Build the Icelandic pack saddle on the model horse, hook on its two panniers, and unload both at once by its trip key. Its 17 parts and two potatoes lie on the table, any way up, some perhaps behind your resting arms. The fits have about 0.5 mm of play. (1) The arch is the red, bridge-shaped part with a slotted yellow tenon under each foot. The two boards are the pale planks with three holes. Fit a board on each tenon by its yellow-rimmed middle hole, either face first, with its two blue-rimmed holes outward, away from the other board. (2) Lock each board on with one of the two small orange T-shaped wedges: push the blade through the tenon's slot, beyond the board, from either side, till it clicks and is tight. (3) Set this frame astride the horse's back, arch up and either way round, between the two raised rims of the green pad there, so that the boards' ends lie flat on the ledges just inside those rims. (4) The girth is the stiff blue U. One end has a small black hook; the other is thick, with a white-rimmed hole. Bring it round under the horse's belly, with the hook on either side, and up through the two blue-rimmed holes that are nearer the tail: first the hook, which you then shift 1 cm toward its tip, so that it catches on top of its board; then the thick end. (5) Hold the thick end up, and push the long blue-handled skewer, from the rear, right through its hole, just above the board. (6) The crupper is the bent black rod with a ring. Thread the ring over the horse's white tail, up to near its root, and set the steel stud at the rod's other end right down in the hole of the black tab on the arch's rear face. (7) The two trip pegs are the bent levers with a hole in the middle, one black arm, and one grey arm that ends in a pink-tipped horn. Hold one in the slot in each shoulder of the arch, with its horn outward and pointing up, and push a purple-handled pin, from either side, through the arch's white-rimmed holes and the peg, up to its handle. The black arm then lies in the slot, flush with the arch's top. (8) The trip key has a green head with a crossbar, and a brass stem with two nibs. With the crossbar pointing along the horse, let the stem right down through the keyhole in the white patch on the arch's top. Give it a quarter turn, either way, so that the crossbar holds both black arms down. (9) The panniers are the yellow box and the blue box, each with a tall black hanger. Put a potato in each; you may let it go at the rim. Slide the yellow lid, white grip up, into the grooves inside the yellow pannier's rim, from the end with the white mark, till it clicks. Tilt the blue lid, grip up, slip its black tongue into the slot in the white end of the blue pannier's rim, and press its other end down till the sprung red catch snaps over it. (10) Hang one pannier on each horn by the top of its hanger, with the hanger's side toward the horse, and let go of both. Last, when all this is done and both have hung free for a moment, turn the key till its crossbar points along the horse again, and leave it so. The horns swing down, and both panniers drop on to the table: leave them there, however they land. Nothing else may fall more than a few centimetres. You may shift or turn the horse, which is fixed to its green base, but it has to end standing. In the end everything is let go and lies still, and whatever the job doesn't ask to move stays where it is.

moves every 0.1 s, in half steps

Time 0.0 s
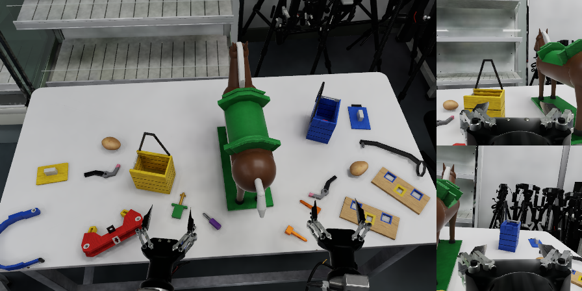C557 R569690342510512599599488491088e582699182 L474693339508510599600500492088e439701179

R526524521490488495500 L465512485497500528460
R552548539481478490500 L431524471497502556460
R583552552475474486500e640490564 L411532461493500570460
R585554555471472487500e653476575 L412532459493500572474
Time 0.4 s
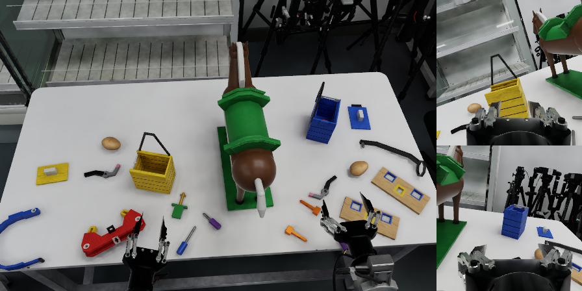C557 R578700350494527596598484511088e599697190 L461698333503515599593537492043e425692175

R593548555470472483500 L414530459491500571486
R593550553465472485500 L412530459489500573494
R599546554461470484500 L416526454487500571500
R601544552457470484500e651384617 L417524450483500571500
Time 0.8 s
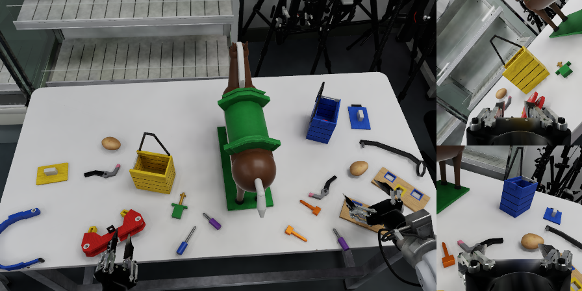C557 R594710360476552582590481538088e628684210 L443704324493522597562577487033e409675171

R610540545451472483500e646344625 L423532446477500568500
R617538536448474479500 L429538443473498566500
R622522510446478477500 L443546448472498556500e481456492
R624506486446480477500e554296608 L456548457476498544500e532502465
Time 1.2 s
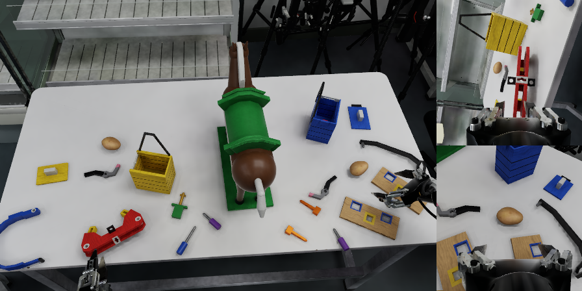C557 R614715364471581552578488562088e650653234 L430712314480533592524593472033e401662170

R620490466452484479500e523366577 L472528475488496523500
R628482446454486477500e501456554 L487512491495496506500
R607474458464492480500 Le534520477
R567476470473494487500 Le547528470
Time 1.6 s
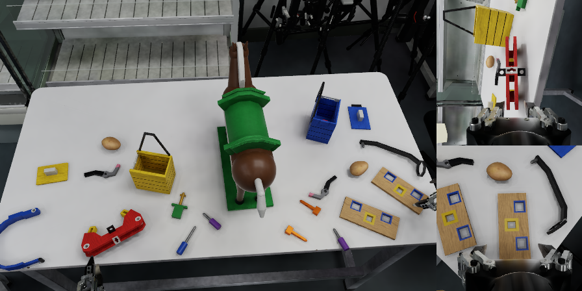C557 R635713354481596522569498572088e651641246 L428715312477536590518593468033e407665165

R534488485486496495500 L496498500
R512492499
hold
hold
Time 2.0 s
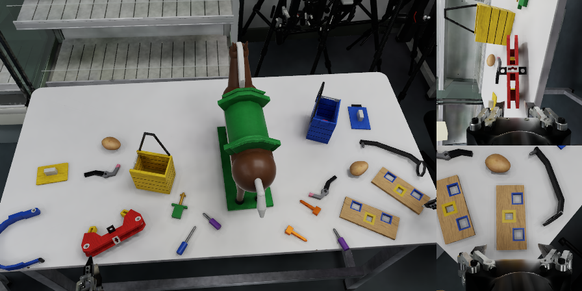C557 R638711353482597519569499573088e651642248 L427714312476535590519593469033e409666164

hold
hold
hold
hold
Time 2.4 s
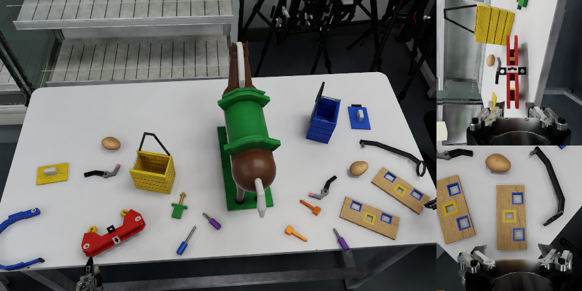C557 R638711353482597518569499573088e651642248 L427714312476535590519593469033e411667164

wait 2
R495522506 L494508520
R493538509 L490512535500498498500
R489544507 L488514537e531556515
R495534506 L491512531e542554504
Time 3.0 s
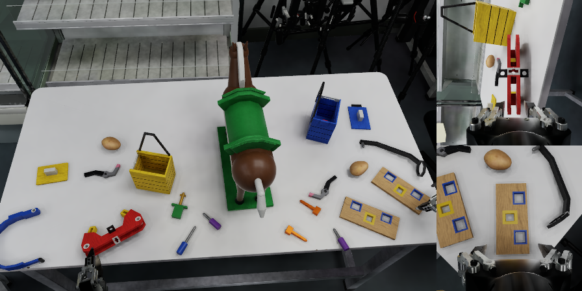C557 R636717354482597518568499573088e650644249 L426716318476536590519593468033e413674166

R495526506 L487510525
R495522506e499494510 L490508521
R498518504e501488508 L494508516e538534500
R502512504 L499510512e551540493
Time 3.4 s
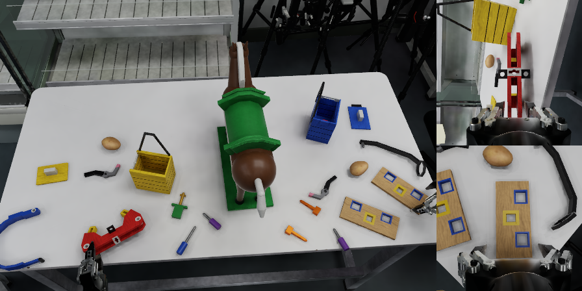C557 R636722354482597518568500573088e650644250 L425718322476535590519593469033e418681167

R499510506 L493508511
R497514506 L493506513
R496516504 L495506514e536530504
R498510502498500500460 L499506508500500500467e536524500
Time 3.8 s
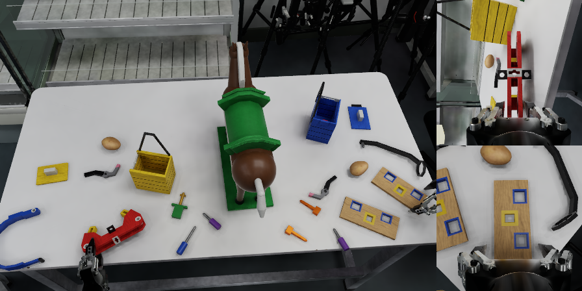C557 R635724355482597518568499573083e650645251 L425718325476535591519593469028e424686168

R498504502498500500460e499492506 L494504501500498498467
R500500504500500500460e502490504 L496502500500500500477
R500500500500500500460 L498502500500500500477
R502500502502500500460 L500502500500500500477
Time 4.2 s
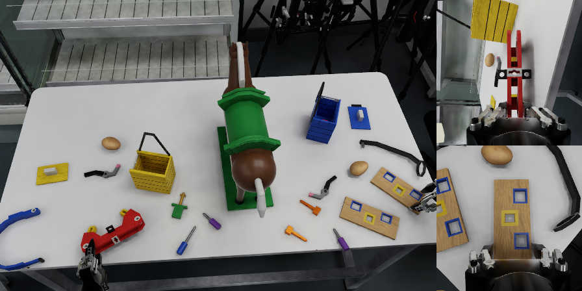C557 R635725355482597517568500573064e650644252 L424719325476535590520593469024e426687168

R502500502502500500460
hold
hold
hold
hold
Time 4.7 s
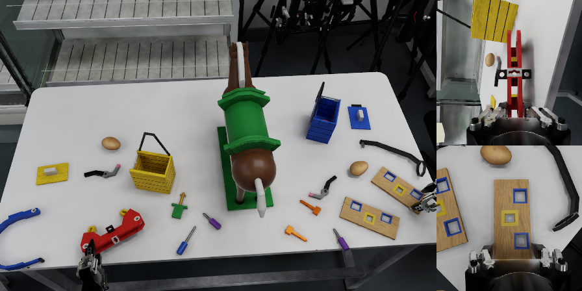C557 R635725355482597518568500573064e650644251 L424719325476535591520593469024e426687168

R500476500 L500476500
R500452500 L500452500
R491422513507494511490 L519420510511504511490e518510498
R480408524512486521490 L540404520520508522490e532520501
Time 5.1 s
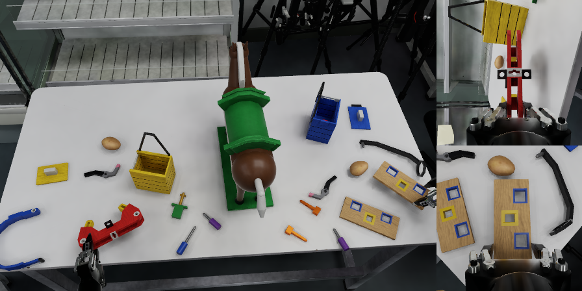C557 R633715356476595519565502576064e650642251 L426709326475530592513595472024e426687168

R467404531512486525490 L566410525523512528490
R452406535512490525490 L582414528527516535490
R438408536510494525490e496492524 L588418525527518535490e529526511
R439408532508496523490e495488526 L586420521527516535490e541530510
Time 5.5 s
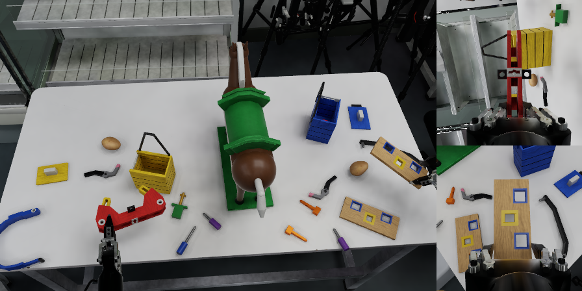C557 R623696362458588523559507580064e649641255 L441691331481507598486599490024e429691170

R443410529504498519490 L579420516525512531490
R439410530504498519490 L583420514525514533490
R437408528504496517490 L583414512525514533490e514524523
R442406522503496514490 L581416510525514533490e520526524
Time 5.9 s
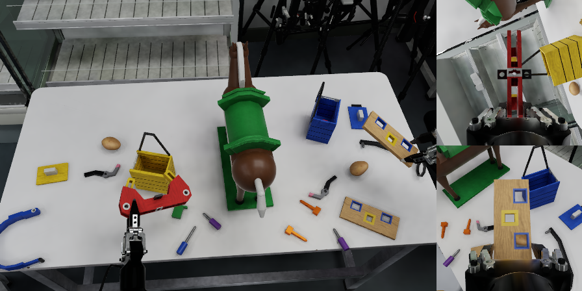C557 R611678367447582524556513582064e648636261 L457675333492486599462592510024e432696175

R444404519501498512490 L579416510525514531490
R446404517501500512490 L582414508527514533490
R444402513501500512490 L584416508527514535490
R445404511499500510490 L586418506527512535490e499528554
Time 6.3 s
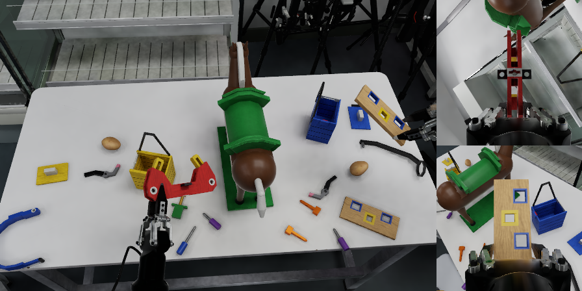C557 R599660370440576523554518582064e646624264 L474658335506468595443577529024e432701184

R439406510499500508490 L588420507529512535490e502530562
R437406506497500506490e476368500 L588420509529512533490
R428410501498500504490e466364499 L591428511529510535490
R420420500498500502490e456370500 L595430511531510537490
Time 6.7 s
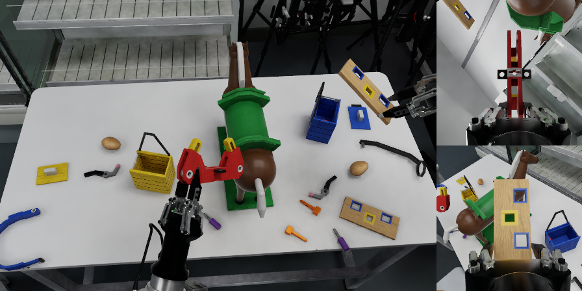C557 R584643371435573521553523582064e642602266 L492644337524454586429552547024e431706198

R418462496496500500490 L601444518529510537490
R416496496494498497490 L602452522530508539490
R438522494494498497490e473458509 L608464527530508541490
R462532496e483474506 L609470531530508541490
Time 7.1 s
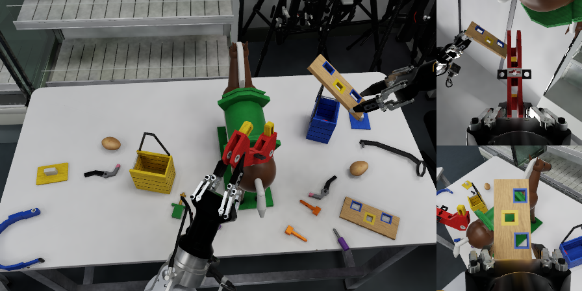C557 R570642371436574519552525582064e635589267 L513636341543448573422518559024e431709218

R488524499 L607478537530506543490
R494508497 L604486544530504545490e476476638
R496498500 L602492550532502547490e468458646
R496498500e480466496 L603498552533502550490
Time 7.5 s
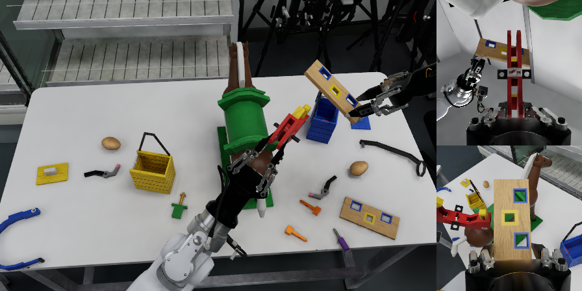C557 R569644370436574519552525581064e635588267 L534634350562451561423479561024e428705244

R496496500e474456495 L586498545526502539490
R504500500 L569494539521502530490e484444603
L538492520513502515490e477456566
Re490484499 L511494507505500507490
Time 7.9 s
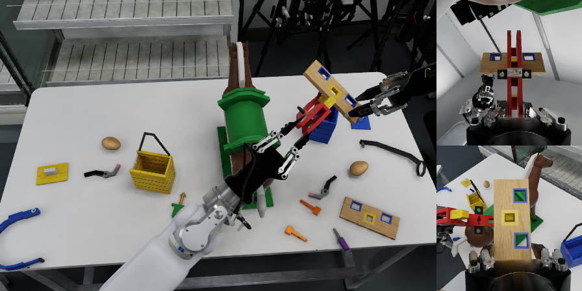C557 R568644370436575518552525582064e632584267 L545634356571455555430459558024e426698260

Re488480497
hold
L500496498
hold
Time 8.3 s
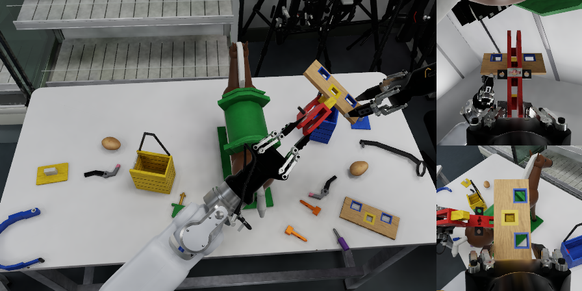C557 R569644370436574518552525582064e631582267 L545634356571456555430459558024e426697260

hold
hold
hold
hold
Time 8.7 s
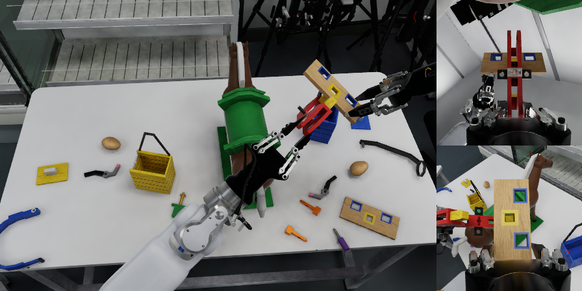C557 R569644370436574519552525582064e631582267 L545634356571455555429459558024e426697260

hold
R496504500
R494510499
R490514499
R490516499e477474506
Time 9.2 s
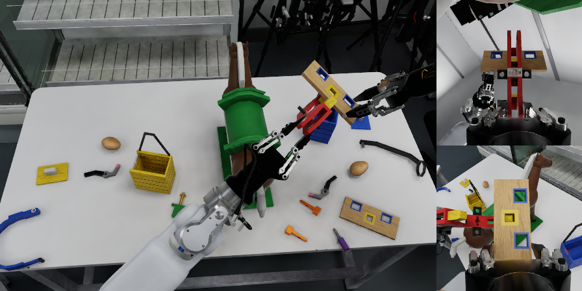C557 R567646371436574519553525581064e631582267 L545634356571456555429459558024e426697260

R490516497e471468505
R494518497
R492518497
R492516497
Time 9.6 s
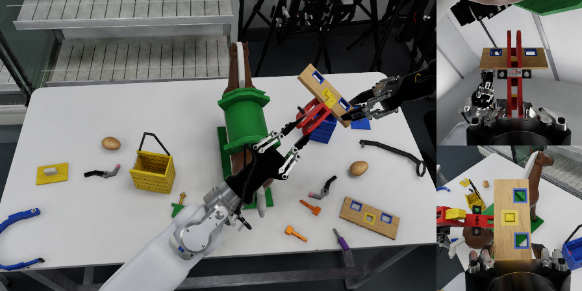C557 R566648371436574519553524581064e627578268 L545634356571456555429459558024e426697260

R494512497e477478506
R494512499e473474507
R494514497
R496510498
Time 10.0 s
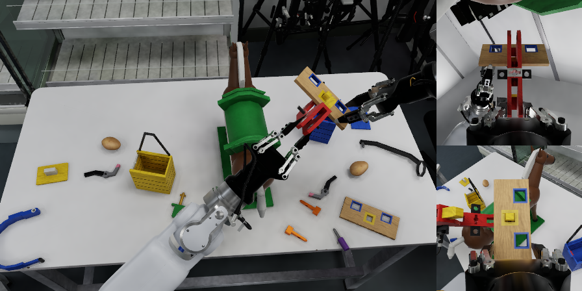C557 R565650371436574519553524582064e624575269 L545634356571456555429459558024e426697260

R498506498
Re490492503
Re490492503
hold
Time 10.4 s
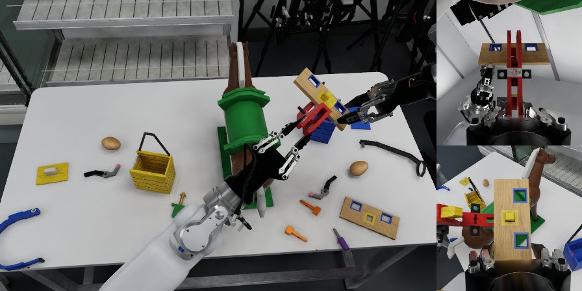C557 R565651371436574519552525582064e623574269 L545634356571456555429459558024e426697260

hold
hold
hold
R498500500498500502514
R500500500498500502512
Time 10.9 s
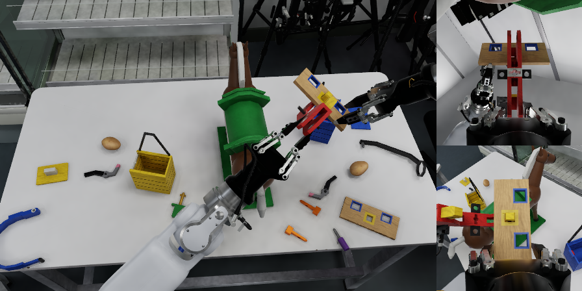C557 R565651371436574518552525581068e623574269 L545634356571456555430459558024e426697260

R500500500500500500510
hold
hold
hold
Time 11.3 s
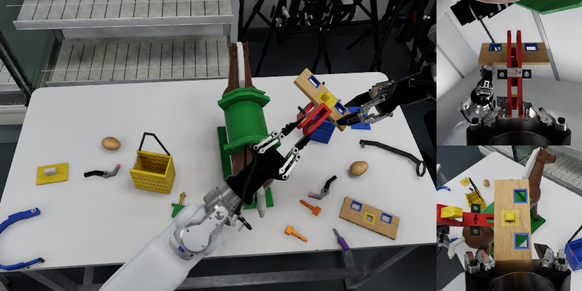C557 R565651371436574518552525581074e623574269 L545634356571456555430459558024e426697260

hold
R516484498
R531466493
R541456494
R539456494
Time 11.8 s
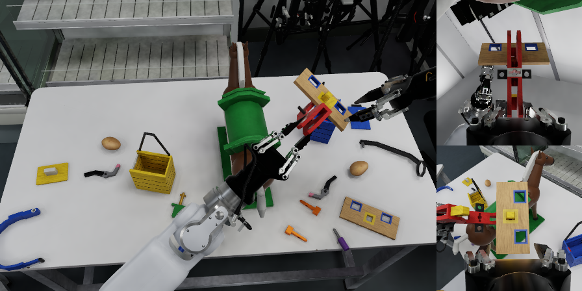C557 R570645369435574518552526582074e623573267 L545634356571456555430459558024e426697260

R524474496e493486487
R510490501e493488493
hold
hold
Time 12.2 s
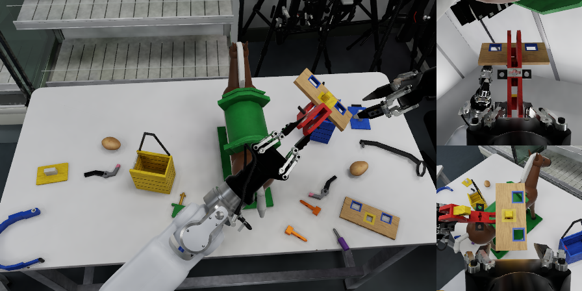C557 R572643369436574518552525581074e623571265 L545634356571456555430459558024e426697260

hold
R515516471517478490467
R530532443532456479467
R527546428534448477476
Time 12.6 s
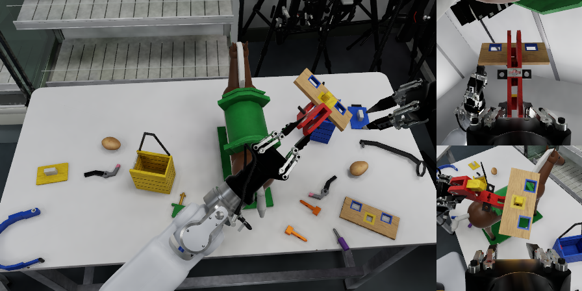C557 R577647362440578517536507593045e627572260 L545634356571456555430459558024e426697260

R517552429534446477493
R504560436534444477500e542532458
R494562443534444479500e542536466
R481562450532442481500
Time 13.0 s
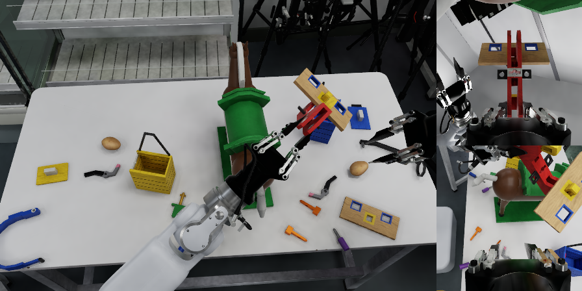C557 R579659351448584516495479598042e634577252 L545634356571456555430459558024e426697260

R476564453532440479500
R472566459530440479500
R466564460530442479500e522530496
R461562468530440479500e520532506
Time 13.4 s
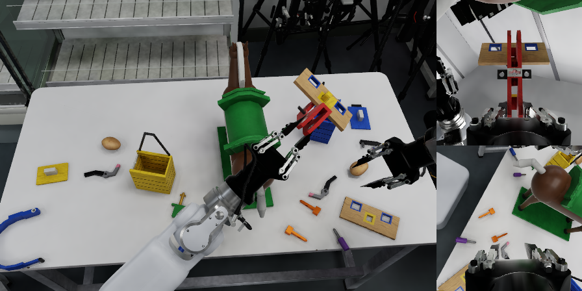C557 R574672344456589515452463579042e637581251 L545634356571456555430459558024e426697260

R453560471528438481500
R454558475528438481500
R456558476526438480500
R456554476526438482500
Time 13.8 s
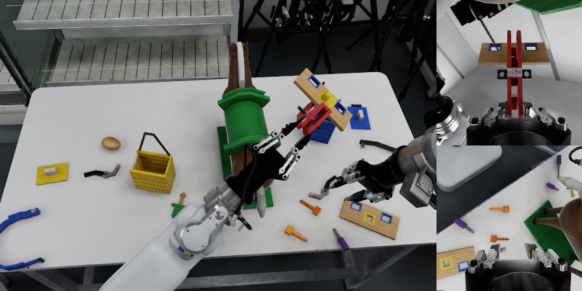C557 R567684340463592516418460541042e638585255 L545634356571456555430459558024e426697260

R456552478524438482500e513540529
R458552478524436482500e511540531
R458550480524436484500
R462548478522436484500
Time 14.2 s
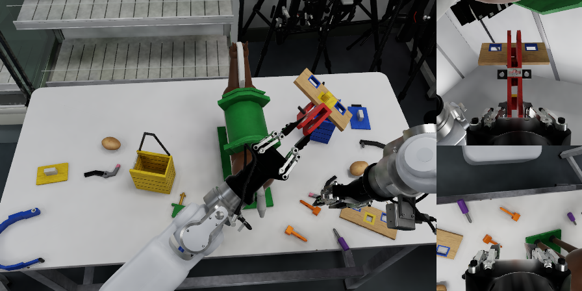C557 R560694337469593518405470492042e639591261 L545634356571456555430459558024e426697260

R464546478520434484500
R468544481519434486500
R470544481519436486500e483498534
R472544481517436486500e474486536
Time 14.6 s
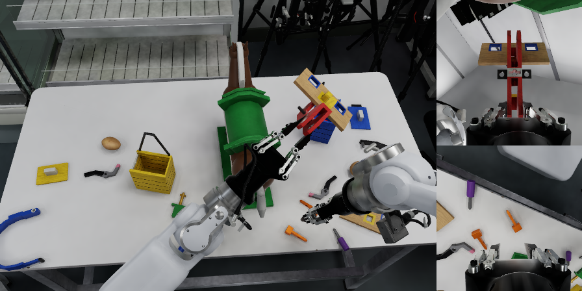C557 R554703334471594518418486445042e638594267 L545634356571456555430459558024e426697260

R474544481518434484500
R477540484515440487500
R477532486513446489500
R489518491507470495500e472470519
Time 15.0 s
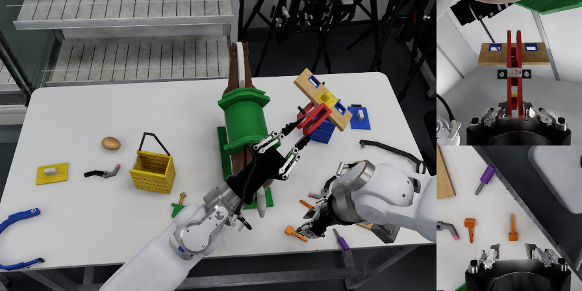C557 R551711332473595517445500417042e634592274 L545634356571456555430459558024e426697260

R493504493502492500500e479472508
R502500500
hold
hold
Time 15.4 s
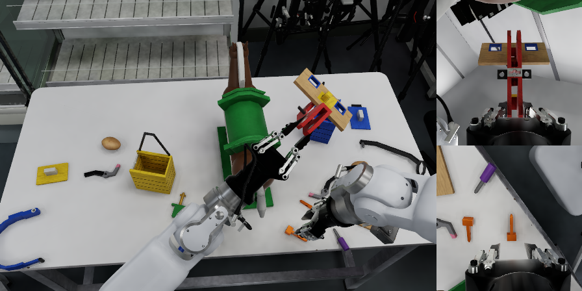C557 R550711331473595517446500416042e631589275 L545634356571456555430459558024e426697260

hold
R494520503500500498500
R489536505
R490538503e456480542
R491532505e454474536
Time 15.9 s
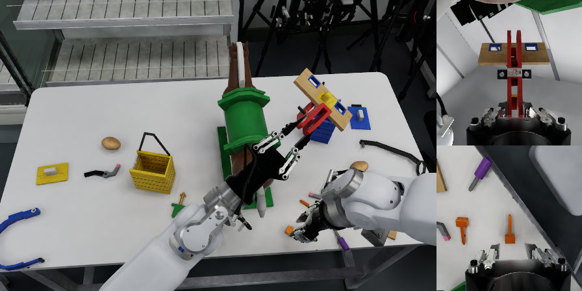C557 R548717332473595517446500416042e626588280 L545634356571456555430459558024e426697260

R499526506
R497522506
R496518504
R495514506e474490520
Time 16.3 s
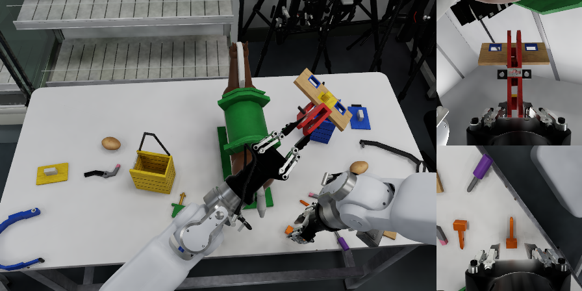C557 R547721333474595517446500416042e622587284 L545634356571456555430459558024e426697260

R496514504e472488517
R500514504
R498514504
R498508502498500498460
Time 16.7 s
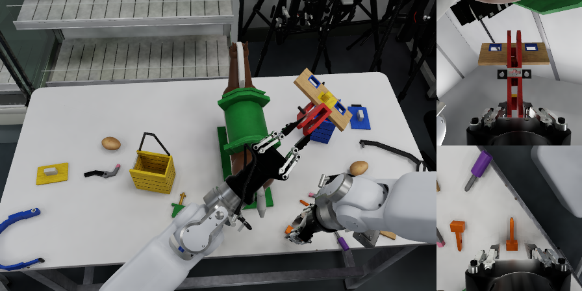C557 R547724333474595517446500416036e619586287 L545634356571456555430459558024e426697260

R498502502500500500460
R498500504500500500469
R500500502500500500481
R500500500500500500481
R500500500500500500481
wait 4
R500476500
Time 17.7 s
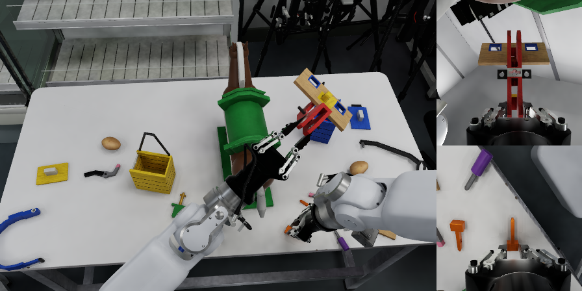C557 R547723333474595517446500416020e619586286 L545634356571456555430459558024e426697260

R500452500
R514424521502502504490
R531414537501504506490
R550416561505506509490e516462443
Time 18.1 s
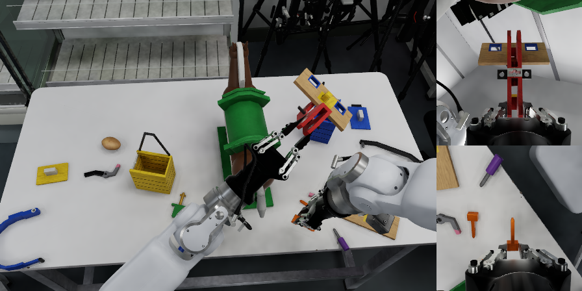C557 R550709337471594517446498416020e623581278 L545634356571456555430459558024e426697260

R557422570505506511490e509466451
R567426575505506509490
R565424577507508509490
R565424573507508511490
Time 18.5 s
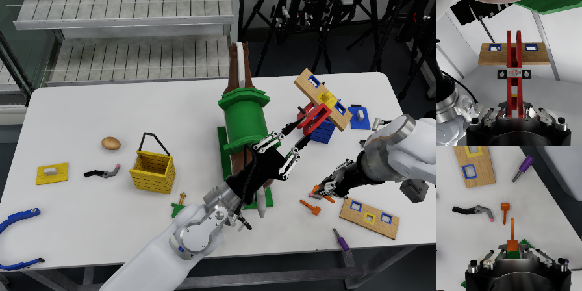C557 R562694350465592520443496418020e625577270 L545634356571456555430459558024e426697260

R565424571505506511490e504488476
R567422573505506511490e497486486
R567420573507506511490
R565420571507506511490
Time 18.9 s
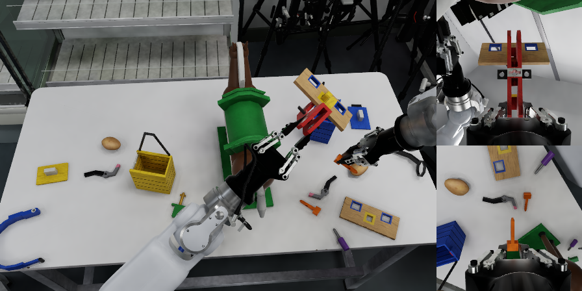C557 R574679363458588523441493419020e626576267 L545634356571456555430459558024e426697260

R564420569505506511490
R555414572507504511490
R549412573507504511490
R523404569507504511490
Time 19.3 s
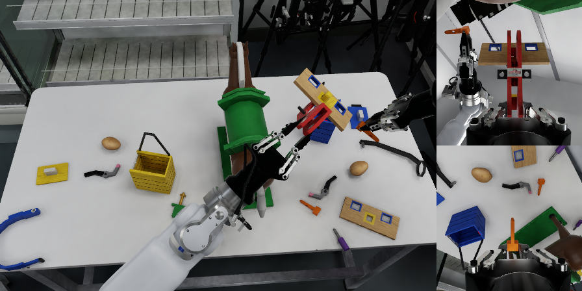C557 R583663375451583527440490421020e625576269 L545634356571456555430459558024e426697260

R503400567505504513490
R472400556505500513490
R457404548503500512490
R434410534501498514490
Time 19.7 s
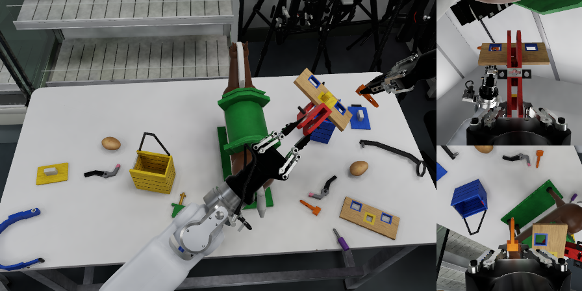C557 R576644385444578528441485421020e619574275 L545634356571456555430459558024e426697260

R425418529501498514490
R412434517499496512490
R401444510499494512490
R394470500497492514490
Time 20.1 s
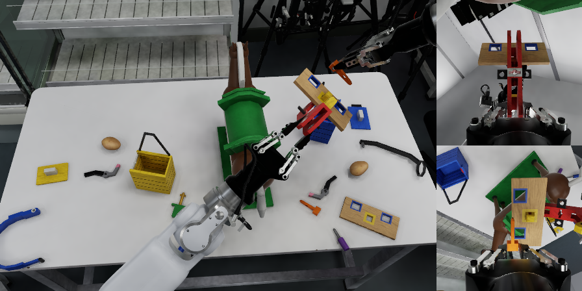C557 R558631388436572525445479419020e613572279 L545634356571456555430459558024e426697260

R396494494495492514490
R433526487495496508490
R465542485e492494499
R489528487e492492497
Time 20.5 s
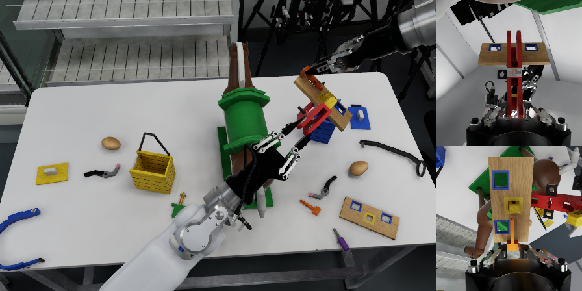C557 R546635386431569522448474418020e610572281 L545634356571456555430459558024e426697260

R499510494
R498496500
hold
hold
R502500498
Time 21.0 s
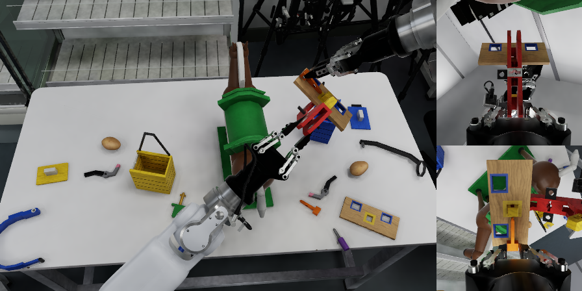C557 R546636385432570522448474418020e610571281 L545634356571456555430459558024e426697260

R507504495
R509508493
R511508493
R511508491e497492492
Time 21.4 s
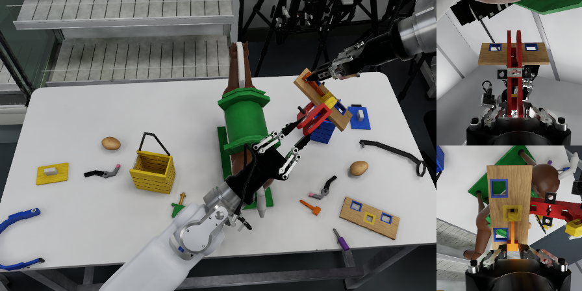C557 R547637384431569522448474418020e611571280 L545634356571456555430459558024e426697260

R511506491e495490491
R509508491
R509508491
R511506491
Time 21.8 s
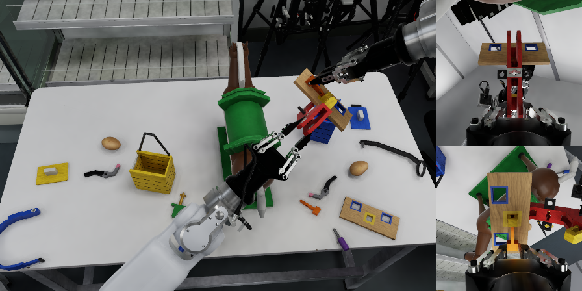C557 R549638383432570522448475418020e611570278 L545634356571456555430459558024e426697260

R511508491
R509508491
R509508491
R511508491e499494494
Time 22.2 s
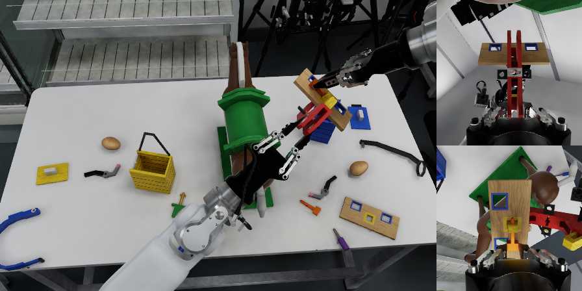C557 R551639381431569522448475418020e613570277 L545634356571456555430459558024e426697260

R511508491e499494494
R507506495
R502504496
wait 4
R500502500500500500514
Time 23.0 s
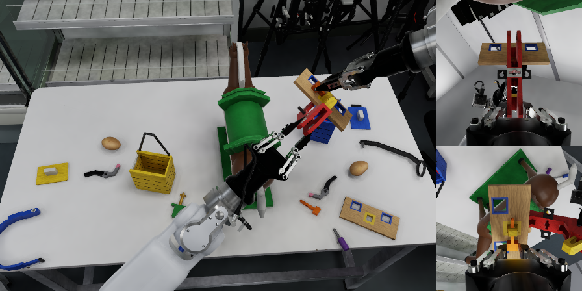C557 R552640380432570522448475418020e612569276 L545634356571456555430459558024e426697260

R500502500500500500512
R500500500500500500510
hold
hold
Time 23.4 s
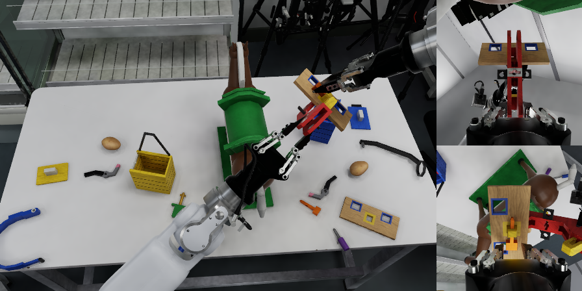C557 R552640380432570522448475418030e613569276 L545634356571456555430459558024e426697260

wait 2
R517482496
R531466491
R539456492
R539456492
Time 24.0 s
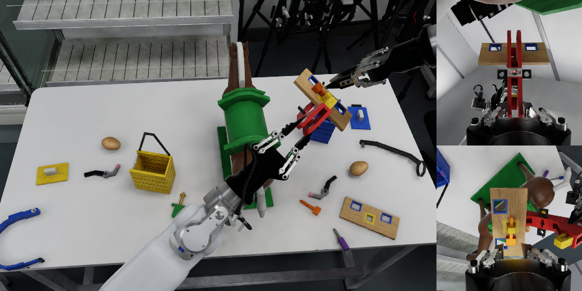C557 R558634378432570521448474418030e614569274 L545634356571456555430459558024e426697260

R525474494
R508490499
hold
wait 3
L488500501483514490490
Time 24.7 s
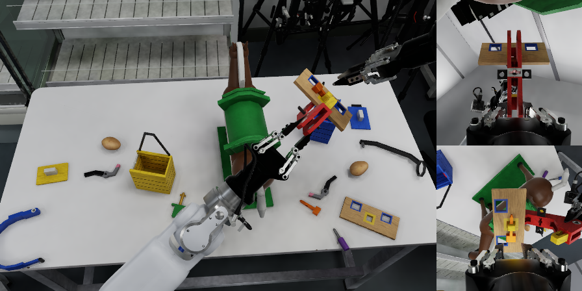C557 R560632378432570522448475418030e614568272 L545634356571456554430462561024e426697260

L474500501466528481490
L461500504460532476490e464482494
L461502506460532478490e466482495
L465504505460532478490
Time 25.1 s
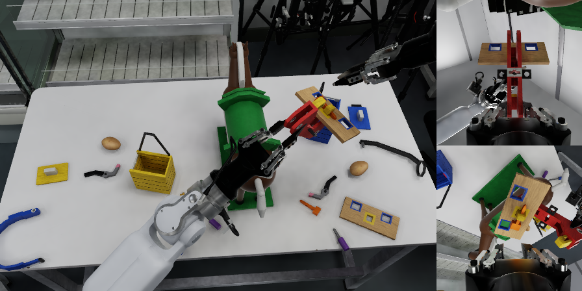C557 R560632378432570522448475418030e614568272 L539633356576458549444494583024e421695259

L463502504460530478490
L463504504458530478490
L463504504458530478490
R516538485499498492540 L464504502458530476490
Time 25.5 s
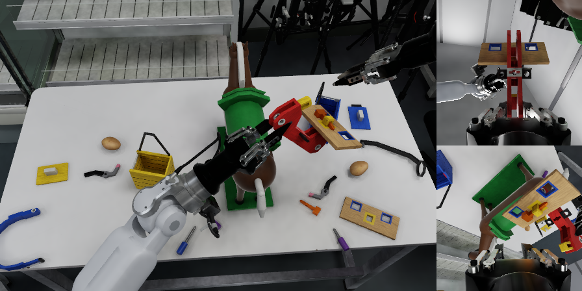C557 R560633377432570522448475418035e615568272 L533633356580458543466529590024e419695257

R531576471498496484540 L464504500458530476490
R538600460496494480540 L464506500458530476490
R539602456498492480526 L462504500458530474490
R539602454498492480514 L462504498458528474490
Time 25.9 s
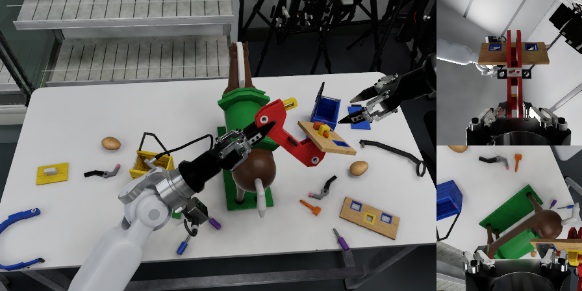C557 R569652370443580519448482416082e617569270 L526633355581455539494559580024e418695254

R539604454496494481506 L464506498458528474490
R537602453496494481500 L464506496458528474490
R539604454498492480500 L464506496456528474490
R539602454498492480500e524520496 L464506494456528474490
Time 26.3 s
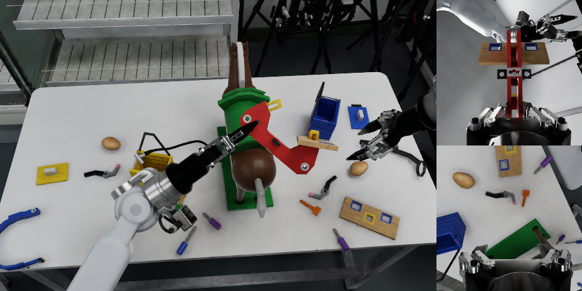C557 R578673362455588516450489414085e619570269 L519633354579451536523579557024e417696251

R539602454496492481500e528526497 L465504492458528474490e474488483
R537602453498492484500 L465504492459526472490e465480485
R537602453498492482500 L469508493456526474490
R539604450496492481500 L473510489456528474490
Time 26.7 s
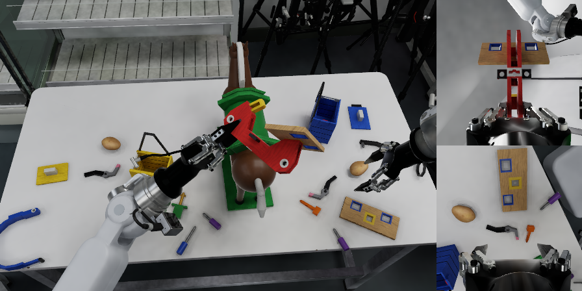C557 R587693354466593513453495412085e623574269 L512633353575446538548584524024e412694248

R539602452498492482500e523532506 L469506487459528472490
R537590455498494484500e532536501 L471506487461526472490e464474482
R526576460497494488500 L473506487463524472490e459470484
R510538481499496494500 L489508491479514486490
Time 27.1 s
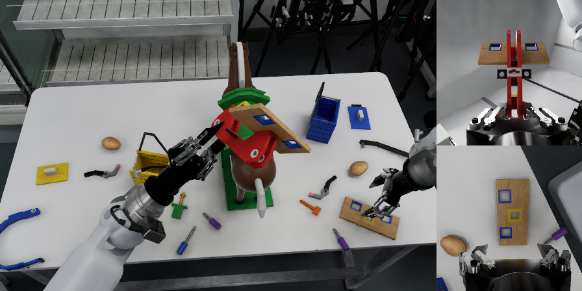C557 R594710346476597511456499410085e627579270 L506633351571442541566575493024e406690244

R501514492 L501506494494506497490
L502502496
hold
hold
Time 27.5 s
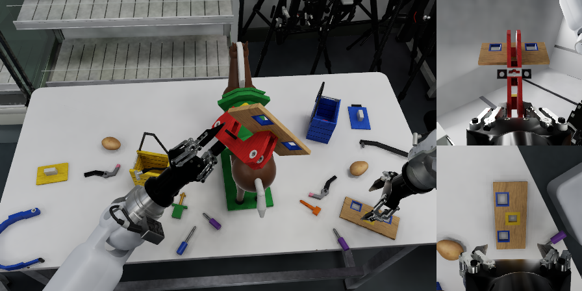C557 R594711345477597510457499410085e627580271 L506634351571442540566575490024e406690244

hold
hold
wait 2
R494520503
R489538505502498500500
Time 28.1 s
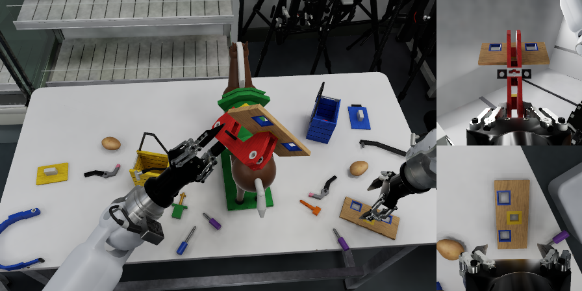C557 R593713346477597511457500410085e627581272 L506634351571442540566575490024e405689244

R490540501
R492532501e513528511
R494526501e513528507
R496524502
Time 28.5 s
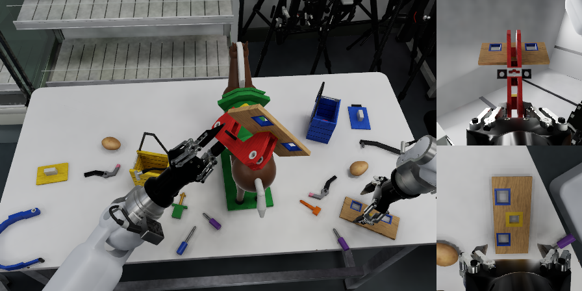C557 R591720347476597511457500410085e628585275 L506634351571442540566575490024e405689244

R496518502
R496516502
R498508502
R498508502
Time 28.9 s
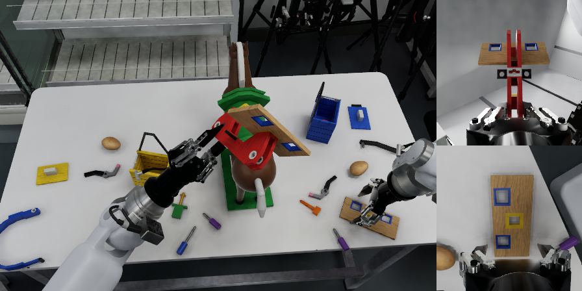C557 R591722347476597511457500410085e628587277 L506634351571442540566575490024e405689244

R498510502
R496514500
R498510500500500500460
R500504502500500500460
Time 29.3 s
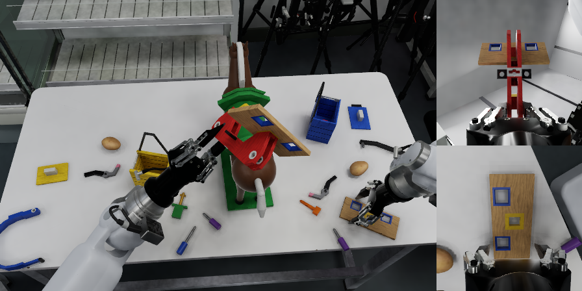C557 R591724347476597511457500410070e628588278 L506634351571442540566575490024e405689244

R500500502500500500460
R500500500500500500460
R500500500500500500460
R500500500500500500460
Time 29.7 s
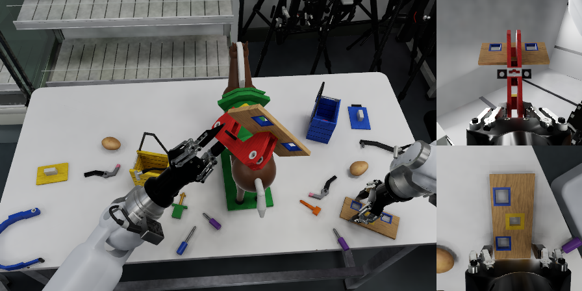C557 R591724347476597511457500410064e628588278 L506634351571442540566575490024e405689244

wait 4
R498476500
R498452500
R483422506501498506490
R469410509501496510490
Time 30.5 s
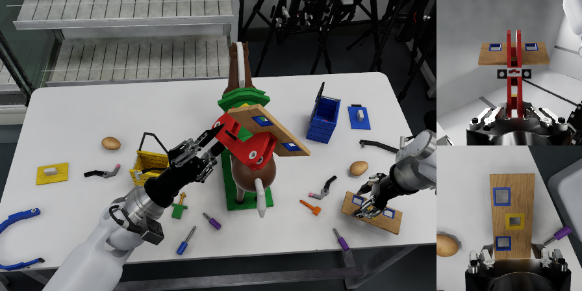C557 R588713348473596510458498409064e628584274 L506634351571442540566575490024e405689244

R452406517502494516490
R442408520502492518490
R440406522502492520490
R440406522502490520490
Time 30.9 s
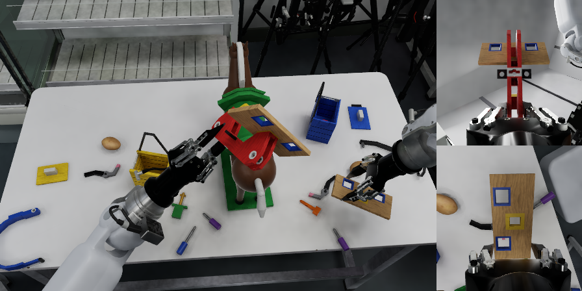C557 R576695350460591509464493407064e628580270 L506634351571442540566575490024e405689244

R442408522502492520490
R440406522502492520490
R440406520502492520490
R442406520502492520490
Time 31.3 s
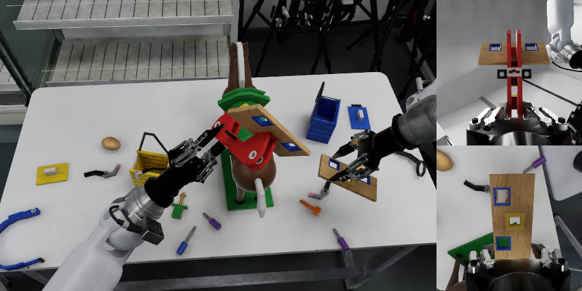C557 R563677354446584506471488405064e627578270 L506634351571442540566575490024e405689244

R442406520504492520490e500502504
R442406520504492520490e499504506
R442406516502492520490
R444408517502492520490
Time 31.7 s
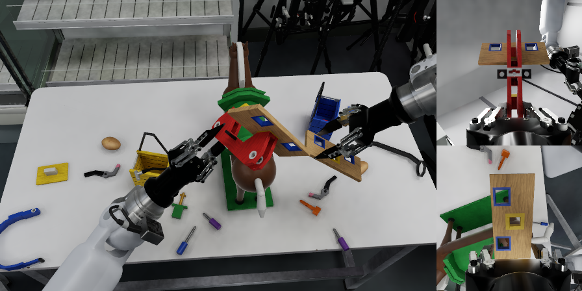C557 R551657357434575503479486403064e625578271 L506634351571442540566575490024e405689244

R442406516502490520490
R442408516502490520490
R442408516502492520490
R442408514502492522490e490508523
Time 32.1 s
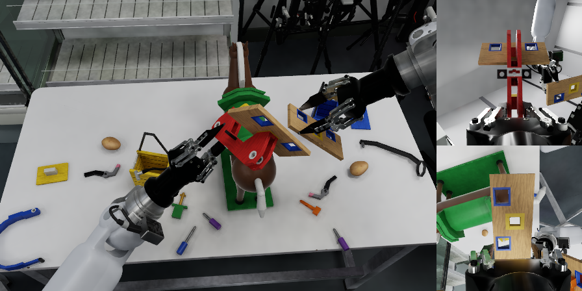C557 R539638359423564499488484402064e622577275 L506634351571442540566575490024e405689244

R440410514502492522490e487510527
R438410514502492522490
R433414511502490520490
R427418511500490520490
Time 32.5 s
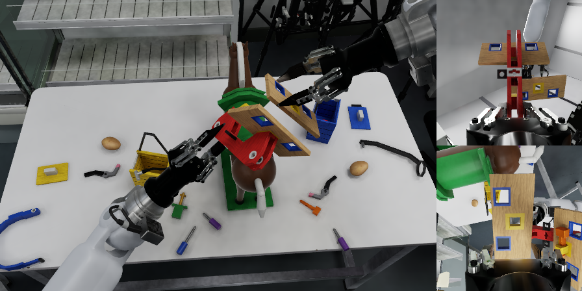C557 R525620361414551494498484401064e618578280 L506634351571442540566575490024e405689244

R422440500498490518490
R419458488498490516490e485516531
R437494486499494508490e496520522
R455518488
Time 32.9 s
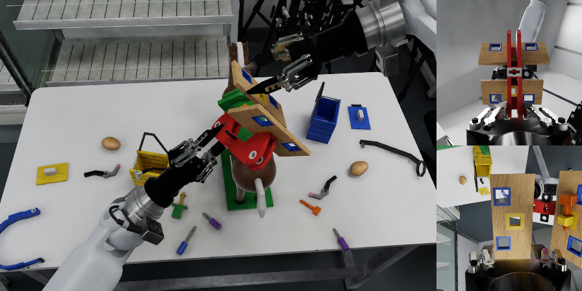C557 R511614359411544489504483401064e614580285 L506634351571442540566575490024e405689244

R480520494
R494506495
hold
hold
R494502497
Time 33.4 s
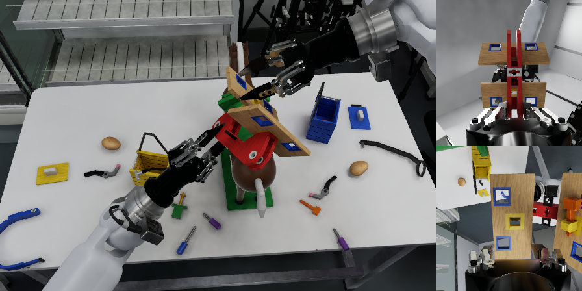C557 R509616359411544489504483402064e614580286 L506634351571442540566575490024e405689244

R490508495
R486512495500498502490
R486512495
R486512497
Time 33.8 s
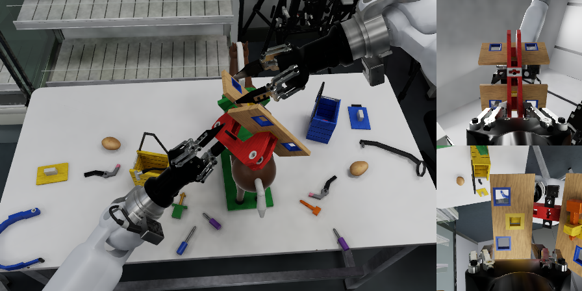C557 R507618358410543488505483402064e614581287 L506634351571442540566575490024e405689244

R486510495
R486512495
R486512495
R490508497
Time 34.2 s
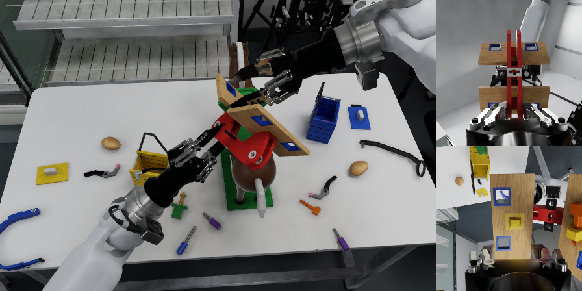C557 R505620358410543488505483402064e614581287 L506634351571442540566574490024e405689244

R490508497e506512505
R488508497e506512505
R490506497
R496502498
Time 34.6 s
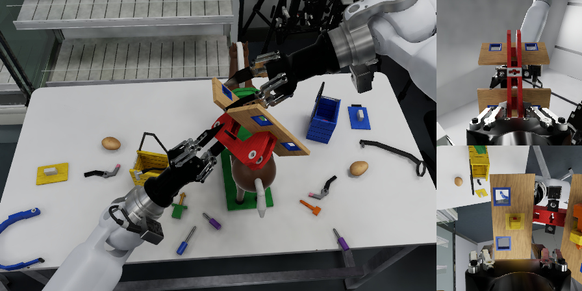C557 R503622357411543488505483402064e614582288 L506634351571442540566574490024e405689244

hold
hold
hold
R500500498500500500514
R500500498500500500512
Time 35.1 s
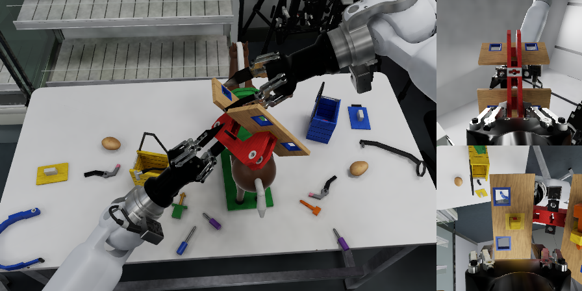C557 R503622357411543488505483402068e614582288 L506634351571442540566575490024e405689244

R500500500500500500510
hold
hold
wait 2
R522490504
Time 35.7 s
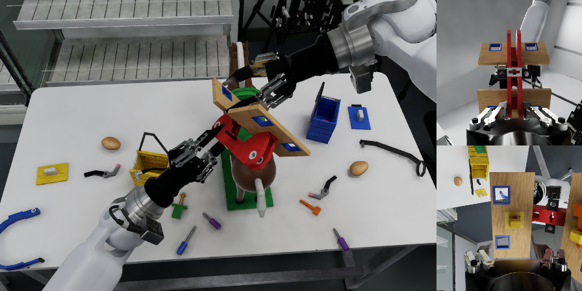C557 R503621357411543488505483402074e614582288 L506634351571443540566575490024e405689244

R542480506
R553474511
R551478511
R531488507
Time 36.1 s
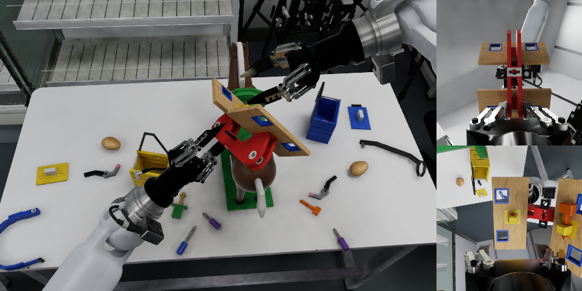C557 R512616358410543488505483402074e617583286 L506634351571442540566575490024e405689244

R512498505e508508501
Re506508503
hold
hold
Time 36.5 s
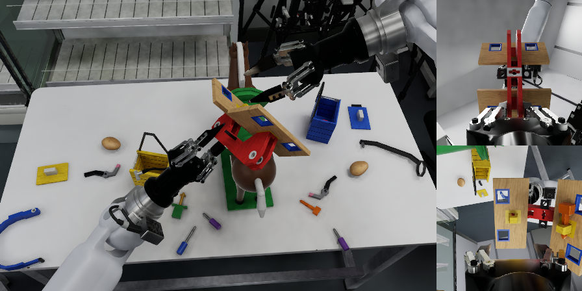C557 R513616358410543488505483402074e618584286 L506634351571442540566575490024e405689244

hold
R531518515479516512467
R560536528457534524467
R572566523445542529476
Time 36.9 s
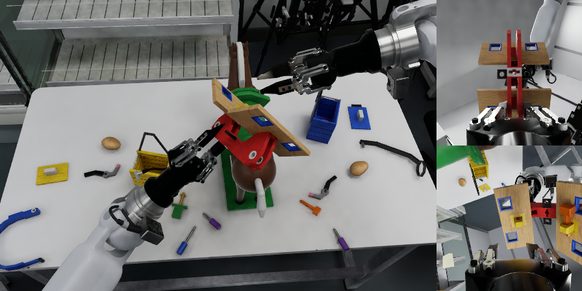C557 R521620363405530496492465407045e625590282 L506634351571442540566575490024e405689244

R556576505443540529493
R541584490443538527500
R538590484443536527500
R534592477441536526500e560576438
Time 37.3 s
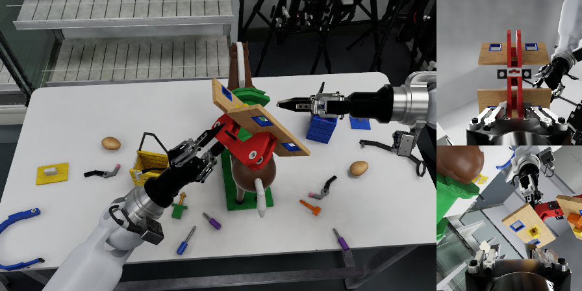C557 R531636364402513517479428433042e639604271 L506634351571442540566575490024e405689244

R532596477441536524500e555574431
R531588473441536524500
R531586471442536522500
R533586469440536520500
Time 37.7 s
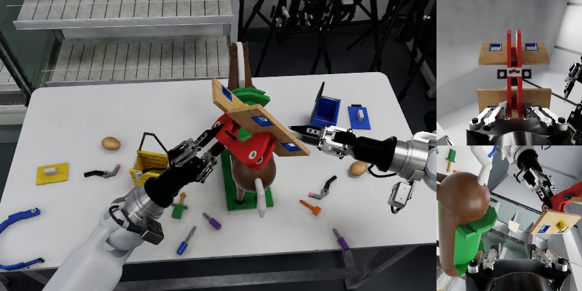C557 R540654361409510540479405476042e649617257 L506634351571442540566575490024e405689244

R533584471440536520500
R533576471440536520500
R533574471440536518500
R531570473440534518500
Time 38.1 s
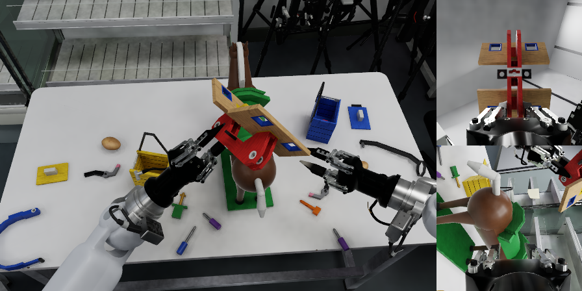C557 R548671358421520558493403524042e653627241 L506634351571442540566575490024e405689244

R531568473440534516500
R535570475440534516500
R533564475440534516500
R537566475440536514500e501504474
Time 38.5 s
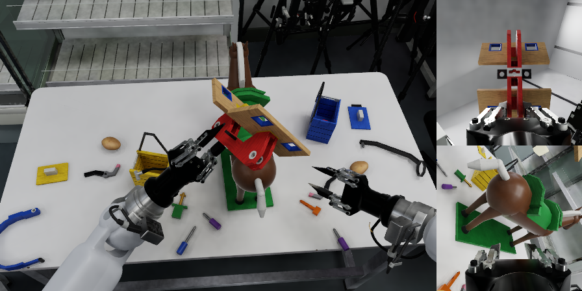C557 R557687353434540564515424563042e653634232 L506634351571442540566575490024e405689244

R535564475440534514500e499494486
R537570471438534514500
R541566474438536514500
R541564472440536516500
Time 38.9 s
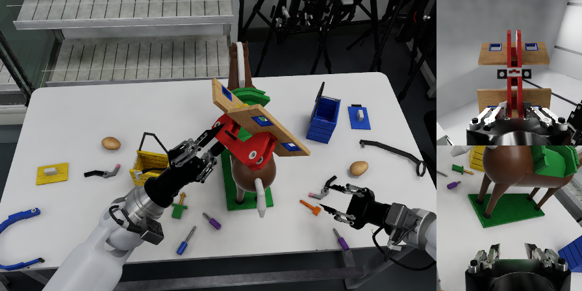C557 R565702347444561556541462583042e653633230 L506634351571442540566575490024e405689244

R543562472440534516500
R545558474444532515500
R545552476449532511500
R525532486469518505500
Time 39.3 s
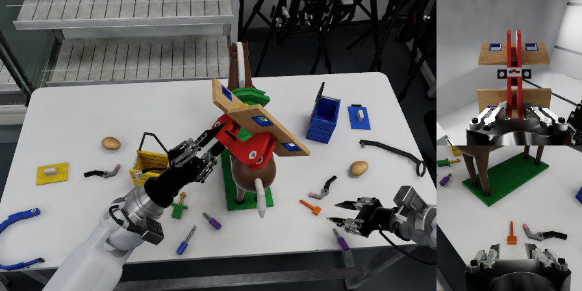C557 R573713342449575542562498579042e653632233 L506634351571442540566575490024e405689244

R508508499492504501500
hold
hold
hold
R487516509
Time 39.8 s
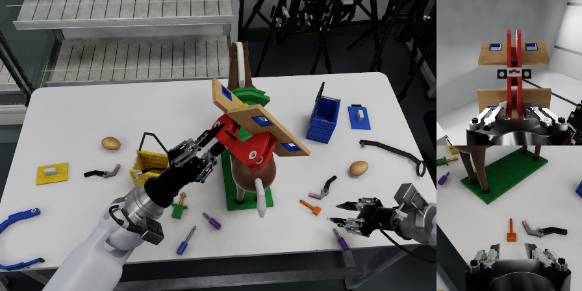C557 R573714342449575541562499578042e653631235 L506634351571442540566575490024e405689244

R478530516
R481534512
R487530511
R489524509
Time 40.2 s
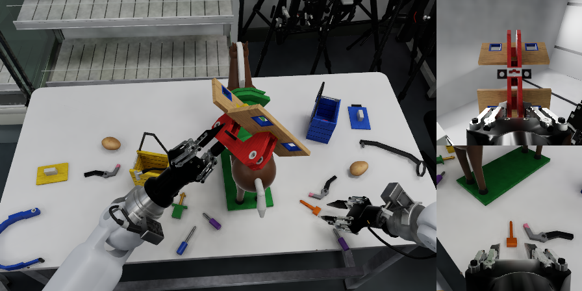C557 R569719345449575541562499578042e653627243 L506634351571442540566575490024e405689244

R489520505
R491516505
R491514505
R493514505
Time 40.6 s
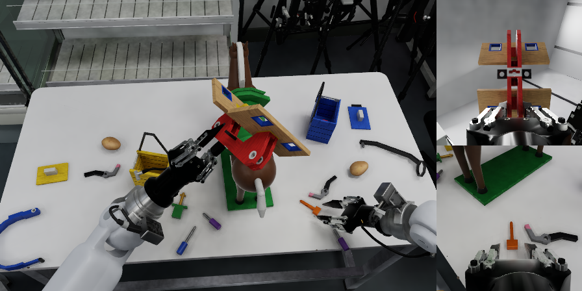C557 R568721347449575541562499578042e652625248 L506634351571442540566575490024e405689244

R494514503
R494514503
R496510502500502500460
R498506500500502500460
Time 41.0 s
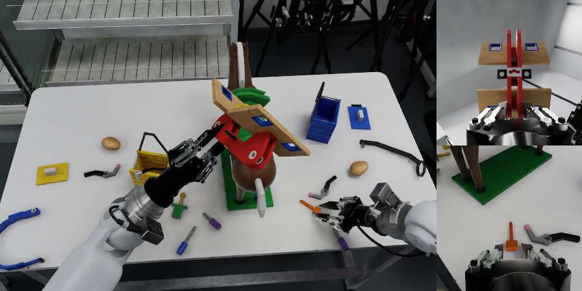C557 R567723348449575542563499578025e651624251 L506634351571442540566575490024e405689244

R498502498500500500470
R498502498500498500481
R498502498498498500481
R498502498498500500481
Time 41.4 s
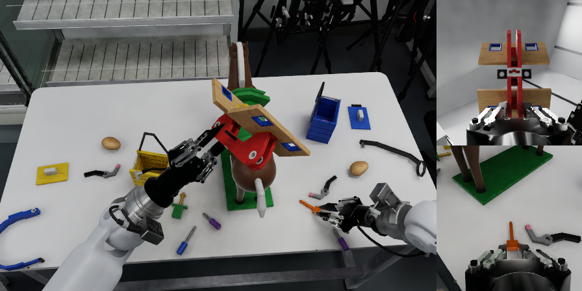C557 R567723348449575541562499578020e651624251 L506634351571442540566575490024e405689244

hold
hold
hold
hold
R500476498
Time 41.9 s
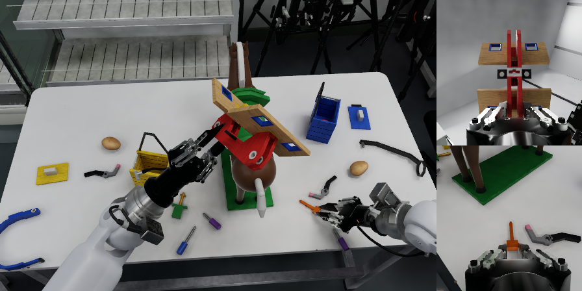C557 R567723347449576541563500578020e651624250 L506634351571442540566575490024e405689244

R498450500
R481412510503496510490
R466392515506490521490
R460386518507486529490
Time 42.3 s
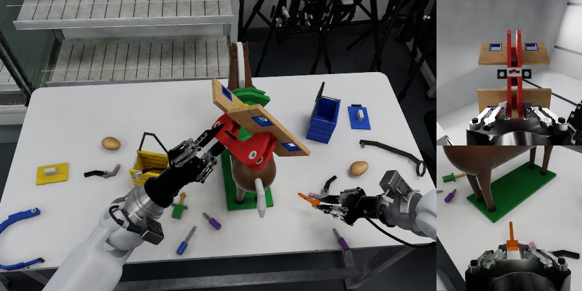C557 R562707347440571538558506581020e652625246 L506634351571442540566575490024e405689244

R458386520507484533490
R460386518507482535490
R462388514507482535490
R462390514507480535490
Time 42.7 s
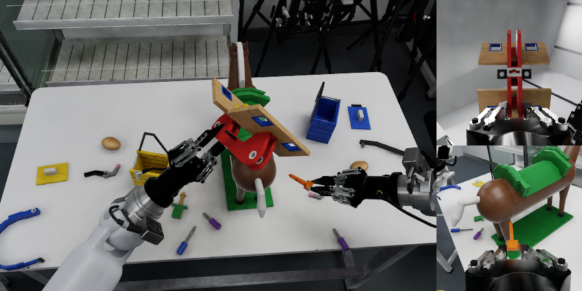C557 R552685348420551530543516589020e652624247 L506634351571442540566575490024e405689244

R460390514507480535490
R470388515507480533490e493496533
R479388514507482531490e493502531
R488386517507482533490
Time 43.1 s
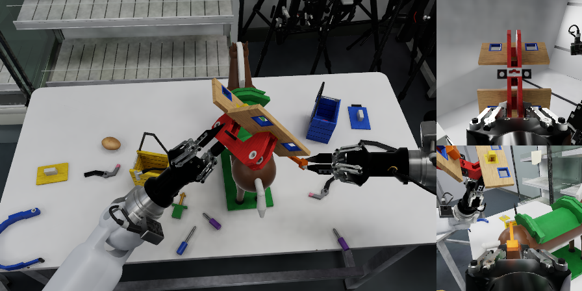C557 R546662350406529518524521595020e650622255 L506634351571442540566575490024e405689244

R493386513507482533490
R474398522507482531490
R447410525507480529490
R421436522506478525490
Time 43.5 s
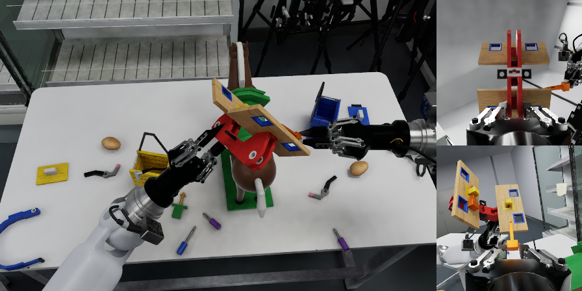C557 R537642353400507504505521598020e645619267 L506634351571442540566575490024e405689244

R413456524506482521490e455508590
R426484513503490510490e468516559
R445496505
R474498501
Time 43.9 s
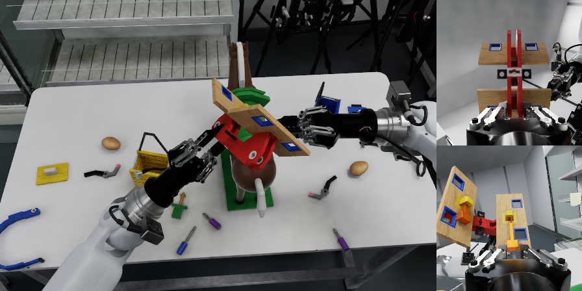C557 R524640355400501498498520598020e640620278 L506634351571442540566575490024e405689244

R488496497
R500494502
R500494502
R500494502
R500494502
R500496502
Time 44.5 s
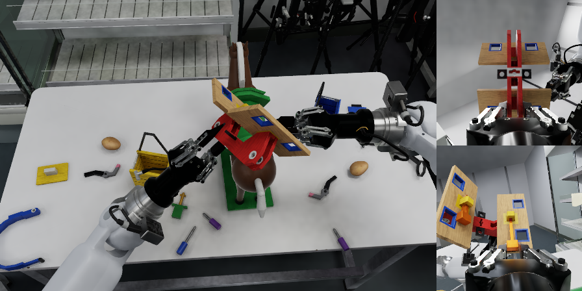C557 R523640355400500497498519598020e639620278 L506634351571442540566575490024e405689244

hold
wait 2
R496496502
R492494501
R490492501
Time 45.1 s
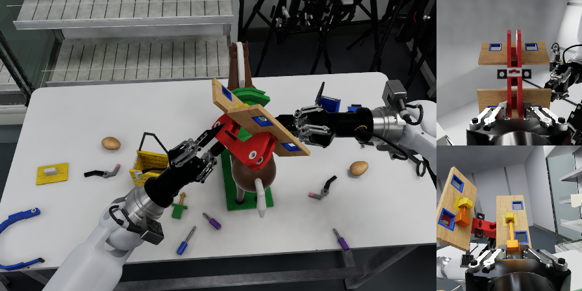C557 R522639355400500498498519598020e639620278 L506634351571442540566575490024e405689244

R490490499
R488490499
R488488499
R490488501
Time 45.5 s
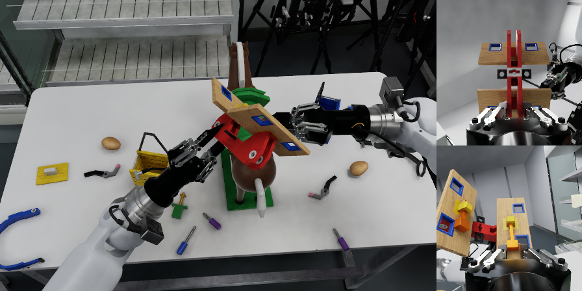C557 R521637355400500498498519598020e639619279 L506634351571442540566575490024e405689244

R490490501
R490490501
R490488501
R490488501
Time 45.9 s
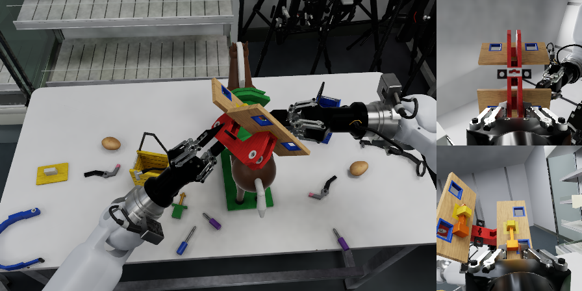C557 R519635355400500498498519598020e638619280 L506634351571442540566575490024e405689244

R490488501
R490488501
R490488501
R492492499
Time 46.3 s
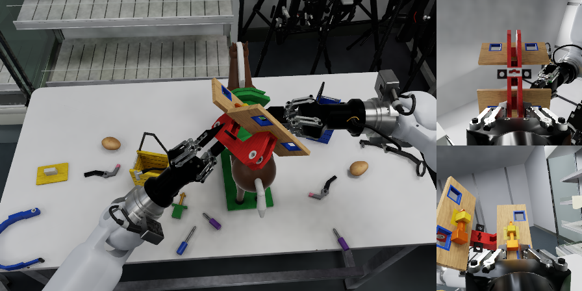C557 R517633356400500498498519598020e638618280 L506634351571442540566575490024e405689244

R496498500
hold
hold
R498500498502500500514
R498500498502500500512
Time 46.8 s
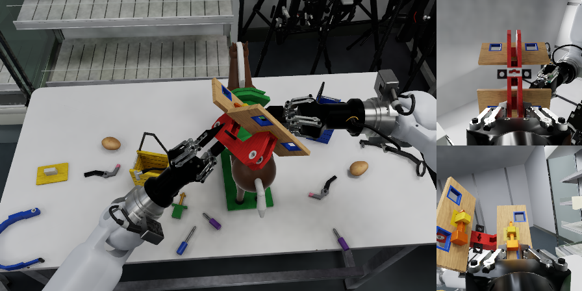C557 R517633356400500498498519598024e638618280 L506634351571442540566575490024e405689244

R500500500500500500510
hold
hold
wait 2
R524500500
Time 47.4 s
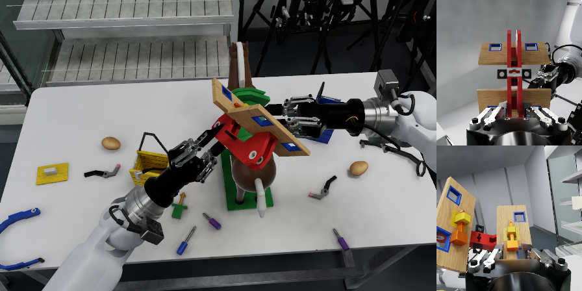C557 R517633355400500497497519598030e638618280 L506634351571442540566575490024e405689244

R546500501
R560502506
R558502506
R536502506
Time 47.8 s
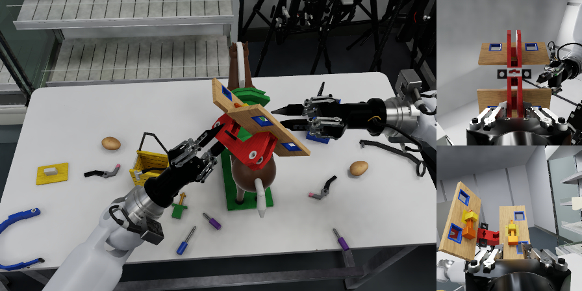C557 R527633356400499497497519598030e640619277 L506634351571442540566575490024e405689244

R514502505
hold
hold
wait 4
R506494478491492511470
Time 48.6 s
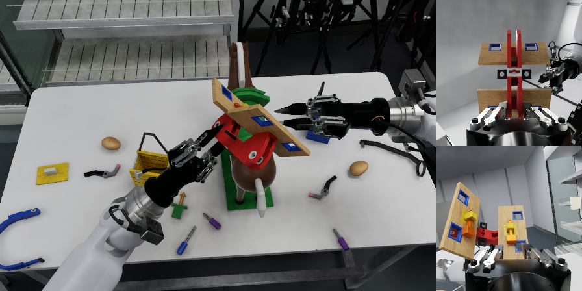C557 R528632355400498497496520598025e640620276 L506634351571442540566575490024e405689244

R512488459484486525470
R515492453479486528480
R515490453479486528500
R513486451481484530500
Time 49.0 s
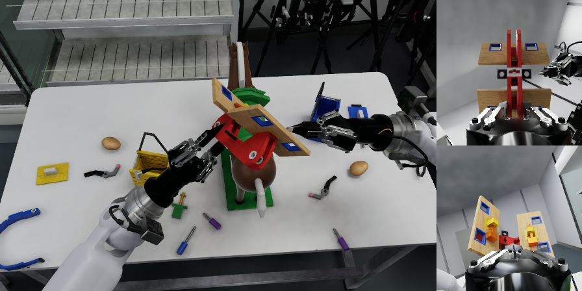C557 R531630346403478488481531593000e641623276 L506634351571442540566575490024e405689244

R513488451481484530500e504538496
R498486460486490521500e505532492
R487482469493494511500
R488482483497496506500
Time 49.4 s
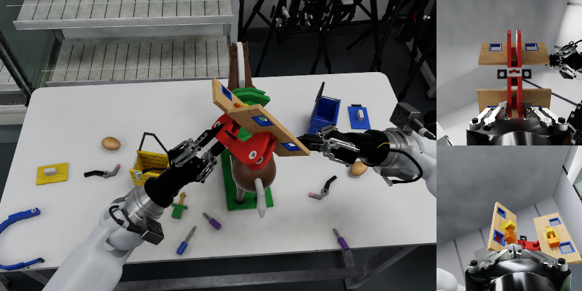C557 R531627338408465483470535589000e642628275 L506634351571442540566575490024e405689244

R497492494
R500498500
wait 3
R496496502
R494492501
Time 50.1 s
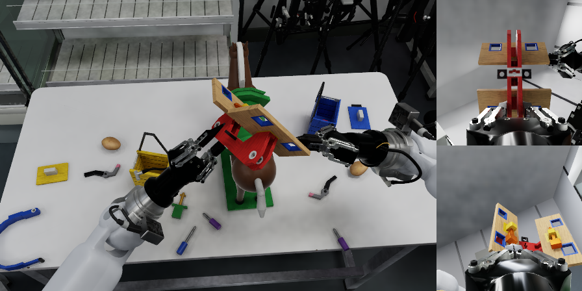C557 R530626338408464483470535589000e642628275 L506634351571442540566575490024e405689244

R492490499
R492490499
R492490499
R492490501
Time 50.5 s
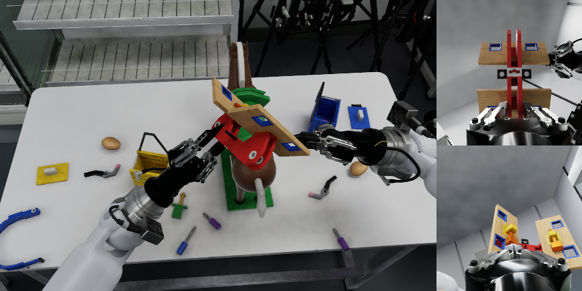C557 R529625339408464483470535589000e641628275 L506634351571442540566575490024e405689244

R494492499e502510498
R496496500e502510496
hold
hold
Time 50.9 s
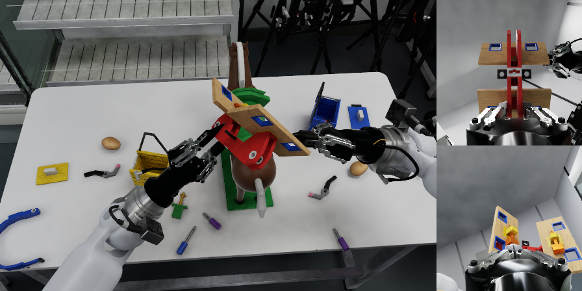C557 R528624339408464483470535589000e641629276 L506634351571442540566575490024e405689244

hold
hold
R500498500
R498496500
R498496500
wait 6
R500498500
R498498500
hold
hold
hold
hold
R516510502
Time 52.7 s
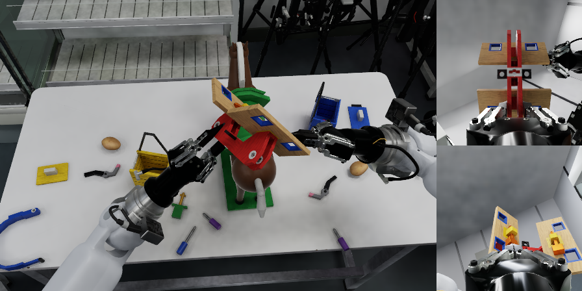C557 R528623338408464483470535589000e642629275 L506634351571442540566575490024e405689244

R532522501
R542532506
R544536506
R525526507
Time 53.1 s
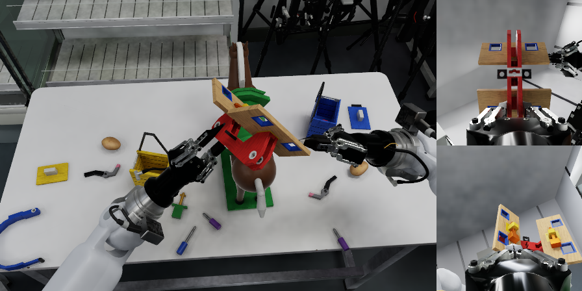C557 R535627339409463483469535589000e642630274 L506634351571442540566575490024e405689244

R510514505e503514494
R502506500e502512496
R504504502
R502504502
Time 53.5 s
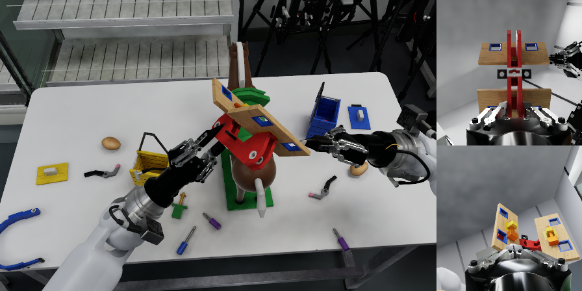C557 R536628339408464483470535589000e643631273 L506634351571442540566575490024e405689244

R502504502
R502504500
hold
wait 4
L469508507484504515490
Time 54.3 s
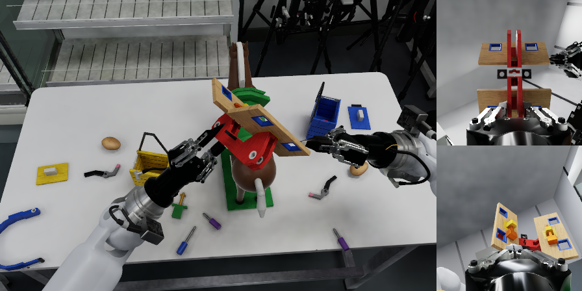C557 R536629339408464483470535589000e643631273 L506635351572445541565575487024e403687244

L438514514467508527490
L431510527462504536490
L453508532462504536490
L478508536460504536490
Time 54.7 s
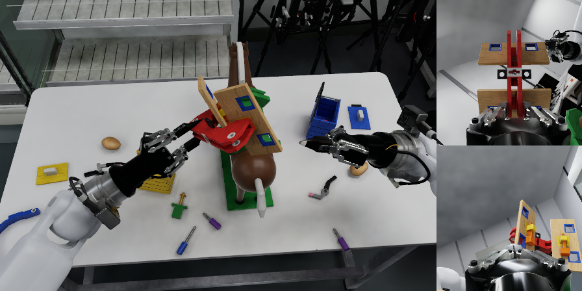C557 R536629339408464483470535589000e643631273 L495639357584477549545581462024e389668242

L490506545460502534490
L501498546460500534490
L503498551460498534490
L509490547463498532490
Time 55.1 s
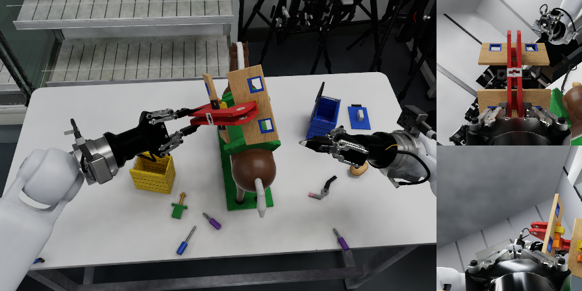C557 R536629339408464483470535589000e643631273 L495642366585515551525574437024e388657253

L511492547461498532490
L514492546461498530490
L514490546461496530490
L514494542459494532490
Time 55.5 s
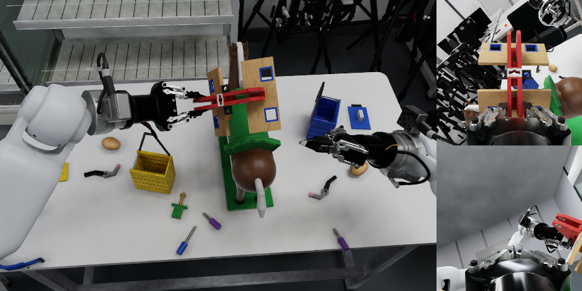C557 R536629339408464483470535589000e643631273 L497644374576549543511555418024e396645272

L516494540458492534490
L519498536460492534490
L521502532461490532490
L522514526459488532490
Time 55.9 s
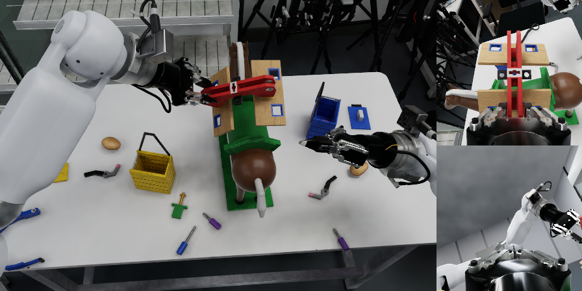C557 R536629339408464483470535589000e643631273 L501645380559576528506531405024e412626290

L526522521460486534490e603380558
L526536517462486536490e614386547
L517546514462486538490
L507548511473490531490
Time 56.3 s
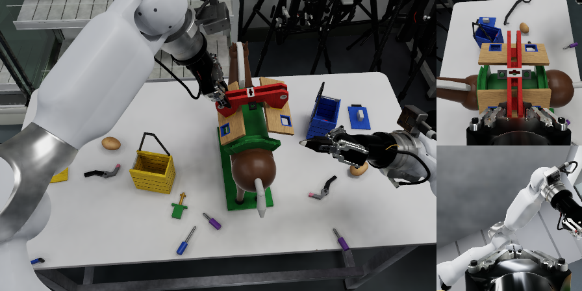C557 R536629339408464483470535589000e643631273 L508654381537592508508506401024e433606299

L493544513483494528490
L487522509492496515490e554454499
L485506509499496508490
L491496505
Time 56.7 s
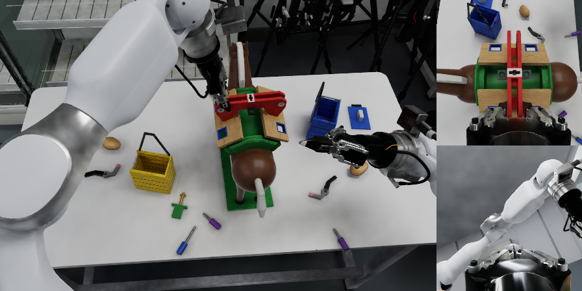C557 R536629339408464483470535589000e643631273 L507658382528596504510502400024e444597300

L498498502
hold
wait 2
L500504498496498502490
L500510498494498503490
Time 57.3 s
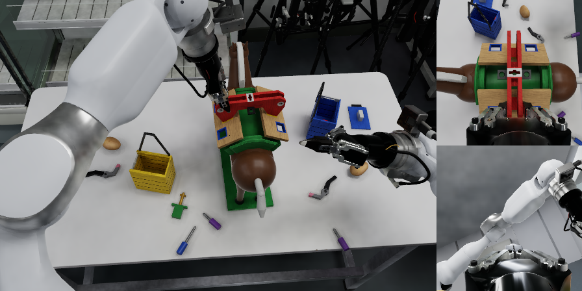C557 R536629339408464483470535589000e643631273 L507659382529596503511499401024e445597300

L500512502495500506490
L498512504e520480496
L496512504
L494512503
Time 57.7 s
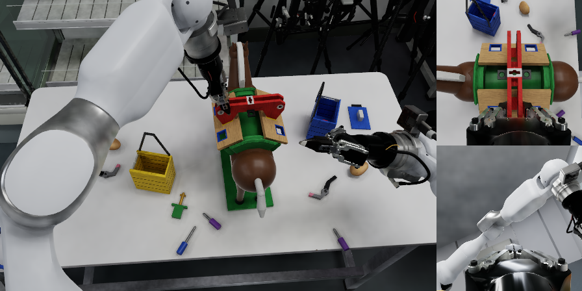C557 R536629339408464483470535589000e643631273 L507661382527596501511498401024e449594300

L498508500
hold
Le502492496
Le502492496
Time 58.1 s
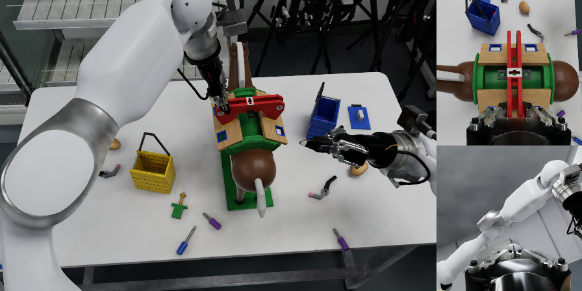C557 R536629339408464483470535589000e643631273 L507661382527596501511498401024e449594300

hold
hold
hold
hold
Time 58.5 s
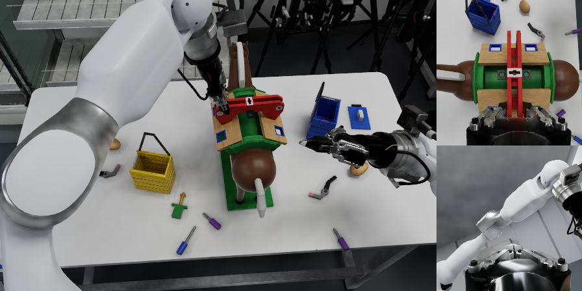C557 R536629339408464483470535589000e643631273 L507662383526596501511498401024e449594300

hold
hold
hold
L502500500500500500514
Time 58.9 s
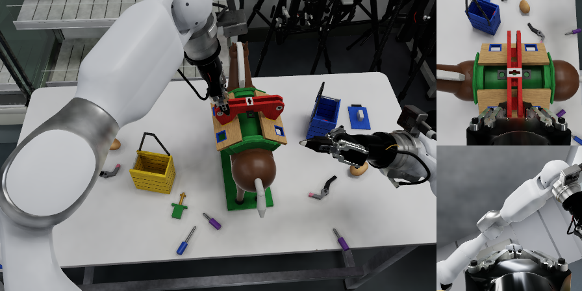C557 R536629339408464483470535589000e643631273 L507662383526596501511498401024e449593300

L502500500500500500509
L500500500500500500508
hold
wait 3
L492476501505500492500
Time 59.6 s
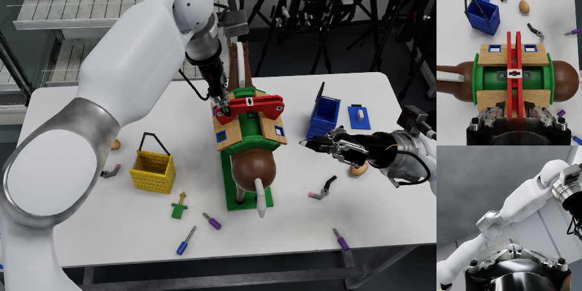C557 R536629339408464483470535589000e643631273 L507661382527596502510499401032e448593299

L486454501510500485500
L482440500512500481500
L488442497512502481500
L499466494505502488500e470480479
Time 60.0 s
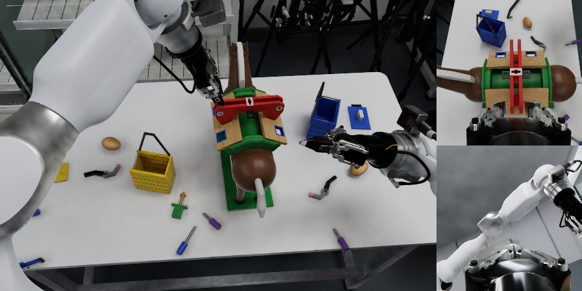C557 R536629339408464483470535589000e643631273 L504651383538592509511505401032e438590295

L500488496e495484489
hold
hold
hold
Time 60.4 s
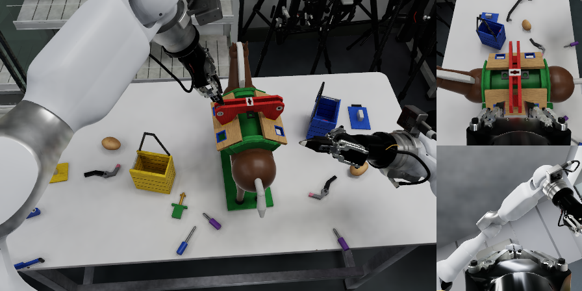C557 R536629339408464483470535589000e643631273 L504651382539592508511505401032e436589293

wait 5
L463506492500494500495
L425514485498490500495
L396526478496486500500
L392534477494484501500
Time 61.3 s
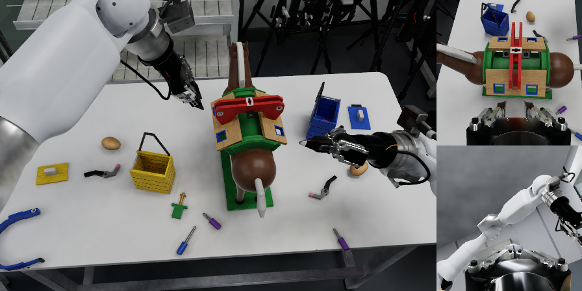C557 R536629339408464483470535589000e643631273 L490654380538592510518503402028e427588289

L394540471492484503500e442492460
L394540471492484501500e448490459
L390542471494486503500
L390544471494486501500
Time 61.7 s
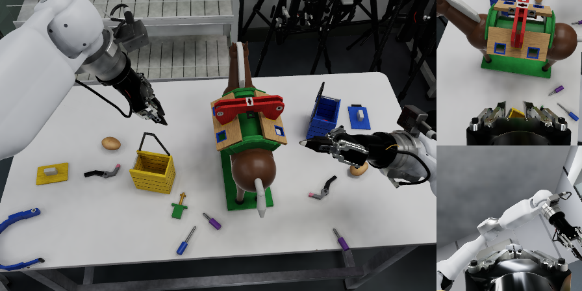C557 R536629339408464483470535589000e643631273 L469661375536593510528499404028e416588281

L397544468492486501500
L397546468492484501500e456504461
L399546468494484501500e460500460
L395544466494484501500
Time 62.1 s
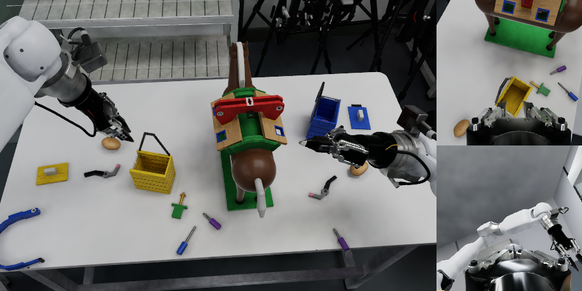C557 R536629339408464483470535589000e643631273 L449670369535593509538495408028e407590274

L395544464494484501500
L397546466494484501500
L399546464496484502500
L399546464496482502500
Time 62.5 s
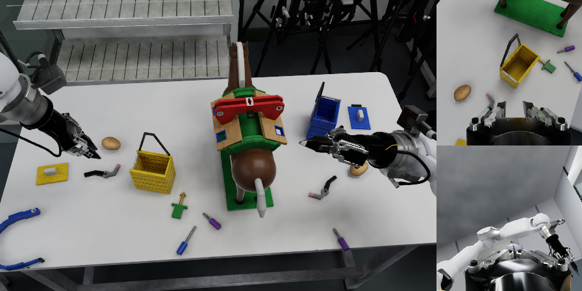C557 R536629339408464483470535589000e643631273 L428679363532594510548493413028e399593266

L399546460496482502500e469510463
L401546460496484502500e475508465
L400546458496484502500
L399546460496482502500
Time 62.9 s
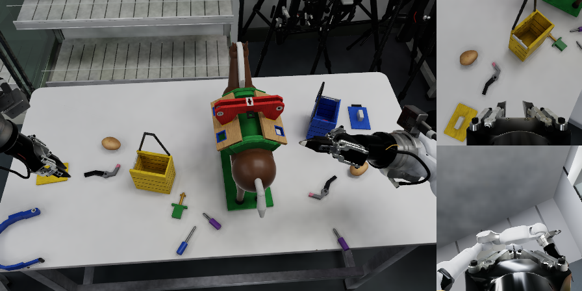C557 R536629339408464483470535589000e643631273 L409687355530595511558491419028e393596259

L397546460496482502500
L399546460498482502500
L400548456498480502500
L400548454498480502500
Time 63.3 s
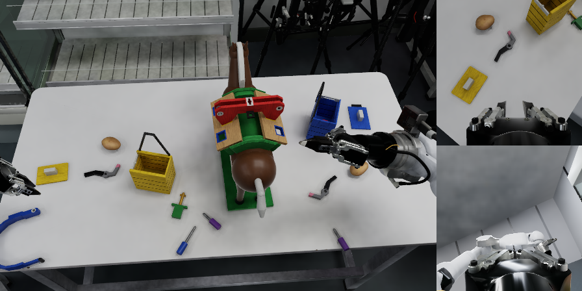C557 R536629339408464483470535589000e643631273 L390696348527595514568491427028e388601252

L402548454498482504500
L400548454498482504500
L402548452498482502500
L400550450498480504500
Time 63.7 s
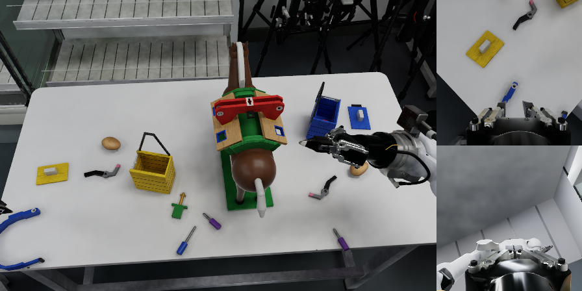C557 R536629339408464483470535589000e643631273 L371705339523596516576492436028e384605247

L414544455498482504500
L429536461498486502500
L460520478500492502500
L485510488
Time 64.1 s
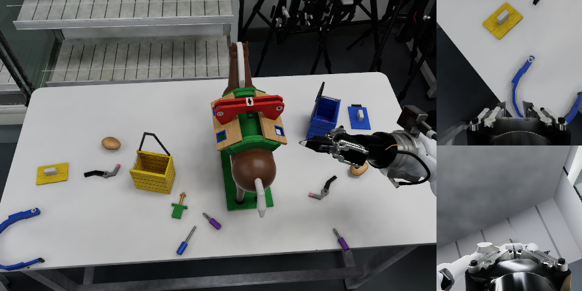C557 R536629339408464483470535589000e643631273 L359710334520596518581494442028e382609244

L500502496
hold
L498502496
L498502496
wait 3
L504522502
L507538507
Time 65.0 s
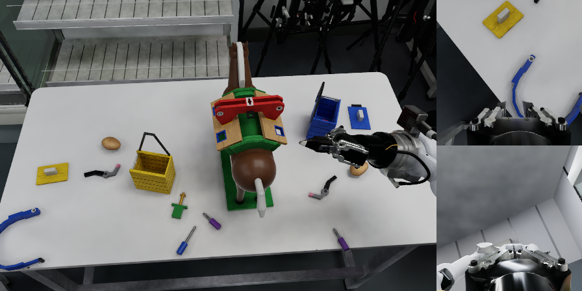C557 R536629339408464483470535589000e643631273 L359713334520596518582493443028e382609244

L509542507498502498500
L509530511
L505524511
L505520509
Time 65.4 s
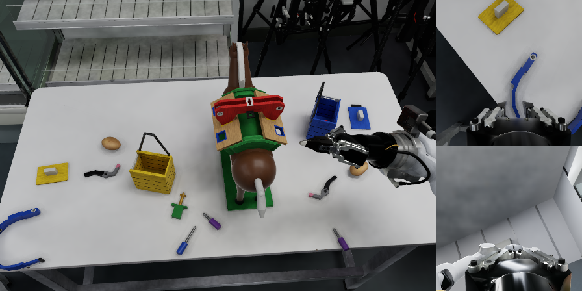C557 R536629339408464483470535589000e643631273 L361719334521596517581492442028e383612248

L505516507
L505512507
L505512509
L505512509
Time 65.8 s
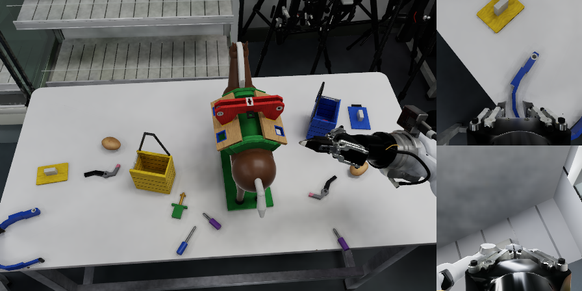C557 R536629339408464483470535589000e643631273 L361722335521596517581492442028e383613249

L505512509
L503508506500500500472
L503502506500500500472
L501498506502500500482
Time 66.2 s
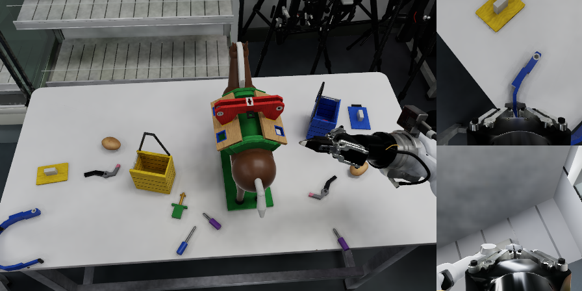C557 R536629339408464483470535589000e643631273 L361724335521596516581492442005e383613250

L501498506502502500495
L504498504500502500495
L504498504500500500495
L502498504
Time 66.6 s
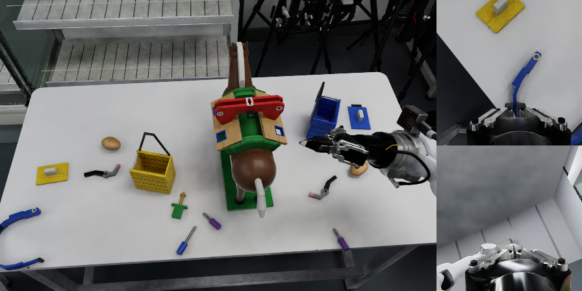C557 R536629339408464483470535589000e642631274 L362724336521596516581492442006e383613250

hold
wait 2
R461500488525500488540 L502476500
R420502474549498477540 L502452500
R405492467563490474534 L528434503507508491495
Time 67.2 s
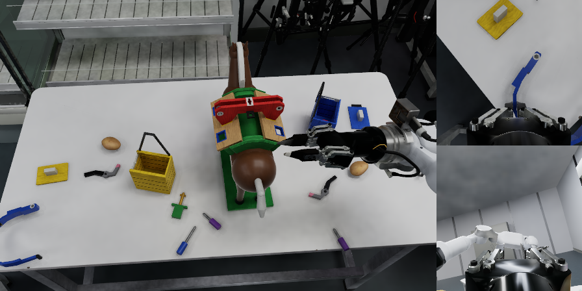C557 R526631336405479476472518594033e641629277 L363717336522596517580492441006e383611248

R411496467567486472514 L556432502514514481495
R422498476567482472500e463482553 L582442502520520476495
R430498479567478474500e456480556 L600450506525524472495
R435498484565476476500 L608454503525526470495
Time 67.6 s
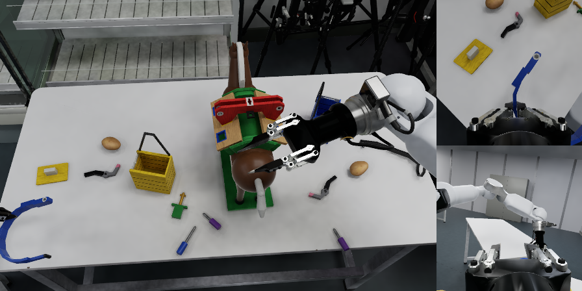C557 R510633330409514461459480589041e633624287 L380706337541587526569489428006e380612238

R437502486565476476500 L606454500525526470495
R439498488565474476500 L605454498523524472495e488532461
R443502488565472474500 L605454498523524472495e489532467
R445500491565472474500 L607454496525524474495
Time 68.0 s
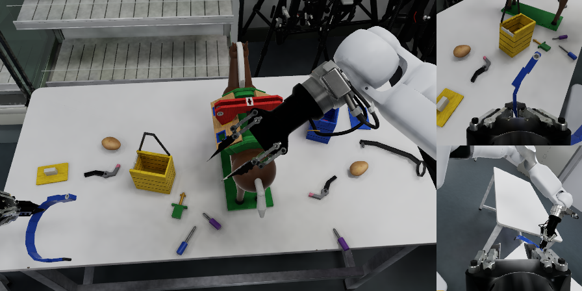C557 R498635328423550460437454563041e621612297 L401696338562572530553490415006e378616231

R445498491563472474500 L605456492525524474495
R445500491563470474500 L605454490525524474495
R445500491563468474500 L604454488522524476495
R447500491561468472500 L602454486522522476495
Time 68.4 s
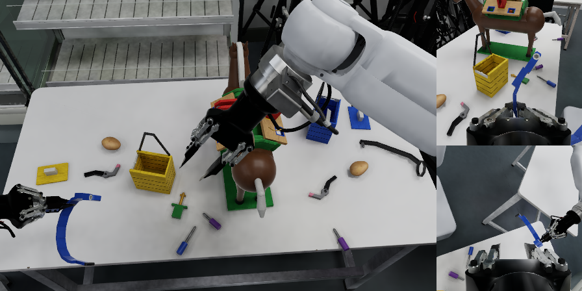C557 R488636327443578475418448524041e607598302 L422686336579554530536499407006e378619229

R446500493561468472500e422406496 L602454486522522476495
R446502495563468472500e421404484 L602454486522522478495
R450510497563468472500 L602452486522522478495
R458532494536480481500 L604450486522522478495e500512518
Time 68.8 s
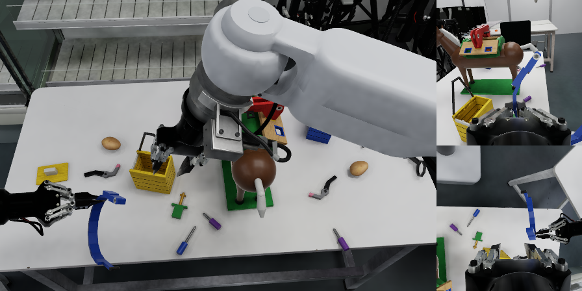C557 R477637326461592502409462486041e592582301 L443676334590536524522510403006e378619230

R466552495511492493500e466482501 L602452486520522478495e502514522
R486542503e486486495 L602448486520522476495
R498516500 L600448488520522478495
L581454490518518482495
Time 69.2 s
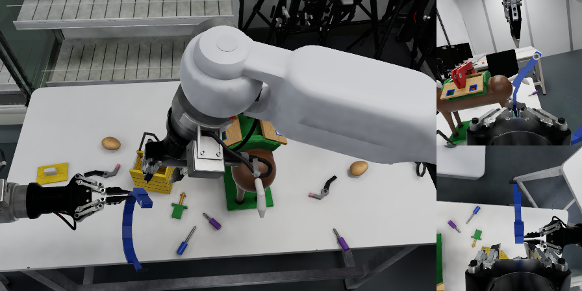C557 R474643326463593503408464483041e589579300 L462665332597518514510522403006e378621236

L565460492514514485495
Re497486492 L532480497507506493495
Re497486492 L512494499e500510500
Le498512496
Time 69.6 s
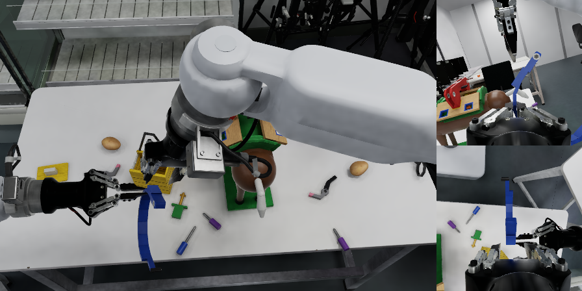C557 R474643326463593503408464483041e588578299 L468661331599512511507527404006e379621239

hold
L498504498
L498504498
L498502500
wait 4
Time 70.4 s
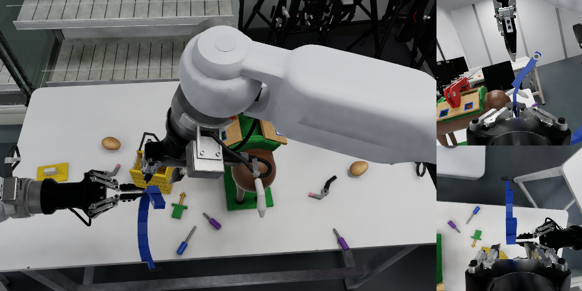C557 R474643326463593503408464483041e588578299 L468661331599512511507526404006e379622239

hold
R494518499
R490532501502502500500
R492536499
R494530497
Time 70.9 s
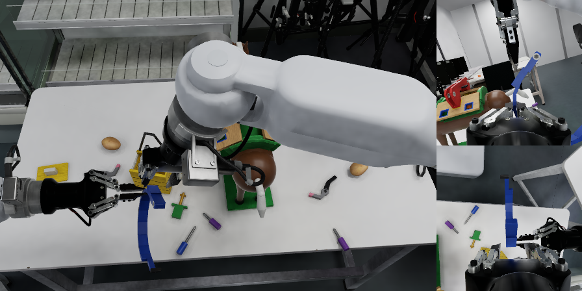C557 R472648327463593504408464484041e587579300 L468661331599512511507526404006e379622239

R494524499
R494522499
R494518499
R496514500
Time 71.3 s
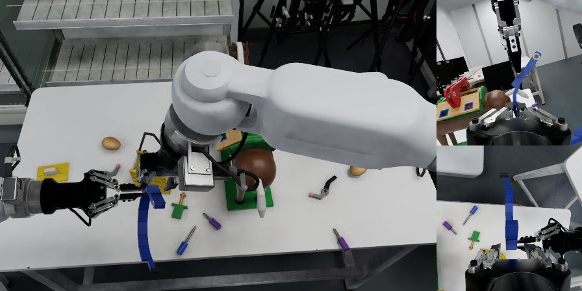C557 R471651326463593504408464484041e586580301 L468661331599512511507526404006e379622239

R498514502
R496516502
R496516500
R498510498500500498460
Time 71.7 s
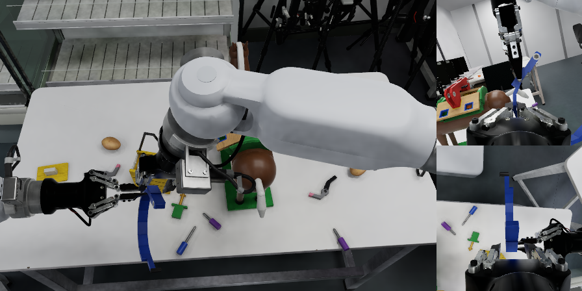C557 R470653327463593504408464484035e585581302 L468661331599512511507526404006e379622239

R502504500500500500460
R502502500500500500470
R500500500500500500481
R500500500500500500481
R500500500500500500481
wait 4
L500500500500500500514
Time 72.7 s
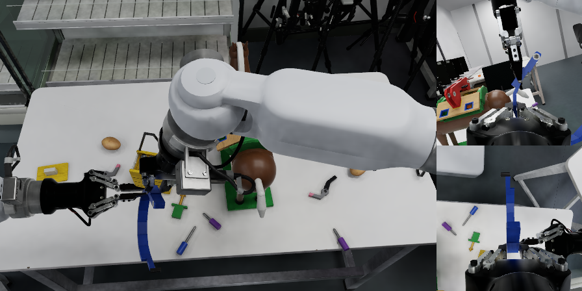C557 R470654327463593504408464484020e585581302 L468661331599512511507526404006e379622239

L500500500500500500512
L500500500500500500510
hold
hold
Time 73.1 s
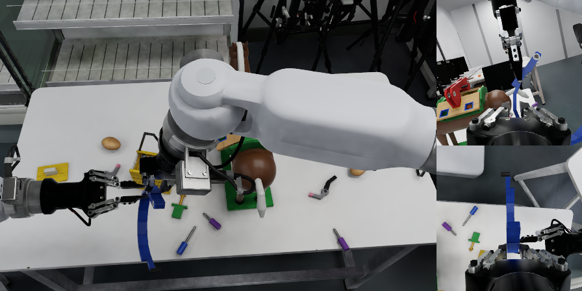C557 R470654327463593504408464484020e585581302 L468661331599512511507526404016e379622239

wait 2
L478498498
L456494496
L440492496
L440492498
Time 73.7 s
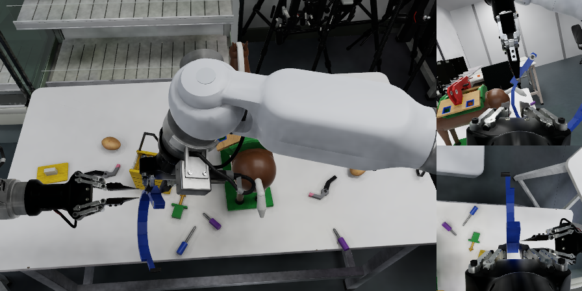C557 R470654327463593504408464484020e585581302 L460660330599512510507526404016e378622237

L464494500
L486496503
hold
hold
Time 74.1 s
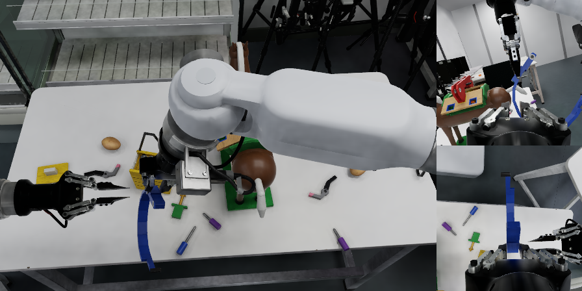C557 R470654327463593504408464484020e586581302 L457660330599513511507526404016e378622235

R539488516496512498490 L519534508483482512520
R575476532492524495490 L541572514463464525520
R598468544490530495490 L560590502457458528514
R600470542488530495490 L566592499457458530500
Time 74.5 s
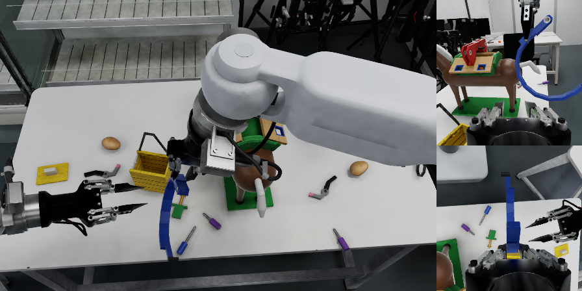C557 R485649332467594504406467500020e594580298 L464675335589534531532505405036e377623227

R602470542490532497490 L565592488459458532500
R602468542490534497490 L562590482460456534500
R603470538490534495490 L552588465462456536500
R603472538490532495490e542480458 L549584453462458536500
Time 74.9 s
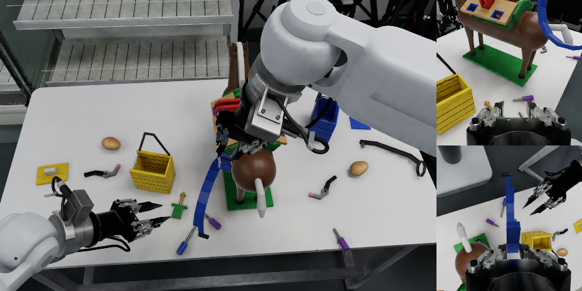C557 R506643340471596504407471525020e605580292 L472694333561565544564491424036e377622227

R605472538490532497490e541478454 L538578439462458538500e508490565
R609472541492534497490 L529576432464460541500e516480598
R609478539492534497490 L519568430468464537500
R607482537490534497490 L511564427468466537500e543454631
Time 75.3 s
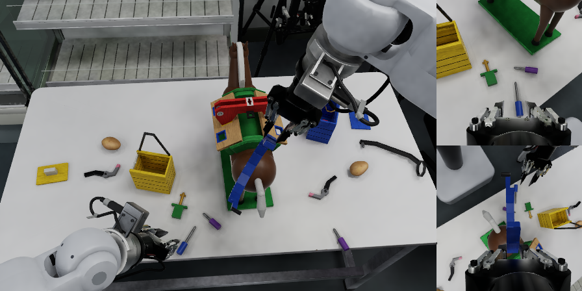C557 R527639347475597504415476547020e613578285 L475708322529587540586495450036e380618243

R607494537490534497490e523488466 L509538453480480522500e534458588
R607504537490534495490e512472459 L508512483495498510500
R607524537491534493490
R603540538491532493490
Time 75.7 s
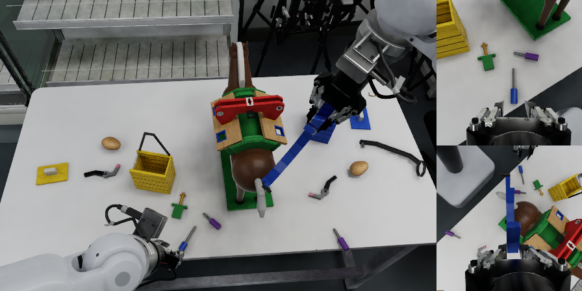C557 R548641354479598503428483567020e616576280 L476711318521591536589498454036e384613253

R597558540491532493490 Le508472505
R590566541491532491490e498500502 Le510466505
R580574540491532491490e489498507
R578576542493532491490
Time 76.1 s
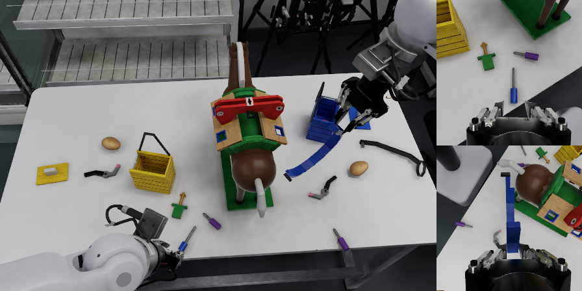C557 R565654362485599501444491582020e616577281 L476711318520591536589498454036e385610254

R566582545493532493490
R560590546493534493490 Le512464503
R541596548494536495490e470516541 Le514458505
R527600549494536495490e463520549 L496500502
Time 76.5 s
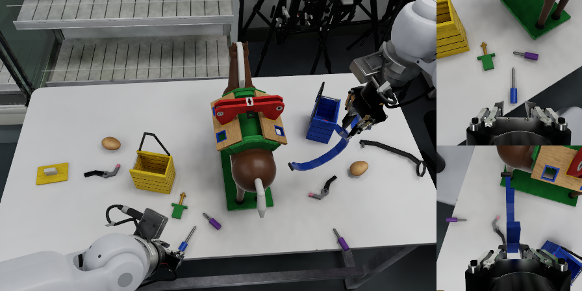C557 R574672372488599500465496594020e613582288 L476711318520591536589499454036e387606254

R503600549492536495490
R479600548494538499490
R445580533496528500490 Le514464503
R420558514498518500490 Le516458506
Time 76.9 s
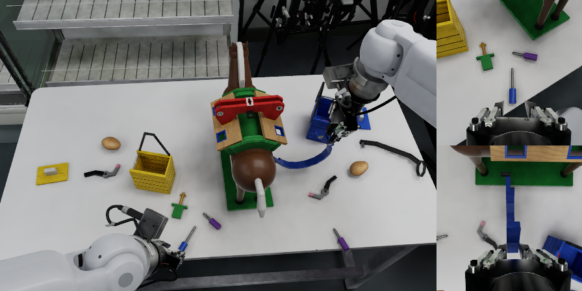C557 R568690380489599499488500599020e605588299 L476711318521591536589498454036e388604255

R395532502500506502490 L496500500
R391520489 L498500500
R403518486496498520490
R417520488494498538490 Le514468503
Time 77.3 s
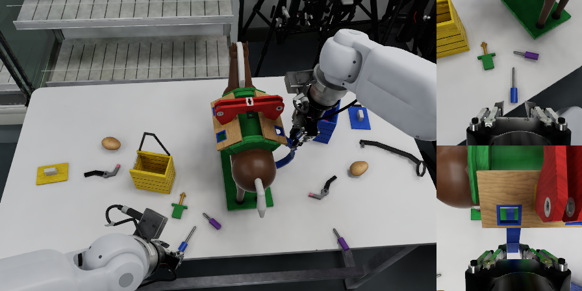C557 R547694378479598498489500599020e600592303 L476711318521591536589498454036e389601255

R450526493493502556490 Le516464504
R458526496493502568490
R470518499493504570490e577608492
R468510497491502567490e557612496
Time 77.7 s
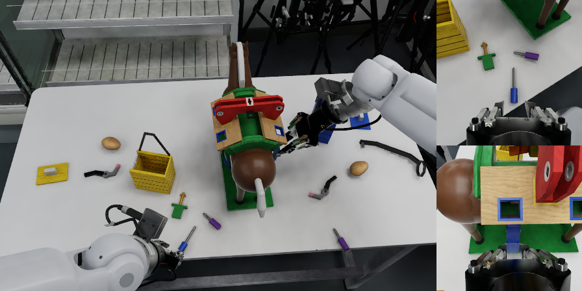C557 R537697377437578493489500599020e613608302 L476711318520591536589499454036e390598256

R478482502493502550490 Le514472503
R495466508497504530490 Le516468506
R497466512501504514490
R500490504
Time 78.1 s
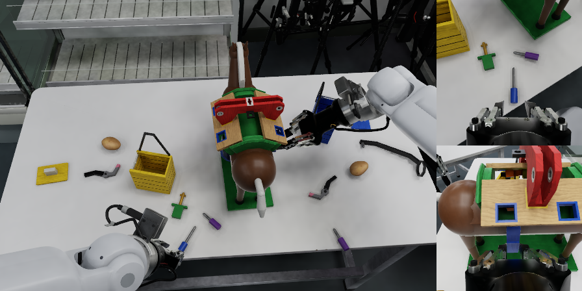C557 R535692378424564493491500600020e617616301 L476711318520591536589499454036e392595256

hold
hold
hold
hold
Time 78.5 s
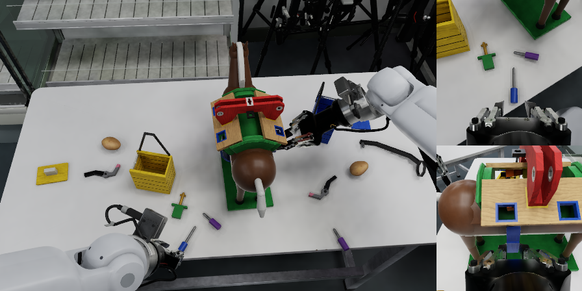C557 R535693378424564493491500600020e617616301 L476711318520591536589498454036e392595257

hold
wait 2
L505520509
L509536513
L507540513500502498500
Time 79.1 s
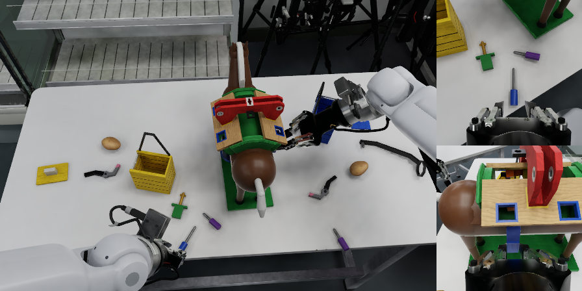C557 R535693378423564493491500600020e617616301 L477715320521591536589498454036e394596261

L507532511
L503526508
L503522506
L503518508
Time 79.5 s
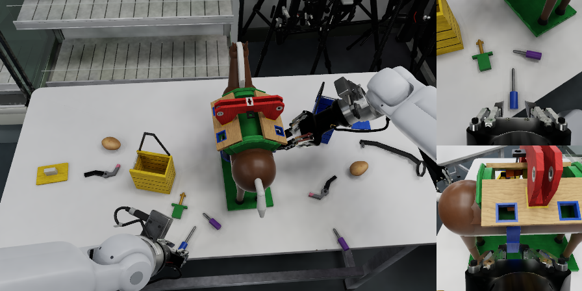C557 R535693378423564493491500600020e617616301 L478720321522591536589497454036e395598265

L503514506
L503512506
L505512509
L505514509
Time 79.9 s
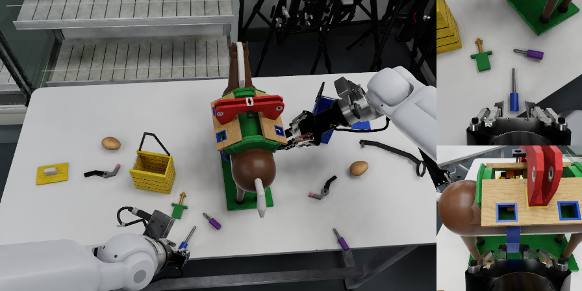C557 R535693378423564493491500600020e617616301 L479723322522591536589497454036e396599267

L504508504500500500464
L502502502500500500464
L502500502500500500475
L500500502500500500486
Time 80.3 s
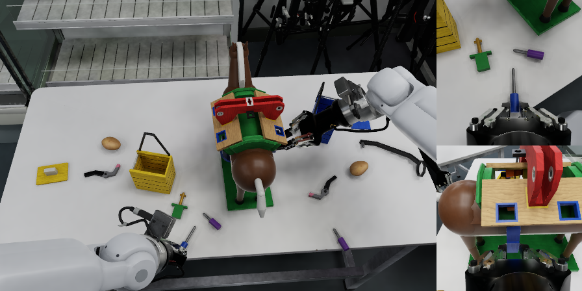C557 R535693378423564493491500600020e617616301 L479724323521591536589497454014e397599268

L500500502500500500486
L500500500500500500486
L500500500
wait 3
L500476500
L500454500
L517422510503496492490
L533408513506490484490
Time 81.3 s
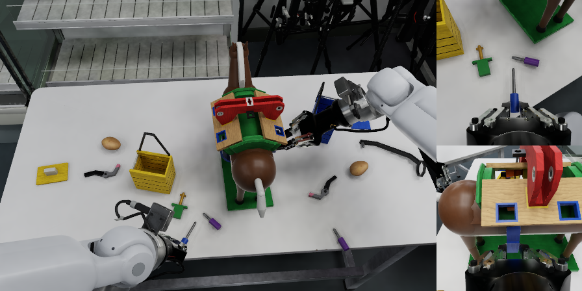C557 R535693378423564493491500600020e617616301 L481714323524590536590494456014e395596263

L552402519508486477490
L560406520509484475490
L562406520509482473490e482510476
L562404520509482471490e482516480
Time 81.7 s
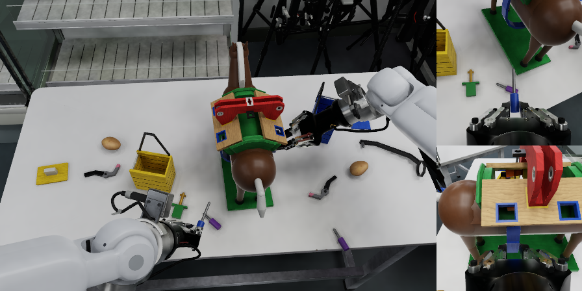C557 R535693378423564493491500600020e617616301 L492695327534583544592480467014e393595258

L563404518507484469490
L561406518507484471490
L562406522507484471490
L564408520507484473490e499514514
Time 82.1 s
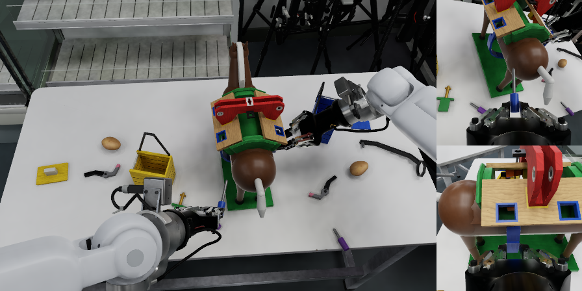C557 R535693378423564493491500600020e617616301 L504677331545572552589461477014e392595257

L572420527503484472490e509522535
L583430532501486470490
L588450541497486472490
L594464543493486471490e540544586
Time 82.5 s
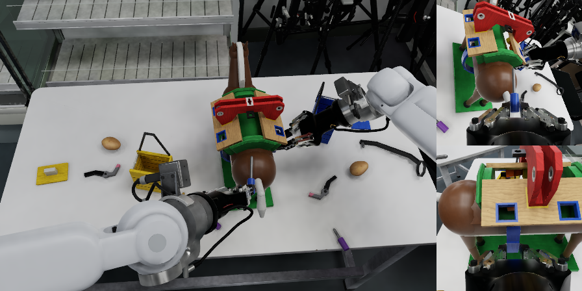C557 R535693378423564493491500600020e617616301 L521664338553563557581443487014e397599267

L593484553487484473490e542592603
L595498558483484472490
L578518562482484476490
L558534566484486480490e548588565
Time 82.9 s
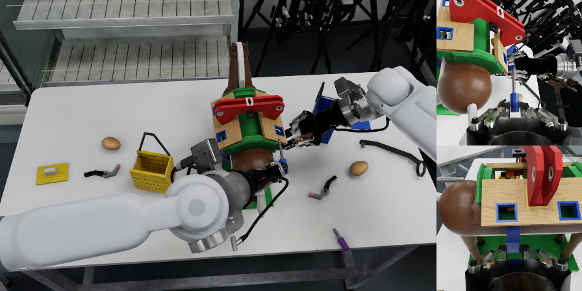C557 R535693378423564493491500600020e617616301 L537664349557559557571430502014e406614284

L527540555489490491490e528584539
L508536541494496495490
L502518520
L499508508e502516502
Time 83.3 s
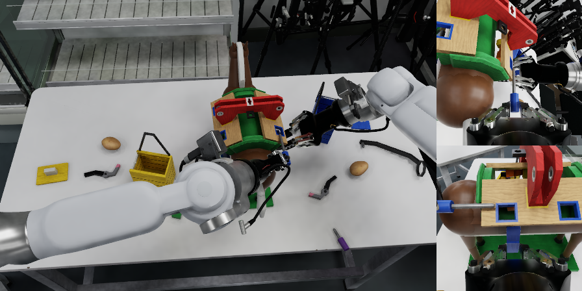C557 R535693378423564493491500600020e617616301 L539670356557559556568427507014e409624289

Le502512502
hold
hold
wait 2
R498494500500500502490
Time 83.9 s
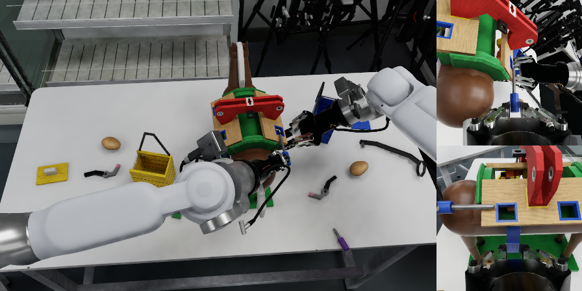C557 R535692378423564493491500600020e617616301 L539670356557559556568427507014e409626289

R496490500500500504490
R494490499499500506490
R492488499501498508490
R494490499501500508490
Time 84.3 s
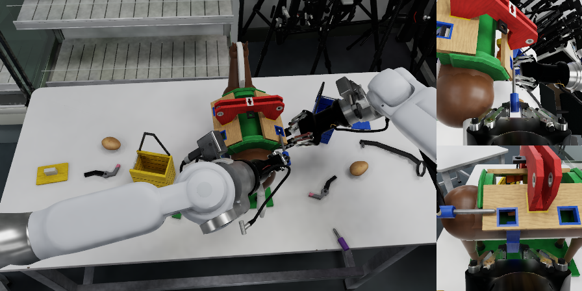C557 R534691377421560492491500600020e618617301 L539670356557559556568427507014e409626289

R496490500499500508490
R496494500499500512490
R496498502499500514490
R498502500499500510490
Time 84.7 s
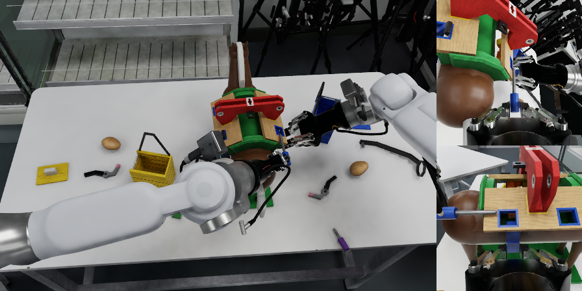C557 R533690377416554492491500600020e618620301 L539670356557559556569427507014e409626289

hold
R500496502
R500496502
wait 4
R500500496
R501500492500498500490
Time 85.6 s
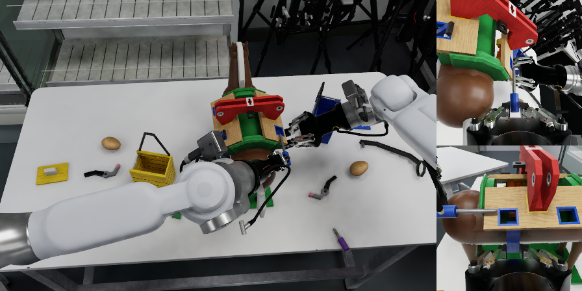C557 R533690377415553492490500600020e619620301 L539670356557559556568427507014e409626289

R501498490
R501498490500498500490
R503500494
hold
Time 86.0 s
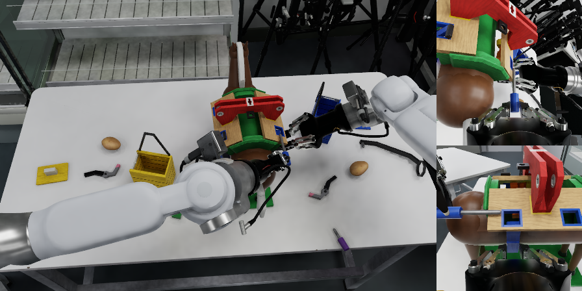C557 R533689376415552491489500599020e619620300 L539670356557559556568427507014e409626289

R504498498500498496490
R504494498501500492490
R504490500503500490490
R504490500503500490490
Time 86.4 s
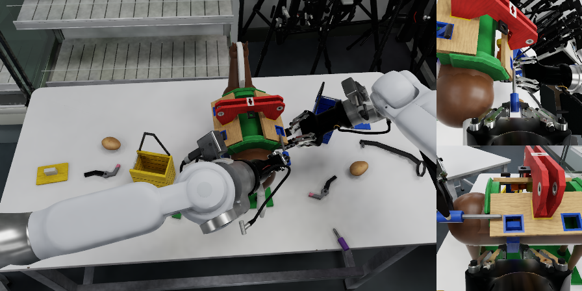C557 R534688376418557491489499599020e619617300 L539670356557559556568427507014e409626289

R506492501501500490490
R506492499501500490490
R506492499501500488490
R504492498501498488490
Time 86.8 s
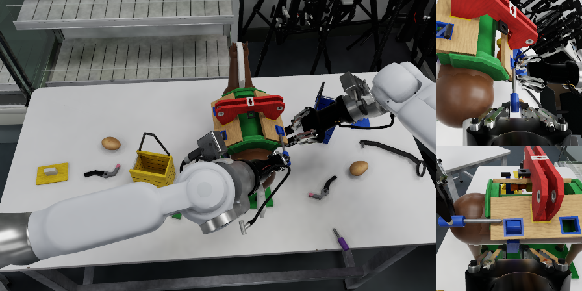C557 R535686376422562492489499599020e619614299 L539670356557559556568427507014e409626289

R504492500501498490490
R504492500501500490490
R506492499501500488490
R504492498501498488490
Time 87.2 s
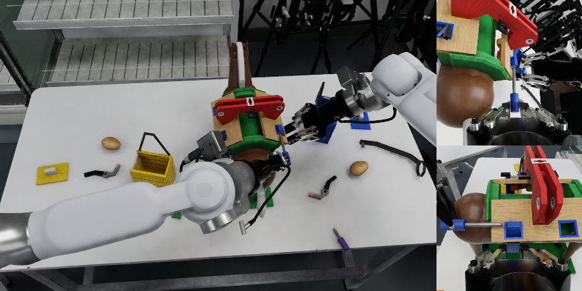C557 R536684376427568492489500599020e619610299 L539670356557559556568427507014e409626289

R502490498501498488490
R504490500501500488490
R502492500501500494490
R500496500
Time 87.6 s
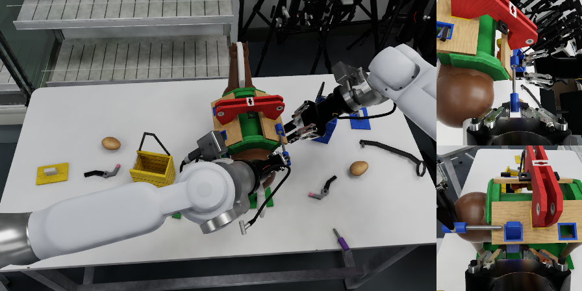C557 R537683376431572492488500599020e617607299 L539670356557559556568427507014e409626289

hold
hold
L501500506
L503500514500498500490
L500500518e509540507
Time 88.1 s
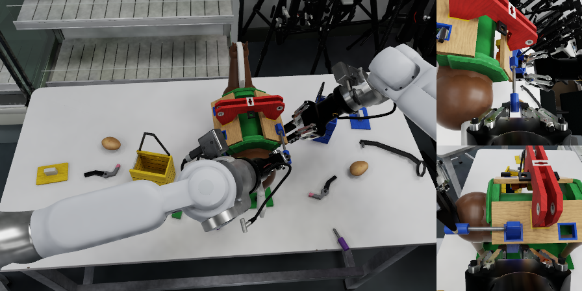C557 R537683376431572492488500599020e617607299 L540670357557560557569428507014e410627290

L498500520e507554507
L500500518
L498498518
L498500518e508538503
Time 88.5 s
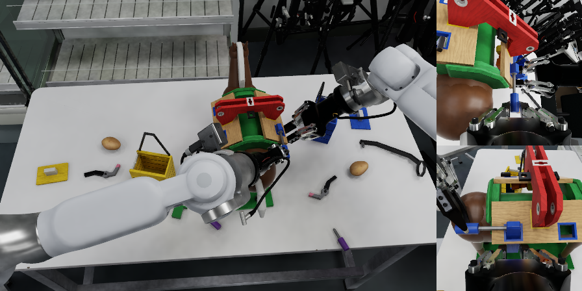C557 R537683376431572492488500599020e617607299 L539670361557560557569428507014e411633290

L498500518e510548503
L501500512
L499498512
L499500514
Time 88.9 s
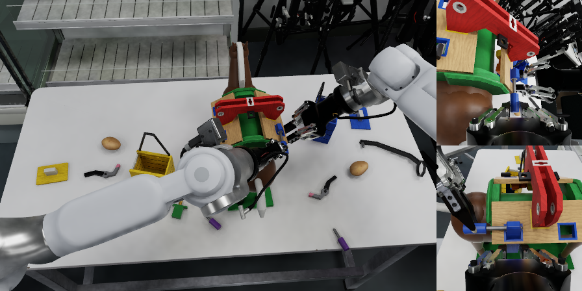C557 R537683376431572492488500599020e617607299 L539670364557559557569428507014e412639291

L499500512e510536501
L499500506e510534501
hold
hold
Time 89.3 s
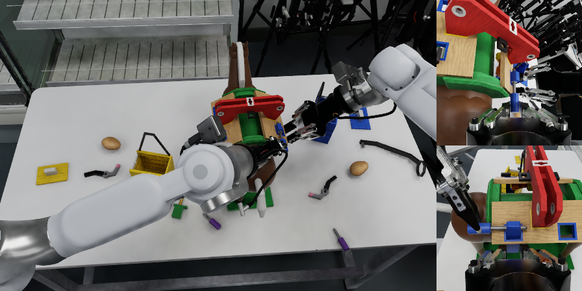C557 R537683376431572492488500599020e617607299 L539670365557559557569428507014e413643291

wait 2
R500500500500500500514 L500500500500500500514
R500500500500500500512 L500500500500500500512
R500500500500500500510 L500500500500500500510
R502508500
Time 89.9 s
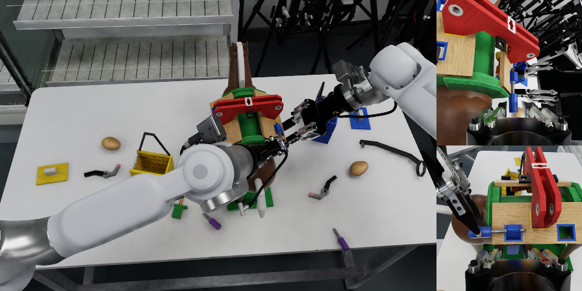C557 R536682376431572492488500599030e617607299 L539670365557559557569428507025e413643291

R502508500
R502506498
R500504498
R516488502 L487486487
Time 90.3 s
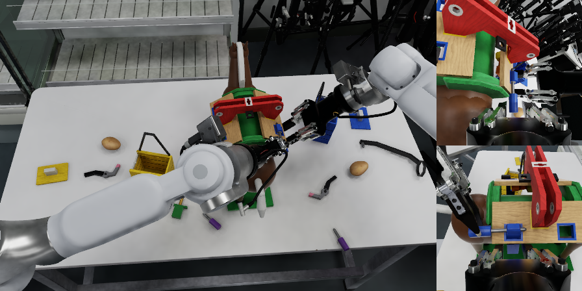C557 R537682376431572491488500599030e618607299 L539670364557560557569428507025e412643290

R534470503 L474472473
R543458508 L465462470
R541458510 L465462470e478522478
R523476506 L478478482e491528487
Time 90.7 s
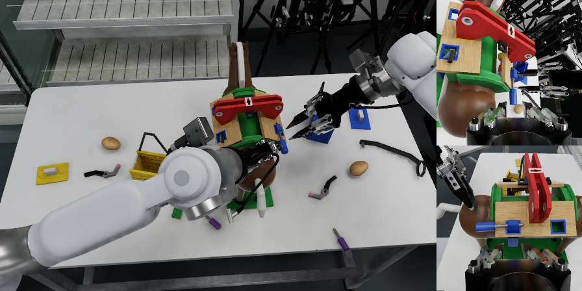C557 R543675376431572492488500599030e619606297 L533664359557560557569428507025e409643287

R510490505 L495490493
hold
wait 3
R540520502501520506500
R580538504503540512500
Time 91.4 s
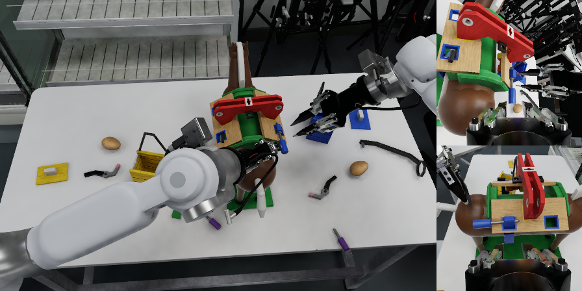C557 R549676378428570500498498600030e624607292 L533663358557559557568427507025e408644287

R607552494501552514500
R598552488501552514500
R594546485501552512500
R598548484501554512500e572560380
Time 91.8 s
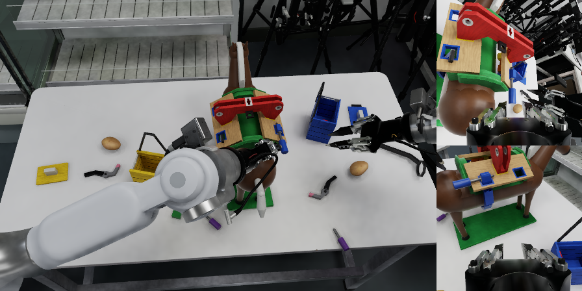C557 R572687378429563530538498593030e643615270 L533663358557559557569427507025e408644287

R596542481501554510500e560562377
R598542480501556508500
R596534483499554506500
R598534482497554506500
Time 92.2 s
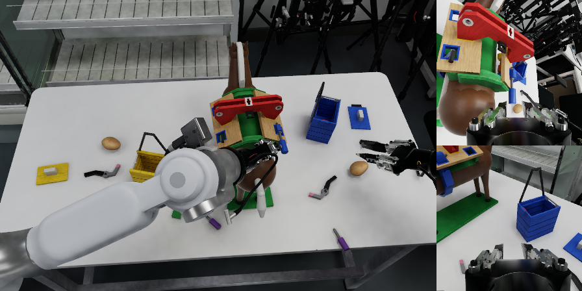C557 R595695376445560558572500569030e652626247 L533663358557559557569427507025e408644287

R602532486498556502500
R602534486496556500500
R600532488494556499500
R601530490492558499500
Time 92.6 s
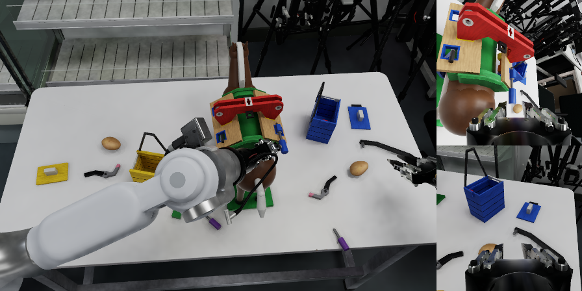C557 R619702375474562574594501533030e653630233 L533663358557559557569427507025e408644287

R603530490492560499500
R603528490492560497500e500490496
R592526487490552497500e501484506
R578522488492544497500
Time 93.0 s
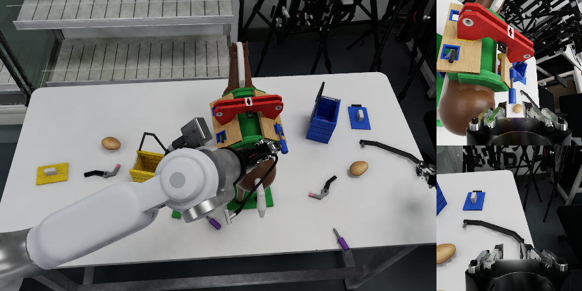C557 R640707372506567574600500492030e653630232 L533663358557559557569428507025e408644287

R539510494496524500500
R506504497498506500500
R496502500
hold
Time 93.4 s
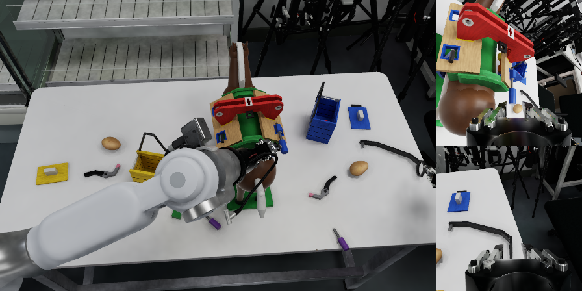C557 R643707372511568573599499485030e653629233 L533663358557559557569428507025e408644287

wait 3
R500516516
R503528528
R507532527
R510526521
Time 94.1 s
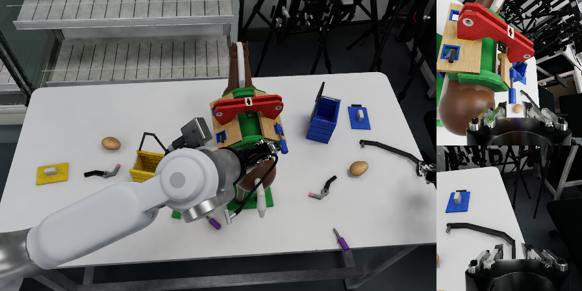C557 R643712377511567573599500486030e653628239 L533663358557559557569428507025e408644287

R506520517
R507518515
R505516511
R505514511
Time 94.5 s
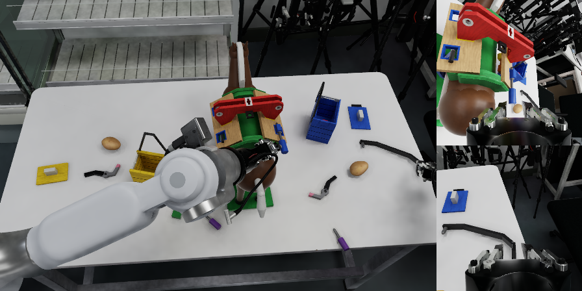C557 R643715380511568573599500485030e653627244 L533663358557559557569428507025e408644287

R505512511
R505512511
R505512509
R504508504500500500469
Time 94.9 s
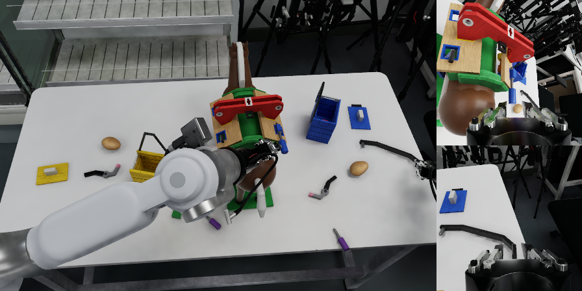C557 R644717382511568573599500485025e652627247 L533663358557559557569428507025e408644287

R504504500500500500469
R502502500500500500480
R502502500500500500495
R502502498500500500495
R502502498500500500495
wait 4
R500476500 L504494496523516514500
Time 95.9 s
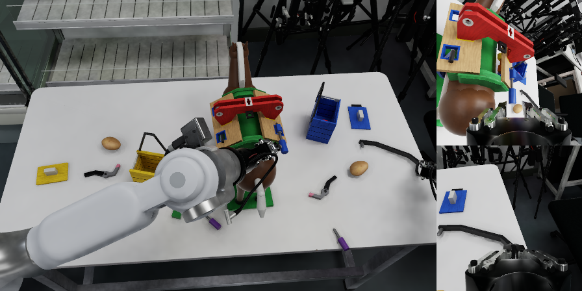C557 R644717382511568573599500486006e652627246 L533663359557558558570429503025e408644286

R500452500 L509486493546532527500
R463434504504484504495 L512488483553540533500
R425430511505468507495 L510490483551540533500e481492484
R401446502505456509495 L508490483551540535500e482494482
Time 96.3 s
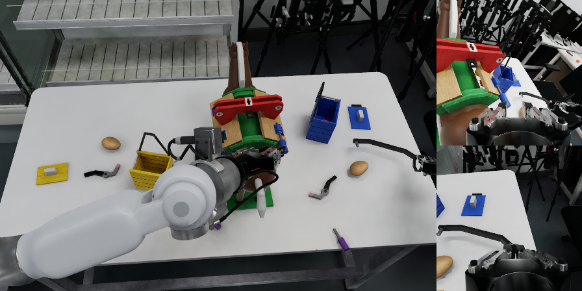C557 R635707382497568574600502501006e653628242 L535659357561549562579453460025e404641283

R390456499507450509495 L506492482551540535500
R393462489505450509495 L504492480551542535500
R393460487505450509495 L500492482549544535500
R397454484505450509495 L496492483547544537500
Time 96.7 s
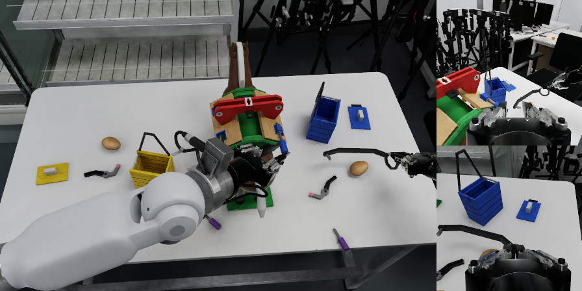C557 R612701378466565568592508538006e653628241 L536656353569542559567495426025e399637279

R399452480505450507495 L494490483547542537500e474434477
R402446474506450505495 L493488485547542537500e478424478
R402446470506450505495 L491490485548542539500
R407444465505450507495 L493492485547544537500
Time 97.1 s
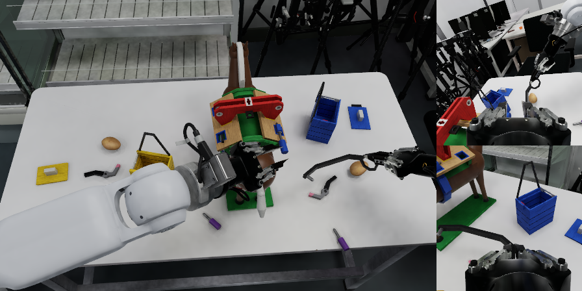C557 R591692371440561552572511569006e652627244 L535654349576542550536538415025e396625275

R410444459506452505495 L496492483545546537500
R414442455506454503495 L493494485544544539500e499440490
R412440453506452503495 L494494483544544539500e505444494
R414438451506452505495e492504539 L496496480544546541500
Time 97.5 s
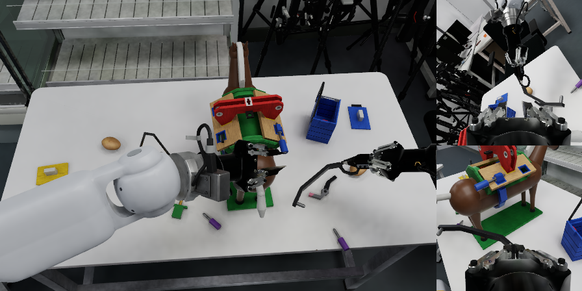C557 R573681360424559529543511590006e651625251 L534653344578549539493569428025e395615273

R417440450506452503495e490506541 L498498480542546540500
R417444446504454502495 L502496478542546540500
R417442444504454502495 L500498480542546540500
R419438444506452505495 L500496480542548540500
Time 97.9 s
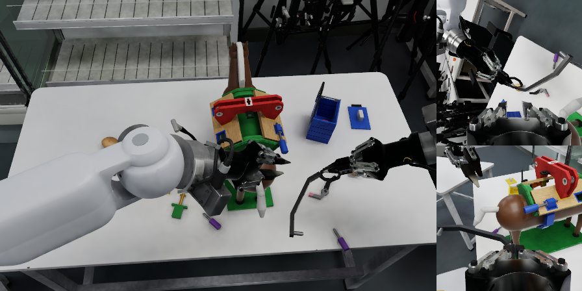C557 R556671348418556503510510599006e649625260 L534652339574560529452578461025e399606274

R419438446508452505495 L500496480540548542500e525466516
R434448455506462503495 L500494482540546542500e528468519
R447454465504468502495 L504490480540548540500
R472472483504484502495 L502490480540548540500
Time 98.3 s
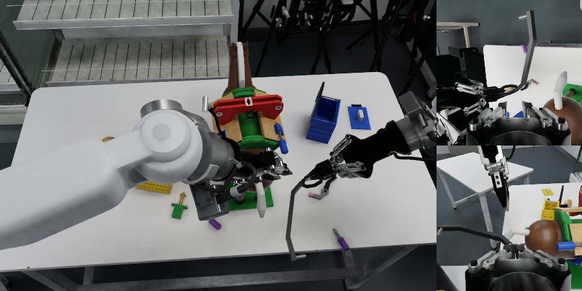C557 R544662339418555483484507599006e645622269 L533652335563574525423564505025e404599277

R488486499 L502490482540548542500
R500494502 L502490482540548544500
R498494500 L504490482540548544500
R498494500 L504490482540548544500
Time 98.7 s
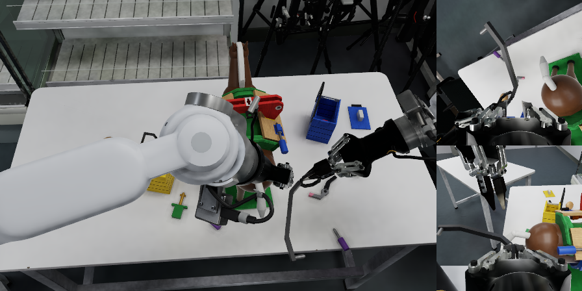C557 R544662338418555483484507598006e644622270 L533651332547584528417531547025e412590280

R498494500 L506494484540548544500
R498496502 L516518498526530527500
L525544509511512511500
L515538508
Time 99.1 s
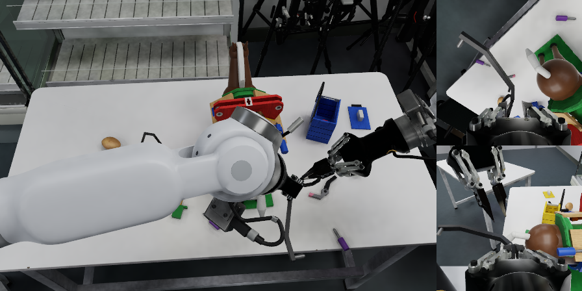C557 R544661339418555483484506598006e644622270 L536654332539586534424509565025e419588283

L506518499
hold
hold
L510518505500500502500
L515530510
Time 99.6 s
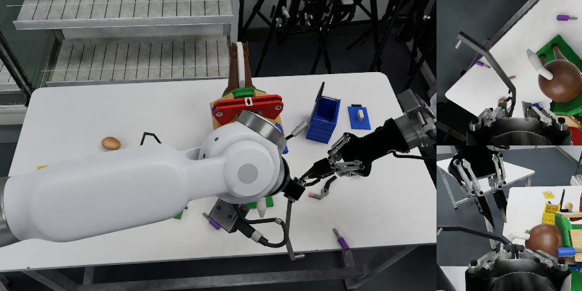C557 R544661339418555483484506598006e644622270 L537657333538586534424508565025e421588285

L513534509498502504500
L509526509e518492506
L507522509e516486502
L503518508
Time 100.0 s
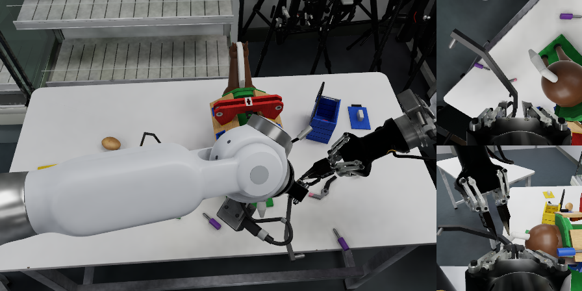C557 R544661339418555483484506598006e644622270 L539662334537587533425508566025e424588287

L503516506
L506512505
L506512505e510484497
L506514505e513478493
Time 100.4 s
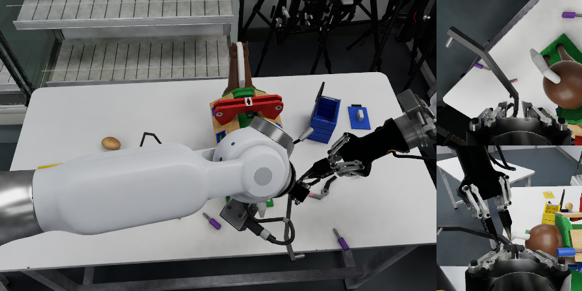C557 R544661339418555483484506598006e644622270 L541665335538587533425508566025e425587287

L501512506
L500508504500498500474
L500502502500500500474
L500502500500500500484
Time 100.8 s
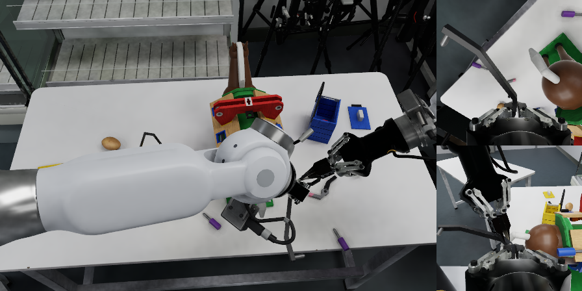C557 R544661339418555483484506598006e644622270 L541666336537587533424507565008e426586287

L500502498500500500493
L500502498500500500493
L500500498500500500493
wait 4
R500500500500500500514
R500500500500500500512
R500500500500500500510
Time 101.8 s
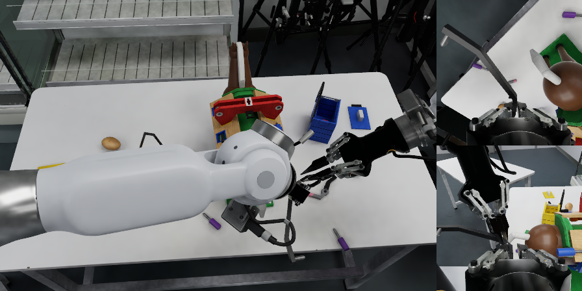C557 R544661339418555483484506599016e644622270 L541666335537587533425508565008e426586287

L500498504
L500498504
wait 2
R520488504
R537476508
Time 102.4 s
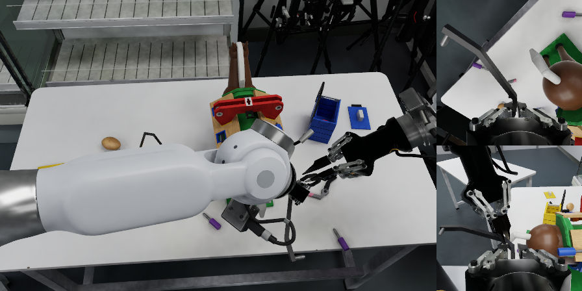C557 R546659338418555482483506598017e644622269 L541666336537587533425508565008e426586287

R547468515
R549470515
R531482509
R514494505
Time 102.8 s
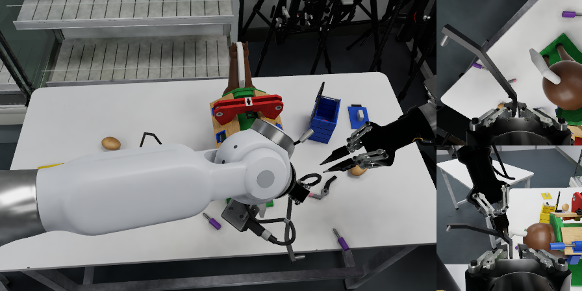C557 R552655340418555483484506598017e645621268 L541666336537587533424508565008e426586287

hold
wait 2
L497512486479480492493
L495522469458460482493
L491526467450450479493
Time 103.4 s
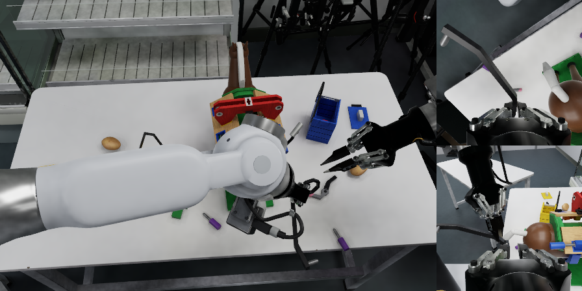C557 R553655340418555483484506598017e645621268 L541668331540589523416525547008e426586287

L489526469448450479493
L491526467448450479493
L491524467448448481493
L493524465447448483493
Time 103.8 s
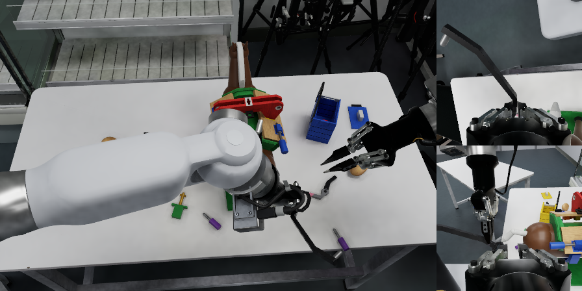C557 R553655340418555483484506598017e645621268 L540673323548588505412548501008e421591287

L495524467448450481493e462552502
L493524467446450481493e456560500
L496522463446450481493
L497518466447452483493
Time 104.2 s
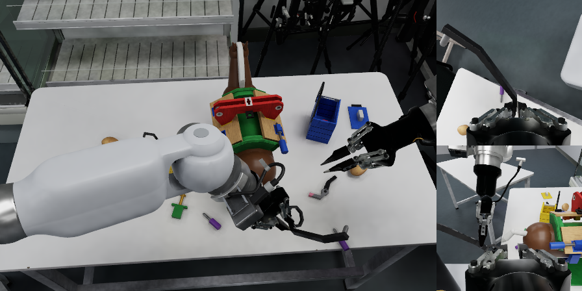C557 R553655340418555483484506598017e645621268 L540676316560580492428549452008e413601286

L495520467445452483493
L491520473443450482493
L488522477445450485493e448570475
L483520484445450485493e447572469
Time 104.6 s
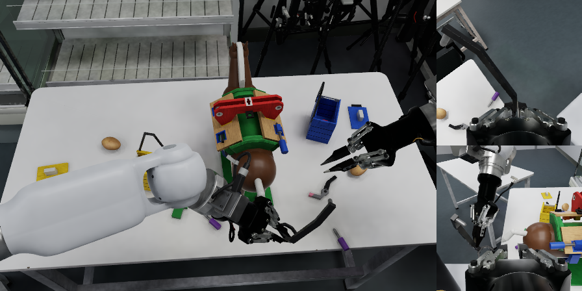C557 R553655340418555483484506598017e645621268 L538680312572568487457529415008e404612282

L481514490445450483493
L469512507445448485493
L462512516447448487493
L457510530447448487493
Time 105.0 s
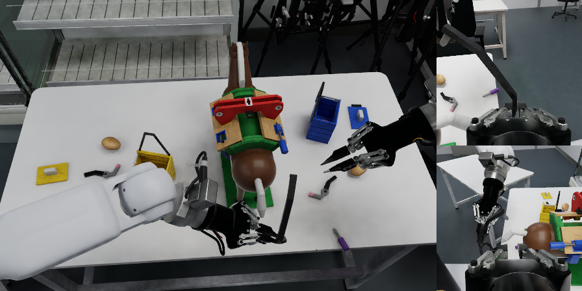C557 R553655340418555483484506598017e645621268 L532682314583555492494495400008e395622274

L456506536447448485493e459548446
L467500545469468491493e479530472
L479492548490490497493
L495488534
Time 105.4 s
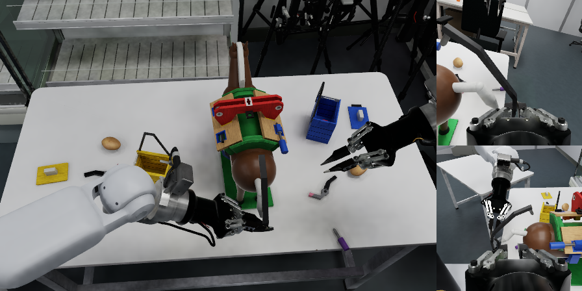C557 R553655340418555483484506598017e645621268 L527681322587549498511477403008e391626269

L499494514
hold
hold
L499490508
L498478516
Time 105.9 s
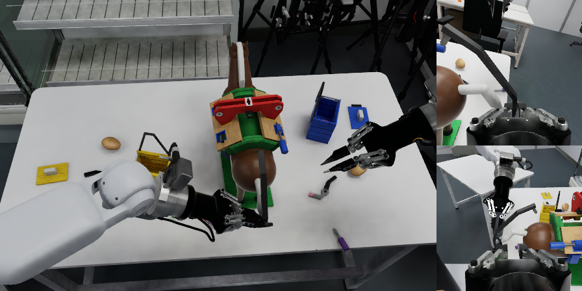C557 R553655340418555483484506598017e645621268 L527680323587549498511476404008e392626270

L498472524
L497472526
L497474526498500498493
L500472524
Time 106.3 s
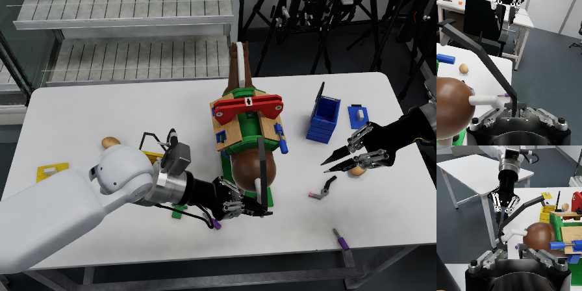C557 R553655340418555483484506598017e645621268 L526675328587549497510475404008e393624271

L497474526
L497474526502500500493e509476509
L497474528498500500493e513474513
L497478526494500499493
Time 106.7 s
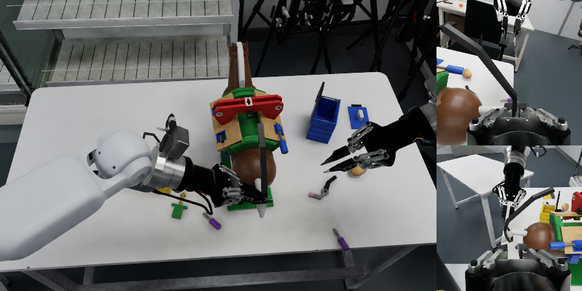C557 R553655340418555483484506598017e645621268 L526670332588548496510474404008e395621274

L495484528482498498493
L495488528472498497493
L495494530468498497493
L495500528468498497493e535480536
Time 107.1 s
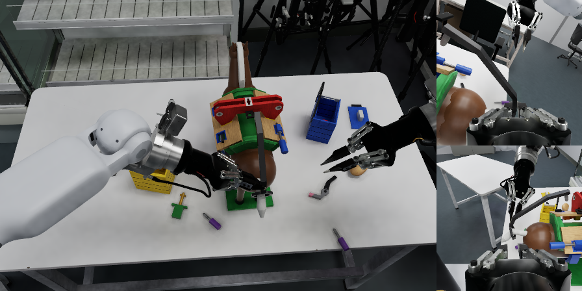C557 R553655340418555483484506598017e645621268 L526667337589544487509456411008e400619279

L495504528472498497493e535476532
L493506527480500500493
L494504523484498500493
L496504516488498499493
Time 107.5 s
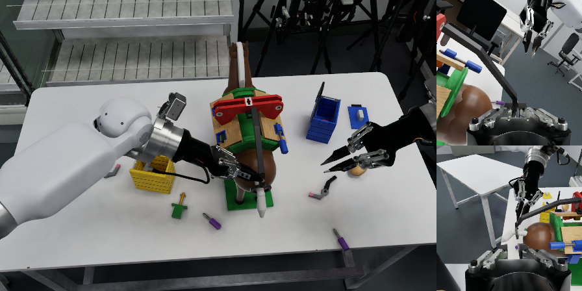C557 R553655340418555483484506598017e645621268 L525667341589541481509444418008e405616284

L497504512494498497493e517476510
L499504514496498498493e517472510
L494506516498498500493
L497504514
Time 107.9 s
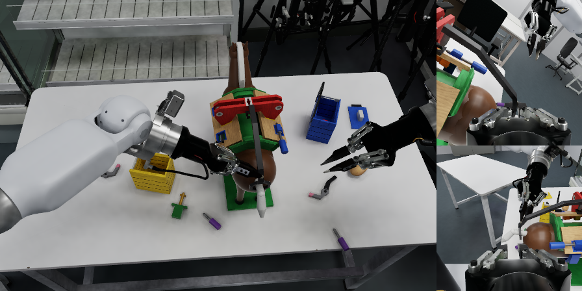C557 R553655340418555483484506598017e645621268 L525667343590539481509442419008e407614286

L497502506
Le504488500
Le504488500
hold
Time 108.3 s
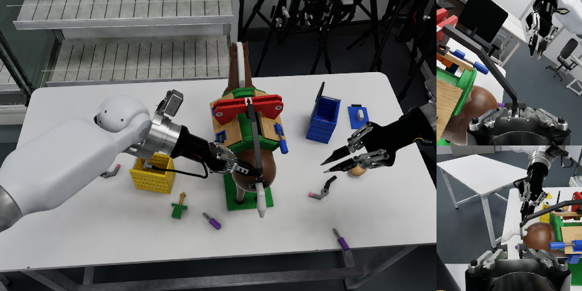C557 R553655340418555483484506598017e645621268 L524667344590539482509442419008e408613286

hold
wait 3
L500504500498500498493
L502508500496500496493
L500514500494500497493
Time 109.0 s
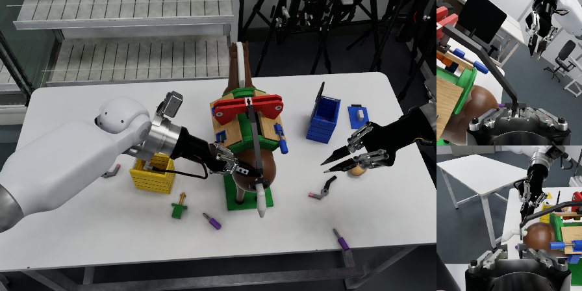C557 R553655340418555483484506598017e645621268 L525668344591537481508440420008e408613286

L500514500492500499493e515488510
L500512500492500499493e517482510
L500516500
L500510502
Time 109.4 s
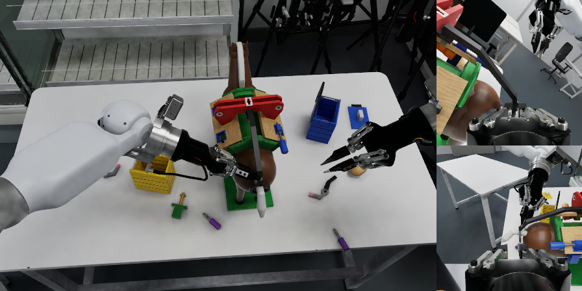C557 R553655340418555483484506598017e645621268 L525670343591536479507437423008e410612288

hold
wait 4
L500502500498500500514
L500502498498500500512
L500502498498500502510
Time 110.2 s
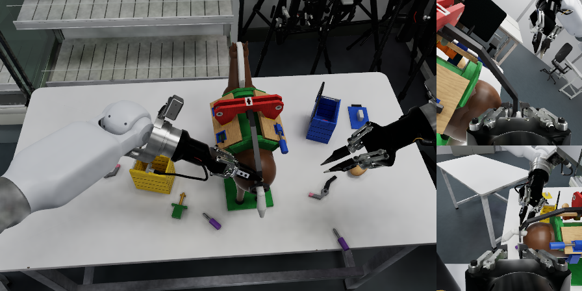C557 R553655340418555483484506598017e645621268 L525671344591536479507437423017e411612288

hold
hold
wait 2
L479490506502500500500
L459480510
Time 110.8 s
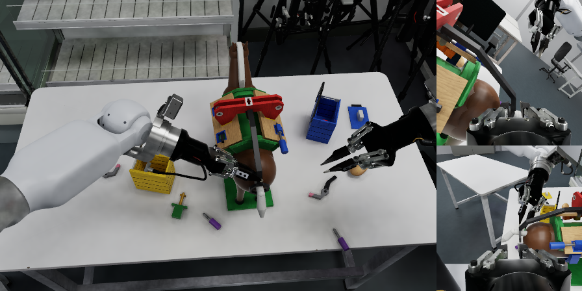C557 R553655340418555483484506598017e645621268 L523669343591536478507437423018e410611288

L444478517
L442480518
L465490511
L485496507
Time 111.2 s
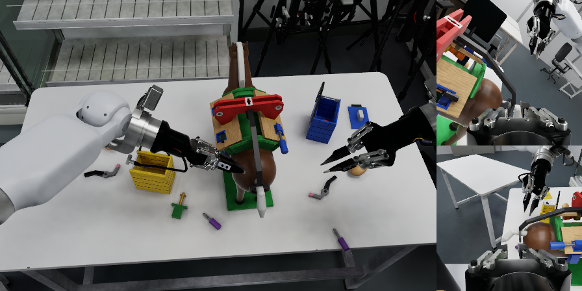C557 R553655340418555483484506598017e645621268 L515666346591536479507437423018e408610285

hold
hold
hold
R496538516509502491514
R493576529520504484514
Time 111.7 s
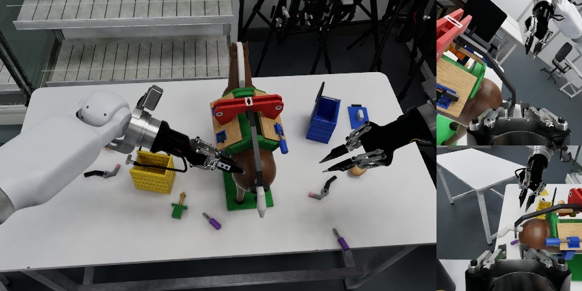C557 R553659344420559488486501599024e645621269 L515666346591536479508437423018e408610285

R503594532520496478510
R519596536517488474500
R536590546515484471500
R546588547513480471500
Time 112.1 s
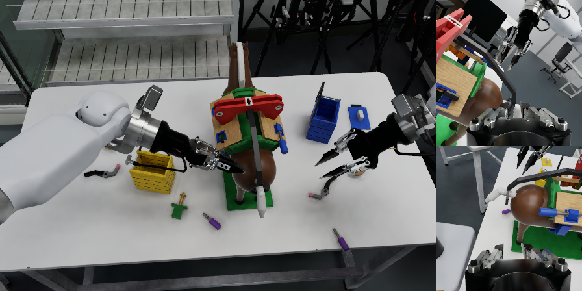C557 R558678351434574490475491597030e641621275 L515666346591536479508437423018e408610285

R554582547511480471500
R555582550509478469500
R559580550507478469500
R559578550507478469500
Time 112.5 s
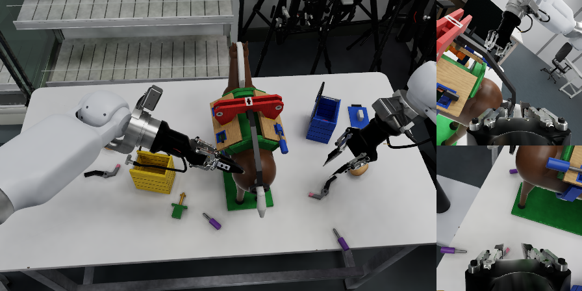C557 R569694361454588486458492590030e633620287 L515666346591536479508437423018e408610285

R563576552507478469500
R561574552505476468500e440484558
R554566544503478472500e443482553
R550552539504482476500
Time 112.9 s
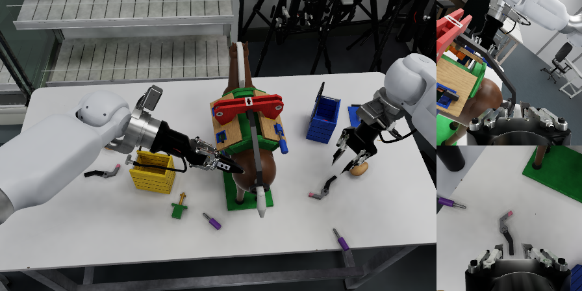C557 R581708371476596484442499581030e623618297 L515666346591536479508437423018e408610285

R530526525503492488500
R509512507
hold
hold
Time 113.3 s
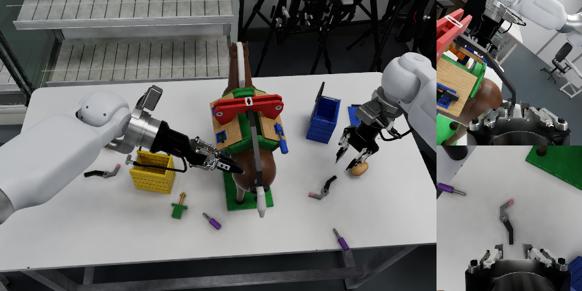C557 R583710373480597484440500580030e620619299 L515666346591536479508437423018e408610285

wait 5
R494522495
R491538493
R491542489
R493532491e491492507
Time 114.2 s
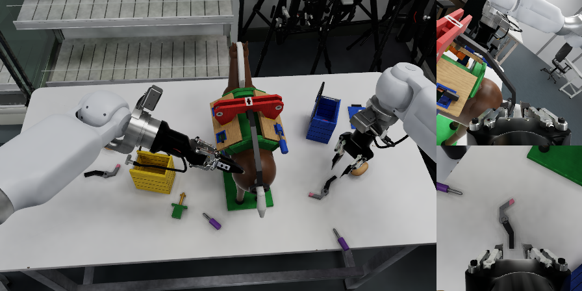C557 R582717371479597484441500580030e620620299 L515666346591536479508437423018e408610285

R494526495e489488507
R498520496
R496514498
R496516496
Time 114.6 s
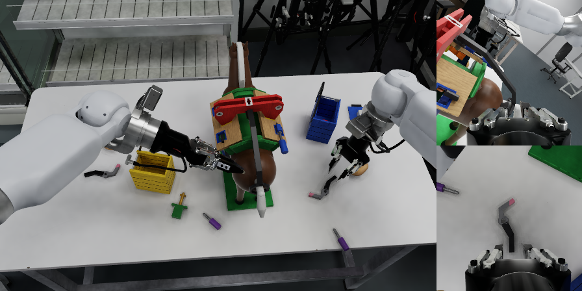C557 R581721371479597485440500580030e619619300 L515666346591536479508437423018e408610285

R498510498
R498510498e489486507
R498510498e487484507
R500512498
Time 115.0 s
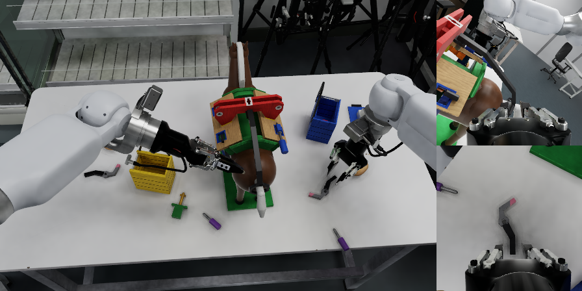C557 R581724370479597484440500580030e618618301 L515666346591536479508437423018e408610285

R498506500
R498502500500500498469
R500500500500500498469
R498500500500500500480
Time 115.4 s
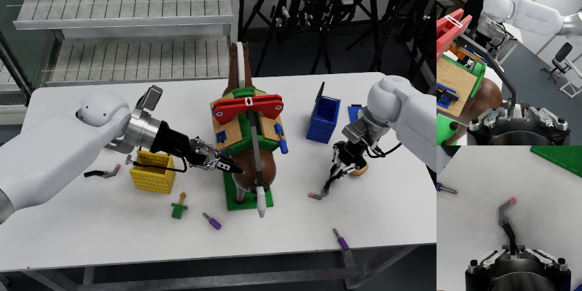C557 R580724370480597484440501580009e617618301 L515666346591536479508437423018e407610285

R500498500500500500492
R500498500500500500492
R500498502500500500492
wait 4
R498476500 L462518498499492488513
R498452500 L424534495496486476513
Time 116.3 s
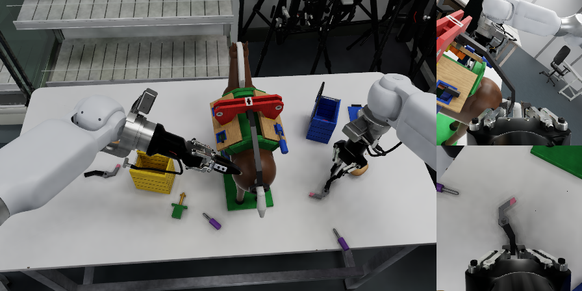C557 R580721370480597484440501580009e618616301 L510667346593531482506437423026e404613282

R482422496504496500492 L397550486493478469509
R469408489506494503492 L400548476495476469500
R450402479510488503492 L395526468495474471500
R442406472510486503492e513438469 L393508463496474476500e430550395
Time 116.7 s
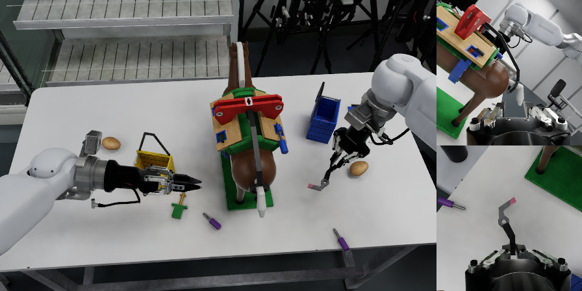C557 R574703367480597487436497577009e621608296 L489674341599511498506433426031e390623266

R437410466510484503492e509438469 L397482464498476478500e439538387
R439412466512486501492 L399466466498476480500
R439412464512486501492 L403452468500478482500
R439412464514484501492 L403450468500478484500
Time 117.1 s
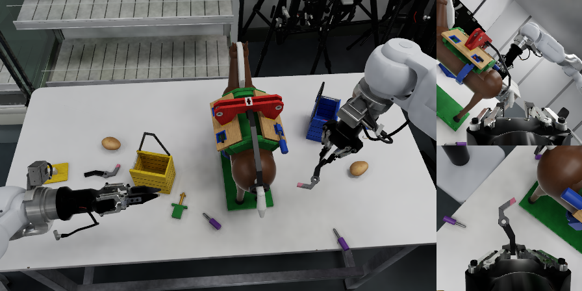C557 R561685361480598493429490570009e623597290 L468668334599498514509431428031e380627244

R437412466514484501492 L404444472500478484500
R437414466514484501492e495444471 L406440473497478486500e482508394
R431416465516486502492e489440471 L408434477497478486500e488506396
R431418465516486502492 L409426481499476486500
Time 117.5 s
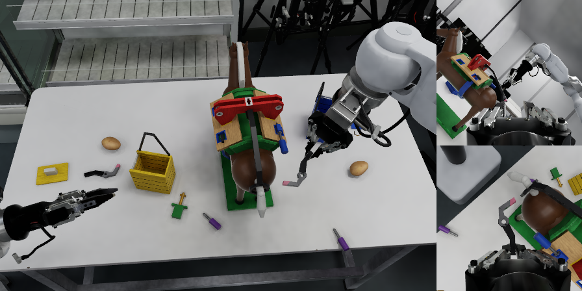C557 R548668355479598502423482561009e621587285 L449656329595488530513429431031e377628225

R423428470516486500492 L466442501501484490500
R412434479518486500492 L521460516500492496500
R399444484518486500492 L535478510
R398454490518488500491e445448505 L514488501
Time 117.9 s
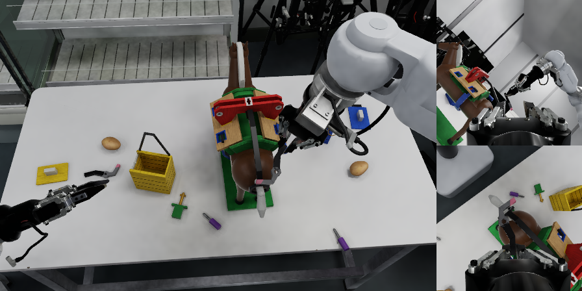C557 R530655351478597512418475552009e615579284 L449649330593486535514428432031e377628219

R394462494518490498492e435448508 L502496502
R398466498520490496491 L502498502
R394470496520490498491 L500498502
R392470495520490498491
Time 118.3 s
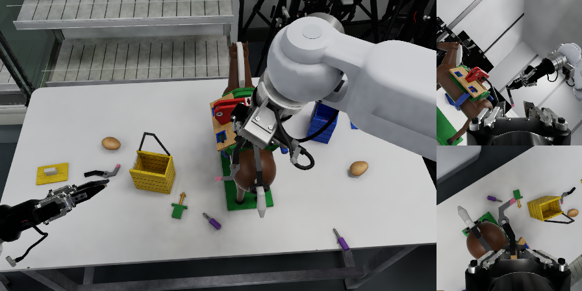C557 R509649350479595523414470542009e602570286 L449649330593486535514428432031e377628219

R392470495520490498491
R392470495520490498491
R392468495522492498491
R392470495522492498492e426490517
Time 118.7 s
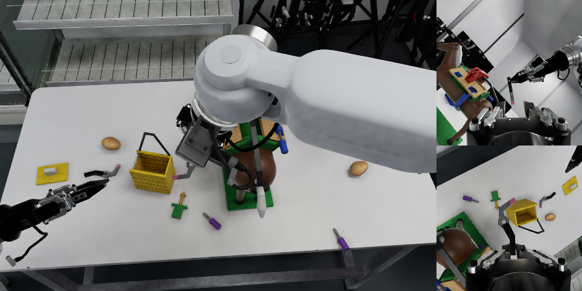C557 R487643349479591536411466532009e586564287 L449649330593485535514428432031e377628219

R392470493522490500491e430498519
R391474489520490500491
R408476491518492500491
R426478493516494500491e447504511
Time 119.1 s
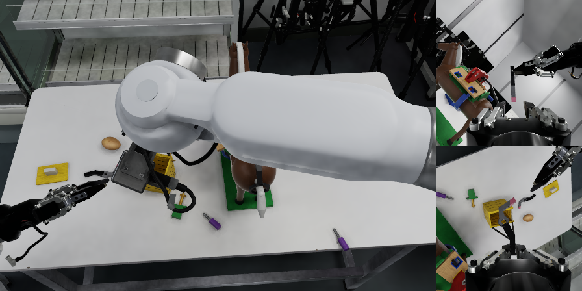C557 R467638347477585547409464522009e572563289 L449649330593485535514428432031e377628220

R462486500508498501491e477510514
R484498496
hold
hold
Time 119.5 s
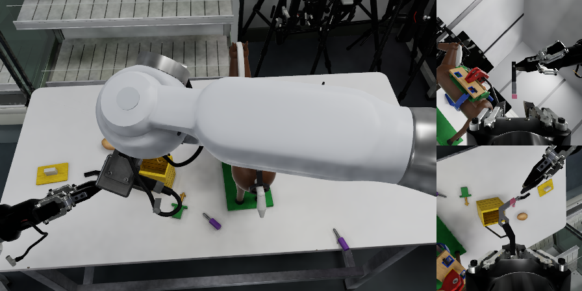C557 R464637347476584548409463520009e570564290 L449649330593485535514428432031e377628220

hold
L517496508500498498500
L531494511
L536494506
L528494505
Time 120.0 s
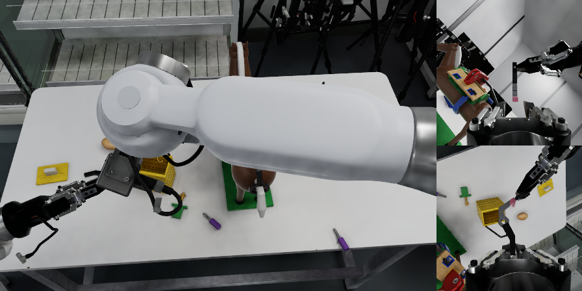C557 R464637347476584548409463520009e570564290 L453648332592485536515428432031e377628221

L522494506
L520494504
L518494504
L512496503
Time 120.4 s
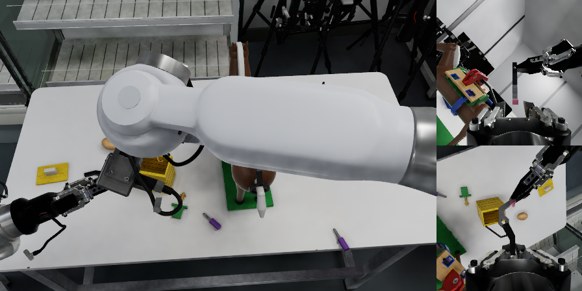C557 R464637347476584548409463520009e570564290 L457647334592485536514428432031e377628222

L512496503
L514496503
L514496501
L508498501502500500469
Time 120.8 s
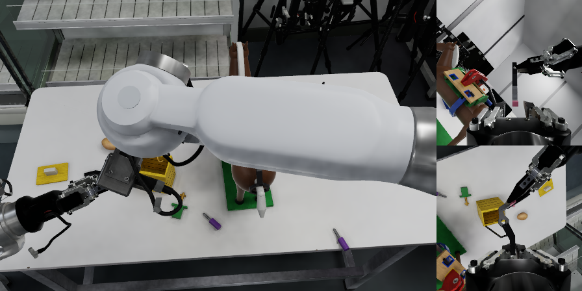C557 R464637347476584548409463520009e570564290 L459647334592485536515428432026e377628223

L504498500502500500469
L502498498500500500479
L502500498500500500491
L500500498500500500491
L500500498500500500491
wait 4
R498500500500500500514
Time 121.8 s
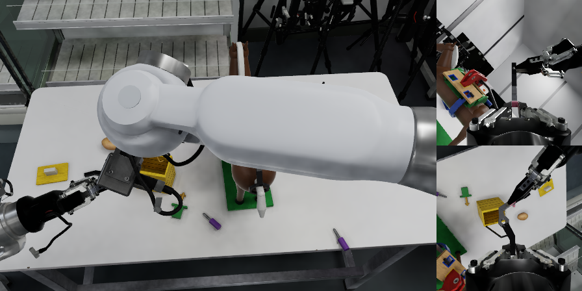C557 R464637347476584548409463520009e570564290 L459647334592485536515428432009e377628223

R500500500500500500512
R500500500500500500510
hold
hold
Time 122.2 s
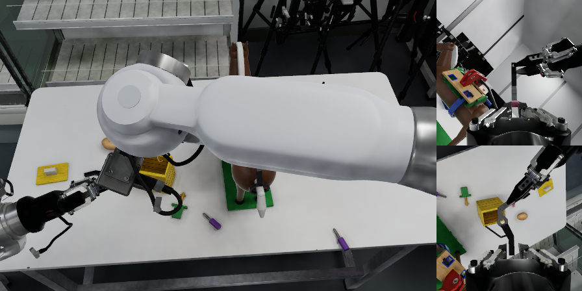C557 R464637347476584548410463520020e570564290 L459647334592485536514428432010e377628223

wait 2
R507482491
R512462479
R513448473
R511448471
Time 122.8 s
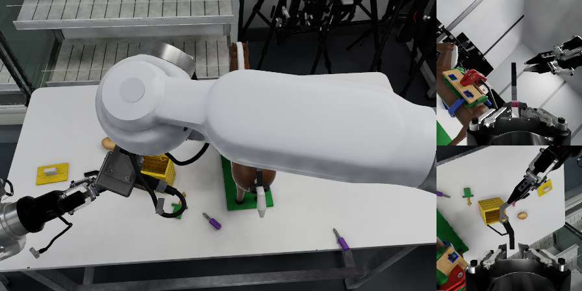C557 R466630343476584548410463521020e572562288 L459647334592485536514428432010e377628223

R508470483
R501488494e506502503
hold
hold
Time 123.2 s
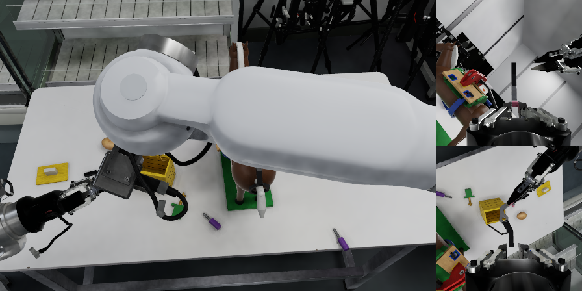C557 R467628342476584548409463520020e574562287 L459647334592485536514428432010e377628223

hold
hold
R536522498491512513516 L525498537514510519491
R573544493479522526516 L547498573529518537491
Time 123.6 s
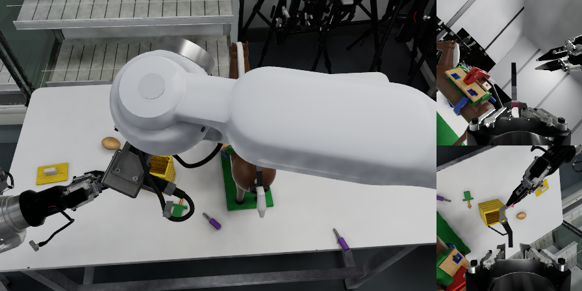C557 R471629342473584546414457527029e580564288 L462648338595492531518434427010e378627229

R597564490473526531512 L567482597536524546491
R596572485473526531500 L564484601535524548491
R598572484473528531500 L564480603537524550491
R596572481473528531500e636596491 L564482603537522552491e561464635
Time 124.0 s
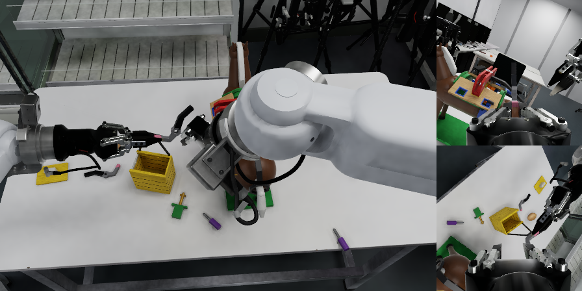C557 R491641341461584537434446552036e608578288 L475647357597521515522462410010e386621257

R594572479475528534500e633604477 L566480603537522552491e576458628
R591572475475528534500 L568476603537522550491
R593572475475530532500 L569486597535522550491
R593574477475532532500 L568498589534520548491
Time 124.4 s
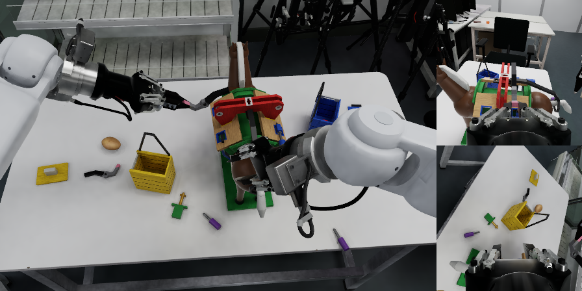C557 R510654338448579534462444574036e633599278 L489646376585552509514494401010e402611280

R591572475475534534500 L549522555520510526491
R589572473475536534500 L532536523505502507491
R589576475473538531500 L507534507
R585578474473540529500 L506516499
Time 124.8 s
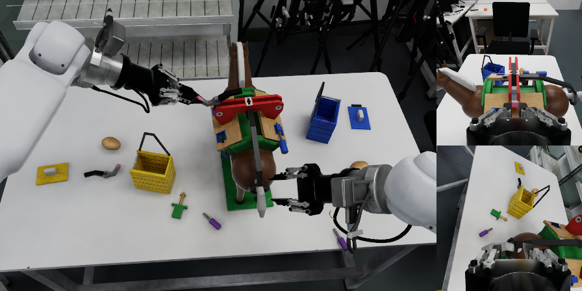C557 R529668335440571536497453588036e649619256 L493651381581557510512500401010e409609286

R585578476473544528500 L506500499
R583580474473546528500 L506500499
R583578474473548526500 L504500500
R583576472472550523500 L504500500
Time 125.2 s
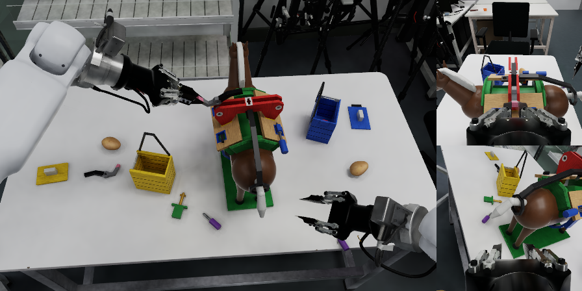C557 R547683331440567544536473589036e653631231 L494651381581557510512500401010e409609286

R583574470470552519500 L504500498
R585574470468554519500e490500403
R586570468468556517500e486482414
R590570467466558515500
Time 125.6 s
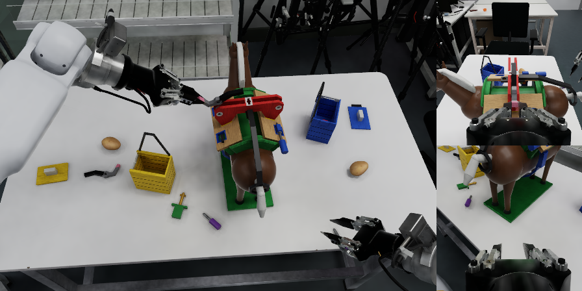C557 R565697325451570552571498570036e651633211 L494651381581557510512500401010e409609286

R588566464466556515500
R588568462466556515500e485472446
R579558470471550513500e489458467
R571550473475544508500
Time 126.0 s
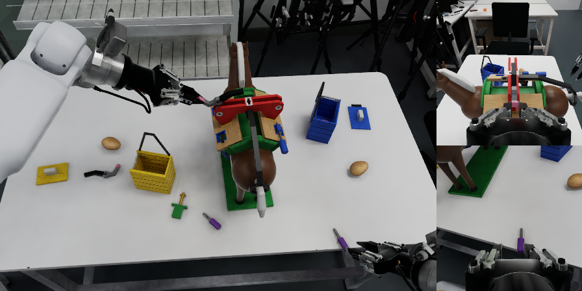C557 R582710319463577552591519537036e648629201 L494651381581557510512500401010e409609286

R540526486488524503500
R511510493496506502500e500488500 Le502490498
Re501488506 Le502490498
hold
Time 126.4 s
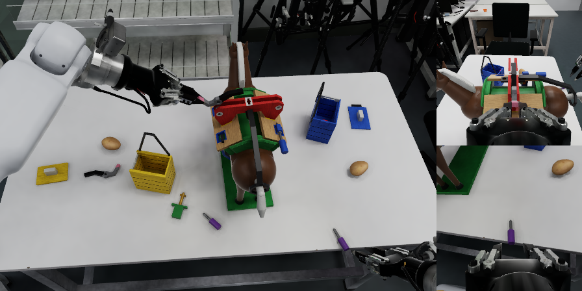C557 R585712317466579551593521530036e648627200 L494651381581557510512500401010e409609286

hold
hold
hold
hold
hold
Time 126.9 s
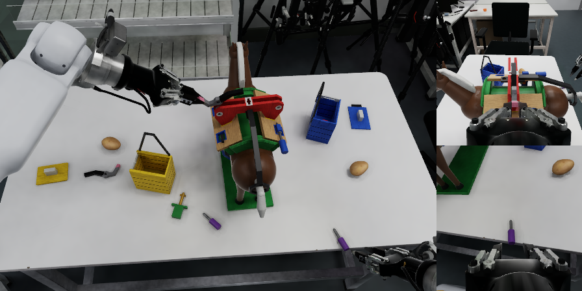C557 R585712318466579551593521530036e648627201 L494651381581557510512500401010e409608286

R491516511
R486530521
R486536517e518480560
R491530513e513476552
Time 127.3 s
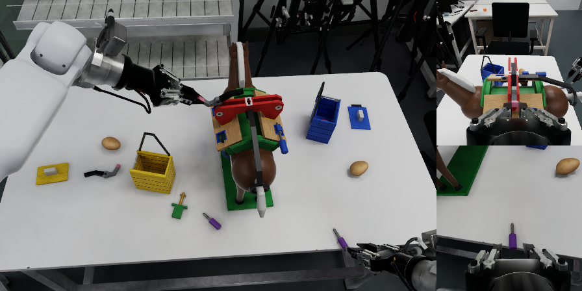C557 R582717321465578552593521530036e650626208 L494651381581557510512500401010e409608286

R493526509
R495520510
R497516508
R497516506
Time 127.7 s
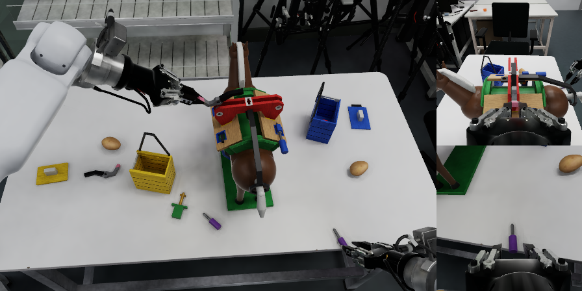C557 R581720324465578552593521530036e652625215 L494651381581557510512500401010e409608286

R495514506
R496516504e503490526
R496516504e503490526
R500510502498500500464
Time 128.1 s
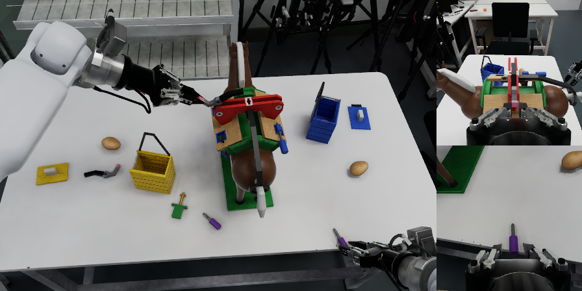C557 R580722325465579551593521530030e652624219 L494651381581557510512500401010e409608286

R502502500498500500464
R502500500500500500475
R500500500500500500486
R502500500500500500486
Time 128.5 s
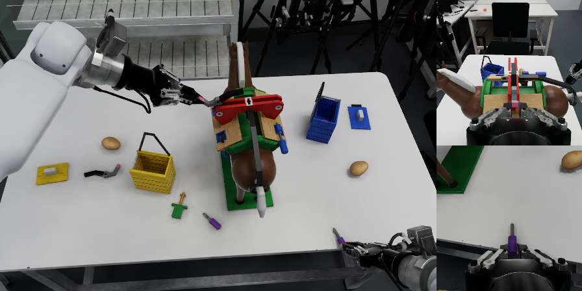C557 R580723325465579551593522530015e652624219 L494651381581557510512500401010e409608286

R502502500500500498486
hold
hold
hold
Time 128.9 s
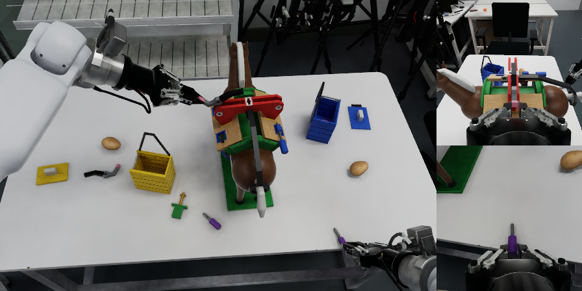C557 R580723325466579551593521530015e652624219 L494651381581557510512500401010e409608286

hold
R498474500
R500450500
R478420518504502504490
R455410530505504511490
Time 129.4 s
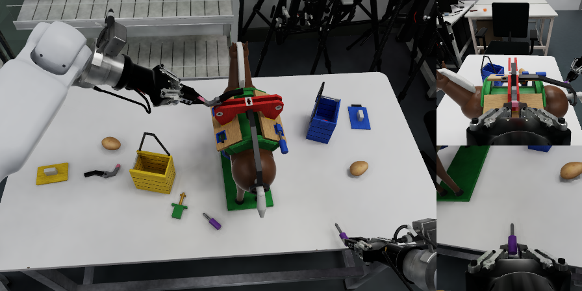C557 R578712326465578551593523529015e652624217 L494651381581557510512500401010e409608286

R432410540507504513490e505498531
R425416543507504515490e507498551
R422420539507502515490
R428416539507502513490
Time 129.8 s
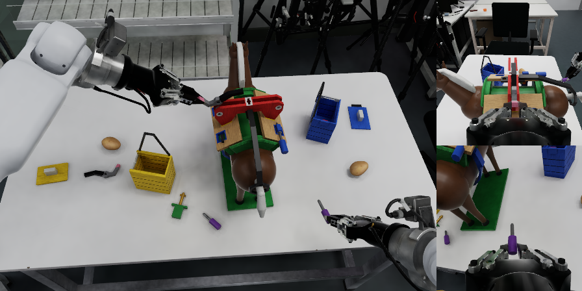C557 R563696334459573555591532527015e653625225 L494651381581557510512500401010e409608286

R428410535505500513490
R430406533505500513490
R433402528505502511490
R433400524507502511490
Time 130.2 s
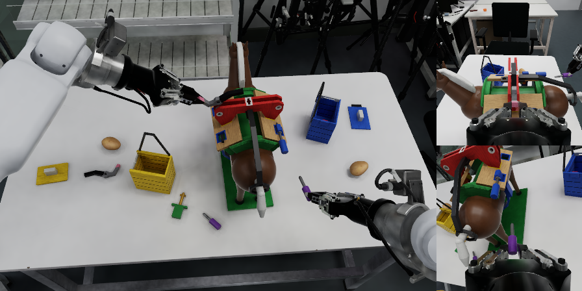C557 R549678340453568557588539526015e653628238 L494651381581557510512500401010e409608286

R432400519507500509490
R432404517507502509490
R425406523507504509490
R423412523507506507490
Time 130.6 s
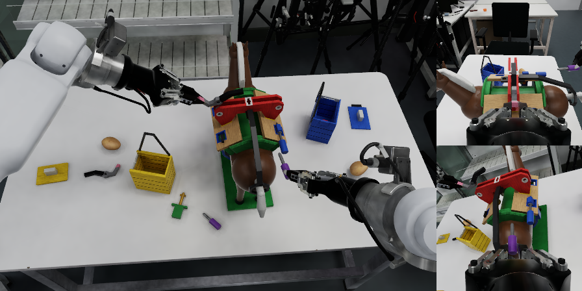C557 R535659343451563561587543525015e649627256 L494651381581557510512500401010e409608286

R411434529505506507490e453506632
R402454535503506506490e434512644
R399498544495508506490
R406522555494512503490
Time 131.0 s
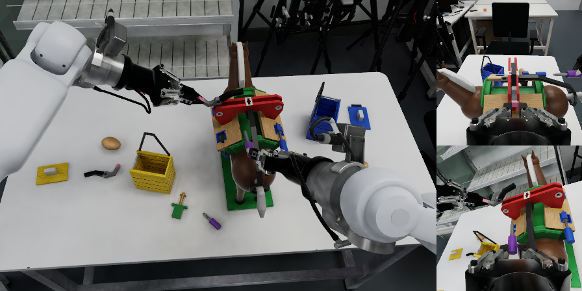C557 R515653351453560565586546521015e637629282 L494651381581557510512500401010e409608286

R421546563492514501490
R433552566492512499490
R463536565494508499490e447524551
R486514559e471522525
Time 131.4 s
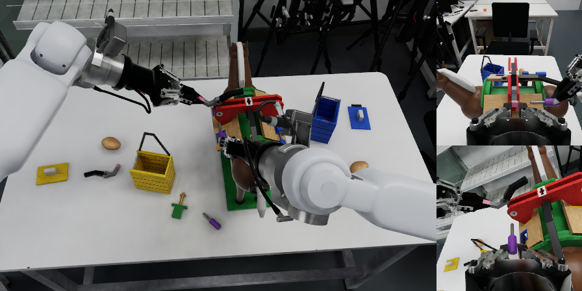C557 R503661363457563565587547514015e623631298 L494651381581557510512500401010e409608286

R500500536
R501498514
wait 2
L502504502
L502508502
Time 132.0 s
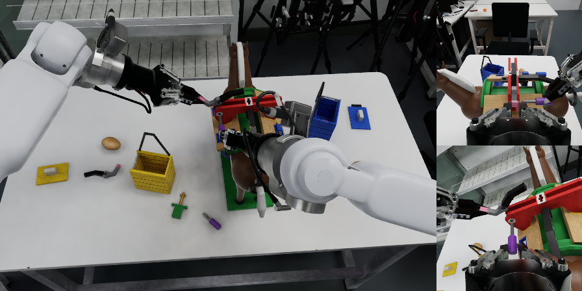C557 R504661366457563565587547513015e622633298 L494651381581557510512500401010e409608286

L502512502
L500514500
L500510500
L498506500
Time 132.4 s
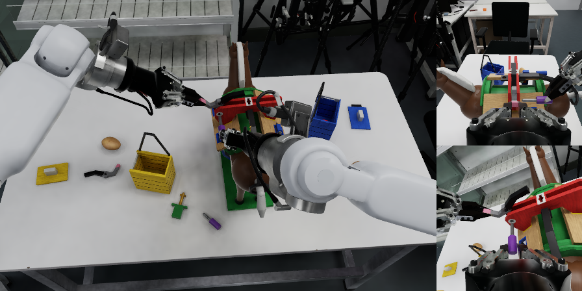C557 R504660366457563565587547513015e622633298 L495653381581557510512500401010e409609286

hold
hold
L498510500498500504491
L498516500
L500514500
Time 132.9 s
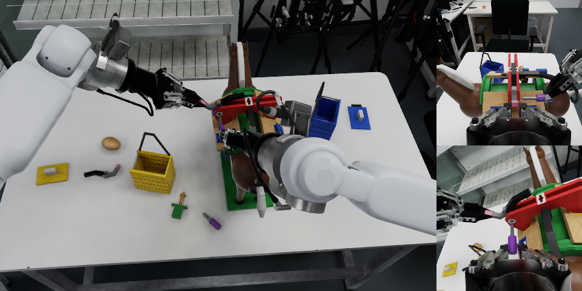C557 R504660366457563565587547513015e622633298 L495654381581558509512500401010e410609287

L498514500500500504491
L498516500
L500514500500500504491
L500512500499500508491
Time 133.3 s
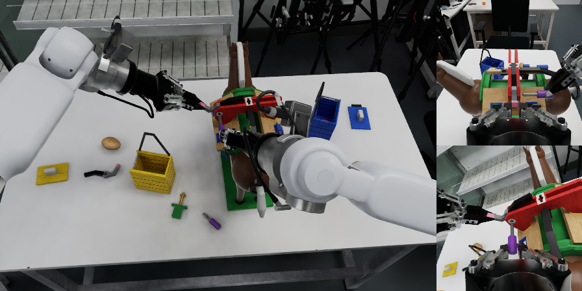C557 R504660366457563565587547513015e622633298 L494657381579561509512500401010e410609287

L502512500497500512491
L502506500497500514491
L500504500498500516491
L498500500499500510491
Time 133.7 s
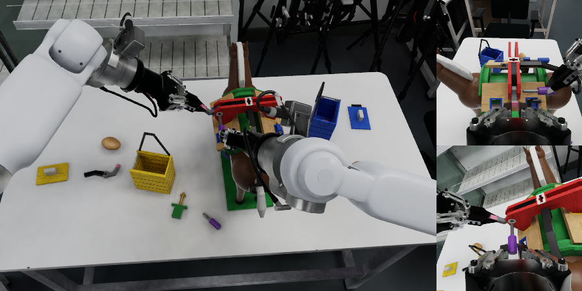C557 R504660366457563565587547513015e622633298 L495658381573568508512499401010e413606288

hold
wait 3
R500498502
R501498506
R499498508
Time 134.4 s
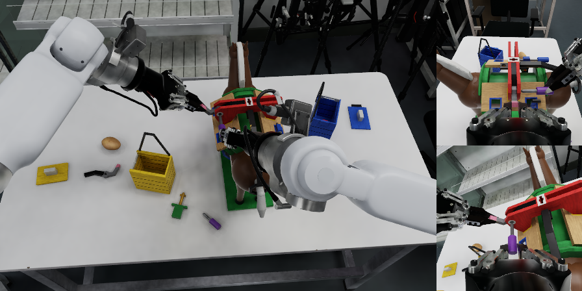C557 R504660367457563565587547513015e622633298 L495658381573568508512499401010e414605288

R499498510
R497498510
R499498510
R499498508
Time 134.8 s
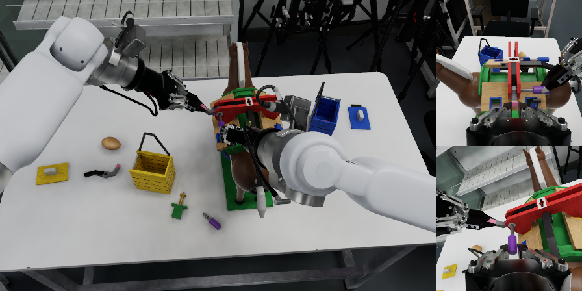C557 R504660369457563565587547513015e621633299 L495658381573568508512499401010e414605288

R499500510
R499500510
R499500510
R499500506
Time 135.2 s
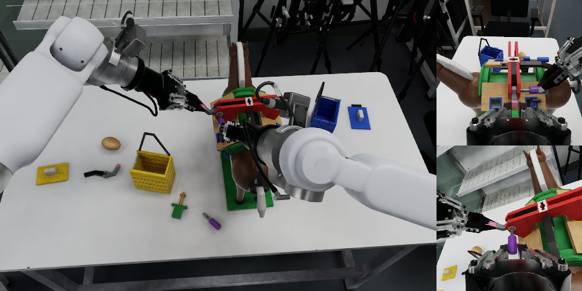C557 R503660371457563565587547513015e621633299 L495658381573568508512499401010e414605288

hold
hold
hold
R499500506
R497500510
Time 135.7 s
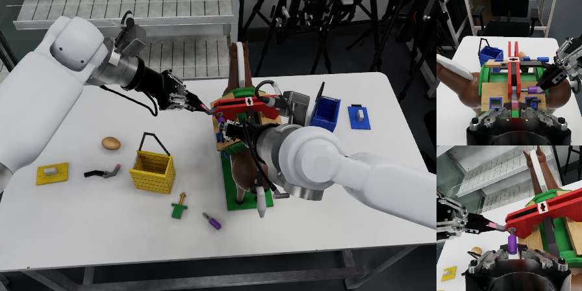C557 R503660371457562565587547513015e621633299 L495658381573568508512499401010e414605288

R499500514
R499500514
R499500512
R499500512
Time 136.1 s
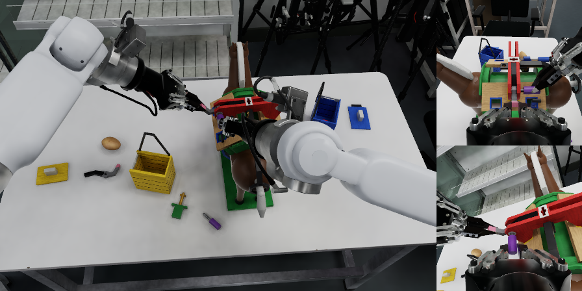C557 R503660374457563565587547513015e620633300 L494658381573568508512499401010e414605288

R499498512502502500490
R499498512
R499500506
hold
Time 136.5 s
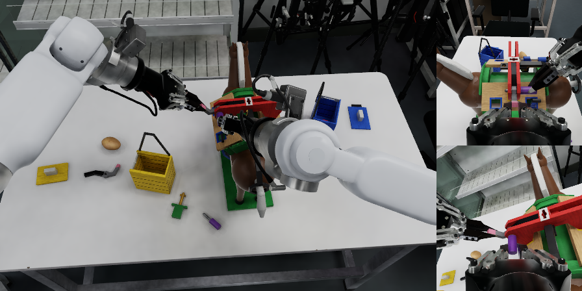C557 R503660375457562566587547513015e619633301 L494658381573568508512499401010e414605288

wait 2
R500498502500500500514 L502500500500500500514
R500498502500500500512 L500500500500500500512
R500500502500500500510 L500500500500500500510
hold
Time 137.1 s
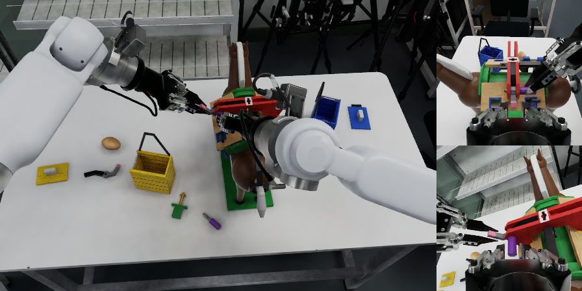C557 R503660376457562566587547512026e619632300 L494658381573568508512499401020e414605288

hold
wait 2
R510488483 L484484500
R519474468 L468470497
R526460462 L454458499
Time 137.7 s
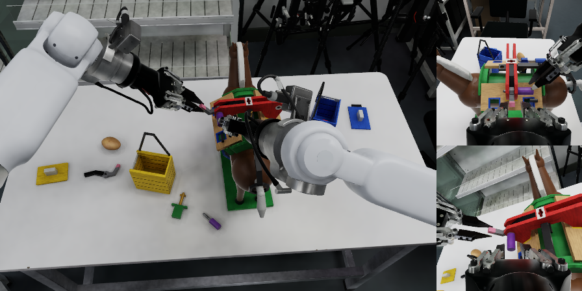C557 R505657372457563565588547512026e621631299 L492654380573568507511499401020e413604288

R524460462 L448460501
R514474477 L468476503
R505488492 L486492503
L494502499
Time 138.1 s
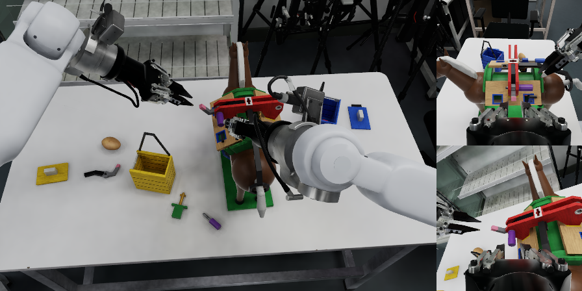C557 R507653368457562566587547513026e624630297 L487650380573568508512499401020e412603286

L496502500
L496502500
L494502499
L496500500
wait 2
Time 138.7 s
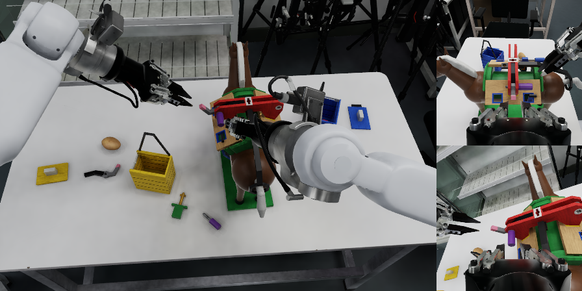C557 R507653368457562566587547513026e624630297 L486650380573568508512499401020e411603286

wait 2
L464524498499496508510
L430550497499494514510
L408562495498492516507
L406564493498492518500
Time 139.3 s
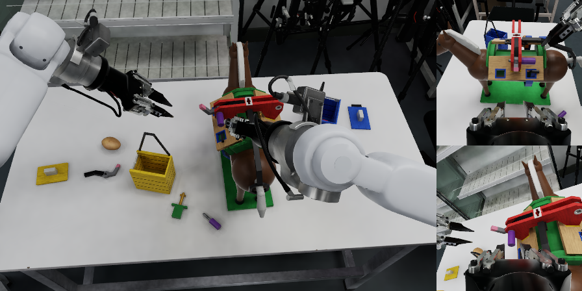C557 R507653368457562566587547513026e624630297 L473660379565575510516500401030e408603283

L404564493496494518500
L406562493496494518500
L404564495494494518500
L404568495494494518500
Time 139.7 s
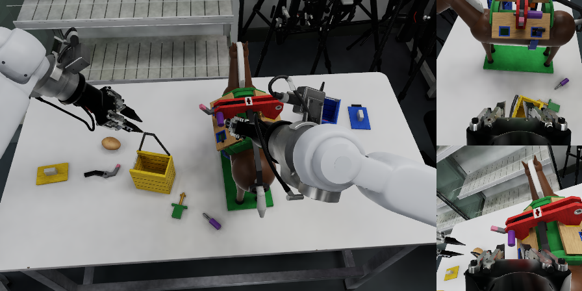C557 R507653368457562566587547513026e624630297 L454672378555583510519500402030e405605280

L408572495494494516500
L408574493496494516500
L408576493494494518500
L410574495494494518500
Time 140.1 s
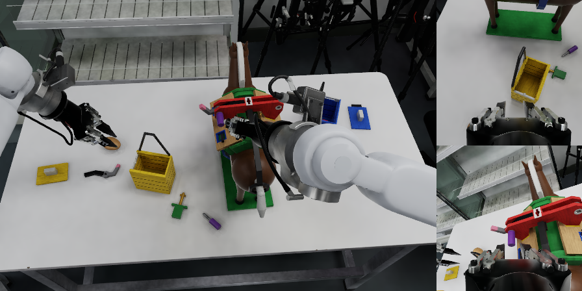C557 R507653368457562566587547513026e624630297 L435687377544589510523499403030e403608280

L412574495494494518500
L414576494496494518500
L414576494496494518500
L412576491494496518500
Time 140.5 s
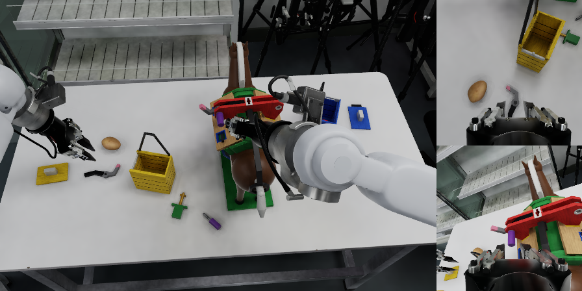C557 R507653368457562566587547513026e624630297 L418701376532594508526500403030e403612281

L420566492496496516500
L436558496497496514500
L468532497497498506500
L490512499
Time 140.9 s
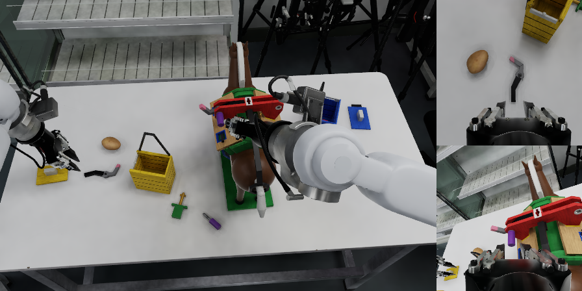C557 R507653368457562566587547513026e624630297 L407710374525597507528500404030e403616283

L504500502
L506500503
L506500503
L504500502
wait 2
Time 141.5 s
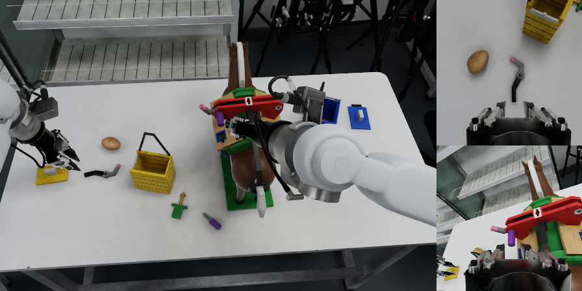C557 R507653368457562566587547513026e624630297 L407710375525597507528500404030e404616283

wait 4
L506520501
L512538501
L512542499500498502500
L510534501
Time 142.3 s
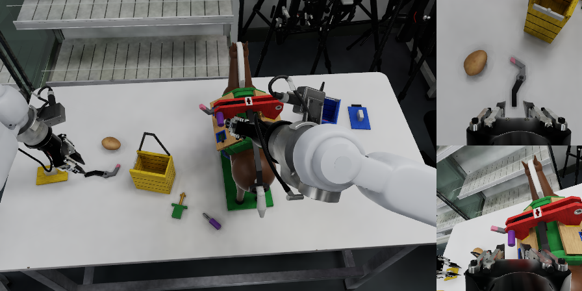C557 R507653368457562566587547513026e624630297 L409716375525597507529500404030e404618284

L508528501
L504524500
L504518500
L502516502
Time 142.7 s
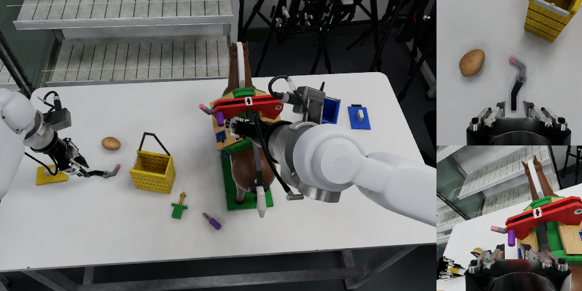C557 R507653368457562566587547513026e624630297 L410721375524597507529500404030e405620284

L502516502
L504516502
L504514502
L502508502500500500470
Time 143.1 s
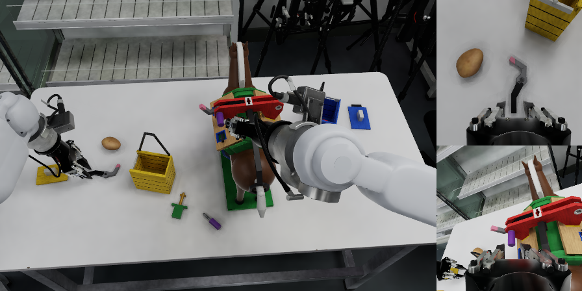C557 R507653368457562566587547513026e624630297 L411723375524597507529500404025e405622285

L500502502500500500470
L498500502502500500480
L500500500502500500492
L498500498500500500492
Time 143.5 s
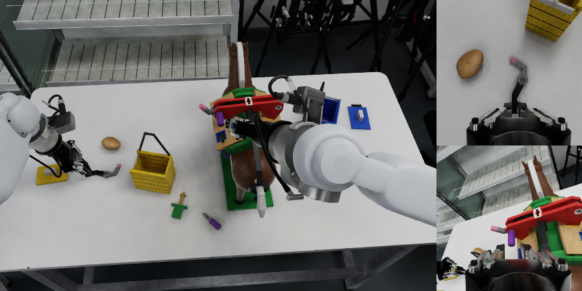C557 R507653368457562566587547513026e624630297 L411724376524597508529500404009e405622285

L496500500500500500492
hold
hold
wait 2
R487496489520482496500 L500474500
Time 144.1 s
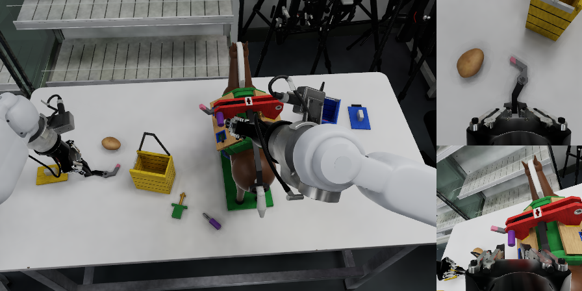C557 R507652368456560567587546516026e625630296 L411723375524597507529500404009e405621285

R476490476541462490500 L500446500
R474504459546454486500 L510410497503508506492
R476506457546454486500 L521394490507516513492
R478506456544454484500 L540386482508524517492
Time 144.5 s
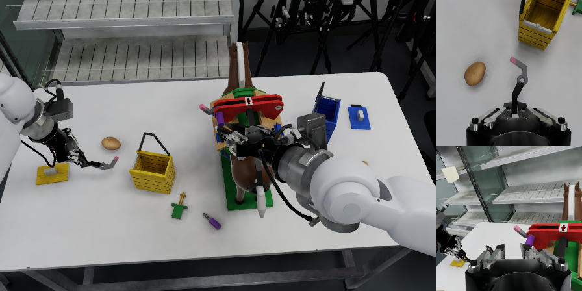C557 R502649362439541568579526556026e634633286 L414706374519598509521504402009e403610280

R480506456544454482500 L547390476510528519492
R480500456544452482500 L557394471510532521492
R482502458542454480500 L563398470510532521492
R484498460542456480500 L570404467510532523492
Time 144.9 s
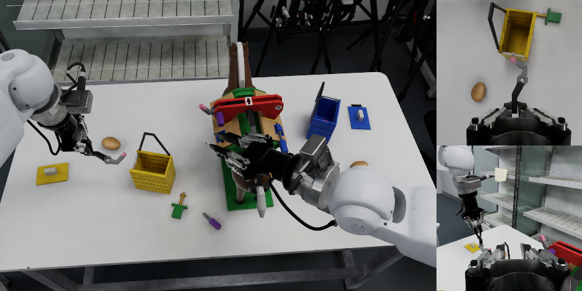C557 R497647352421529554555493583026e640633278 L424686369506599513499513401009e402595272

R486496462542456478500 L568408462512532523492
R487492465542456478500 L572410461512532523492
R487490465542456478500 L574410459514532523492
R489490467543456476500 L574410459514532523492
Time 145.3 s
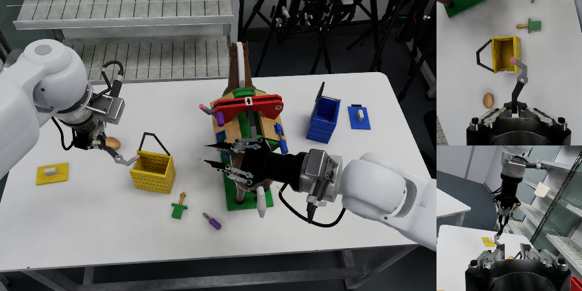C557 R493645343411528535521459589026e641631276 L438668362494597522475520405009e404583265

R489488467543456474500e490496517 L577410457514532523492
R483488470543456474500e481498530 L576412459516532526492
R479488472543456476500 L575412457518532526492
R463502490525476486500 L575412455518532526492e541432452
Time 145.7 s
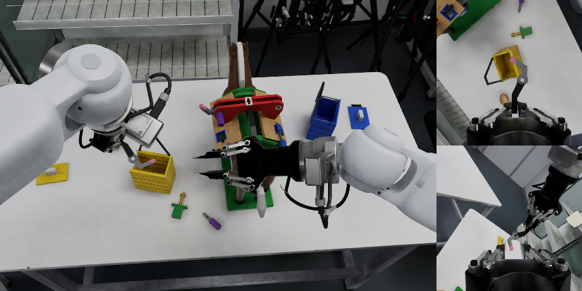C557 R489643337408536517487434574026e638630282 L452651354484592535451523416009e409572257

R449514507508494497500 L575412455518532524492e545430448
R466518503 L562426462514528521492
R492512503 L549442469512522519492
R501504506 L526468482507512511492
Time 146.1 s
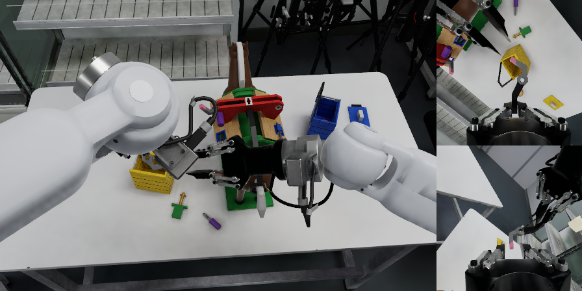C557 R484645337408537516485432572026e634630286 L464638347479586547434523428009e415562250

R502504504 L509488493e513486487
R500504502 Le509492493
hold
hold
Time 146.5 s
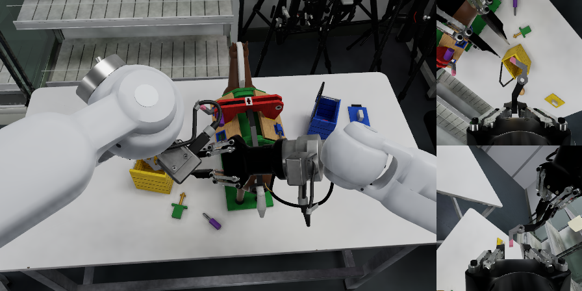C557 R484645337408537516485432572026e633630287 L464637347479585547433523429009e416561248

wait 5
R484508502
R471514505
R470514503500502500500
R478510504
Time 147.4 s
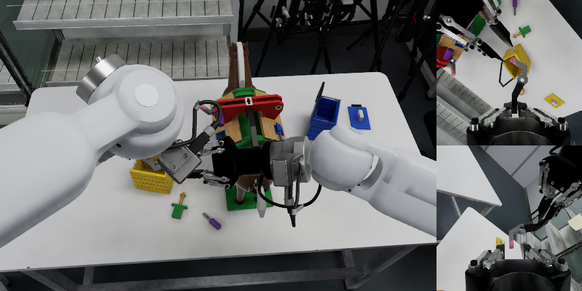C557 R479647338409537517486432572026e631631290 L464637347478585547433523429009e417561248

R480508500
R484506500
R486506503
R490504503
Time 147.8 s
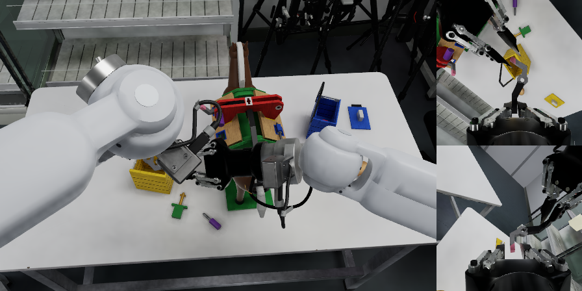C557 R476649338409537517486432572026e628631293 L464637347478585547433523429009e417561248

R490504503
R487504505
R488504503
R494502501500500502474
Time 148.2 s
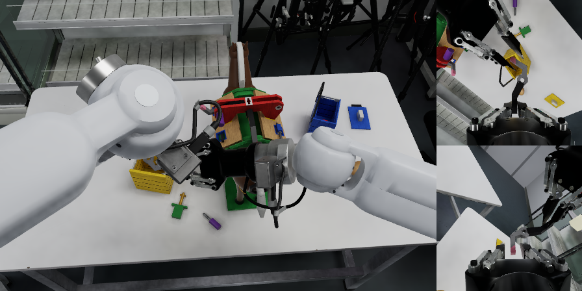C557 R473650339408537517486432572021e627631294 L464637347478585547433523429009e417561248

R500500500500500502474
R502500500500500500483
R502500500500500500493
R502500500500500500493
R502500500500500500493
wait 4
L500500500500500500514
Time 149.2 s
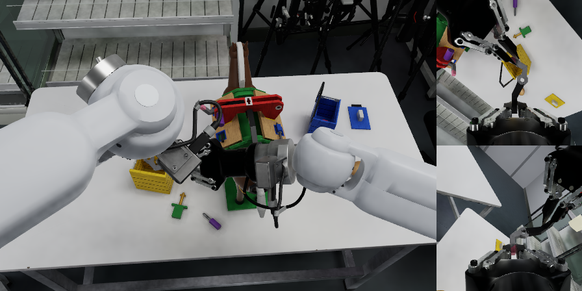C557 R473650339408536517486432572008e627632294 L464637347479585547433523429009e417561248

L500500500500500500512
L500500500500500500510
hold
hold
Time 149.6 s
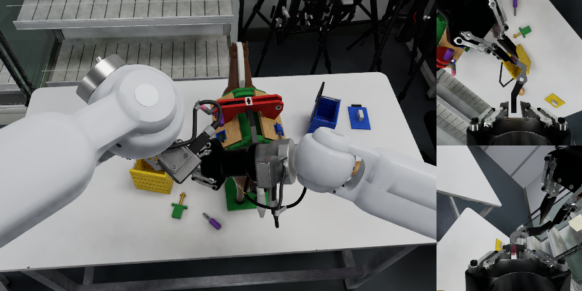C557 R474650339408536517486432572008e627632294 L464637347479585547433523429020e417561248

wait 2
L505480488
L510462479
L516448475
L516448475e526470458
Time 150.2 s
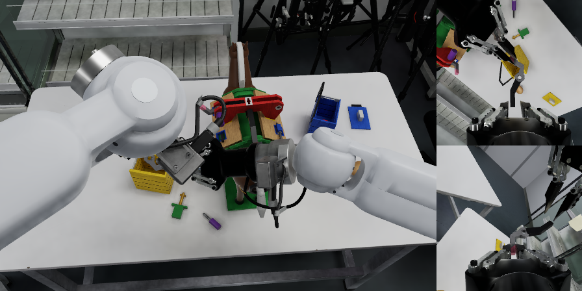C557 R474650339408536517486432572008e627632294 L466630343479586547433522429020e417559245

L512468485e525474468
L500486498
hold
hold
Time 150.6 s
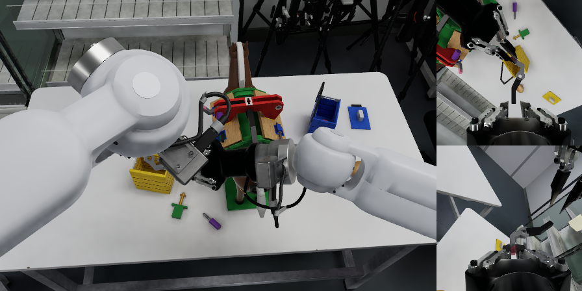C557 R473650339408536517486432572008e627631293 L467627342478585548433523429020e420556241

hold
R532498525517500490493
R565496551532502479493
R588490569541504476493 L512534503499528510516e501498492
R590490567541504476493 L523568506498558522516e486508499
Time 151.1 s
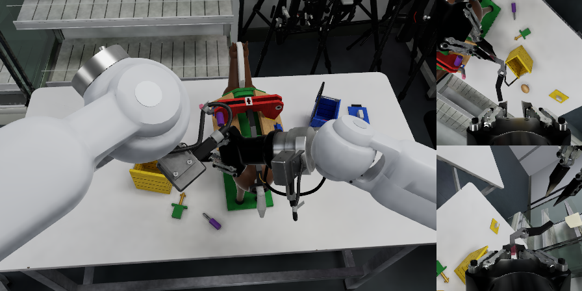C557 R486649348414544526476420555008e632627289 L469631343481584551423520440028e419557241

R592490569541504476493 L522590498495570528512
R592488567539502476493e527496467 L524594496493570525500
R592488567537502473493e523502470 L527592495494570523500
R592484567537502475493 L527590493494570523500
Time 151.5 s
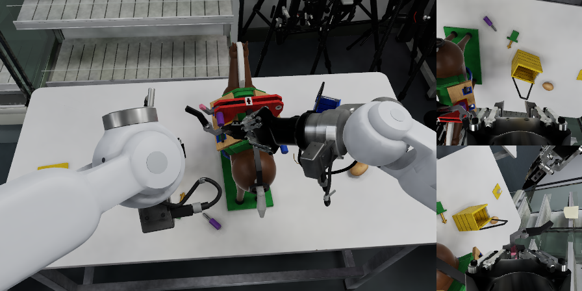C557 R504648361423550540461414532008e637625282 L474647344493583556401501487036e414562245

R592482565535502475493 L527588491491568525500
R594482566535502473493 L527586491489568525500e465550547
R594482564533500473493 L529582489489568525500e465554549
R596484564531500473493 L531578489490568523500
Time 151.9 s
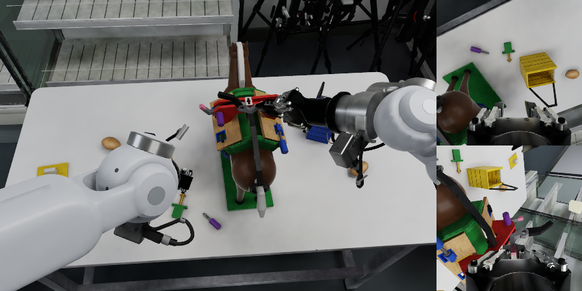C557 R523644374433552553444418510008e640624277 L480664343504586551409482537036e408570253

R598482564531500473493 L531576487488570523500
R596484562531500473493e512510481 L529572489488568523500
R587504557527500474493e510516485 L527568491488566523500e560460526
R573524551522500476493 L517568490487568529500e565462535
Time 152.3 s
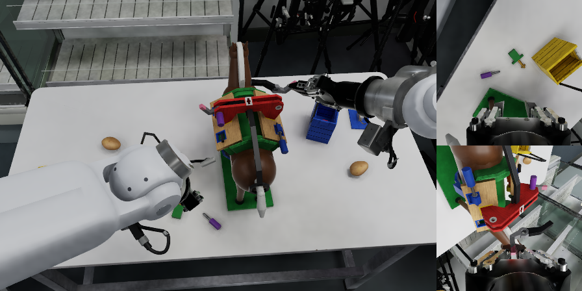C557 R540643386443552563429430493008e643625273 L487678340512591539444474578036e412571261

R535540528512500485493 L513564495487566529500
R503544506 L519564496487566525500
R492530497 L523562494487568525500e584478548
R496512498 L519562492485568527500e604470546
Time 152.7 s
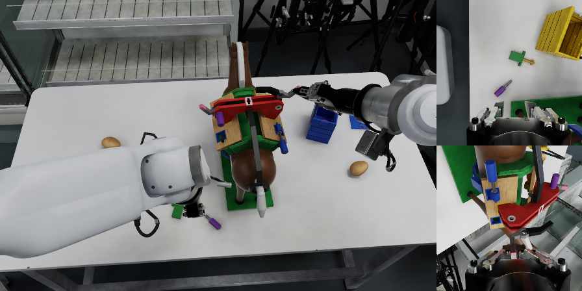C557 R542650388445553565426434491008e643627273 L491691338511596524494476597036e425569271

L512560497487568529500
L516560500487566527500
L522560498487568527500
L526560499487568527500e564542565
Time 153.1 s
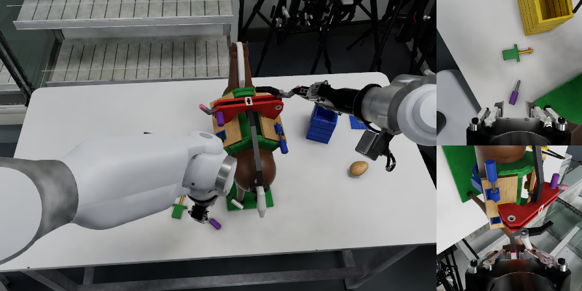C557 R542650388445553565426434491008e643627273 L495703337500599512545489589036e444569281

L530554503487562525500e550554563
L542548502488556521500
L532526503495532512500
L514508503500508502500e505514513
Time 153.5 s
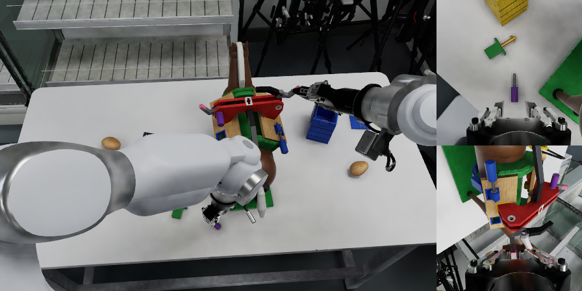C557 R542650388445553565426434491008e643627273 L500711337490599508570502571036e454576290

L502498504e485508505
hold
hold
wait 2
L498520504
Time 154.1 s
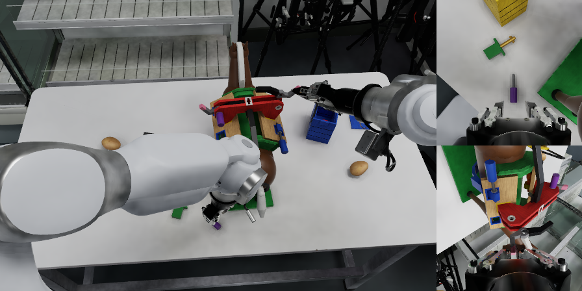C557 R542650388445553565426434491008e643627273 L500711338491599508570501571036e452578291

L496538504498502500500
L494544501e475550530
L496536502e465554529
L502530498
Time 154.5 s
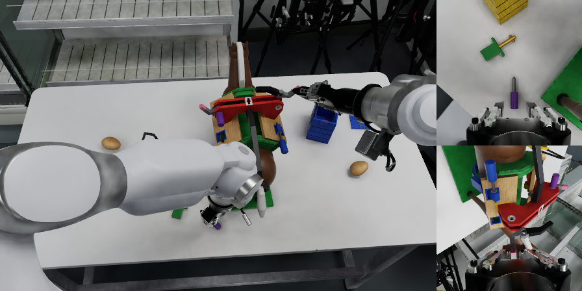C557 R542650388445553565426434491008e643627273 L499718338490599507571502571036e448586295

L502522498
L500518502e479534514
L498516502e475538514
L502518498
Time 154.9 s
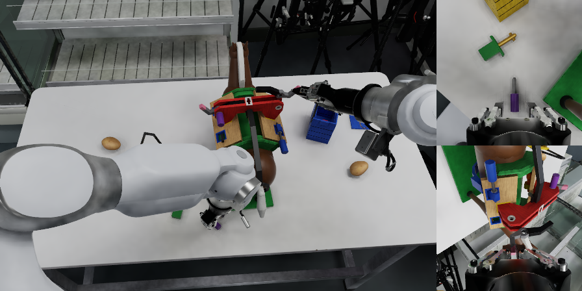C557 R542650388445553565426434491008e643627273 L499722338491599507571502571036e445591297

L502516500
L500514502
L500510502500500500464
L500506500500500502464e494512503
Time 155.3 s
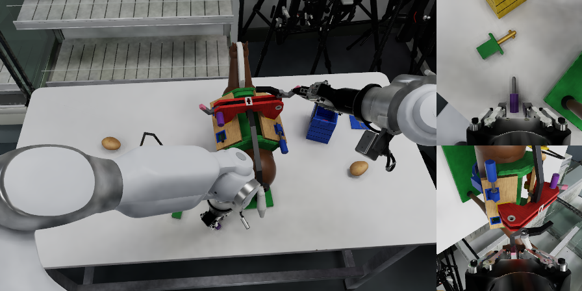C557 R542650388445553565426434491008e643627273 L499724339491599507571502571020e444593298

L500502500502500502475e494510503
L502500498500500500486
L500500498500500498486
L500500500500500498486
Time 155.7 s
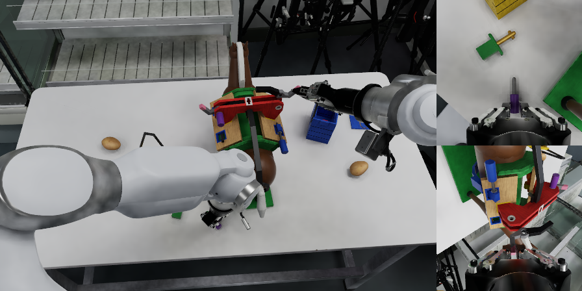C557 R542650388445553565426434491008e643627273 L499724339491599507570501571014e443594298

hold
hold
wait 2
L500474500
L500450500
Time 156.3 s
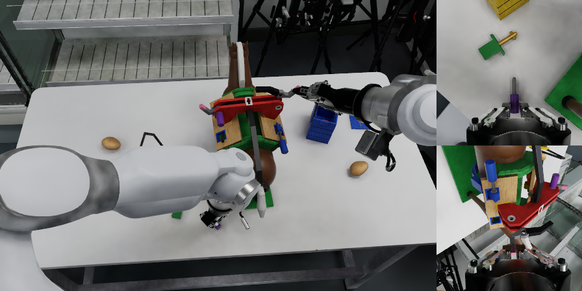C557 R542650388445553565426434491008e643627273 L498721338490599507570502571014e442592297

L498428496502504496490
L495422487505508494490
L496412481509512491490
L502406480511518489490
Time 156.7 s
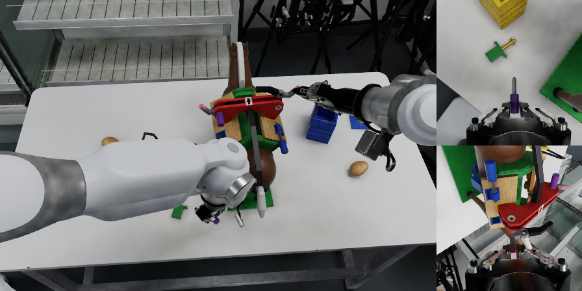C557 R542650388445553565426434491008e643627273 L498706336496599511575496566014e435583289

L517394492513520487490
L530386503516520485490
L539384514517520486490
L543386516515520487490
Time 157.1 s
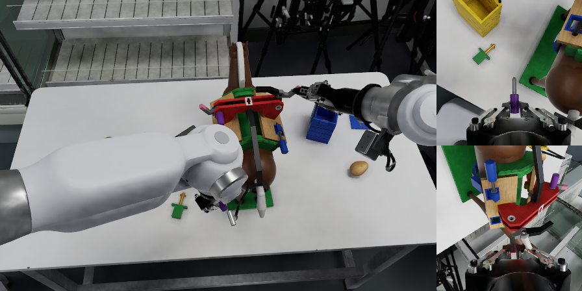C557 R542650388445553565426434491008e643627273 L504684336508598521583482554014e427574278

L548388519515520487490e494458455
L550388525517520486490e498460456
L553392531517520486490
L559396534517520486490
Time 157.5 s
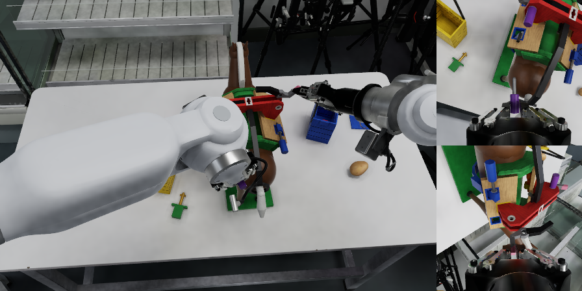C557 R542650388445553565426434491008e643627273 L514663340520594528587470538014e427569272

L574416547516522483490
L585436559516524481490
L583482575512524481490
L578514582510522483490e543522550
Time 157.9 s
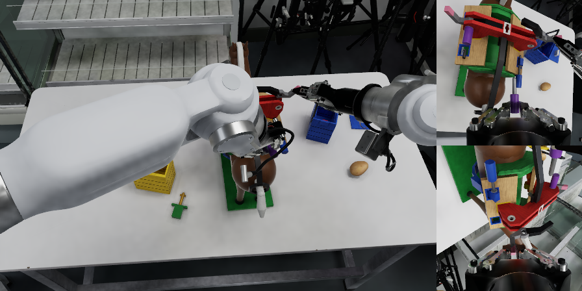C557 R542650388445553565426434491008e643627273 L531653353538587533587455518014e430571277

L560540588506518484490e547528553
L543546591505516488490
L514534580503506494490
L502516562
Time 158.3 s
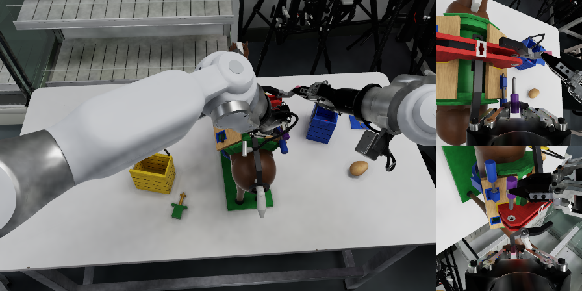C557 R542650388445553565426434491008e643627273 L538660368546583531585449509014e437577286

L498500536e522498506
L499500514e514492499
hold
hold
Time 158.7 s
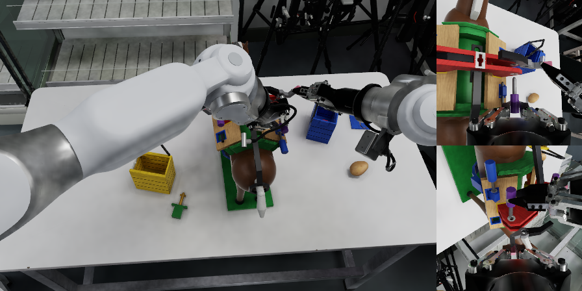C557 R542650388445553565426434491008e643627273 L538660371546583532585448509014e439577287

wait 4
R500504500
R498508500
R498512500
R500514498
R502512498
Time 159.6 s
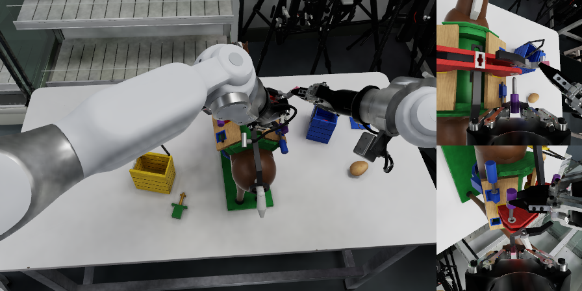C557 R542651388445552565426434491008e643627273 L538660371546583532585449509014e439577287

R502508500
R502504500
R502504500
R504504500
R502504500
R502504500
hold
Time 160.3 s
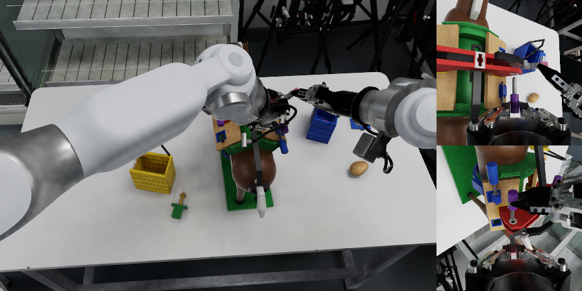C557 R542652388445552565426434491008e643627273 L538660371546583532585449509014e439577287

hold
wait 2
R502508500
R502516500498500498493
R500514500
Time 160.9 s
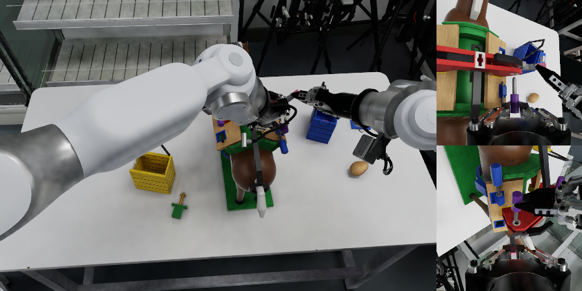C557 R542654388446553565425434491008e643627273 L538660371546583532585449509014e439577287

R498510500
R498514500498498496493
R500514500
R498510500501500494493
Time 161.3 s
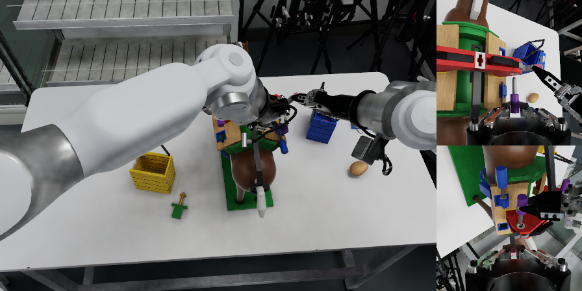C557 R543656388447555564424436492008e643627273 L538660371546583532585449509014e439577287

R500510500501500490493
R496508498501500486493
R494502499502500484493
R492498499501498490493
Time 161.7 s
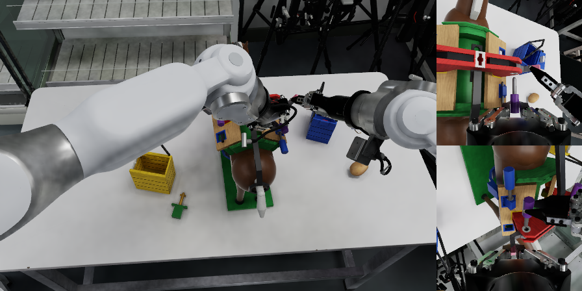C557 R543658388452559565418443492008e642627275 L538660371546583532585449509014e439577287

R494498499
hold
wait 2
L500498504
L499498508
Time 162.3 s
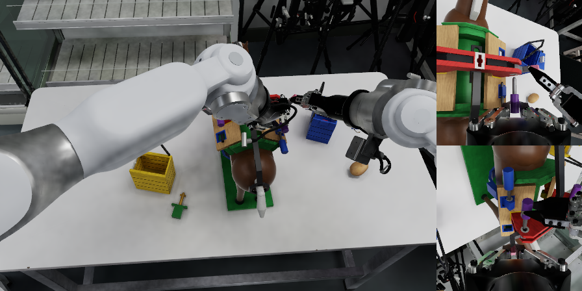C557 R542658388452560565418444491008e641626276 L538660371547583532585448509014e440577287

L497500510
L497502510
L497502510e516490498
L497502510e519488496
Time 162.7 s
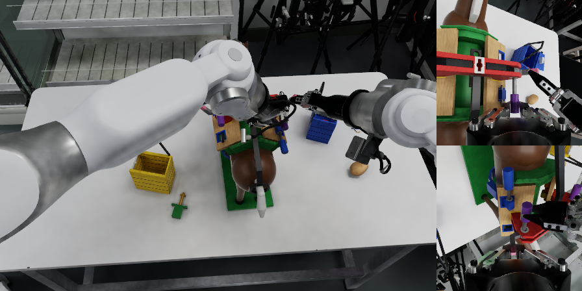C557 R542658388452560565418444491008e641626276 L538660373547583532585448509014e441576287

L495500512
L497500512
L499500510
L499500510
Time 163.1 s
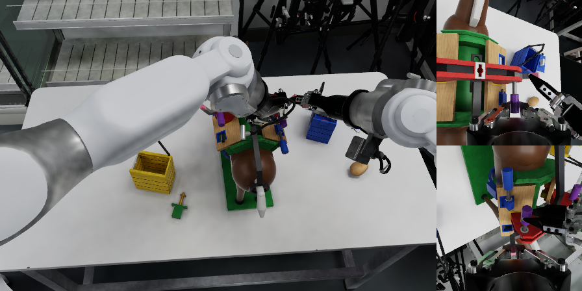C557 R542658388452560565418444491008e641626276 L538660375546583532585448509014e443576287

L499500508
L500500504
hold
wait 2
L499500506
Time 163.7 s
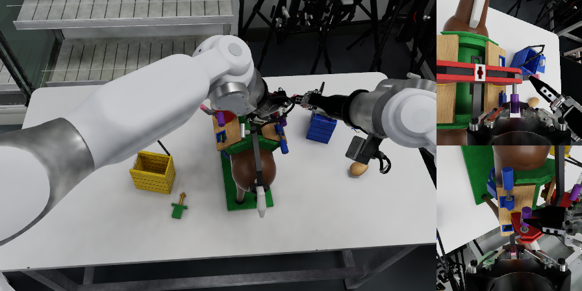C557 R542658388452560565418444491008e641626276 L537660376546583532585449509014e443576288

L499500512
L498500516
L499500514
L499500514498500500490
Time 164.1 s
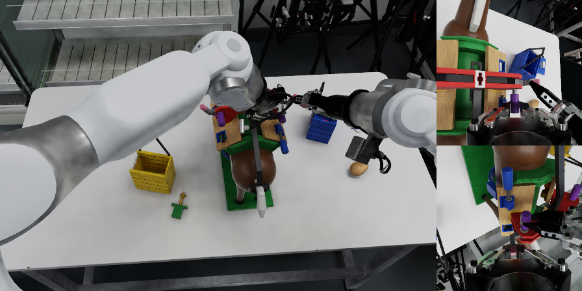C557 R542658388452560565418444491008e641626276 L537660378546583531585449510014e444577289

L499500514
L499500514
L499500510
L499500506
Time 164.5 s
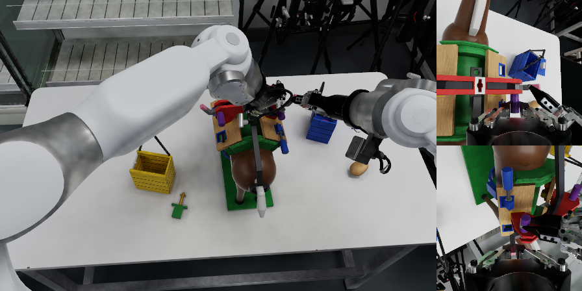C557 R542658388452560565418444491008e641626276 L537660380547583531585449510014e445578290

hold
hold
hold
R500500500500500500514 L500500502500498500514
R500500500500500500512 L500500502500498500512
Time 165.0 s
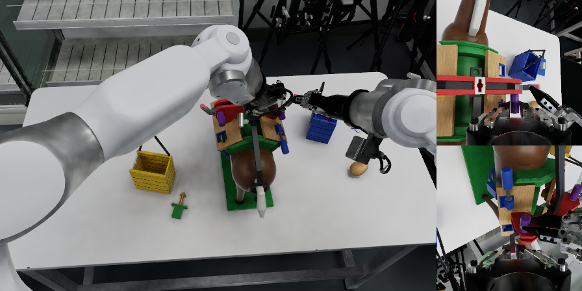C557 R542658388452560565418444491013e641626276 L537660380547583531585448510019e445578290

R500500500500500500510 L500500502500500500510
R500498500
R500498500
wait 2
R512486485 L491482491
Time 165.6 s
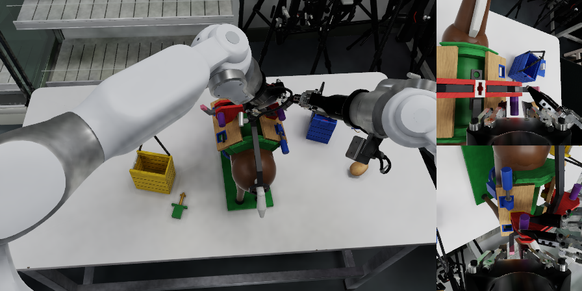C557 R543658387452560564418444491019e642626275 L537660380546583531585449510025e445578289

R521474472 L480462482
R529464467 L474446483
R528464465 L473446485
R516476479 L485468488
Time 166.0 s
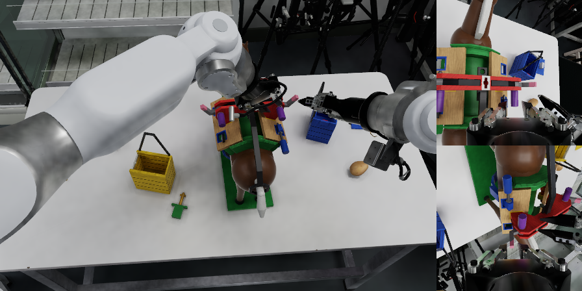C557 R547652381452560564418444491019e645625270 L532652377546583531585449510025e441575286

R505490494 L494486495
hold
hold
hold
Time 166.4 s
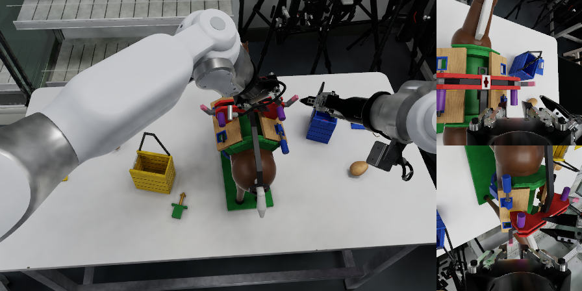C557 R548651381452560565418444491019e645625269 L532651377546583531585449510025e439574285

L488482483482488480520
L479468464462476460520
L463472466454470453514
L463486466452470453500e402570498
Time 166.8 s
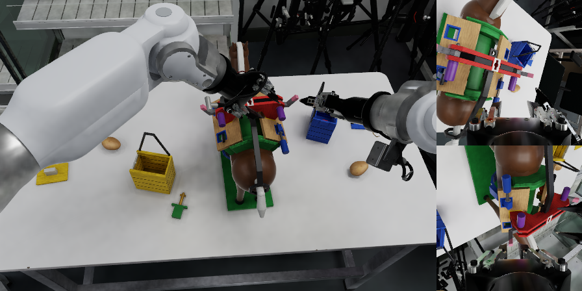C557 R548651381452560565418444491019e645625269 L528646370564575519566435538044e428579283

L465504464450472455500e401586500
L467512465449474451500
L467522467448476453500
L463526470448476455500
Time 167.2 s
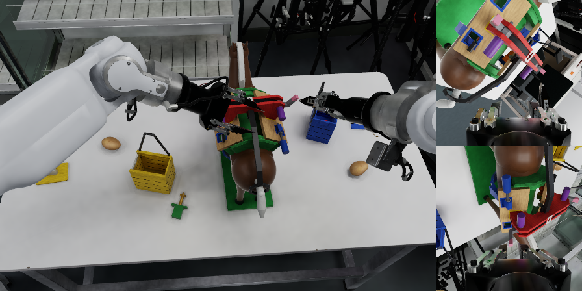C557 R548651381452560564418444491019e645625269 L521647363584554509533438571044e411595281

L463530472448476455500
L465532472446476455500e432594473
L465536472446476455500e437596468
L467534471446476455500
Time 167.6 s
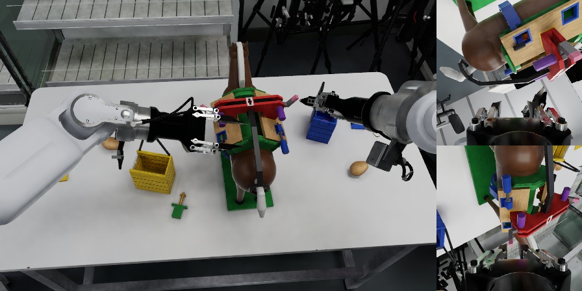C557 R548651381452560564418444491019e645625269 L514652358596527509501464593044e398612275

L466536475446476455500
L466538477446478455500
L468542481446478455500
L469542485446476455500
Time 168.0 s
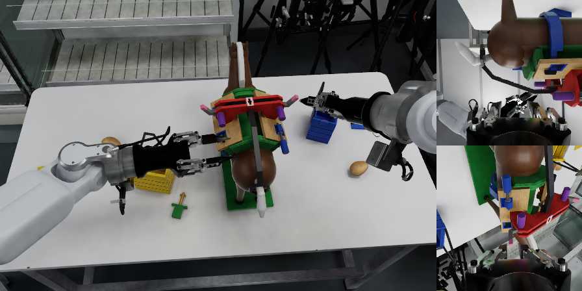C557 R548651381452560564418444491019e645625269 L507658355598499521479504598044e390625267

L471542485446476455500
L471544485446478456500e476566455
L473544487446478456500e480564456
L473542489446478455500
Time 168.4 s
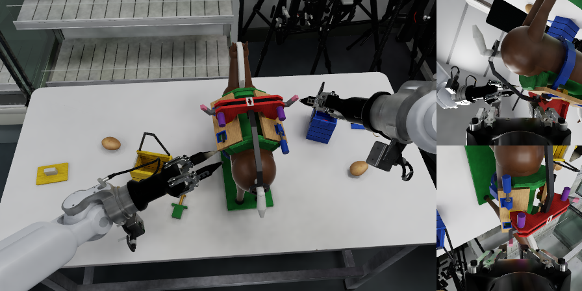C557 R548651381452560564418444491019e645625269 L501665353589480541472548583044e386637259

L475544487448478455500
L473544487448476455500
L473544487446476455500
L475544486446478453500
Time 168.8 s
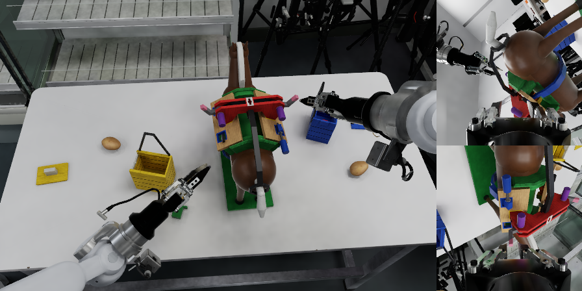C557 R548651381452560564418444491019e645625269 L495673352571473565482582554044e384645253

L477544486448478453500e496546463
L479544486448478455500e498544462
L477544486448476455500
L477542486448476453500
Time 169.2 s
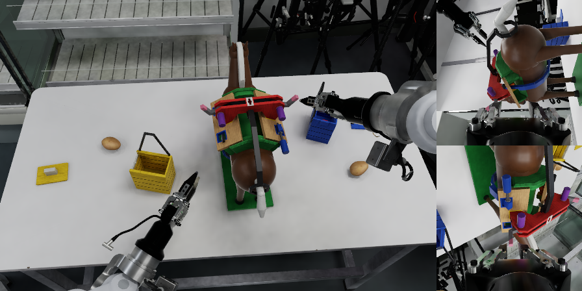C557 R548651381452560564418444491019e645625269 L489682351549481585507598518044e384653247

L482542482448476453500
L482538482450474455500
L482538482450474455500
L486536481450476453500
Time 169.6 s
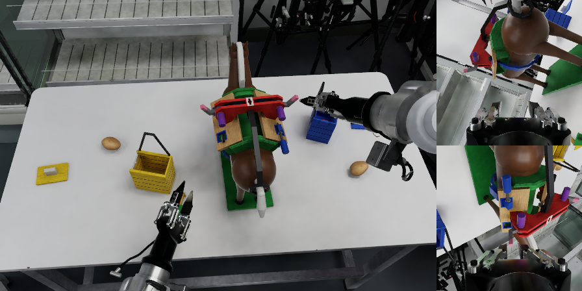C557 R548651381452560564418444491019e645625269 L483692348527503596538591486044e385658243

L486534481450476453500e506532477
L486534481452474453500e508532481
L486534481452474453500
L486534481452474455500
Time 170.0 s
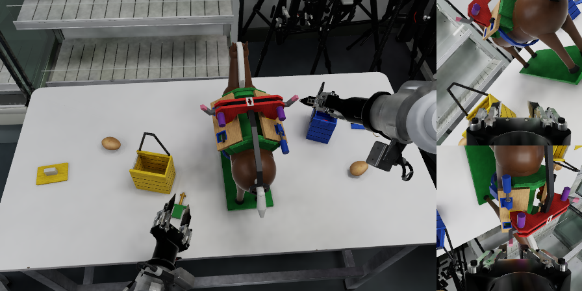C557 R548651381452560564418444491019e645625269 L478702344514533594569564467044e386662240

L484530480454472455500
L484528480454472453500
L484530480454472455500e495486506
L480528482454470455500e491472511
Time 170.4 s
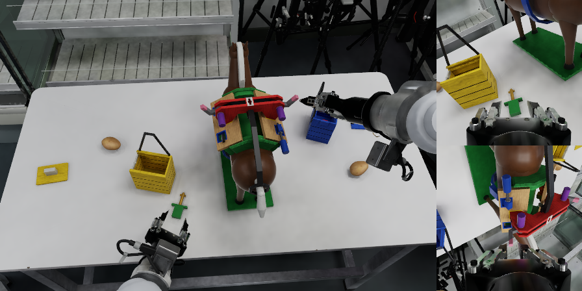C557 R548651381452560564418444491019e645625269 L475710338512561578591524468044e386663239

L477522486460472462500
L477518490465474466500
L486508497482486480500
L489496507496494496500e494486501
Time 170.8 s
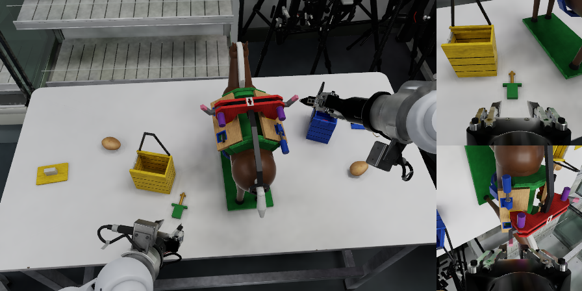C557 R548651381452560564418444491019e645625269 L472714336515573567598501478044e384660239

L498498504e498490504
hold
hold
hold
L503518514
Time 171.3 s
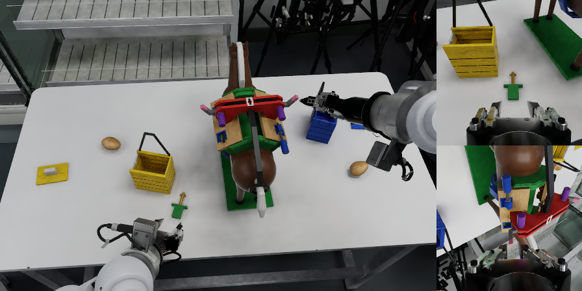C557 R548651381452560564418444491019e645625269 L472714337514573567598501479044e384659240

L503530526
L505534527
L504528520e504494520
L506522517e502488522
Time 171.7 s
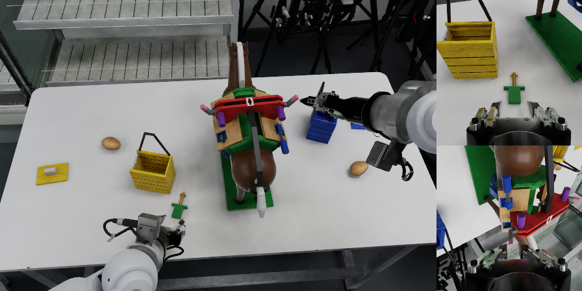C557 R548651381452560564418444491019e645625269 L473719341514573567598500479044e386661243

L505516515
L505512513
L505512511
L505512511e501490514
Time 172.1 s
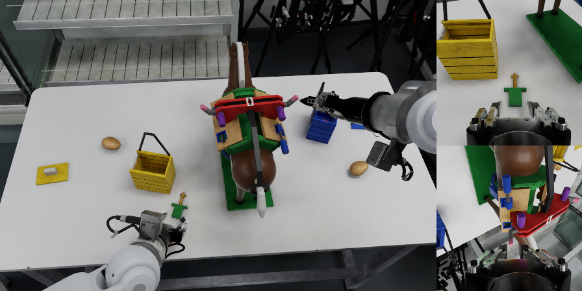C557 R548651381452560564418444491019e645625269 L473722344514573567598501479044e387661246

L505512511e500486516
L505510511
L503506506
L504502502500502500460
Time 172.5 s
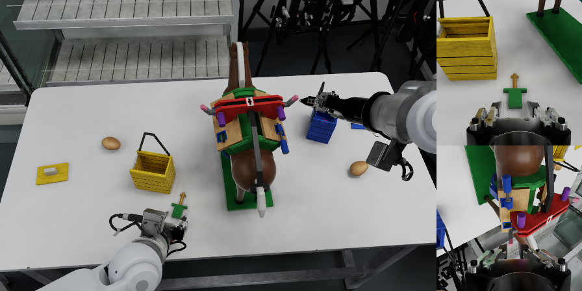C557 R548651381452560564418444491019e645625269 L474724345514573567598501479039e387660248

L502500500502502500460
L502500500500500500466
L500502500500500500477
L500500500500500500477
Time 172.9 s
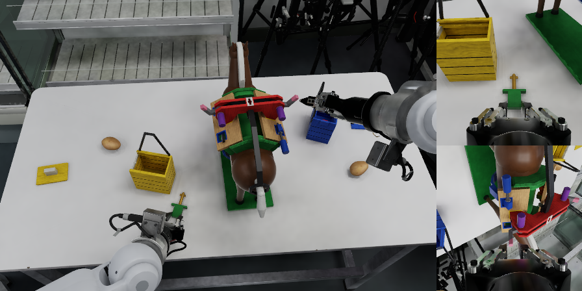C557 R548651381452560564418444491019e645625268 L474723346514573567598501478023e387660248

L500500500500500500477
hold
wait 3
R528484479502504520500 L500474500
R554470457504510541500 L500448500
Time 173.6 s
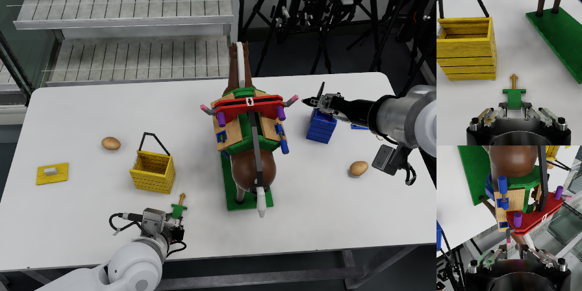C557 R551649378448554566424436492019e647626263 L474721345514574566598501479023e387659248

R569472455504512541500 L510418505521512510490
R546480458503508534500 L518404506540522520490
R524490476500504518500 L528414497548530527490
R509502491 L528422501553534531490e486470483
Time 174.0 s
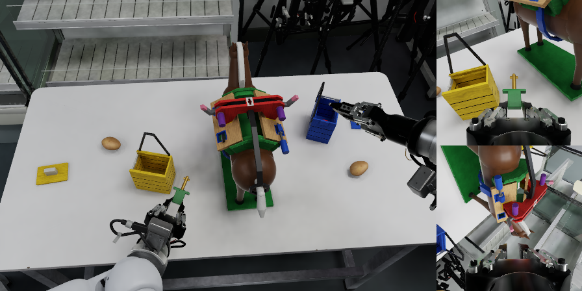C557 R560644372442542570437423494019e652628245 L477702348516553583591524467023e384655245

R496502498 L526430501555534534490e484468480
L524430502555534534490
L524430504555534534490
L517432508555532534490
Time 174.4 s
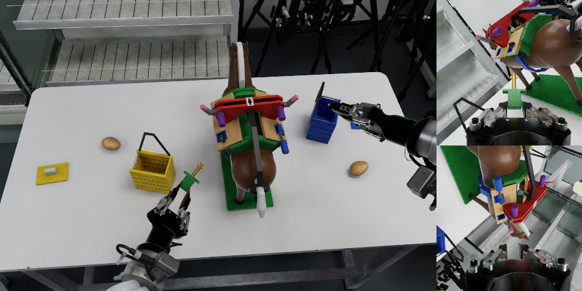C557 R559645372442542570437423494019e652628245 L483686349529520593572559464023e381649241

L517436510553532535490
L517438514553532537490
L520438520555532538490
L522442526552532539490
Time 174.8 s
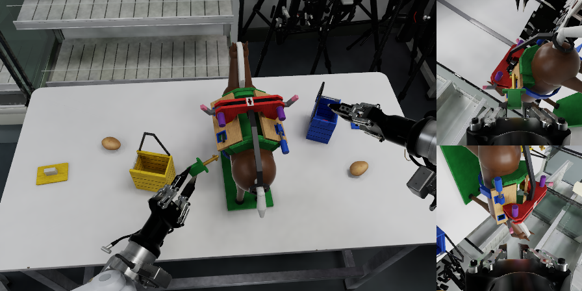C557 R559645372442542570437423494019e652628245 L489672351550494586545587479023e380645239

L525444533552534541490
L529442535552534541490
L531444537552534541490e509502533
L531440537552534541490e512502541
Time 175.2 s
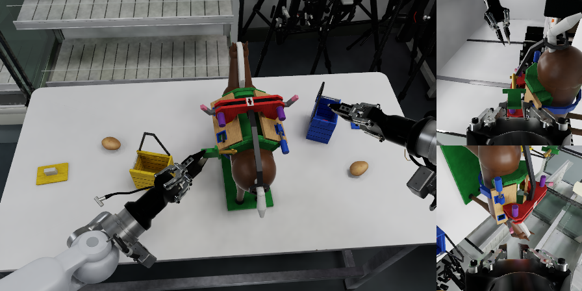C557 R559645372442542570437423494019e652628245 L496661356575484565515599506023e381643245

L524436541552532543490
L526436539552532545490
L526434541550532545490
L528436543550532547490
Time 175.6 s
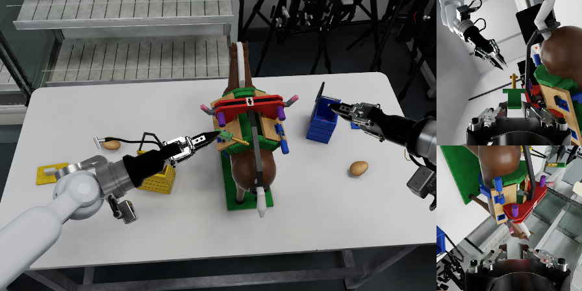C557 R559645372442542570437423494019e652628245 L503651361592493538490591540023e386639257

L528436547550530547490
L527436549550530547490
L527440549547530549490
L527442551547530551490
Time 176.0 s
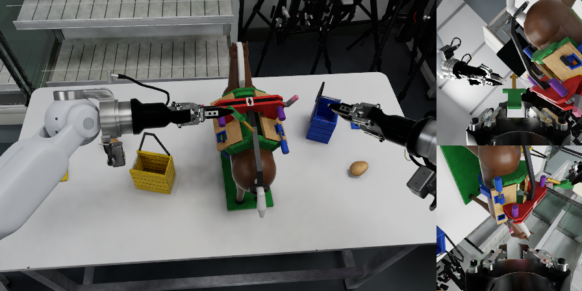C557 R559645372442542570437423494019e652628245 L509641368597518517475565572023e396628275

L529448549547530551490
L529456549545528551490e589378573
L527462549545526553490e601370560
L523468551547526555490
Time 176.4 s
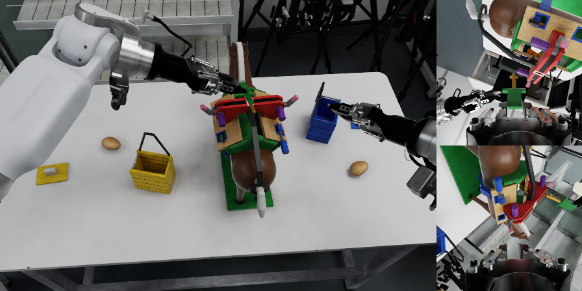C557 R559645372442542570437423494019e652628245 L515634376587549507477528593024e414608289

L523476549545528555490
L521488548545528555490
L513514533527516533490
L504534519509504511490
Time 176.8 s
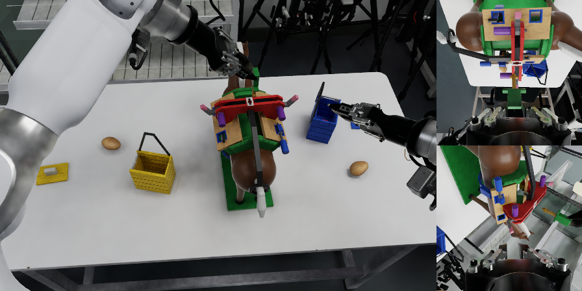C557 R559645372442542570437423494019e652628245 L520633383571570508489500599024e432595295

L493536511e498502500
L496516504e500496498
hold
hold
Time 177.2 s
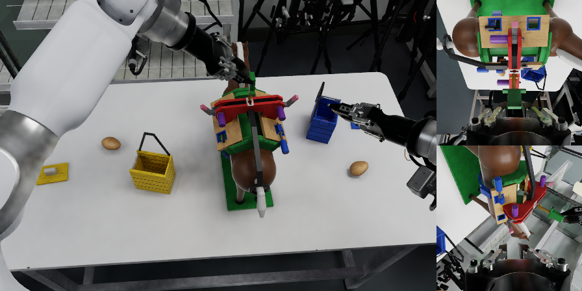C557 R559645372442542570437423494019e652628245 L519637384571570509488500599024e432595295

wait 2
L502504502
L502508502502500502490
L500512502
L500514500
L500514500
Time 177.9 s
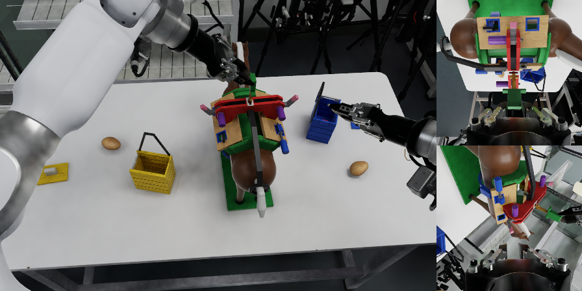C557 R559645372442542570437423494019e652628245 L519638384570571509488499599024e432595295

L498514500
L496512500
L498514500
L498510500
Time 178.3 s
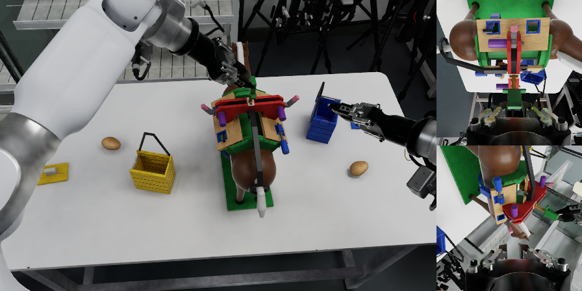C557 R559645372442542570437423494019e652628245 L519640384570571509488499599024e431596295

L498506500
hold
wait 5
L498506500
L500512500
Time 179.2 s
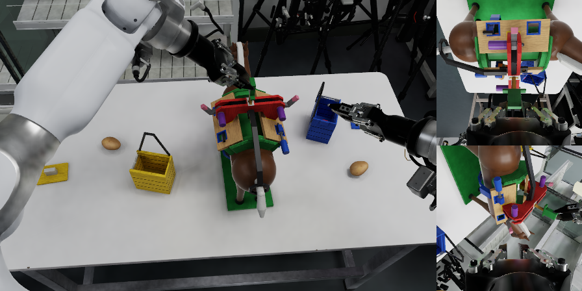C557 R559645372442542570437423494019e652628245 L519641384570571509488499599024e431597295

L500518500
L502518500500500502490
L502516500
L502516500
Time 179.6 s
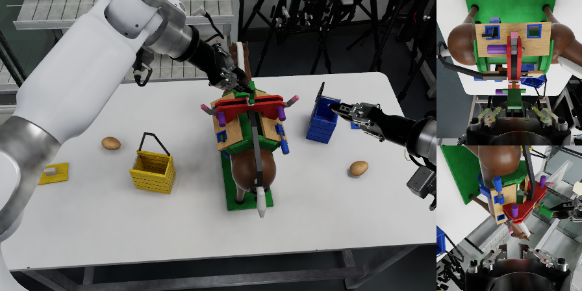C557 R559645372442542570437423494019e652628245 L519644384570571509488499599024e430598295

L502514500
L500512500498500502490
L500512500
L502512500
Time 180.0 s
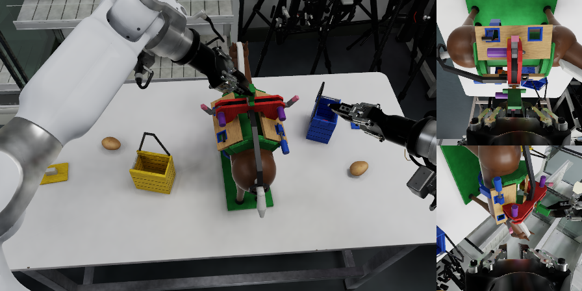C557 R559645372442542570437423494019e652628245 L519646384569572509488500599024e430598296

L502512500500502502490
L502508500
L502504500
hold
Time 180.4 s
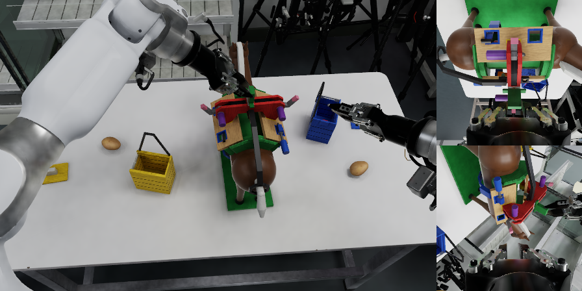C557 R559645372442542570437423494019e652628245 L519648384569572508489500599024e430599296

hold
L500500500500484500490
L500500500500470500490
L498500496502466500490
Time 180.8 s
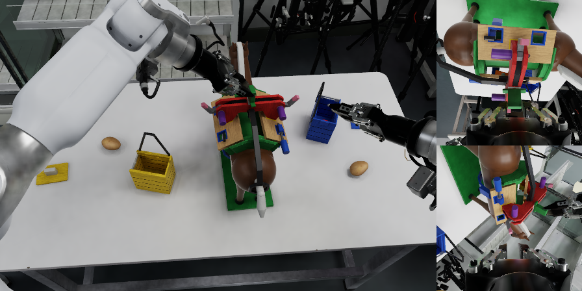C557 R559645372442542570437423494019e652628245 L519648385567572518474500597024e425598293

L499500494502466500490
L499500494500466500490
L498500496500466500490e475474469
L498500496500466500490e483466470
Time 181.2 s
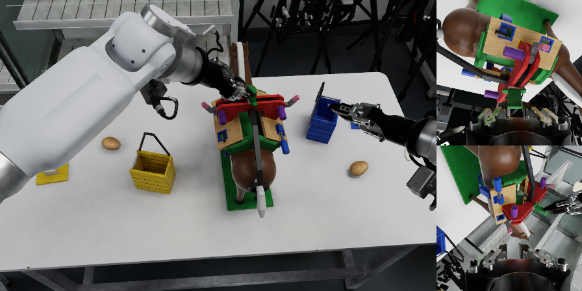C557 R559645372442542570437423494019e652628245 L519648385561571534450501587024e418597288

L494500495502466502490
L497500494502466502490
L497500494500464500490e498472484
L499500494500466500490e510456483
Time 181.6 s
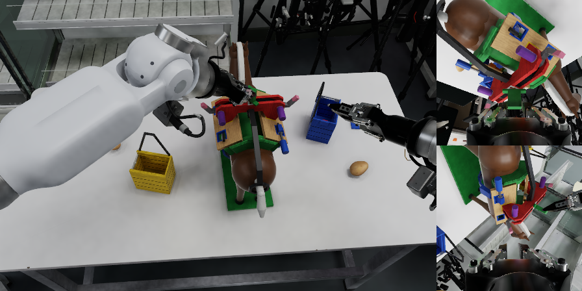C557 R559645372442542570437423494019e652628245 L519648385550571549429501571024e417592285

L498500496500466502490
L500500496500466502490
L500500496500466502490e533454491
L500500496502466502490e541448492
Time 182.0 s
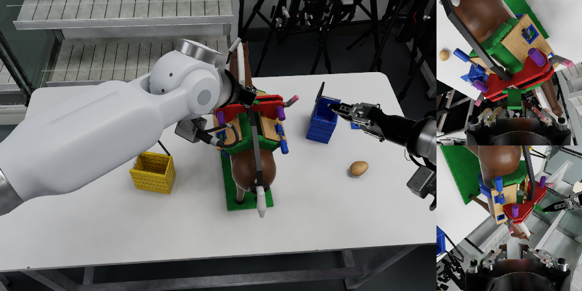C557 R559645372442542570437423494019e652628245 L518648385536572560413501550024e421585283

L500500496502466504490
L500500496500466502490
L500500498500466502490
L502500496500466502490
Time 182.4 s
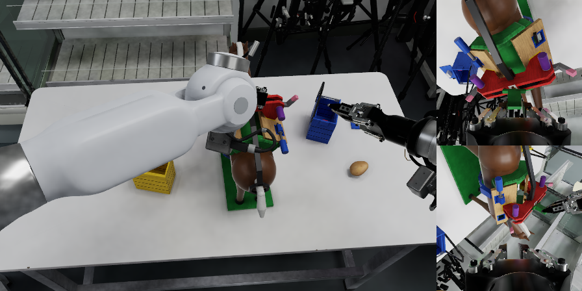C557 R559645372442542570437423494019e652628245 L518648384519572567403501526024e430579284

L502500496500464500490
L502500498500464500490
L502500498500466502490
L502500498500466502490e548510527
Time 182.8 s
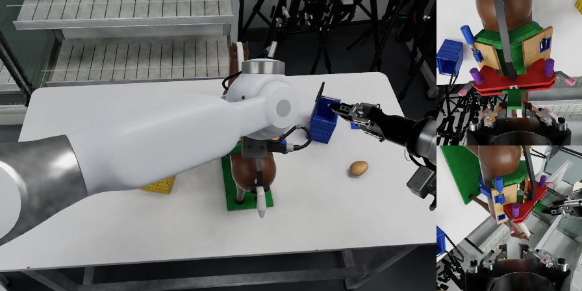C557 R559645372442542570437423494019e652628245 L518648384500572570400500500024e441576287

L502500498500466500490e549516529
L504500498498480498490
L506500499
hold
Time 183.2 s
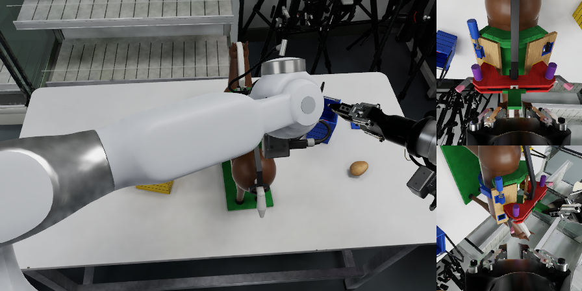C557 R559645372442542570437423494019e652628245 L518648384492572569401500488024e446578290

hold
hold
L502500498500500500514
L502500498500500500512
L502500500500500500510
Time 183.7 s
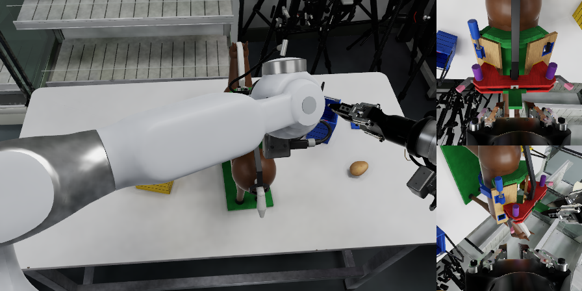C557 R559645372442542570437423494019e652628245 L518648384492572569401500488033e446578290

hold
hold
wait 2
L500484484
L501468470
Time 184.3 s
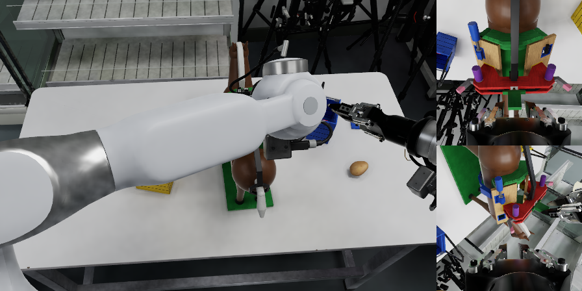C557 R559645372442542570437423494019e652628245 L518647382491572569401500488034e446577289

L504454464
L504454464
L502472478
L501486494
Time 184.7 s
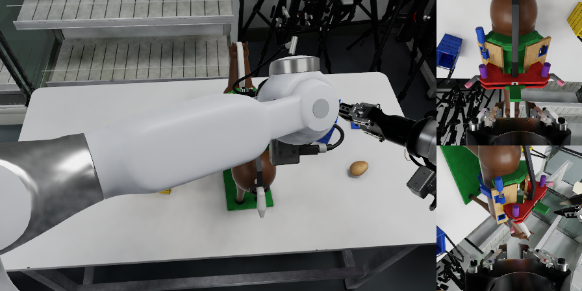C557 R559645372442542570437423494019e652628245 L520640376492572569401500488034e445573286

L496498502
L496498502
L496498502
L496498502
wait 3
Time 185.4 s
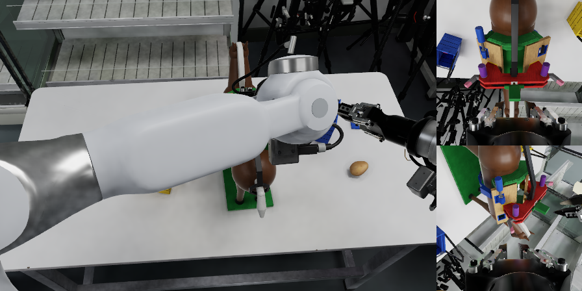C557 R559645372442542570437423494019e652628245 L519640376492572569401500488034e444574285

L460498502495490493529
L419496506489480485529
L394504518488472479520
L395520522488472477505
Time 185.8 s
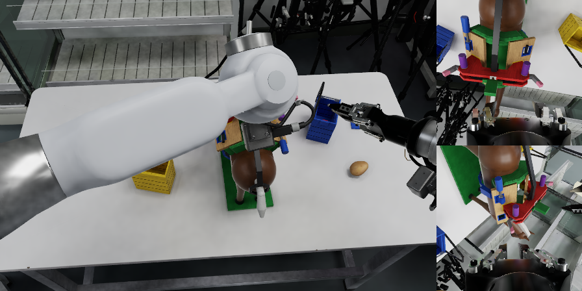C557 R559645372442542570437423494019e652628245 L504640378491577563404510474062e435576284

L401540526488472479500
L406550533488472481500e460524496
L414562534486474481500e470524501
L410562535486472483500
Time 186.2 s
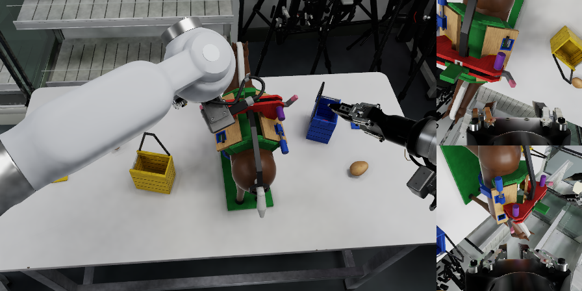C557 R559645372442542570437423494019e652628245 L486650384491584554413519455062e425581283

L410566533488472481500
L414568532488474481500
L415572528488474481500
L417572528488474483500
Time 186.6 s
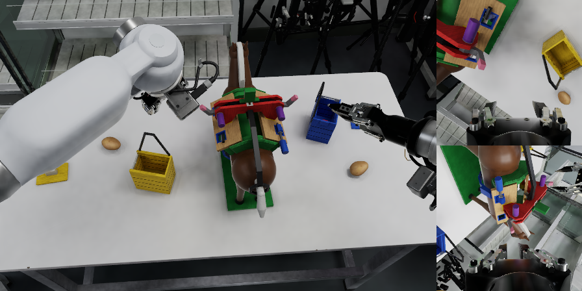C557 R559645372442542570437423494019e652628245 L469663390494589545425526439062e419590284

L415574524488472483500
L415574522490472481500
L414574518490474481500
L416576514490474481500
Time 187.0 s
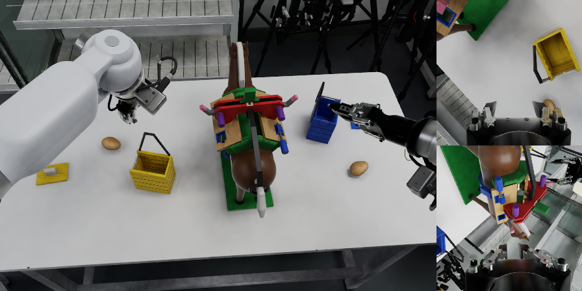C557 R559645372442542570437423494019e652628245 L453677393498593537442529424062e413599285

L416578512490472481500
L417580510490472481500
L417580508490472481500
L417578506490474481500
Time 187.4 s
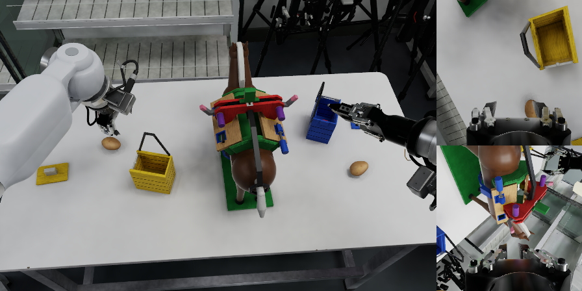C557 R559645372442542570437423494019e652628245 L437692395505595531462530413062e409608286

L417578506492474481500
L417578506494472481500
L429568503493474485500
L440556502495478487500
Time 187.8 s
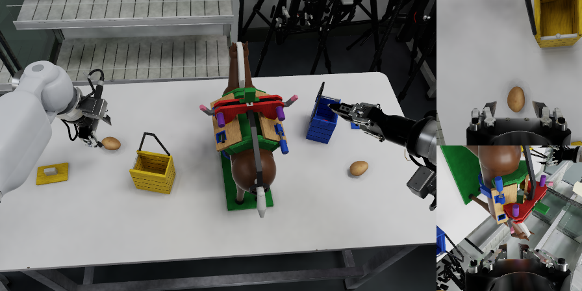C557 R559645372442542570437423494019e652628245 L422706396511596527481529406063e407617286

L470530503499490492500e494532501
L490512501e496520500
L504500502
L504498500
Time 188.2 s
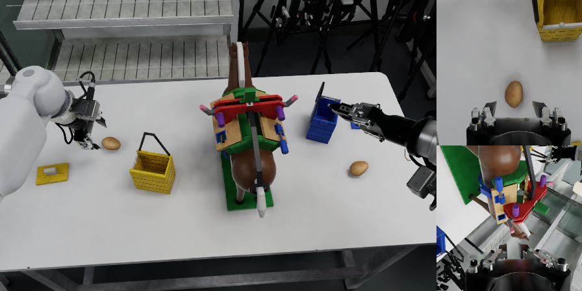C557 R559645372442542570437423494019e652628245 L420709396512595528485529406063e406621286

hold
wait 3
L506522505500484502500
L509538509498474502500
L518540506498480500500
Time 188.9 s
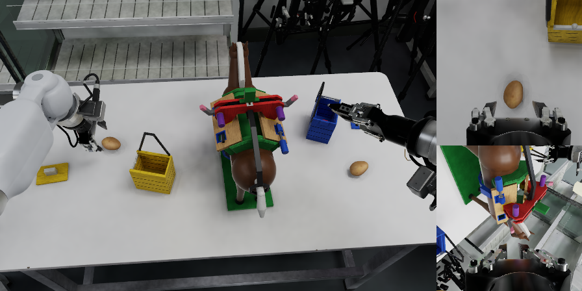C557 R559645372442542570437423494019e652628245 L420713397508596528496529404063e407622287

L513532507500490500500
L505526507
L507524509500498500500
L507520509
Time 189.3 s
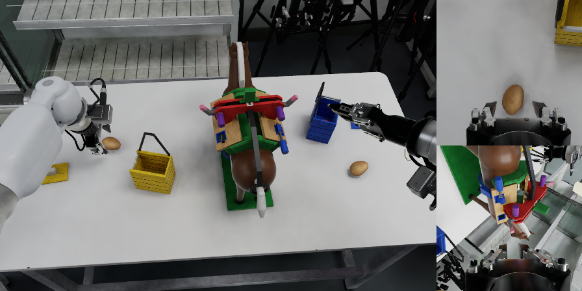C557 R559645372442542570437423494019e652628245 L421718398507596528499529404063e409625289

L505516507
L504510504
L504508504
L505512507
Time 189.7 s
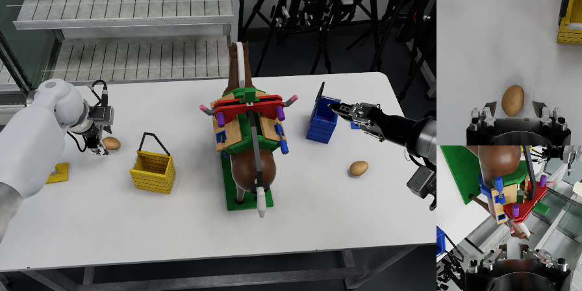C557 R559645372442542570437423494019e652628245 L421720399507596528499529404063e410626289

L505514507
L506510505
L504504504500498498460
L506500503500498498460
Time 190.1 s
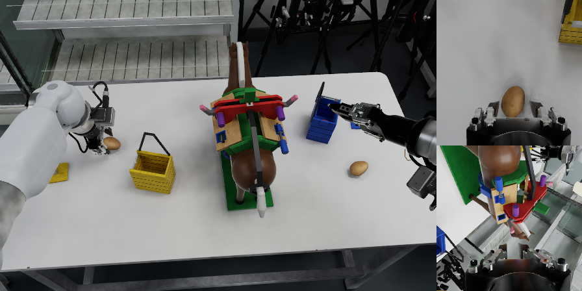C557 R559645372442542570437423494019e652628245 L421722399507596528500529404045e411627290

L506500503500500500460
L504500500500500500464
L504500502500500500463
L502500502500500500463
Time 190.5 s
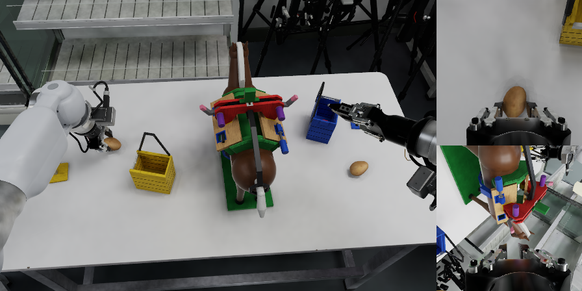C557 R559645372442542570437423494019e652628245 L422722399507596529500529404037e411627290

hold
hold
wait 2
L500476500
L500452500
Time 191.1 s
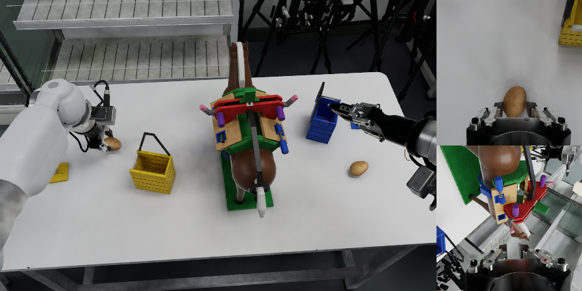C557 R559645372442542570437423494019e652628245 L422720399507596528500528404037e410626289

L514426483502492484490
L524416462503484468490
L532420441502480456490
L545428428503478448490
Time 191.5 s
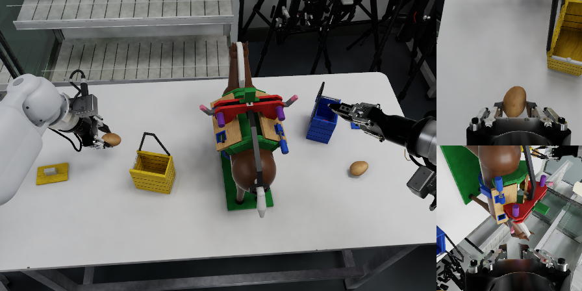C557 R559645372442542570437423494019e652628245 L428705391527591531518527405037e399623278

L552434423503476444490
L550434423503474444490
L554438421501474446490
L558438421501474446490e447538386
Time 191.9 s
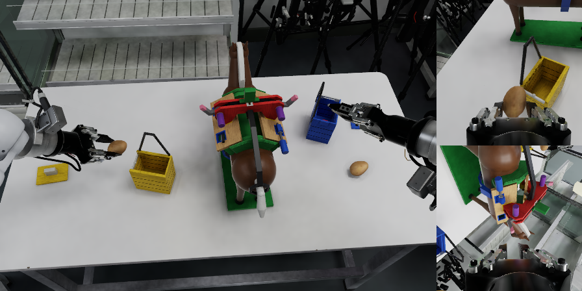C557 R559645372442542570437423494019e652628245 L438692376553574540545515412037e385627257

L573448435501474446490e460542398
L585458448502472444490
L590482481501476452490
L582504508502480464490
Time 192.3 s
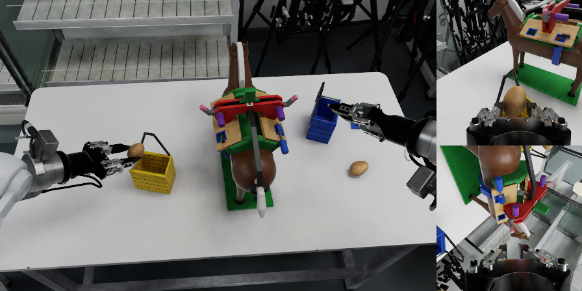C557 R559645372442542570437423494019e652628245 L454685370567551554564496424037e380633243

L551526513502490482490
L524542500
L502528502
L500512502
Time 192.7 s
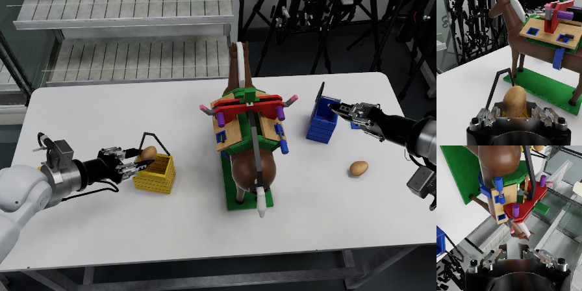C557 R559645372442542570437423494019e652628245 L459691371568548555566492425037e380636245

L500498502
hold
L498496502
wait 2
L498510502
L498522502
L500524500
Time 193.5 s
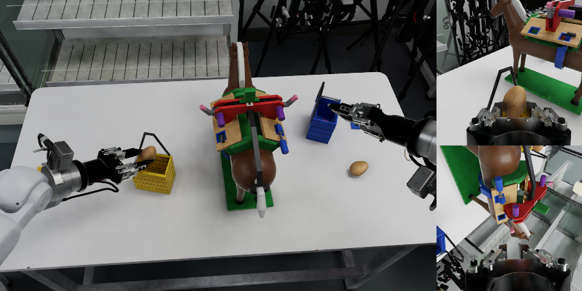C557 R559645372442542570437423494019e652628245 L458692371568547556566493425037e380637245

L502522498
L502520500
L500522498
L500520498
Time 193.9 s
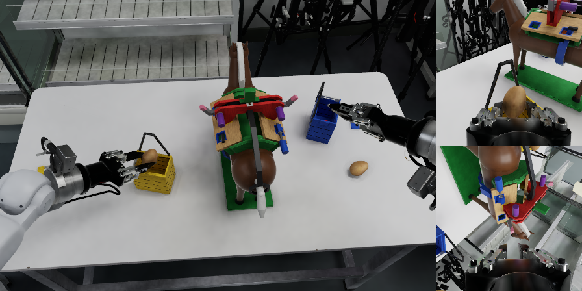C557 R559645372442542570437423494019e652628245 L458695372568547556566493425037e381637246

L500518498
L502520498
L502520498
L502514498
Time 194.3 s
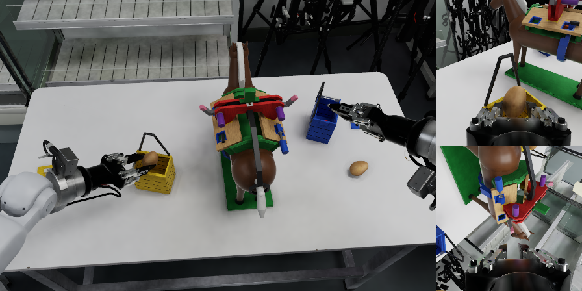C557 R559645372442542570437423494019e652628245 L458698371568548555566493425037e381638246

L502506498
L502504498
L502504498
hold
L502504498
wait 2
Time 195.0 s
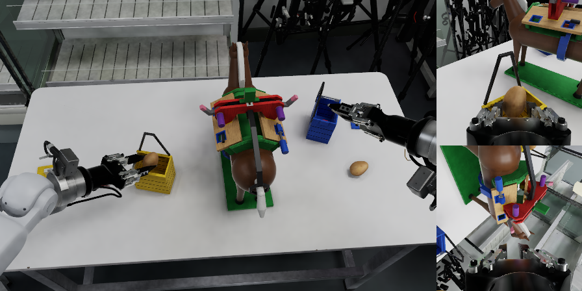C557 R559645372442542570437423494019e652628245 L458699371568548555566493425037e381638246

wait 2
L500500500500500500514
L500500500500500500509
L500500500500500500507
hold
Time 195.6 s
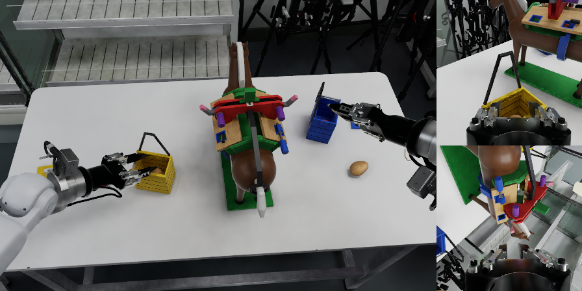C557 R559645372442542570437423494019e652628245 L459699371568548555566493425045e381638246

hold
hold
L485488488
L468476477
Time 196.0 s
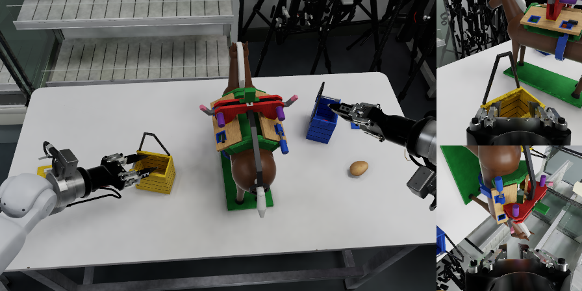C557 R559645372442542570437423494019e652628245 L457698370569548555565493425045e381638245

L464476476
L475484486
L489488489
L487490491
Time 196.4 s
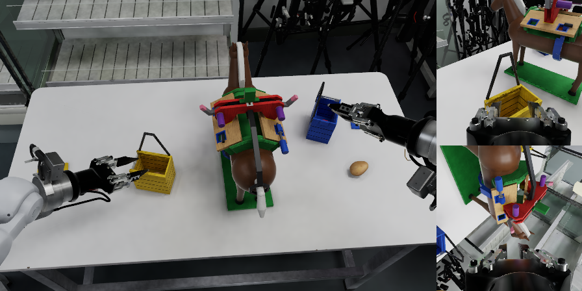C557 R559645372442542570437423494019e652628245 L453695367568548555566493425045e379636241

L487488493
L487490493
L487490493
L490494495
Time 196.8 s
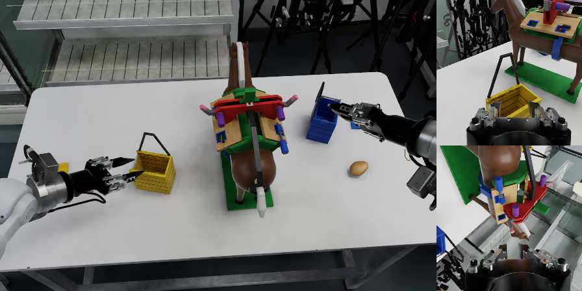C557 R559645372442542570437423494019e652628245 L451694365568548555566493425045e379635239

L494494497
L498496498
L496496500
L496498500
L496498500
hold
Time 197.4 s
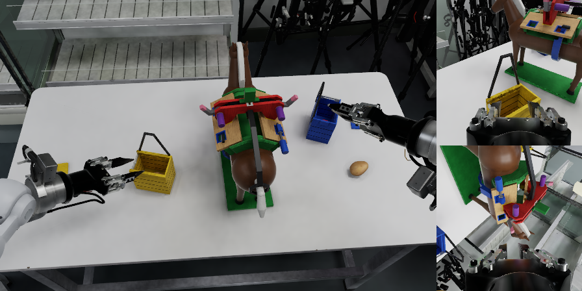C557 R559645372442542570437423494019e652628245 L451694365568548555566493425045e379635238

hold
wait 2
L463496506494486501506
L424494513485472505506
L404500519481464506505
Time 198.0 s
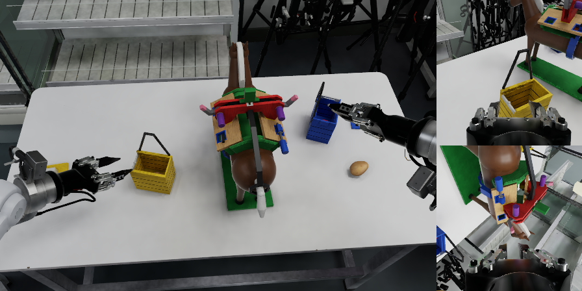C557 R559645372442542570437423494019e652628245 L441694367559554560575489435050e378634235

L406512519481462506500
L406526517479460508500
L404532517479460508500
L406530517479462508500
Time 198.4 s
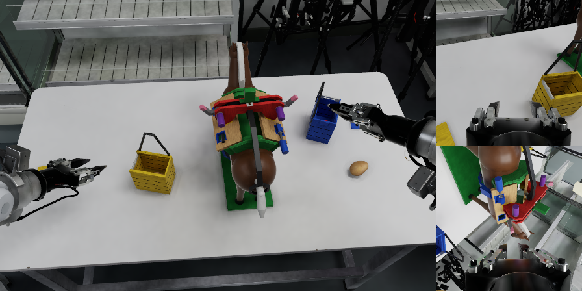C557 R559645372442542570437423494019e652628245 L421699370538566565591486461051e378633234

L404532513479460510500
L406528511479460512500
L409528505477460512500
L407524503477458514500
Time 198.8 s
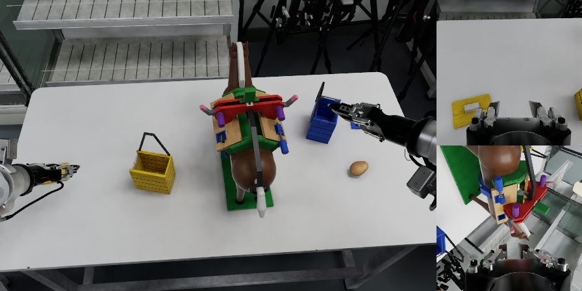C557 R559645372442542570437423494019e652628245 L401706371513579560599489492051e379630238

L402528496476458518500
L412522493480464516500
L424518493483468512500
L458512496489482507500
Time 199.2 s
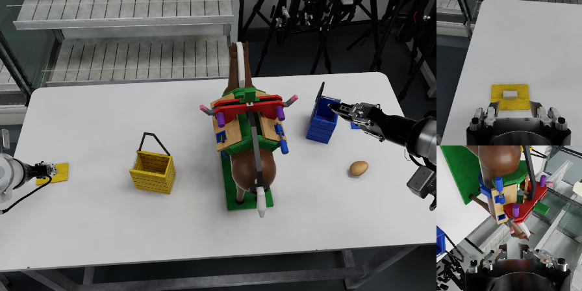C557 R559645372442542570437423494019e652628245 L385710370492586550598499518051e381621246

L488504501496496504500
hold
hold
L504502500
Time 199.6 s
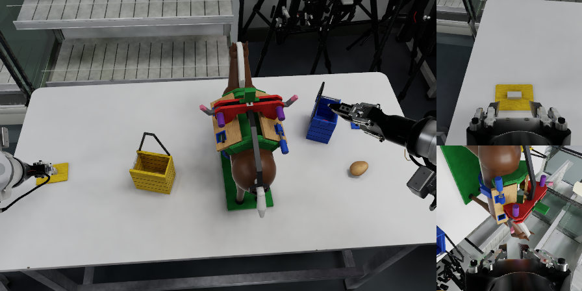C557 R559645372442542570437423494019e652628245 L384710370491587549598500519051e381620247

L504502500
hold
hold
hold
L497520512
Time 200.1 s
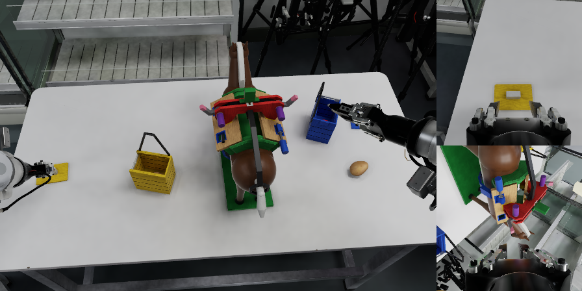C557 R559645372442542570437423494019e652628245 L384710371491587549598500518051e381620248

L494534520
L494540518502500500500
L492532515
L495528512e511484527
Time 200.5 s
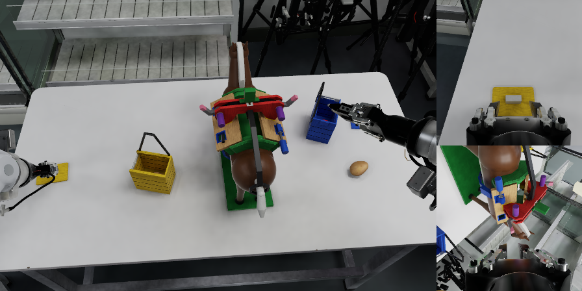C557 R559645372442542570437423494019e652628245 L384717374491586550598499518051e383621252

L495522512e513478527
L493516507
L493512507
L497512508
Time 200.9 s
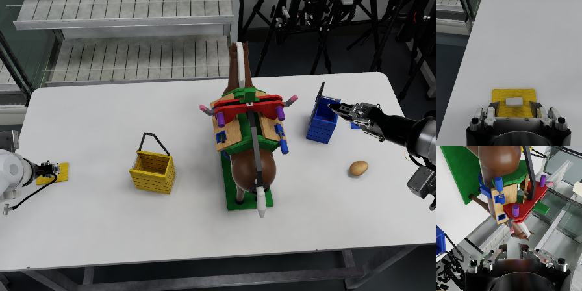C557 R559645372442542570437423494019e652628245 L383720376491586550598500518051e385618256

L497514506e510488519
L497516506e512484521
L496508504
L498502502500500502460
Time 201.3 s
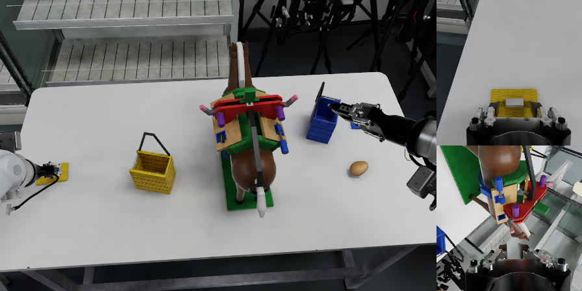C557 R559645372442542570437423494019e652628245 L383722377491586550598500518046e386617259

L500498502500500500460
L500500502500500500460
L500500500500500500471
L500500500500500500471
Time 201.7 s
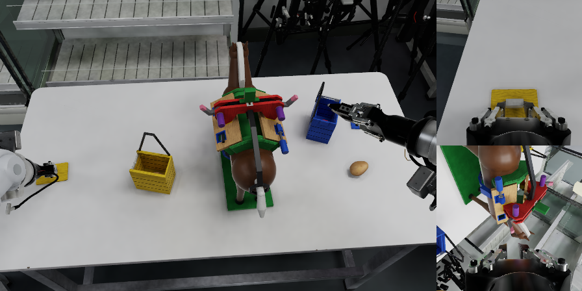C557 R559645372442542570437423494019e652628245 L383722377491586550598500518030e386616259

L500500500500500500471
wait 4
R460508482492504517481 L500478500
R419514466485506535481 L500454500
R390524449478504542489 L528438505504506500490
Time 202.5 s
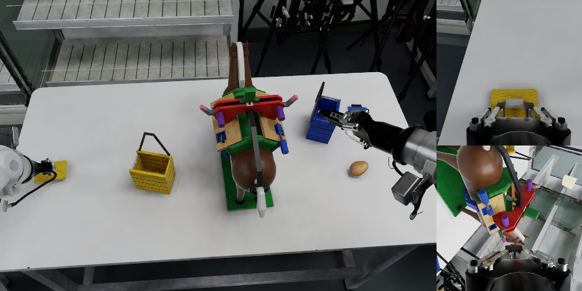C557 R550645369438537569451413502000e652628246 L383717377491586550598501518030e386614258

R386522449476506544500 L556436507506512501490
R385522444474506542500 L588448505504522498490e505466494
R385522442474506542500 L600458504502526498490e510462503
R387522445474506542500 L600464500500526502490
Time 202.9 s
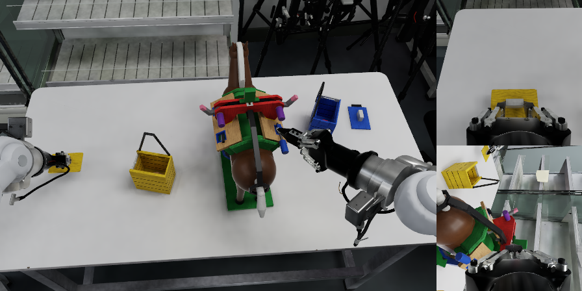C557 R528648359432528568482404521000e650630254 L400707378498585552600500504030e387609256

R387528445474506540500 L602462500498526500490
R388538451472506539500 L605460498498526500490
R390548453472506539500e462560585 L604458500500524500490
R399562468472510537500e451582588 L603466498500522500490e524456520
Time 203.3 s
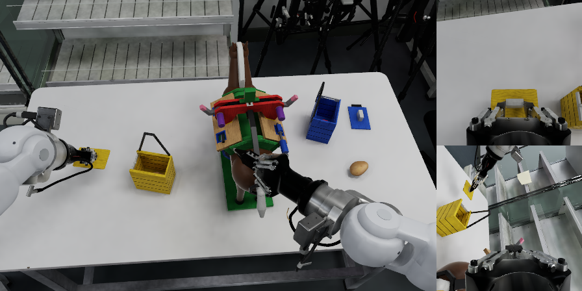C557 R506656352430520568511409539000e644637269 L420700377507586551599499487030e389604258

R402570476470510537500 L599476496500518500490e530454523
R409582487472512535500 L571494491500510502490
R418590500475514534500 L551508489
R427604505473518531500 L525508492e519474512
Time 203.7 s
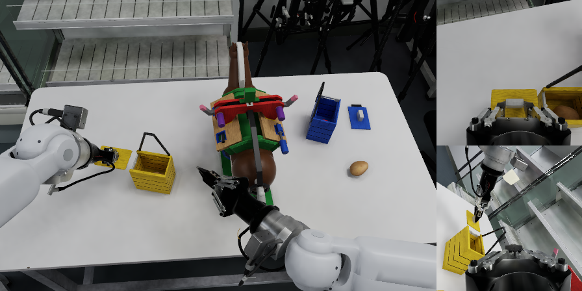C557 R488670350432514572538424552000e629658283 L433699376510586550598500481030e393598262

R438608514473522528500 L512504497e523466512
R456614522473524528500 L496498500
R473616533473526528500
R481608554476522520500 Le518476506
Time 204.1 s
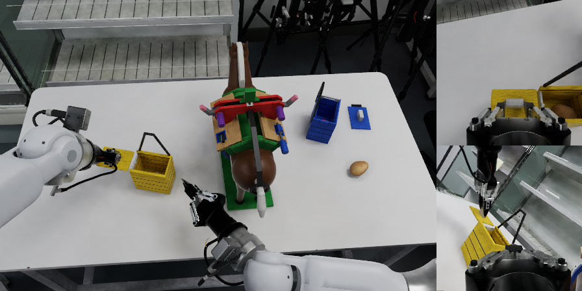C557 R479692355441515579560444556000e613679284 L434699376510586550598500481030e396594263

R479592570480518516500 Le523470508
R476552576491512509500
R468530563496506502500
R478506538
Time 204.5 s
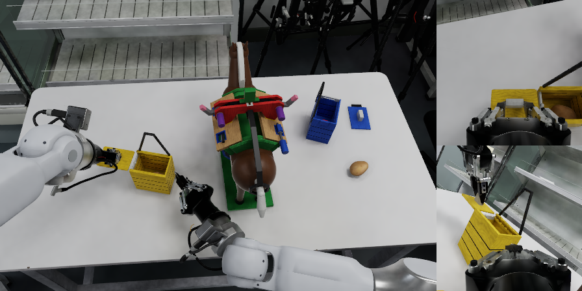C557 R473701367445517582567451556000e603686286 L434699376510586550598500481030e398591264

R494500516 Le516480506
R502502504 Le516480506
hold
hold
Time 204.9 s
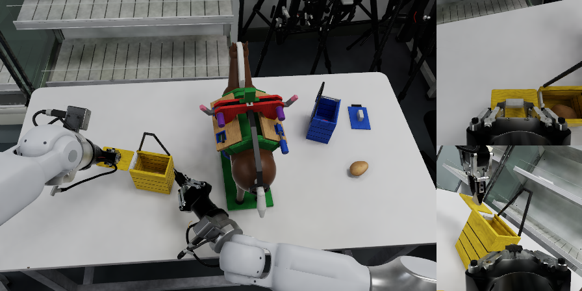C557 R472702368445518582567451555000e602686287 L434699376510586550598500481030e399589264

hold
hold
hold
hold
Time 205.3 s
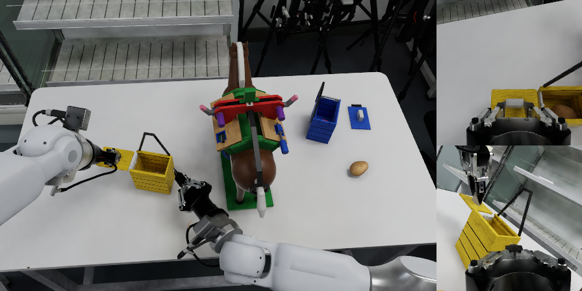C557 R472702368445518582567451555000e602686287 L434699376510586550598500481030e400589264

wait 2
R496500500 L504500500
R494502501 L508500501
R492500501 L510500499
R492500503 L510500499e521478510
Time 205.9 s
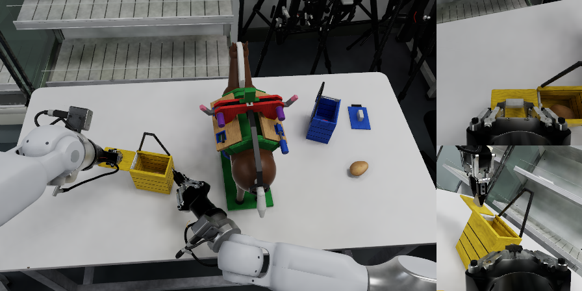C557 R471702368445518582567451555000e601686287 L435699376510586550598499481030e400588265

R494500501e497488514 L512500499e525474511
Re501486514 L506500499
L506500497
R502504498 L510500497
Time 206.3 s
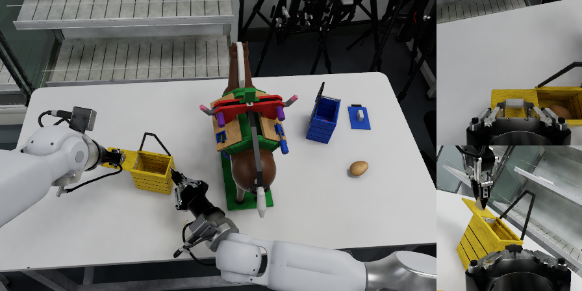C557 R470701368445517582567451555000e600684289 L437699375510586550598500481030e404585266

L512500497e519482508
L512500497e523480508
Re501488510 L512500497
Re501486512 L515500495
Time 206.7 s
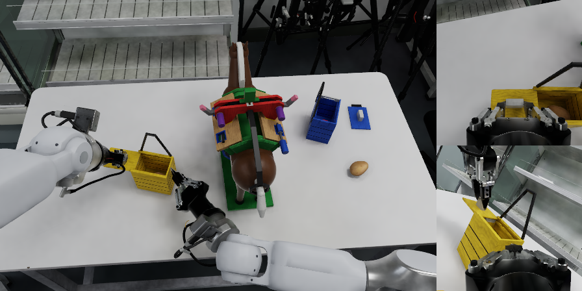C557 R471702368445518582567451555000e601684290 L439699375509586550598500481030e406583267

L510500497
L506500499
L504500500
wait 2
L514498499
L524498496500502500490
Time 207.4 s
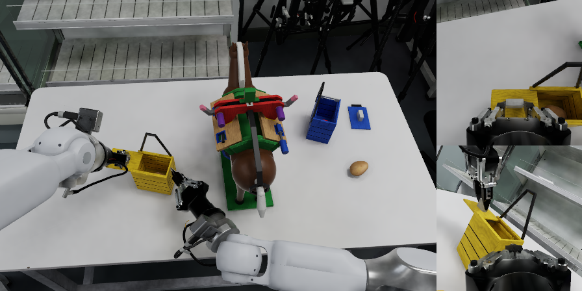C557 R471702368445518582567451555000e601683290 L441699374510586550598500481030e407582268

L531498495
L529498495
L529498495
L529498495
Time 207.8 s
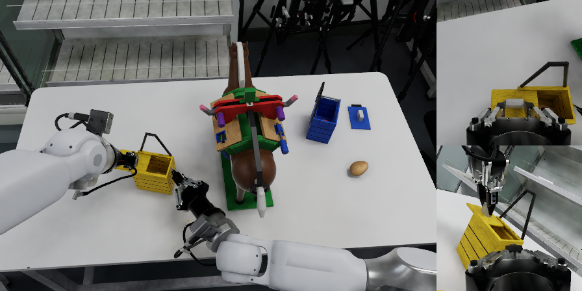C557 R471702368445517582567451555000e601683291 L446699373510586550598500480030e409581269

L531498495e519486508
L531498495e519486508
L527498495
L527498495
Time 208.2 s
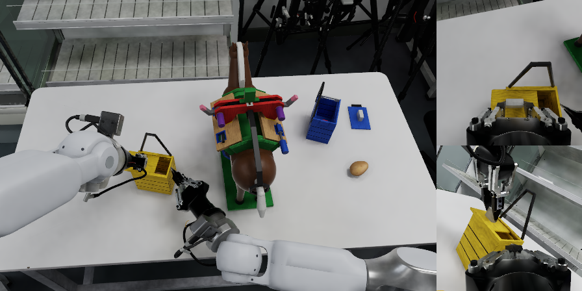C557 R471702368446517582567451555000e601683291 L451699372510586550598500480030e412580270

L529498495
L526498497
L520498498
L518498498
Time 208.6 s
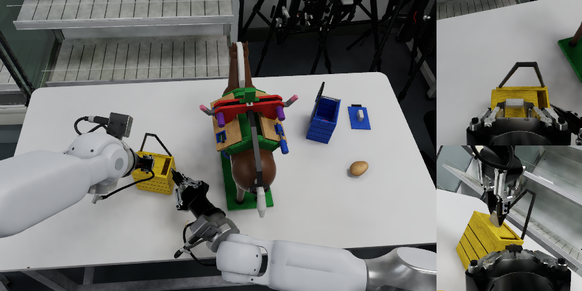C557 R471702368445518582567451555000e601683291 L455699371510586550598500480030e413579271

L516498498
L518498498
L514498499
L512498499
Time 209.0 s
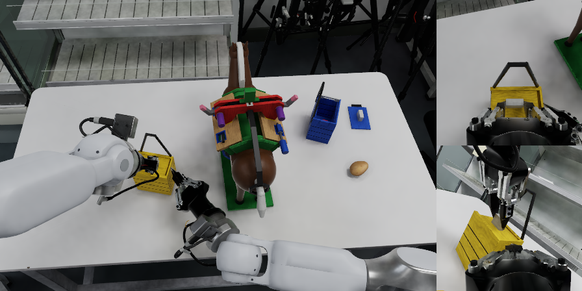C557 R471702368445518582567451555000e601683291 L458699371510586550598500480030e414579272

L512498499
L508498501
L504498502
L504498502
L504498502
L504498502
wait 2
R517498486 L502476502
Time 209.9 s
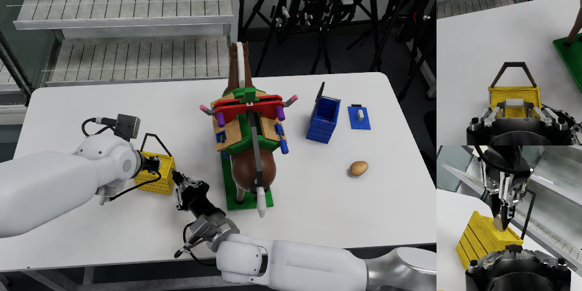C557 R471702368445517582567451555000e602682290 L459699370510586549598500480030e414578272

R537496471 L500454500
R548484444502498496500 L501436508502514502490
R549470426505496494500 L501434512502528502490
R526432438509488487500 L502446520504540502490
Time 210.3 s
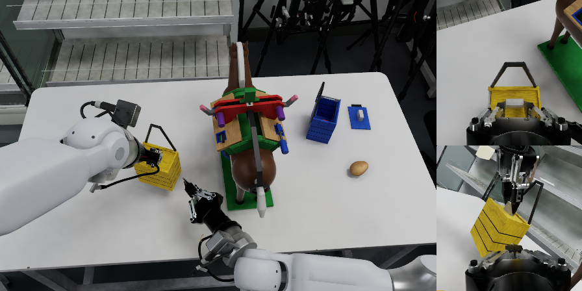C557 R480698358444519581564447556000e612678287 L463688371518586547593500464030e414575268

R510402461512480479500 L502458522504546502490
R517378488516478477500 L502468520502548502490
R536382498514480477500 L502468520500548502490e523490514
R554392505514484475500e568378503 L500468522500548504490e536488522
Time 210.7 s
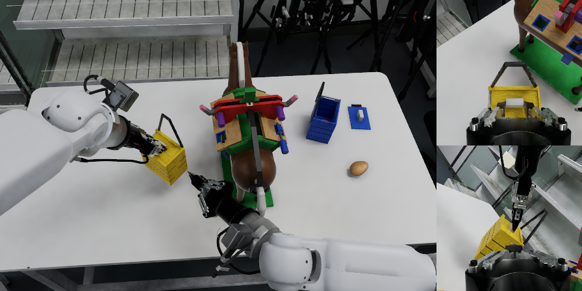C557 R485678354436522573545433559000e623661288 L467682373534586537573500432030e415575269

R562394506514486475500e570376487 L496468524501548508490
R570406507513488475500 L494468523499548506490
R573410509510490477500 L496470522500548504490
R577408512512492477500 L496468524500548504490
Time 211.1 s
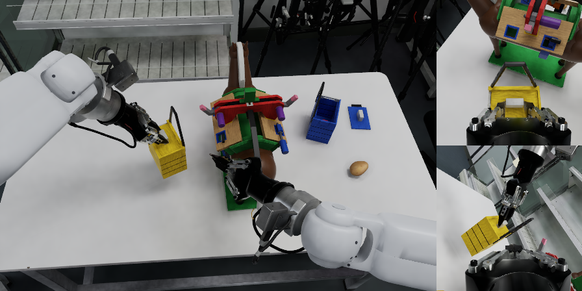C557 R499661355434530569526423558000e636639282 L470676374543588521542500409030e422576276

R579404512514494477500 L498466522500548504490
R579408510512496477500 L510470523502544504490
R579408510512496477500 L518474524502538504490
R567420509512496481500 L528488519500520504490
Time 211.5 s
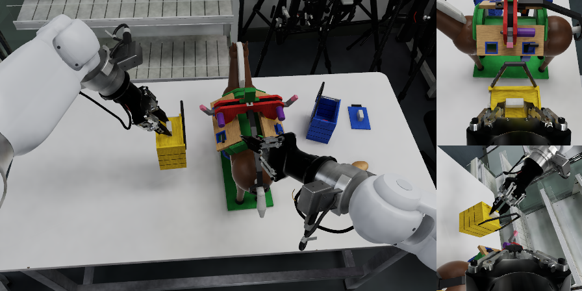C557 R513644356436536568509416553000e644629270 L474671376546589506513500401030e429581285

R557434510510498485500 L532498519e512516519
R531464507505500492500 L517502510e497510506
R513480507 L503498506
R502496504 L489498507
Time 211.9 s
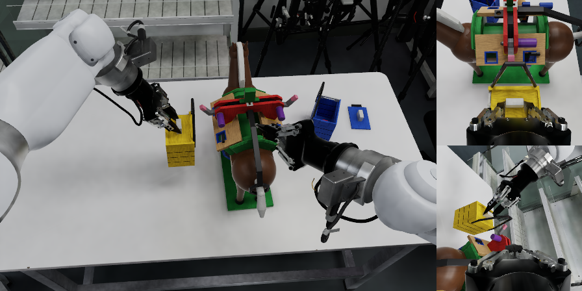C557 R519638356437537568504414551000e646626266 L479671378545589505511500401030e431582287

R502498502 L489500507
L489500505
R502498502 L489500505
L492498503
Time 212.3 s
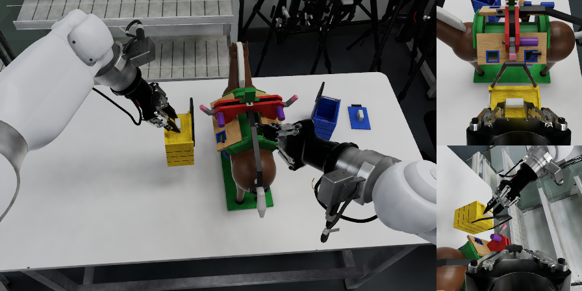C557 R519638356437537569505414551000e646626266 L478671378545589505512500401030e430583287

L494500503
L496500502
hold
hold
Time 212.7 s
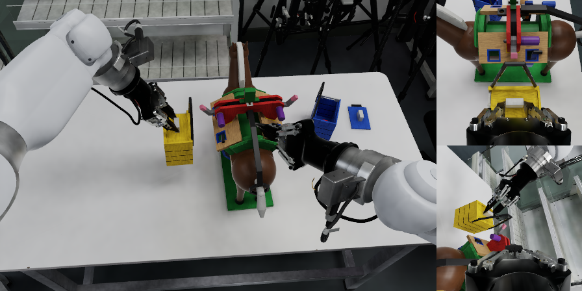C557 R519638356437537569505414551000e646626266 L477671378545589506512500401030e430583287

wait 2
L512500501
L526502505
L538502504502502498490
L542502504
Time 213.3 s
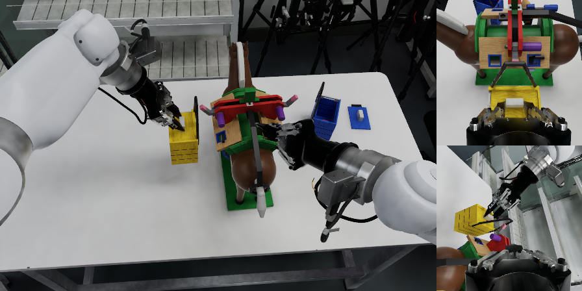C557 R519638357437537569505414551000e646626266 L481671379545589507513501401030e432583288

L536510502
L534516501
L528522501500502498490e491520509
L522524500e485524509
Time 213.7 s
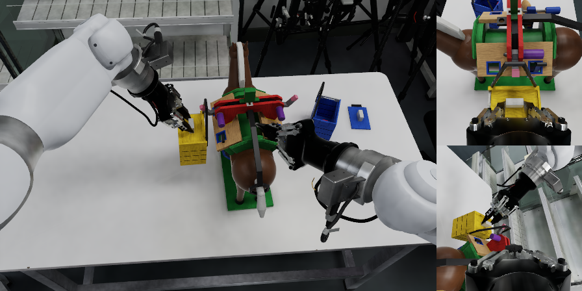C557 R519638357437537569505414551000e646626266 L486674380545589507512502401030e432584289

L518518500499500494490
L512514499
L510514499
L510514499500500496490
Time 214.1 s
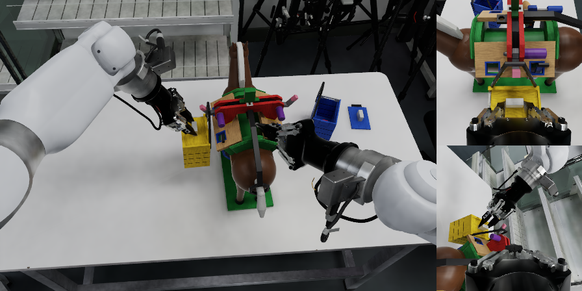C557 R519638357437537569505414551000e646626266 L488677380547588507513501401030e431587290

L510512499
L508512499
L510510499500502496490
L508506499e490512501
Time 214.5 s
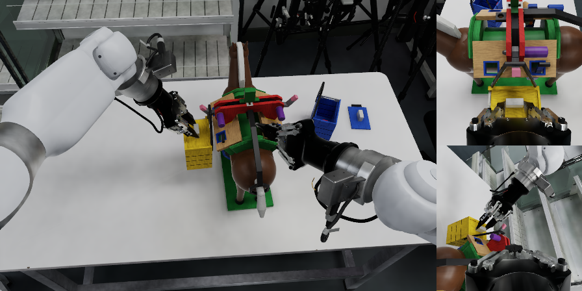C557 R519638357437537569505414551000e646626266 L488679380548587507512501401030e430588291

L506502499e490510501
L504500500
hold
hold
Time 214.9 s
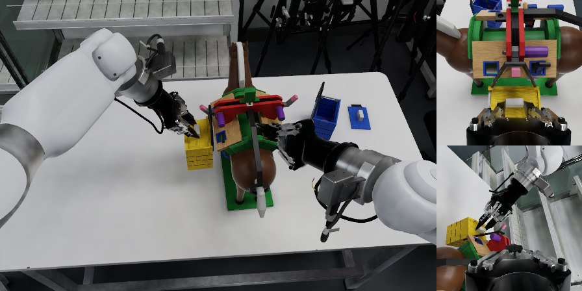C557 R519638357437537569505414551000e646626266 L489680380549587507512501401030e429589291

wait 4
L500500500500500500514
L500500500500500500512
L500500500500500500510
hold
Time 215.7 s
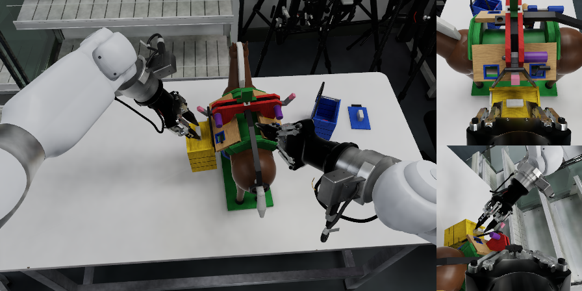C557 R519638357437537569505414551000e646626266 L489679380549587507512501401040e429590291

hold
hold
hold
L488482497
L476462498
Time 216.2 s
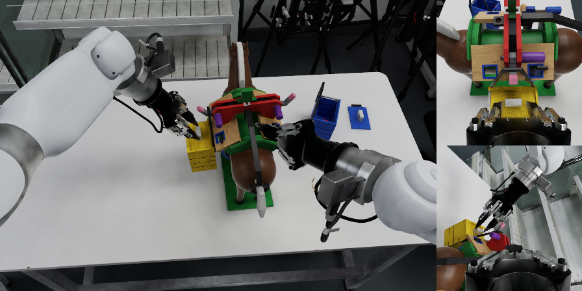C557 R519638357437537569505414551000e646626266 L488677379550587506512500401040e429589290

L468450501
L468450501
L480470500
L492490501
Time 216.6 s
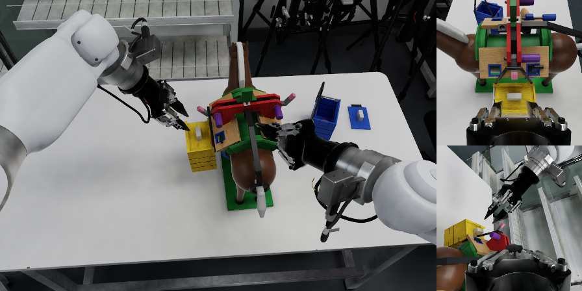C557 R519638357437537569505414551000e647626265 L483669380550587507512501401040e427586288

hold
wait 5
R529528507493500487540
R561556514486498477540
R580566522483500472540
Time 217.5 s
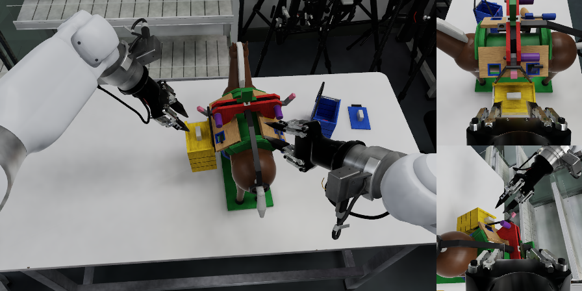C557 R526646357441548565494417556033e647626263 L483670379549587507512501401040e427586288

R584570524481500472533
R582570524481500470521
R586572527481500470511
R580570526483500470500
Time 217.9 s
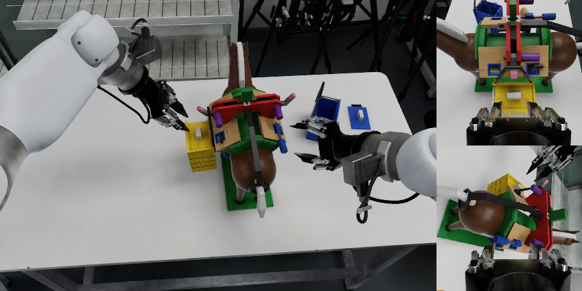C557 R543661362454568557477429566060e647625263 L483670379549587507512501401040e427586288

R580572528481500470500
R576574528481498470500
R579574530481498468500
R580574526481498468500e482508538
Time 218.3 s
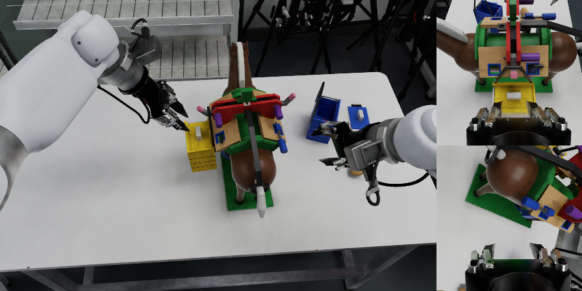C557 R559676366471584546461445574060e645624269 L483670379549587507512501401040e427586288

R580572526481500468500e480508542
R580572524479500468500
R582572524479498468500
R586572525479498468500
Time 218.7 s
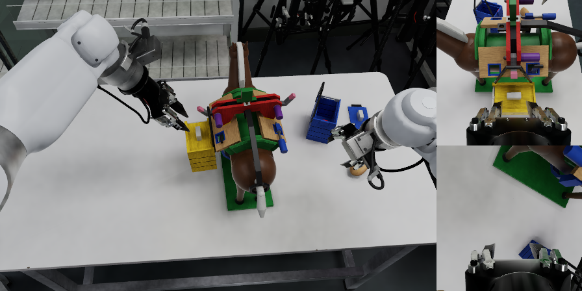C557 R575690371491594533449467579060e640625277 L483670379549587507512501401040e427586288

R586572523479498468500
R584572520479498466500
R586572521479500466500
R575562517483500470500e466484543
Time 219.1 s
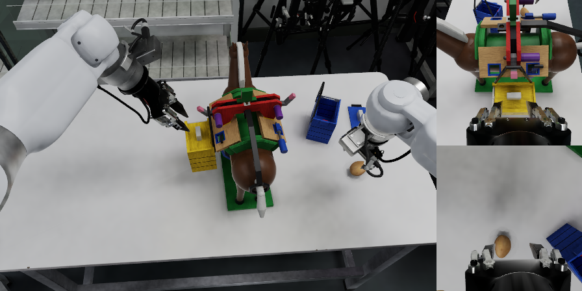C557 R592704375513597520442491581060e634625286 L483670379549587507512501401040e427586288

R567552513486500475500e468480535
R539524508493500487500
R514506505
hold
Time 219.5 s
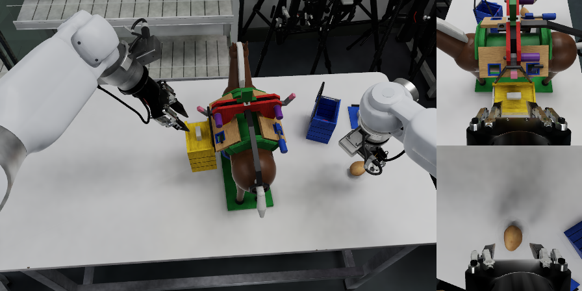C557 R598709376521596516442500581060e631623290 L483670379549587507512501401040e427586288

hold
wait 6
R504522504498508498500
R505540509498516498500
R508544505498516500500
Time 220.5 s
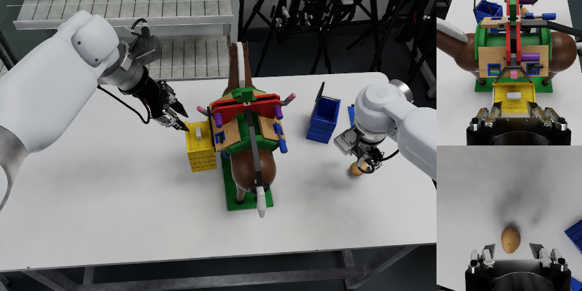C557 R598714378522596514447500585060e629623292 L483670379549587507512501401040e427586288

R510536503500510500500e489492509
R510528503e491484507
R510520501
R508516501
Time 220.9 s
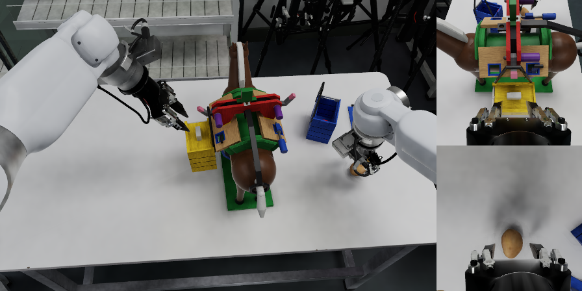C557 R600719378523596514450500586060e627622293 L483670379549587507512501401040e427586288

R504516500
R504518500
R506518501e491488507
R506518501e491484507
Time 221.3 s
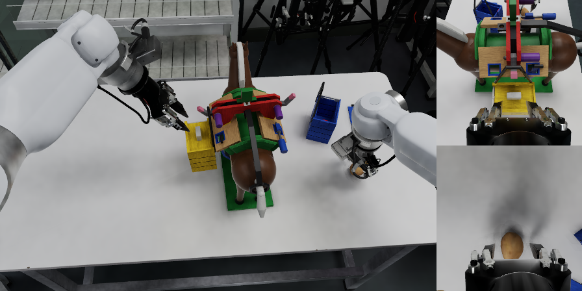C557 R600722379522597513450500586060e627622294 L483670379549587507512501401040e427586288

R508506501
R504500500500502500460
R502500500500502500460
R502500500500500500460
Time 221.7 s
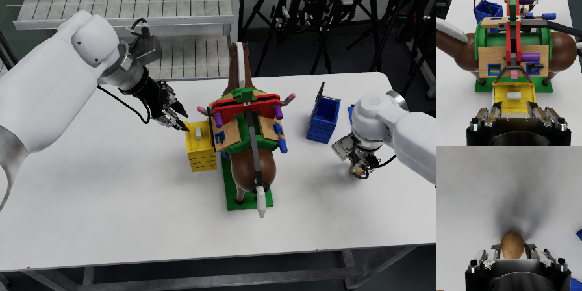C557 R601723379523597513450500587040e626621294 L483670379549587507512501401040e427586288

R500500498500500500461
R500500498500500500461
R500500500500500500461
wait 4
R500478500
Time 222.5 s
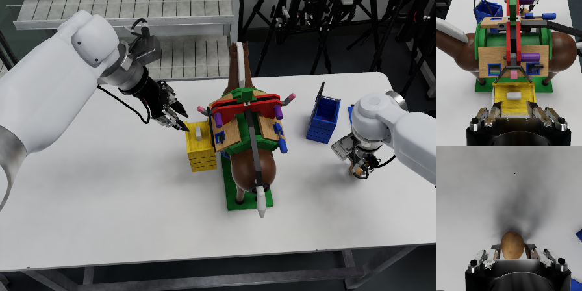C557 R601722379523597513450500587040e626621294 L483670379549587507512501401040e427586288

R500456500
R492432515503512512490
R483424526506524523490
R484426543509540535490
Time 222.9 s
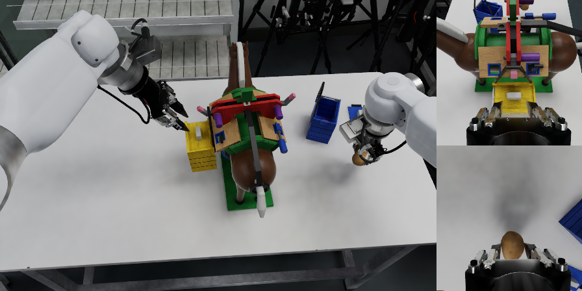C557 R598710381513598512461494592040e628618292 L483670379549587507512501401040e427586288

R477436548510548545490e505488492
R481442554509552547490e507494491
R487442555510554545490
R480444556510552545490
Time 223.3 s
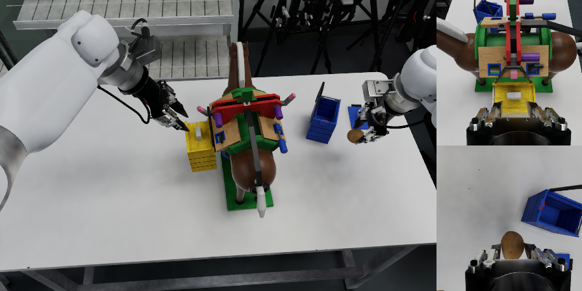C557 R593698392485597519501481598040e629618290 L483670379549587507512501401040e427586288

R479448554509552547490
R474454558509552547490
R474458558508552545490
R466468561507550547490
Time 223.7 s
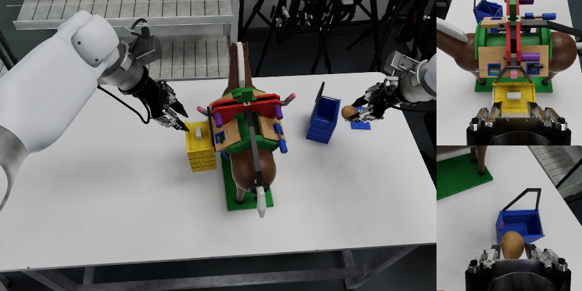C557 R587688404464586535544483588040e632623288 L483670379549587507512501401040e427586288

R462474563507550547490
R462494559503548547490
R455504554504544545490
R469528531502526524490
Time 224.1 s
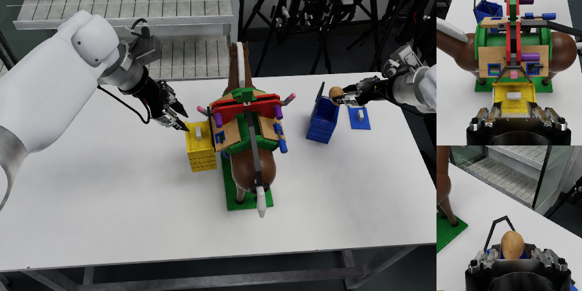C557 R580687416454572552573498568040e633631287 L483670379549587507512501401040e427586288

R481544508499506508490
R490526503
R496508502e498492504
R500496502e500488502
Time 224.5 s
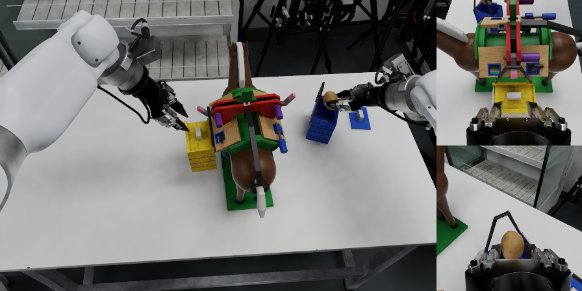C557 R578692416452571552574500567040e633633288 L483670379549587507512501401040e427586288

hold
hold
hold
R498512502
R498524502
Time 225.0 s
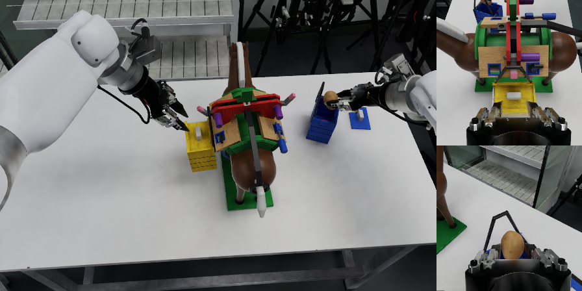C557 R579692417453570553574499567040e632633288 L483670379549587507512501401040e427586288

R498524500
R496520500
R498518500
R496520498e500490502
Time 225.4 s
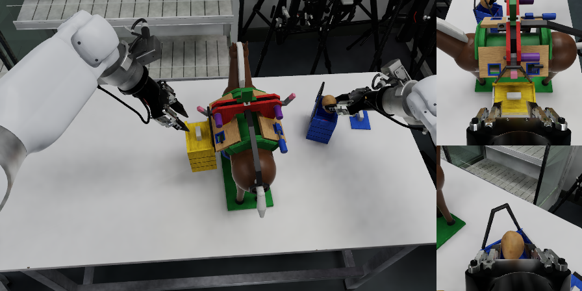C557 R578696417452570553574500567040e632634288 L483670379549587507512501401040e427586288

R498516500e500486502
R500514500
R498512502
R496514500
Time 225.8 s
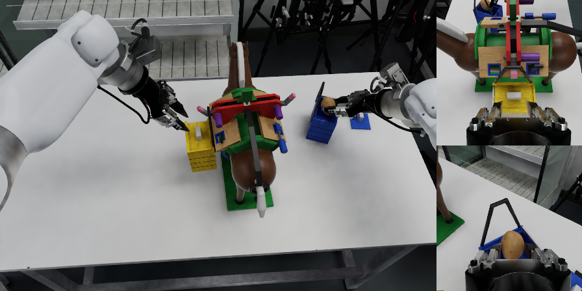C557 R579699417453570553574500567040e632633289 L483670379549587507512501401040e427586288

R496512498
R498506498
hold
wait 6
R498500500500500498514
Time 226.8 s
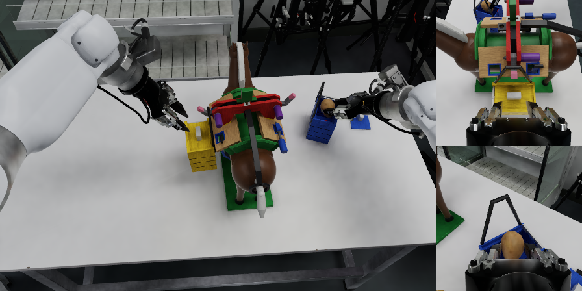C557 R578700417453571553574500567040e632634289 L483670379549587507512501401040e427586288

R498500500500500498509
R498498500500500500507
hold
hold
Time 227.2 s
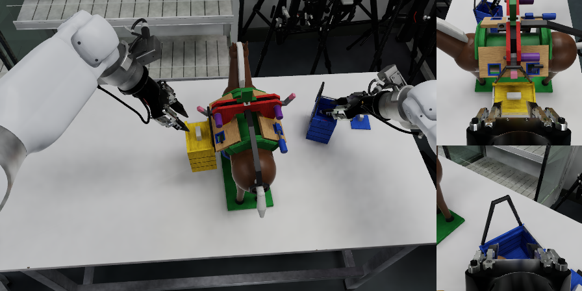C557 R578700417453571553574499567048e632633288 L483670379549587507512501401040e427586288

hold
R513484489
R524468478
R531458473
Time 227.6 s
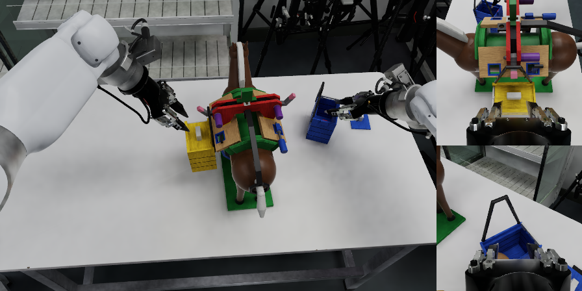C557 R581696414453571553575500567048e634632286 L483670379549587507512501401040e427586288

R527458471
R512474481
R503490494
hold
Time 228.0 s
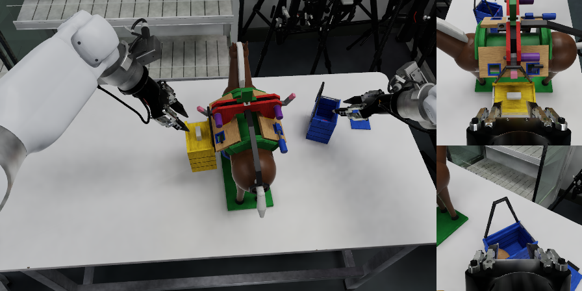C557 R584692411453571553574500567048e637630282 L483670379549587507512501401040e427586288

hold
hold
R538502506502518502486
R575504513503538506486
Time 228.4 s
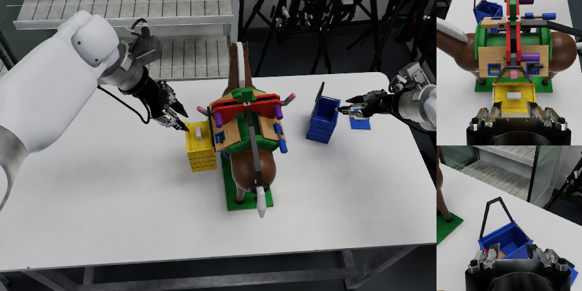C557 R589692412457569558580500560040e638631281 L483670379549587507512501401040e427586288

R589530513502552504490
R577552514500556502500
R556570505496556502500
R556576505496560500500
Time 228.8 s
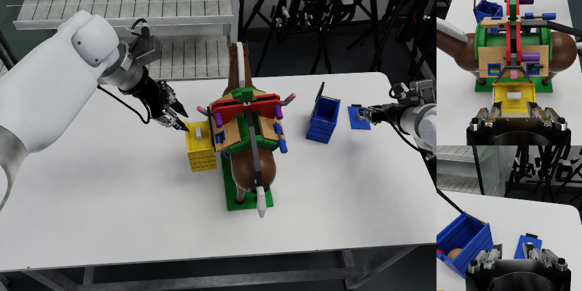C557 R606702416485569571598501521034e641636276 L483670379549587507512501401040e427586288

R542570500494554499500
R528562499494548499500
R514530501498526500500e488504519
R498512500498506500500e495492508
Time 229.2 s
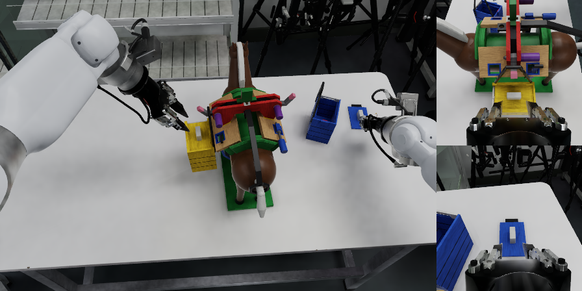C557 R611712415504571570600500494034e638640279 L483670379549587507512501401040e427586288

R504498500
R504498500
hold
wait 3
R503516514
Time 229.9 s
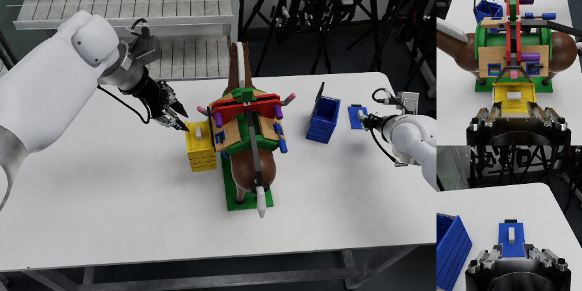C557 R612712416504571570600500494034e638640280 L483670379549587507512501401040e427586288

R501528526
R503532528
R506526523
R506520519
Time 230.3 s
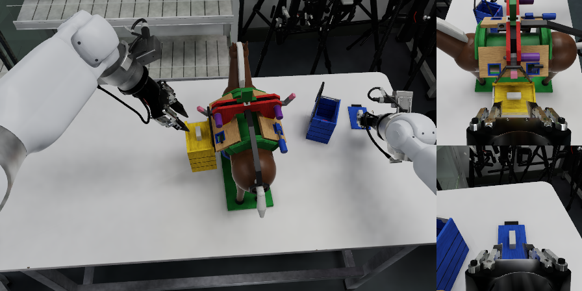C557 R612717421504571570600500494034e635641284 L483670379549587507512501401040e427586288

R503518514
R503516512e490492515
R503514510e491488513
R503508512
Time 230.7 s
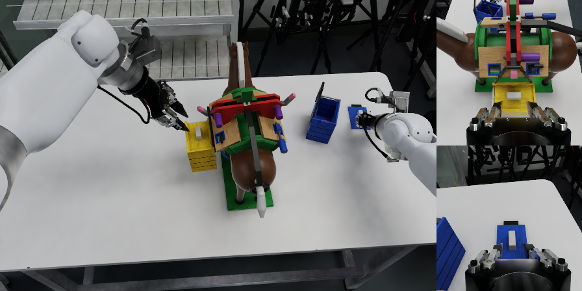C557 R612720423504571570600500494034e632641287 L483670379549587507512501401040e427586288

R501508512
R499510510
R501508506502500500465
R502506502500500500465
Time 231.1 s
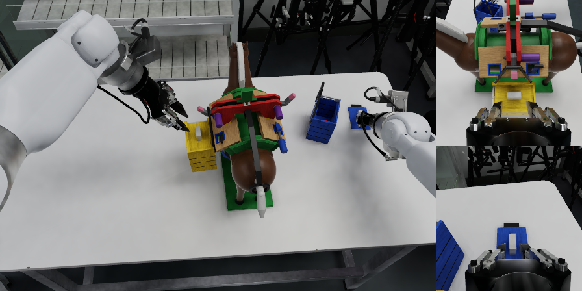C557 R612721425504571570600501494018e631641288 L483670379549587507512501401040e427586288

R500504498500500500477
R500502500500500500489
R498502500500500500489
R500502498500500500489
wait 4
R500480500
R500458500
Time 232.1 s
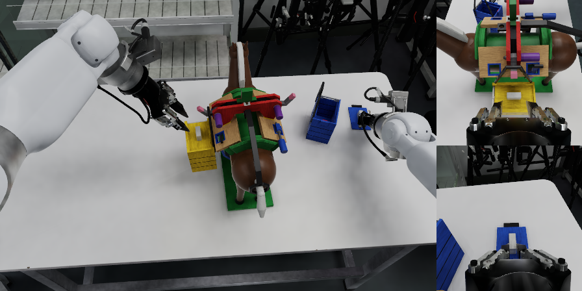C557 R612720424504572570600500494012e632641288 L483670379549587507512501401040e427586288

R492424495502506500490
R483400490502510502490
R462394480500512504490
R458396474500516504490
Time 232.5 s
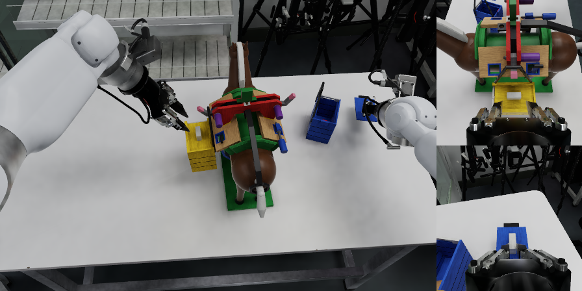C557 R610703420510573568599501484012e634636286 L483670379549587507512501401040e427586288

R445402468496514504490
R439406468491514505490
R422420472489512505490e477462530
R408438475487508505490e466462541
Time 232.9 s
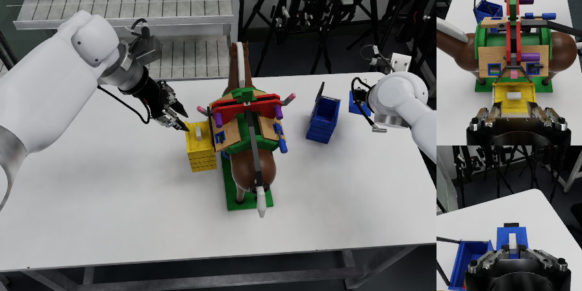C557 R597688413515578560596502474012e631631290 L483670379549587507512501401040e427586288

R402462478484506502490
R399476484482508502490
R422504500488506501490
R448522513
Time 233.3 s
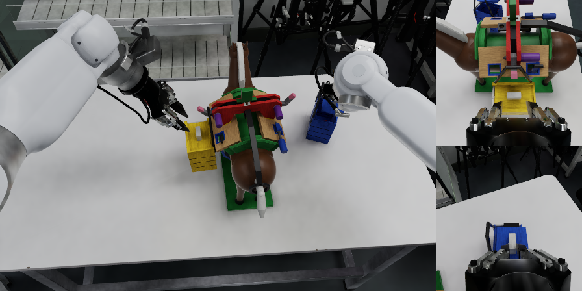C557 R579686411516584551595500470012e621627299 L483670379549587507512501401040e427586288

R487540511e485492511
R497544506504502498490e496490502
R506520505
hold
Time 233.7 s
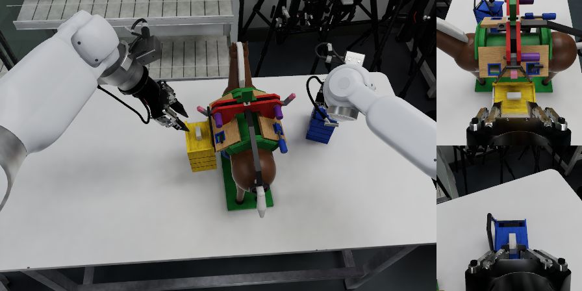C557 R578694411517584552595500469012e620627300 L483670379549587507512501401040e427586288

R500494504
R502494504
R502494502
hold
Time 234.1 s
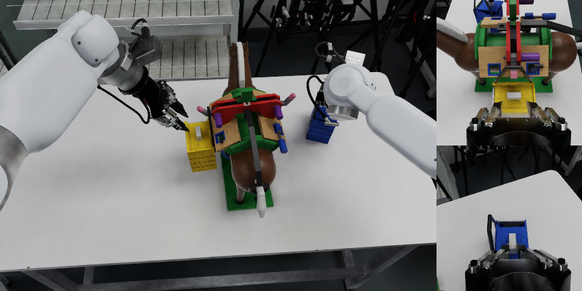C557 R578693412517583552595500469012e620627300 L483670379549587507512501401040e427586288

hold
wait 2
R500502502498500500490
R500506504
R498508504
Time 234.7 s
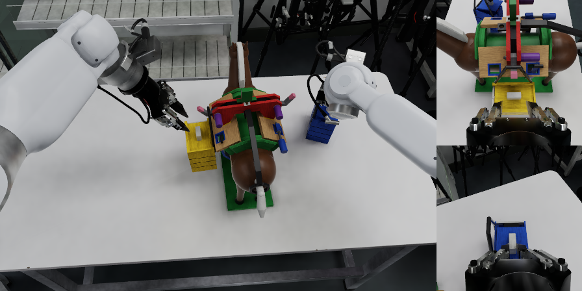C557 R579693412517584552595500469012e619627301 L483670379549587507512501401040e427586288

R498510500
R498514500e496484504
R498514500e494482503
R500506500
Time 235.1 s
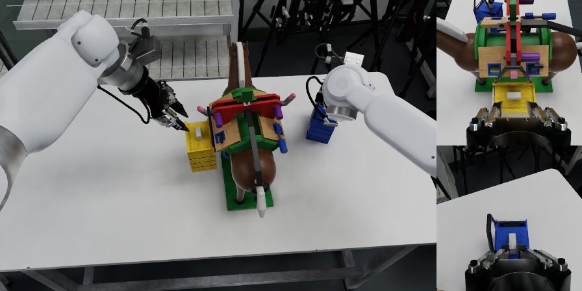C557 R579695412517584552595500469012e619625301 L483670379549587507512501401040e427586288

hold
hold
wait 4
R500500504
R501500506
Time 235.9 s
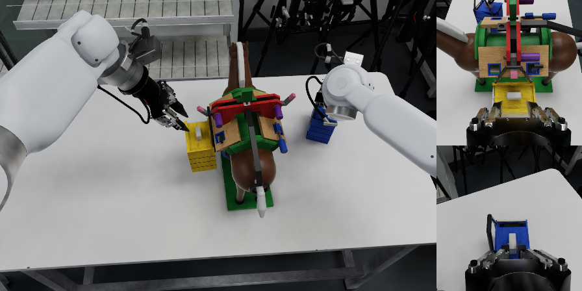C557 R579695413517584552595500469012e619625301 L483670379549587507512501401040e427586288

R503500508
R503502508
R503502508
R503502508e494488503
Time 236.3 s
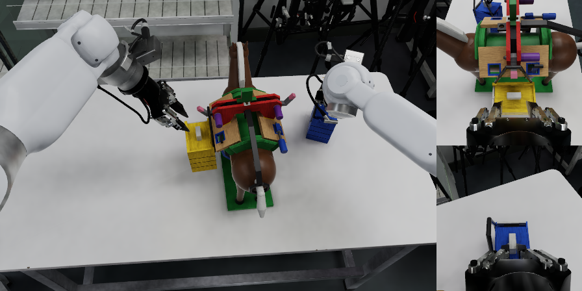C557 R579696414517584552595500469012e618625302 L483670379549587507512501401040e427586288

R503502508e496486502
R505502509502500500490
R504502504
hold
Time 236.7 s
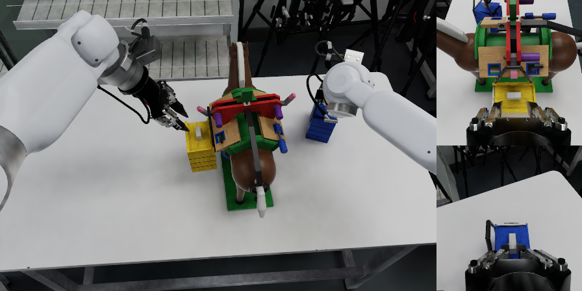C557 R579696416517583553595500469012e617623302 L483670379549587507512501401040e427586288

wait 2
R502502502
R501502506
R500500504
hold
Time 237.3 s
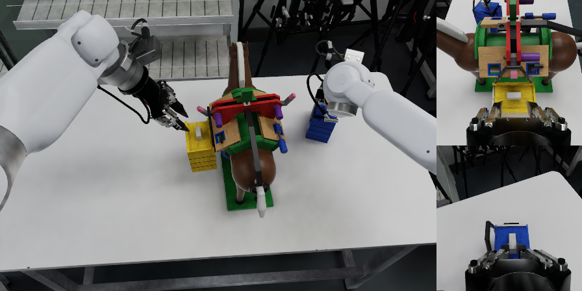C557 R579696416517583553595500469012e617623302 L483670379549587507512501401040e427586288

hold
hold
R498504500506498497490
R498506498513500495490
R497510494513500495490
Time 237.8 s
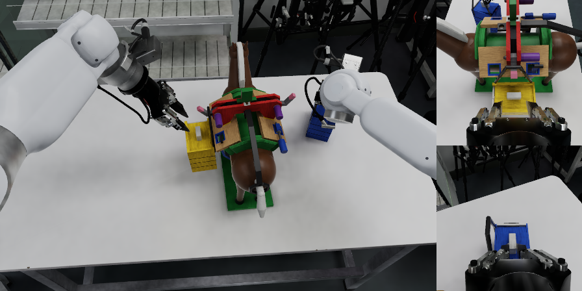C557 R579696416519580557595500468012e618624301 L483670379549587507512501401040e427586288

R497508494513500495490
R496510496514500497490
R497512494512500497490
R497512494510500497490
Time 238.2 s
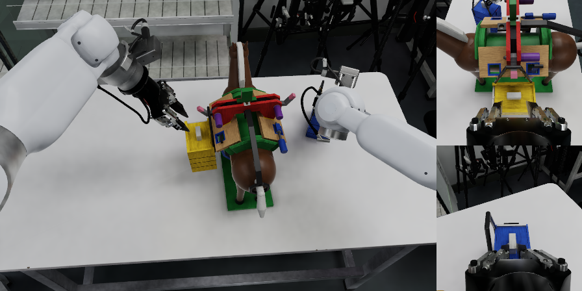C557 R579697416522573565595501468012e620626300 L483670379549587507512501401040e427586288

R497512494508498497490
R499510494
R498508496
R500504498
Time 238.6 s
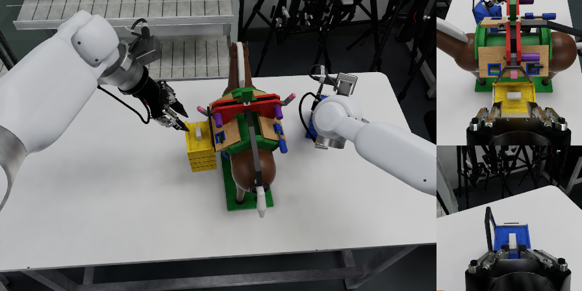C557 R579698416522571567595501469012e621627299 L483670379549587507512501401040e427586288

R500504498
R500500498
R500494498
R500490498
R500488498
R500488500
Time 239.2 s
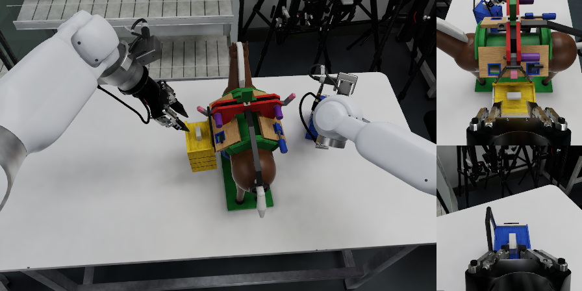C557 R579698415522571567595500469012e621626299 L483670379549587507512501401040e427586288

R500486502
R500488502
R502488504
R502490504
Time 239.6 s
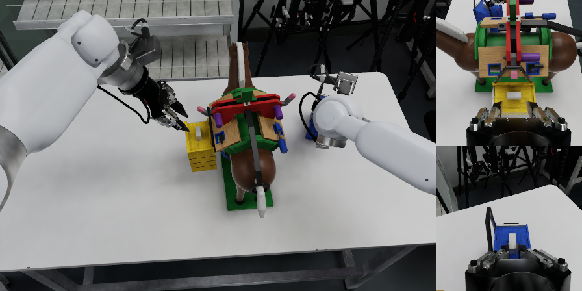C557 R579698415522572566595500469012e621626299 L483670379549587507512501401040e427586288

R502490504
R502490504
R502490504
R500492502
R500496502
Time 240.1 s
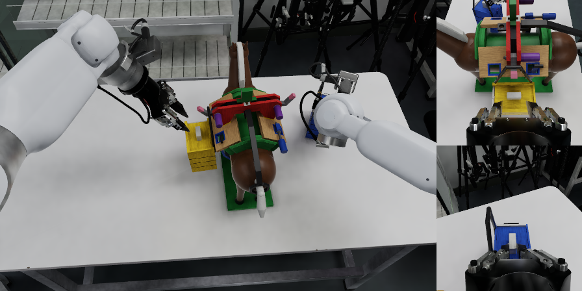C557 R579697415522571567595500469012e622626299 L483670379549587507512501401040e427586288

hold
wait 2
R500474500
R500450500
R491426487501484494490
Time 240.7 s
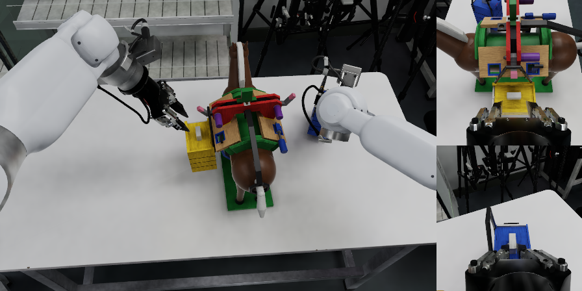C557 R579690415521571567596499470012e623624297 L483670379549587507512501401040e427586288

R483422470501470488490
R476428453504458482490
R470436441502450480490e554482439
R469440431500446478490
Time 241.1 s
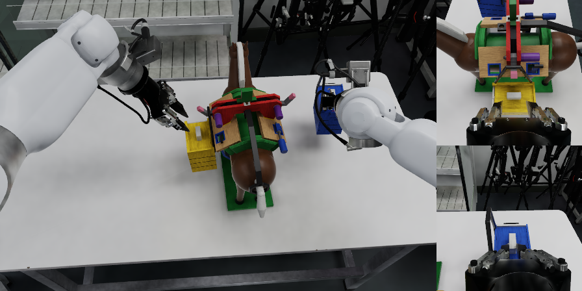C557 R575676406509569572599487500012e632617288 L483670379549587507512501401040e427586288

R467432430500446478490
R458434434500452480490
R452442437500456482490
R456468459501474486490
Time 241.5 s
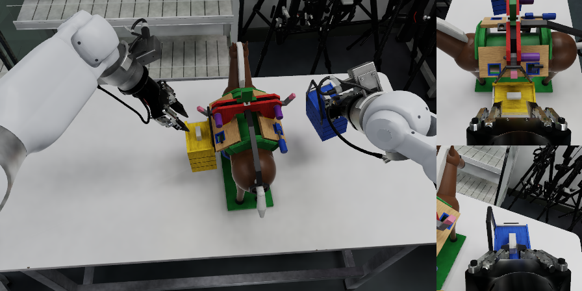C557 R567664394494568573591475532012e637605277 L483670379549587507512501401040e427586288

R462492482501494494490
R471512491e479466512
R490508495e488474503
R504500500
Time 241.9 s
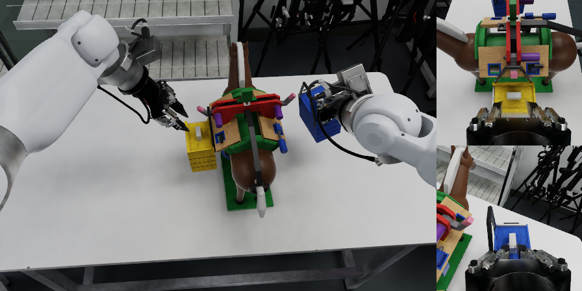C557 R562664392494569572591474533012e634599278 L483670379549587507512501401040e427586288

hold
R502504498
R502504498
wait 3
R486504499500500498490
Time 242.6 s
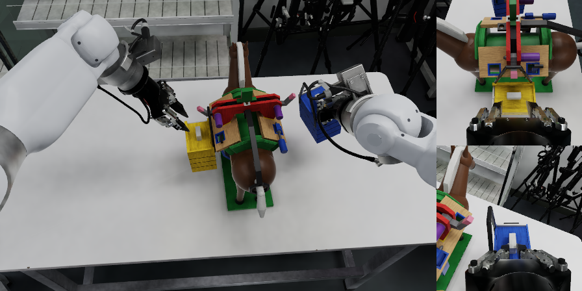C557 R562664392494569572591473533012e633598278 L483670379549587507512501401040e427586288

R474506497
R462508494500498496490
R464506494e466458517
R466510497e465454513
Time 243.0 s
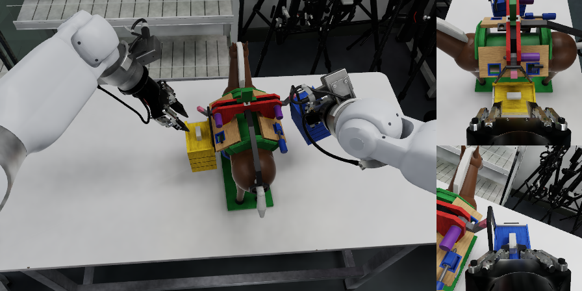C557 R555666391495569573590472533012e629594281 L483670379549587507512501401040e427586288

R476514498
R484524496
R486526497498500502490
R492524497e483482504
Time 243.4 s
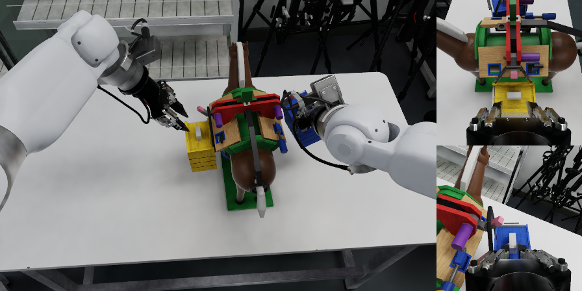C557 R552670390494569572590473533012e626592284 L483670379549587507512501401040e427586288

R494518497e484476502
R498512500500500502490
R496514500
R496514498
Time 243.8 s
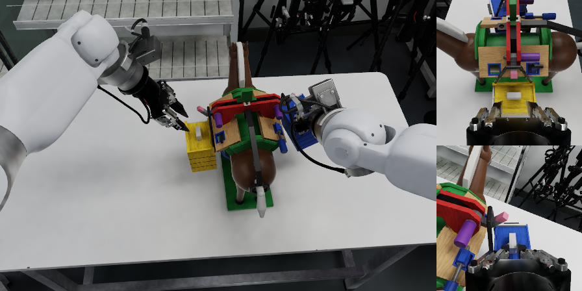C557 R551672390493569572591474533012e624589284 L483670379549587507512501401040e427586288

R498516498498500502490e490488503
R498514500e488486501
R500508500
hold
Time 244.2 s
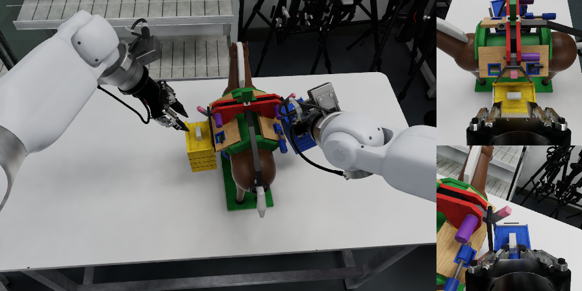C557 R551675390493570572591475534012e622588285 L483670379549587507512501401040e427586288

hold
hold
R500500502500500500514
R500500502500500500512
R500500500500500500510
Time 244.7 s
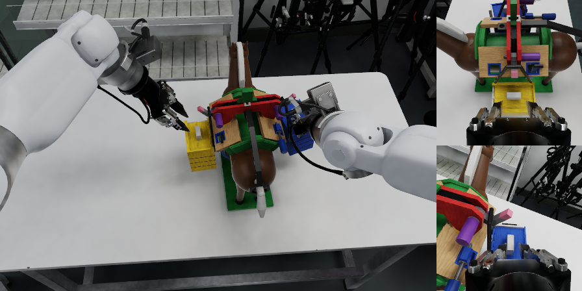C557 R551674390492569572591475534022e622588285 L483670379549587507512501401040e427586288

hold
hold
hold
hold
R504486482
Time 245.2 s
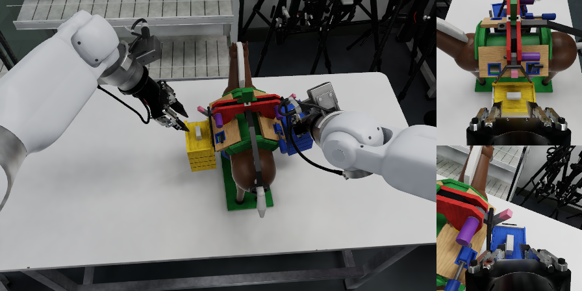C557 R551674390493569572591475534023e623588284 L483670379549587507512501401040e427586288

R505470466
R502460460
R500462458
R497480472
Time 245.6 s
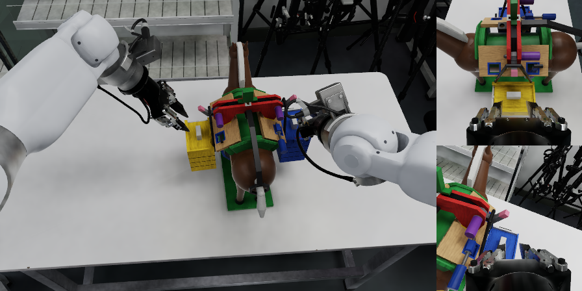C557 R552667383493569572591475533023e626586278 L483670379549587507512501401040e427586288

R495494487e497486492
R496504496e492488499
R496504498
R498506498
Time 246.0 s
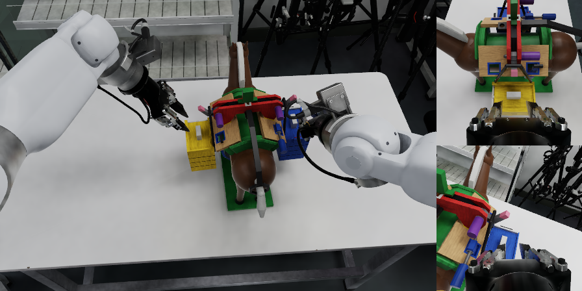C557 R552666382493569572591475533023e626584277 L483670379549587507512501401040e427586288

R498504498
R498504498
hold
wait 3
R517466488504492498537 L498456500504500484491
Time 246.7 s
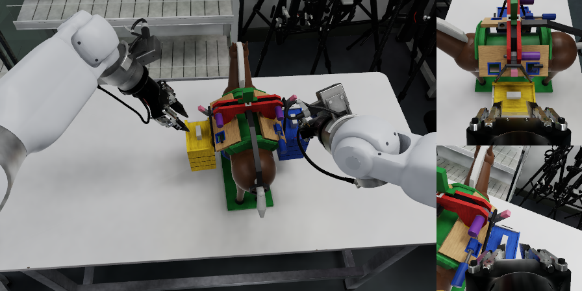C557 R552666382492569572590474535028e627585275 L484669379551586507512501401039e426586287

R536430477510484497537 L496412500505500468491
R538398478514482499526 L514388503506498460494
R529394475514480499508e553516411 L541392508506498460500
R525386474516480500500e547520414 L580416508506502458500
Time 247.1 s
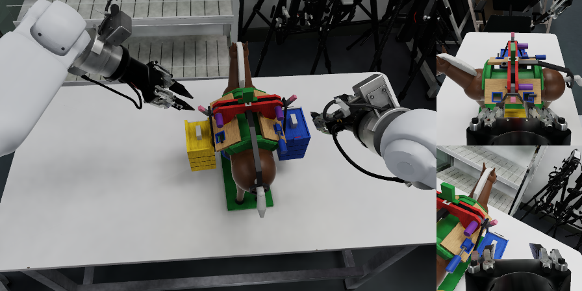C557 R558647377483563576584470545059e638588260 L489649380572569510513501401032e420588284

R525388472516480500500 L595438513506502456500e479548514
R520402478514482501500 L593468511502502460500e484558523
R520418482510486499500e504480434 L588480509502504464500
R515456491506494499500e498480462 L550492505502502480500
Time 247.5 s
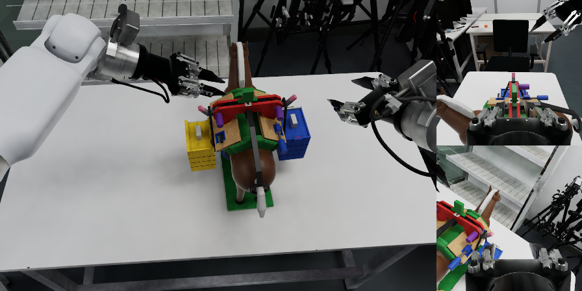C557 R561631372473557577578466552059e642589247 L506642382587549510512500401032e417596287

R510478501 L518500500
R504500502 L502496500
hold
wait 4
L520510504
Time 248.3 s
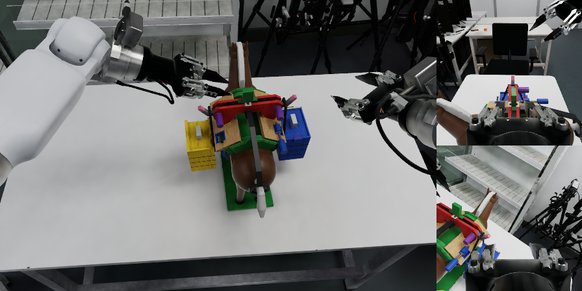C557 R562629372473557578578465552059e642587245 L507642383588547511512501401032e418597288

L536518506
L542524502
L536520498
L528516499
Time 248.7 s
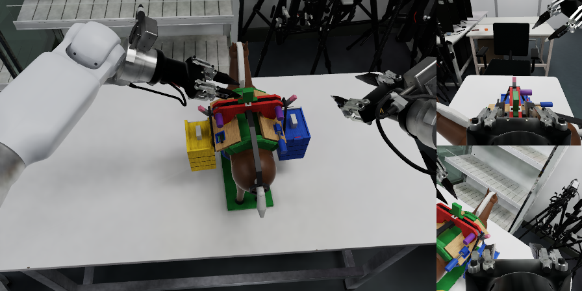C557 R562629372473557578578465552059e642587245 L513645384588547511512501401032e420598290

L524514498
L522512500
L518510500
L518510500
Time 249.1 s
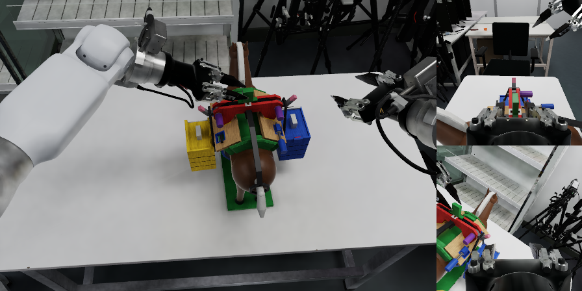C557 R562629372473557578578465552059e642587245 L517647384588547511512501401032e421599291

L516510500
L518510498
L514506497
L510504497498502502468
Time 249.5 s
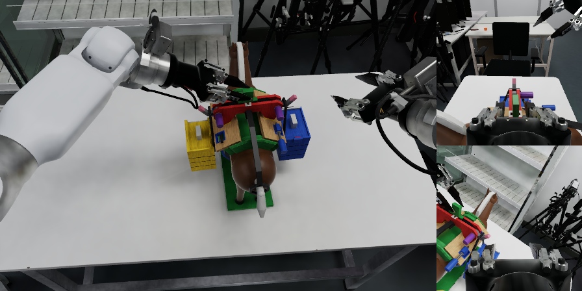C557 R562629372473557578578465552059e642587245 L519648384588547511512501401027e422599292

L504504498498500502468
L504504498500500502478e498508502
L502502498500500500490
L502502498498500500490
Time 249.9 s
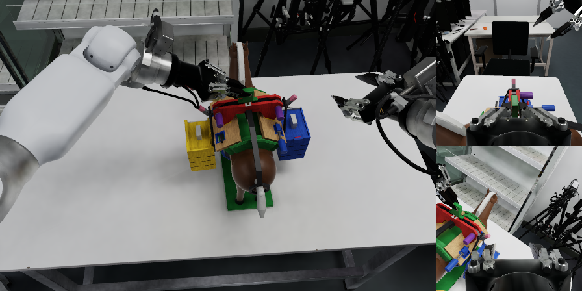C557 R562629372473557578578465552059e642587245 L519648384587547511512500401011e422600292

L500502500498500500490
L502502500
L502502498
hold
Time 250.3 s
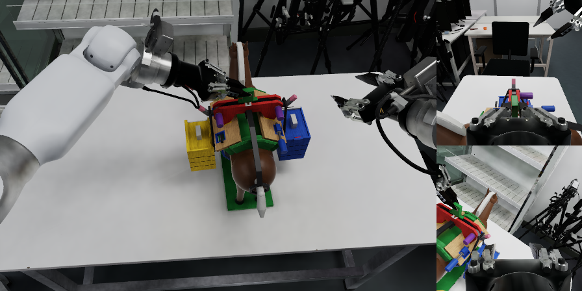C557 R562629372473557578578465552059e642587245 L519648384587547510512500401011e422600292

hold
hold
hold
L504502500500502502490
L508502503498502504490
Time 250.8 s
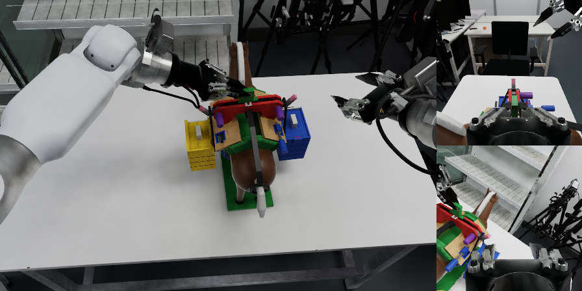C557 R562629372473557578578465552059e642587245 L519648384587548510511500401011e423600292

L510502503497502506490
L512500503497502506490
L506500503
hold
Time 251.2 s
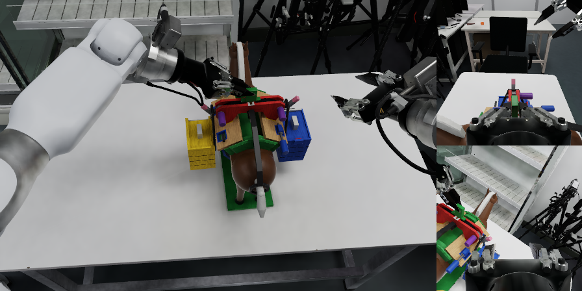C557 R562629372473557578578465552059e642587245 L521648384586551508510498401011e425599294

hold
hold
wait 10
L500500500500484500490
L500500500502468498490
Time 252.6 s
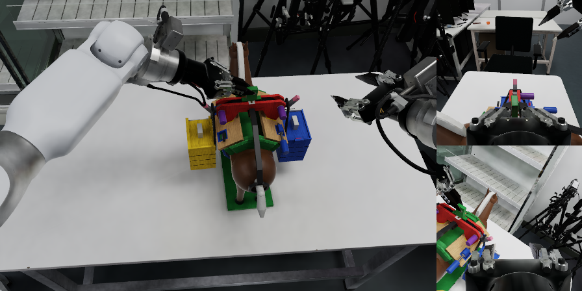C557 R562629372473557578578465552059e642587245 L521648385585551515518498402011e423598292

L499500494502462498490
L499500492500462498490
L499500492500462500490
L499500492500462500490
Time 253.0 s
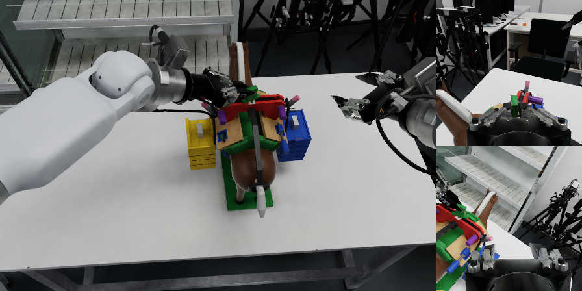C557 R562629372473557578578465552059e642587245 L521648386578550539546499411011e413594283

L499500492500464500490e465508472
L497500492500464500490e472512481
L499500492498462498490
L499500494498462500490
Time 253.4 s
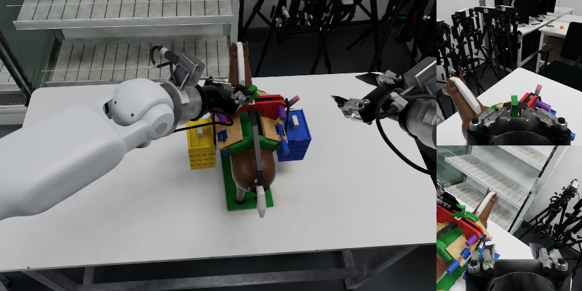C557 R562629372473557578578465552059e642587245 L521648386564550559569498428011e409595280

L499500494500464500490
L499500494500462500490
L501500494500462500490
L501500494500464500490
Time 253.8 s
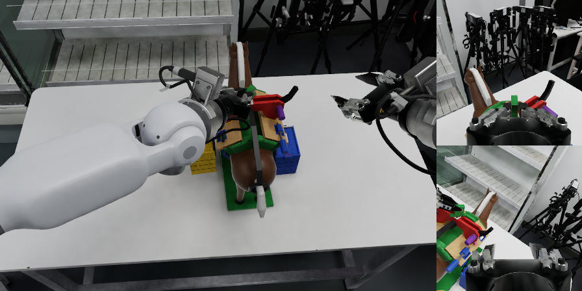C557 R562629372473557578578465552059e642587245 L520648386544549575587498450011e413593281

L503500494500464500490e533502529
L503500494500464500490e541504534
L507500495500464500490
L505500494500462500490
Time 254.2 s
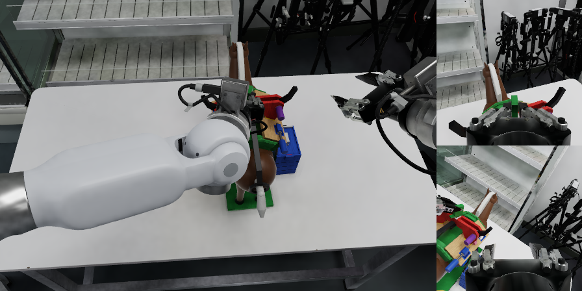C557 R562629372473557578578465552059e642587245 L519648386521549584597498476011e422592288

L504498496500462500490
L504500496498464500490
L504500498498464498490e573504535
L504498498500462498490e579504532
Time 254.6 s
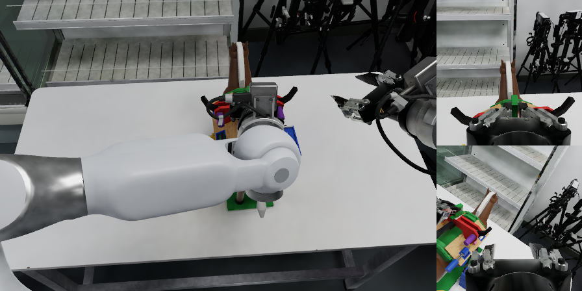C557 R562629372473557578578465552059e642587245 L518648386497549587600499504011e435590294

L506500499500478498490
L508500501
hold
hold
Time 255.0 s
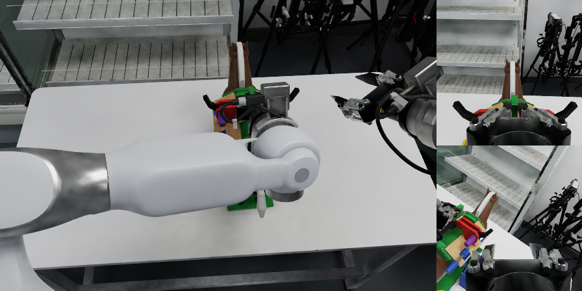C557 R562629372473557578578465552059e642587245 L519648386492549587599499510011e441590296

hold
L500498500500500500514
L500498500500500500508
L500498500500500500506
hold
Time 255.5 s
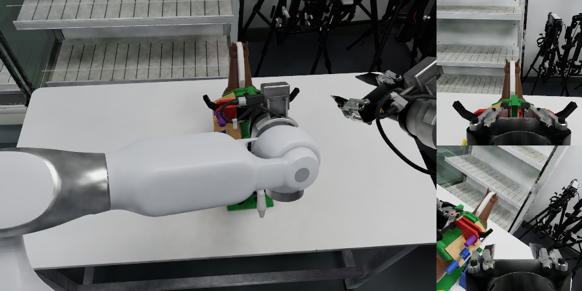C557 R562629372473557578578465552059e642587245 L519648386492549587599498510018e441590296

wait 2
L502488480
L504478458
L507468448500500500540
L505468448500500500540
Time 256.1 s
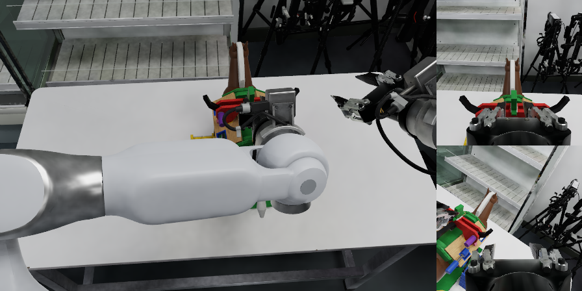C557 R562629372473557578578465552059e642587245 L520644378491550586599499511038e441587294

L505466448502500498531
L503468448502502500512e497458474
L503470450e501456472
L500472460
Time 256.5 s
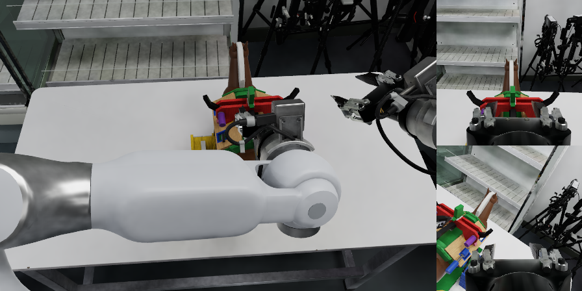C557 R562629372473557578578465552059e642587245 L521639368492550586600499510059e440581290

L501478468
L502486482
L499490486
L498492484e504478484
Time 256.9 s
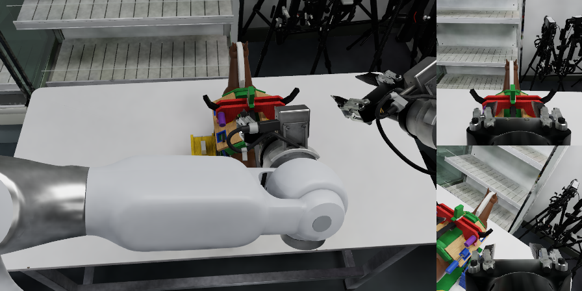C557 R562629372473557578578465552059e642587245 L521636364492550586600499510059e440578288

L500488484e504474480
L499488488
L499494486
L499494486
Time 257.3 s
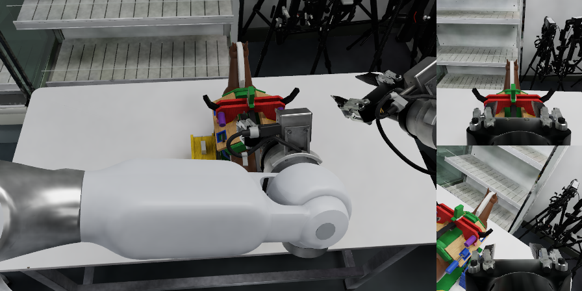C557 R562629372473557578578465552059e642587245 L521634361492549587600499510059e441575286

L501492486
L501494492
L500496496
Le503492494
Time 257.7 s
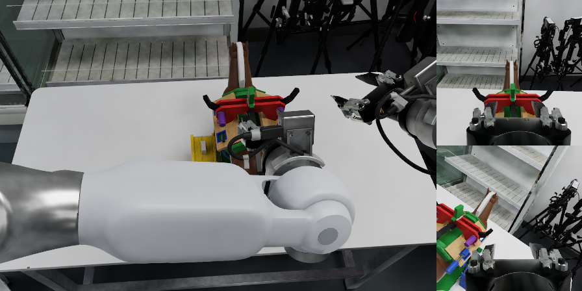C557 R562629372473557578578465552059e642587245 L522634360492549587600499510059e441574285

hold
hold
hold
hold
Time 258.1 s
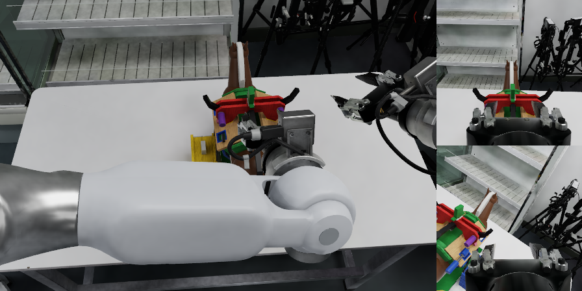C557 R562629372473557578578465552059e642587245 L522633360492549587600499510059e441574285

hold
hold
hold
hold
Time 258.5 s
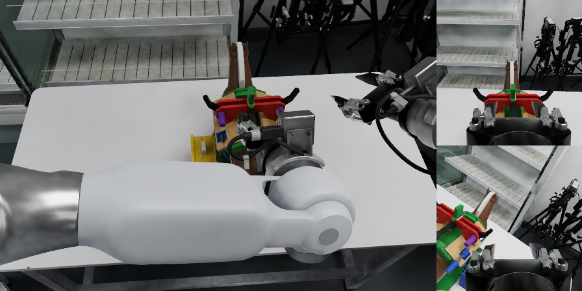C557 R562629372473557578578465552059e642587245 L522633360492549587600499510059e441574285

hold
hold
hold
hold
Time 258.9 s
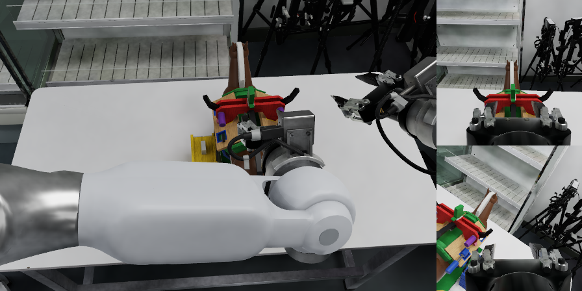C557 R562629372473557578578465552059e642587245 L522633360492549587600499510059e441573285

hold
hold
hold
hold
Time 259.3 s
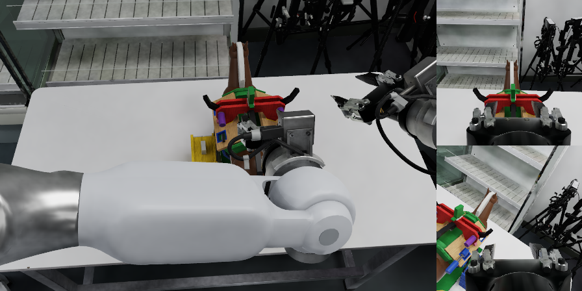C557 R562629372473557578578465552059e642587245 L522633360492549587600499510059e441573285

done
